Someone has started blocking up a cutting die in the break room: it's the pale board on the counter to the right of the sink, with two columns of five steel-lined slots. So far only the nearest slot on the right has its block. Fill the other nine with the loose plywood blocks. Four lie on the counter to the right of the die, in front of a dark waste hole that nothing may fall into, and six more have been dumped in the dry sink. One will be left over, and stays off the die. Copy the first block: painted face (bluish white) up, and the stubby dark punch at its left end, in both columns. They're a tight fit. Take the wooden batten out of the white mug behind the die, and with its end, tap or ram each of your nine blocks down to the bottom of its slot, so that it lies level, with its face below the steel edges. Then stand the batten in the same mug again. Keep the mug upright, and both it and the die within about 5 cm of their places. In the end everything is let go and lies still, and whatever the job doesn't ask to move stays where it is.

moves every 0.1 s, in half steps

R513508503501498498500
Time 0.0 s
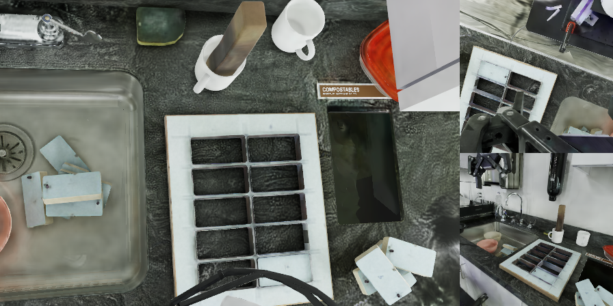C573 R530628212520597488407514465087e510570102

R524516505503496500500
R559536512508492496500
R591556520512488494500
R624580522515484494500
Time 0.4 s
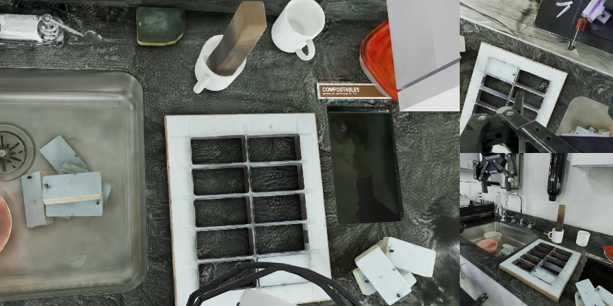C573 R538633215521597492409517463087e511570102

R643594521518480493500
R651602523519478492500
R651602523519476489500
R649602526520476487500
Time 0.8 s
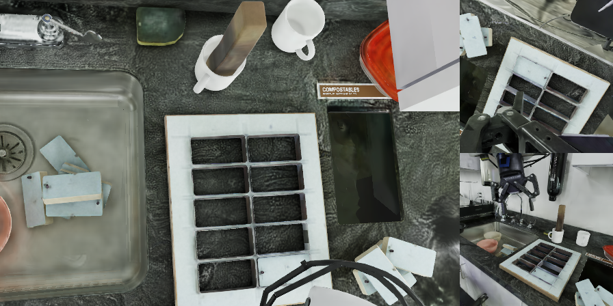C573 R561647220526597504414525456087e513570102

R648602528518476486500
R648602528518476486500
R649600529515476487500
R649600529514478485500
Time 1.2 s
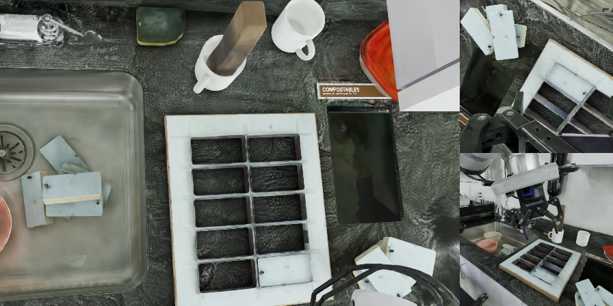C573 R583662224530594518420535450087e516567110

R652600529514478485500
R646602529512480484500
R644602530509480482500
R627592532506484482500
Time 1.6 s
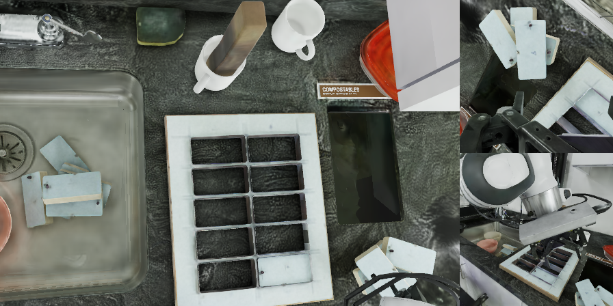C573 R602677227531590530427543447087e523562129

R594572532503488487500
R570546526498492486500
R555520520497494485500
R546502513499496484500
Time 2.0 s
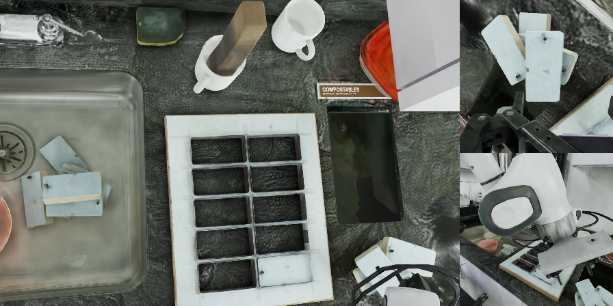C573 R610686230532589532430545445087e526562148

R540496508500496487500e508504529
R531498506502496491500
R528506506504496495500
R520508507505498496500
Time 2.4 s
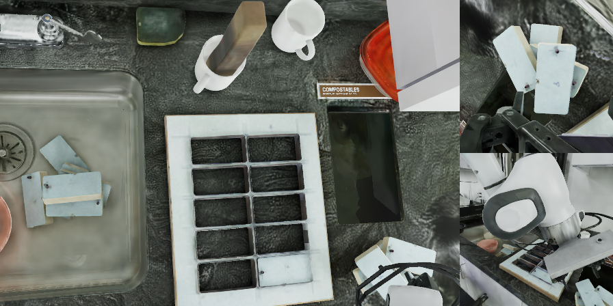C573 R616687229537587531434548443087e527562153

R510508513507498500500
R505504516506500502500
R505500516506500502500
R506498515
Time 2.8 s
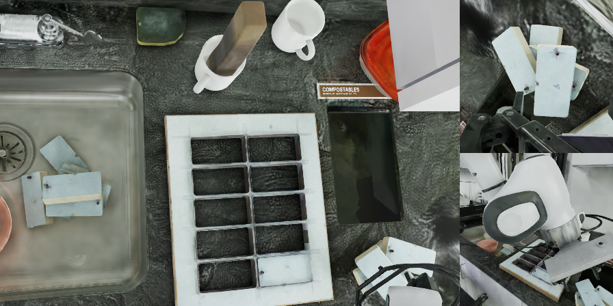C573 R616688229537587531434549443087e529563152

R506498512
R504500511
R504500508
R501500506
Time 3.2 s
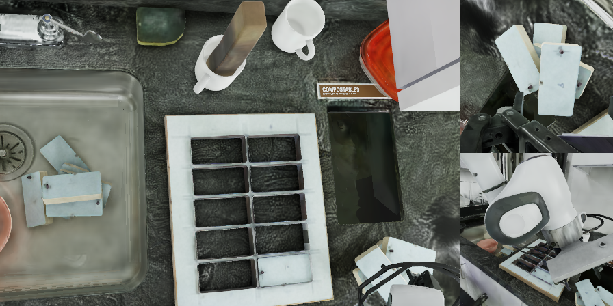C573 R617688231537587533434549444087e530563152

hold
hold
hold
hold
R504506501496502499500
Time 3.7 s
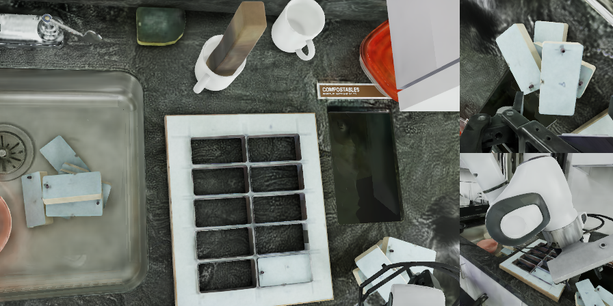C573 R617688231537587534434550444087e531563152

R509516505493504500500
R515530509490506500491
R520540513489506501491
R523544513490506503489
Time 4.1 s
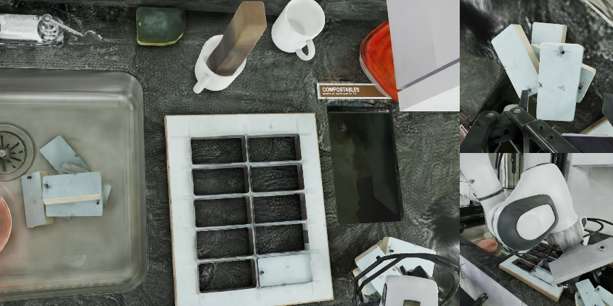C573 R617691232538587530434548443077e534564154

R527542514495506504500
R527532511496504502495e552522502
R524522508e545520494
R522510504
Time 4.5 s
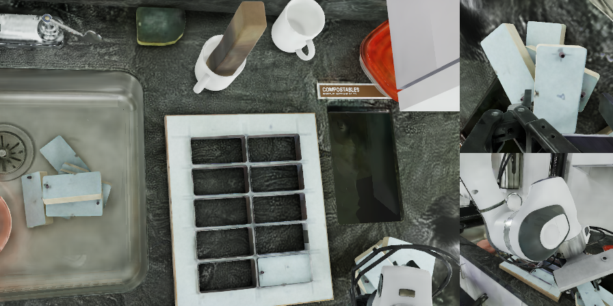C573 R619697234536589528432546443072e541568155

R519500502
R514494501
R510490500
R508490499
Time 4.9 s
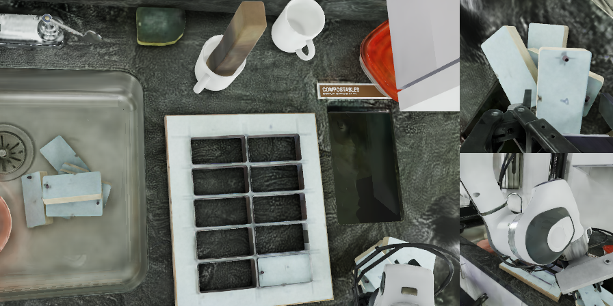C573 R620698234536589528432546443072e544569155

R507490498
R505494496
R502496494
R501498496
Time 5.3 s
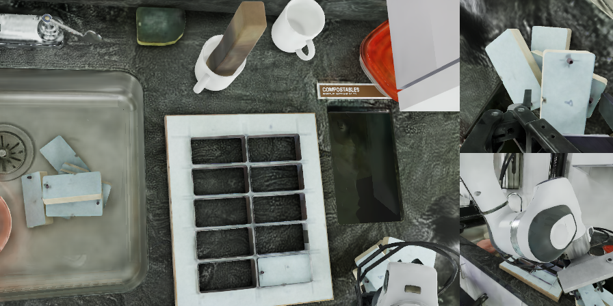C573 R621697234537589527432546443072e544569154

R498498496
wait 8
R497500498
hold
hold
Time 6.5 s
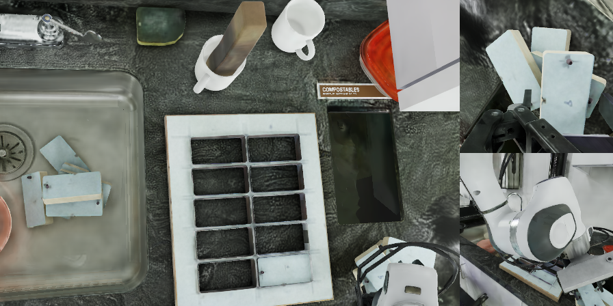C573 R621697234537589527432546443072e543568154

hold
hold
hold
R500500500500500500460
R500500500500500500460
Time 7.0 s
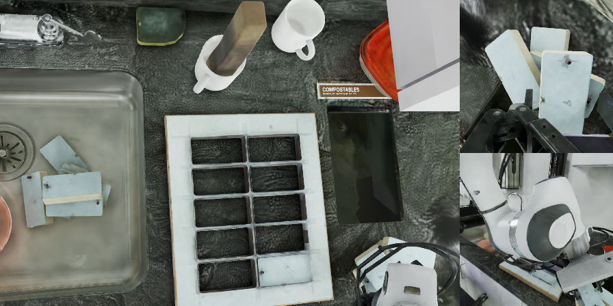C573 R621697234537589527432546443065e543568154

R500500500500500500462
R500500500500500500471
R500500500500500500480
R500500500500500500483
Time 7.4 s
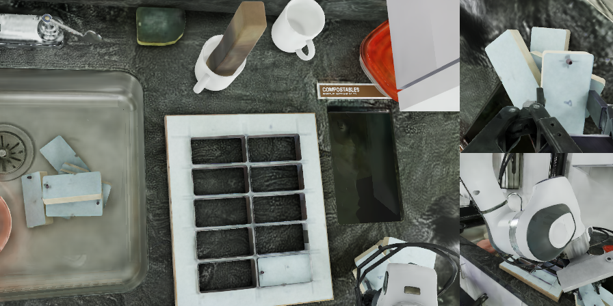C573 R621697234537589527432546443049e543568154

R500500500500500500483
R499500502500500500483
R499500502
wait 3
R497496500
R494490498
R482478494502508504490
R469470491504516508490
R441468488507538518490
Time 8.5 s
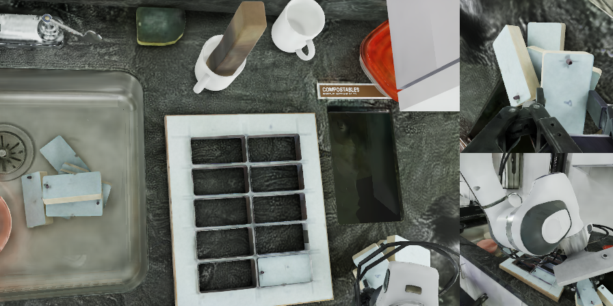C573 R618695234536589527426545449049e539567154

R417470484509558527490
R385482485511586539490
R365492485509606545490
R354496486507622543490
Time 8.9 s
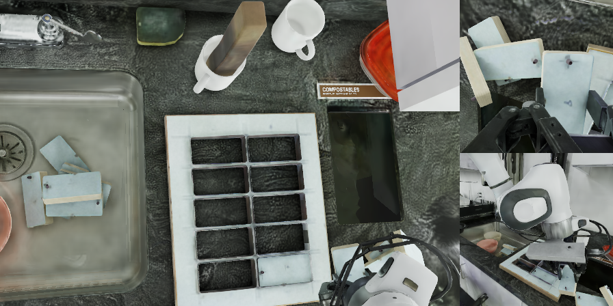C573 R601694234525595518404527490049e525562157

R355496489504632541490
R355492495500636536490e355498537
R356490500497640533490e360506538
R360488501492640530490
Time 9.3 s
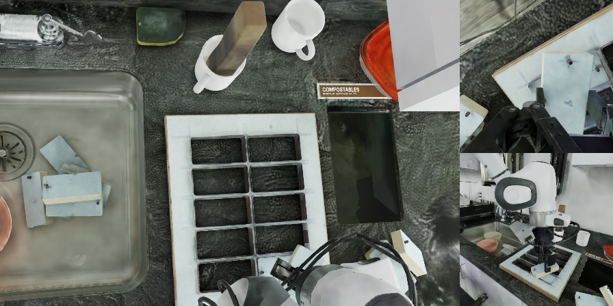C573 R579694234512599506413508549049e508561161

R366488500486640525490
R385492505485626516490
R399496513485612513490
R425506518490586510490
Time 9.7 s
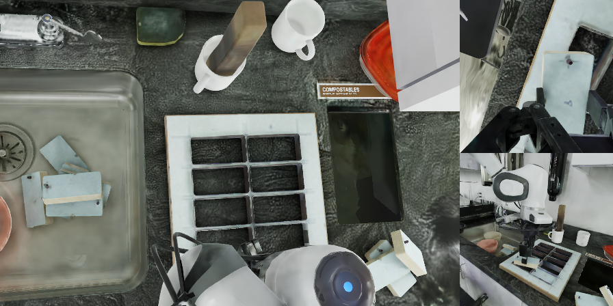C573 R557695232501600490468510594049e490564165

R446514521493564510490e485512526
R467512523498542509490e503506522
R480508525503528510490
R490500530505516509490
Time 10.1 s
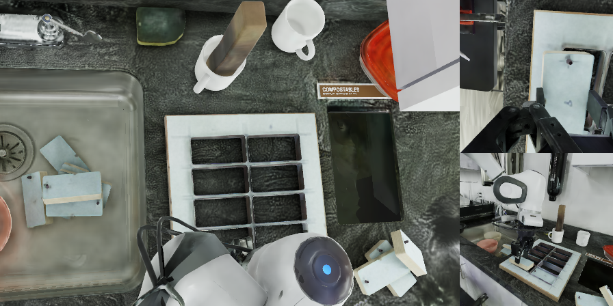C573 R552698231498599486489514598049e487566168

R491494531507508508490
R493492532507504508490
R492490534508502509490
R493490532508500509490
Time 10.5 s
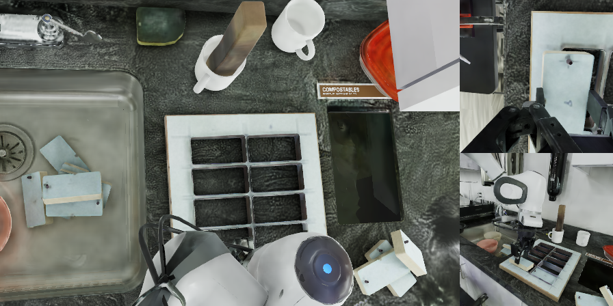C573 R552699231497599486493514599049e487566169

R493490532508500509490
R492492527507498508490
R493496520505498506490
R494500511504498505490
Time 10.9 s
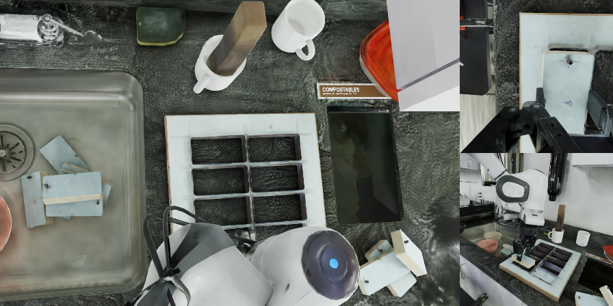C573 R552697234495599488493512599049e488566169

R496502505
hold
hold
hold
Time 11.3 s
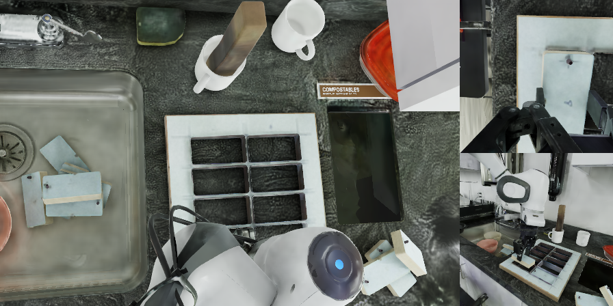C573 R551698235493599489493511599049e490565169

hold
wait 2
R502510501504498501490
R503520502510498503490
R503528502510500503490
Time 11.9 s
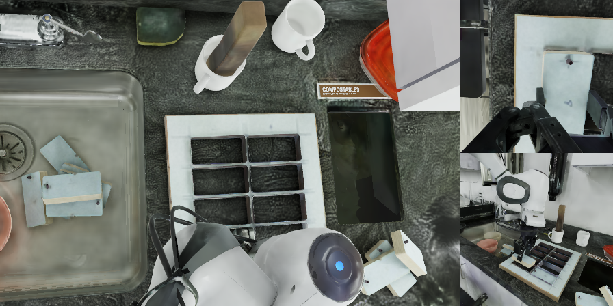C573 R551698236493599490491509599049e491565169

R501532498508500503490
R500532497
R498528499
R502520501
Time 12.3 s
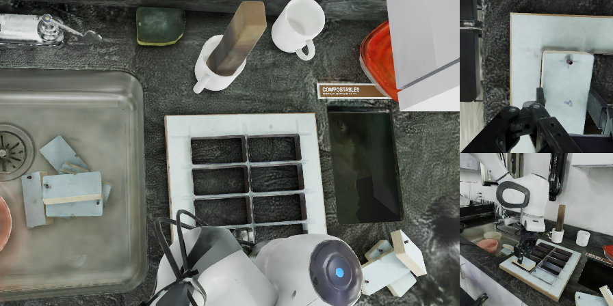C573 R551701236491599492492507599049e495565169

R505516504
R507510513
R510506520
R511502521
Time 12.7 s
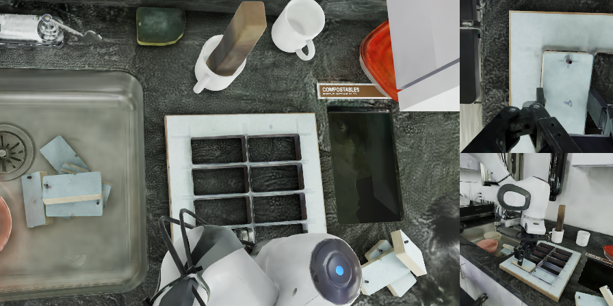C573 R552704236490599491492508599049e496565171

R510498523
R509498517509498495490
R510500513513498493490
R508504509519498489490
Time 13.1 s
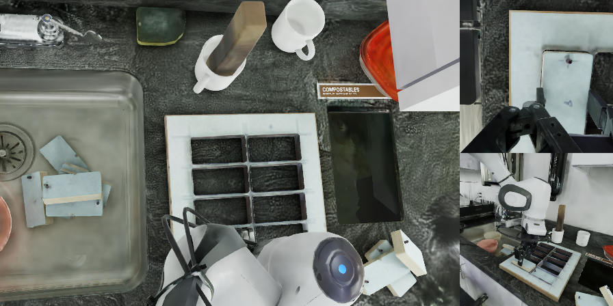C573 R552704236489599491492508599049e497565171

R508506503523498487490
R503508502523498487490
R500508500521500489490
R500506500516500492490
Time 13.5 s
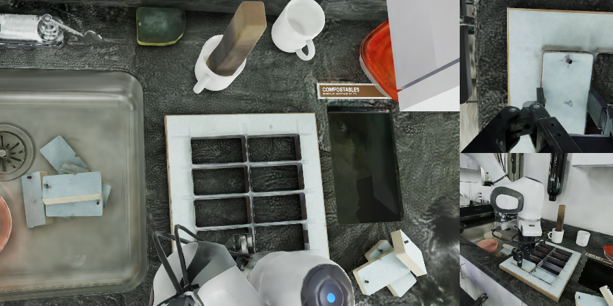C573 R552704236493600499492500600048e497564168

R499506502510500493490
R499504502506500495490
R499504502506500495490
R499504502506500495490
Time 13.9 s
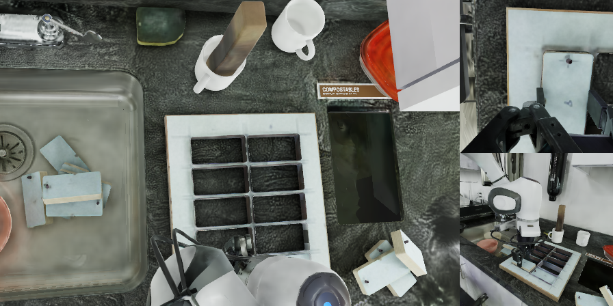C573 R552705235494600502492498600048e497564167

R499504502505500496490
R499504502505500496490
R499504502505500496490
R500504500502500497515
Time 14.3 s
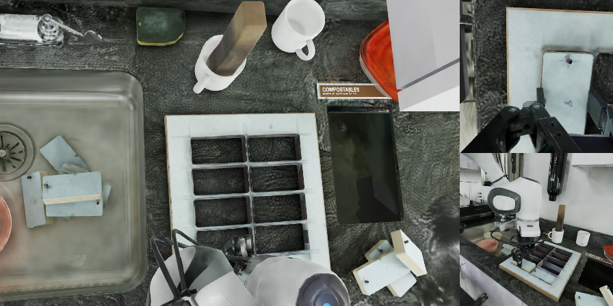C573 R552705235495600502492498600048e497564167

R500502500500500500515
R498494499500500500517
R498486499500500500509
R511468499500498500507
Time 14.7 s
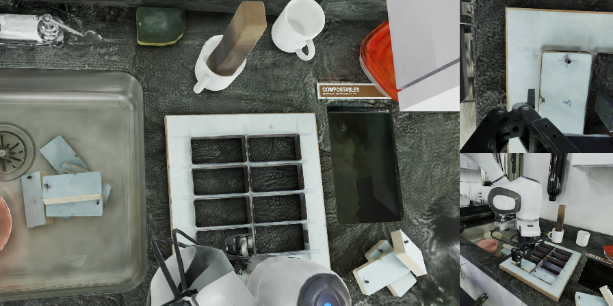C573 R552704236494600502492497600066e496563166

R524454498500494500505
R562442498498488499510
R592438498497482498505
R634444497494476498511
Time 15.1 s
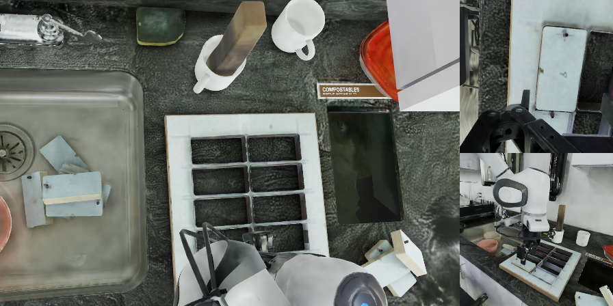C573 R560697236494600502486498599076e498563165

R637464489492474501507
R621472497496478505505
R603474511503482510500e593500504
R576482523507486513500e535516542
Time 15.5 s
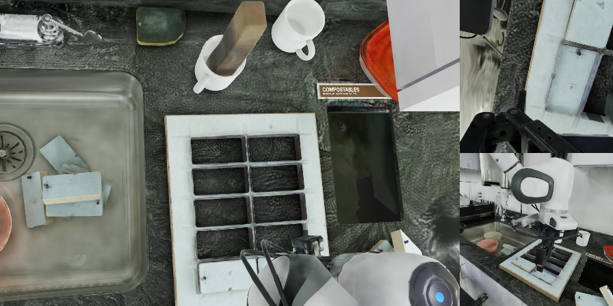C573 R580692234497600497475502597082e516562161

R599484523505480514500e484538616
R630492514497472508506e455560677
R668492508492464504506e446578721
R703496505489458501505e450596749
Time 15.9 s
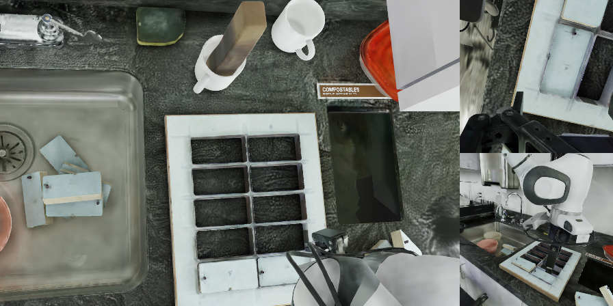C573 R588690237491600501470496595087e528564159

R728502502487456500500e464614770
R731512498487456500500e471626778
R714522501486460502500e468634781
R658526508489472501500e440624772
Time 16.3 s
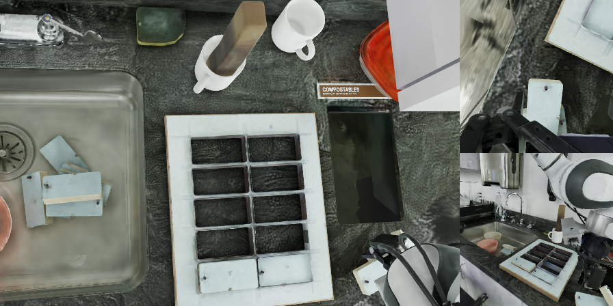C573 R616691234490599497454498589087e542570164

R601518517492480501500e407610759
R553502520492486497500e369586745
R528484516494490495500e344568736
R514476511492494494500e328556731
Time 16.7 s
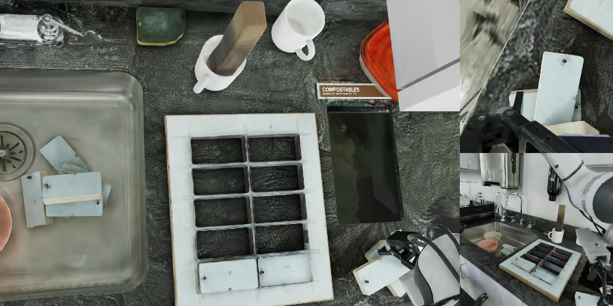C573 R624695236488599496449497586087e551577168

R511474506493496492500e323550727
R510476503493496492500e322550724
R510480500495496494500e322550724
R507482500495498494500e324550723
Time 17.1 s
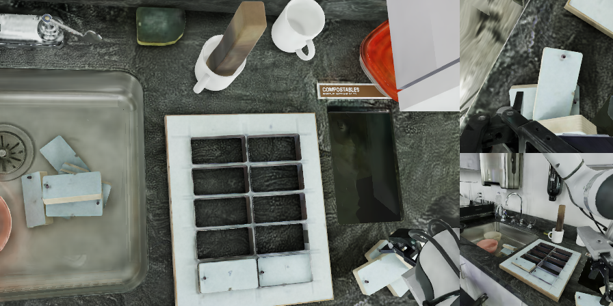C573 R625694237489599494447499585087e551577169

R504486498e325550721
R502490494e326550717
R501494488e327550715
R504496485e329550712
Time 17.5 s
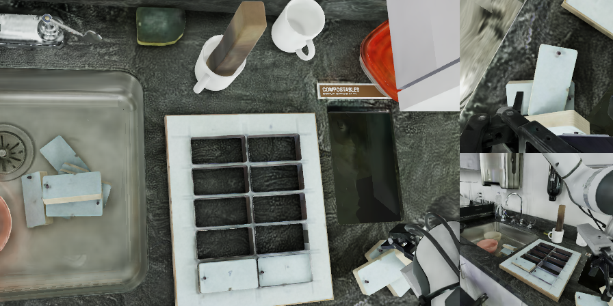C573 R625692239491599493446501584087e550577169

R505498484e331550713
R505500484e333552714
R504502485e333552714
R503504487e333552714
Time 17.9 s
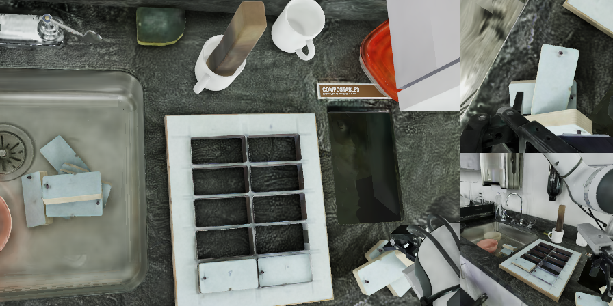C573 R625692238491599493447501584087e550576169

R501504488e333552714
R502502491e334554716
R503502492e334554716
R504500495e334554716
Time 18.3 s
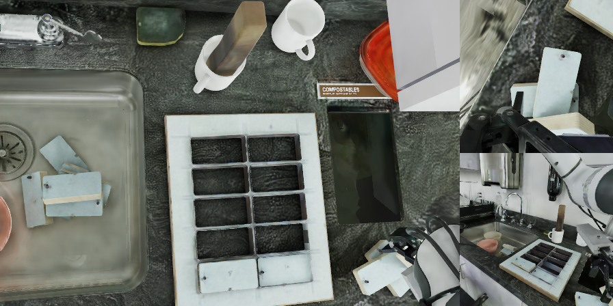C573 R625692237491599492447502585087e550576169

R505500496e336554717
R506500499e336556717
R504502501e336556717
R504502501e336556717
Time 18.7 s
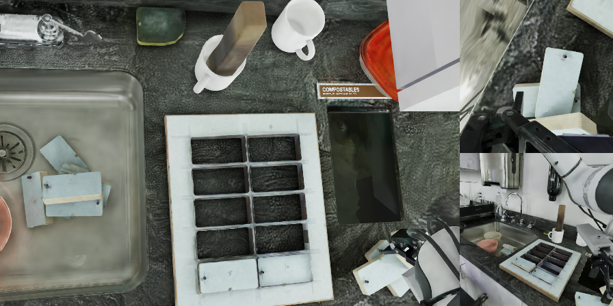C573 R625692236491599492447502585087e549576169

R503502502e336556717
R502502504e336556717
R499502504e336556717
R499502504e336556717
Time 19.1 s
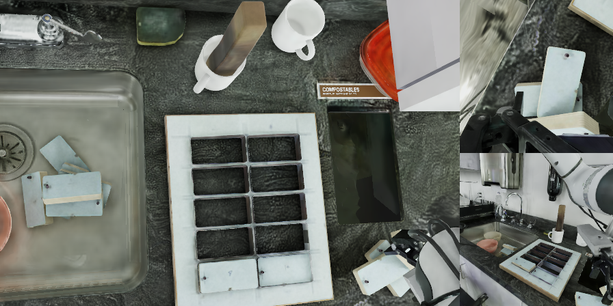C573 R626692236491599492448502585087e550576169

R498502506e336556717
R498502506e337556718
R497502508e336556720
R494502508e336556720
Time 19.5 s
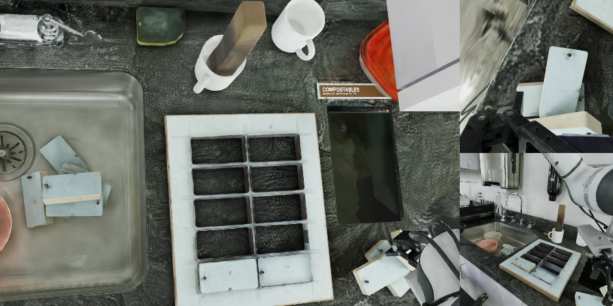C573 R626692235491599492448502585087e550576169

R493500510e336556720
R494500511e336556720
R494512511504502501500
R494524511508508499500
R493546512514516495492
R490564513518520496492e525508474
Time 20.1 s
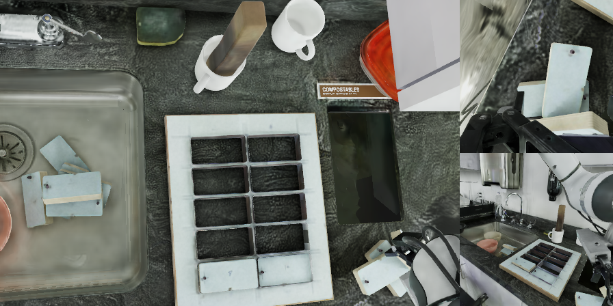C573 R627696235494600496452501588082e550576168

R485566513516518499489e535514471
R483562515512510501495
R487546517507504500493
R487532523
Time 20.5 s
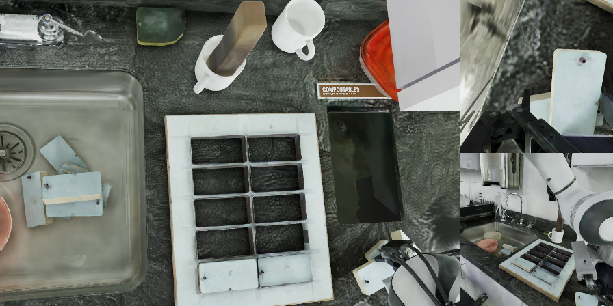C573 R627705234495600501458497591073e554578165

R486516527e527514485
R488506526e522512484
R491502521
R494502518
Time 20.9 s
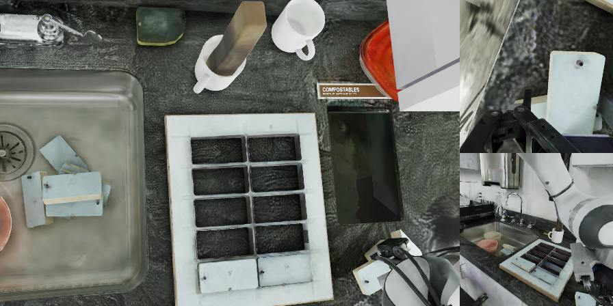C573 R626706235495600501458497591072e556579163

R493502520
R494502518
R496500515
R501500508
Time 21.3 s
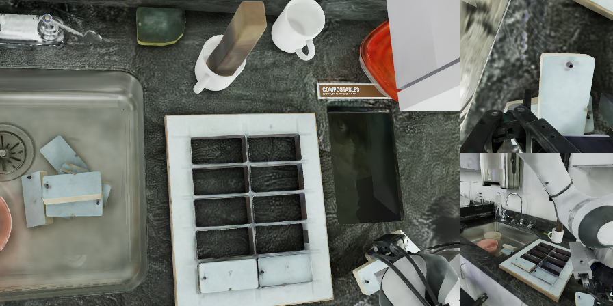C573 R624706237495600502457496590072e557579163

R505500504
R507500500
R504500501
hold
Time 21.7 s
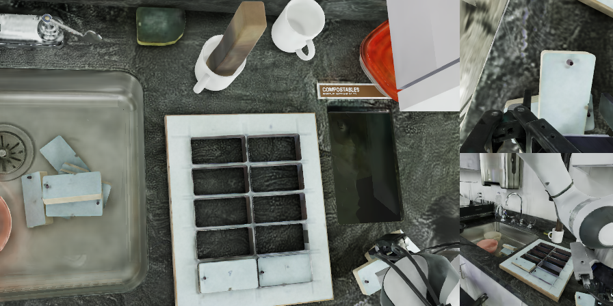C573 R625706237495600503457495590072e557579163

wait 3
R498496499
R498494499
R498494499
R498494499e506502489
R498496496e506502489
R498498496
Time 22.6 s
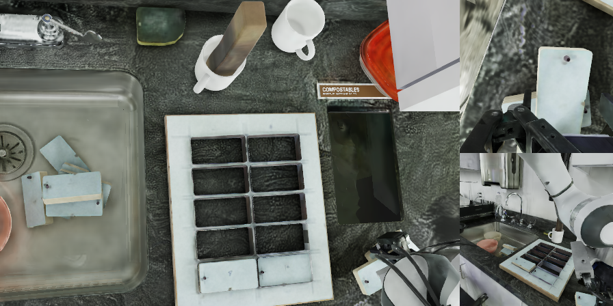C573 R625706238496600503457495590072e558579162

R498500493498502503460
R496500495498502503460
R495500496498500503462
R497498498499500502471
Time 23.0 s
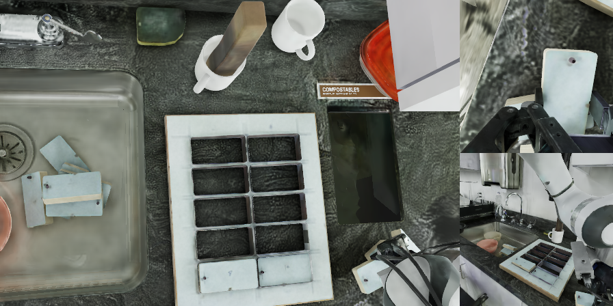C573 R625706237495600503457495590050e558580161

R498500499500500500480
R500500500500500500482
R500500500500500500482
R500500500500500500482
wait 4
R500494500
R501488498
R494470501500502500490
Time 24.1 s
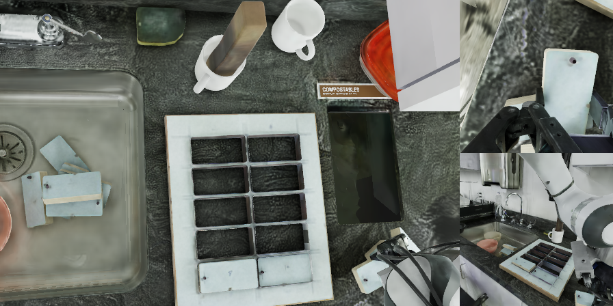C573 R625705237494600502457495590049e558579161

R486454502498504499490
R454442507496510499490e461466485
R421434510493518500490e440452486
R379442516487526497490
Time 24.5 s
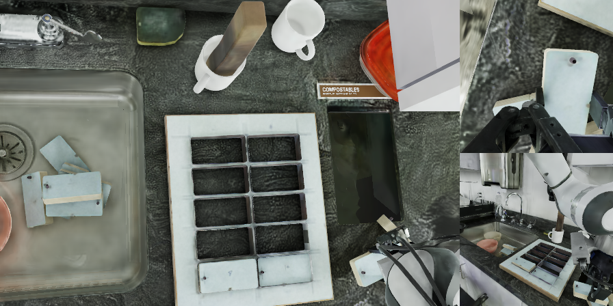C573 R620699241493600502463495593049e555577160

R348456514484530495490
R327470518480534493490
R319476522480534493490
R336484523482532494490
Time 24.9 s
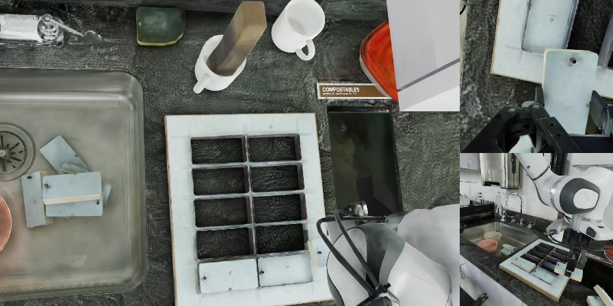C573 R599696247493600496476503597049e546572163

R357492519485530493490
R397504509489524494490e458482508
R426516501492520497490e479492504
R459518491495514496490
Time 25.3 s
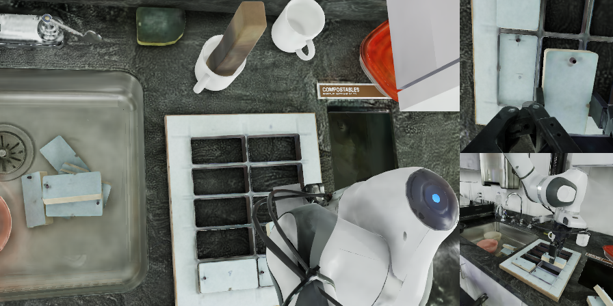C573 R579696253495599490489510599049e540570166

R481520485497508498490
R491516485
R495512491
R496510492
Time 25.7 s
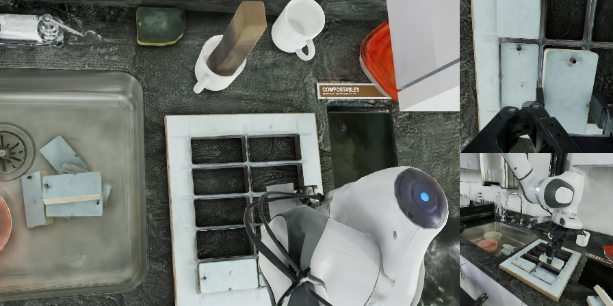C573 R578697252495599489492511599049e540570166

R496508495
R496508495
R496508495
R496508495
R498506496
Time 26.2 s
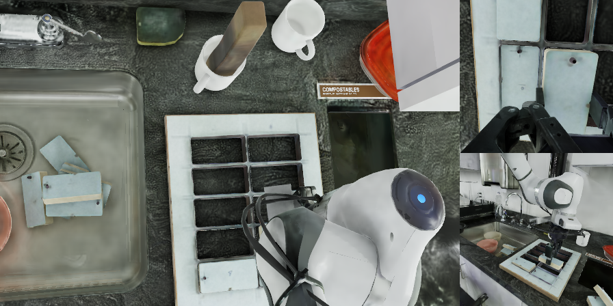C573 R577698252495599489492511599049e540570166

R502502497
R504500498
R504498498
R504496498
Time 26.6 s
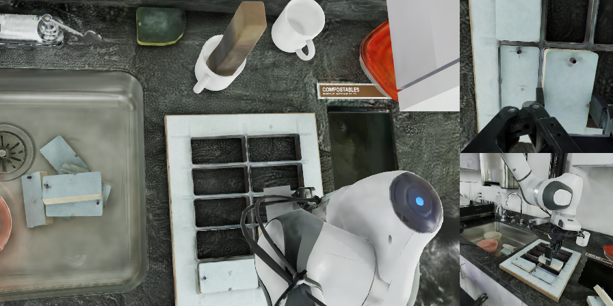C573 R577699251495599489492510599049e540570166

R501496498
hold
hold
hold
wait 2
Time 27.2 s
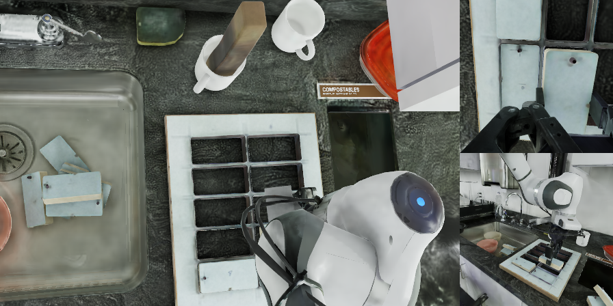C573 R578698251496599489492510599049e539569166

hold
hold
hold
hold
hold
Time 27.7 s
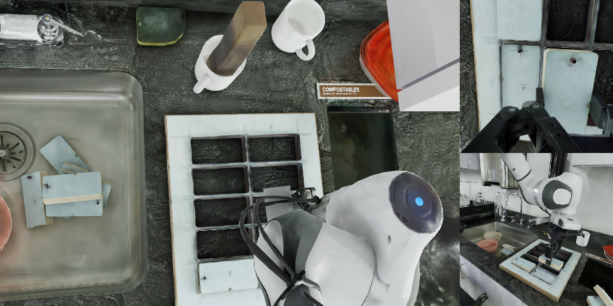C573 R578698251496599489492511599049e539569166

hold
R500512497505498506490
R498524493509496512490
R499528494509496512490
R497528498507498510490
R496528505505500509490
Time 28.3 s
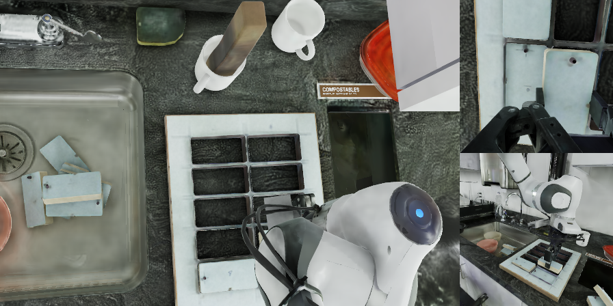C573 R578701249495599490490509599049e540569165

R493528510505500509490
R494528511507500508490
R497528510505500506490
R501524516505500506490
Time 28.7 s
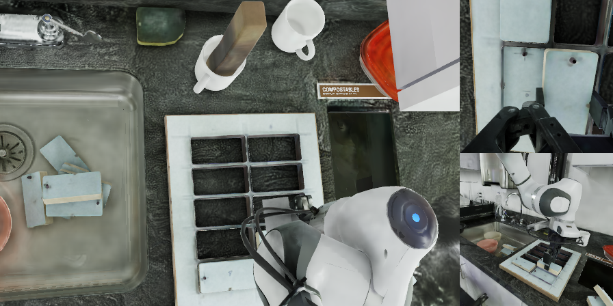C573 R578703249493599491491508599049e541570166

R503520520504500505490
R506516528504498505490
R512512534
R512510534
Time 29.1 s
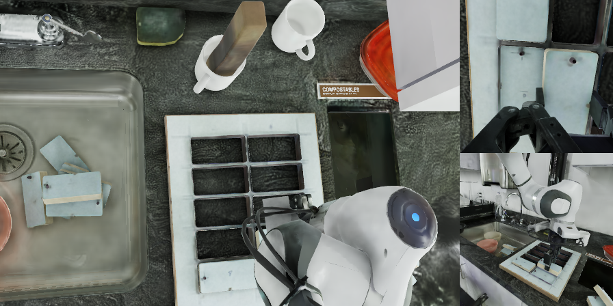C573 R578704250493599492490508599049e542571166

R511510531
R510514520505500504490
R511516511509500502490
R510518507513500500490
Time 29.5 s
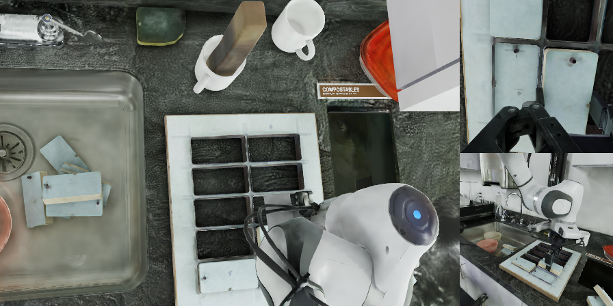C573 R578704251493600493490506599049e543571166

R508522503517500498490
R503520500518500496490
R500516497520500497490
R500514497516500499490
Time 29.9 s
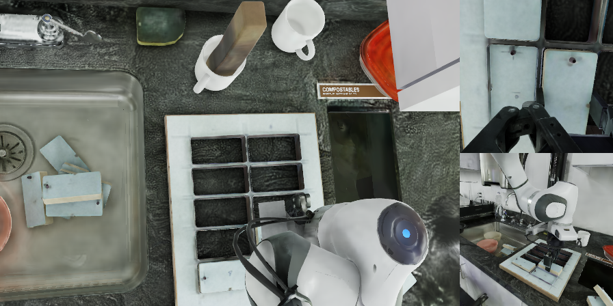C573 R578706251497600500490500600049e541570165

R500514497512500501490
R500512497508500503490
R500512497506500505490
R500514497505500506490
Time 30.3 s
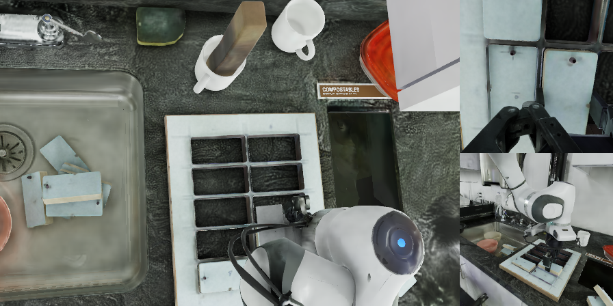C573 R578706251498600502490498600049e540569165

R500514497505500506490
R500514497505500506490
R500514497505500506490
R498506499498500503490
R500496500493498500490
R500496500489498501490
R499496502484500501490
R500498503487500500490
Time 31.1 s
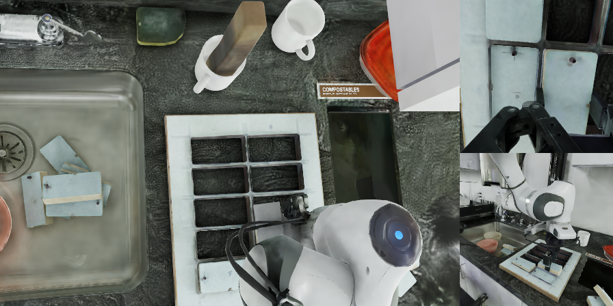C573 R578705251499600498489502599049e540569165

R500502503492500501490
R494506508493502502490
R489506511495502504490
R486506512495502504490
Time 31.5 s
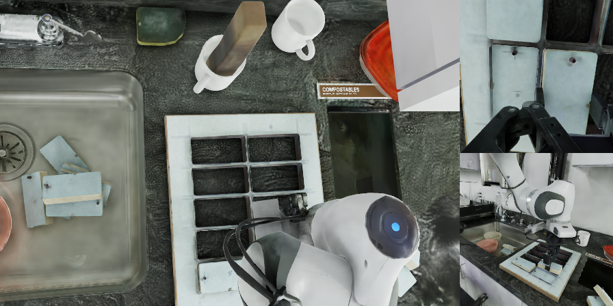C573 R578705251500600496489504599049e539569166

R482506514496502505490
R483508509500502507490
R481512505504502508490
R484514505509502512490
R486518505513502515490
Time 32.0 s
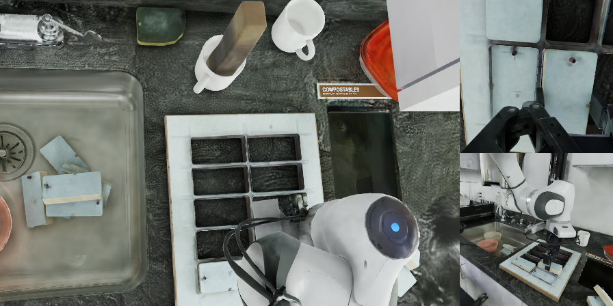C573 R578705251500600497489503599049e539569166

R492518504515500517490
R501518506515500517490
R499514504512500514490
R498512506509500512490
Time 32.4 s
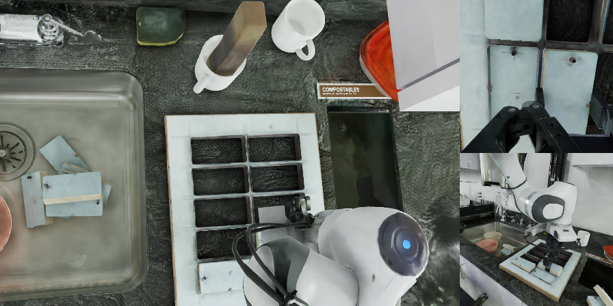C573 R578706251496600502490498599049e540569165

R498514506507498510490
R498514506505498509490
R498514506505498509490
R498514506505498509490
R498514506505498509490
R498514506505498509490
R498484503504500505490
R500456500500500500490
R500456500
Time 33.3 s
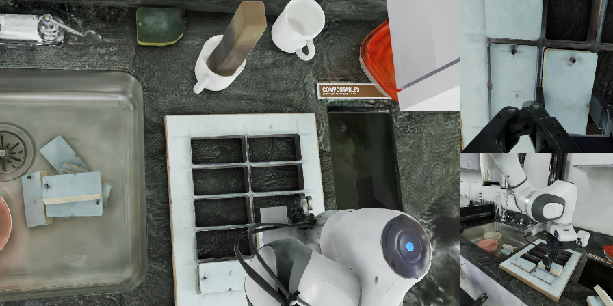C573 R578705251496600503490497599049e540569164

R498462499
R494476498498498506490
R490488497496498512490
R493496500495500516490
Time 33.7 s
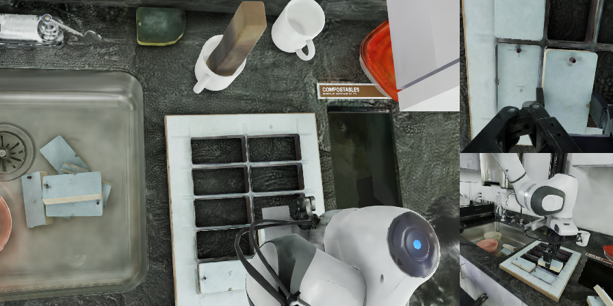C573 R578700251497600501490499599049e536567163

R496500505493500520490
R499502512494500518490
R497506518495500519490
R497510520499500517490
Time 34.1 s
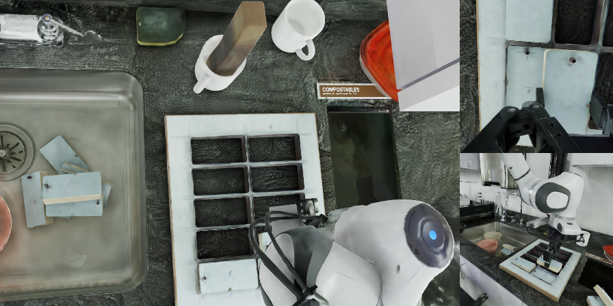C573 R577699249491599496490503599049e538568163

R497512520502500514490
R498512519503500510490
R499510517503500510490
R499508517502500507490
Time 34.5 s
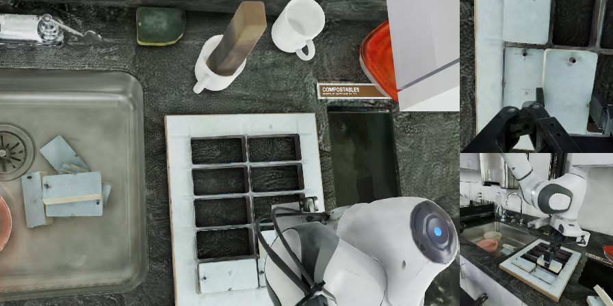C573 R577700249489599495489503599049e540569163

R501506516502500507490
R499506512
R500504507
hold
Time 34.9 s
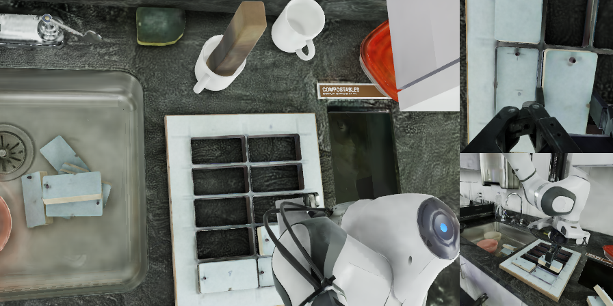C573 R577701251485599497489502599049e543570164

hold
R500496497
R501496496
R501498496
R502498494
R502498494
R502498494
R501498496
R501498496
R501498496
R501498496
R501498496
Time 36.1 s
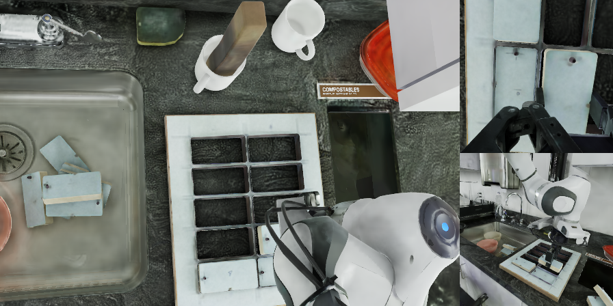C573 R577700252485599497489502599049e543571164

R498500496
R498502496
R498502496
hold
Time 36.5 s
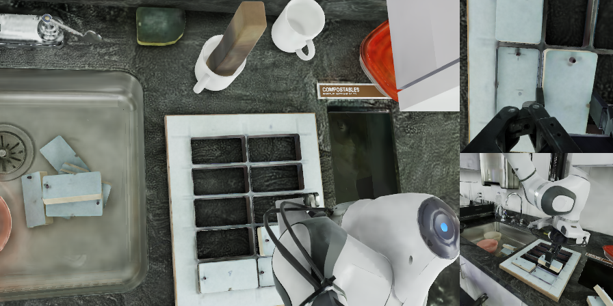C573 R577700251485599496489502599049e543570163

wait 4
R502508504
R502516504
R504524505
R504530505
R504532508
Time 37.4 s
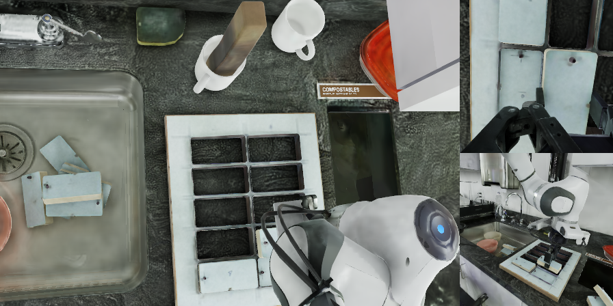C573 R577701250486599496489503599049e543570163

R504534511
R505530516
R507526523
R510522530
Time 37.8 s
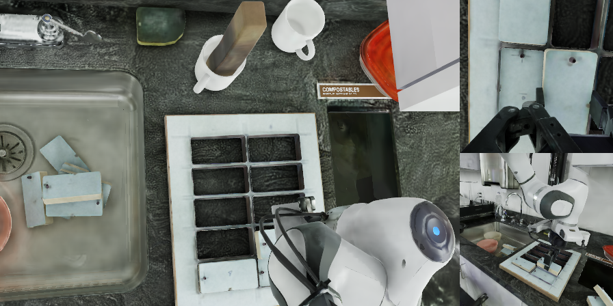C573 R577703250486599496488503599049e544571164

R514518538
R515514539
R515514537
R515518524506504499490
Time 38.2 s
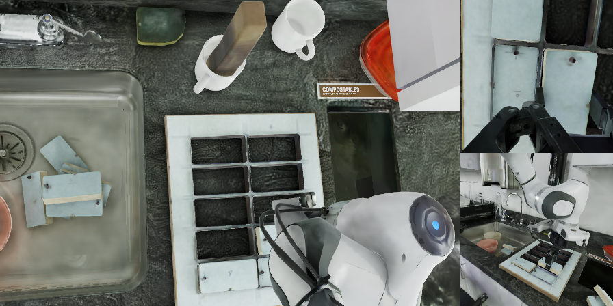C573 R577703251486599496488502599049e545572164

R515520519510504497490
R513524513514504495490
R511526506519504495490
R506524505520504493490
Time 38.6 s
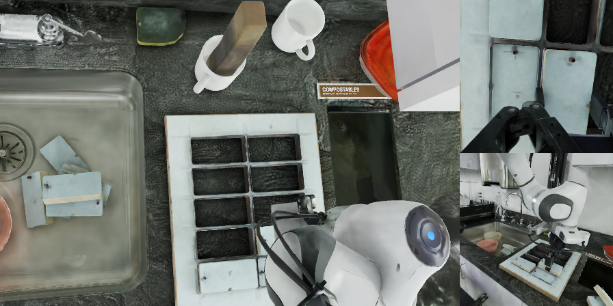C573 R578705251487599499489500599049e545571164

R499518504520502493490
R500514503516500495490
R500514503511500499490
R500514503509500502490
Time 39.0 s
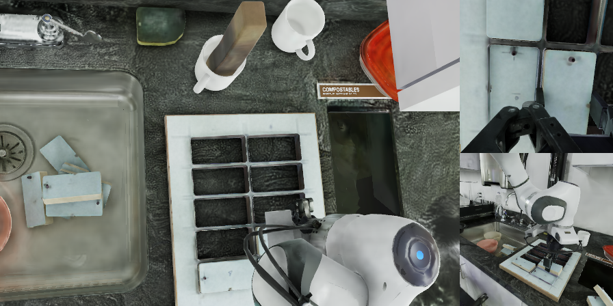C573 R578705251492600505489494599049e542570163

R500516503506500505490
R500516503506500505490
R500516503505500504490
R500516503505500504490
R500516503505500504490
R500508503498500503490
R500498500490500500490
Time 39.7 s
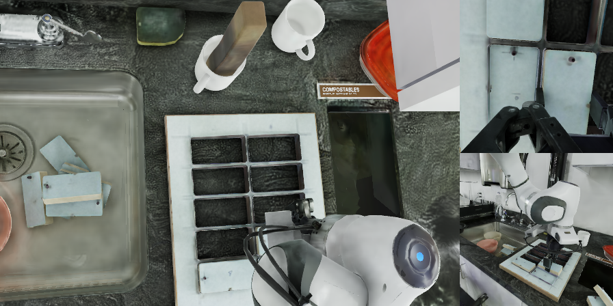C573 R578705251492600505489494599049e542570163

R500498500484500501490
R500498503480502503490
R500502503483502502490
R500508503489502501490
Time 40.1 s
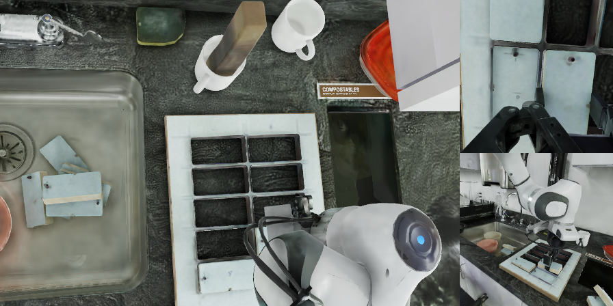C573 R577704251491600500489499599049e542570164

R495512509492502501490
R489512514493502502490
R486512515493502502490
R483512515496502502490
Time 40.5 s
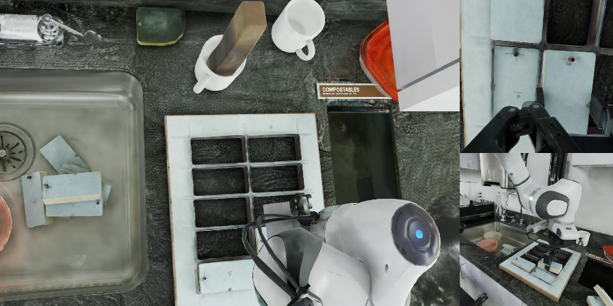C573 R577704251492600498489501599049e542570164

R483516512499502504490
R482518507502502507490
R485522506507502510490
R487524507513502513490
R495526506515502514490
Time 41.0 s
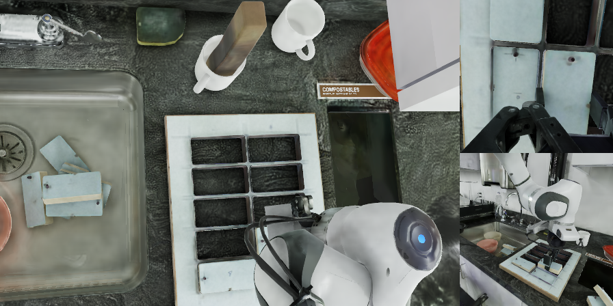C573 R577704251491600501489498599049e542570164

R501526506516502515490
R501524506511500511490
R499522504508500509490
R496518505505500509490
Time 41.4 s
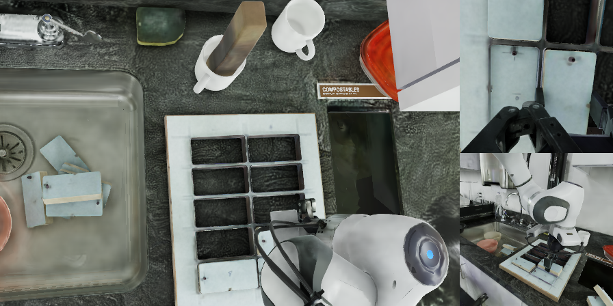C573 R578705251488599505490494599049e544570162

R496516505505500506490
R496516505505500506490
R496516505505500506490
R496516505504500505490
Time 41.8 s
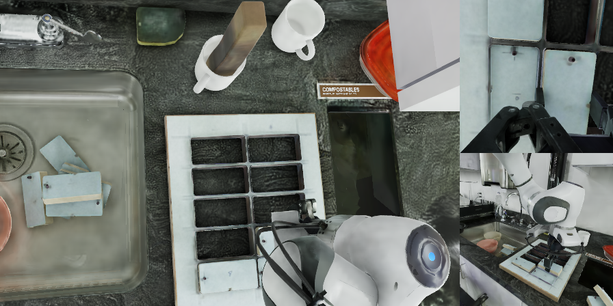C573 R578705251487599505490493599049e544570162

R496516505504500505490
R496516505
R496516505
R498510503500500503514
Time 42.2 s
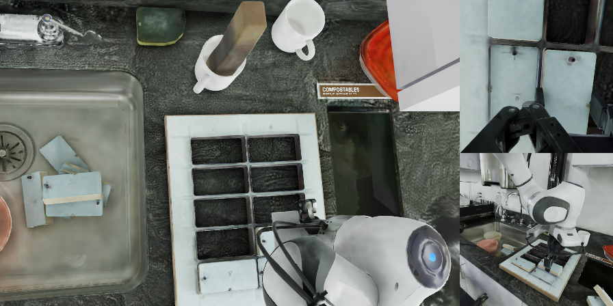C573 R578705251487599505490493599049e544570162

R500502500500500500514
R500494500500500500516
R502486501500500500509
R491468508498500499506
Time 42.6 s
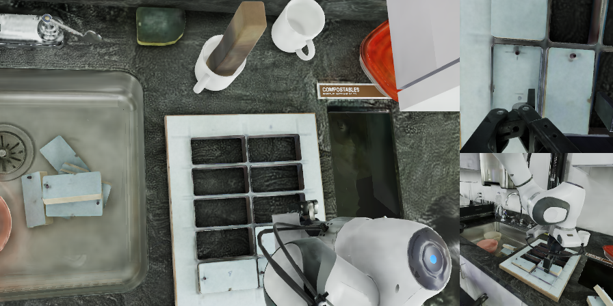C573 R578705250487599506490493599066e544570162

R481452511497500498505
R448444518491500495507
R422442523485500493500
R383452534477500490505
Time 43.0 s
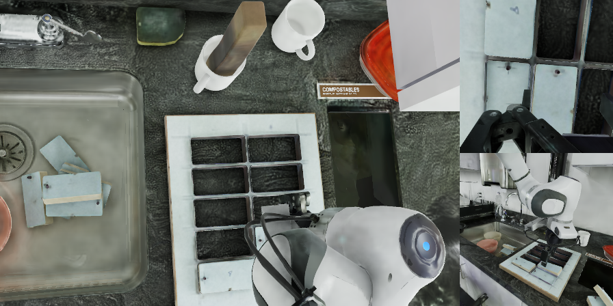C573 R571701253487599503488496599074e539569163

R356464543473502486500
R341474549469502484500
R340478551469502481500e482510549
R346482553469502481505e502522557
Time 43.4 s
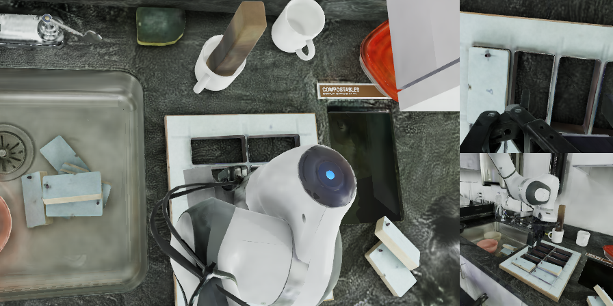C573 R545698259492599488486511598076e532568169

R351486559472504484505
R352492565473504486506
R349498568471504488500
R348502570470506490500
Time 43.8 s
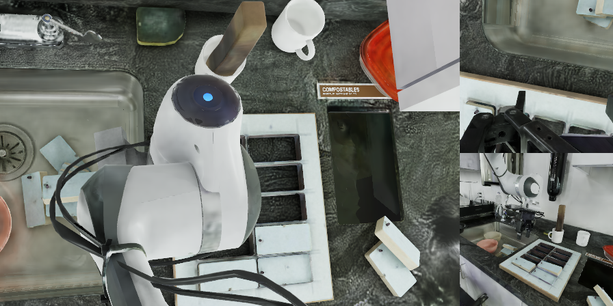C573 R523696265499597477486523596083e531570176

R350506571469506488500
R361520570471506488500e507610642
R372536568473506486500e495622645
R394566562476506489500
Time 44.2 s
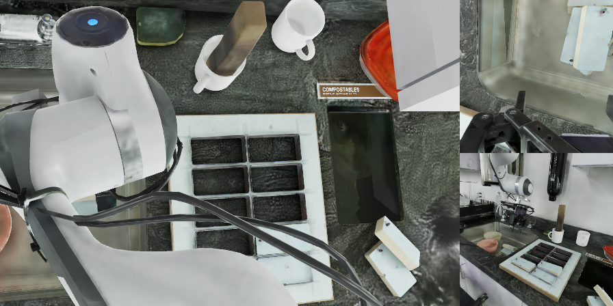C573 R496696272504593463486537592083e531583194

R412590556477508490500
R436604547482508491500
R451606541486506489500
R469584534489506489500
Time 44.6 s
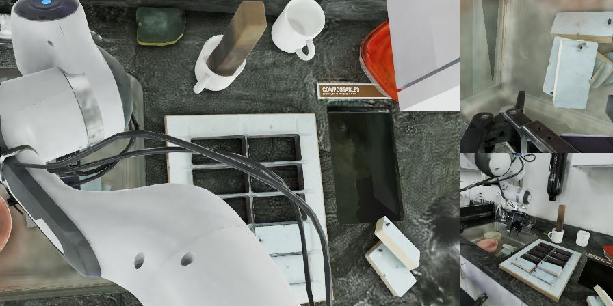C573 R485711276504589455486545588083e528597208

R482560529493506490500e485582552
R493530525497506488500e490556533
R500510523499504489500
R501498518499504489500
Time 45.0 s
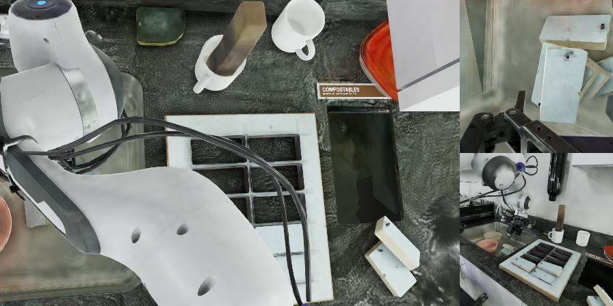C573 R483717278504588453487547587083e528604213

R501492516500504490500
R500492513500504490500
R500494510500504490500
R500498507499502492500
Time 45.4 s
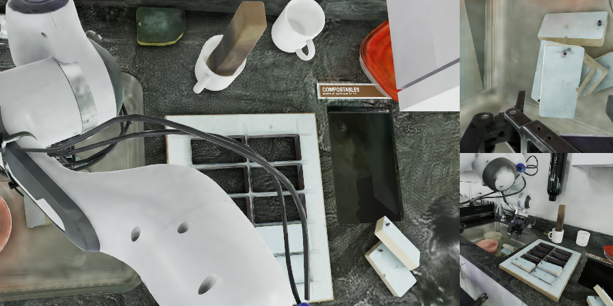C573 R484716279506588453489547587083e528605213

R498502506
R498504503
hold
hold
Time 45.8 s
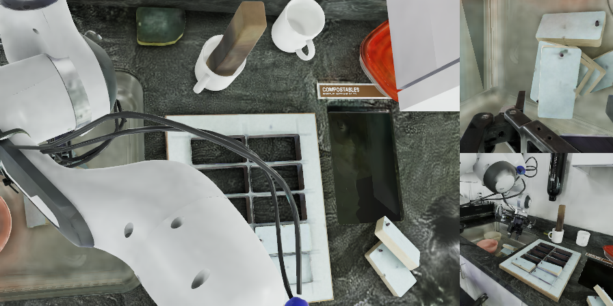C573 R483717280508588453490548587083e527607214

R504498501
R503498500
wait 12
R503506492503500500500
R505516486
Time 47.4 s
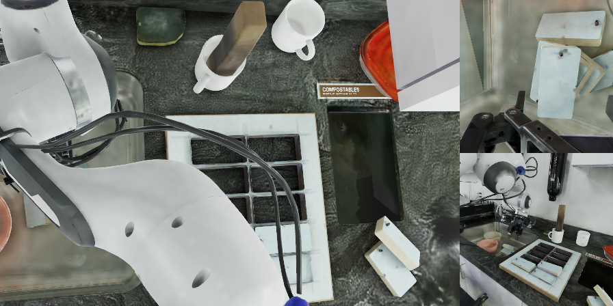C573 R483717280508588453490548587083e527607214

R507530478507500500495
R510542475510500500495
R512544474510502497492
R512542474508502496500e527498491
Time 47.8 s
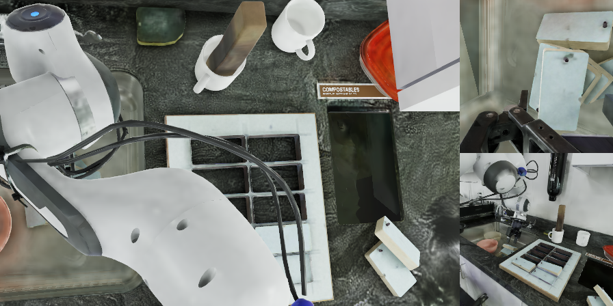C573 R483722277507588454489547588078e529607214

R509530482505504496494e522500494
R504522488507504498500
R497514498506504499500
R494508501504504501500
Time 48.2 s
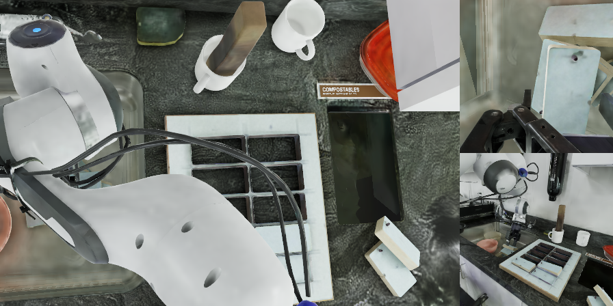C573 R485726274509589454489546588072e530607213

R493504502504504501500
R492504504504504501500
R492504504504504501500
R492504504504504501500
R493502502504504501500
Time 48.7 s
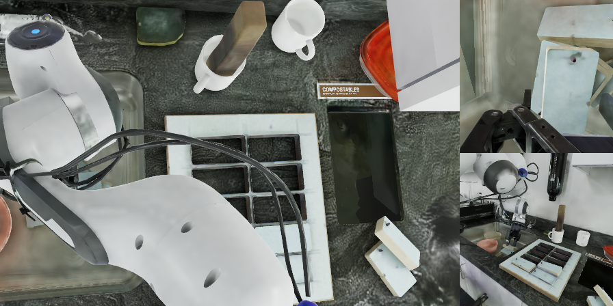C573 R485726274509589455490545589072e531607213

R496502502
hold
hold
hold
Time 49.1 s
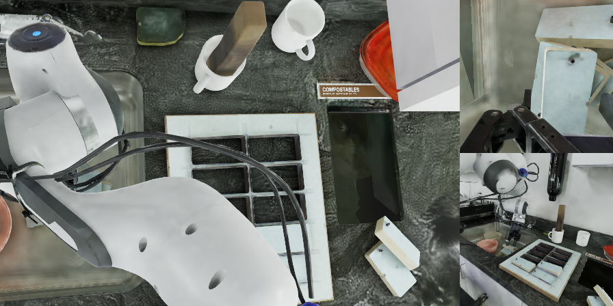C573 R485726274508590456491544589072e531606213

R497502500500500500460
R497502500500500500460
R497502500500500500461
R499502502500500500471
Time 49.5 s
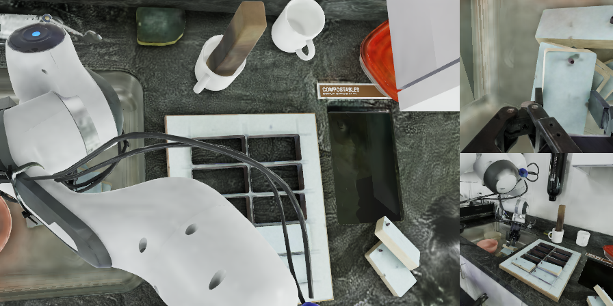C573 R485726274508590456491544589051e532606212

R499502502500500500480
R500500500499500502483
R500500500499500502483
R500500500499500502483
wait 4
R499494504
R500488507
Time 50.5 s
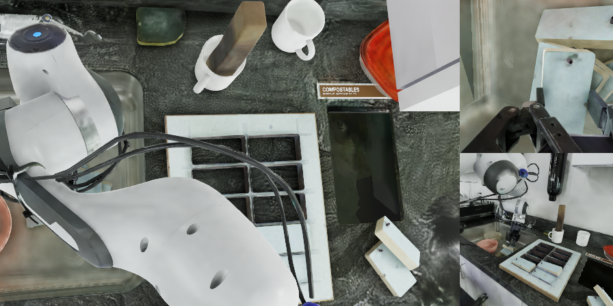C573 R485726274508590456491544589049e532607212

R499466512
R501446516
R509406512500500500490
R518374506
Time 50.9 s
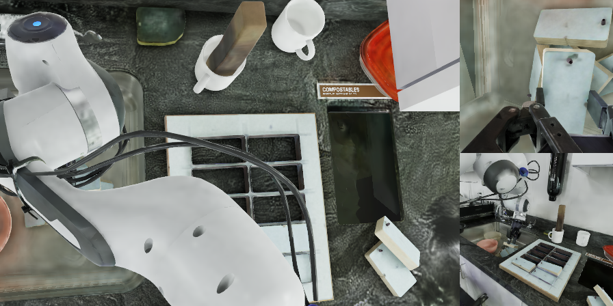C573 R484721277507590457491543590049e533605211

R541352489503500500490
R561342474506498499490
R595368449510498500490e541382390
R622398427513498500490e548378368
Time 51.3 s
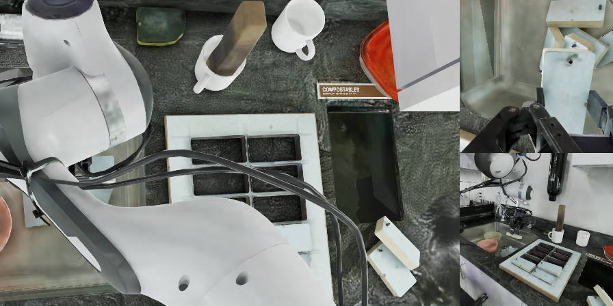C573 R493700277504592462491538592049e538594201

R648440407516500502490
R661472399518500503490
R666490393520502503490
R664496392520502503490
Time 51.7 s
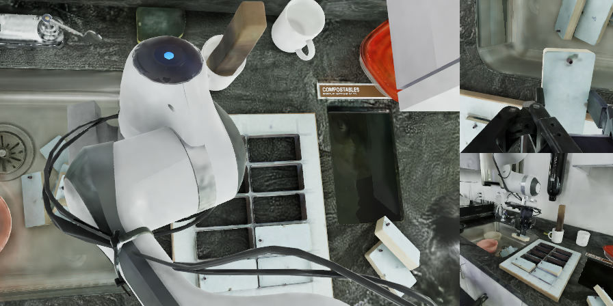C573 R517694268499596473491527596049e548581180

R657496394522502501490
R652498397520500500490
R632508407517500501490e479450383
R612518420513500500490e484468409
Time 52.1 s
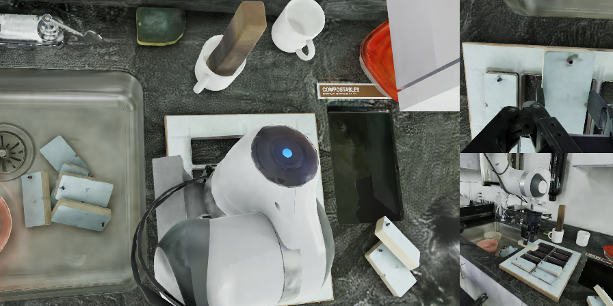C573 R542693256496599485493515599049e550573159

R576530440510500500490
R550536458507498500490
R526532472
R513526483
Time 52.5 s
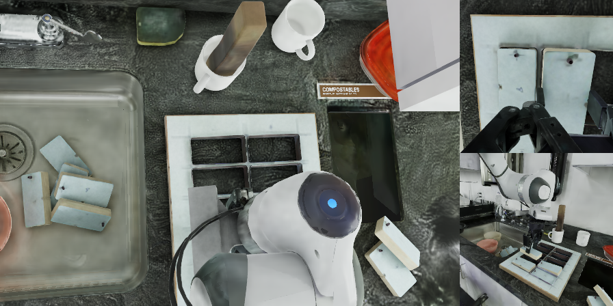C573 R550696250495599489494511599049e551573152

R507520488
R506516492
R508514493
R508514493
R509514492
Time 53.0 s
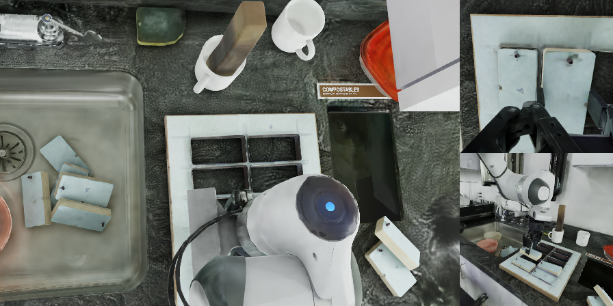C573 R550697250495599489494510599049e551573152

R509514492
R506512492
R502508497
hold
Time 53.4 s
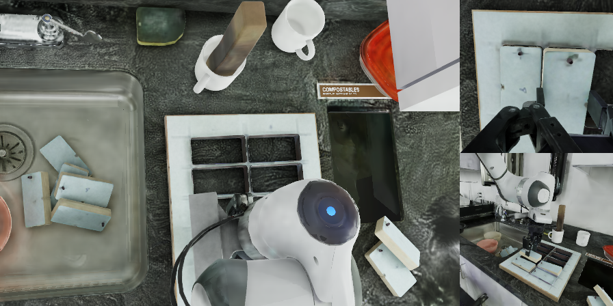C573 R551698249495599489493510599049e551573152

hold
hold
hold
hold
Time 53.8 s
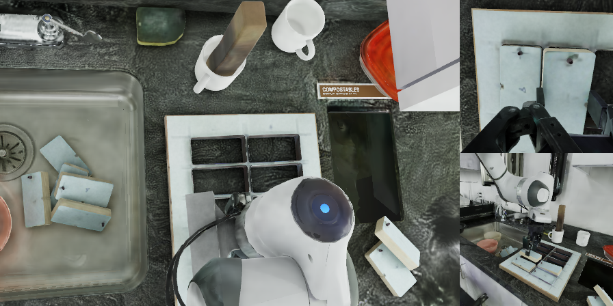C573 R551698249496599489492511599049e550572153

hold
hold
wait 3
R497508500503500502490
R496516502505500504490
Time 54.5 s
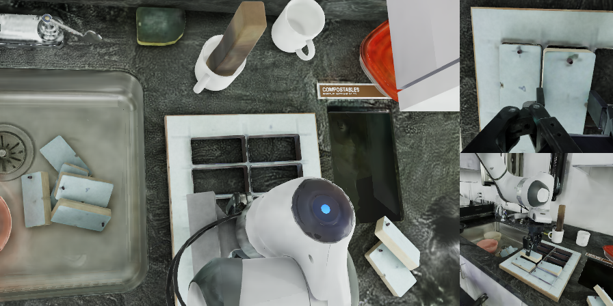C573 R551699249496599489492510599049e550572153

R496524499
R494528498
R494526498
R493522500
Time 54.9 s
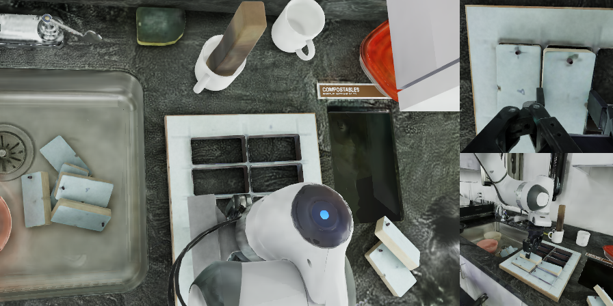C573 R552702249496599490493509599049e550572154

R495516504
R498514509
R502510514
R506510522
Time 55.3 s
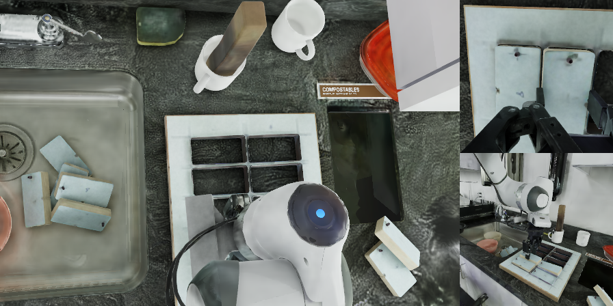C573 R551703249496599490492510599049e550573155

R507508523
R510506523
R511508516508502503490
R511508509510502500490
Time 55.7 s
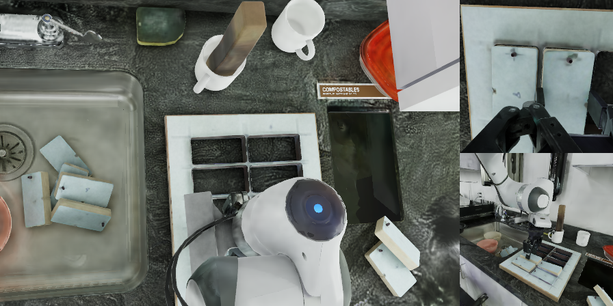C573 R551703249496599489492510599049e551573156

R509510505516502499490
R507512500521500496490
R506512499522500494490
R501508498520500493490
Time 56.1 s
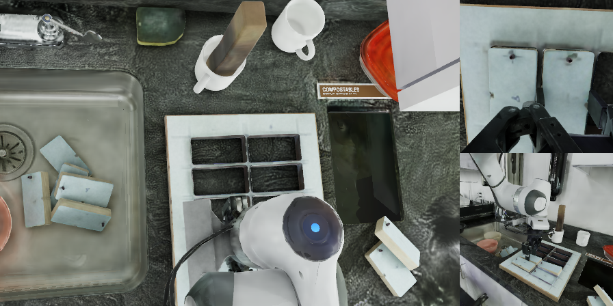C573 R551705249497600496492504600049e551573154

R501506498516500495490
R501504498511500496490
R501504498507500498490
R501504498507500498490
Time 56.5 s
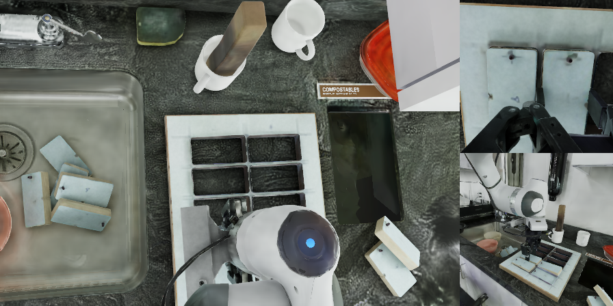C573 R551705249498600499492501600049e550572153

hold
hold
hold
hold
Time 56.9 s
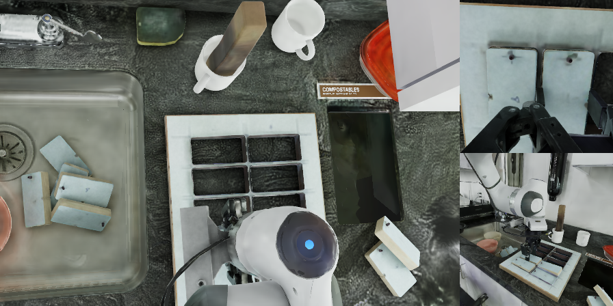C573 R551705249498600500492500600049e549572153

hold
R501502498503500500515
R501502498500500500515
R501494498500500500517
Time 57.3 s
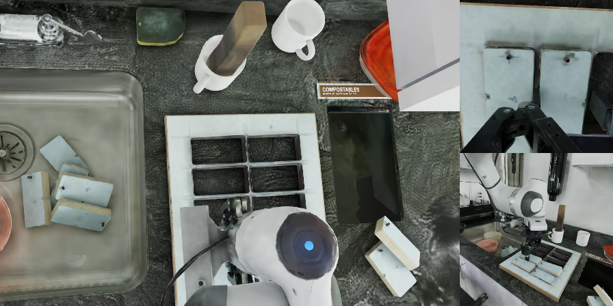C573 R551705250499600501492499600060e549572153

R500488493499500502509
R512474494496504502506
R522458494495506504505
R555452497488516509508
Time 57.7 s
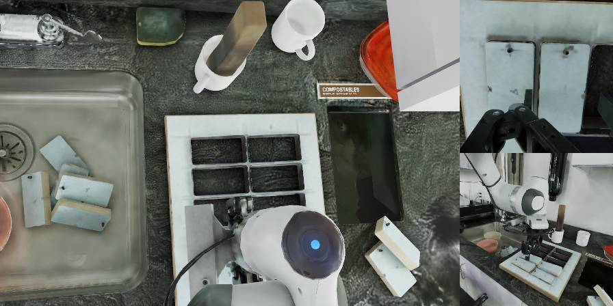C573 R552703250499600500493500600070e549571152

R582452498483524515500
R619464503479534521506
R641478507475540526500
R651492513472544529505
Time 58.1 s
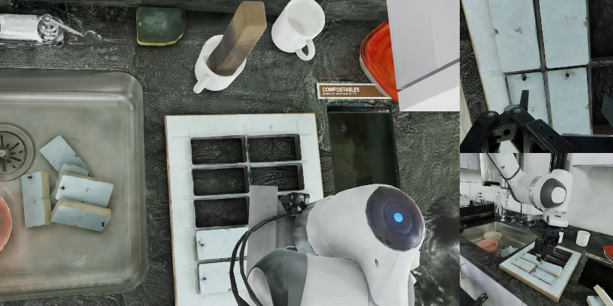C573 R571697249497600491509509599077e552573152

R649500519470544532500
R649506523468546531500
R649508529467548530500
R647510532466548527505
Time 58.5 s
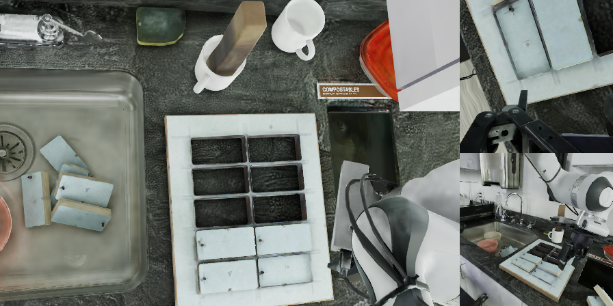C573 R600695249483596477532528591080e565587162

R600510531475538523505
R591510532476536522500
R565508524479528517500
R575500525479528514500
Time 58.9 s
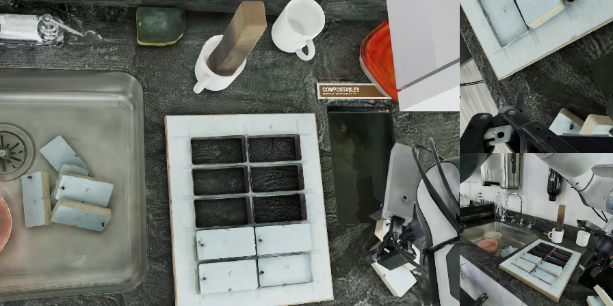C573 R615697251473591469542540581084e572603174

R569500518480526513500
R575502517484526511500
R570508514488524506500
R558508507490520503500
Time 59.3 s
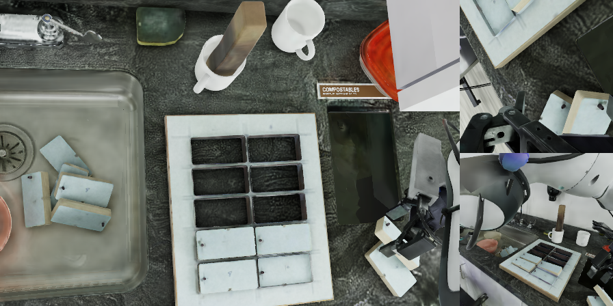C573 R623698252467587462547550573084e572618187

R549502505497516500500
R544486501504514498500e471602561
R530480493504512501500e480566535
R514488488504508505500
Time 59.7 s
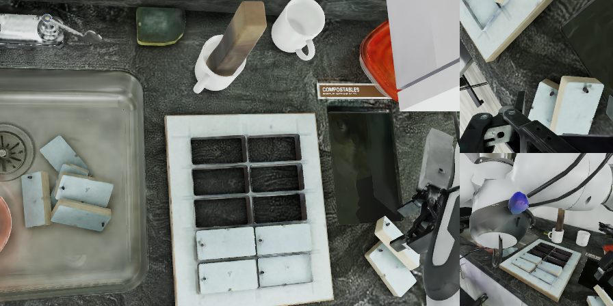C573 R628697254468587463553549570084e568631196

R503498490502506507500
R499504489501504506500
R500504493
R502498497
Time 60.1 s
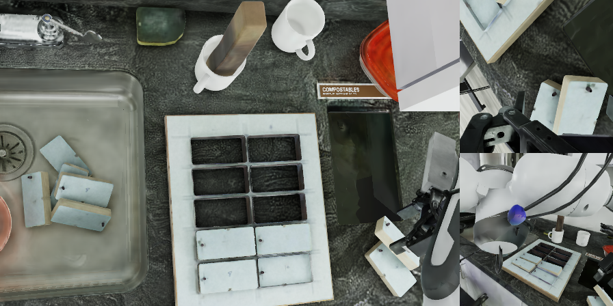C573 R628698253465587464553550569084e568634197

R504492498
R503490500
R503490500
R500494500
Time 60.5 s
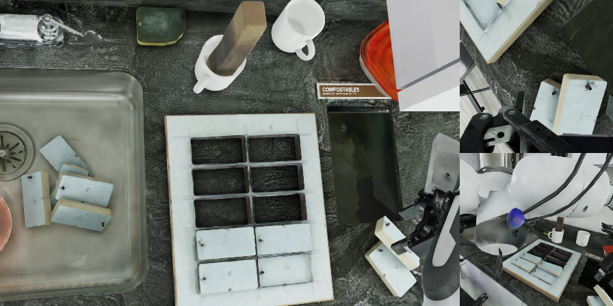C573 R629697253465587465553549569084e567635198

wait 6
R506496502500498497500e507484490
R517492511505498491500e515462477
R534490518509500485500e525430458
R544490509513506483500e532402436
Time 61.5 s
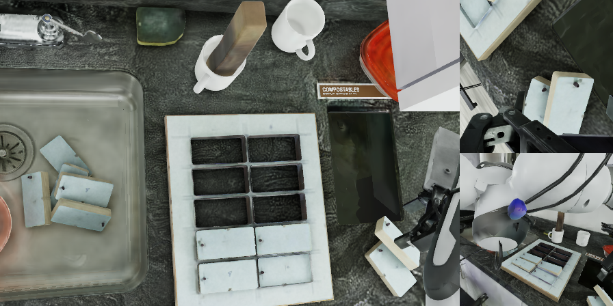C573 R631697256471590467554544572084e568631196

R548494487513516483500e533386422
R544502463511522486500e529380416
R529506452507522490500e522396426
R509506459501518496500e510424447
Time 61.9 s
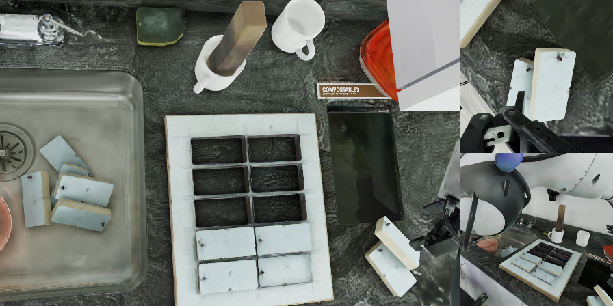C573 R640696254476594475561535571084e572620188

R494504475500514497500
R488504493500510500500
R489502501503508500500
R492502504503508500500
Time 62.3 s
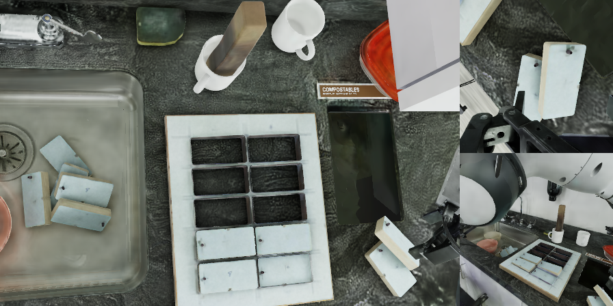C573 R639697251476593474563536569084e572616185

R496502505503508500500
R499500502503506500500
hold
hold
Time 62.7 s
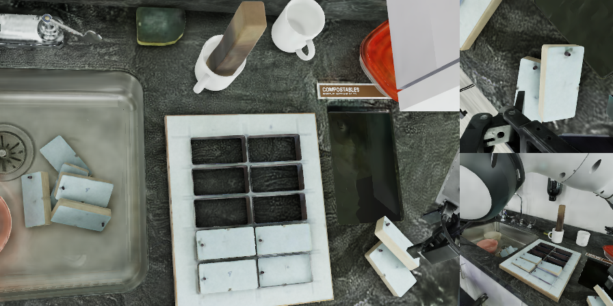C573 R639697252475594475565535568084e572614184

hold
hold
hold
hold
R498510499
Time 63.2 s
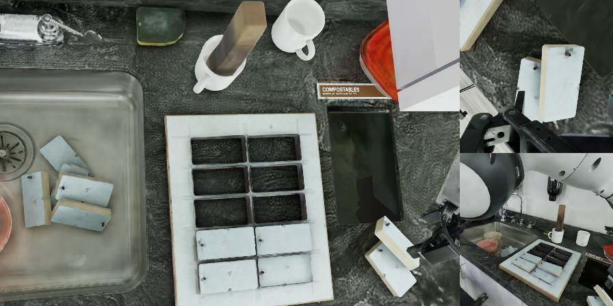C573 R638697251475594476565535568084e572614184

R497520498
R492536491500500500496
R490548487
R487548485498500499491e515496471
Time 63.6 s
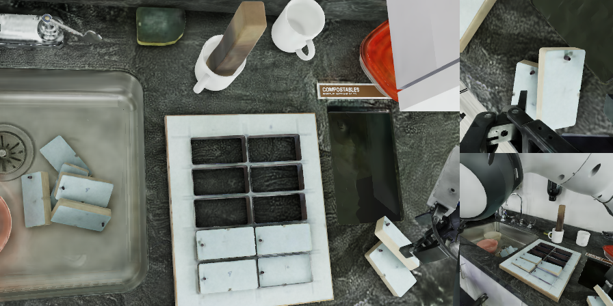C573 R638702251475594476565534567080e573614183

R488542483498500499494e516496469
R491530488498498499493
R496520492
R501512498
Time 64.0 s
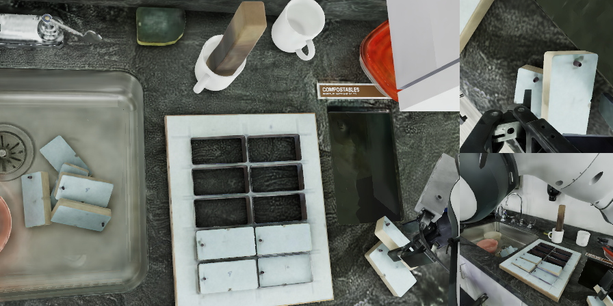C573 R635707249474593476565536567072e574613180

R504504501
R506500502
R506498502
R507500500
R507500500
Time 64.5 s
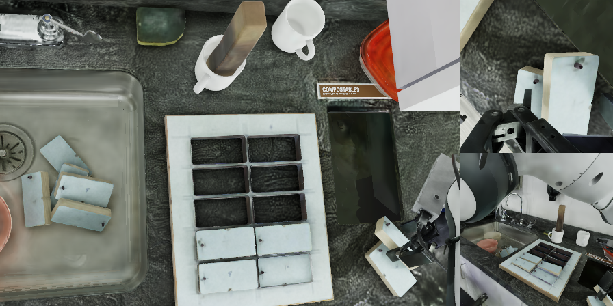C573 R635708249475594475565535567072e575613179

R507500500
R504502501
R502504501
R502504501
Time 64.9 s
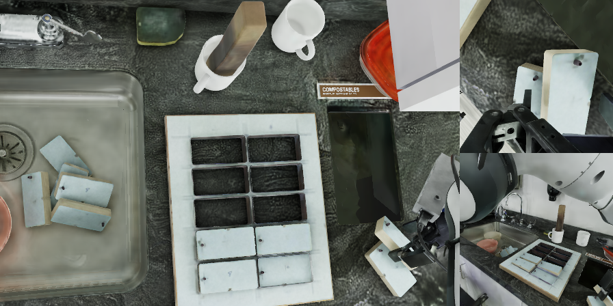C573 R636707249476594475565535568072e575613179

R500504503
R500504503
R500504503
R500504503
R502504501
R503502502
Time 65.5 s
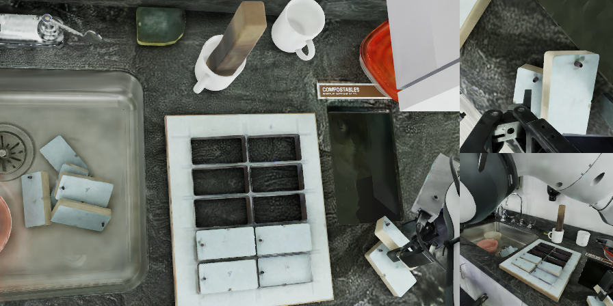C573 R636708249476594475565535568072e575613179

R503500502
R503498502
R503498502
R503498502
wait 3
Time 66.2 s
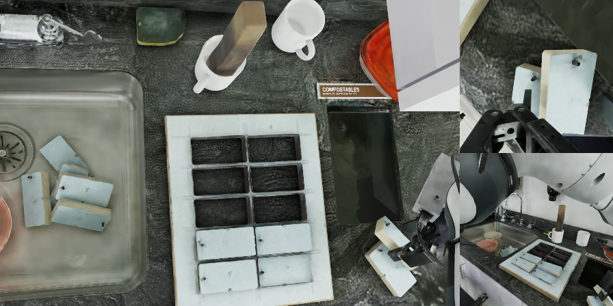C573 R636708249476594475565534568072e575613179

hold
hold
R498500499500500500460
R498498499500500500460
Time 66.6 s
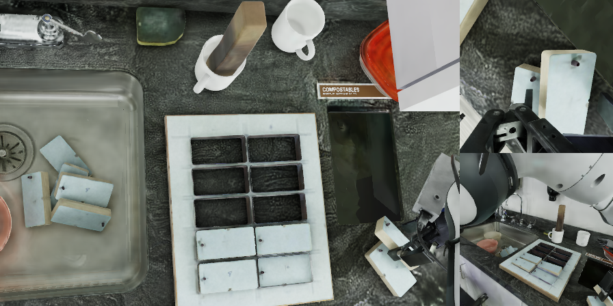C573 R636708249476594476565534568069e575613179

R498498499500500500462
R498498499500500500471
R498498499500500500480
R498498499500500500480
R498498499500500500480
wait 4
R498494499
R498490499502500497490
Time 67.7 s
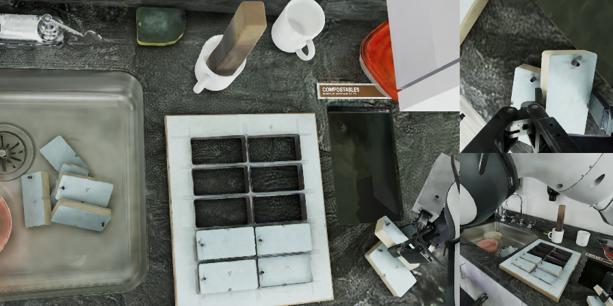C573 R636708249476594476565534568051e575613179

R504480498506500492490
R509472495509500489490
R525470484512500484490
R540472475516500479490
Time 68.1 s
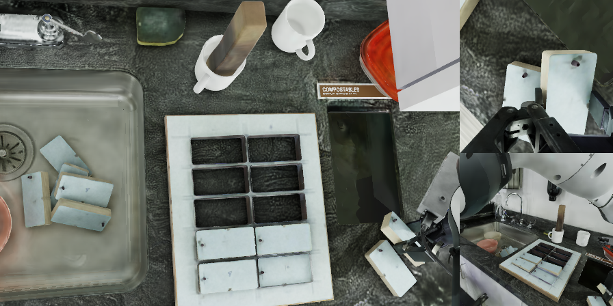C573 R638706251479596481567528569051e575611177

R557484465518500476490
R569496460520498475490
R567506458520498475490
R562510462520496477490
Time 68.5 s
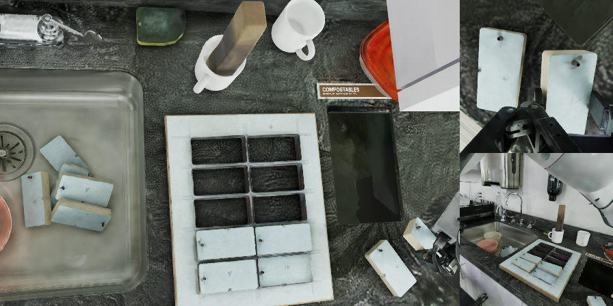C573 R652705247493600494571509570051e576605168

R544508469513494483490
R528502476510494487490
R512496484503494492490
R500494490501494496490
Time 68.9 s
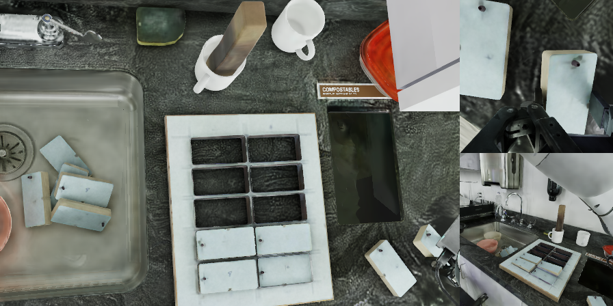C573 R657706245498600500571501570051e577604164

R496492492498494496490
R496492492498494496490
R499494489498494496490
R499494489
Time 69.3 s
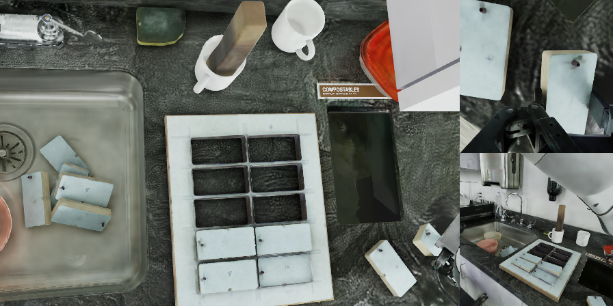C573 R657706245499600500571501571051e577603164

R500496487
R499496489
R502498491
R501500496
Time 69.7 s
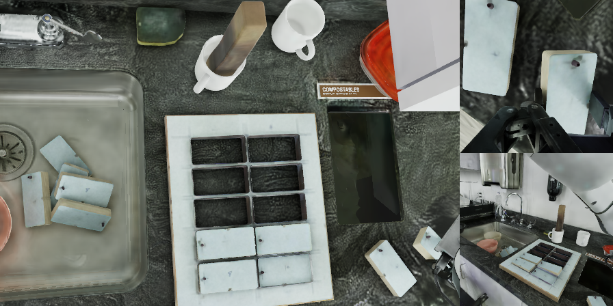C573 R656705244500600499569501572051e576602163

hold
hold
hold
hold
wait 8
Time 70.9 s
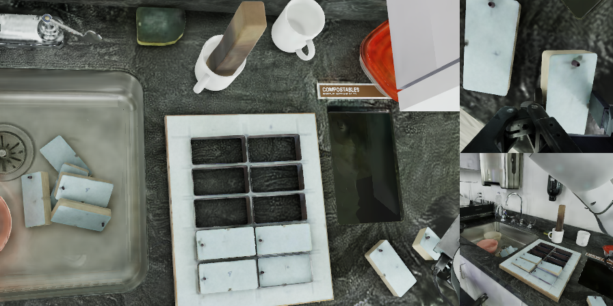C573 R656705244500600499569501572051e576602163

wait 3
R503502500
R502504501
R502510501
R500516503
R500520503
R499524504
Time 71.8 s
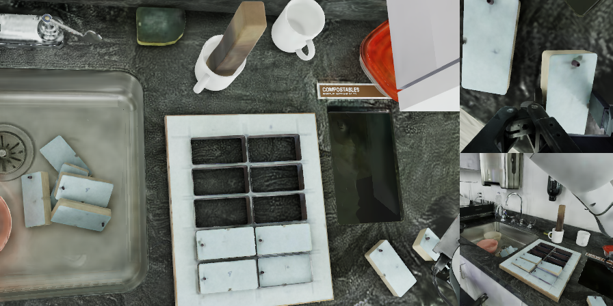C573 R657706243500600499569501572051e576602163

R499524504
R498524506
R498522506503502502521
R499518504503502502521
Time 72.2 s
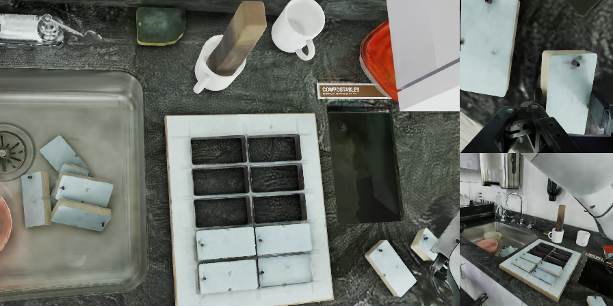C573 R657707243500600499569501572055e576602164

R499516504503502502521
R498514506502502501513
R498514506502502501505
R499514504
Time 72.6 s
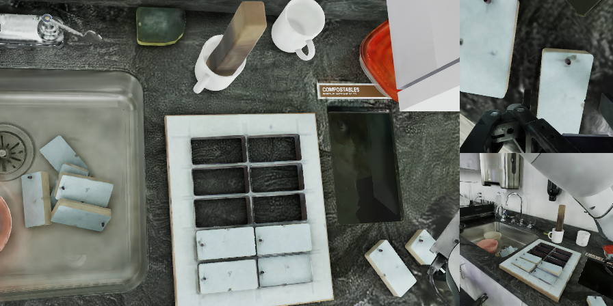C573 R657708243500600499569501572072e576603164

R499510504
R500506503
hold
hold
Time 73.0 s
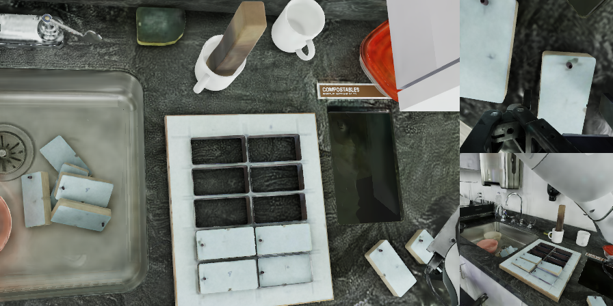C573 R656710244500600499570501572072e577603164

R500496503
R500496503
hold
hold
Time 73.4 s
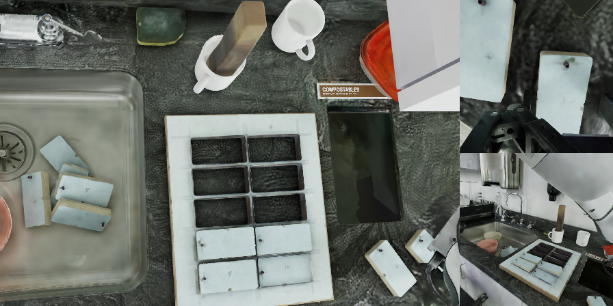C573 R657709244500600499570500571072e577603164

hold
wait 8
R494496495
R490492490
R490494490
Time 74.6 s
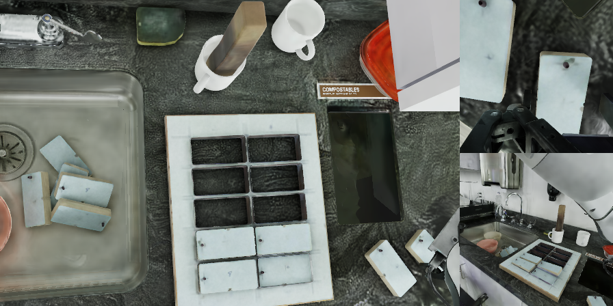C573 R657709244500600500570500571072e577603163

R490494490
R490496490
R489498491
R489498491499498502460
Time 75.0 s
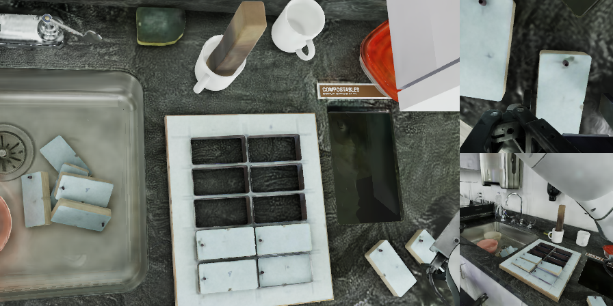C573 R657709244500600500570500571072e577603163

R489498491499498502460
R490496493500498500461
R493496492500498500471
R495494494498498499480
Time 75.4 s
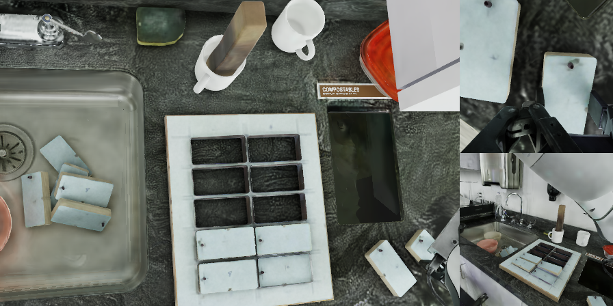C573 R656709243499600500570501571049e577603163

R498494496498498499482
R500494500501498498482
R503496500501500498482
hold
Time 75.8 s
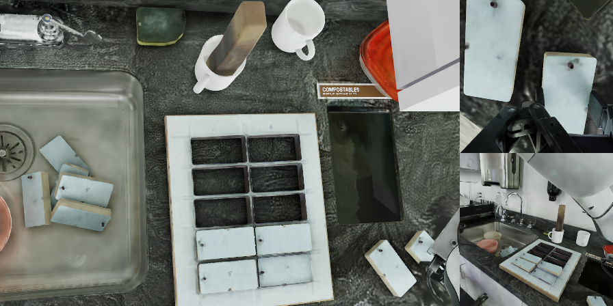C573 R655708243499600499570501572049e576602162

hold
R503502502
hold
R502496501
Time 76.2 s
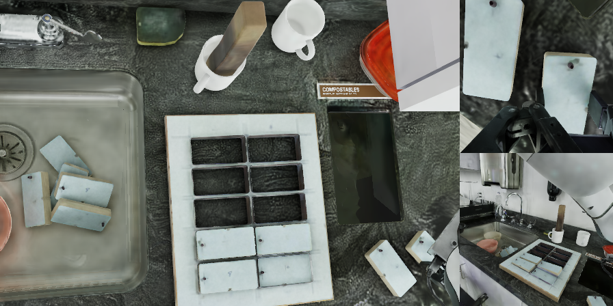C573 R655708243500600500570500572049e576602162

R502490501
R493470502500498500490
R486454505499496502490
R455440506498486503490
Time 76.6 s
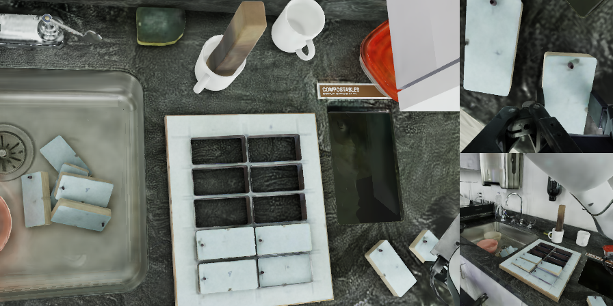C573 R656705243501600500569499573049e575600162

R422432506496478505490
R378442497494466505490
R346454487492458507490
R323470480491452505490
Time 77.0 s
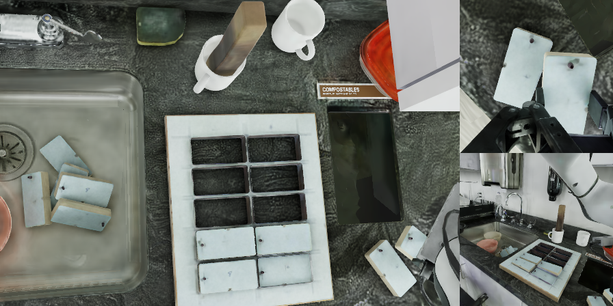C573 R644698246500600499557501582049e570592160

R317482478491450505490
R320488495494450505490
R325488511494450505490
R336484540495452504490
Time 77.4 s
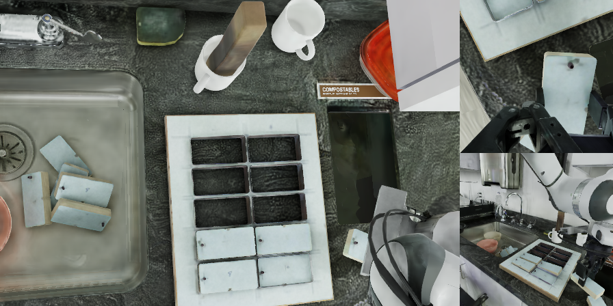C573 R613697246498600493531507595049e560580158

R344480562496452505490
R355480577496456505490
R363482586498458506490
R381492575498462506490
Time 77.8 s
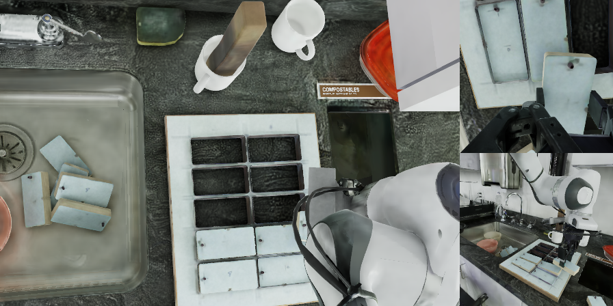C573 R592696255498600491510509599049e555577161

R398500563498466506490
R427508545496474505490
R452516533496482505490
R473516525498488503490
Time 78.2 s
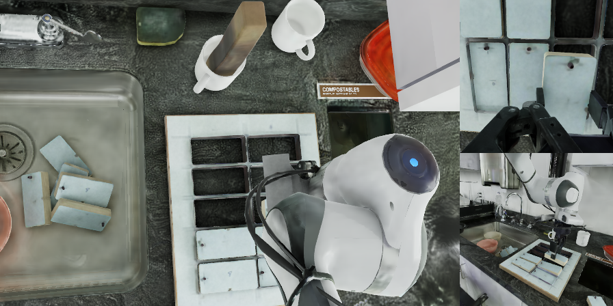C573 R578697262498599490496510599049e553577165

R487516523498492503490
R497512520500494503490
R503508520
R505504519
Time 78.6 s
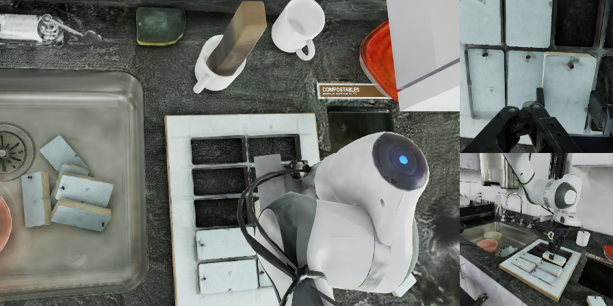C573 R575699262497599489493511599049e553577166

R507502520
R507502520
R507502520
R507500520
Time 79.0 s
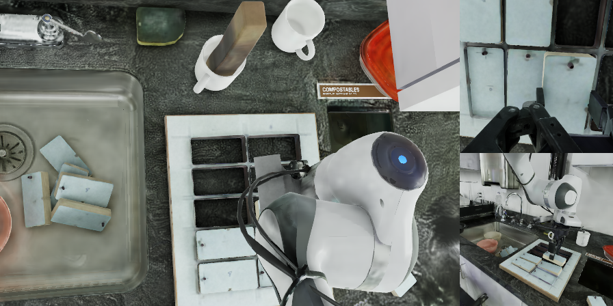C573 R576699262498599489492511599049e554578166

R504498521
R503498515
R500498507
hold
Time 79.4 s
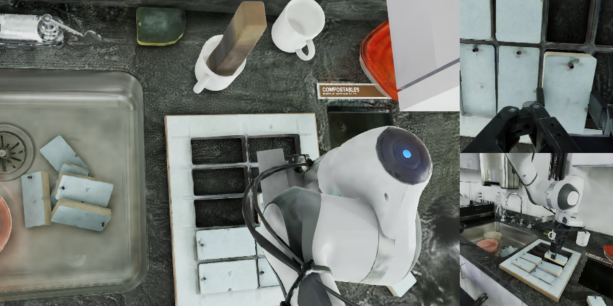C573 R576699265497599490492510599049e556580167

hold
R500498497
R500498497
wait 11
R500506497502500501490
R498514496502498504490
R497522498
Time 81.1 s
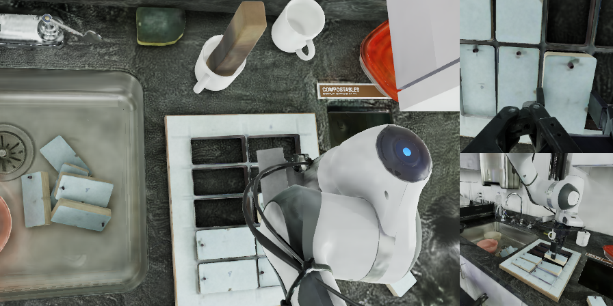C573 R576699265496599489491510599049e556580167

R497528498
R498532499
R498532503
R499530512505498504490
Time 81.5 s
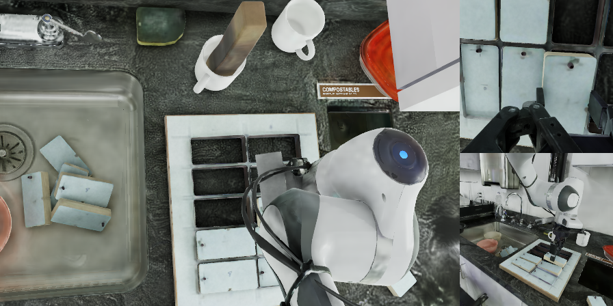C573 R576701263497599488491512599049e556580167

R499526517505498504490
R502522524505500504490
R506518532505500504490
R508516532506500505490
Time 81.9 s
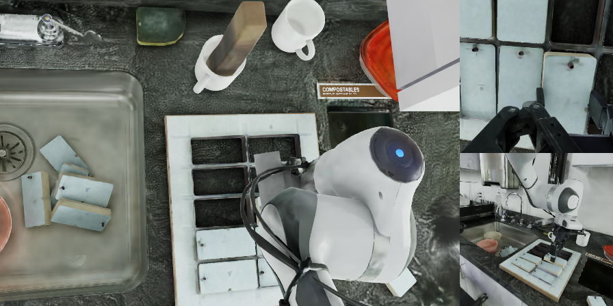C573 R576702264497599488490512599049e557581168

R508514529506500505490
R508516519508500503490
R510518510512500501490
R508522506516500499490
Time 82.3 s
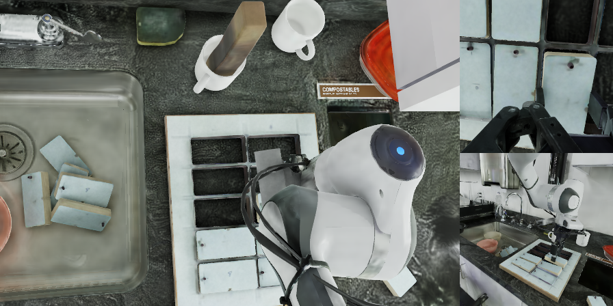C573 R576702265497599489490511599049e557581168

R506524502520500497490
R503524500522500497490
R498522499524500495490
R498520499520500497490
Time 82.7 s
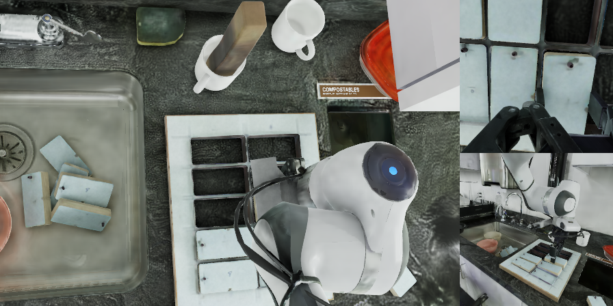C573 R576704265499600496490504599049e556580166

R500518500514500501490
R499516502510502503490
R499516502508502503490
R499516502508502503490
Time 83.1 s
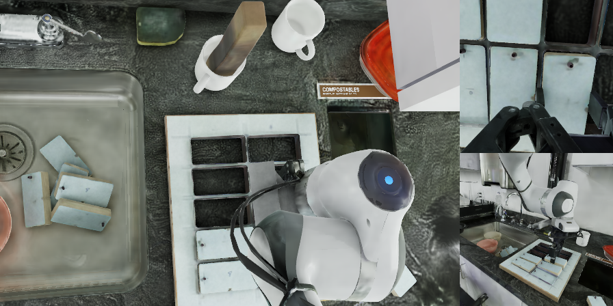C573 R576704265500600498490502599049e555579165

R499516502508500503490
R499514502508500503490
R499514502508500503490
R500506500500502500490
R500498500491502498490
R500498500488502499490
R502498501486502499490
R502504501490502500490
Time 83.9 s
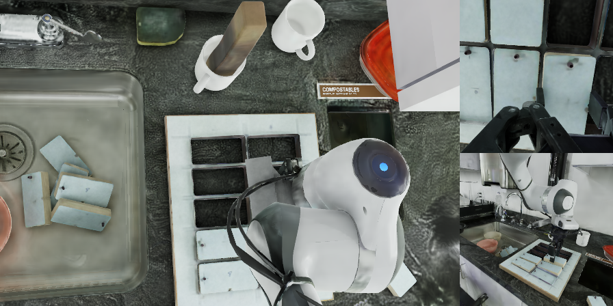C573 R576703265502600493491507599049e555579167

R500510503494502501490
R494512508
R490512513
R487510513
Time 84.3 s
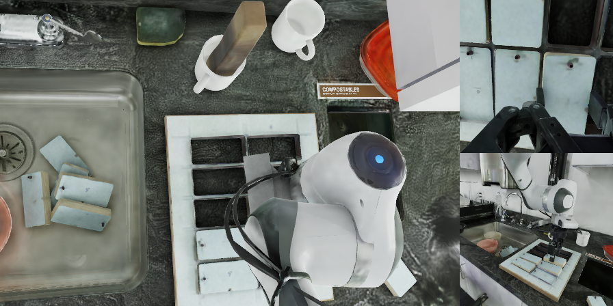C573 R575703264503600490491510599049e554579168

R485510513
R483512509504502505490
R484514505508502509490
R486518505511500511490
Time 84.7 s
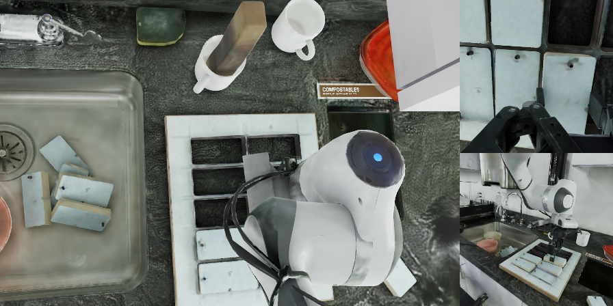C573 R575703265503600491492510599049e554579168

R486520505516500515490
R496522502518500516490
R502520501519500517490
R499514502515498517490
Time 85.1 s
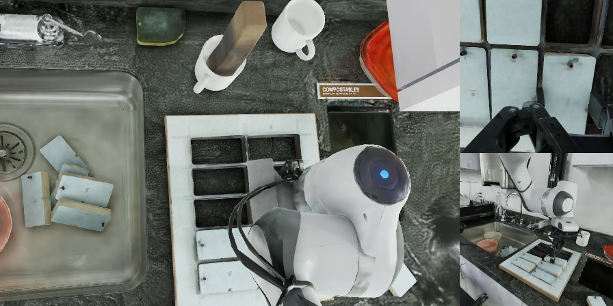C573 R576704265501600496492504600049e555579166

R497512500512498514490
R497512500509498512490
R497512500509498512490
R497512500507498510490
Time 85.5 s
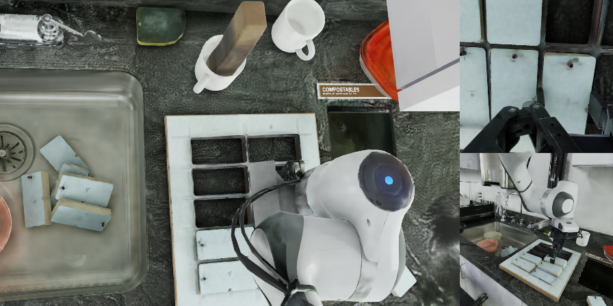C573 R576704265500600497492503600049e556579165

R497512500507498510490
R497512500505500509490
R497512500505500509490
R497510500505500509490
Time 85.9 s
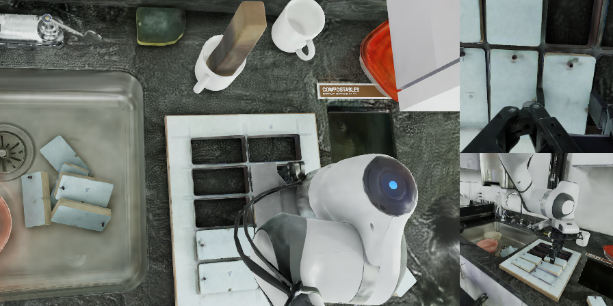C573 R576705265498600499492501600049e557579164

R499510502505500506490
R499510502504500505490
R499510502
R499510502
R499506502
R499502502
R497492500
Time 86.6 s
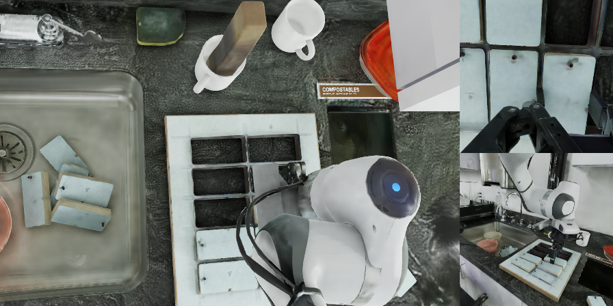C573 R576705265497600499492500600049e557580164

R496480499
R478472499
R462466496501498506490
R429468494495498509490
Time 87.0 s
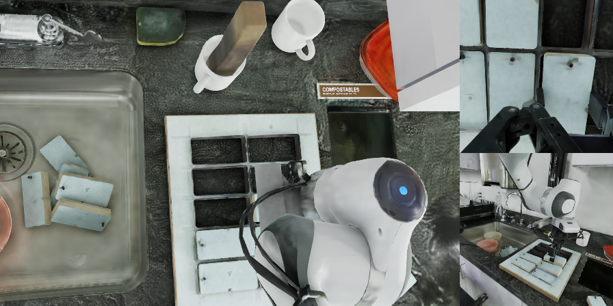C573 R574702265494600501492498600049e557579162

R403470486490498510490
R385476482487498510490
R382480480487498510490
R400488479487502507490
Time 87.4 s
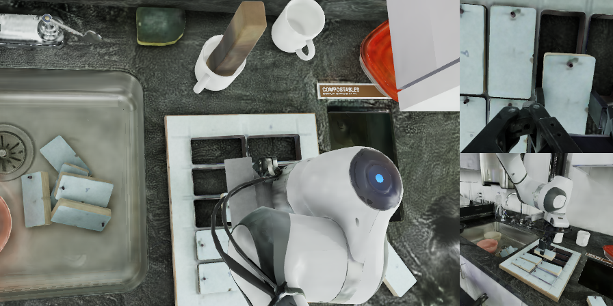C573 R560700265488599498490501599049e555577162

R417494479488502506490
R443498482490504503490
R460498487492504501490
R475496490493504500490
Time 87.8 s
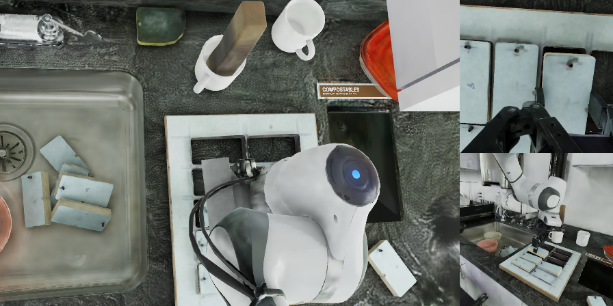C573 R550700263484599495489504599049e553577163

R482494494494504498490
R486492495496504499490
R486492495496504499490
R486492495
R486492495
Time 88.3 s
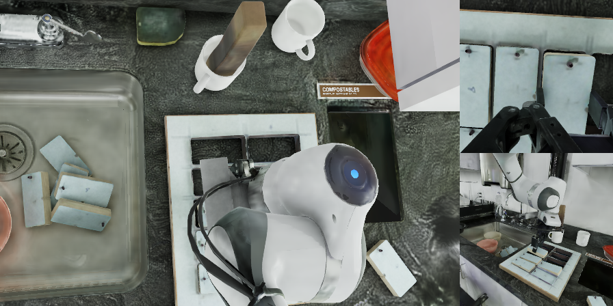C573 R550700263484598494490504599049e553576163

R491494495
R492494497
R497496498
hold
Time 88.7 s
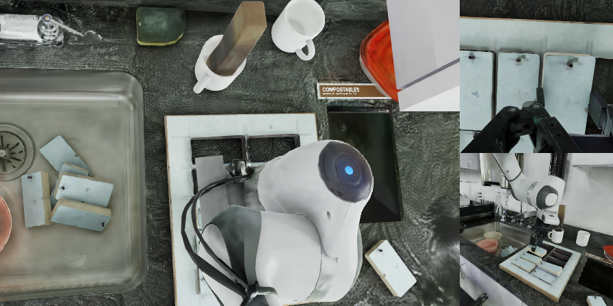C573 R548699262485599493491506599049e552575163

hold
hold
hold
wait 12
R499510504497498500490
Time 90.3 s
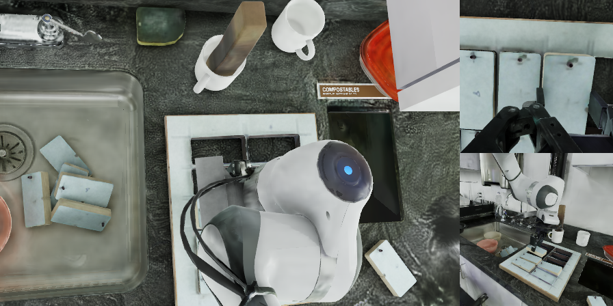C573 R548699262485599492491506599049e551575163

R498516506494498498490
R500522507494498498490
R500522510
R503520512
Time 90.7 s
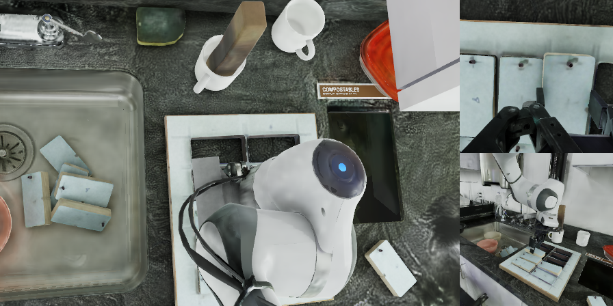C573 R547702261484598490491508599049e552576165

R507516513
R511516516
R515516519
R518516526
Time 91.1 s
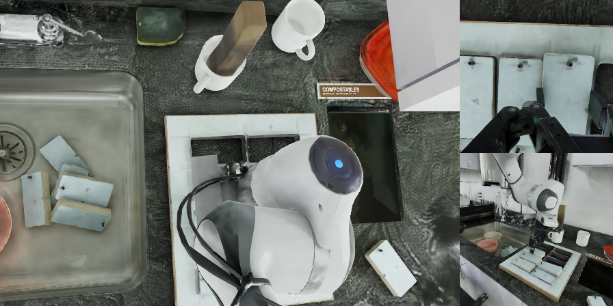C573 R547703261484598489491510599049e552577166

R523514533
R523514533
R522512530
R517512521506498495490
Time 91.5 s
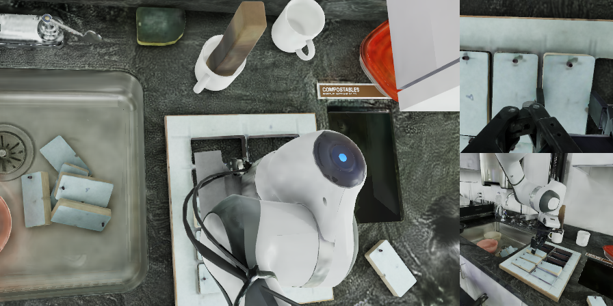C573 R549704263484598489491510599049e553578167

R516512515510498493490
R511512511515498491490
R508512506519498489490
R505510506521498489490
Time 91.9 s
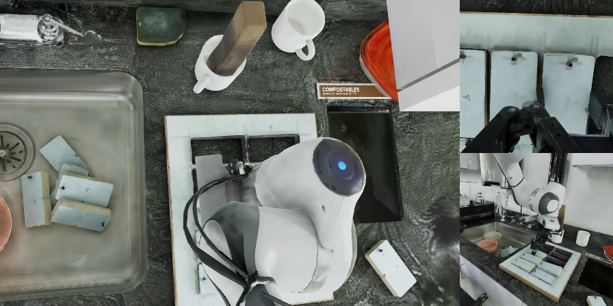C573 R549705263484598492492507599049e554578166

R501510506523498487490
R501510506519498489490
R501508506513498490490
R501508506512498491490
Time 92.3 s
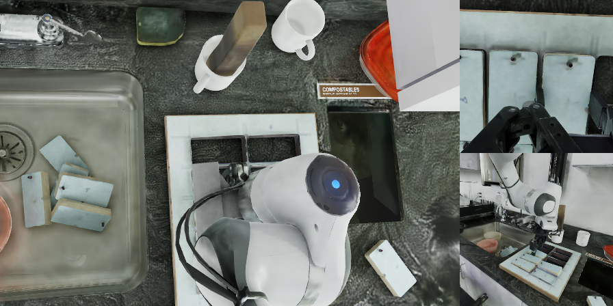C573 R549705263487599497492502600049e552576165

R501508506509498492490
R501508506508498493490
R501508506508498493490
R501508506508498493490
R501508506508498493490
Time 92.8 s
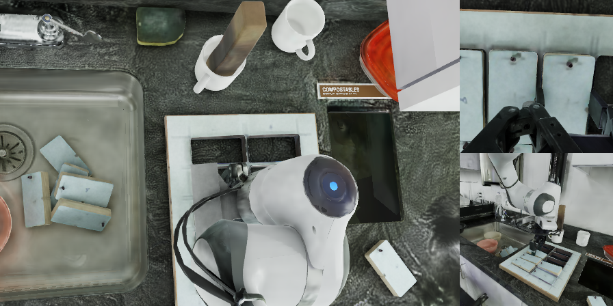C573 R549705263487599497492502600049e552576165

R500506503506498499515
R499504502504500505515
R499498502504500505517
R498490496501500506509
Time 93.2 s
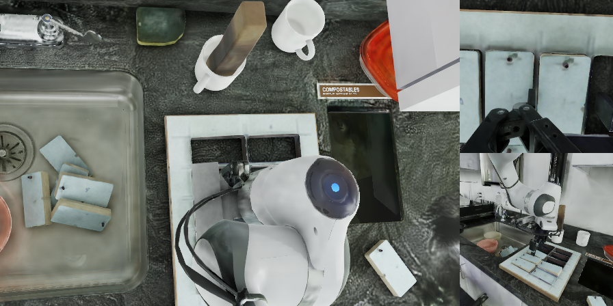C573 R549705264486599499493500600065e553576164

R506474492502498501505
R509460492
R528456486502496491507
R548456477501496486500
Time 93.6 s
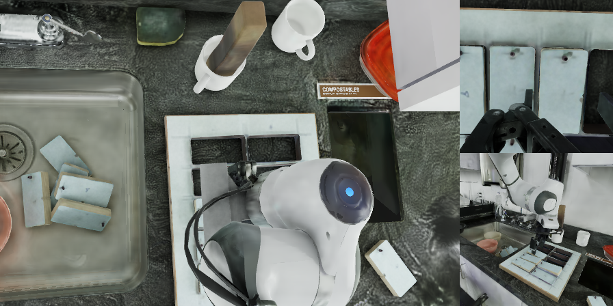C573 R550702263485599500494499600070e553576162

R572468465500496477500
R588478454500496470500
R599488447501496466500
R605492449504494462500
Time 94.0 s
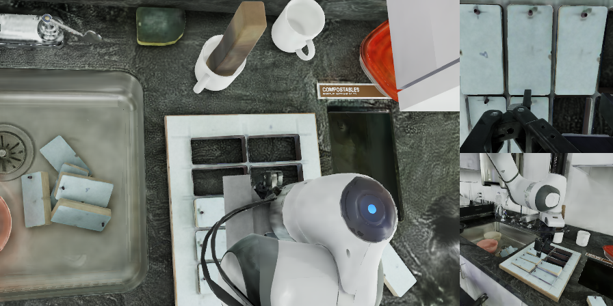C573 R563699259495600501495499600072e549572158

R599494453502494464500
R593496455501494466500
R571496466502492471500
R555496474501492476500
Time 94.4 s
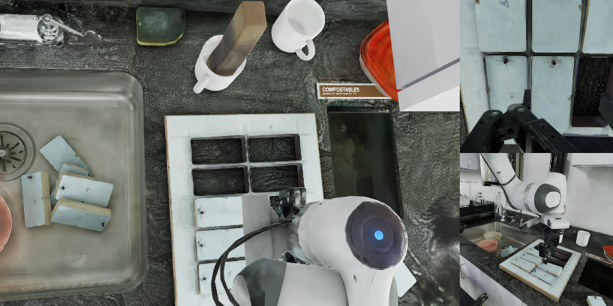C573 R575699253507600502495499600072e544569156

R535494484502494481500
R523494490501494486500
R515494494501494488500
R514494495501494488500
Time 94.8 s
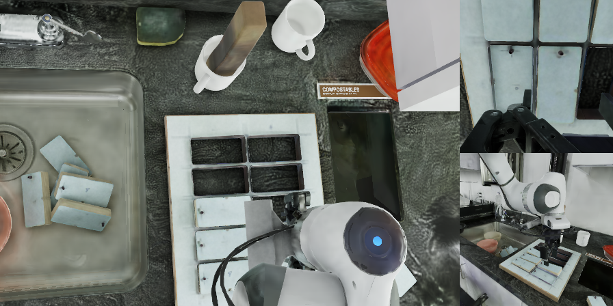C573 R577699252510600502494499600072e543569156

R512496497502494491500
R512496497502494491500
R509496495500496493500
R506496495499498494500
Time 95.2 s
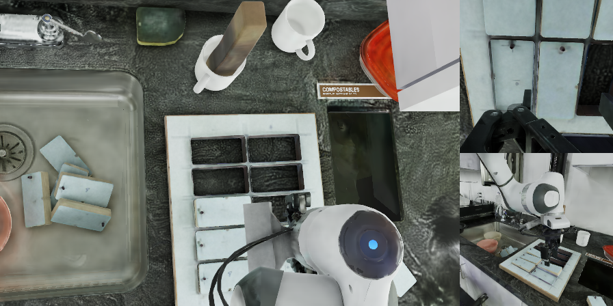C573 R578698252513599502492499600072e542568156

R505498496
hold
hold
hold
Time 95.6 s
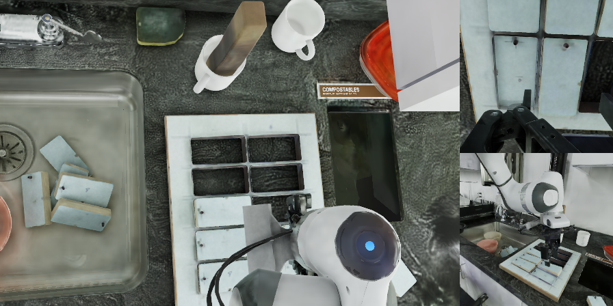C573 R579698251514599502492499600072e541568157

hold
R498502503
R498502503
R498502503
R498502503
R498502503
R496502505
R496502505
R496502505
R498502503
R498500503
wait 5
R502502501
R502504501
R503514502
R505522504500500497500
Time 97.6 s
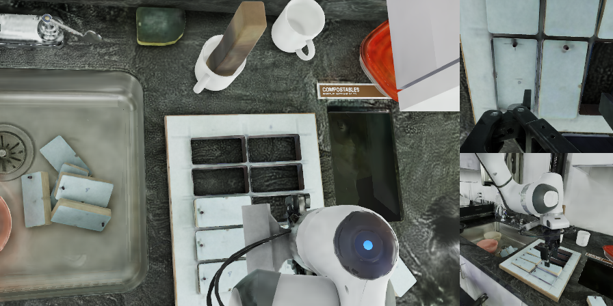C573 R579699251514599502492499600072e542568157

R505528504500500497496
R505530504
R504524505501500498495
R504516505
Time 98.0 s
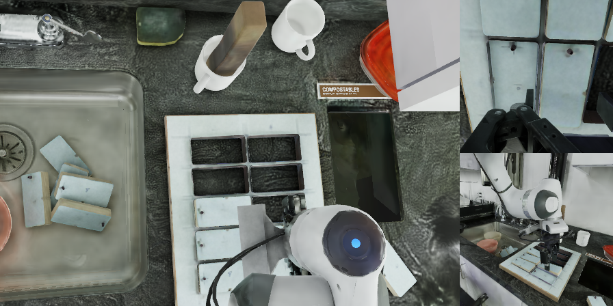C573 R579704251516599501492500600068e544570158

R504508505
R505502504
R505498504
R506496502
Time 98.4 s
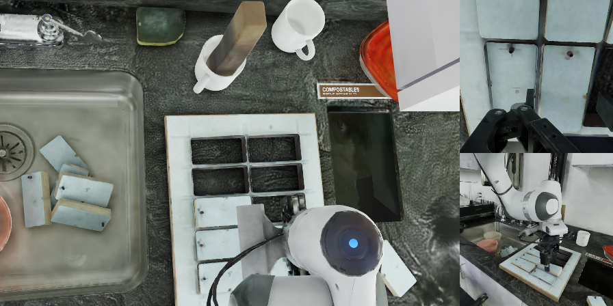C573 R579705251515599502492500600067e546571159

R506496502
R506498502
hold
hold
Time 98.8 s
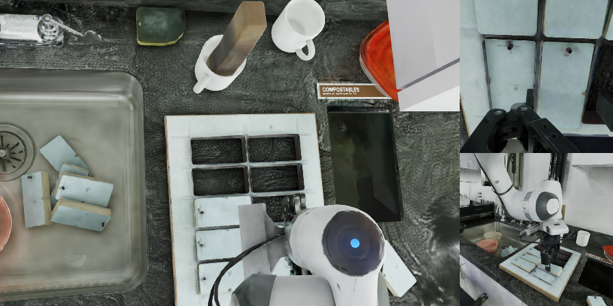C573 R580704252516599502492499600067e546571159

hold
R498500499500500500464
R500500500500500500464
R498500499500500500466
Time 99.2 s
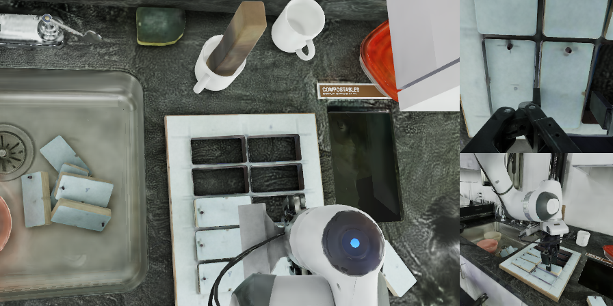C573 R580704252516599502492499600052e546571159

R498500499500500500476
R498498503500500500483
R498498503500500500483
R498498503500500500483
R498498503
R498498503
R498498503
R498498503
R498494503
R498492503500500503490
R498486503498500509490
R496478502497500513490
R496470502494500521490
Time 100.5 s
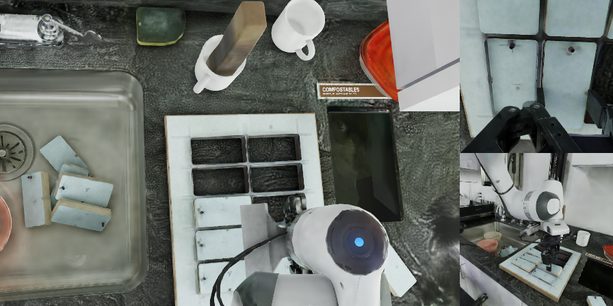C573 R580704251515599501492500600048e546571159

R496464502489500527490
R494466501485500529490
R492472501483498532490
R490482500485498529490
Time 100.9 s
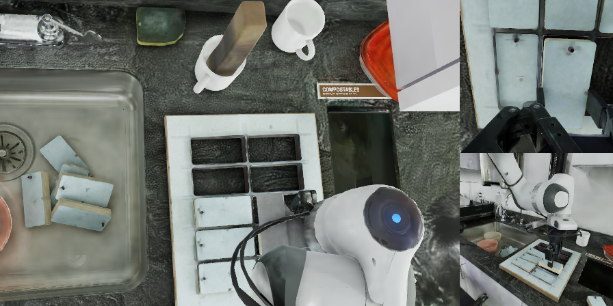C573 R580700251506600494494506600048e548572158

R488488499488498526490
R486494499493498520490
R484496501495498516490
R484494498496496512490
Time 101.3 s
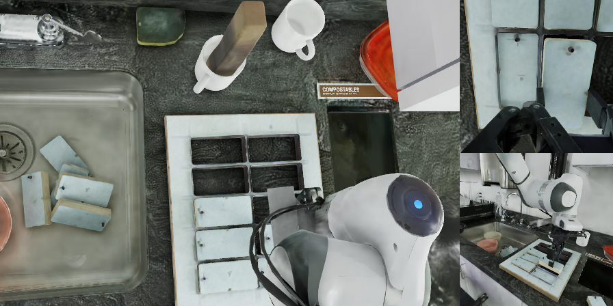C573 R581699252499600490494510599048e552575158

R485494496497496510490
R486492495498496509490
R490492497498498506490
R494494498
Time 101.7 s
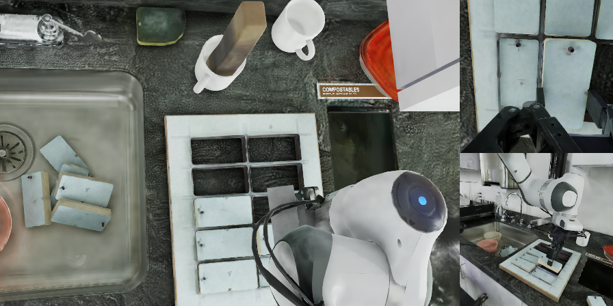C573 R579699252496599489492510599048e553575158

R498496496
hold
hold
hold
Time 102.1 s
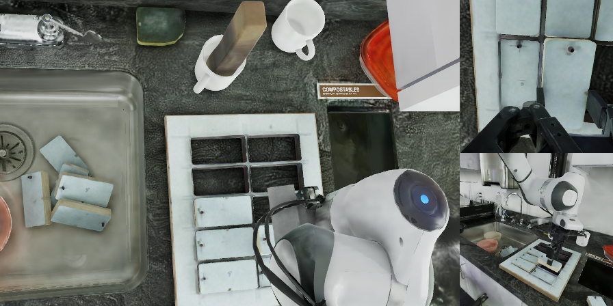C573 R579698252495599489492511599048e553575158

hold
hold
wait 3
R498510499506500499490
R500518497510500500490
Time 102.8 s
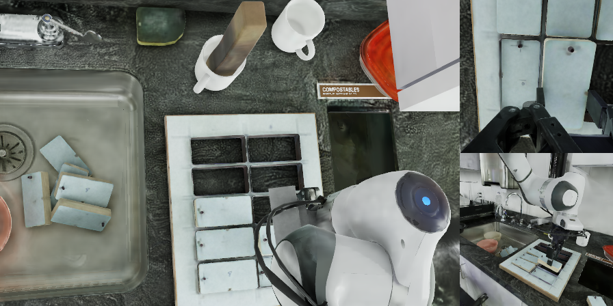C573 R579698251495599489492510599048e553575157

R501524498511500499490
R502526501508500499490
R502524504507498498490
R504522505505498496490
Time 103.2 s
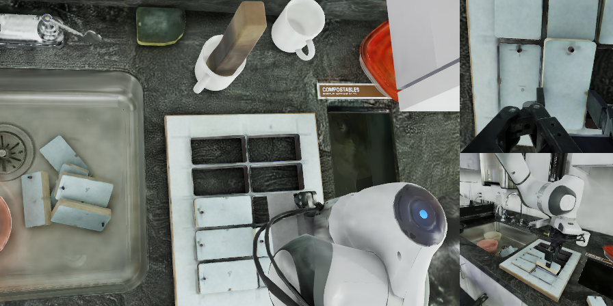C573 R578701251494599492492507599048e554575156

R511520509
R513520513
R517518518
R520516526
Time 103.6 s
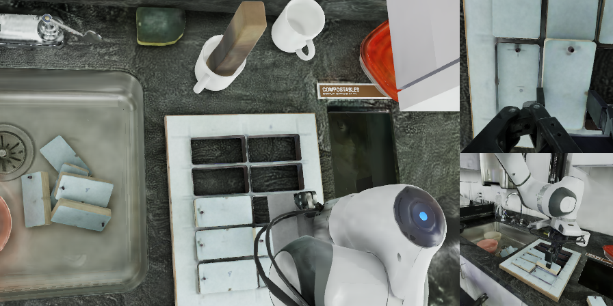C573 R578702251493600493492506599048e555576156

R520512526
R522510524
R521510519506500492490
R522512514509500492490
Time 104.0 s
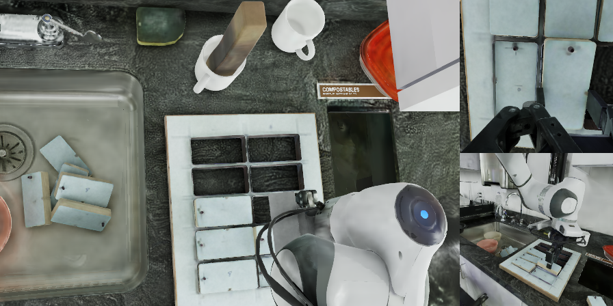C573 R579702252493599493492506599048e556577157

R520516510514500488490
R516518505520498487490
R509518505521498486490
R503514502521498486490
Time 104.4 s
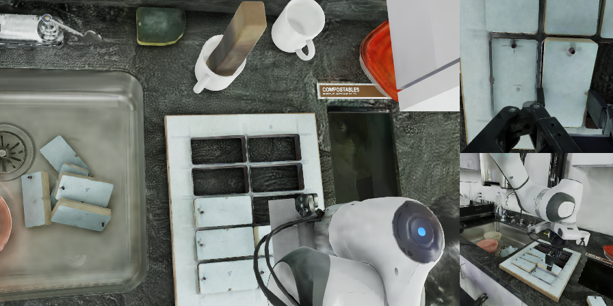C573 R580704251494600498492501600049e555576155

R502510504515498487490
R500506503511498489490
R499506504507498490490
R499506504505498491490
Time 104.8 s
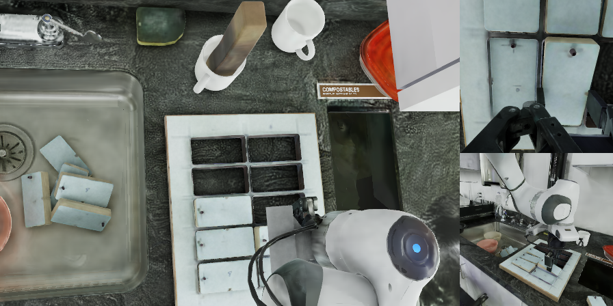C573 R580704251496600503493497600048e554575154

R499506504505498491490
R499506504503498492490
R499506504503498492490
R499506504503498492490
R502498504503498490490
R505490504503498487490
R508486503503498482490
R508484503504500475490
R509482505505500474490
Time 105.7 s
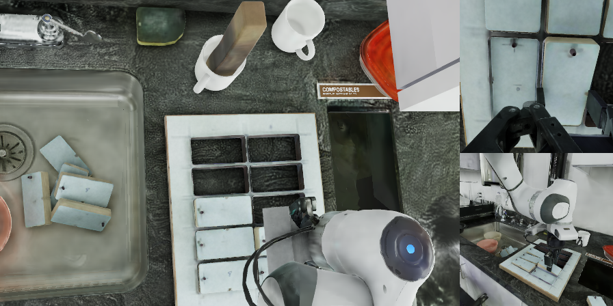C573 R580704251499600503491497600048e553574154

R512482504504500472490
R514486505504500475490
R514490505503502477490
R511496506503502480490
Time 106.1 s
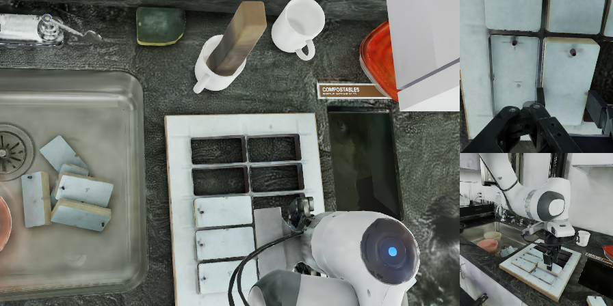C573 R580703251506600504491497600048e549572155

R509500505503502480490
R509502505503502482490
R508504503503500482490
R505506504504500485490
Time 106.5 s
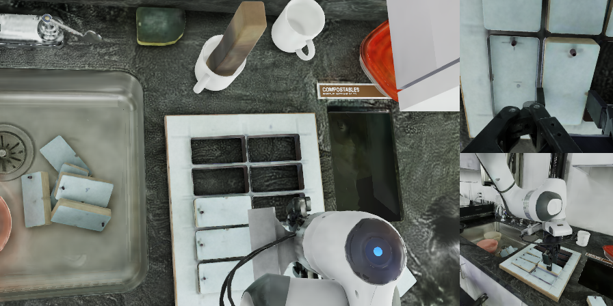C573 R580703251511599504491497600048e548571156

R503508502503500487490
R503506502503500490490
R502506504503500490490
R502504504503500492490
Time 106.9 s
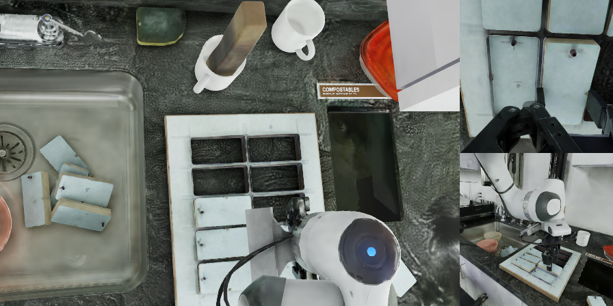C573 R580703251512599504491497600048e547571156

R502504504503500492490
R502504504503500492490
R502504504503500492490
R502504504503500492490
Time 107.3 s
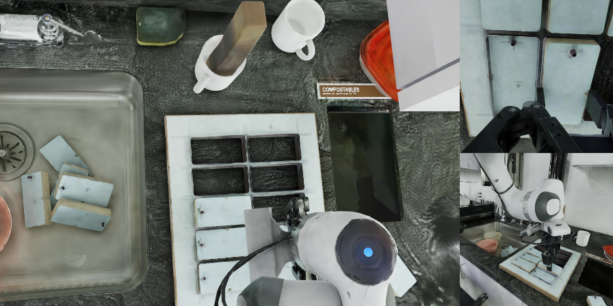C573 R580704251513599504491497600048e546571157

R502504504502500494490
R502504504502500494490
R502504504
R500504503
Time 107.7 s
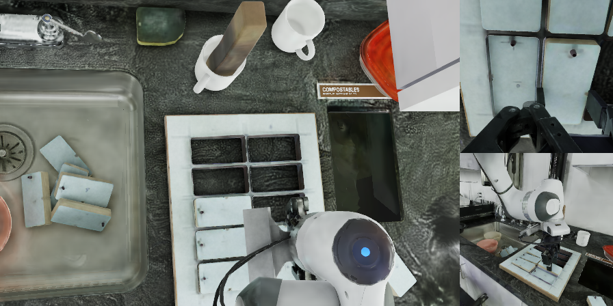C573 R580704251514599504491497600048e546570157

R500504503
R502504504
R502502501503500500515
R500500500500500503515
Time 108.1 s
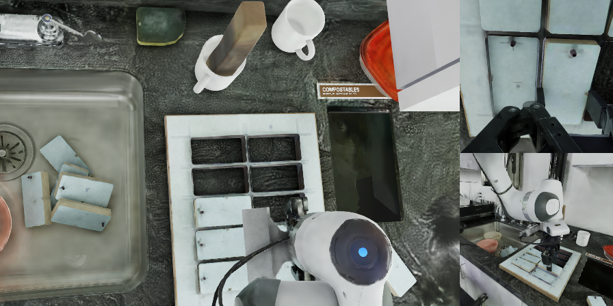C573 R580704251514599504491497600052e546570157

R500492500500500503518
R500484500500500503510
R516472495502508504507
R533458490502516504505
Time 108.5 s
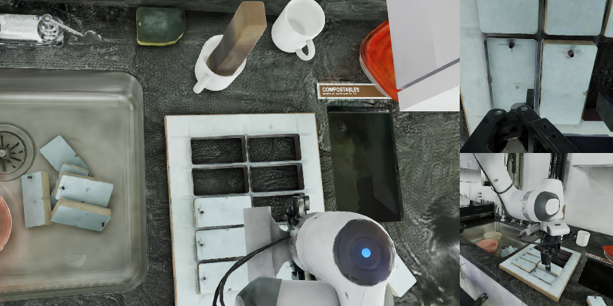C573 R580703252513599505493496600067e546570157

R577454479502536507510
R610454469503552510505
R643466461502572514508
R663478456502586517500
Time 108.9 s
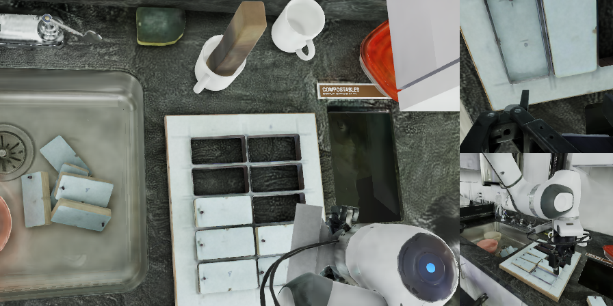C573 R597697246512599503521494598079e546570154

R670490459503592520508
R667500467503594522500
R647508479503586522506
R630512489503578522500
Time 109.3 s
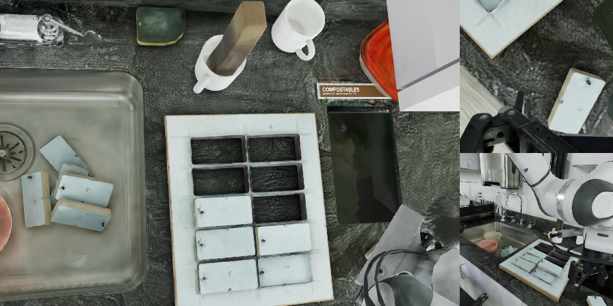C573 R623696236506600500563496578086e555575152

R594512502502560517500
R565508510502544514500
R533504516501526511500
R515498517501514508500
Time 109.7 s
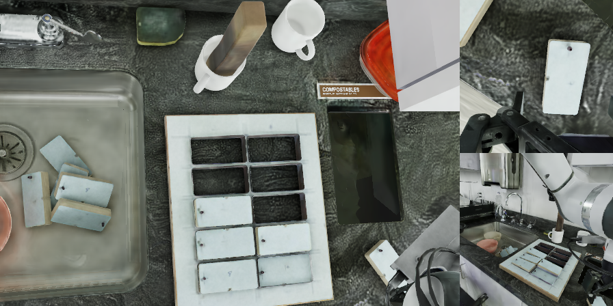C573 R633698235502600500577498564087e562581152

R505494514500508507500
R503492510498506506500
R501492508499506504500
R502492507499504504500
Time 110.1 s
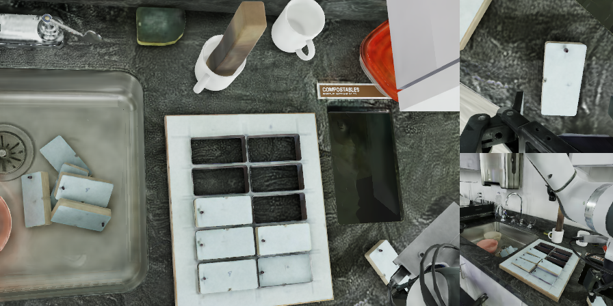C573 R633698236501600500578499562087e563582153

R502494507
R502498504
hold
hold
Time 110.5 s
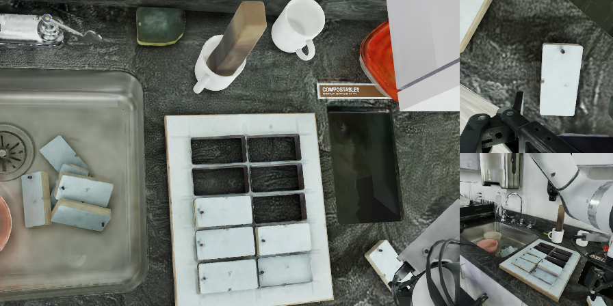C573 R634697237499600500579501561087e563582154

hold
hold
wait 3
R501508498503500500500
R501518498
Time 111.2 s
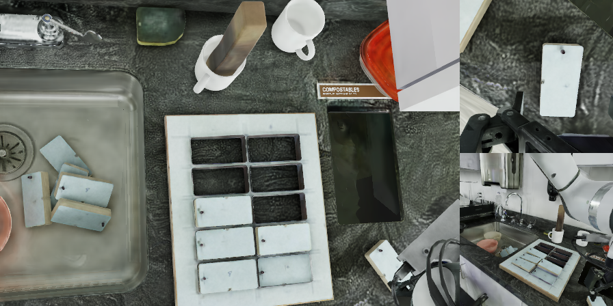C573 R634698237499600500580501561087e564583154

R501538498506498499491
R502556501507496498491
R500562503507496498489
R500562503505496496500
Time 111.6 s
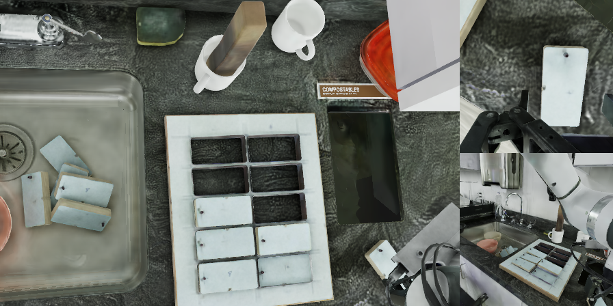C573 R633704237497600502580501560075e566585154

R502548501504496495495
R503534500502496494500
R503520500500496493500
R506510499500496493500
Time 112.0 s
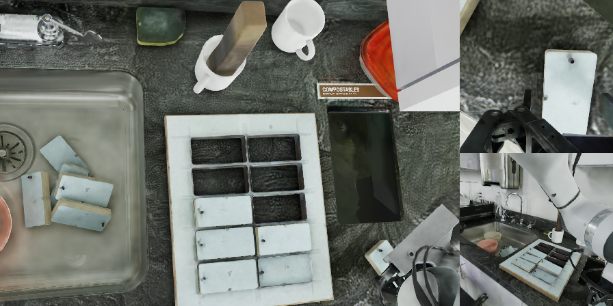C573 R633709237496600503580501561072e568588154

R506504499500496493500
R506502499500498493500
R506502499500498493500
R506502499500498493500
R504504498500498493500
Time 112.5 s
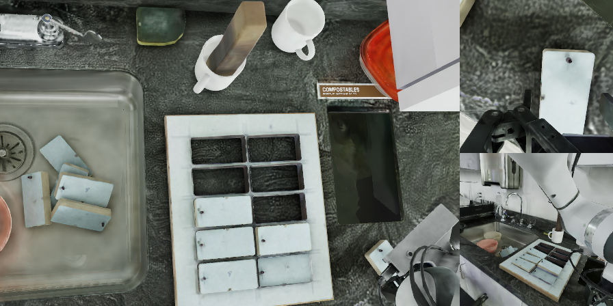C573 R634709237498600503579500562072e568588154

R500504497
R498502496
R498500496
R498498496
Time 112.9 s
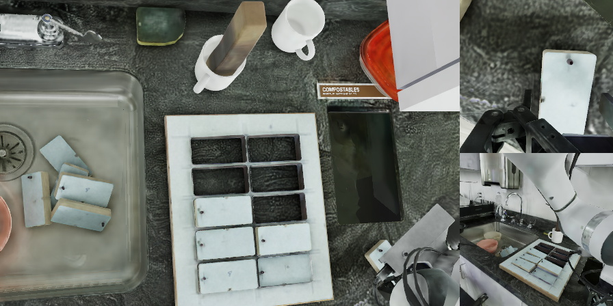C573 R634710237500600503578498562072e568588154

R501496496
R501496496
R501496496
R501496496
R500496497
R498496496
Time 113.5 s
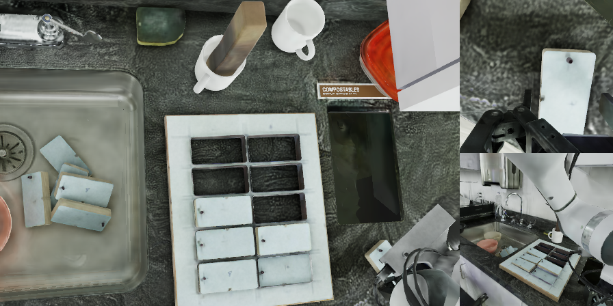C573 R634710237500600503579498562072e568587154

R497498498
hold
hold
hold
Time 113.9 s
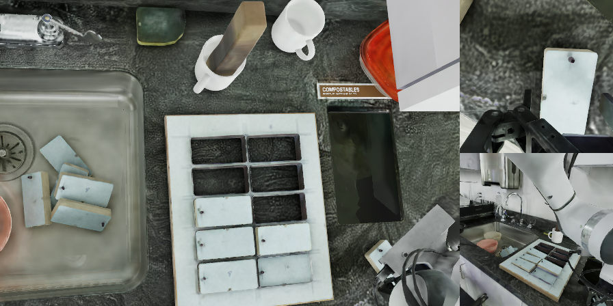C573 R634709237500600503579498562072e568587154

hold
R502500501502500501460
R500500503502500501460
R500500503502500501462
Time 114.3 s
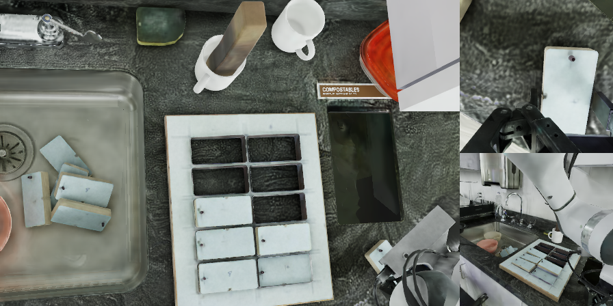C573 R634710237500600503579498562060e568587154

R499500504502500501471
R498500503502500501480
R498500503502500501482
R498500503502500501482
R498500503502500501482
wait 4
R499494502
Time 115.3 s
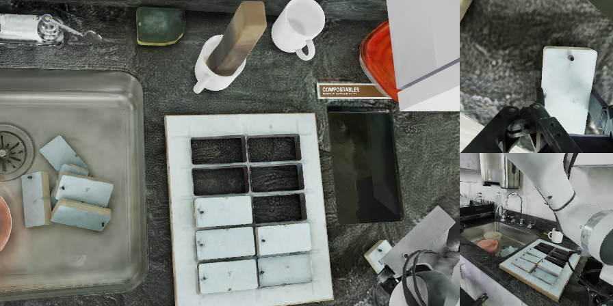C573 R634709237500600503579498562049e568587153

R499488502
R496470502499498502490
R492454501
R469436504496484502490
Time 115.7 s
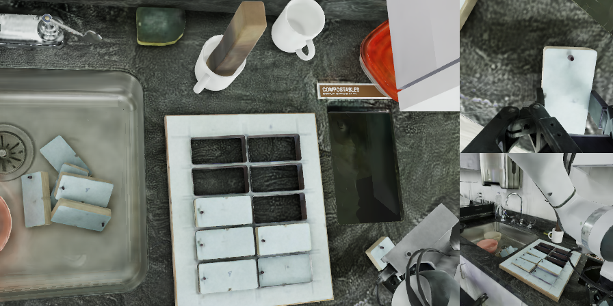C573 R633706239500600505578497562049e567586153

R448424503493472502490
R408430502489454501490
R377442499486440502490
R355462505485430503490
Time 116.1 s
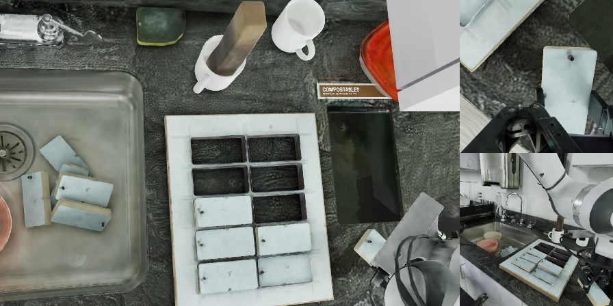C573 R620697243498600503562499578049e561580152

R346476510484426505490
R352482528484428505490
R361484547486430505490
R376484563488434506490
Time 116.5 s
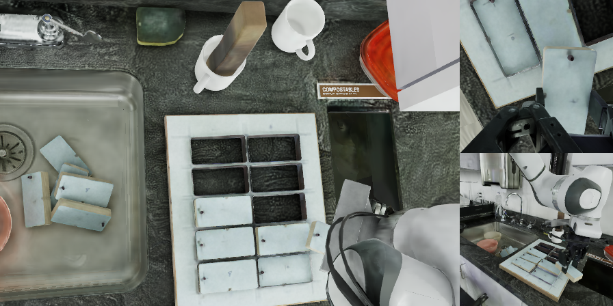C573 R597695250495600497530504595049e555576155

R385486578488436506490
R405494574489444504490
R424504570492452504490
R451516553494464505490
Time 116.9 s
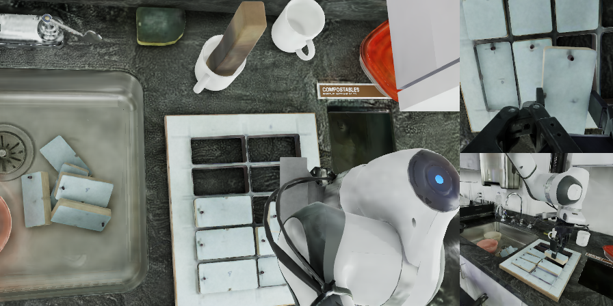C573 R579694260495600492504508600049e553576161

R472528539494472505490
R493528525496480505490
R504526518495486504490
R512520514496490502490
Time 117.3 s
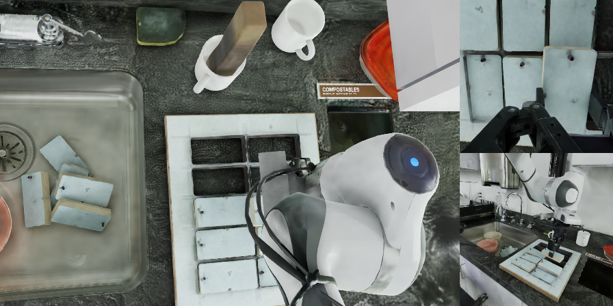C573 R574697263494599491495509599049e555578164

R516512512496494499490
R517508511496494499490
R518506509496496499490
R518506509496496499490
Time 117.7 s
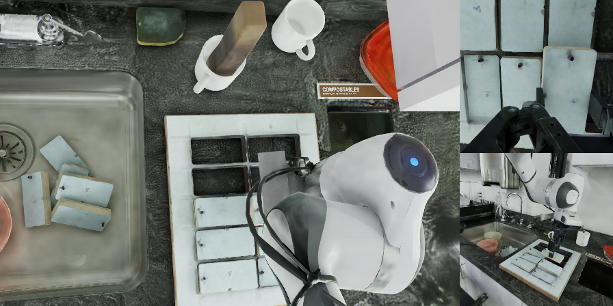C573 R574697264493599491494508599049e556579164

R518506509496496499490
R514506508
R508504506
R504502505
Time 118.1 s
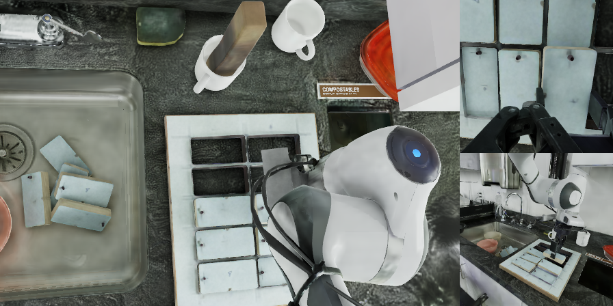C573 R576698265493599489493510599049e558581165

hold
hold
hold
hold
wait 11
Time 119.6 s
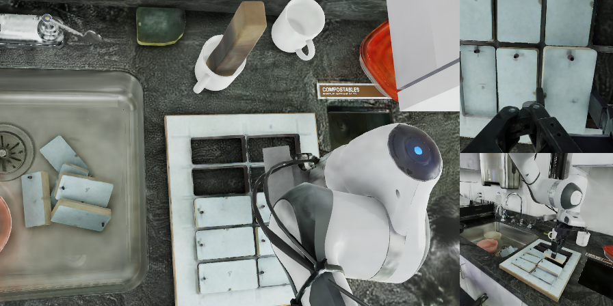C573 R576698265493599489492510599049e558581166

hold
R498500496
R498502496
R497502498
hold
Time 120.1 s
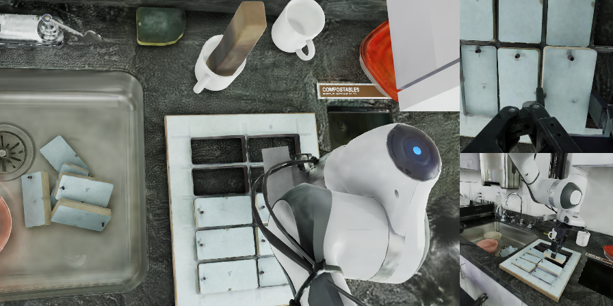C573 R576698265494599489492511599049e558581166

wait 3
R506508499504500501490
R508518499508498503490
R508522499508498503490
R508526499508500503490
R506528502
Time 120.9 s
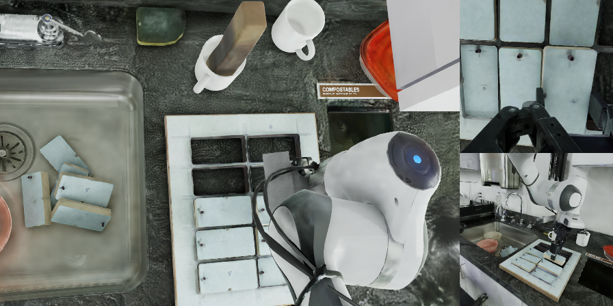C573 R576700264493599490492509599049e558581165

R505530506
R504530508
R504530511
R505528516
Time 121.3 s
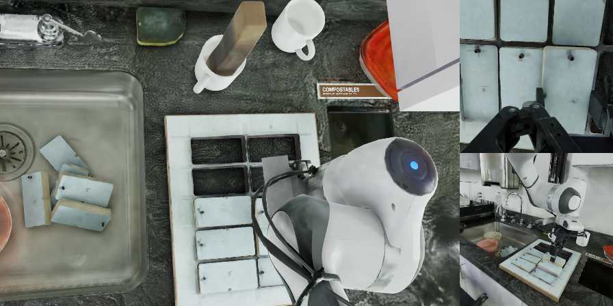C573 R577702263493599491492508599049e559581165

R507526520
R509526527
R513524533
R513522533
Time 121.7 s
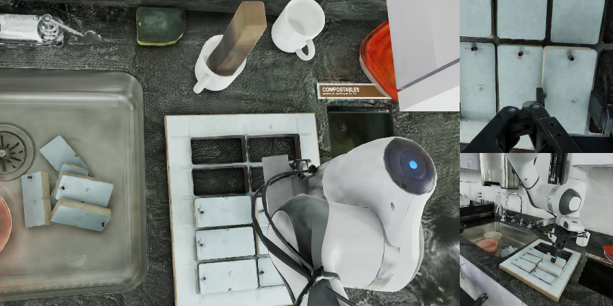C573 R577702264494599491492508599049e559582165

R513520533
R512518524506500502490
R512520514508500499490
R508522509514500498490
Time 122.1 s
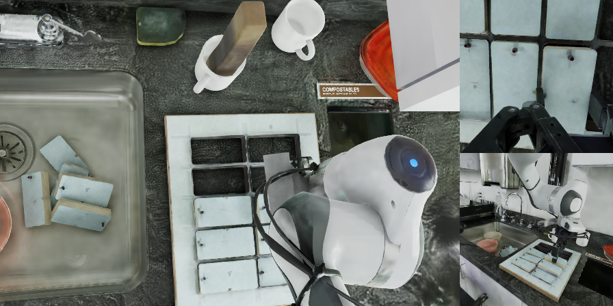C573 R578703265494599492492507599049e560583166

R505524504518500496490
R502522501519500495490
R497522500519502495490
R497518500515502497490
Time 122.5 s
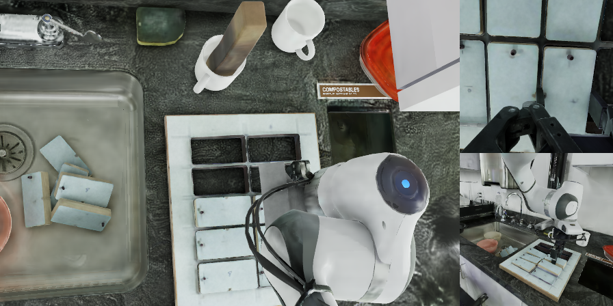C573 R578704265496600499491500600049e559581163

R499516502510502497490
R499514502506502499490
R499514502
R499514502
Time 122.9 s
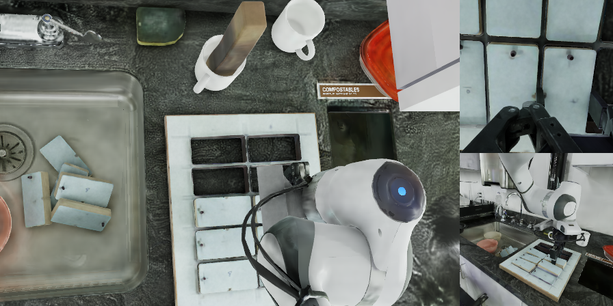C573 R577705265497600501491499600049e558581163

R499514502
R499514502
R499514502
R499514502
R497504500504502508490
R494496501503502512490
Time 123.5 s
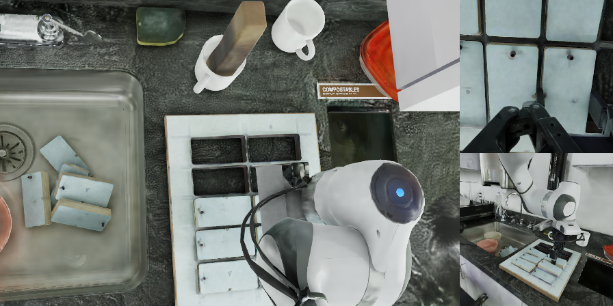C573 R577705265498600501491498600049e558580163

R493496502502502517490
R492496504500502523490
R492500507500500523490
R492504507499500522490
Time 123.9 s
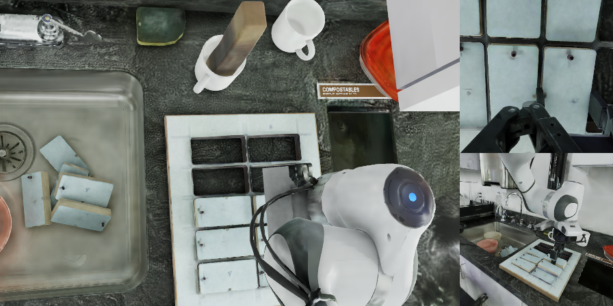C573 R577704265493600502492497600049e560581161

R494506508501500516490
R497510508500500510490
R497510508501500506490
R498512506502500501490
R499512504
R498514503501500498490
R498514503
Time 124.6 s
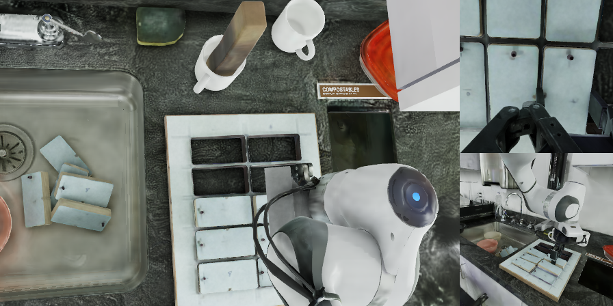C573 R577705265492600502492497600049e561582161

R498514503
R498512503
R498512503
R498512503
R498512503
R498512503
R498512503
R499506502500500500515
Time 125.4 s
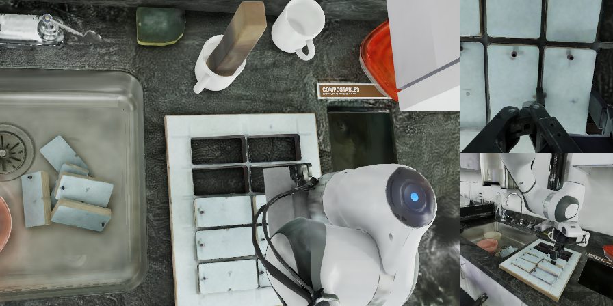C573 R577705265492600502492497600049e561582161

R498502499500500500515
R498494499500500500517
R501486498500500500509
R490470500503492500506
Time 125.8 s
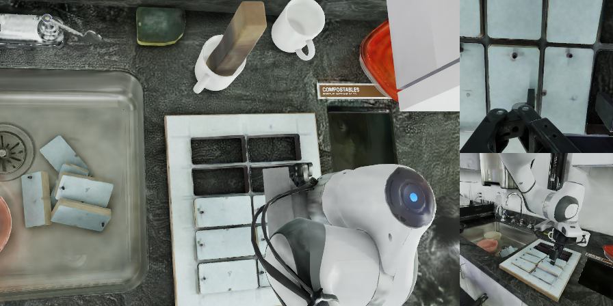C573 R577704265492600503491497600066e561582161

R480458500507482498505
R448456498512454494507
R422458496519432492500
R390472496527404485505
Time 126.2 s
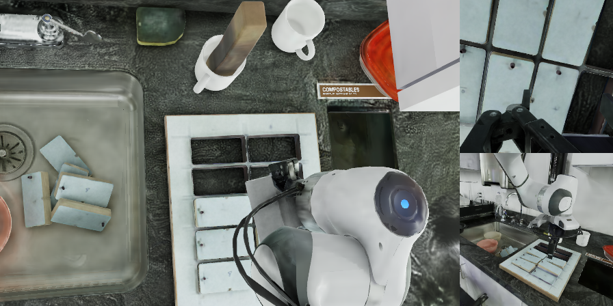C573 R571699266493600507474492596074e559579157

R371484494531386479500
R359494493531376473500
R355498495532372469500
R356496497532372464500
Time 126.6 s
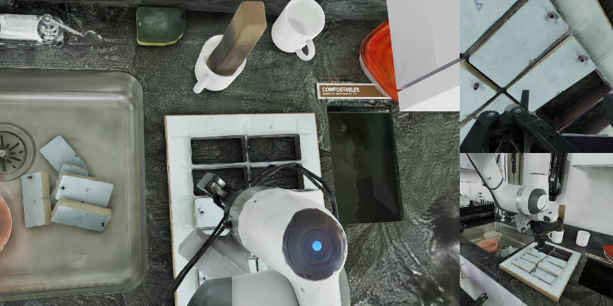C573 R546698266498598521417487554076e555576152

R358492501532372462500
R359490503531374456507
R362490505531374450507
R363490508528376444507
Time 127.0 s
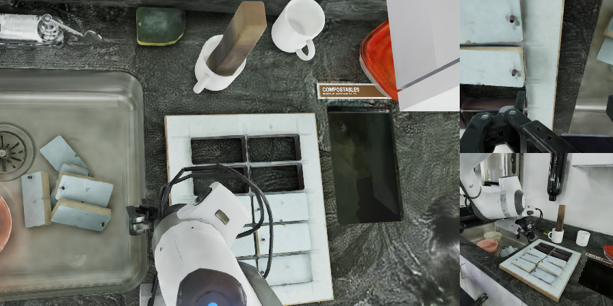C573 R523698265499593537401504489083e550573154

R362490512528378438500
R371500517524388435500
R381510520523398437500
R406536524519420446500
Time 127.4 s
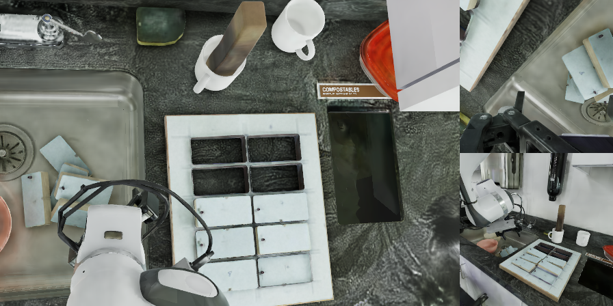C573 R503700263502589547425532442085e540568161

R427556532517438458500
R448582538514456468500
R455602539513466480500
R456612534509474489500
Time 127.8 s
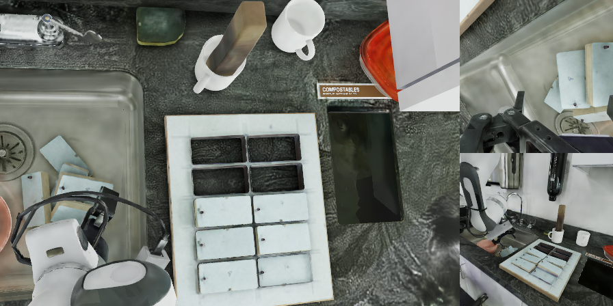C573 R494712263508583555459553426085e540573174

R456616531505480494500
R460596530503486500500
R466576532503490500500
R476548532
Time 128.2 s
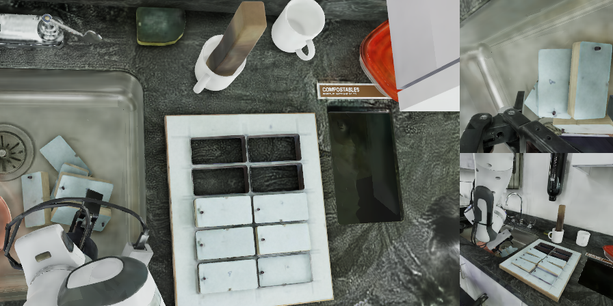C573 R490724263506583556467555423085e548584185

R486528532
R491514531
R497508530
R498508529
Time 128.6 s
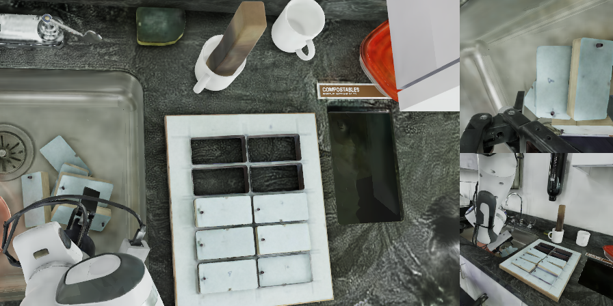C573 R489726264505582556468555423085e549587187

R497508523
R495508514
R496508505
R499504502
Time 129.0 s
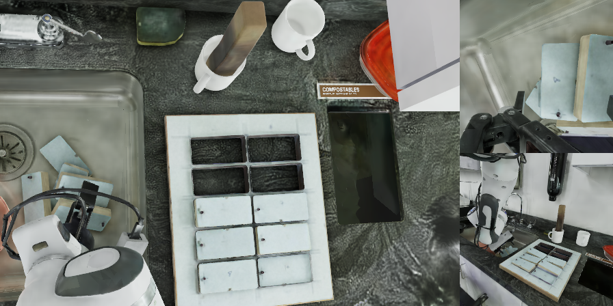C573 R488727267505582557468555423085e550589189

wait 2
R503496500
R503496500
R502496497
R502496497
R502496497
R502496497
R502496497
R502496497
R502496497
R502496497
R502496497
R502496497
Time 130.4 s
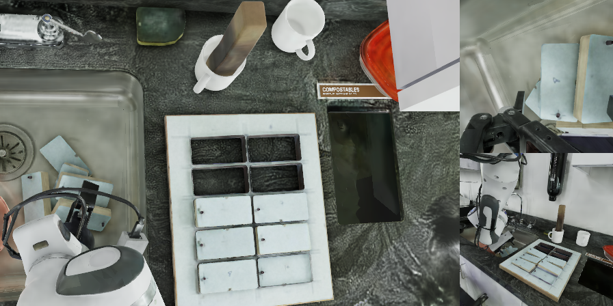C573 R489727267505582557468555423085e551590189

R501496498
hold
hold
hold
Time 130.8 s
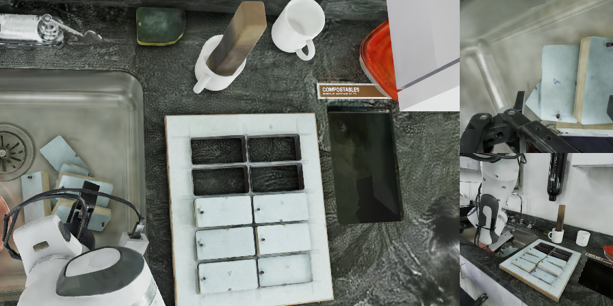C573 R489727267506582557468556423085e550589189

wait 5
R498502493497504500500
R493504490492504497500
R487510477486508489500
R479514469477512480500
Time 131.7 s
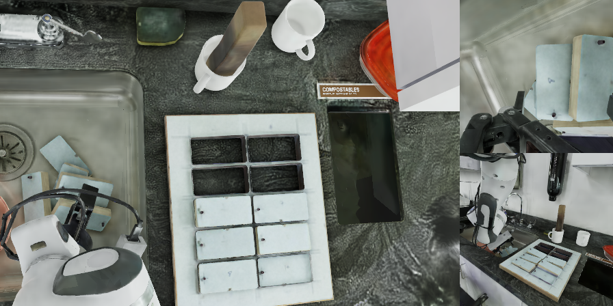C573 R488728265508584553465552422085e549589190

R472516464474512472500
R468514463474512468500
R474510472479508471500
R483508482485506476500
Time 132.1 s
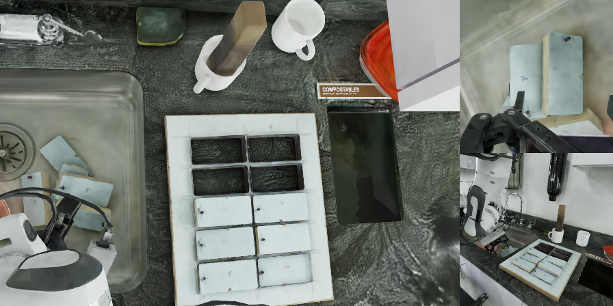C573 R483730258521588542465547419085e541587194

R495506496489502484500
R502506504493500490500
R505506506495500494500
R505506506495498494500
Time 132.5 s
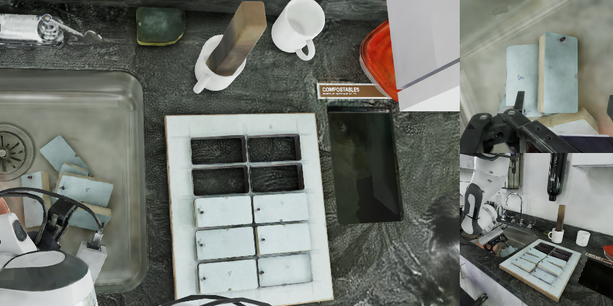C573 R483730258525588540466547418085e538587195

R504506505495498494500
R502506507495498496500
R500506507
R499506504
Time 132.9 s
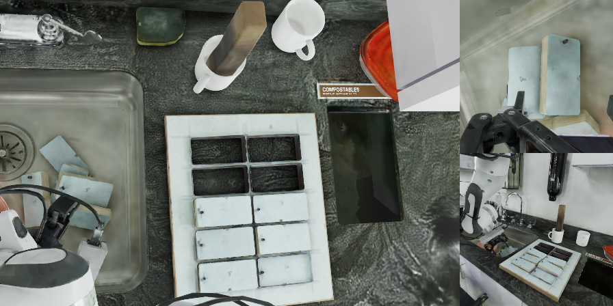C573 R483730258526588539467546418085e538587195

R499506502
R497506500
R497506500
R498504499
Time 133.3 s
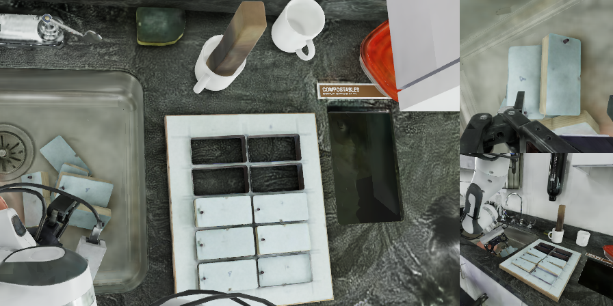C573 R483730259526588539468546417085e538587196

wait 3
R500510503
R504516505
R506530512500502500492
R508540519500500500492
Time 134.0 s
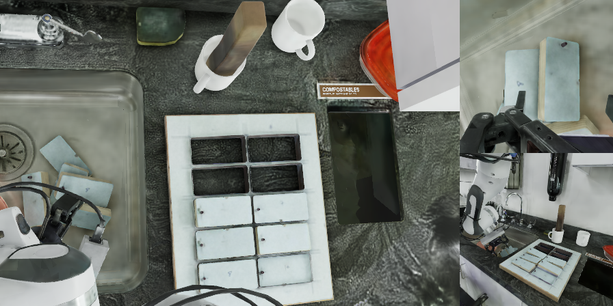C573 R485732259527589537467545417080e538589197

R506544522502498501491
R503544525
R501534521
R500526520
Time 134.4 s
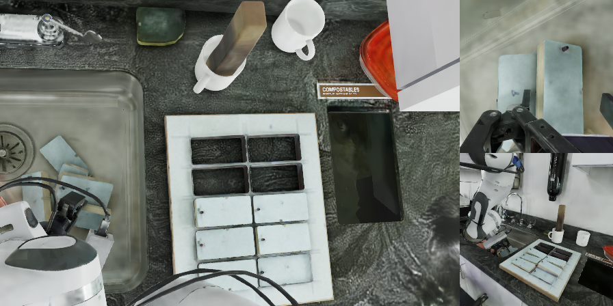C573 R486738260527589536467544417074e540594201

R497514518
R496504515
R496500512506496499500
R496496512506496499500
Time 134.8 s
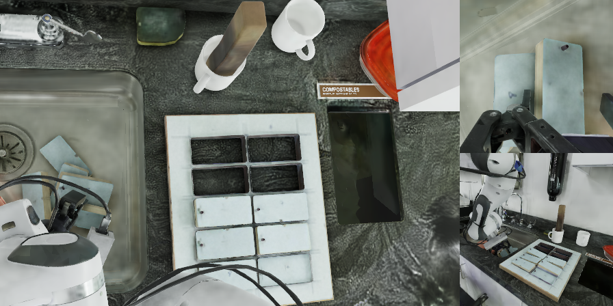C573 R486740261526590536466543417074e540596202

R499496512506496499500
R499496512506496499500
R500496510
R499498504
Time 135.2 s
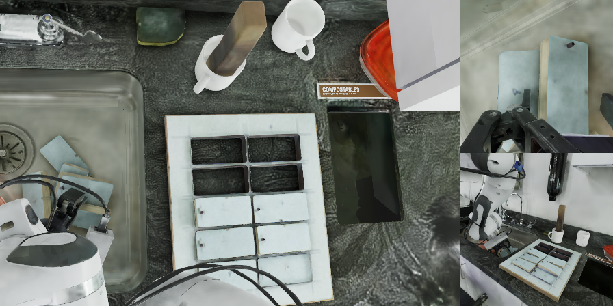C573 R486740262526589538468545417074e540596202

hold
hold
hold
hold
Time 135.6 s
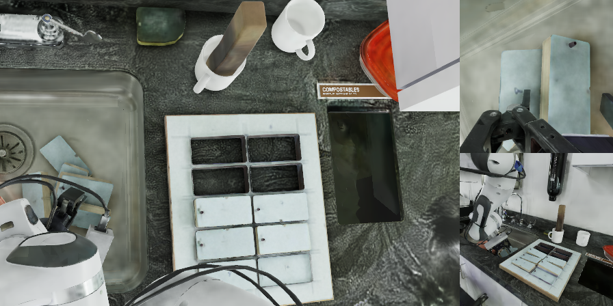C573 R486739263526589539468546417074e540596202

R501500498500502500460
R500500497500502500460
R500500497500502500460
R498502496500500500469
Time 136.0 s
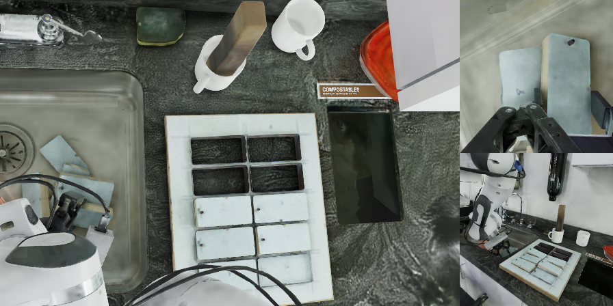C573 R486739263527588539468546417053e540595202

R498498493499500502478
R499500494499500502480
R499500494499500502480
R499500494499500502480
R499500494
R499500494
R499500494
R499500494
R499496494
R499492492
R497482490
R496474489497500500490
R495468481490498497490
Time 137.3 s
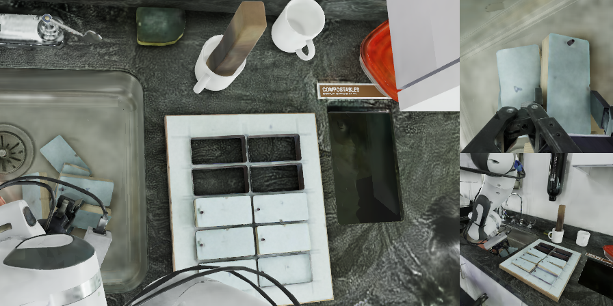C573 R485739262526588539468546417052e540595202

R497466475483496492490
R502472471473490486490
R507480468462486481490
R510490467454482477490
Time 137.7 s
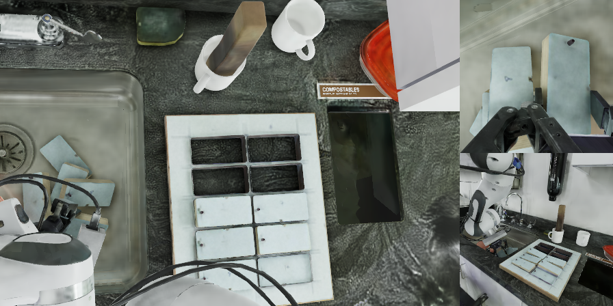C573 R484738256529592526472534410052e539594202

R508496470448480475490
R501502473444478477490
R494508472442478480490
R488514473444480485490
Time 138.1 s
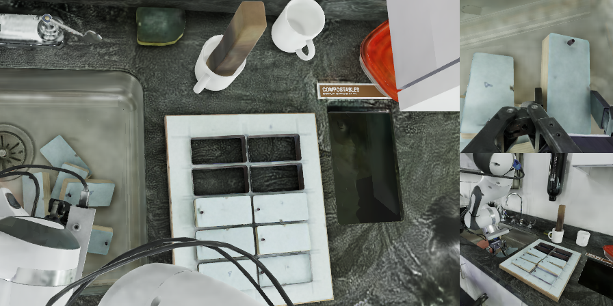C573 R486738251539592505484512402052e536596204

R487518475447484487490
R489518481458488493490
R491516488465492496490
R494510495478496499490
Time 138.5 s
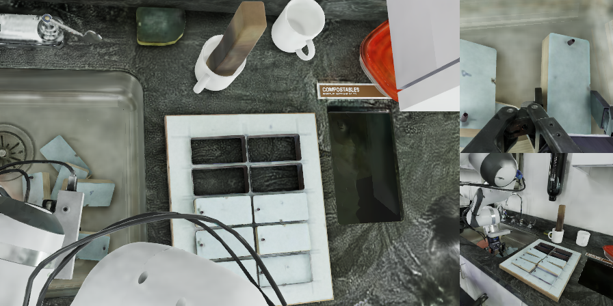C573 R486740247543590492490496401052e534601209

R496502499486498499490
R496498502490498500490
R495494504493498500490
R495492504493500500490
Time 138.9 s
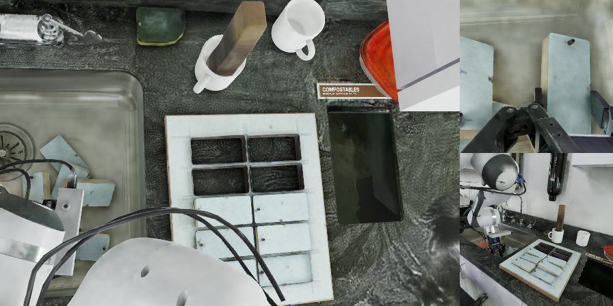C573 R486742247543589489491492401052e534603210

R495492504493500500490
R496492505
R498496503
hold
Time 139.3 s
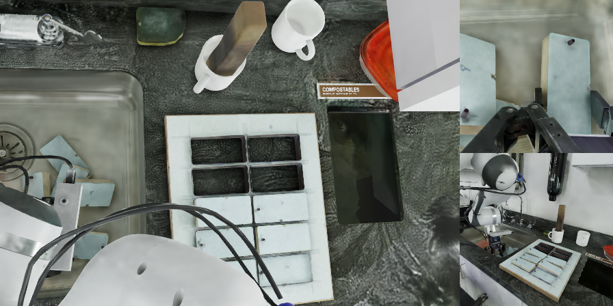C573 R485741248544589487491489401052e533603210

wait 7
R500502500
R500504500
R500512500
R500518500
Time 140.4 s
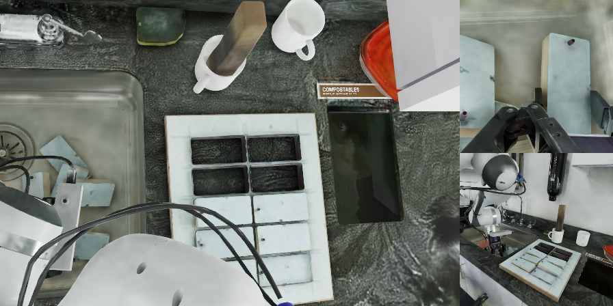C573 R486741247544589486491488401052e533603210

R497524500
R495528504
R494526508
R494522511
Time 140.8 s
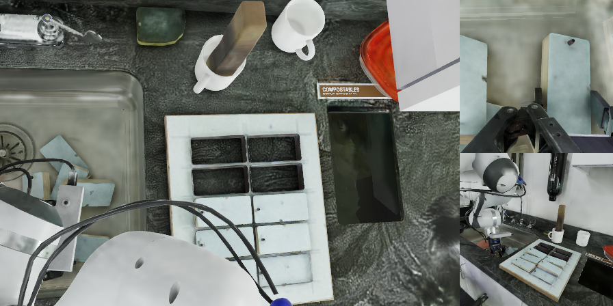C573 R486744246544588484491487401052e533605211

R496516512506498502521
R496510512506498502521
R497508513506498502521
R496508515506498502513
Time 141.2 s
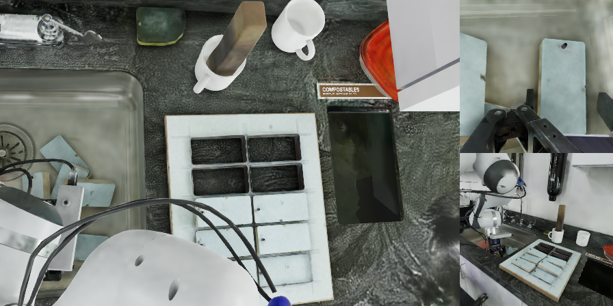C573 R486745246544588484491486401068e533606212

R496508512506498502500
R494508511506498502500
R495506506
R498504503
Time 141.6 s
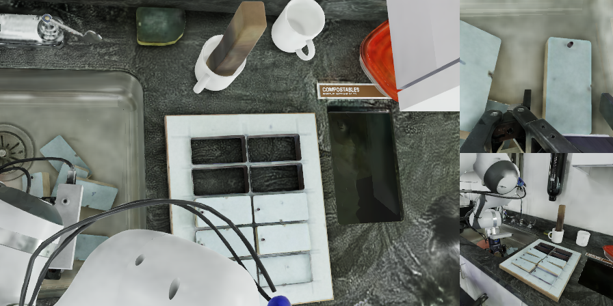C573 R485745247544589486492488401072e533606212

R498504503
R499504502
R499504502
R499504502
R499504502504500505500
R500504503504500511500
R503504502509502522500
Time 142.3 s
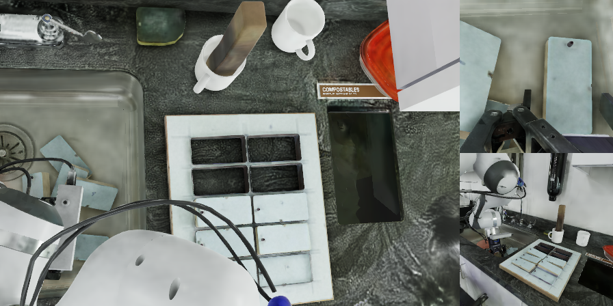C573 R485745247543589487491489401072e534606211

R508502503513502535500
R512502504516502548500
R516498505519504557500
R520496503517502556500
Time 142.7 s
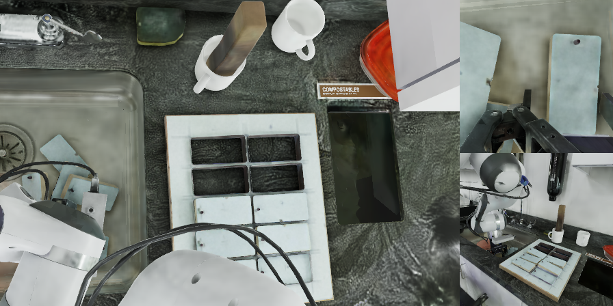C573 R486747249522597494490496401072e545604205

R521492499515500552500
R515488491511500539500
R505490486506498528500
R497492485502498517500
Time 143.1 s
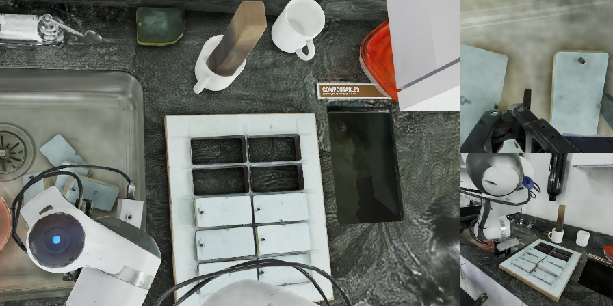C573 R489746250503600500489501401072e557604196

R491492485501496508500
R493494487499496504500
R497494488
R499494489
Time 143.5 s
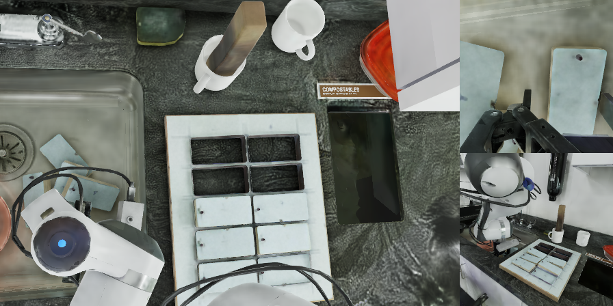C573 R488746249500600501490501401072e558605195

R500492490
R500492493
R502494497
R502494497
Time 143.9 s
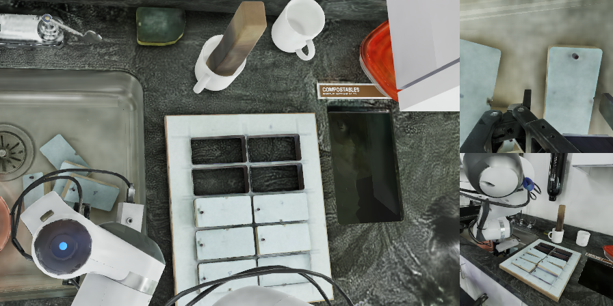C573 R488746248500600501491500400072e559605195

R501496498
hold
hold
hold
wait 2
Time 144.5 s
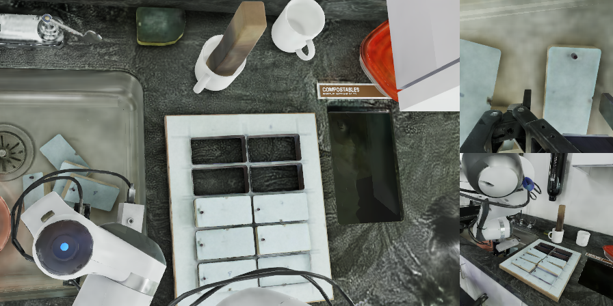C573 R488745248499600501491501400072e559605194

R503500500498500499460
R503500500498500499460
R503500500498500499461
R503500500498500499471
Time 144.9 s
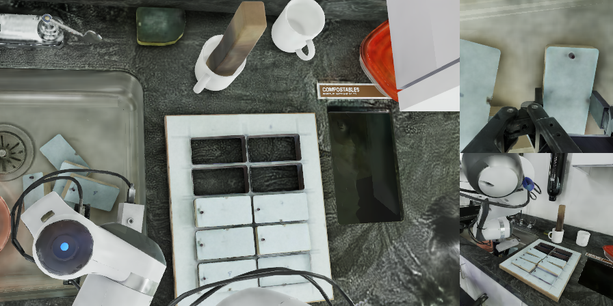C573 R488745248499600500491500400050e559605194

R502500501498500499480
R502500501498500499482
R502502501501500498482
R502502501501500498482
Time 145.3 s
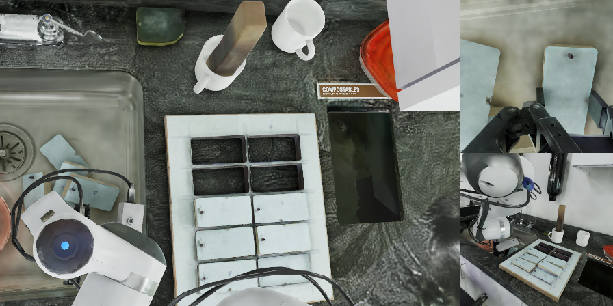C573 R488745248499600500491500400049e559604194

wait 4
R502494501
R502488501
R503464502501502498490
R506440502501504498490
R513398503500510500490
R523366500500514500490
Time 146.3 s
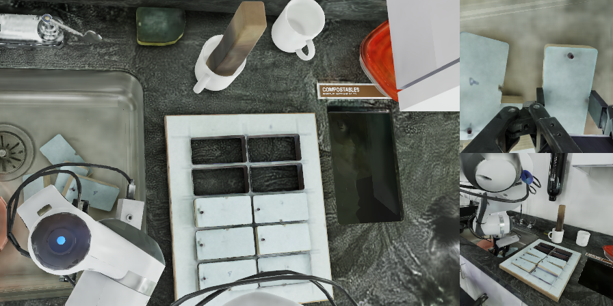C573 R487737250498600500487500401049e559600190

R535336497500520497490
R543322493500522497490
R555326491498532496490
R562340495498540496490
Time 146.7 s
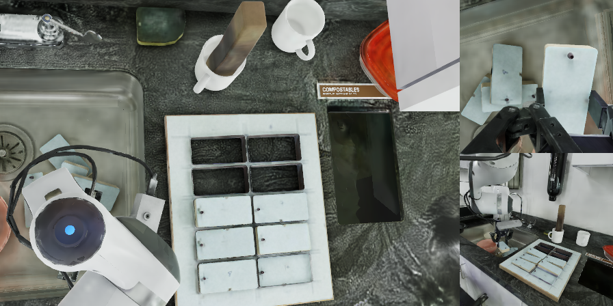C573 R491714252498600500475499403049e560588176

R582378505497562498490
R596408516496584499490
R620448531496612499490
R635470544496630499490
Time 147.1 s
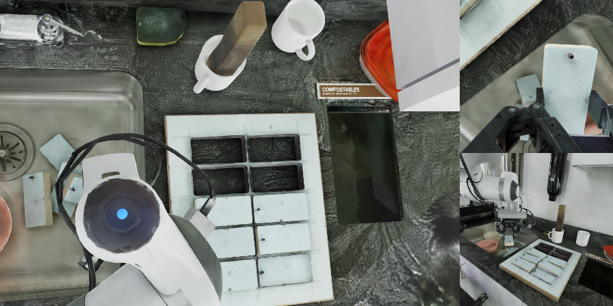C573 R507698254500600497434498424049e558580162

R644482553496642499490
R650490557494648498490
R652492561494650495490
R654492565493652492490
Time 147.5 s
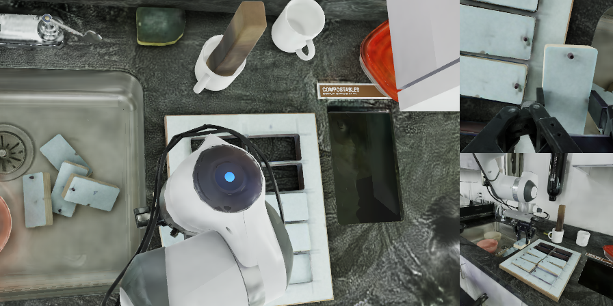C573 R529697261497600494401497490049e556578161

R652492569493652490490
R649490569493652490490
R647488568491650488490
R648488566490648487490
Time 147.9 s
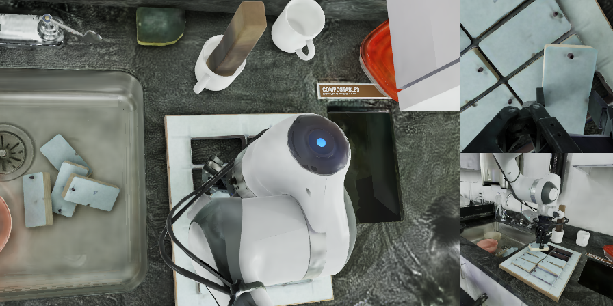C573 R552697269497600492422502562049e555579167

R638494560490636487490
R623500557490624490490
R595508548492600494490
R571518542494580498490
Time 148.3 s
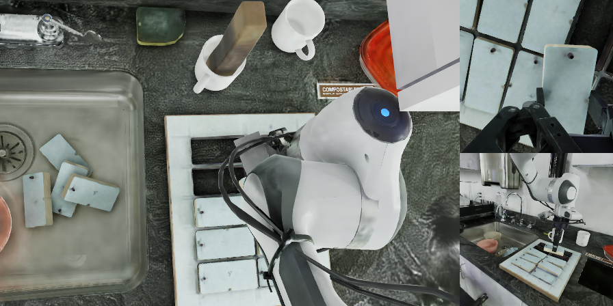C573 R570696275499599490466509594049e554581173

R546522533497556500490
R530522526498538503490
R517516518498524503490
R512510514499514504490
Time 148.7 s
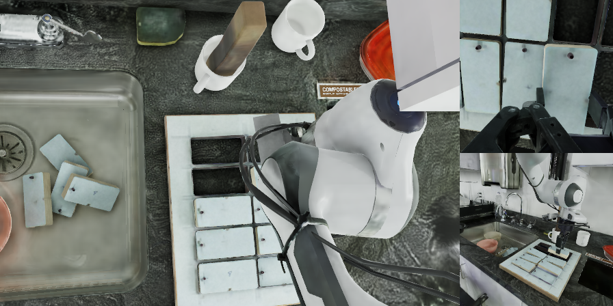C573 R575698278497599489488511599049e556585176

R506508512500510503490
R505506509500508503490
R505506509500506503490
R505506509500506503490
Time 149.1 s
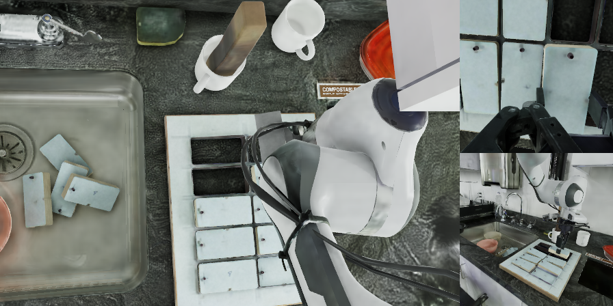C573 R576698278497599489490511599049e556585177

R504506508
R504506505
R502504504
hold
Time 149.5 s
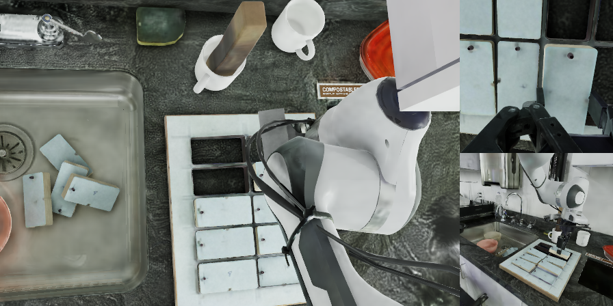C573 R576699279496599489492511599049e557586178

hold
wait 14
R501506496
R500516493504498501490
R500522493
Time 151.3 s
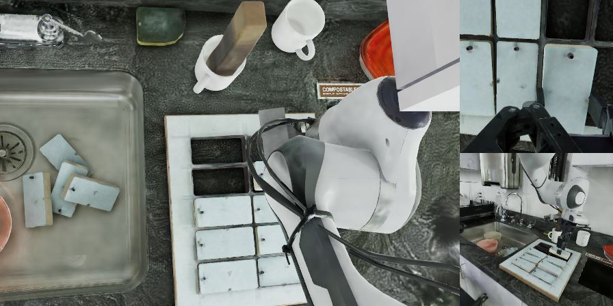C573 R576700279495599489492511599049e557587178

R501528496
R502528497
R503528500
R505526506
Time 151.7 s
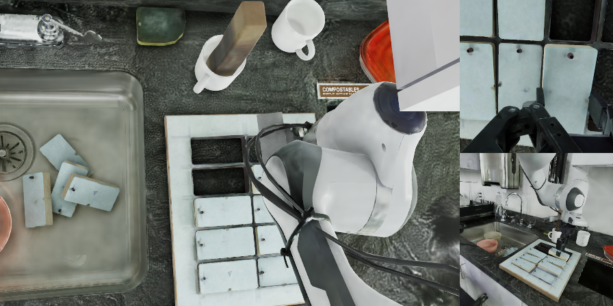C573 R576701278495599489492511599049e558587178

R507522513
R511520521
R514518528
R515516529
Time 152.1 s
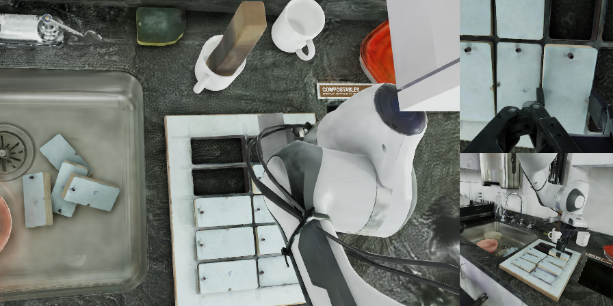C573 R577702278495599489492511599049e558588178

R515514529
R515516519507496498490
R514518511511496496490
R512522504515496494490
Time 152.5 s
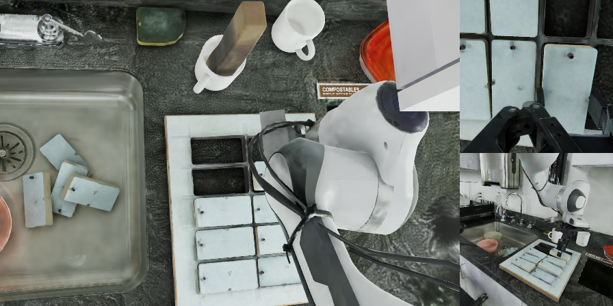C573 R577703279495599490493510599049e558588178

R509524502520496490490
R504524501523496490490
R500522500523496490490
R500520500519496492490
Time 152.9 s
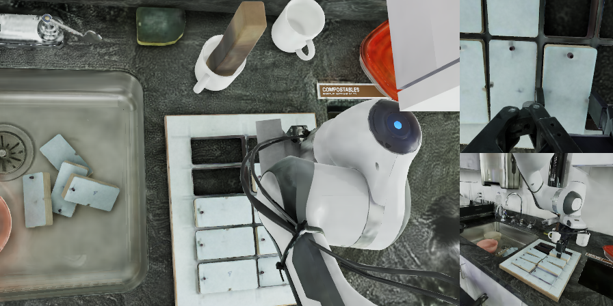C573 R577704279498600497492503600049e557586176

R500518500512498494490
R502518501508498496490
R500516503508498496490
R502516501507498498490
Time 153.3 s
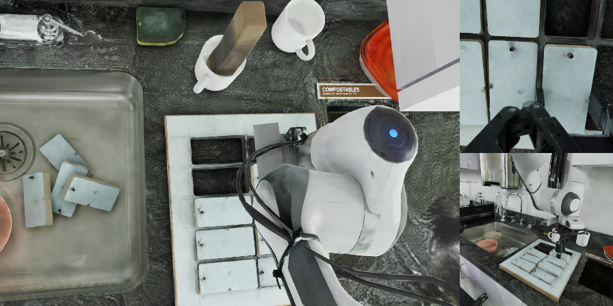C573 R577704279499600498492502600049e557585175

R502516501507498498490
R502516501507498498490
R502516501507498498490
R500514503507498498490
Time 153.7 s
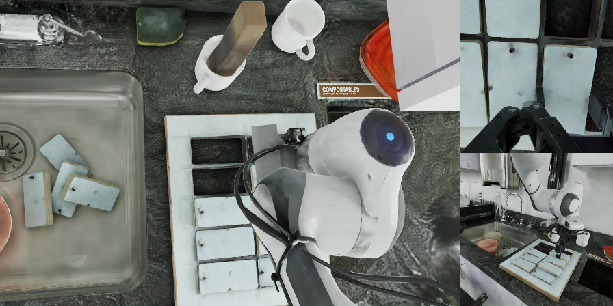C573 R577705279500600499492501600049e557585175

R503512502
R503510502
R503510502
R503510502
R503510502
R500500500502498507490
R498492499503498512490
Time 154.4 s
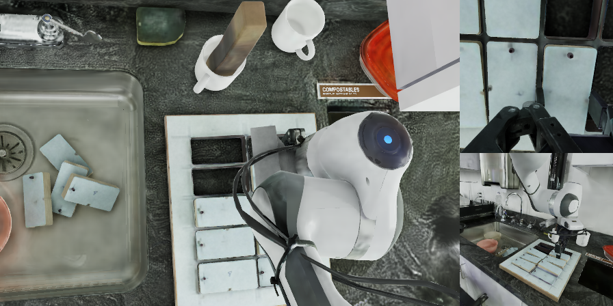C573 R577705279500600500492500600049e557585174

R497492498504498518490
R496492499501498521490
R496496499500498520490
R497502500499498517490
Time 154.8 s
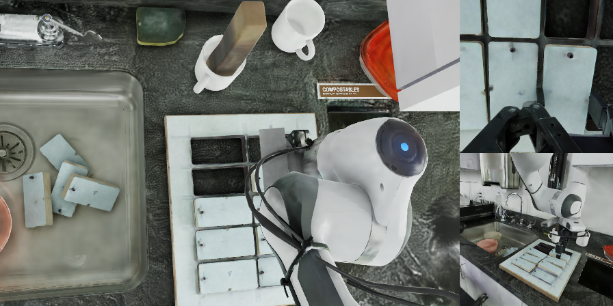C573 R577704279494600502493497600049e559585172

R497506500499496512490
R497508500498496509490
R497510500498496503490
R499512502498496499490
R499512502
R499514502498496496490
R500514500
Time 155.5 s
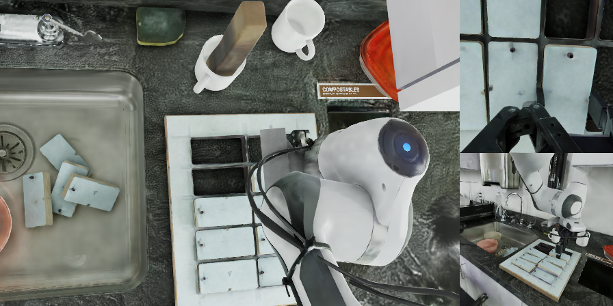C573 R577704279494600502492497600049e560586172

R500512500
R500512500
R500512500
R500512500
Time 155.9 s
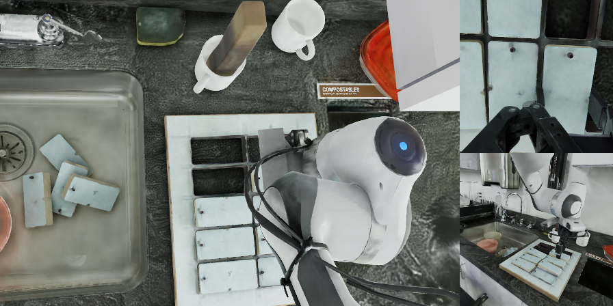C573 R577704279495600502491498600049e559586172

R500512500
R500512500
R500512500
R500506500500500500515
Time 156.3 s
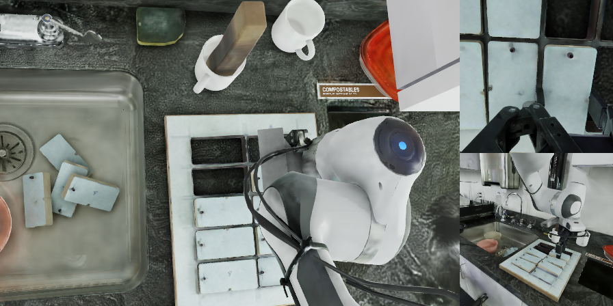C573 R577704279495600502491498600049e559586173

R500500500500500500515
R498492499500500500517
R500486493497500500510
R486470492500502500506
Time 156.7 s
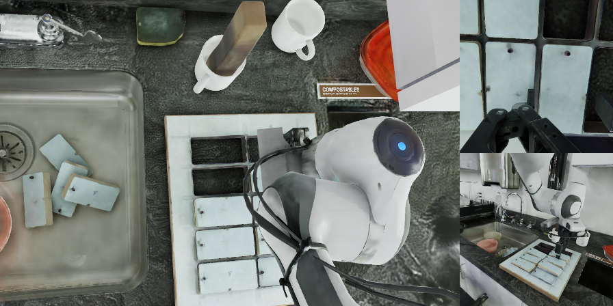C573 R576704279495600503491497600066e559585172

R469456491502506501505
R425448485508512503508
R389446477511518506505
R350456465514524508506
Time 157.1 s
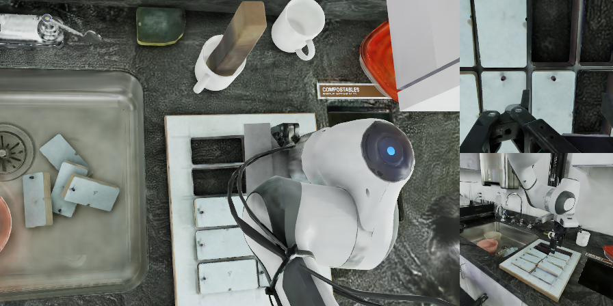C573 R566700281492599508497492600076e556582170

R329470454515528509500
R319480447517530508505
R320488442517530508500
R325492441515532509506
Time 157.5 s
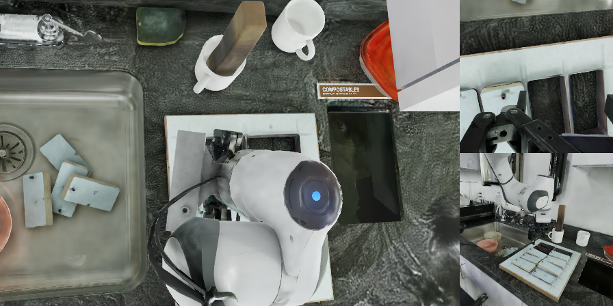C573 R537697278486597520511481598081e546573165

R331494444514532508500
R343506448514532508505
R354516453514530508500
R384546461511526506500
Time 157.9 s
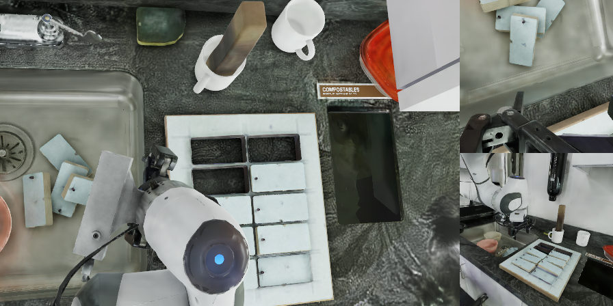C573 R513697272483594529524475594086e535567164

R406568471508522506500
R434598484506518505500
R449618494506514505500e445542627
R460628500505512504500e454558636
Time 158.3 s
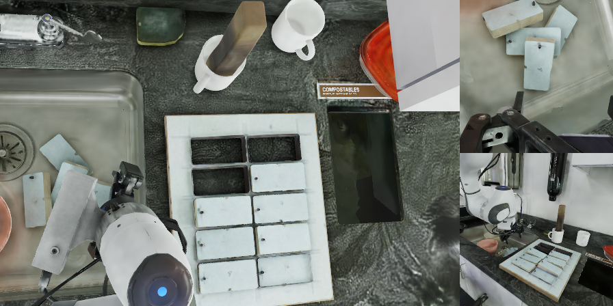C573 R500709268483592535533472590086e526569175

R463636499505510504500e462574645
R468626498502508504500e474574629
R478610499e487570609
R492572507
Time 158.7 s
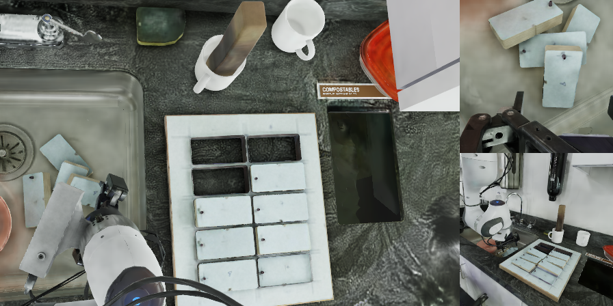C573 R494724265482592536537473589086e522575189

R504538518
R509514525
R509504522
R505500519
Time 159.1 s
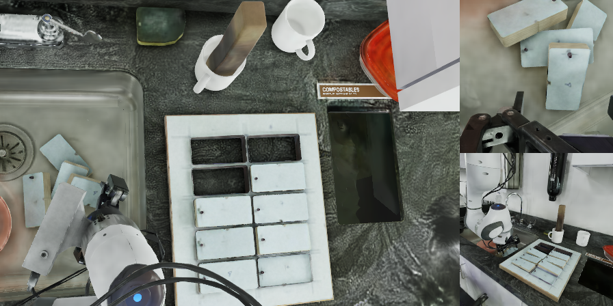C573 R495727266482592536538473589086e522578193

R503502515
R500502513
R500504507
R499504504
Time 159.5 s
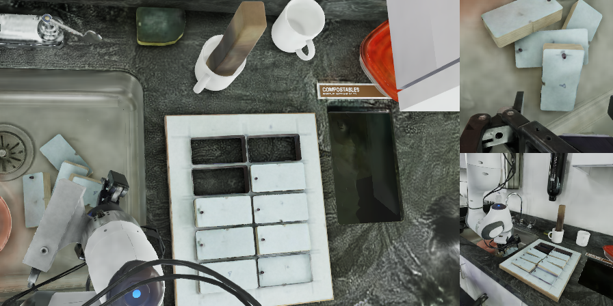C573 R495727268483591537537472588086e522579194

hold
hold
hold
hold
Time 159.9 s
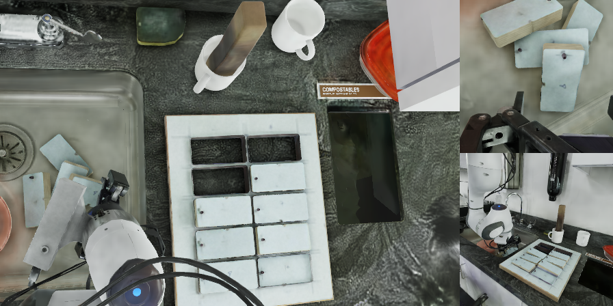C573 R495727268483592536537472589086e522579194

hold
R500508503501500498500
R500518507502500497500
R497536513505500496492
R493550520505500496492
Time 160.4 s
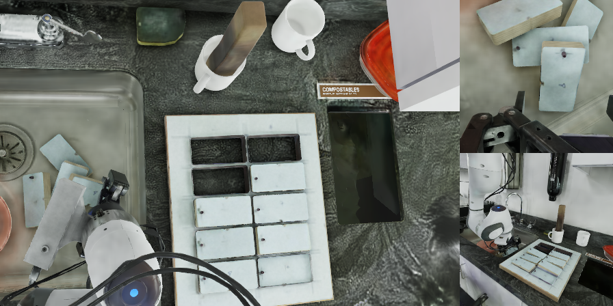C573 R495730269484591538537470588081e520581197

R491556521504500498490
R490554523
R493542522501500498495e518546539
R495530519e524538528
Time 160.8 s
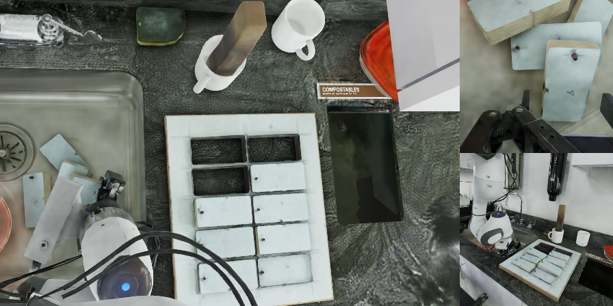C573 R495737271487591538536469588073e519587203

R492516517
R490504513
R495498509
R498494506
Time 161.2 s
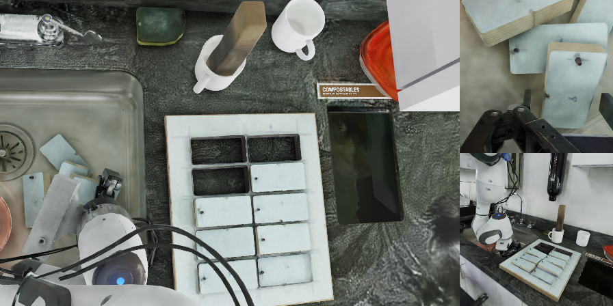C573 R494740272487592538535468588072e520590205

R496492505
R495492504
R495494504
R499496502
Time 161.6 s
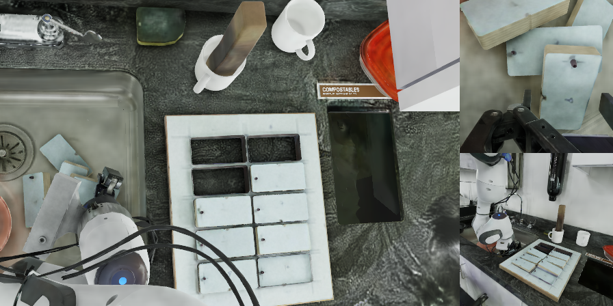C573 R494739273486591539536468588072e522590205

hold
hold
hold
hold
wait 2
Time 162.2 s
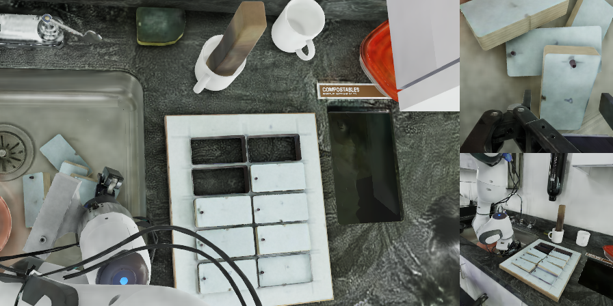C573 R494739273485591539536468588072e522590205

R498500499500500500460
R498500499500500500460
R498500499500500500461
R500500500500500500471
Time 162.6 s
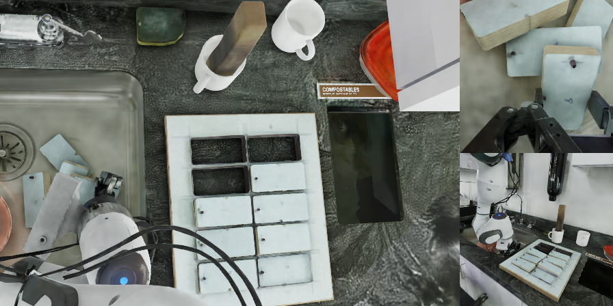C573 R494739273485591539536468588051e522590205

R500500500500500500480
R500500500500500500482
R500500500500500500482
R500500500500500500482
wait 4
R501494496
R502488494
R504468488
R508448483
R513408480e497418422
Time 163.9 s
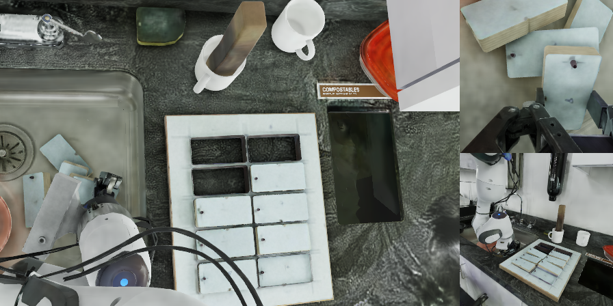C573 R494738273485591539536468588049e523590204

R519374479497498498490
R525340477494498495490
R531316476492496491490
R544314473488496486490
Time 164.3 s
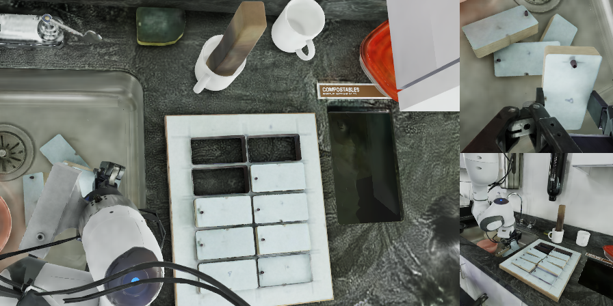C573 R494716275482590540534468588049e521575188

R558324467486496482490
R592364465478492473490
R617402469471484465490
R649442483462476458490
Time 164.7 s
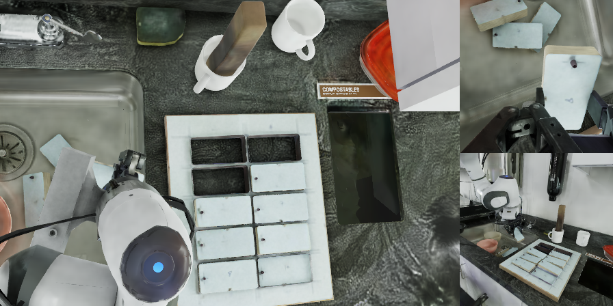C573 R505696273490595530525473593049e511563167

R668466498457470457490
R684486510453470459490
R689498520451470462490
R665512526454476472490
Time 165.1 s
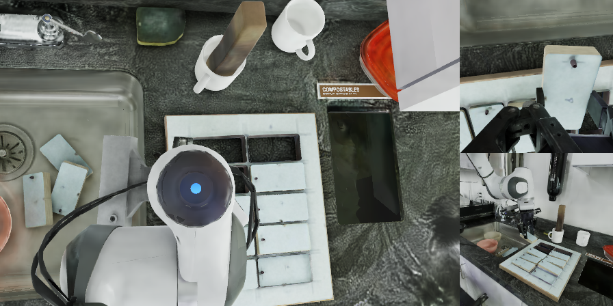C573 R531691273510599509502491600049e517564168

R640524527457478477490
R599534526467484484490e581550575
R571538522474488488490
R543530516482492491490
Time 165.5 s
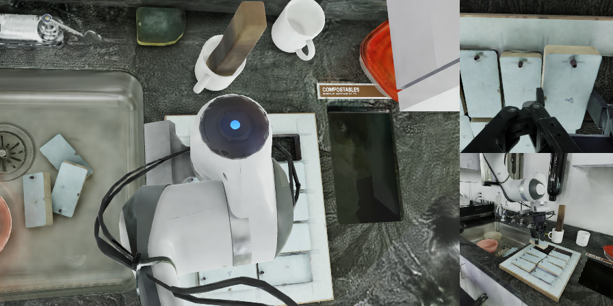C573 R545696275517599496494505600049e528569176

R533520510486494492490
R525506507490498493490
R523496503493498492490
R522492501495500491490
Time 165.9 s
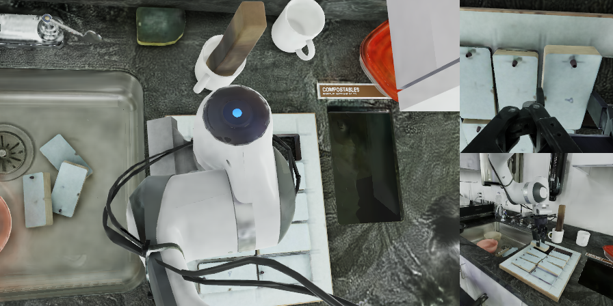C573 R546699277516598493492508599049e532572179

R521490499495500491490
R521490499495500491490
R522490497495500491490
R518492499496500492490
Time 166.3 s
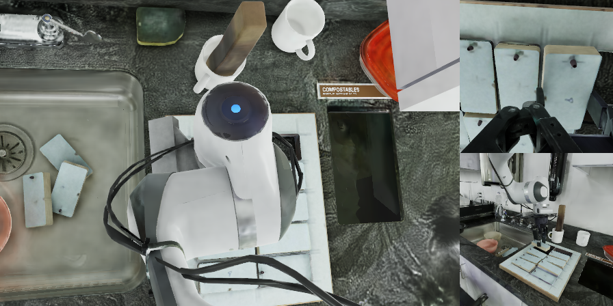C573 R548699277519598492492510599049e531572180

R511494499
R504498498
hold
hold
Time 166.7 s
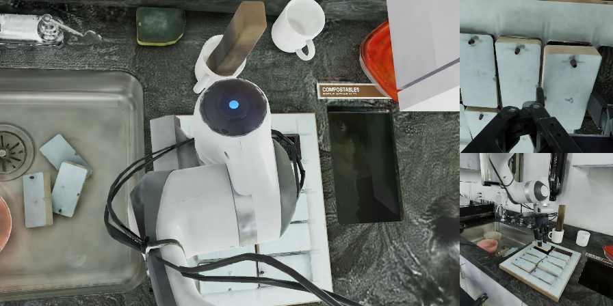C573 R549698277521597491492511599049e531572180

hold
hold
hold
R503512500
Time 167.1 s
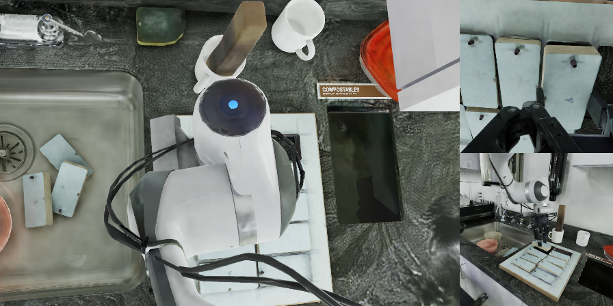C573 R549698277521597491492511599049e531572180

R506522502504498498490
R504530501
R500534503
R496532502
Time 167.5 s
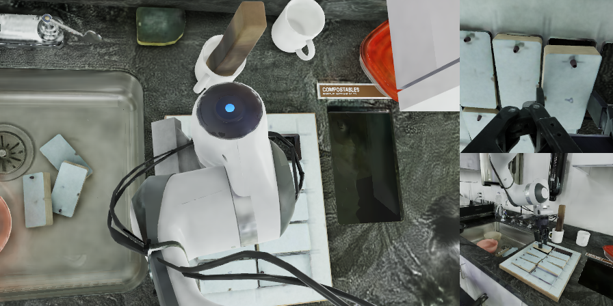C573 R551701276523597491492511599049e532573181

R495528504
R497522508
R500516510
R504512518
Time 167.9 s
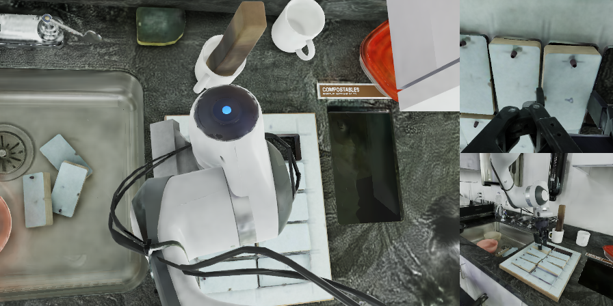C573 R550703276523597491492511599049e533574182

R507510523
R509508525
R510508526
R511510521507500500490
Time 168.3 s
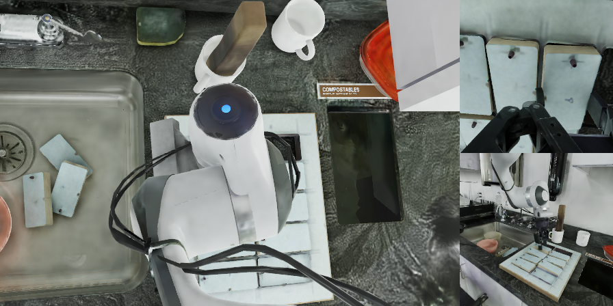C573 R550703277523597491492511599049e533574183

R513510513510500500490
R511514506517500498490
R508516503521500496490
R504518501524500495490
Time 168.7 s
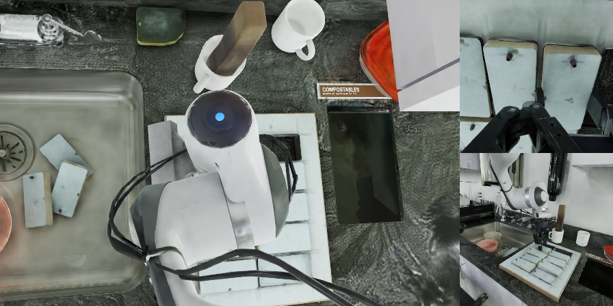C573 R550704277525597495492507599049e532574182

R500516500522500497490
R502510501517498498490
R502508501512498501490e506496489
R502508501509498502490e509498492
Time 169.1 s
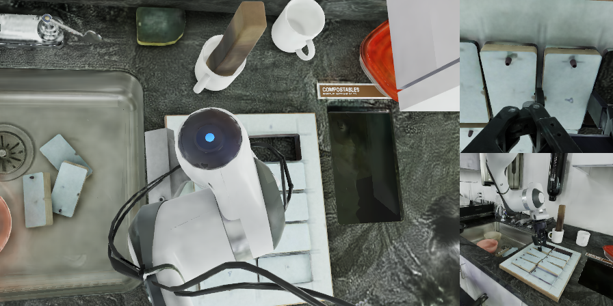C573 R550705277527596500493503600049e531573181

R502508501508498503490
R502508501508498503490
R502508501508500503490
R502508501508500503490
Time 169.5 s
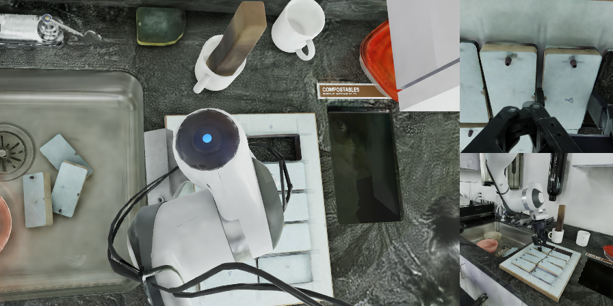C573 R550705277528596500493502600049e531573181

R502508501506500505490
R502508501508498506490
R502508501508498506490
R500504500503500502515
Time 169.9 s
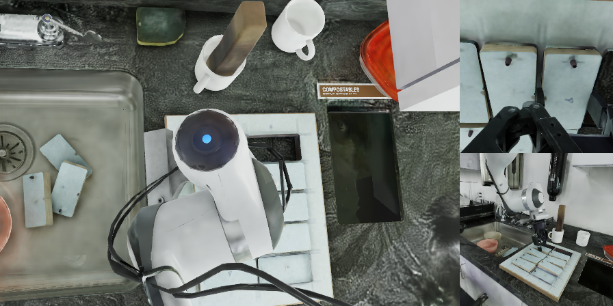C573 R550705277528596500493502600049e531573181

R500502497500500500515
R500494497500500500517
R499490494499502502509
R484476495499494502506
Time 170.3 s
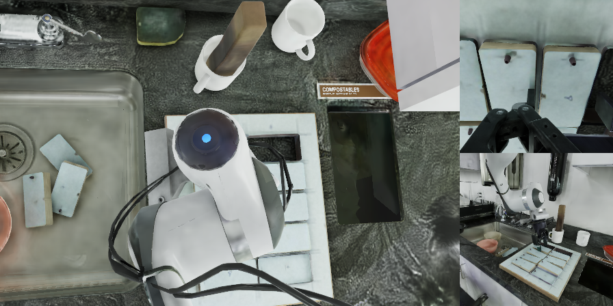C573 R551704277529596500493502600066e531573181

R471462495498488503505
R435456493498470506507
R406456488497454508500
R371466477497438508500
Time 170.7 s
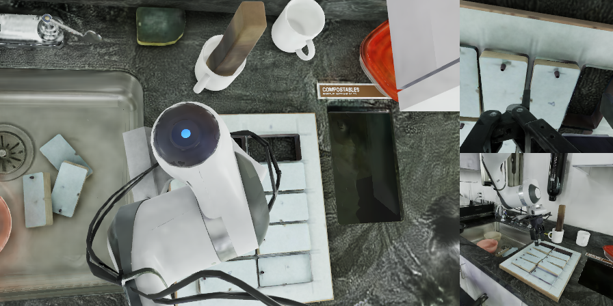C573 R541700280527596504478503597074e528571179

R349478470498426509500
R337488466500418507500
R337492463501416506500
R340496465500414503506
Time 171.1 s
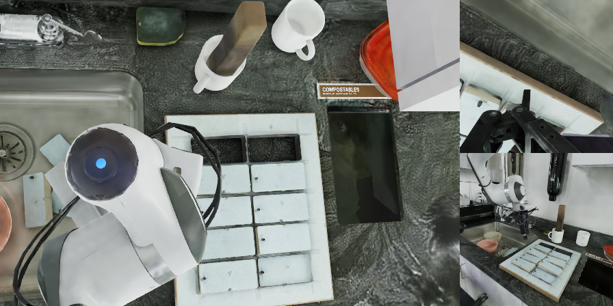C573 R518698279522597512445502583074e522568176

R343496468503414500506
R360510473504422498505
R373524475505428496500
R405556480505442496500
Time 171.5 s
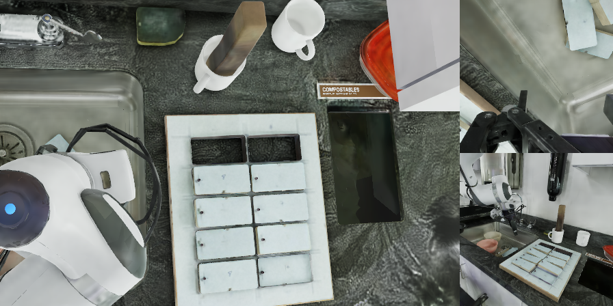C573 R493699276517596522415503552080e516567176

R424584484503454500500
R443616489499468504500
R452638491498478509500
R457638497497484510500
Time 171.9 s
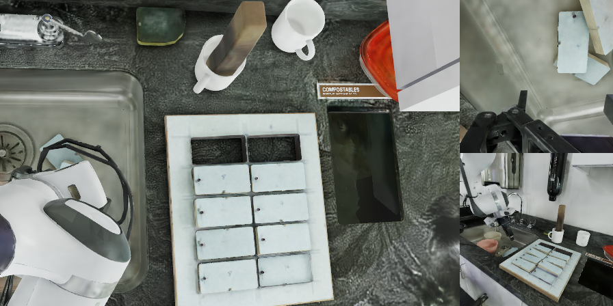C573 R486712273517595527407506536080e519572184

R459630504497486510500
R463600509497490510500
R467572510498492509500
R474542510501496508500e525538537
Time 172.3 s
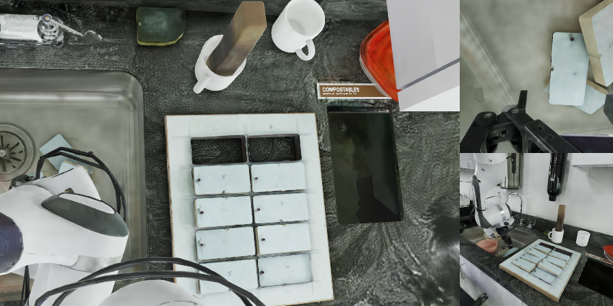C573 R483727273514595526405505531080e522581196

R480520510501498508500e520524520
R485506506501498506500
R490500503
R490498500
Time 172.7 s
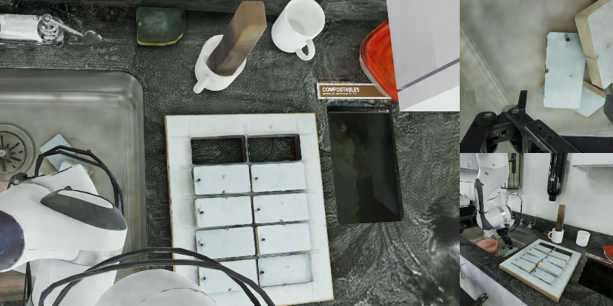C573 R482729274513595527405504531080e523583198

R491500498
R491500498
R494500498
R497500498
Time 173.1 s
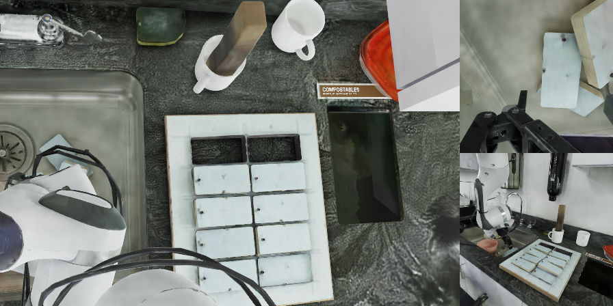C573 R481728274512595527405503530080e523583198

hold
hold
hold
hold
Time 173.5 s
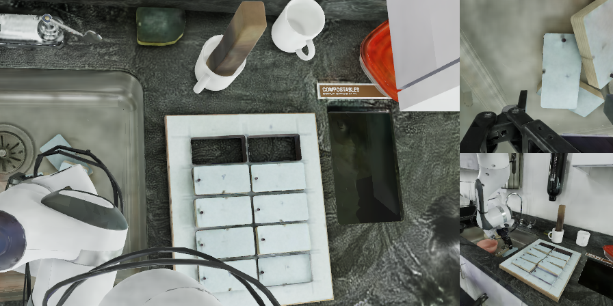C573 R481729274511596527405503531080e524583198

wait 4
R503508500499500502500
R506516502
R508530506496498505487
R511544511495498506487
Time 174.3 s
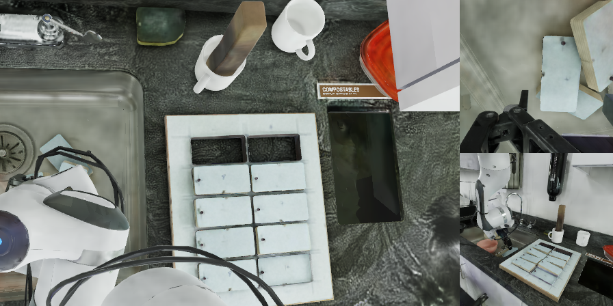C573 R481730274510596526405502530073e525585199

R511550516495500506487
R509550517496500505500
R505546519e526546532
R503542520e524544528
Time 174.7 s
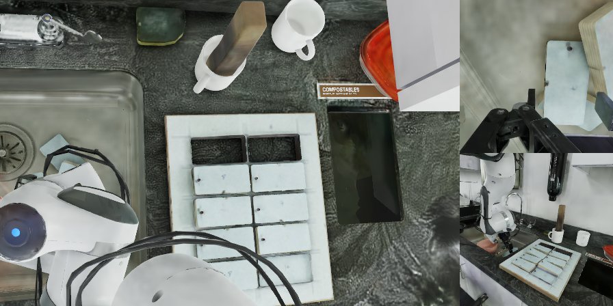C573 R482736275508597525404500529065e528589202

R504534518
R503528515
R503518512
R504510511
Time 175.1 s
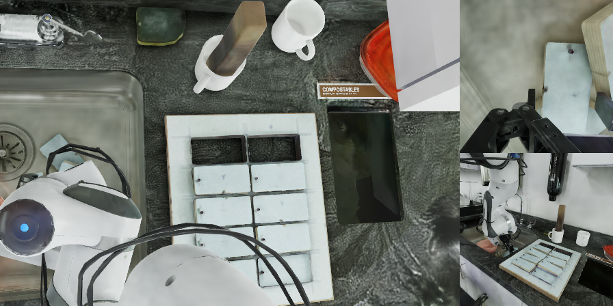C573 R482740275506597524404499528065e531593204

R505506509
R507504508
R507504508
R508504506
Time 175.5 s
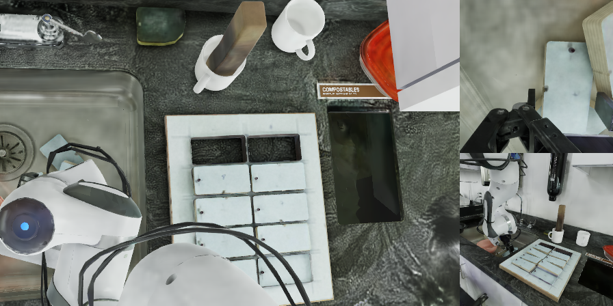C573 R482740276506597524404499529065e531594205

R505504506
R502502504
hold
hold
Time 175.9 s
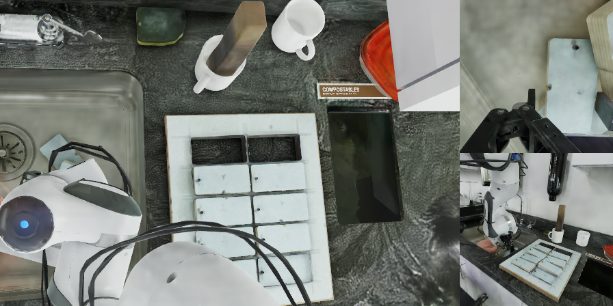C573 R483740277507597524405500530065e531594205

hold
hold
hold
hold
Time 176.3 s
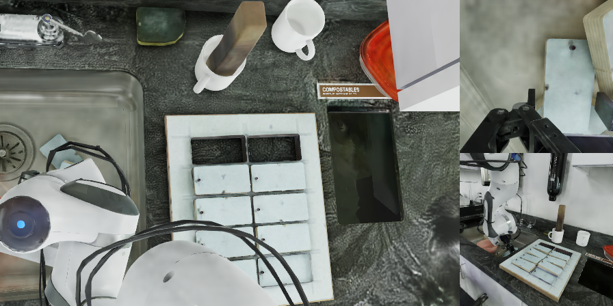C573 R482740277508597525405500530065e530594205

hold
hold
R503500500500500500466
R503500500500500500466
R503500500500500500469
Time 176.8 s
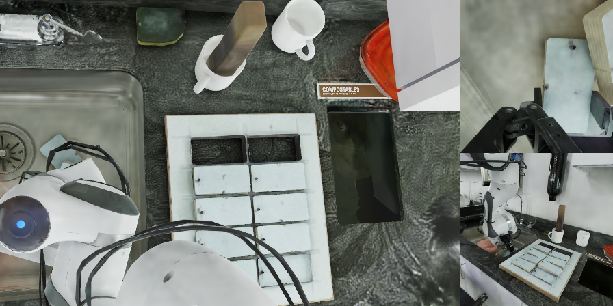C573 R482740277508597525405500530051e530594205

R503500500500500500478
R503500500500500500482
R503500500500500500482
R503500500500500500482
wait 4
R506500499
R510500497
R518496493
R525494491
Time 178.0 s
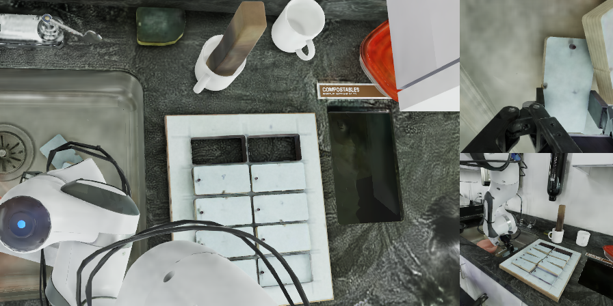C573 R482740277507597525405500530049e530594205

R534480486
R540468480
R539434479497500500490
R528402476495500504490
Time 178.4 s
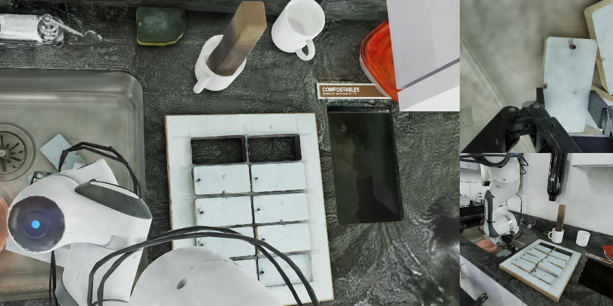C573 R488737277508597524405500532049e532591202

R520360477491502505490
R517330478488504506490
R525318477484508505490
R536320472480510503490
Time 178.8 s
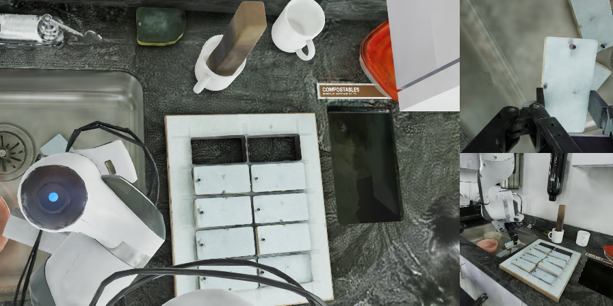C573 R490714279503598518407496538049e534579189

R560352478481522505490
R578384484481532508490
R608430497479552514490
R627460515478566519490e550510481
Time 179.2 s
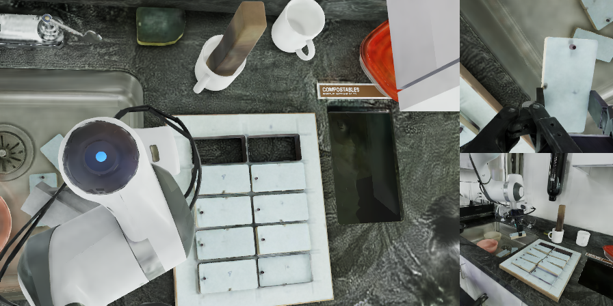C573 R505697279503600509418497557049e533571177

R639480529477578523490
R641490540478586526490
R633500547476588527490
R627504552475588526490
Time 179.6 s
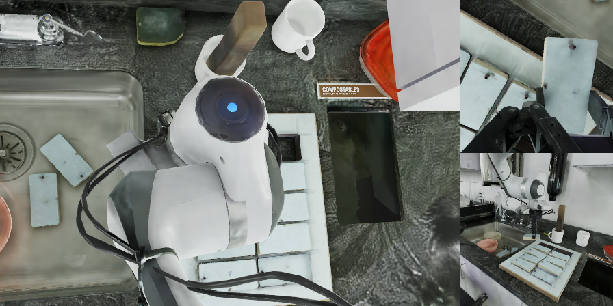C573 R529694283500600501446500584049e540574177

R607512552476580522490
R585518553477572520490
R550526546481554518490
R526528538485540516490
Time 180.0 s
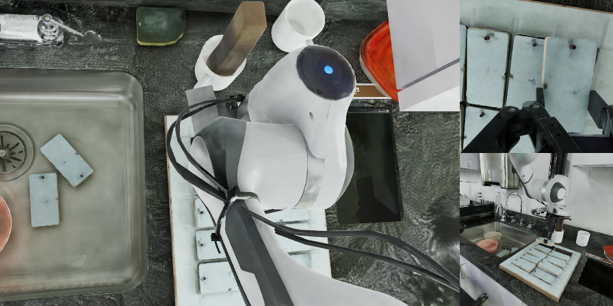C573 R551697288493599491484507598049e549583183

R502524530489526514490
R490516523493516512490
R484504518495510509490
R479496514497504508490
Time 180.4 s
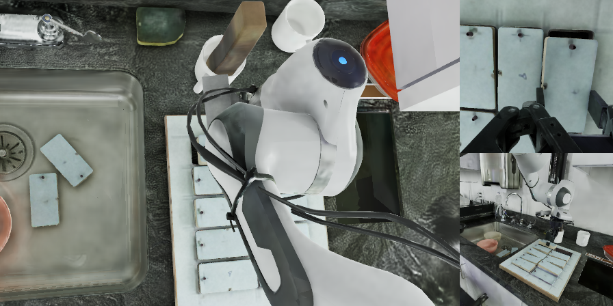C573 R553701290490599489492510599049e551588187

R480492510497502508490
R478492509497502508490
R480494507498502509490
R480494507498502509490
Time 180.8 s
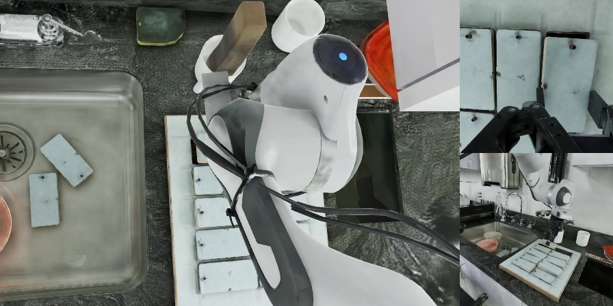C573 R552700291489599489493511599049e551589187

R482496507500500507490
R489498504
R493498502
hold
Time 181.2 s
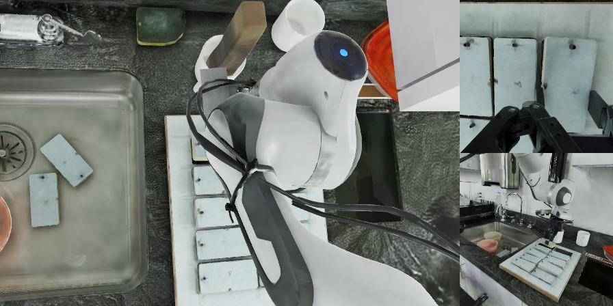C573 R551700292487598488493511599049e551589188

hold
hold
hold
R498500493502496501490
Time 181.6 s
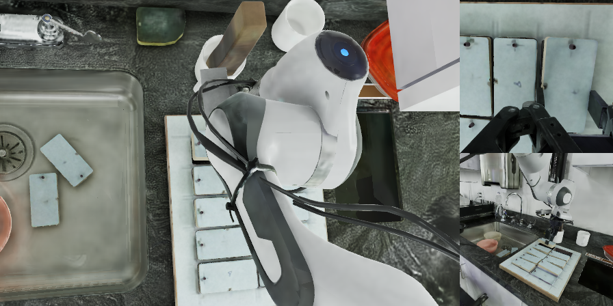C573 R551700292486598488492511599049e551589188

R495500486503492500490
R495504486503492500490
R495510486
R497516488
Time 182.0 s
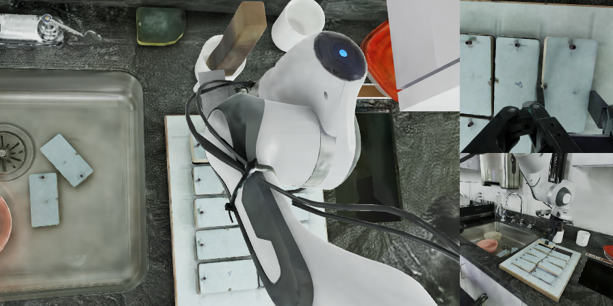C573 R550701291486598488489511599049e551589188

R497520490
R500524493
R502524494
R507522500
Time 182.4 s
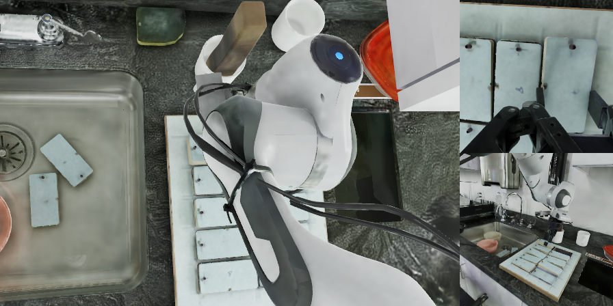C573 R549703290485598487488511599049e552590188

R512518507
R517514513
R521512521504500495490
R523510520504500495490
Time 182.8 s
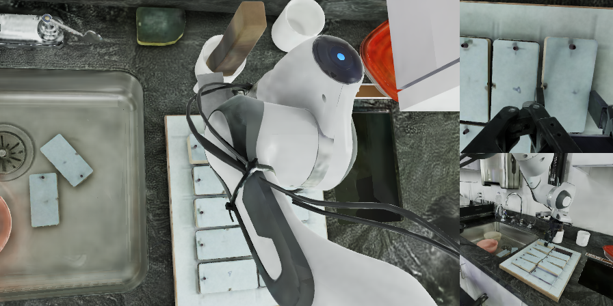C573 R550703291484598487489511599049e552591189

R521510519504500495490
R520510513508498493490
R518512509512498491490
R516514505519498489490
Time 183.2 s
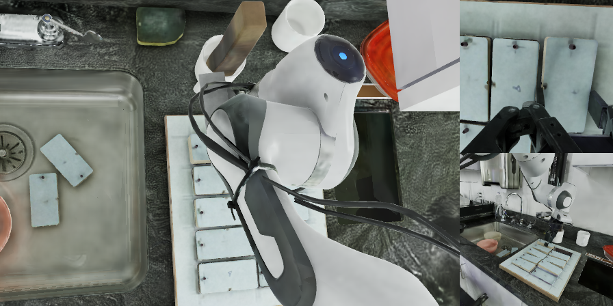C573 R550703291484598487489511599049e553591189

R514518501523500487490
R511520499525500487490
R508520499524500485490
R508520499520498487490
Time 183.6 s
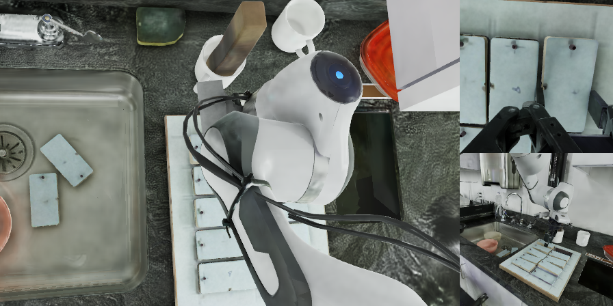C573 R550704291486599494489504599049e552588186

R508518499514498488490
R508518499510498490490
R508518499509498492490
R508518499509498492490
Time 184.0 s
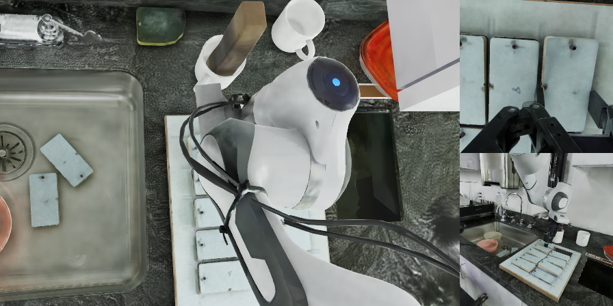C573 R550704291487599496489502599049e551587185

R508518499509498492490
R508518499509498492490
R508518499509498492490
R508518499509498492490
R506506499505500496490
R501494498503500500490
R506494499
R511492499
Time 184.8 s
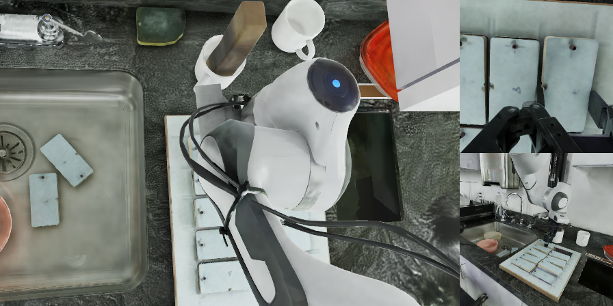C573 R550704291487599497489502599049e551587185

R513492500504500495490
R516494499502500494490
R513496500503500490490
R514496498504500488490
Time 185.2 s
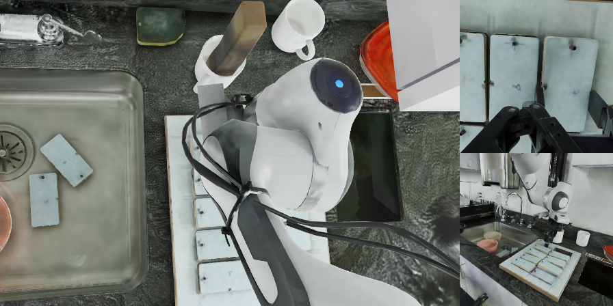C573 R551703291487599497490502599049e552587185

R513500500504500485490
R511502499503500482490
R508506499503502482490
R506510499505502484490
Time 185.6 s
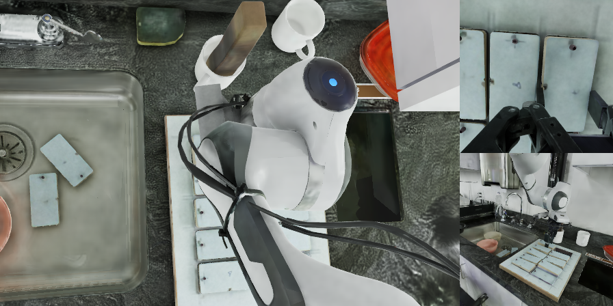C573 R551704291490599496489502599049e551587185

R504512498504502485490
R501514498505500486490
R501512498505500486490
R501512498506500489490
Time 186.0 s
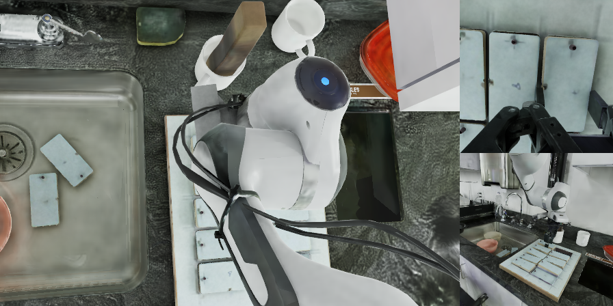C573 R551704291492600496489503599049e551587185

R501512498506502489490
R501512498506502489490
R503510500506502489490
R503510500505500491490
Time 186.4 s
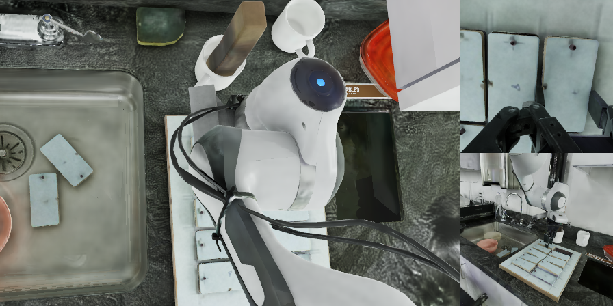C573 R551705291494600497490503599049e550587186

R504508498506500492490
R504508498505500494490
R504508498505500494490
R504508498505500494490
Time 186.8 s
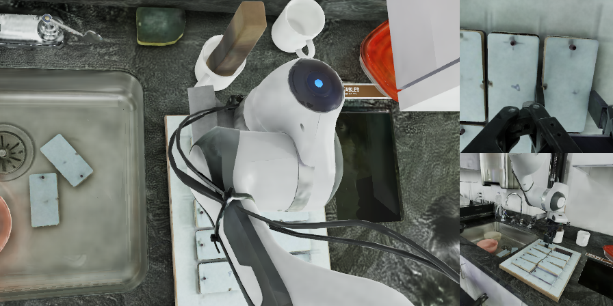C573 R551705291494600497490502599049e550586186

R504508498505500494490
R501504498502500497515
R500502500500500500515
R500494500500500500517
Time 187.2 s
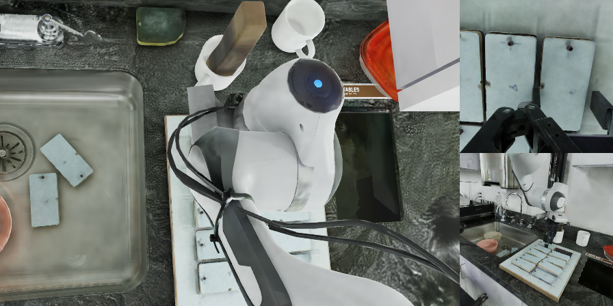C573 R551705292494600498489502599060e550586186

R501488496497500500509
R490474493499490502506
R479460494500480500505
R446452494502452501508
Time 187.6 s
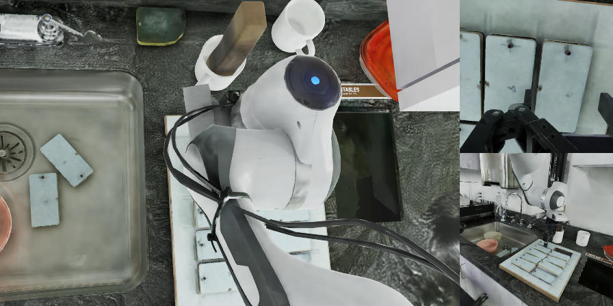C573 R548703292494600498483501599071e549586186

R420448489503428500500
R389460483504400498506
R371474477505380496500
R365486472506368495505
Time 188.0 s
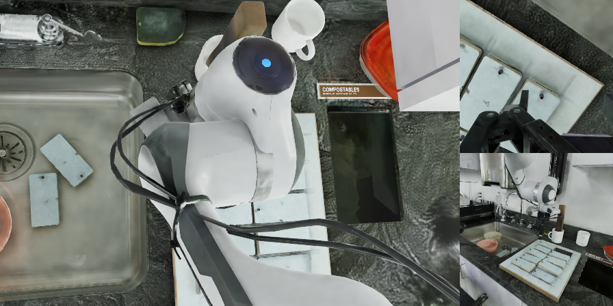C573 R533698294493600498444498583077e547584186

R364492471506362495500
R364496476506360495505
R362498482505360496500
R363504488504362498505
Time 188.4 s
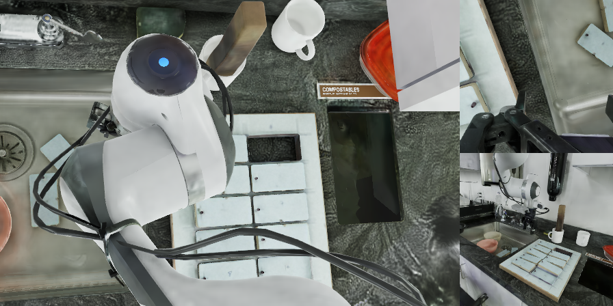C573 R507696290498600498402498517083e544584188

R362508492503364500500
R380530496503382500500
R396550498502398501500
R426582501502424501500
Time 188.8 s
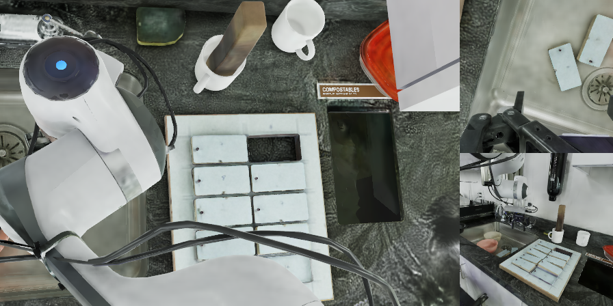C573 R487700288500600498409500459086e542588194

R449606504500442503500
R467628507500458503500
R472638514502466504500
R472632516504472505500
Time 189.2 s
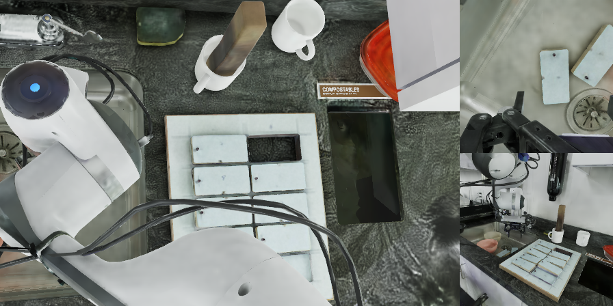C573 R482718286502600497420499440086e542597202

R473620519504476505500e507590553
R477588520504482505500
R482560524505488504500
R489532524505492504500
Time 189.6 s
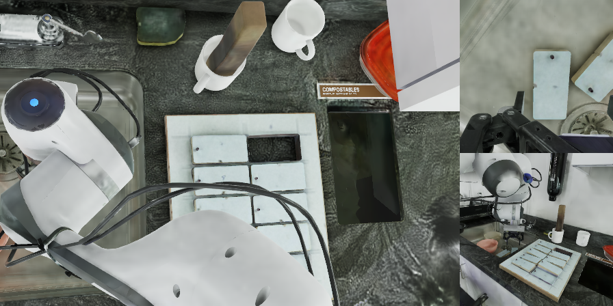C573 R479731285501600496425498434086e543606208

R495512524506494502500
R499500522506496502500
R500498520507496500500
R501498518507496500500
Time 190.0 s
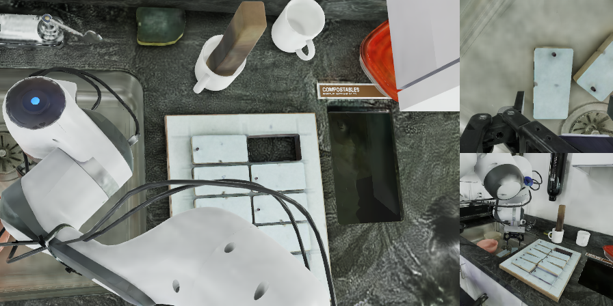C573 R479733287500600496426497433086e543608208

R499498517507496500500
R500500513
R500500507
R499502504
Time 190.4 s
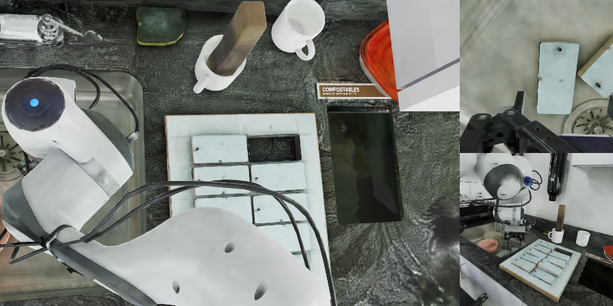C573 R479733288500600499427499432086e543608209

hold
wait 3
R501510498
R503520500503500500500
R504540498504500501493
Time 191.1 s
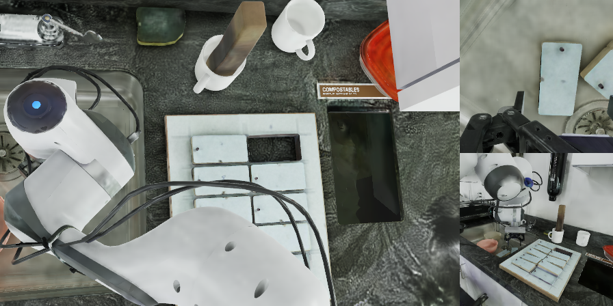C573 R479734289500600500428500431085e543609209

R504554495506502499493
R501558496504502501490
R496552495
R494538498502504501494
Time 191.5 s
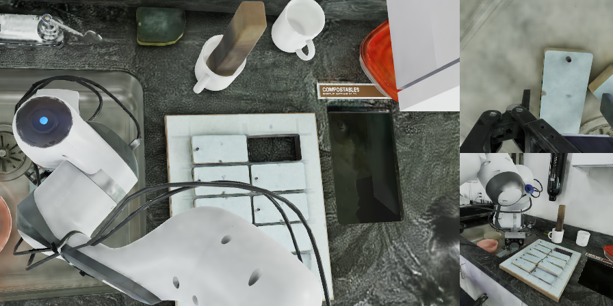C573 R480743288499600502429501430074e543613210

R496526502
R498512503501506498500
R499504504501506498500
R499504504501506498500
R499504504501506498500
R499504504501506498500
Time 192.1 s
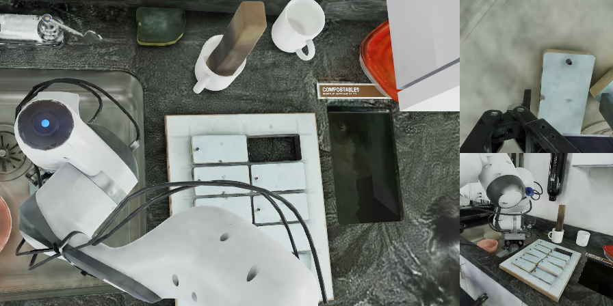C573 R480745288499600502429500430072e543615211

R499504504501506498500
R499504504
R499504504
R499504504501504498460
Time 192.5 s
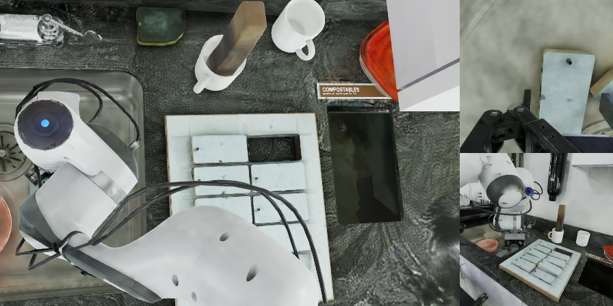C573 R479745288499600502429501430071e543615211

R499504504501504498460
R500504503501504498461
R509510502498506499471
R515516497497506498480
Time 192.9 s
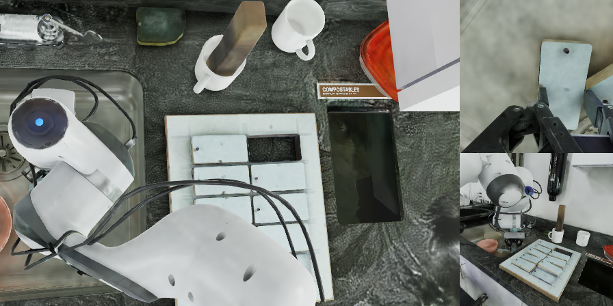C573 R477743289499600503428501430038e542614211

R515516494497504498489
R515516494
R515516494
R515516494
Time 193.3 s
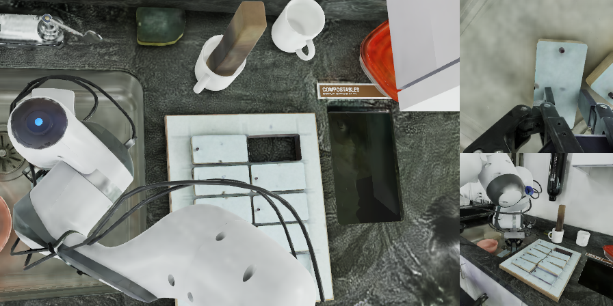C573 R477743289499600503428501430031e542613211

R516516492
R515516494
R516516492
R516516492
R515516494
R516510492
R516504492
R516484492497506498500
R519462492497506498500
R525420491497510498500
R530380490497514498500
R537340485494518498500
R542316475494520495500
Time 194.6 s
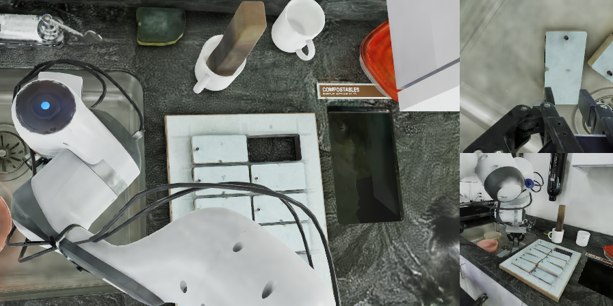C573 R479733293497600504424500435031e544610208

R550312465492522494500
R556318457492524494500
R577350453489538494500
R597378453488552496500
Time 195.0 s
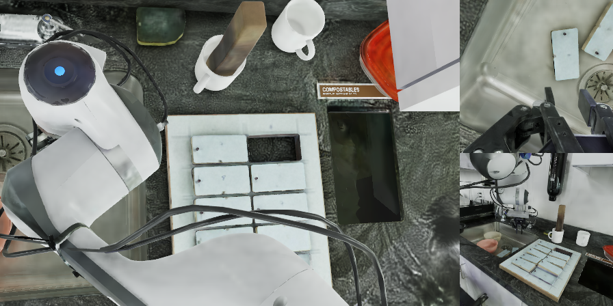C573 R487703295497600504414500448031e547595197

R625424455487578497500
R646456458486596499500
R660480459484610498500
R666492461484616498500
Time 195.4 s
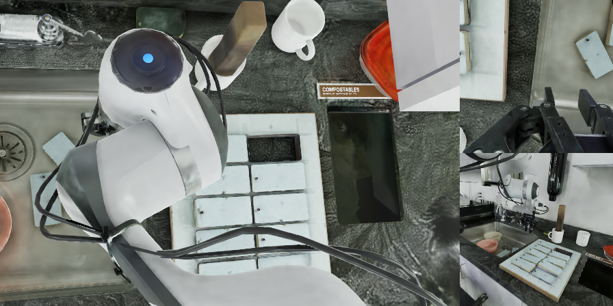C573 R506696294497600502401498486031e549588189

R667496467482620497500e509476462
R664490474482622497500e506484472
R660486479482624497500
R657484482482624497500
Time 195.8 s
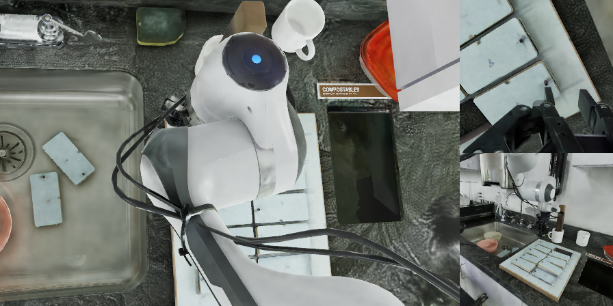C573 R538698294498600497416500554031e553588185

R655484483484622495500
R651484485484618495500
R629488486485606496500
R609492490485596496500
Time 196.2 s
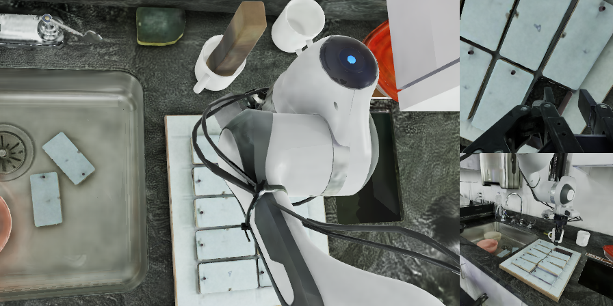C573 R564697293499600494460506591031e555590185

R570498494487574500500
R544506499489558501500
R517508498491540505500
R502506497492528507500
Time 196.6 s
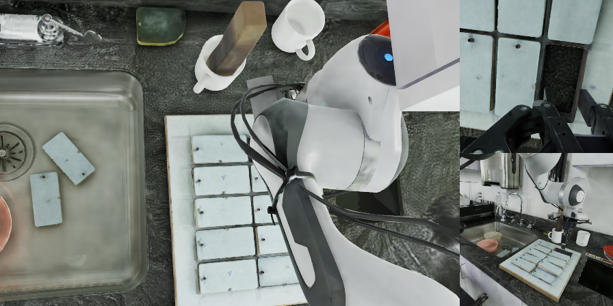C573 R575699293500600492486508599031e555592187

R492502494494518508500
R486496492494512508500
R483494489494508508500
R483492489492506507500
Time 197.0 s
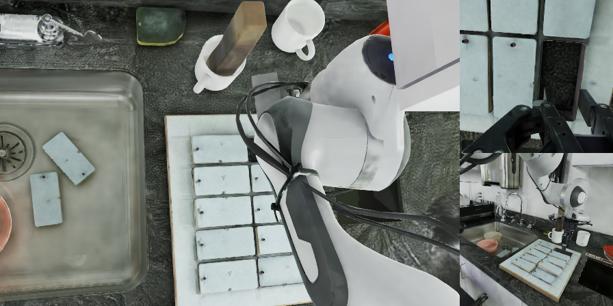C573 R576700294499600491490508599031e556593188

R483492489492504507500
R483492489494504508500
R485494493496504505500
R492496494
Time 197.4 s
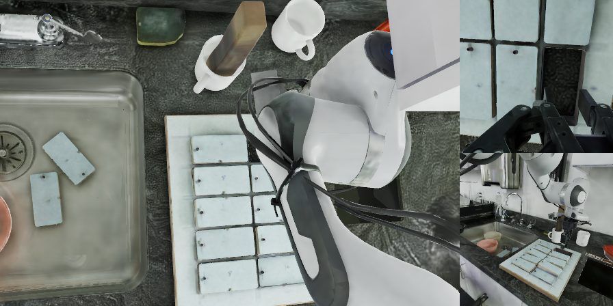C573 R574699293497599489492510599031e555593188

R496498495
R498498496
R500498497
hold
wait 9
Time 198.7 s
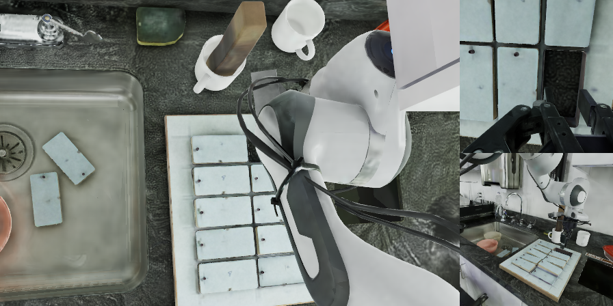C573 R574699293496599489492511599031e555593188

hold
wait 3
R487498497500494500506
R474496498502490501506
R440492499503474502524
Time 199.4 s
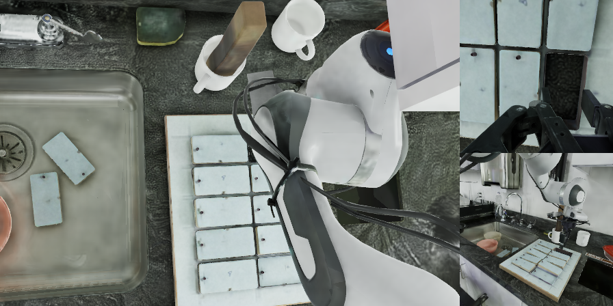C573 R572699292497599488490512599039e554592188

R409486500505462504519
R372482502508440506535
R350480501511424506526
R337484498512400507523
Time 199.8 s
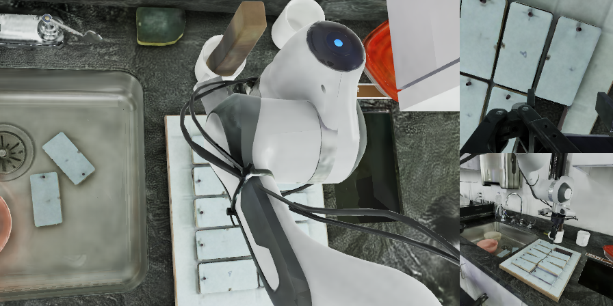C573 R552697293496599489463509592070e551589188

R336488497514384505515
R336492497515370507506
R336496500515360507500
R336496503515354507500
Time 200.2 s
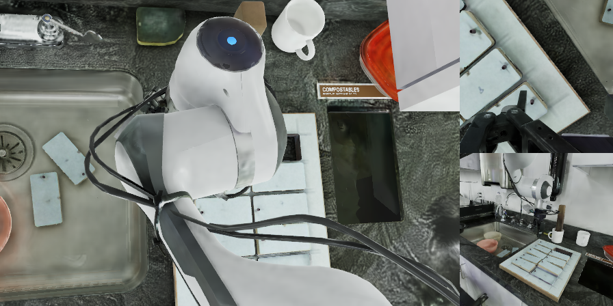C573 R524696291499600491414504551081e547585188

R334496509517352508500
R334500516515354509500
R332506522514358511500
R354528526513378510500
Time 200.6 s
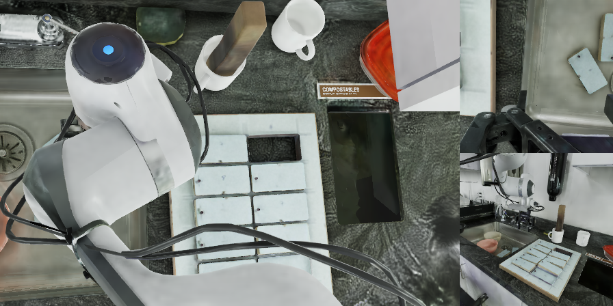C573 R499696288503600494402502481081e544586191

R372550528511394511500
R407582529509422512500
R431608530507444513500
R452630533506462512500
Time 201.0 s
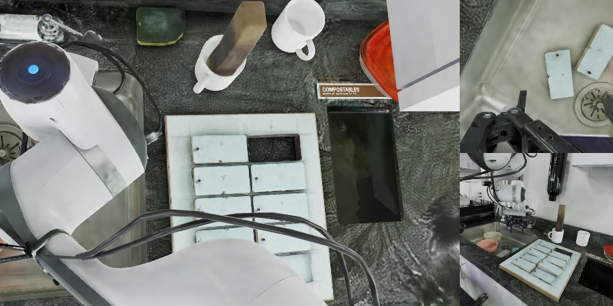C573 R486708287505600497416502445081e542593198

R457642533506470512500
R459634534507474510500
R461620538507478510500
R465588542507482510500
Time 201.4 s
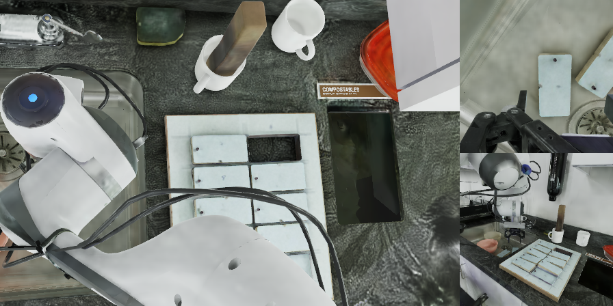C573 R482728286504600497423501436081e542603206

R471562544508486509500
R479532544508490509500
R483514542508494506500
R487504540508494506500
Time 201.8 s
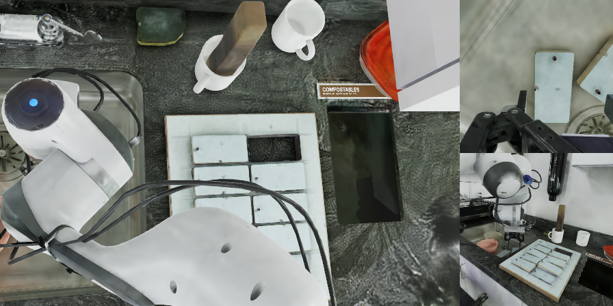C573 R480733287502600497425500434081e542608209

R488502539508494506500
R488502536508494506500
R489502534508496506500
R488504529505496506500
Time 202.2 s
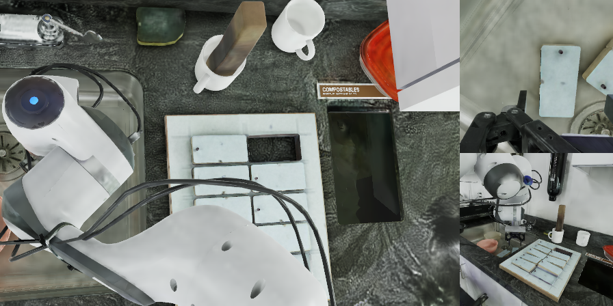C573 R480733289502600499425501433081e542608209

R488504519504498505500
R490502510
R492498504
R496496499
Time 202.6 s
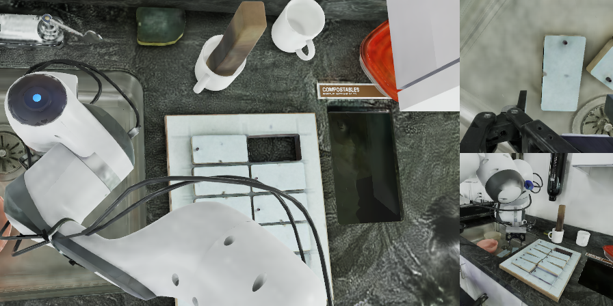C573 R479734292500600500426500433081e542611210

R498494499
R502494497
R505496496
R506498495
R506498495
R506498495
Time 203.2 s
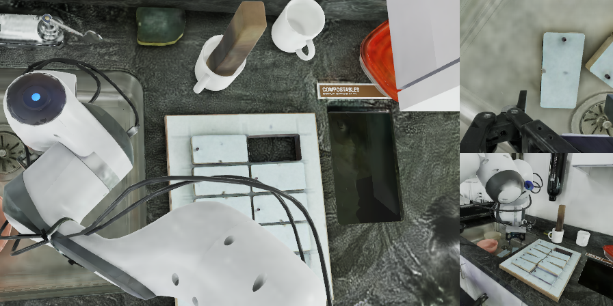C573 R478734292499600500426500433081e543611210

R505498496
R504498495
R502498494
R502498494
R502498494
R502498494
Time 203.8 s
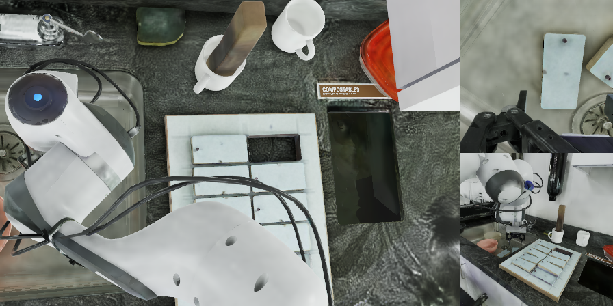C573 R479734292499600500426500433081e543611210

R502498497
R502496497
R503496500
R503496500
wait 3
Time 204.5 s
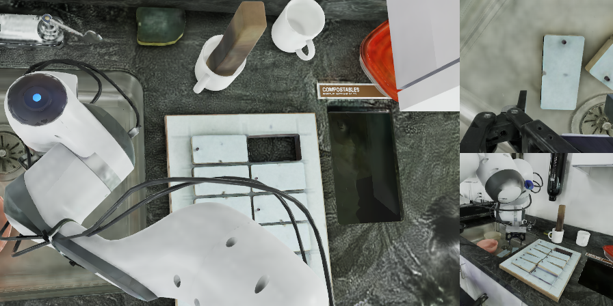C573 R479734292500600500426500433081e543611210

hold
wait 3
R500512500500500500493
R500522500500500500494
R502540501500500500487
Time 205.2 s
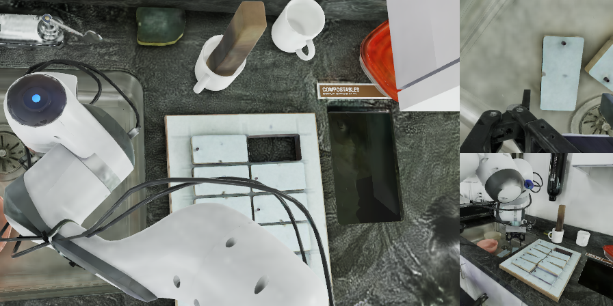C573 R479734291500600500426500432073e543611210

R500556503500500500492
R496564505500500500492
R488568509
R483558515
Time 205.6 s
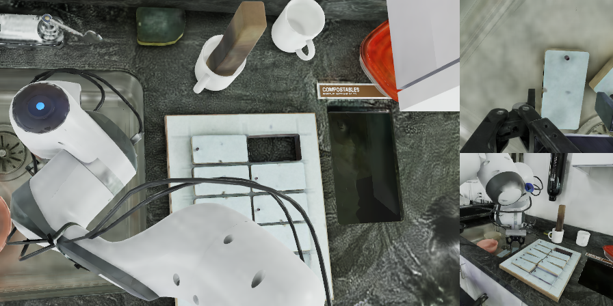C573 R481740289502600499427501431065e543612210

R483550519
R483536522504502505500
R485528523504502505500
R485524523505502504500
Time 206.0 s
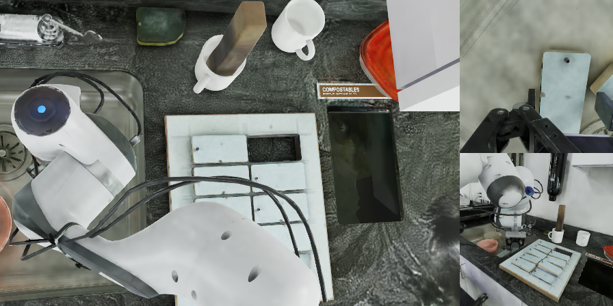C573 R481742289502600498427500431064e543615211

R486522525
R486522522
R486522522
R487522517
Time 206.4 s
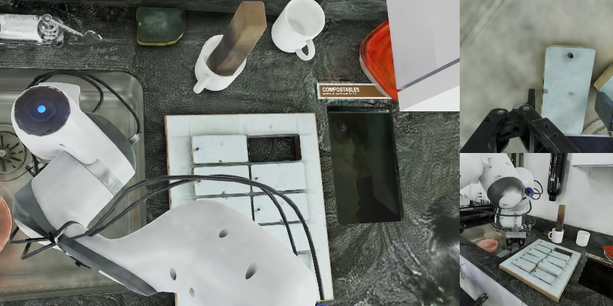C573 R480744290501600500427501431064e542616212

R490516513
R494508508
R499502504
R502496501
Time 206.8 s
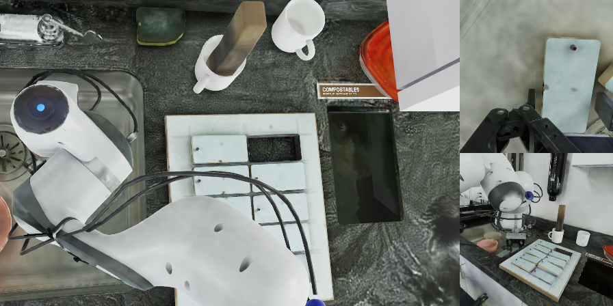C573 R479746292500600500427500432064e541618213

R504494498
R502496497
R502496497
R502496497
R502496497
R502496497
R502496497
R502496497
R502496497
R502496497
R502496497
R502496497
R502496497
R501498496
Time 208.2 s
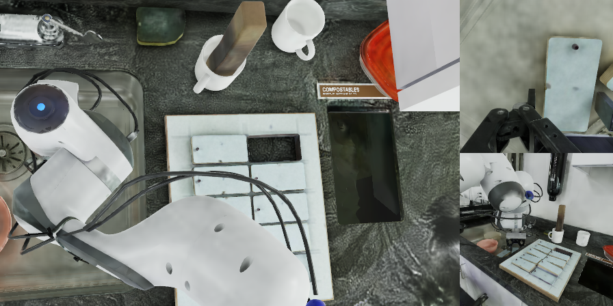C573 R479745292500600501427501432064e541618213

R501498496
R501500496
hold
hold
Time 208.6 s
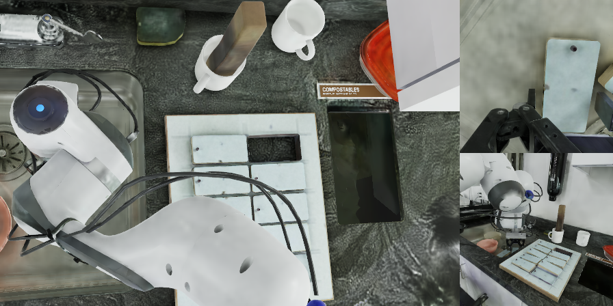C573 R479745291500600500427501432064e541617213

hold
hold
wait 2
R499498502499500502467
R499498502499500502467
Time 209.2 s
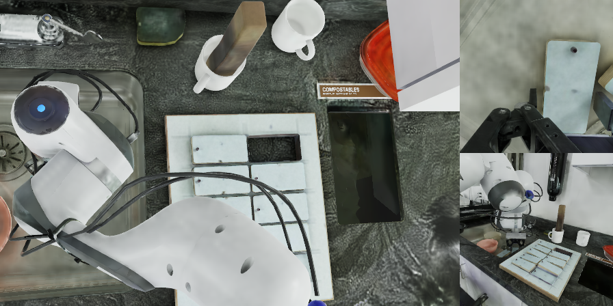C573 R479745291500600500427501432057e542617213

R499492502499500502469
R499486502499500502479
R500464500499502502482
R503442500499502502482
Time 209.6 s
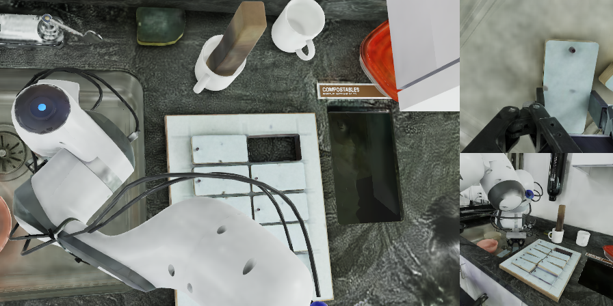C573 R479743292500600501426501432049e542616212

R508406496497506500482
R516376492496510499490
R527346488494514498490
R534328486495516496490
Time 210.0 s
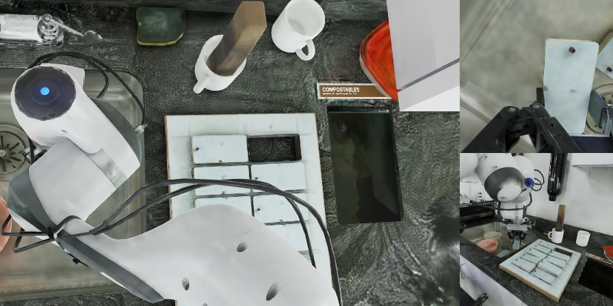C573 R480726294498600502423500437049e544608207

R543326483495522496490
R550332481492526497490
R573362480492542497490
R592390482491558498490
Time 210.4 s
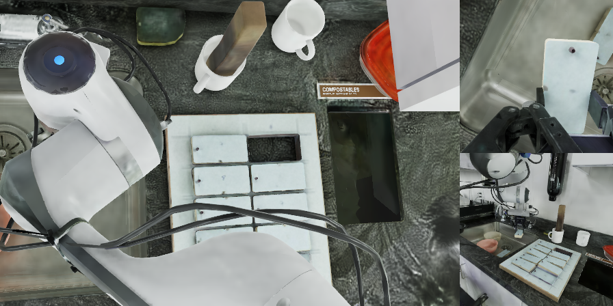C573 R489702294499600501413500451049e546594197

R623432484490580500490
R645464485489596501490
R659484486490608503490
R664496490490614503490
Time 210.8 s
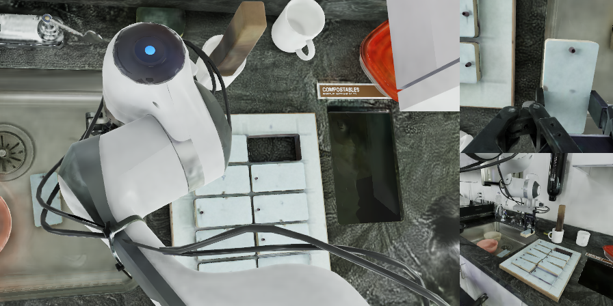C573 R512696292500600497400500498049e549588188

R665496496489616501490
R662492503492618501490
R661488510490618500490
R660486512491618498490
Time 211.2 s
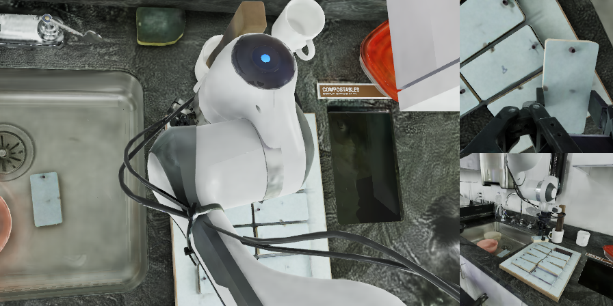C573 R540697291498600494417502556049e553587184

R657486512488616499490
R654488513488614499490
R636494514488602499490
R616500516490590500490
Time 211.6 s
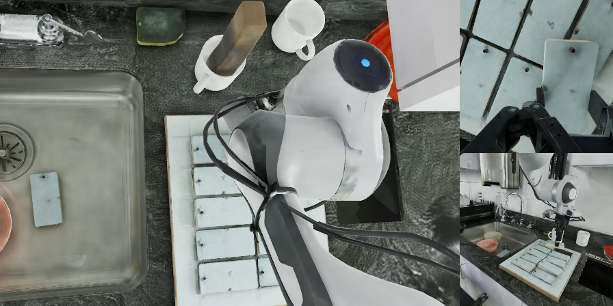C573 R567696290498600491462507592049e555589184

R577510521490570503490
R549518522492552504490
R522520524492534507490
R507520523494524508490
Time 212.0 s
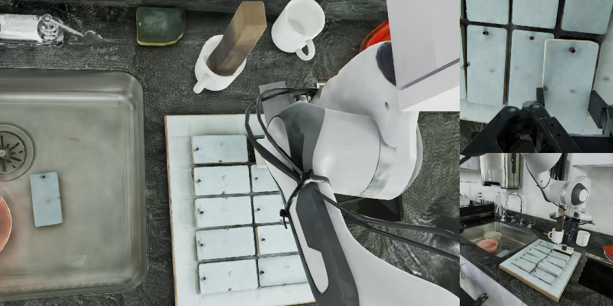C573 R578698290498599490488510599049e556591185

R496514522495514509490
R490508520498508509490
R487506517498504509490
R487504517497502508490
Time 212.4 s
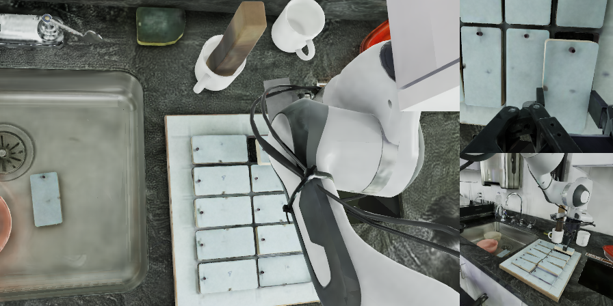C573 R579698291498599489492510599049e556593187

R487504517497502508490
R488504516497502508490
R491504515498500506490
R496504512
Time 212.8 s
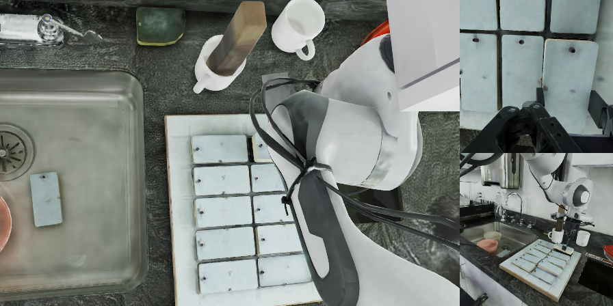C573 R577699292495599488493511599049e556594188

R500502507
hold
hold
R502498497
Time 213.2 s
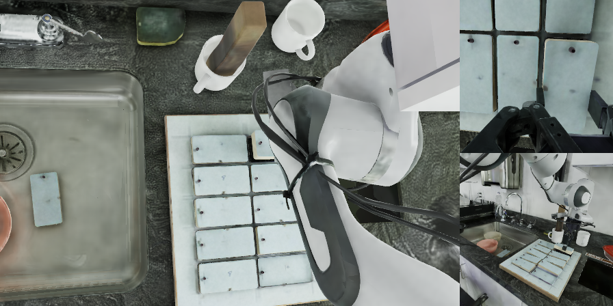C573 R577699293494599488493512599049e557595189

R501498496
R498498496
R498498496
R498498496
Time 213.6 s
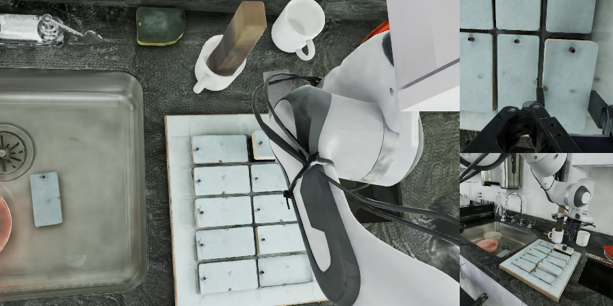C573 R577699293494599488492512599049e557595189

R498498496
R498498496
R498498496
R498498496
R498498496
R498498496
R498498496
R500498497
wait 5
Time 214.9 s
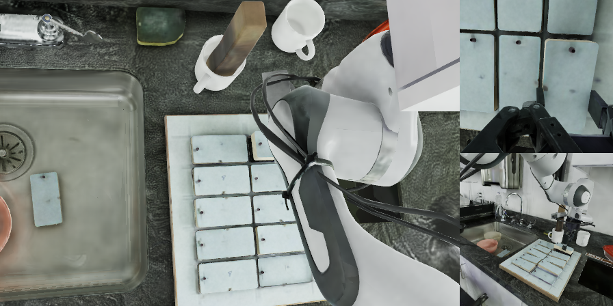C573 R577699293495599488492512599049e556595189

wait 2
R500504497502500504490
R495504496504500505490
R497508498504500505490
R497512500
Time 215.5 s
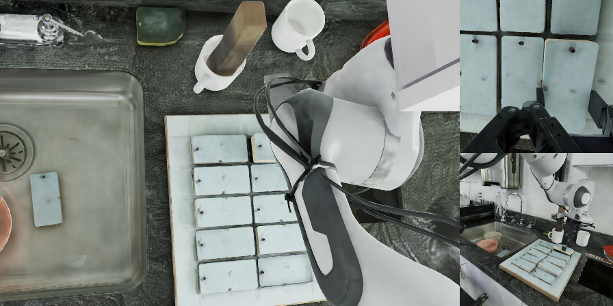C573 R577700291493599488492512599049e557595188

R495514504
R495516506
R495516509
R499516512
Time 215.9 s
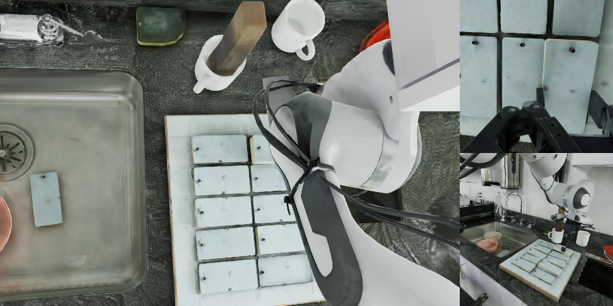C573 R577701291492599488492511599049e557595188

R502516514
R504516518
R507516523
R512516527
R515516527
R515518527504498501490
R513520523508498499490
R510522520512498497490
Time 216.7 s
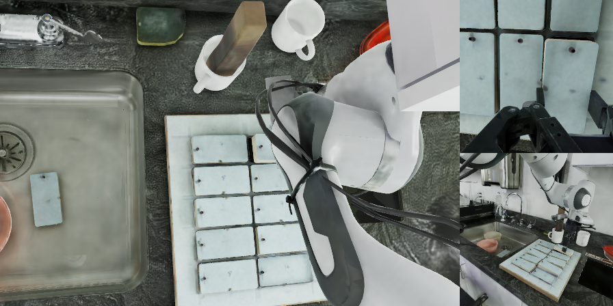C573 R578701292493599490492510599049e557595188

R505524514515498494490
R500524503516498492490
R500522497515498491490
R497522498513498493490
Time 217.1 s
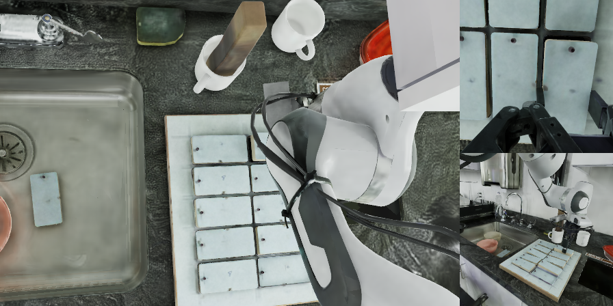C573 R578703293494600497492503600049e557593186

R495522496509498492490
R494524498505498494490
R494522498
R494522498
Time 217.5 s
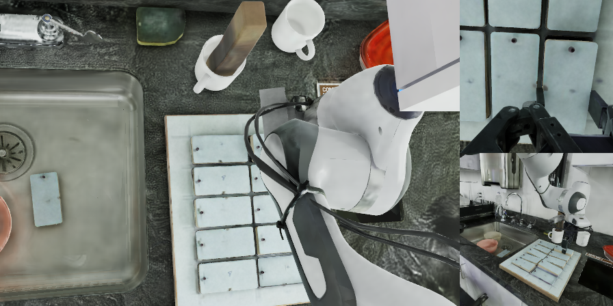C573 R578703293496600500491500600049e557591184

R496522499
R496522499
R496522499
R496520499
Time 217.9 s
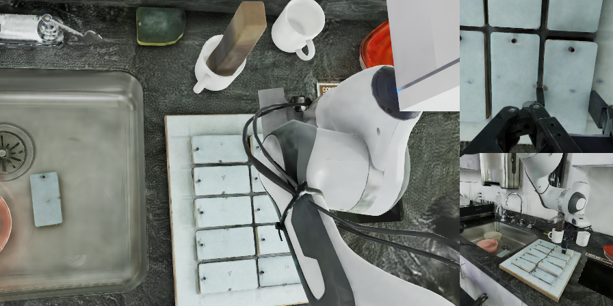C573 R578703293497600500491500600049e557591184

R496520499
R496518499
R496518499
R496506499501500506490
R494494501501502511490
R492494501501500516490
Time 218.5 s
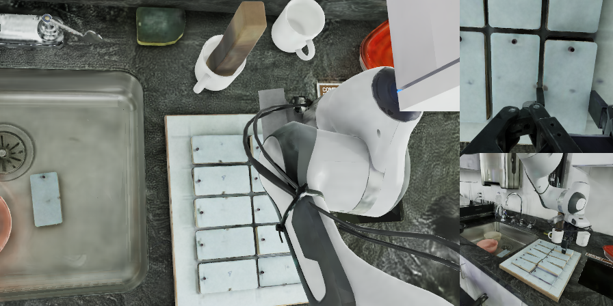C573 R578703292496600500492499600049e557591184

R490496503500500520490
R489502504498498519490
R490508507499498517490
R492512514499498512490
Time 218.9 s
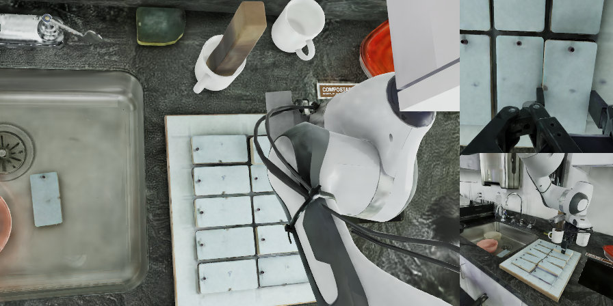C573 R577703291492600500493499600049e559591182

R492516514500498507490
R495518514500498503490
R495522514500498500490
R495524514500498497490
R496526512501498496490
R496524512
R496524512
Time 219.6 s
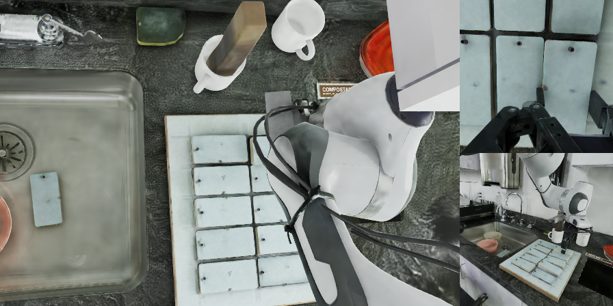C573 R577703291492600500493499600049e559592182

R496524512
R496524512
R496524512
R496524512
R496524512
R496524512
R498512509494498498490
R499500504487500500490
R500502510487500500490
R499504517487500500490
R500510520490500500490
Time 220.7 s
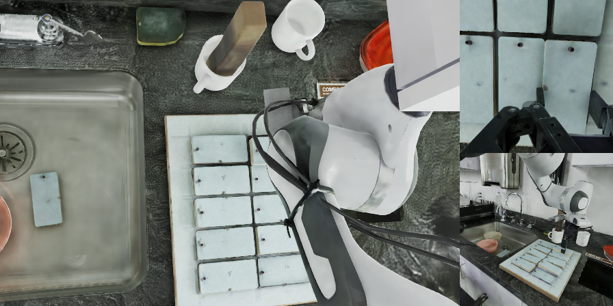C573 R577702291492600496492503600049e558592184

R502512524496502499490
R505516524500502500490
R509516522506502499490
R509518522506502499490
R510520520508502499490
R510522520510502500490
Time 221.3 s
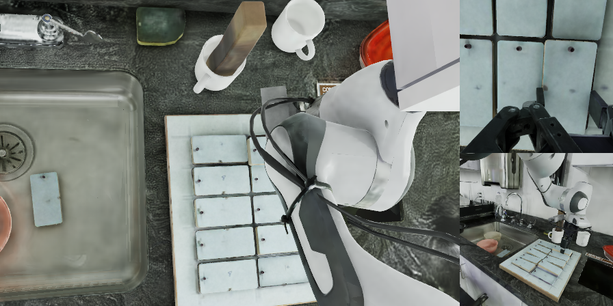C573 R576703291492600495492504600049e558593185

R509524517510502500490
R509524517510502500490
R509524517508502499490
R509524517507502500490
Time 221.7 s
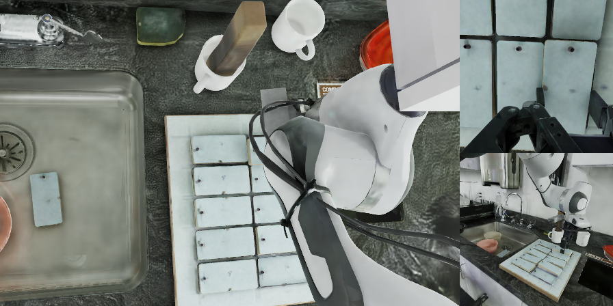C573 R576703291492600497492502600049e558592184

R509524517507502500490
R509524517507502500490
R509524517507502500490
R509524517507502500490
R509524517507502500490
R505514509498500503490
R501502498488500506490
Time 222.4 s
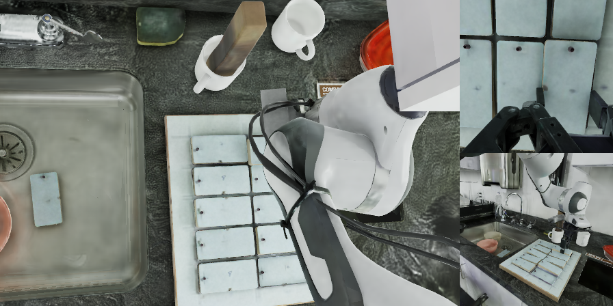C573 R576703291492600497492502600049e558592184

R503504502481500508490
R505506506476500512490
R509508512480500510490
R512512517485500509490
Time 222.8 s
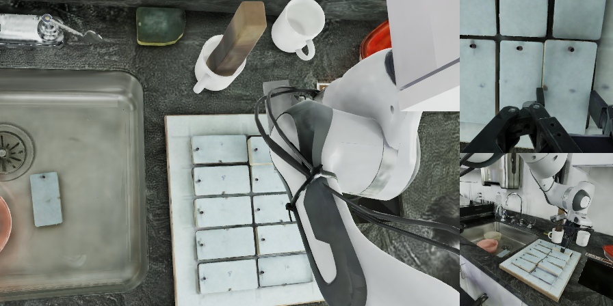C573 R576702291490599490492509599049e558595187

R516512522491500505490
R520510526494500505490
R519506527
R516506528
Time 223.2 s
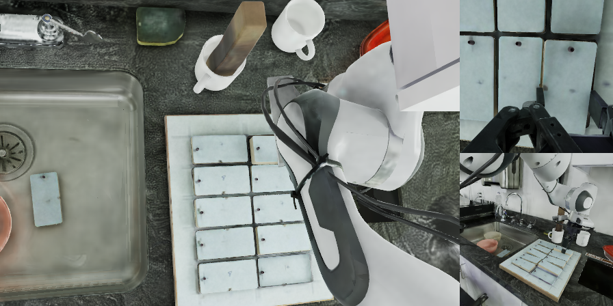C573 R577703291489599487493512599049e559598189

R515506527
R515506527
R515506524
R515506524
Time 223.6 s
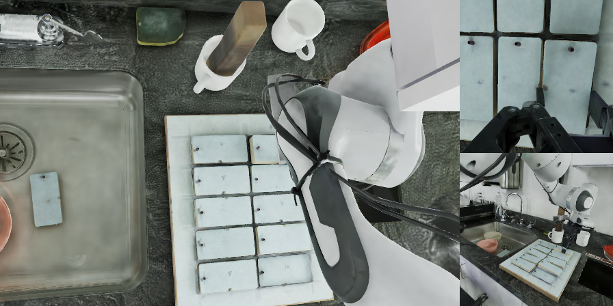C573 R577703292488598486493513599049e559599190

R515506524
R515506524
R515504524
R516504522
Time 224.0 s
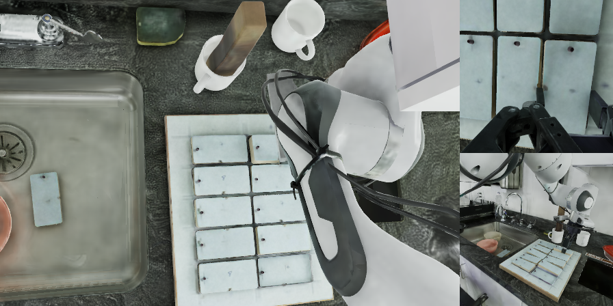C573 R577703292488598484492515599049e559600191

R516504522
R516504522507502500490
R516504522507502500490
R516500522504500501490
R515498519500500500490
R516496522
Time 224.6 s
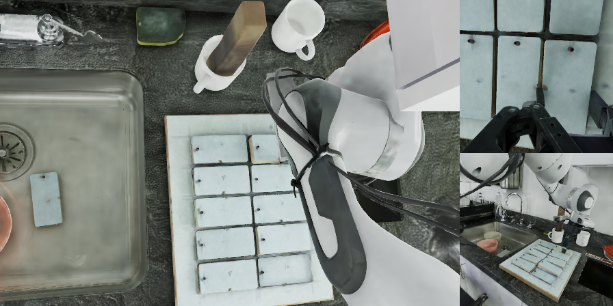C573 R577703292488598483491516598049e559600192

R516494522502502501490
R517494521
R518494519
R517492518
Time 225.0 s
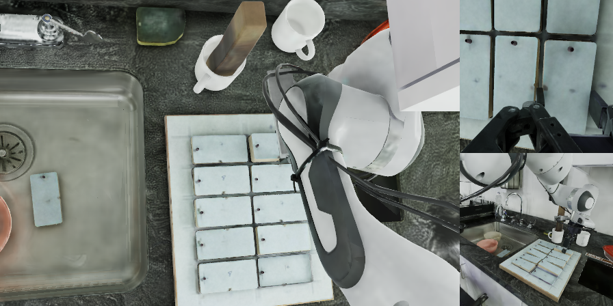C573 R577704293487598483491516598049e558602193

R518492516
R516492515
R516492515
R516492515
R516492515
R516492515
R516492515
R516496515
R513502515
R513504515508500496490
R512506514512500497490
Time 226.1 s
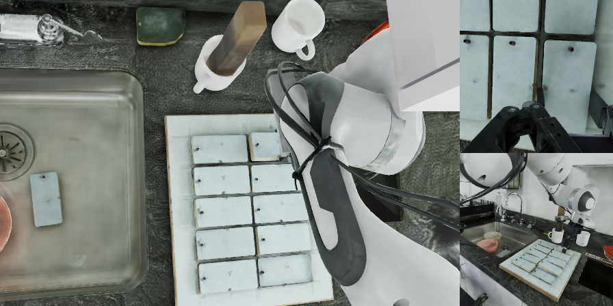C573 R577704293486597482491517598049e559603193

R512508514516500495490
R510512513520500493490
R509512512522500491490
R507512510523502493490
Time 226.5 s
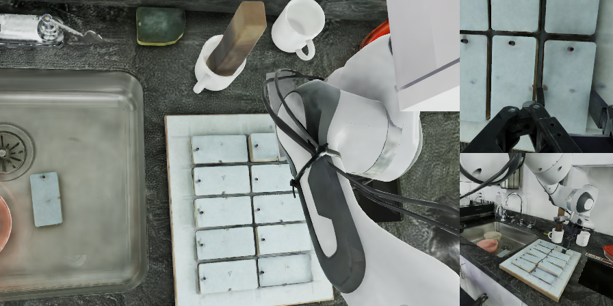C573 R577704293487598485491514599049e559601192

R505512506520502493490
R504512505518502493490
R504510505514502495490
R504510505511502496490
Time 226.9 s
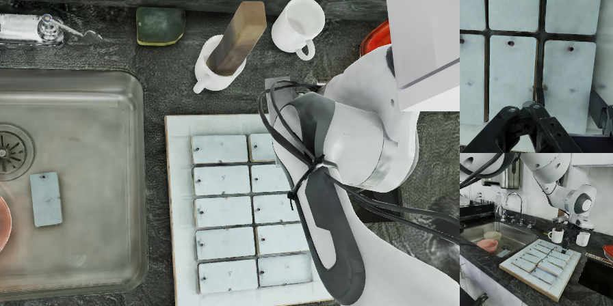C573 R577705293489599490491509599049e559598189

R504510505511502496490
R504510505511502496490
R504510505510502497490
R504510505510502497490
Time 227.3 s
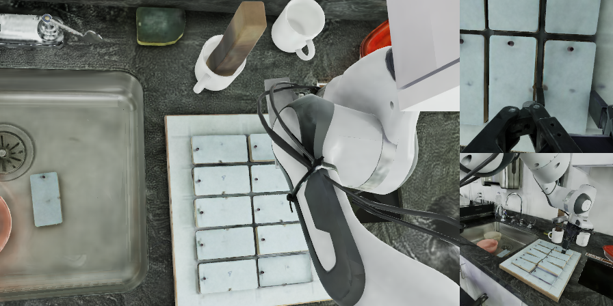C573 R577705293489599491491508599049e559598189

R504508505508502496490
R504508505508502496490
R502504501504502498515
R501498498500500500515
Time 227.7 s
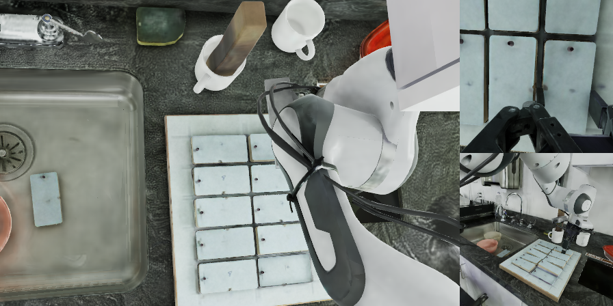C573 R577705293489599491491508599052e559598189

R500492497502500497517
R500486490504500495509
R489472481510498490507
R477458477518496486506
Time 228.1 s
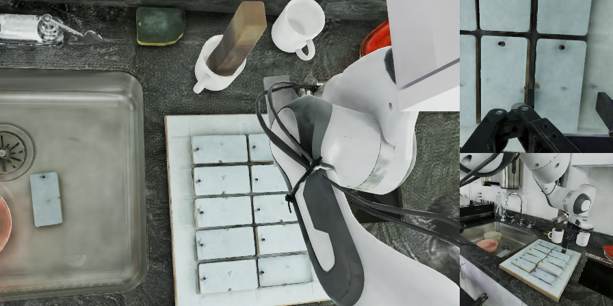C573 R577705295489599493491506599066e559598189

R443444466526488482513
R414436454530482480507
R382434437530474480512
R362438424529466479505
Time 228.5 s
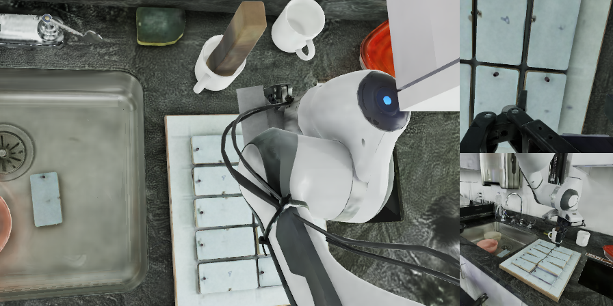C573 R566698296492599509484490598080e556588181

R357436417527458475507
R359432414526454472500
R378432416524456473500
R395438420519458472500
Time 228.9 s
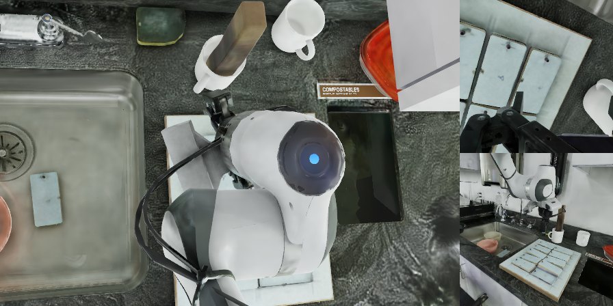C573 R540684291495596527459474587087e544572168

R431458429511468476500
R458480440507478478500
R483500454502488484500
R494510465500494490500
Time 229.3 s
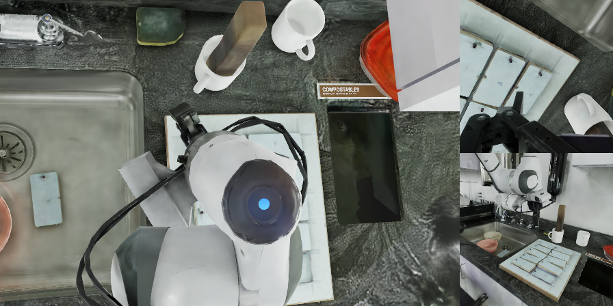C573 R533678286500595531447474581087e533565161

R500514474
R497514480
R495512484
R492512484
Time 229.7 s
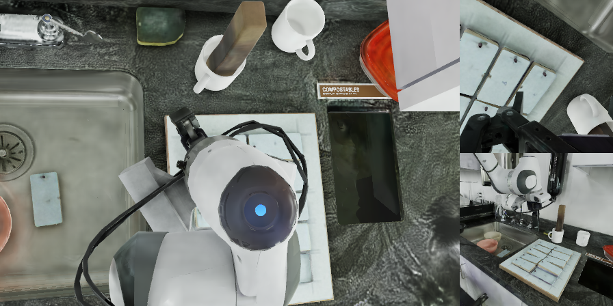C573 R533678284502595531446475580087e531565160

R494510485
R497508490
R500504497
hold
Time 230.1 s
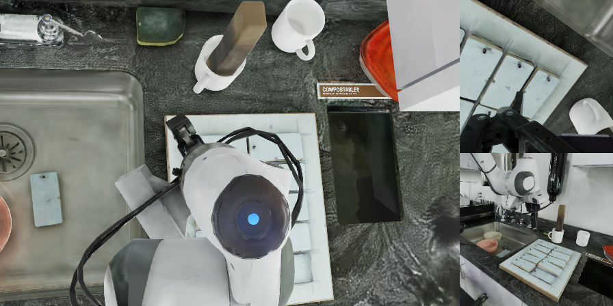C573 R533680282502595531445475580087e530564160

hold
hold
hold
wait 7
R500494503e504500498
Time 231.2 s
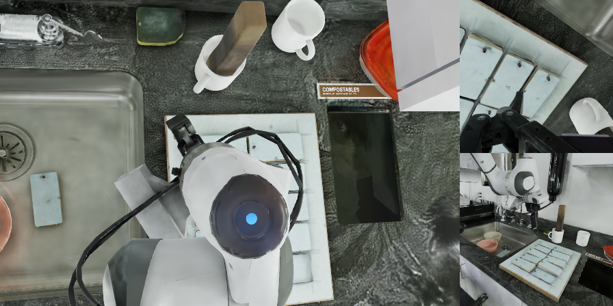C573 R533680283503595531445476580087e529564160

R505482509503496500500e501500496
R512464517505492496500e495496491
R519444527510488493500e487494485
R529424535513486487500e476490482
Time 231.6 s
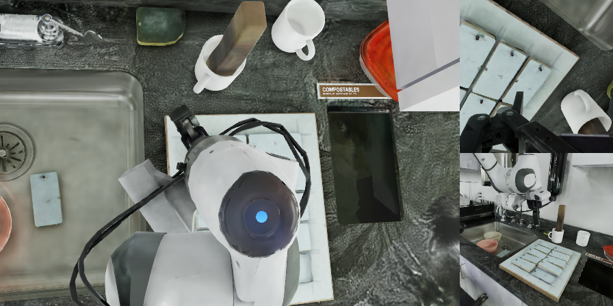C573 R534674286502594535441473577087e529564159

R536410538513482483500e465488480
R541402542514478478500e452486483
R543400543514476473500e442486490
R540404543512474469500e436486498
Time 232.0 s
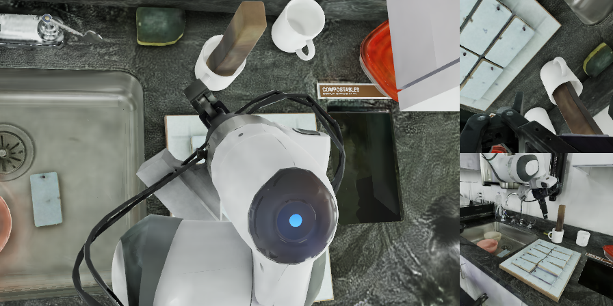C573 R538660293504590543432471568087e526562156

R536414545510472467500e433490509
R532426547507468465500e433492519
R529440548504468465500e434496530
R527456551502466464500e440500539
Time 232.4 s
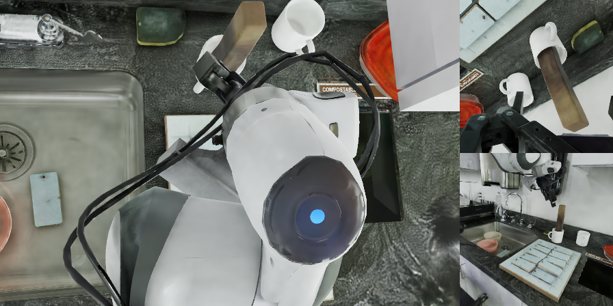C573 R542643301510585552417478551087e517561156

R523472553500466467500e448504548
R520488553498466470500e456508554
R517500553496466472500e466512557
R517510553495468476500e476514560
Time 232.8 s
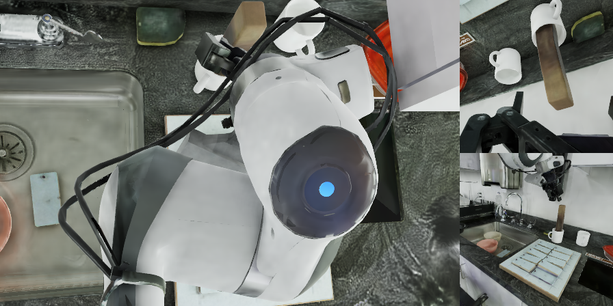C573 R543638308511583555407490534087e512561161

R515516552496470479500e486514557
R515522549498472483500e496516555
R514524544497474488500e507516550
R515526537497478490500e513514543
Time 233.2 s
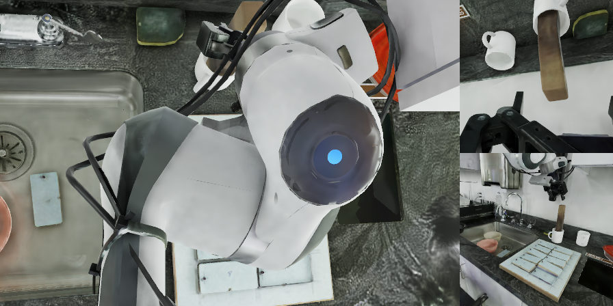C573 R544638315510582557402498520087e511563167

R513524533498482493500e515514537
R510522526498486496500e515512529
R507520518498490499500e513508523
R504518511497494500500e508506516
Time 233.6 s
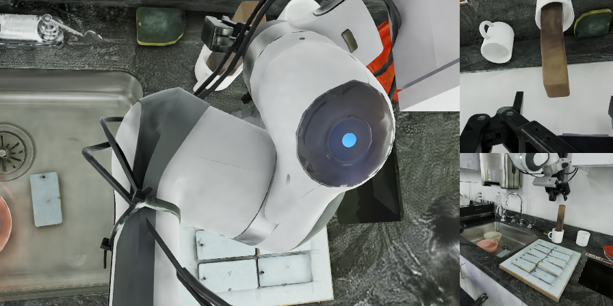C573 R545639318508581558401500513087e512564170

R504518505
R502518501
R502518501
R501520498
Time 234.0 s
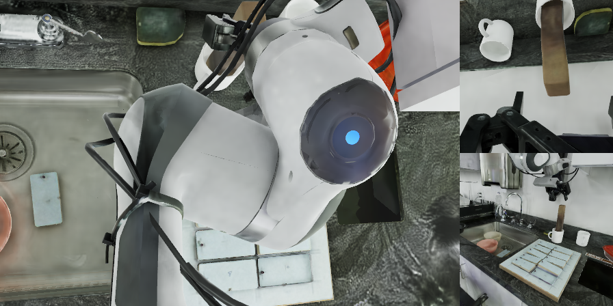C573 R546639319507581558401500512087e512564171

R501518498
R501512498
R501506498
hold
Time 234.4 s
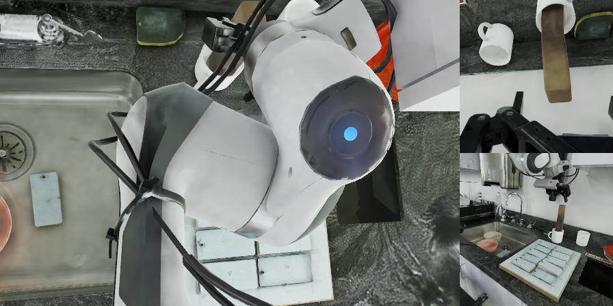C573 R546641319507582557401500512087e513565172

hold
hold
hold
hold
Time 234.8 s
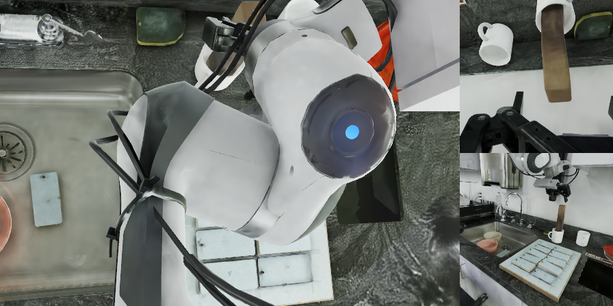C573 R546641319507582557401500512087e513565172

hold
R499508504
R500514510
R501534521500496500500
R503550535501494498500
R506558545501486498493
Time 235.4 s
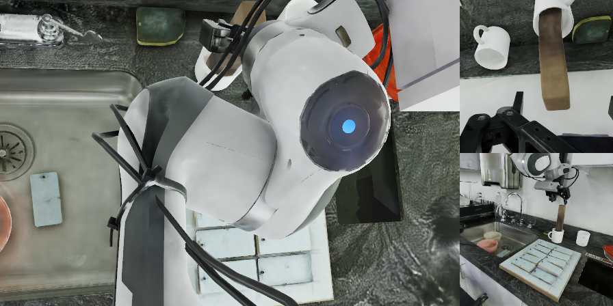C573 R545646320505583556400499509086e513566175

R510562553504482498494
R511558554504478498490
R514552554504476498495
R513540545505480496493
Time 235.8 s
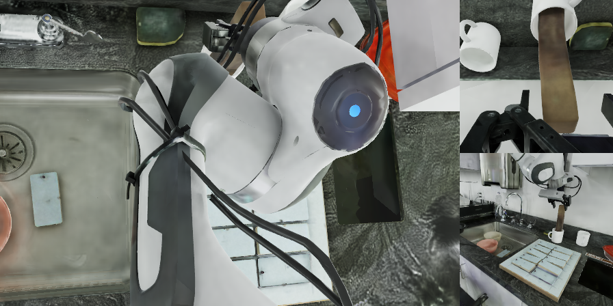C573 R546655326498583556400499498076e516570182

R509528537505484496500
R506514525504490498500
R504504518504494498500
R501500511
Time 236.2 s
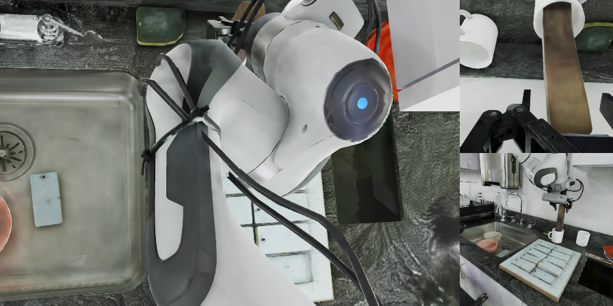C573 R547657329495582556400499492073e518572185

R502500507
R502500504
R502502504
R502502504
R502502504
R502502504
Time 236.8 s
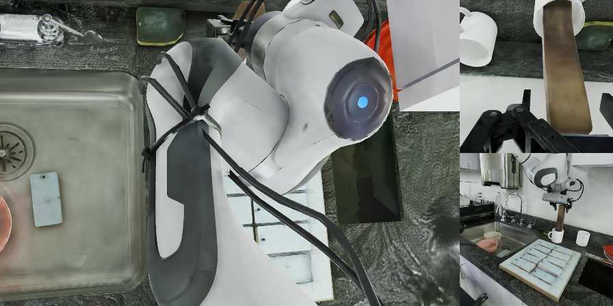C573 R546657329495582557400500491073e518572186

R503500502
hold
hold
hold
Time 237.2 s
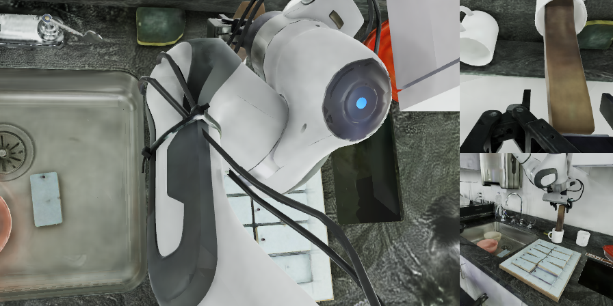C573 R547657330495582557400500492073e518573186

hold
R500500500500500500460
R500500500500500500460
R500500500500500500460
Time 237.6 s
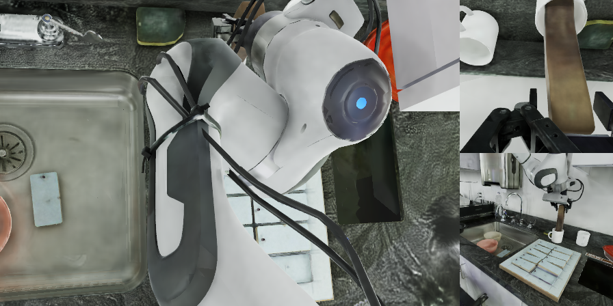C573 R547657330495582557400500492062e518573186

R500500500500500500460
R500500500500500500460
R500500500500500500460
R500500500500500500460
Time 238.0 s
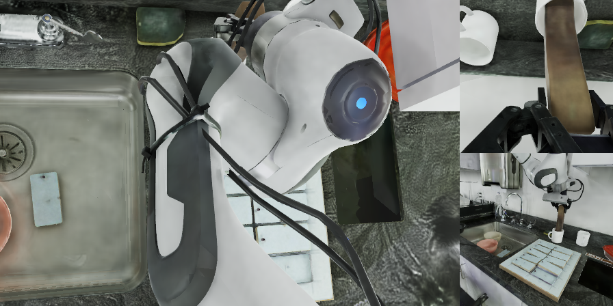C573 R547657330495582557400500492046e518573186

R500500500500500500460
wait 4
R500492500500506500490
R500484500499512502490
R500460500497524500490
R501436498498536499490
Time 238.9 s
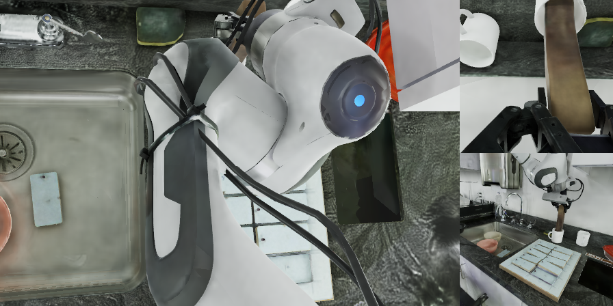C573 R547656330498582557400499498046e517572186

R500406497500542497490
R498386493501546498490
R500374487500540500490
R502372481498534499490
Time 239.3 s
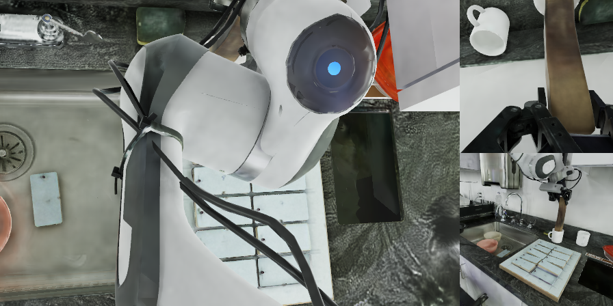C573 R546643332509581558401499516046e514570183

R509384469494536501490
R510396460493540502490
R513426437488554506490
R514448420485566506490
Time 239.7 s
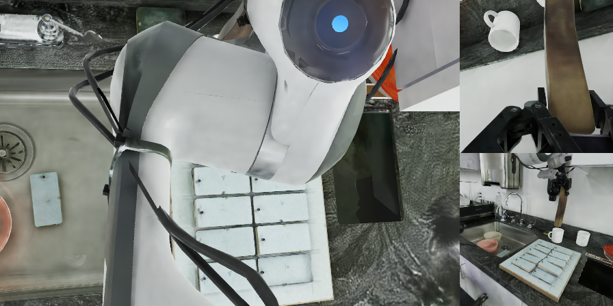C573 R547630328518583552407498536046e512568179

R516470397485580506490
R517482382486590505490
R519488373490596500490
R523494369494598498490
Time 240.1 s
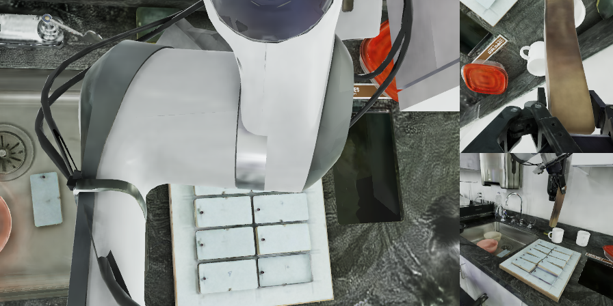C573 R549629315534588534430500571046e510566175

R540504376498594493490
R556512384503588490490
R586524405505576486490
R608534419507568485490
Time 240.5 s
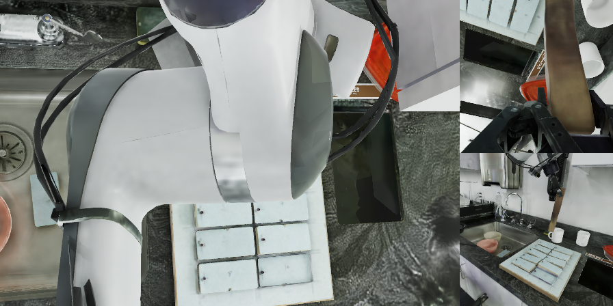C573 R554632303546587518460501592046e509565172

R617544433505556484490
R617548446505550484490
R595552462505538486490
R574552473505530486490
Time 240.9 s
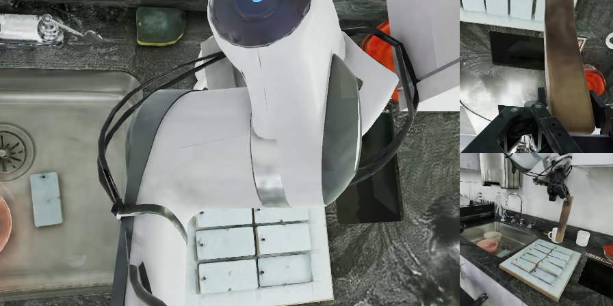C573 R571642295553584506486502599046e511566175

R546544483506520489490
R528538486507512490490
R519522489506508492490
R514510488505506494490
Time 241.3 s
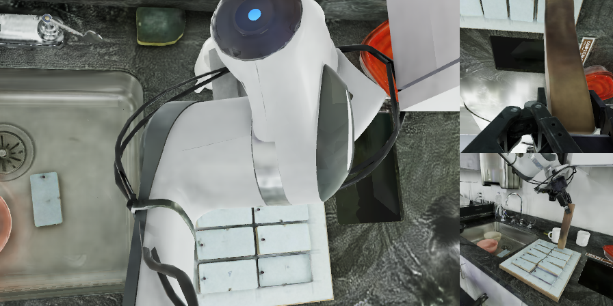C573 R574650295555584504491501600046e511567178

R515496487505504494490
R517490488503504492490
R517488488503504492490
R517488488503504492490
R517488488503504492490
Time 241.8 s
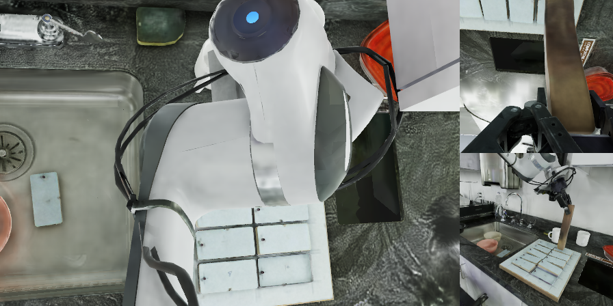C573 R574650295555584504491501600046e511567178

R517488488503504492490
R511488489504504495490
R503490490
R496492492
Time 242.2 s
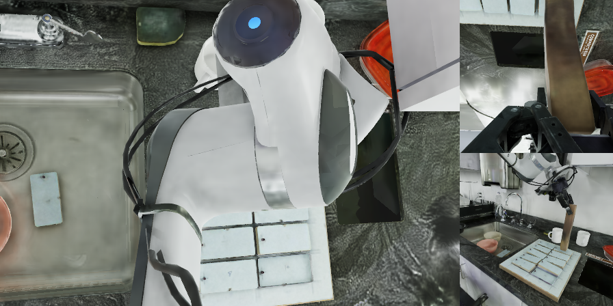C573 R577650294557582504493500600046e511567178

R492492494
R494494495
R495496496
hold
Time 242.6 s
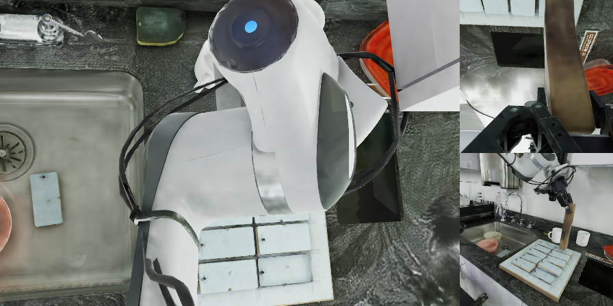C573 R576649293557582505493499600046e511567177

hold
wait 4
R503512500
R502524497
R502534497
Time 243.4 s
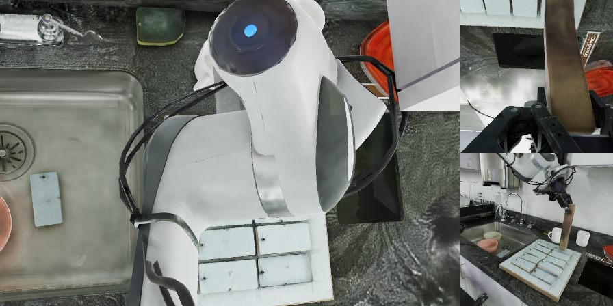C573 R576650293557582504493500600046e511567176

R502542501
R499546504
R498554506
R498548506
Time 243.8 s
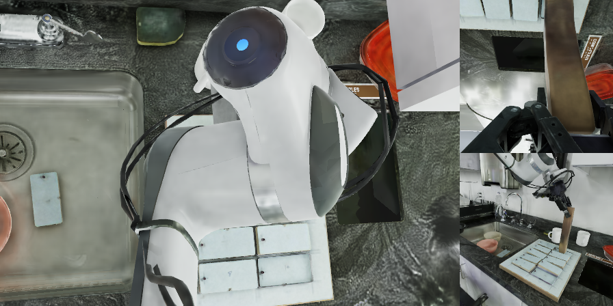C573 R576654292558582505492499600046e511567177

R498540506
R498532506
R498532506
R498532506
R498532506
R498532506
R498532506
R499498504
R502464504
R502436504
R502408504
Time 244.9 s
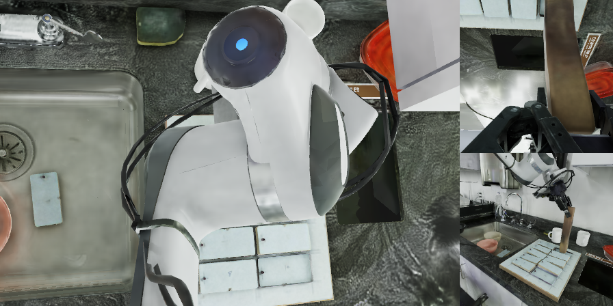C573 R576651293558581506493498600046e511566176

R504416478
R505436451
R509472423495498504490
R512498403495498504490
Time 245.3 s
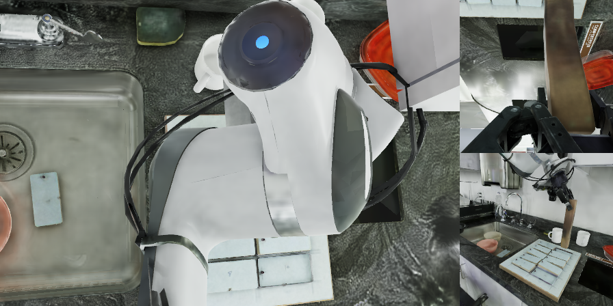C573 R578644288558581505494498600046e511564171

R508520420495498504490
R503532447
R500536474
R500536490
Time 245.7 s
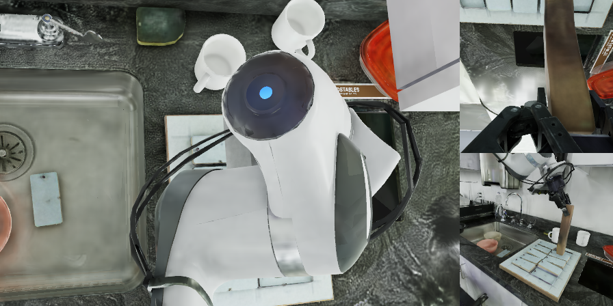C573 R578650280557582503493501600046e512563166

R500534497
R500530500
R497540500
R492552501
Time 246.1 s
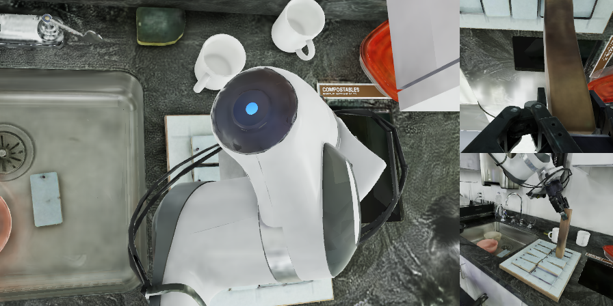C573 R578654279558582505493500600046e512563166

R494544501
R493538502
R493538502
R493538502
R493538502
R493538502
R493538502
R493538502
R499500502
R505462504
R505434504
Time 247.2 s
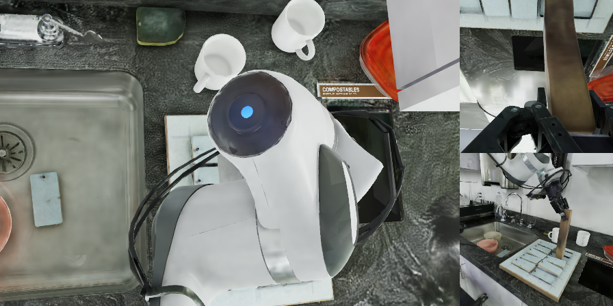C573 R578654279558581505492499600046e512563165

R505408504
R504414475
R501434450
R498468420496498505490
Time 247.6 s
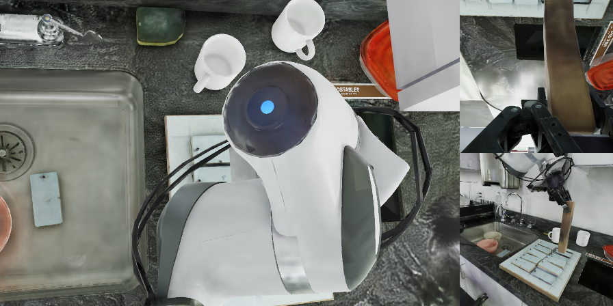C573 R579644277559581505494498600046e513561161

R498494400495498504490
R501516417495498504490
R501528443
R502530471
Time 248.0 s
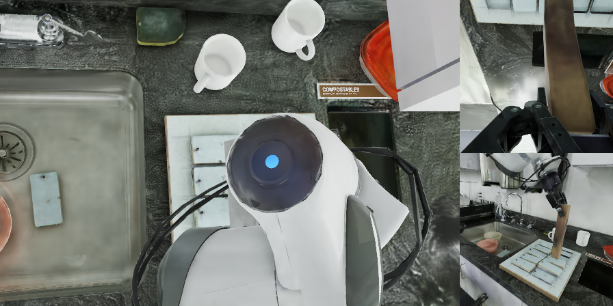C573 R579648266557582503494501600046e513560153

R505532491
R506530499
R508528503
R506530502
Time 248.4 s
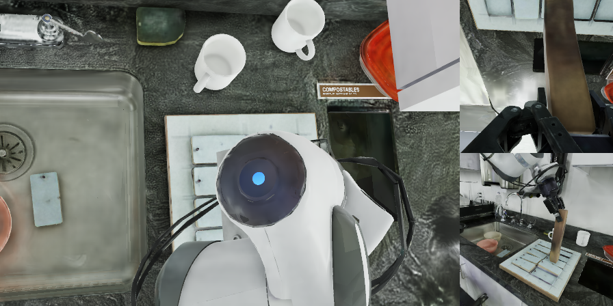C573 R578653265557582504493501600046e513560153

R505534504
R505534504
R502540504
R502540504
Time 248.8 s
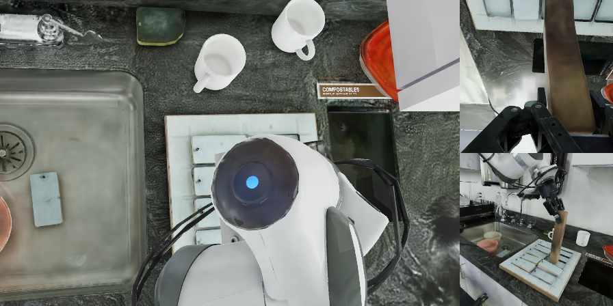C573 R578654265558582504492500600046e513560153

R502540504
R500540503
R500540503
R500540503
R500540503
R500540503
R500540503
R502500501
R501460498502502501490
R501434498
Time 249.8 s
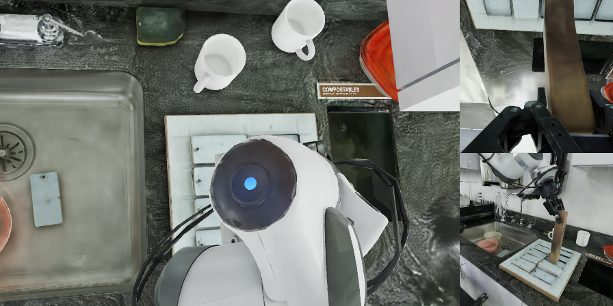C573 R578654265558581505492500600046e513560152

R501406498
R505412474
R508428450
R510464425
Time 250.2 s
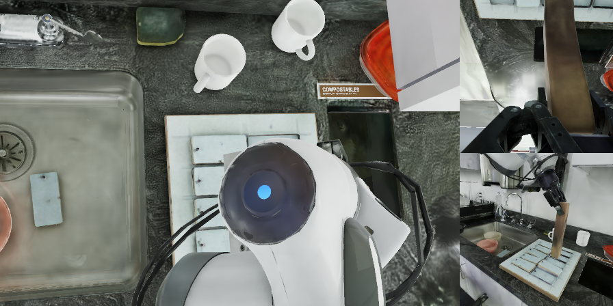C573 R579645263559581505493498600046e514560147

R512490406
R509514423
R506524449
R504526475
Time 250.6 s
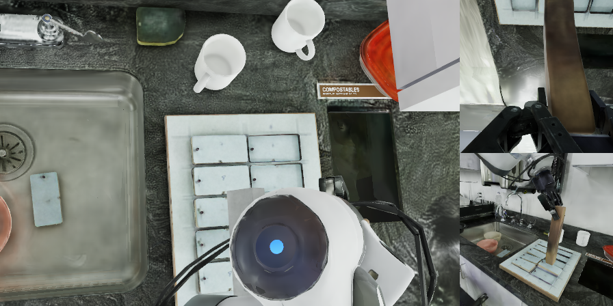C573 R580649252557582503494500600046e514559140

R506528492
R508526499
R509526502
R505536504
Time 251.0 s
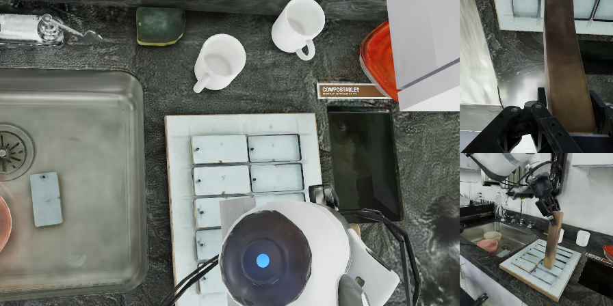C573 R579654251557582505492500600046e514559139

R502548504
R505538504
R503536502
R503536502
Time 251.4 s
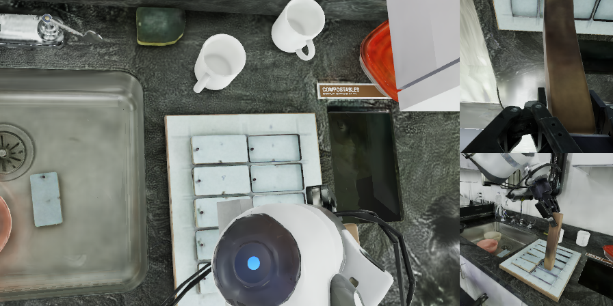C573 R579654252558581505492499600046e514559140

R502536504
R502536504
R502536504
R502536504
R502536504
R500498503
R499460504498502499490
R499432504
R500406503
R476410482
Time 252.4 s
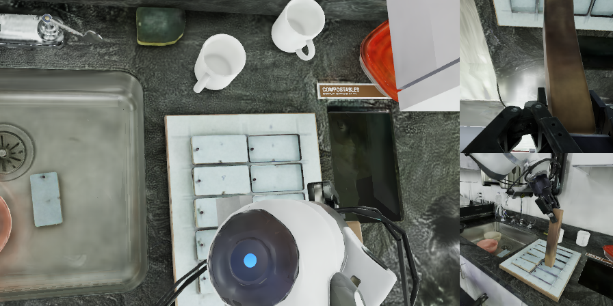C573 R578649252559580505492499600046e513560138

R451426462
R422450440
R400468426
R387488413
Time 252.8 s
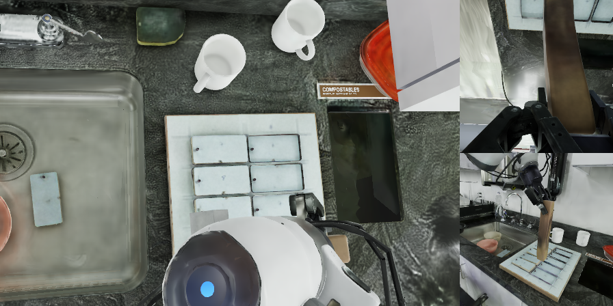C573 R568644246560580505492500600046e511561129

R381500409
R414514429
R451524452
R482528471
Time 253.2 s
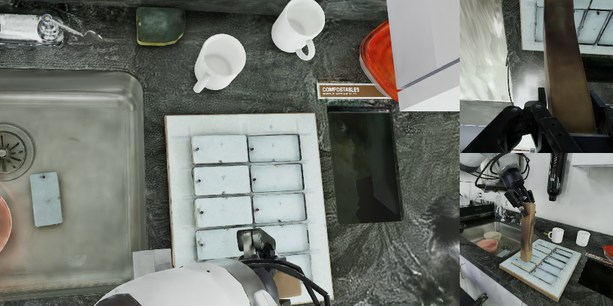C573 R556648238560580505491500600046e510563119

R495530486
R498528499
R500526503
R502534504502502501490
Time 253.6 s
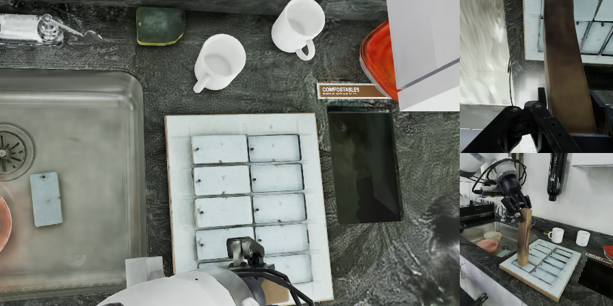C573 R554654235558581505491500600046e510563118

R501544506
R504536505
R502536504
R502536504
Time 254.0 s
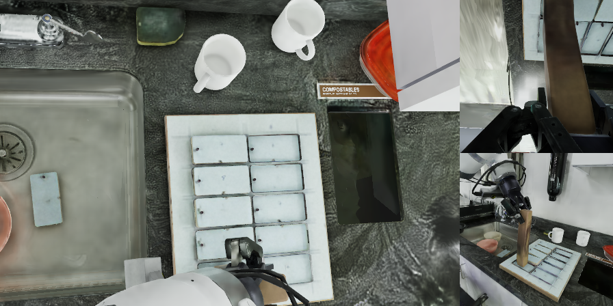C573 R554654235559580505491500600046e510563118

R501536506
R501536506
R499536504
R499536504
R499536504
R496498502500504500490
R493460500500504497490
R494432501
R496406499
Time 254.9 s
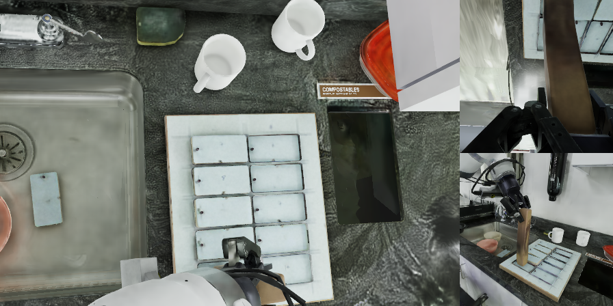C573 R553653236560580506491500600046e510563118

R502410527
R507426553
R511460581
R513488601493502500490
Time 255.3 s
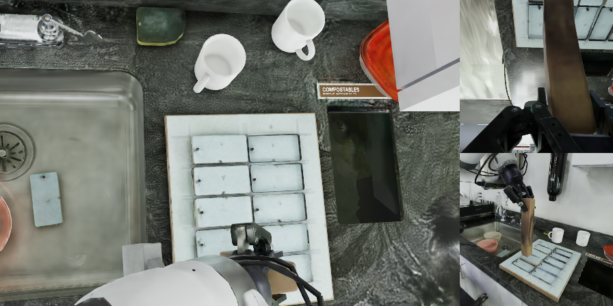C573 R553644241561579508491497600046e509563120

R511516587492502501490
R508534565492502501490
R508540542494504501490
R508536526
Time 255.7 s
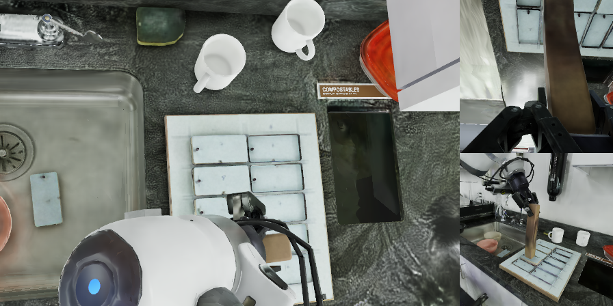C573 R554651248560580505491501600046e509560131

R504526521
R502522517502502501490
R499530514
R493544512502502504490
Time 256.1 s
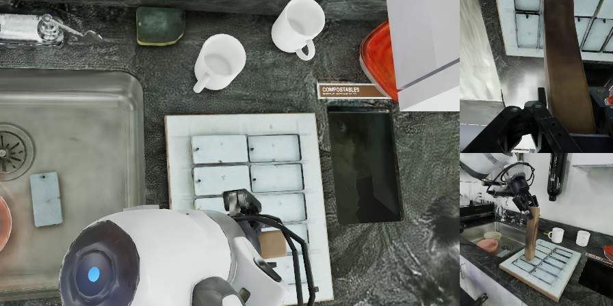C573 R553653249560580504491501600046e509560133

R493544512
R495544514
R496544512502504504490
R496544512501504506490
R496544512501504506490
R496544512501504506490
R496544512501504506490
R496544512501504506490
R498508503503504502490
R498472493503504500490
R508450503
R515428514
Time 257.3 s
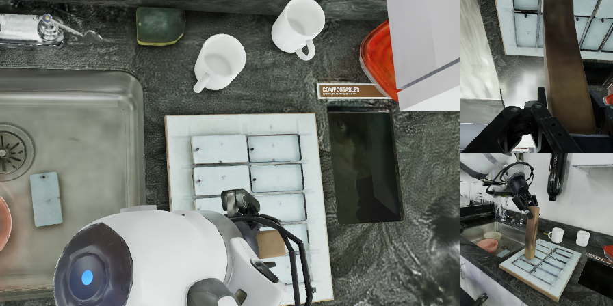C573 R553652249561579505491500600046e508560133

R516448512
R513476510
R508506503
R505524504
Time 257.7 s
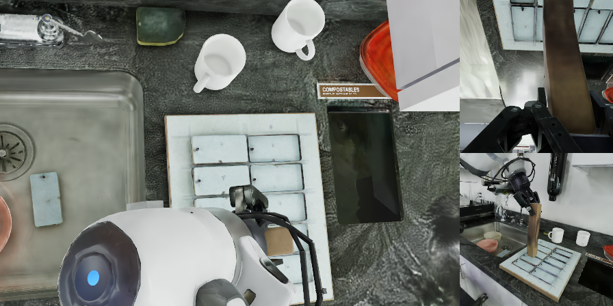C573 R554650250561579506492499600046e508560132

R502532504
R500534507
R494536508500502503490
R490538510
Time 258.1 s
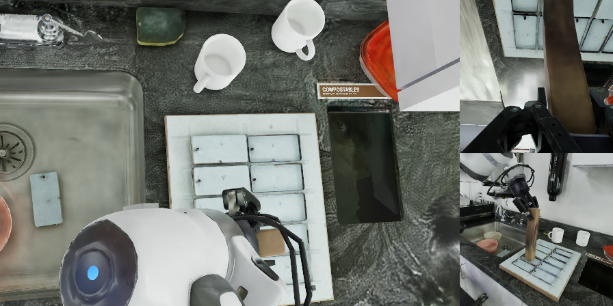C573 R553654250561579505492500600046e508560134

R493532510
R493532510
R494532508
R495532509
R495532509
R495532509
R495532509
R495532509
R498496503
R500462497503502500490
R500434497
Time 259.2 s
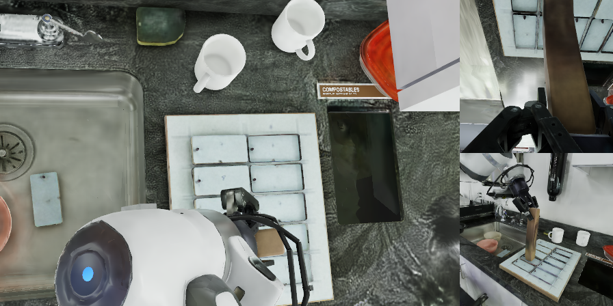C573 R553654250561579506491500600046e508560134

R501406496
R503412522
R503428552
R504462584
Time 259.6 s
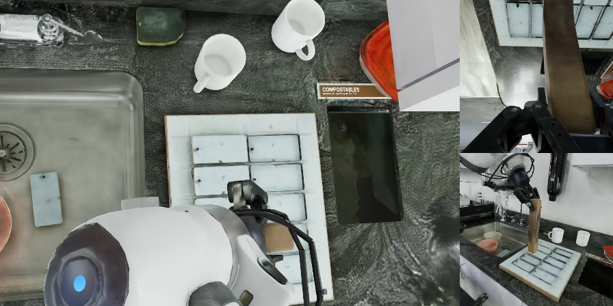C573 R553644253562578509491496600046e508560132

R507492606493502502490
R507522589490504503490
R507540566492504504490
R505546542495504504490
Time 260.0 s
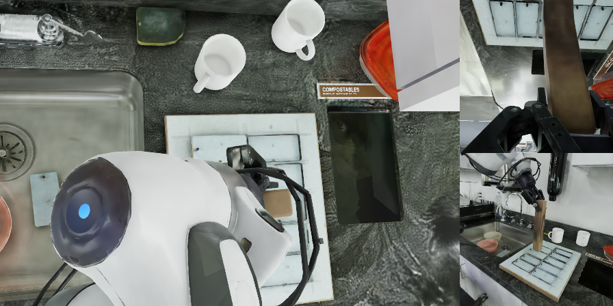C573 R553648262562578507491499600046e508559143

R504540528
R500530520
R498524516
R492530514500502503490
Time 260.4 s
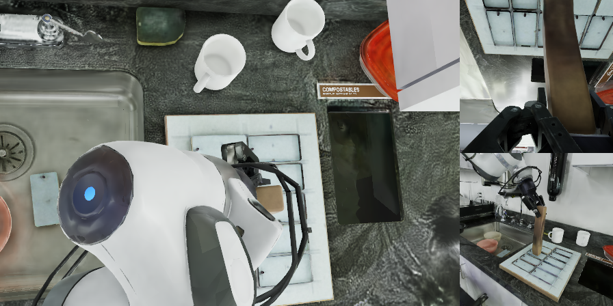C573 R553654264561579505492499600046e508559148

R487540513501502506490
R491532511
R491532511
R491532511
R491532511
R491532511
R491532511
R491532511
R491532511
R496496505500502503490
R500462497502502501490
R500434497
R501406498
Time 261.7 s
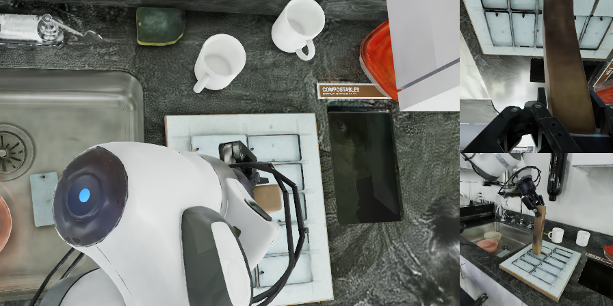C573 R552652264562579506492498600046e508559147

R502412524
R501432551
R502468582
R502498605493502502490
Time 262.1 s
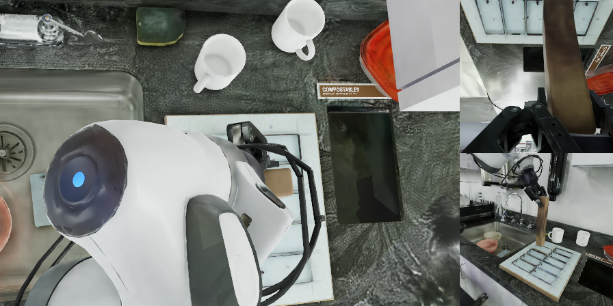C573 R552643269562578509492495600046e507559148

R503526588490502503490
R502544562490502503490
R504548538492504504490
R505542524
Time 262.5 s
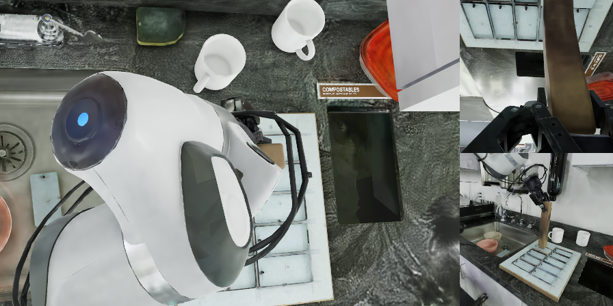C573 R552650277562578506492499600046e508561158

R501532518
R498528516
R491536515501502506490
R486548515501500506490
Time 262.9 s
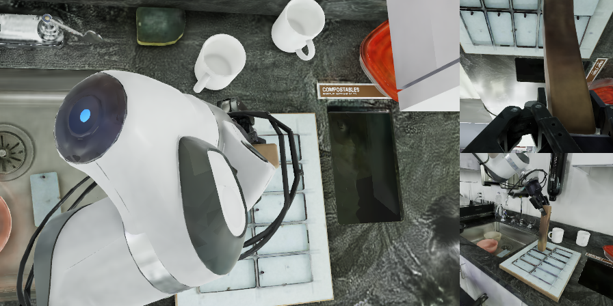C573 R551654277562579505492500600046e508561161

R489540511
R490538513501502506490
R490538513501502506490
R490538513501502506490
R490538513501502506490
R490538513501502506490
R490538513501502506490
R490538513501502506490
R495500504502502504490
R499462494503502500490
R499434494
R501408496
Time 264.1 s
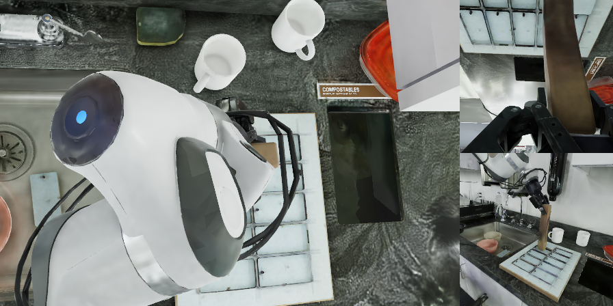C573 R551653277562578506492499600046e508561160

R502414524
R500434553
R498470584
R498502607494500505490
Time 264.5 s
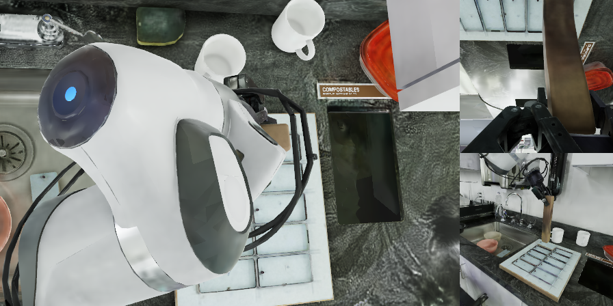C573 R551642283563577509492495600046e507561161

R499532590491502505490
R500548563491502505490
R499552537491502505490
R499544522494502505490
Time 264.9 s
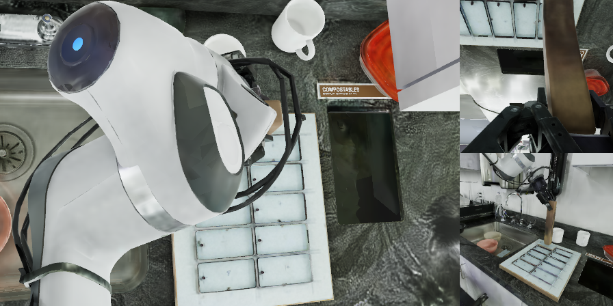C573 R551650291563577506492499600046e508564171

R497536518498502506490
R493530515501502506490
R489542514501502508490
R483556512501502508490
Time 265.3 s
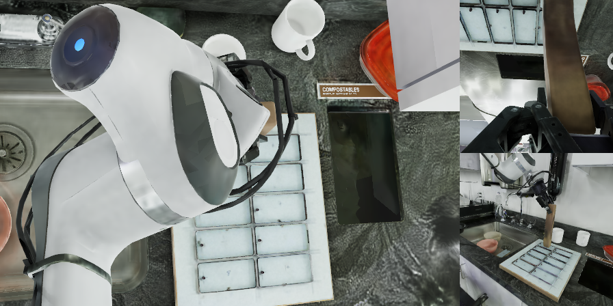C573 R551654291563578506492499600046e508565173

R484548511501502508490
R485542509501502508490
R487540510501502508490
R487540510501502508490
R487540510501502508490
R487540510501502508490
R487540510501502508490
R487540510501502508490
R487534510501502508490
R487526510501502508490
R487506510501502508490
R487484510501502508490
R486458512500500510490
R486434512500496510490
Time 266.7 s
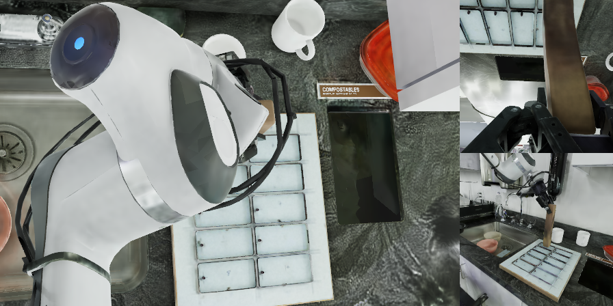C573 R550653292562578507492498600046e508565173

R489420517496482512490
R491414521493468515490
R493424525489450517490
R497436533490436520490
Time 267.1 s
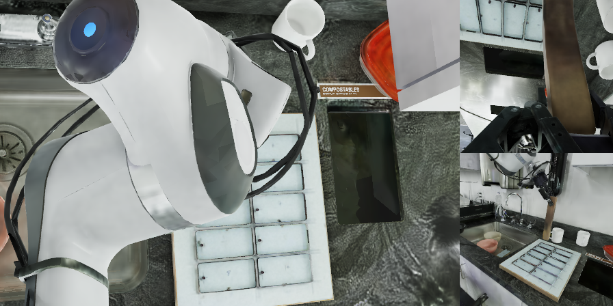C573 R548643296556581515475500597046e508564169

R499446537491426518490
R501454538493420515490
R500456536497418510490
R499458534501416508490
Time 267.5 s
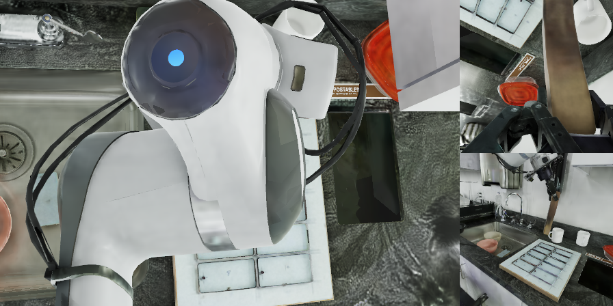C573 R548636303541585532439500579046e510562165

R498458536505418504490
R498460539508422499490
R499468550511430496490
R498476562512438494490
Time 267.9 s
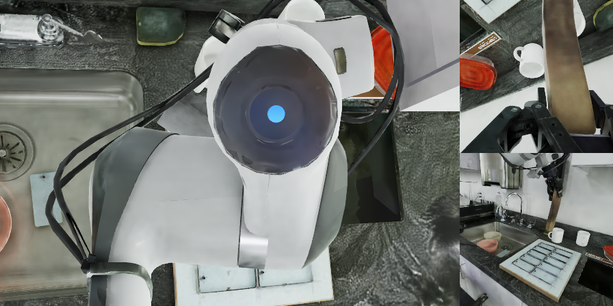C573 R547632310526584548414498550046e511562164

R500488578510448493490
R502498595510456493490
R506504603510464493490
R508502607510468493490
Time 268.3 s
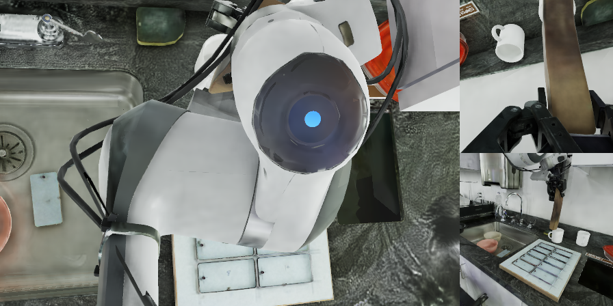C573 R545632317518581556405499532046e511563168

R509500593508476496490
R509494577507482498490
R509488557506488499490
R508484542506492502490
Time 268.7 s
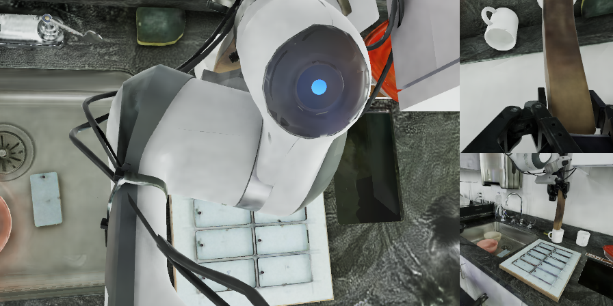C573 R546635327515580559403501523046e513566176

R508482529506494502490
R507484523505496504490
R506484522503496502490
R506486522
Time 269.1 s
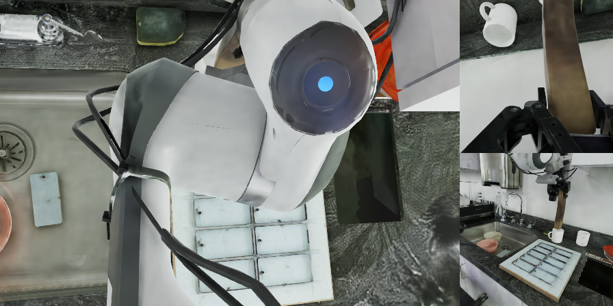C573 R546633328514579560402501522046e513567177

R505488519
R505496514
R502500507
hold
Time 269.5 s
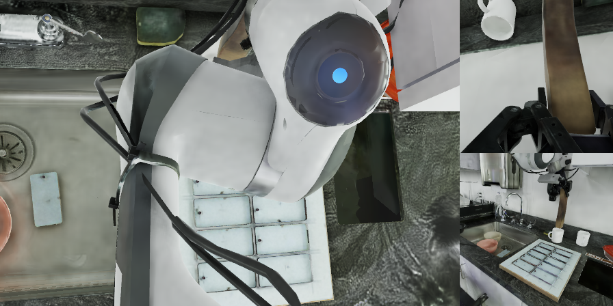C573 R547632331513578561402500521046e514568178

R497502498
R496500495
R498500493
R499500494
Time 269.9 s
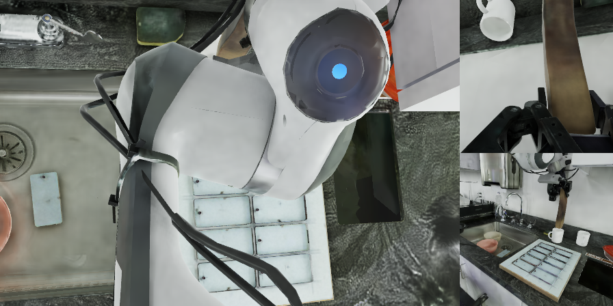C573 R547633331513579561402500521046e514568179

R499498494
R498498496
R498498499
R496498502
R495498504
R494500505
R494500508
R495502506
R495502506
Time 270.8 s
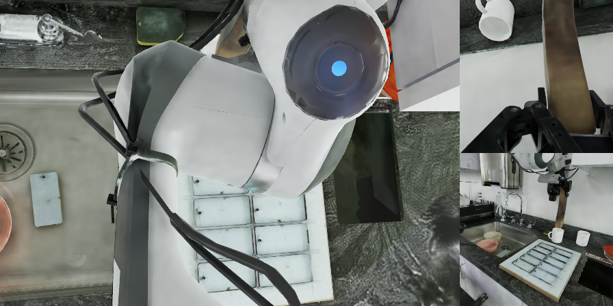C573 R546632331512579560402500520046e514568179

R498502506
R498502506
R498502506
R498502506
R498502506
R499502504
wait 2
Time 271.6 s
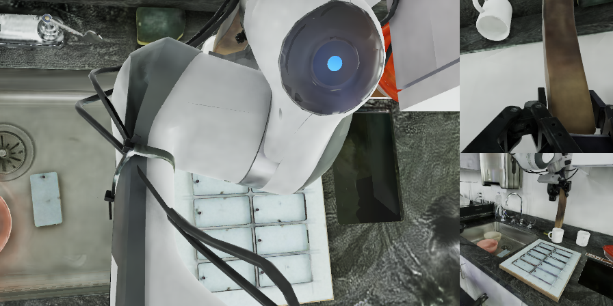C573 R545633332512579560402500520046e514568179

hold
R504500498
R504500498
R504506498
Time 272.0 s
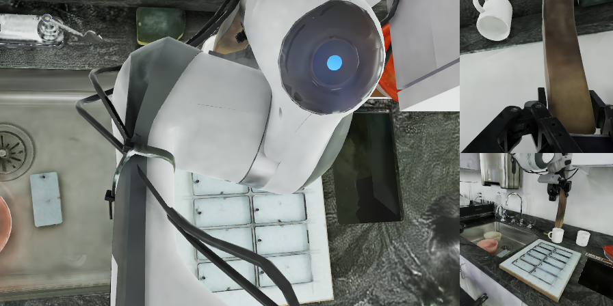C573 R545633332512579560402500521046e514568179

R507512498
R507516498
R504520498
R501520498
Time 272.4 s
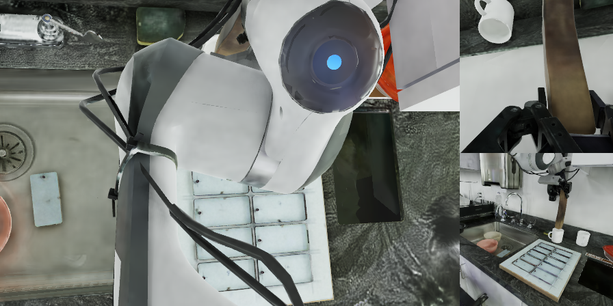C573 R546635332513579560402500521046e514569180

R501518498
R501518498
R500520497
R500520497
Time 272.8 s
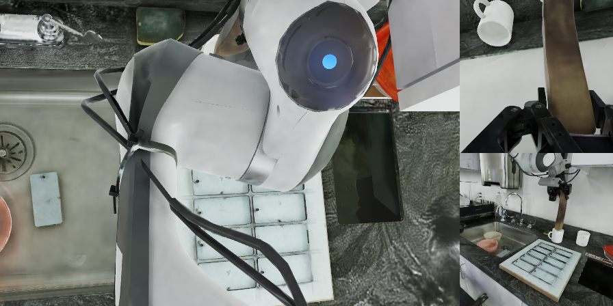C573 R546637332513580559402500521046e514569181

R499522494
R499522494
R499520494
R498520493
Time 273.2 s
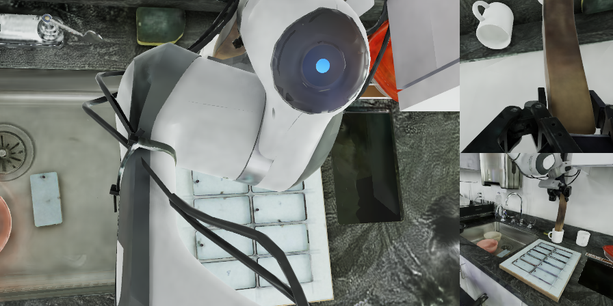C573 R546640332513580559402500521046e514570182

R498520493
R498520493
R498520493
R499522492
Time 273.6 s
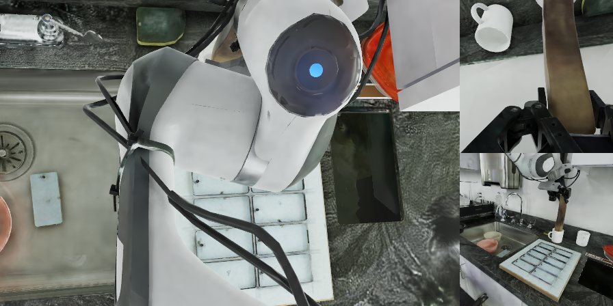C573 R546642332513580559402500521046e514570183

R499520492
R499520492
R498520493
R498520493
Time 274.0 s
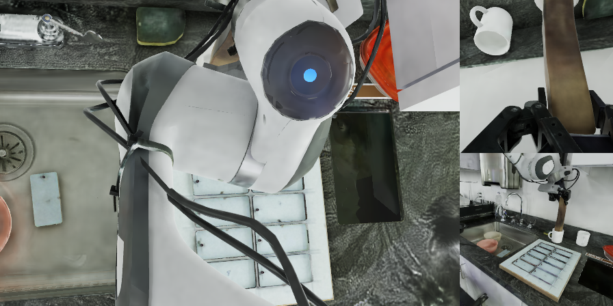C573 R546645332513580559402500521046e515570183

R498520493
R499522492
R499520492
R499520492
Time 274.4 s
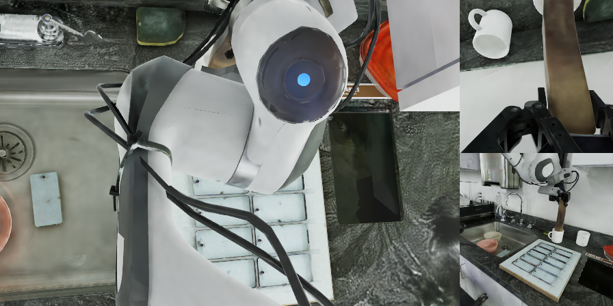C573 R546648332513580559402500521046e515571184

R499520492
R499520492
R499520492
R498520493
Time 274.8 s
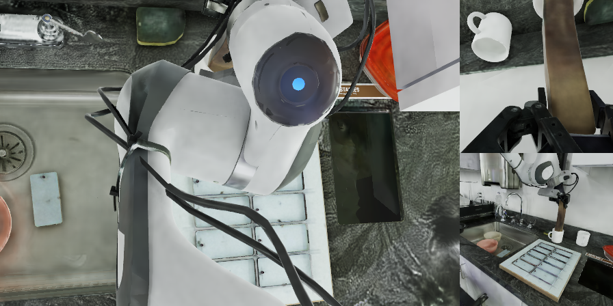C573 R546650332513580559402500521046e515572185

R498520493
R498520493
R499520492
R499518492
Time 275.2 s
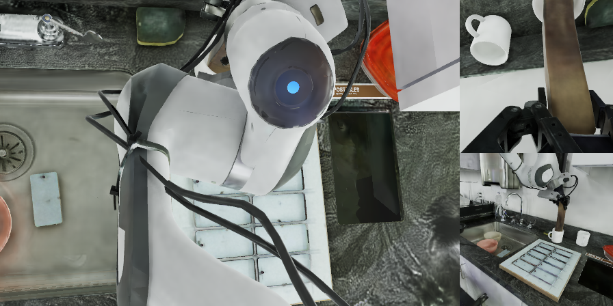C573 R546653333513580559402500521046e515572186

R499520492
R499520492
R499520492
R497520490
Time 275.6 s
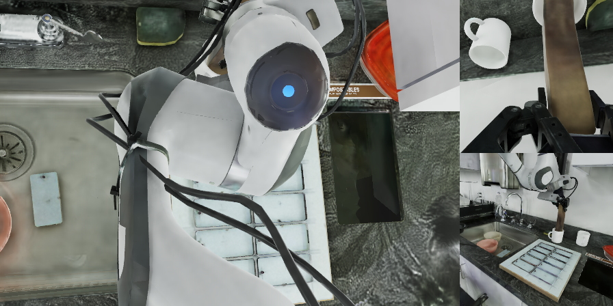C573 R547656333513580559402500521046e515573187

R497520490
R497518490
R497512490
R497510490
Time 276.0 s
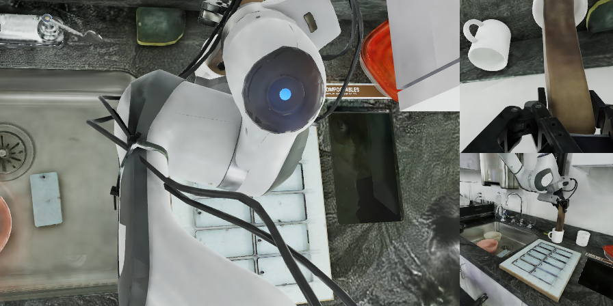C573 R547657333513579559402500521046e515573187

R497510490
R497510490
R497510490
R496510489
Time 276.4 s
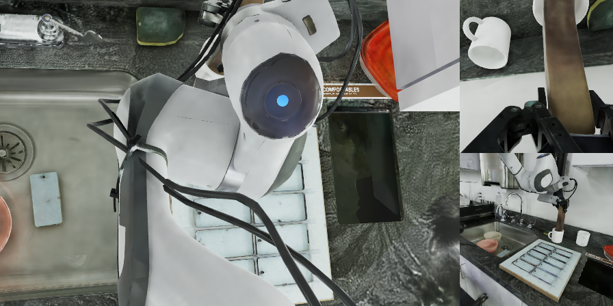C573 R547657333514578561402500521046e515573187

R500500500500500500490
hold
hold
hold
R500502500500500500525
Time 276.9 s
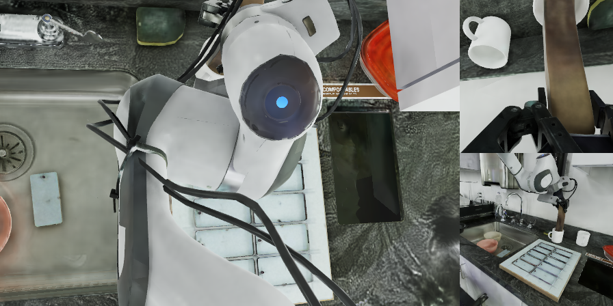C573 R547657333514578561402500521046e515573187

R500502500500500500525
R498496496500500500527
R499490492500500500520
R497474480500500500518
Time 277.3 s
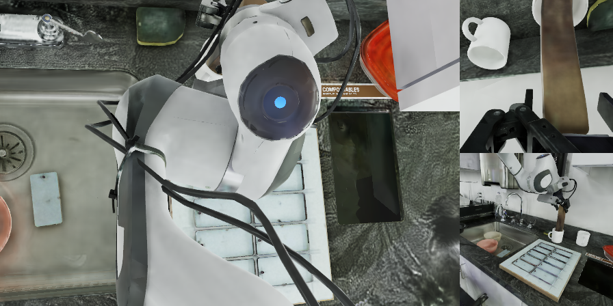C573 R546657333514578561402500521069e515573187

R496458469500500500510
R490446447500500500513
R486440426500500500507
R480450401497500500508
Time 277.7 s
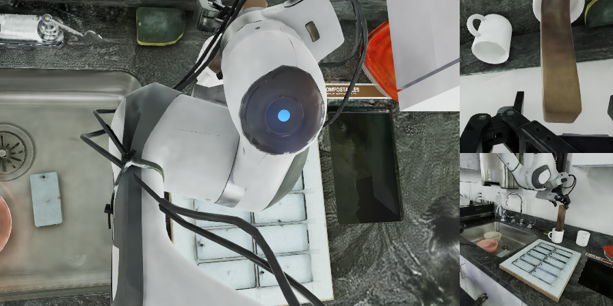C573 R546651329514577562402500521086e514570182

R476462380
R474476374
R474484374
R479488396
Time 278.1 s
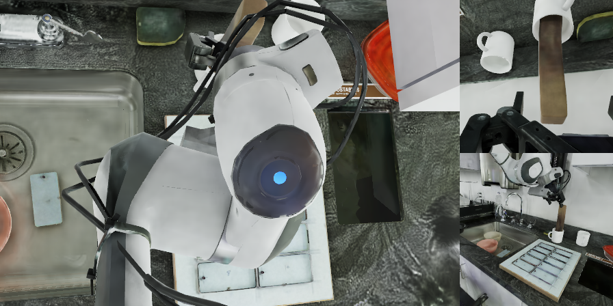C573 R542649314513578561402500521087e512564170

R485490418
R490490447
R496490469
R499490484
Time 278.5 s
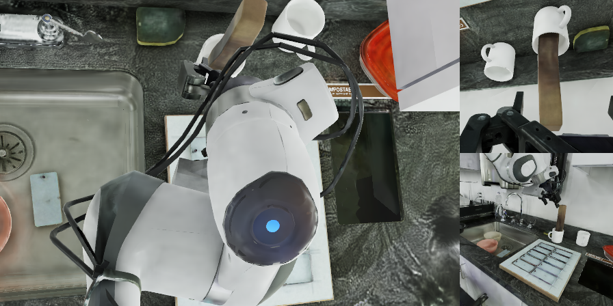C573 R541649307513579560402500521087e510562163

R500490493
R501488496
R500488497
R500488497
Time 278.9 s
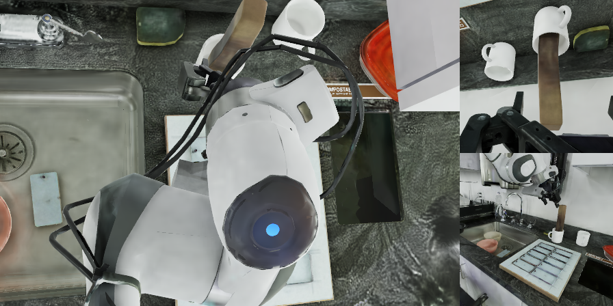C573 R541648306513578561402500521087e510562162

R501492496
R501496496
hold
hold
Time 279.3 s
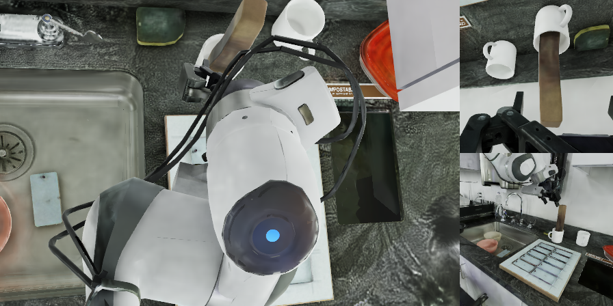C573 R541647306514578561402501521087e510561161

hold
hold
hold
hold
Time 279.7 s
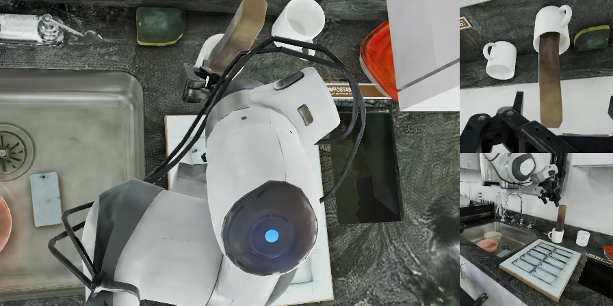C573 R541647306514578561402501521087e510561161

hold
hold
hold
hold
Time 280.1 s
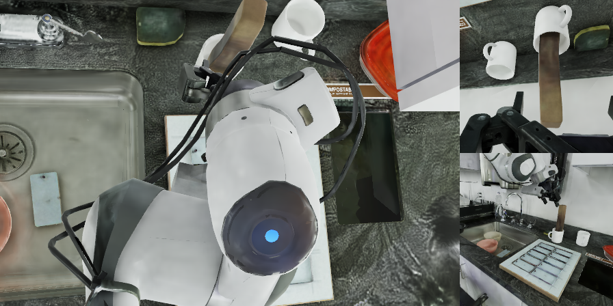C573 R541647306514578561402501521087e510561161

hold
hold
hold
hold
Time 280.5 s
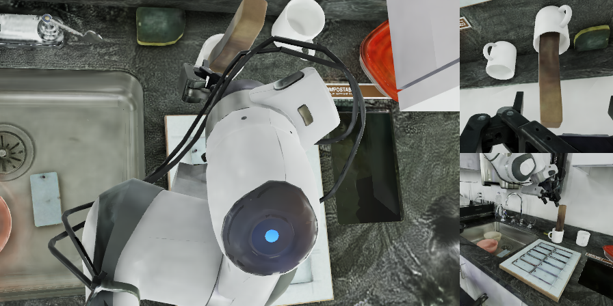C573 R541647306514578561402501521087e510561161

hold
hold
hold
hold
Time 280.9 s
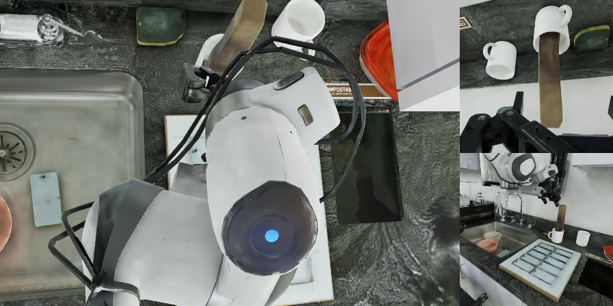C573 R541647306514578561402501521087e510561161

done
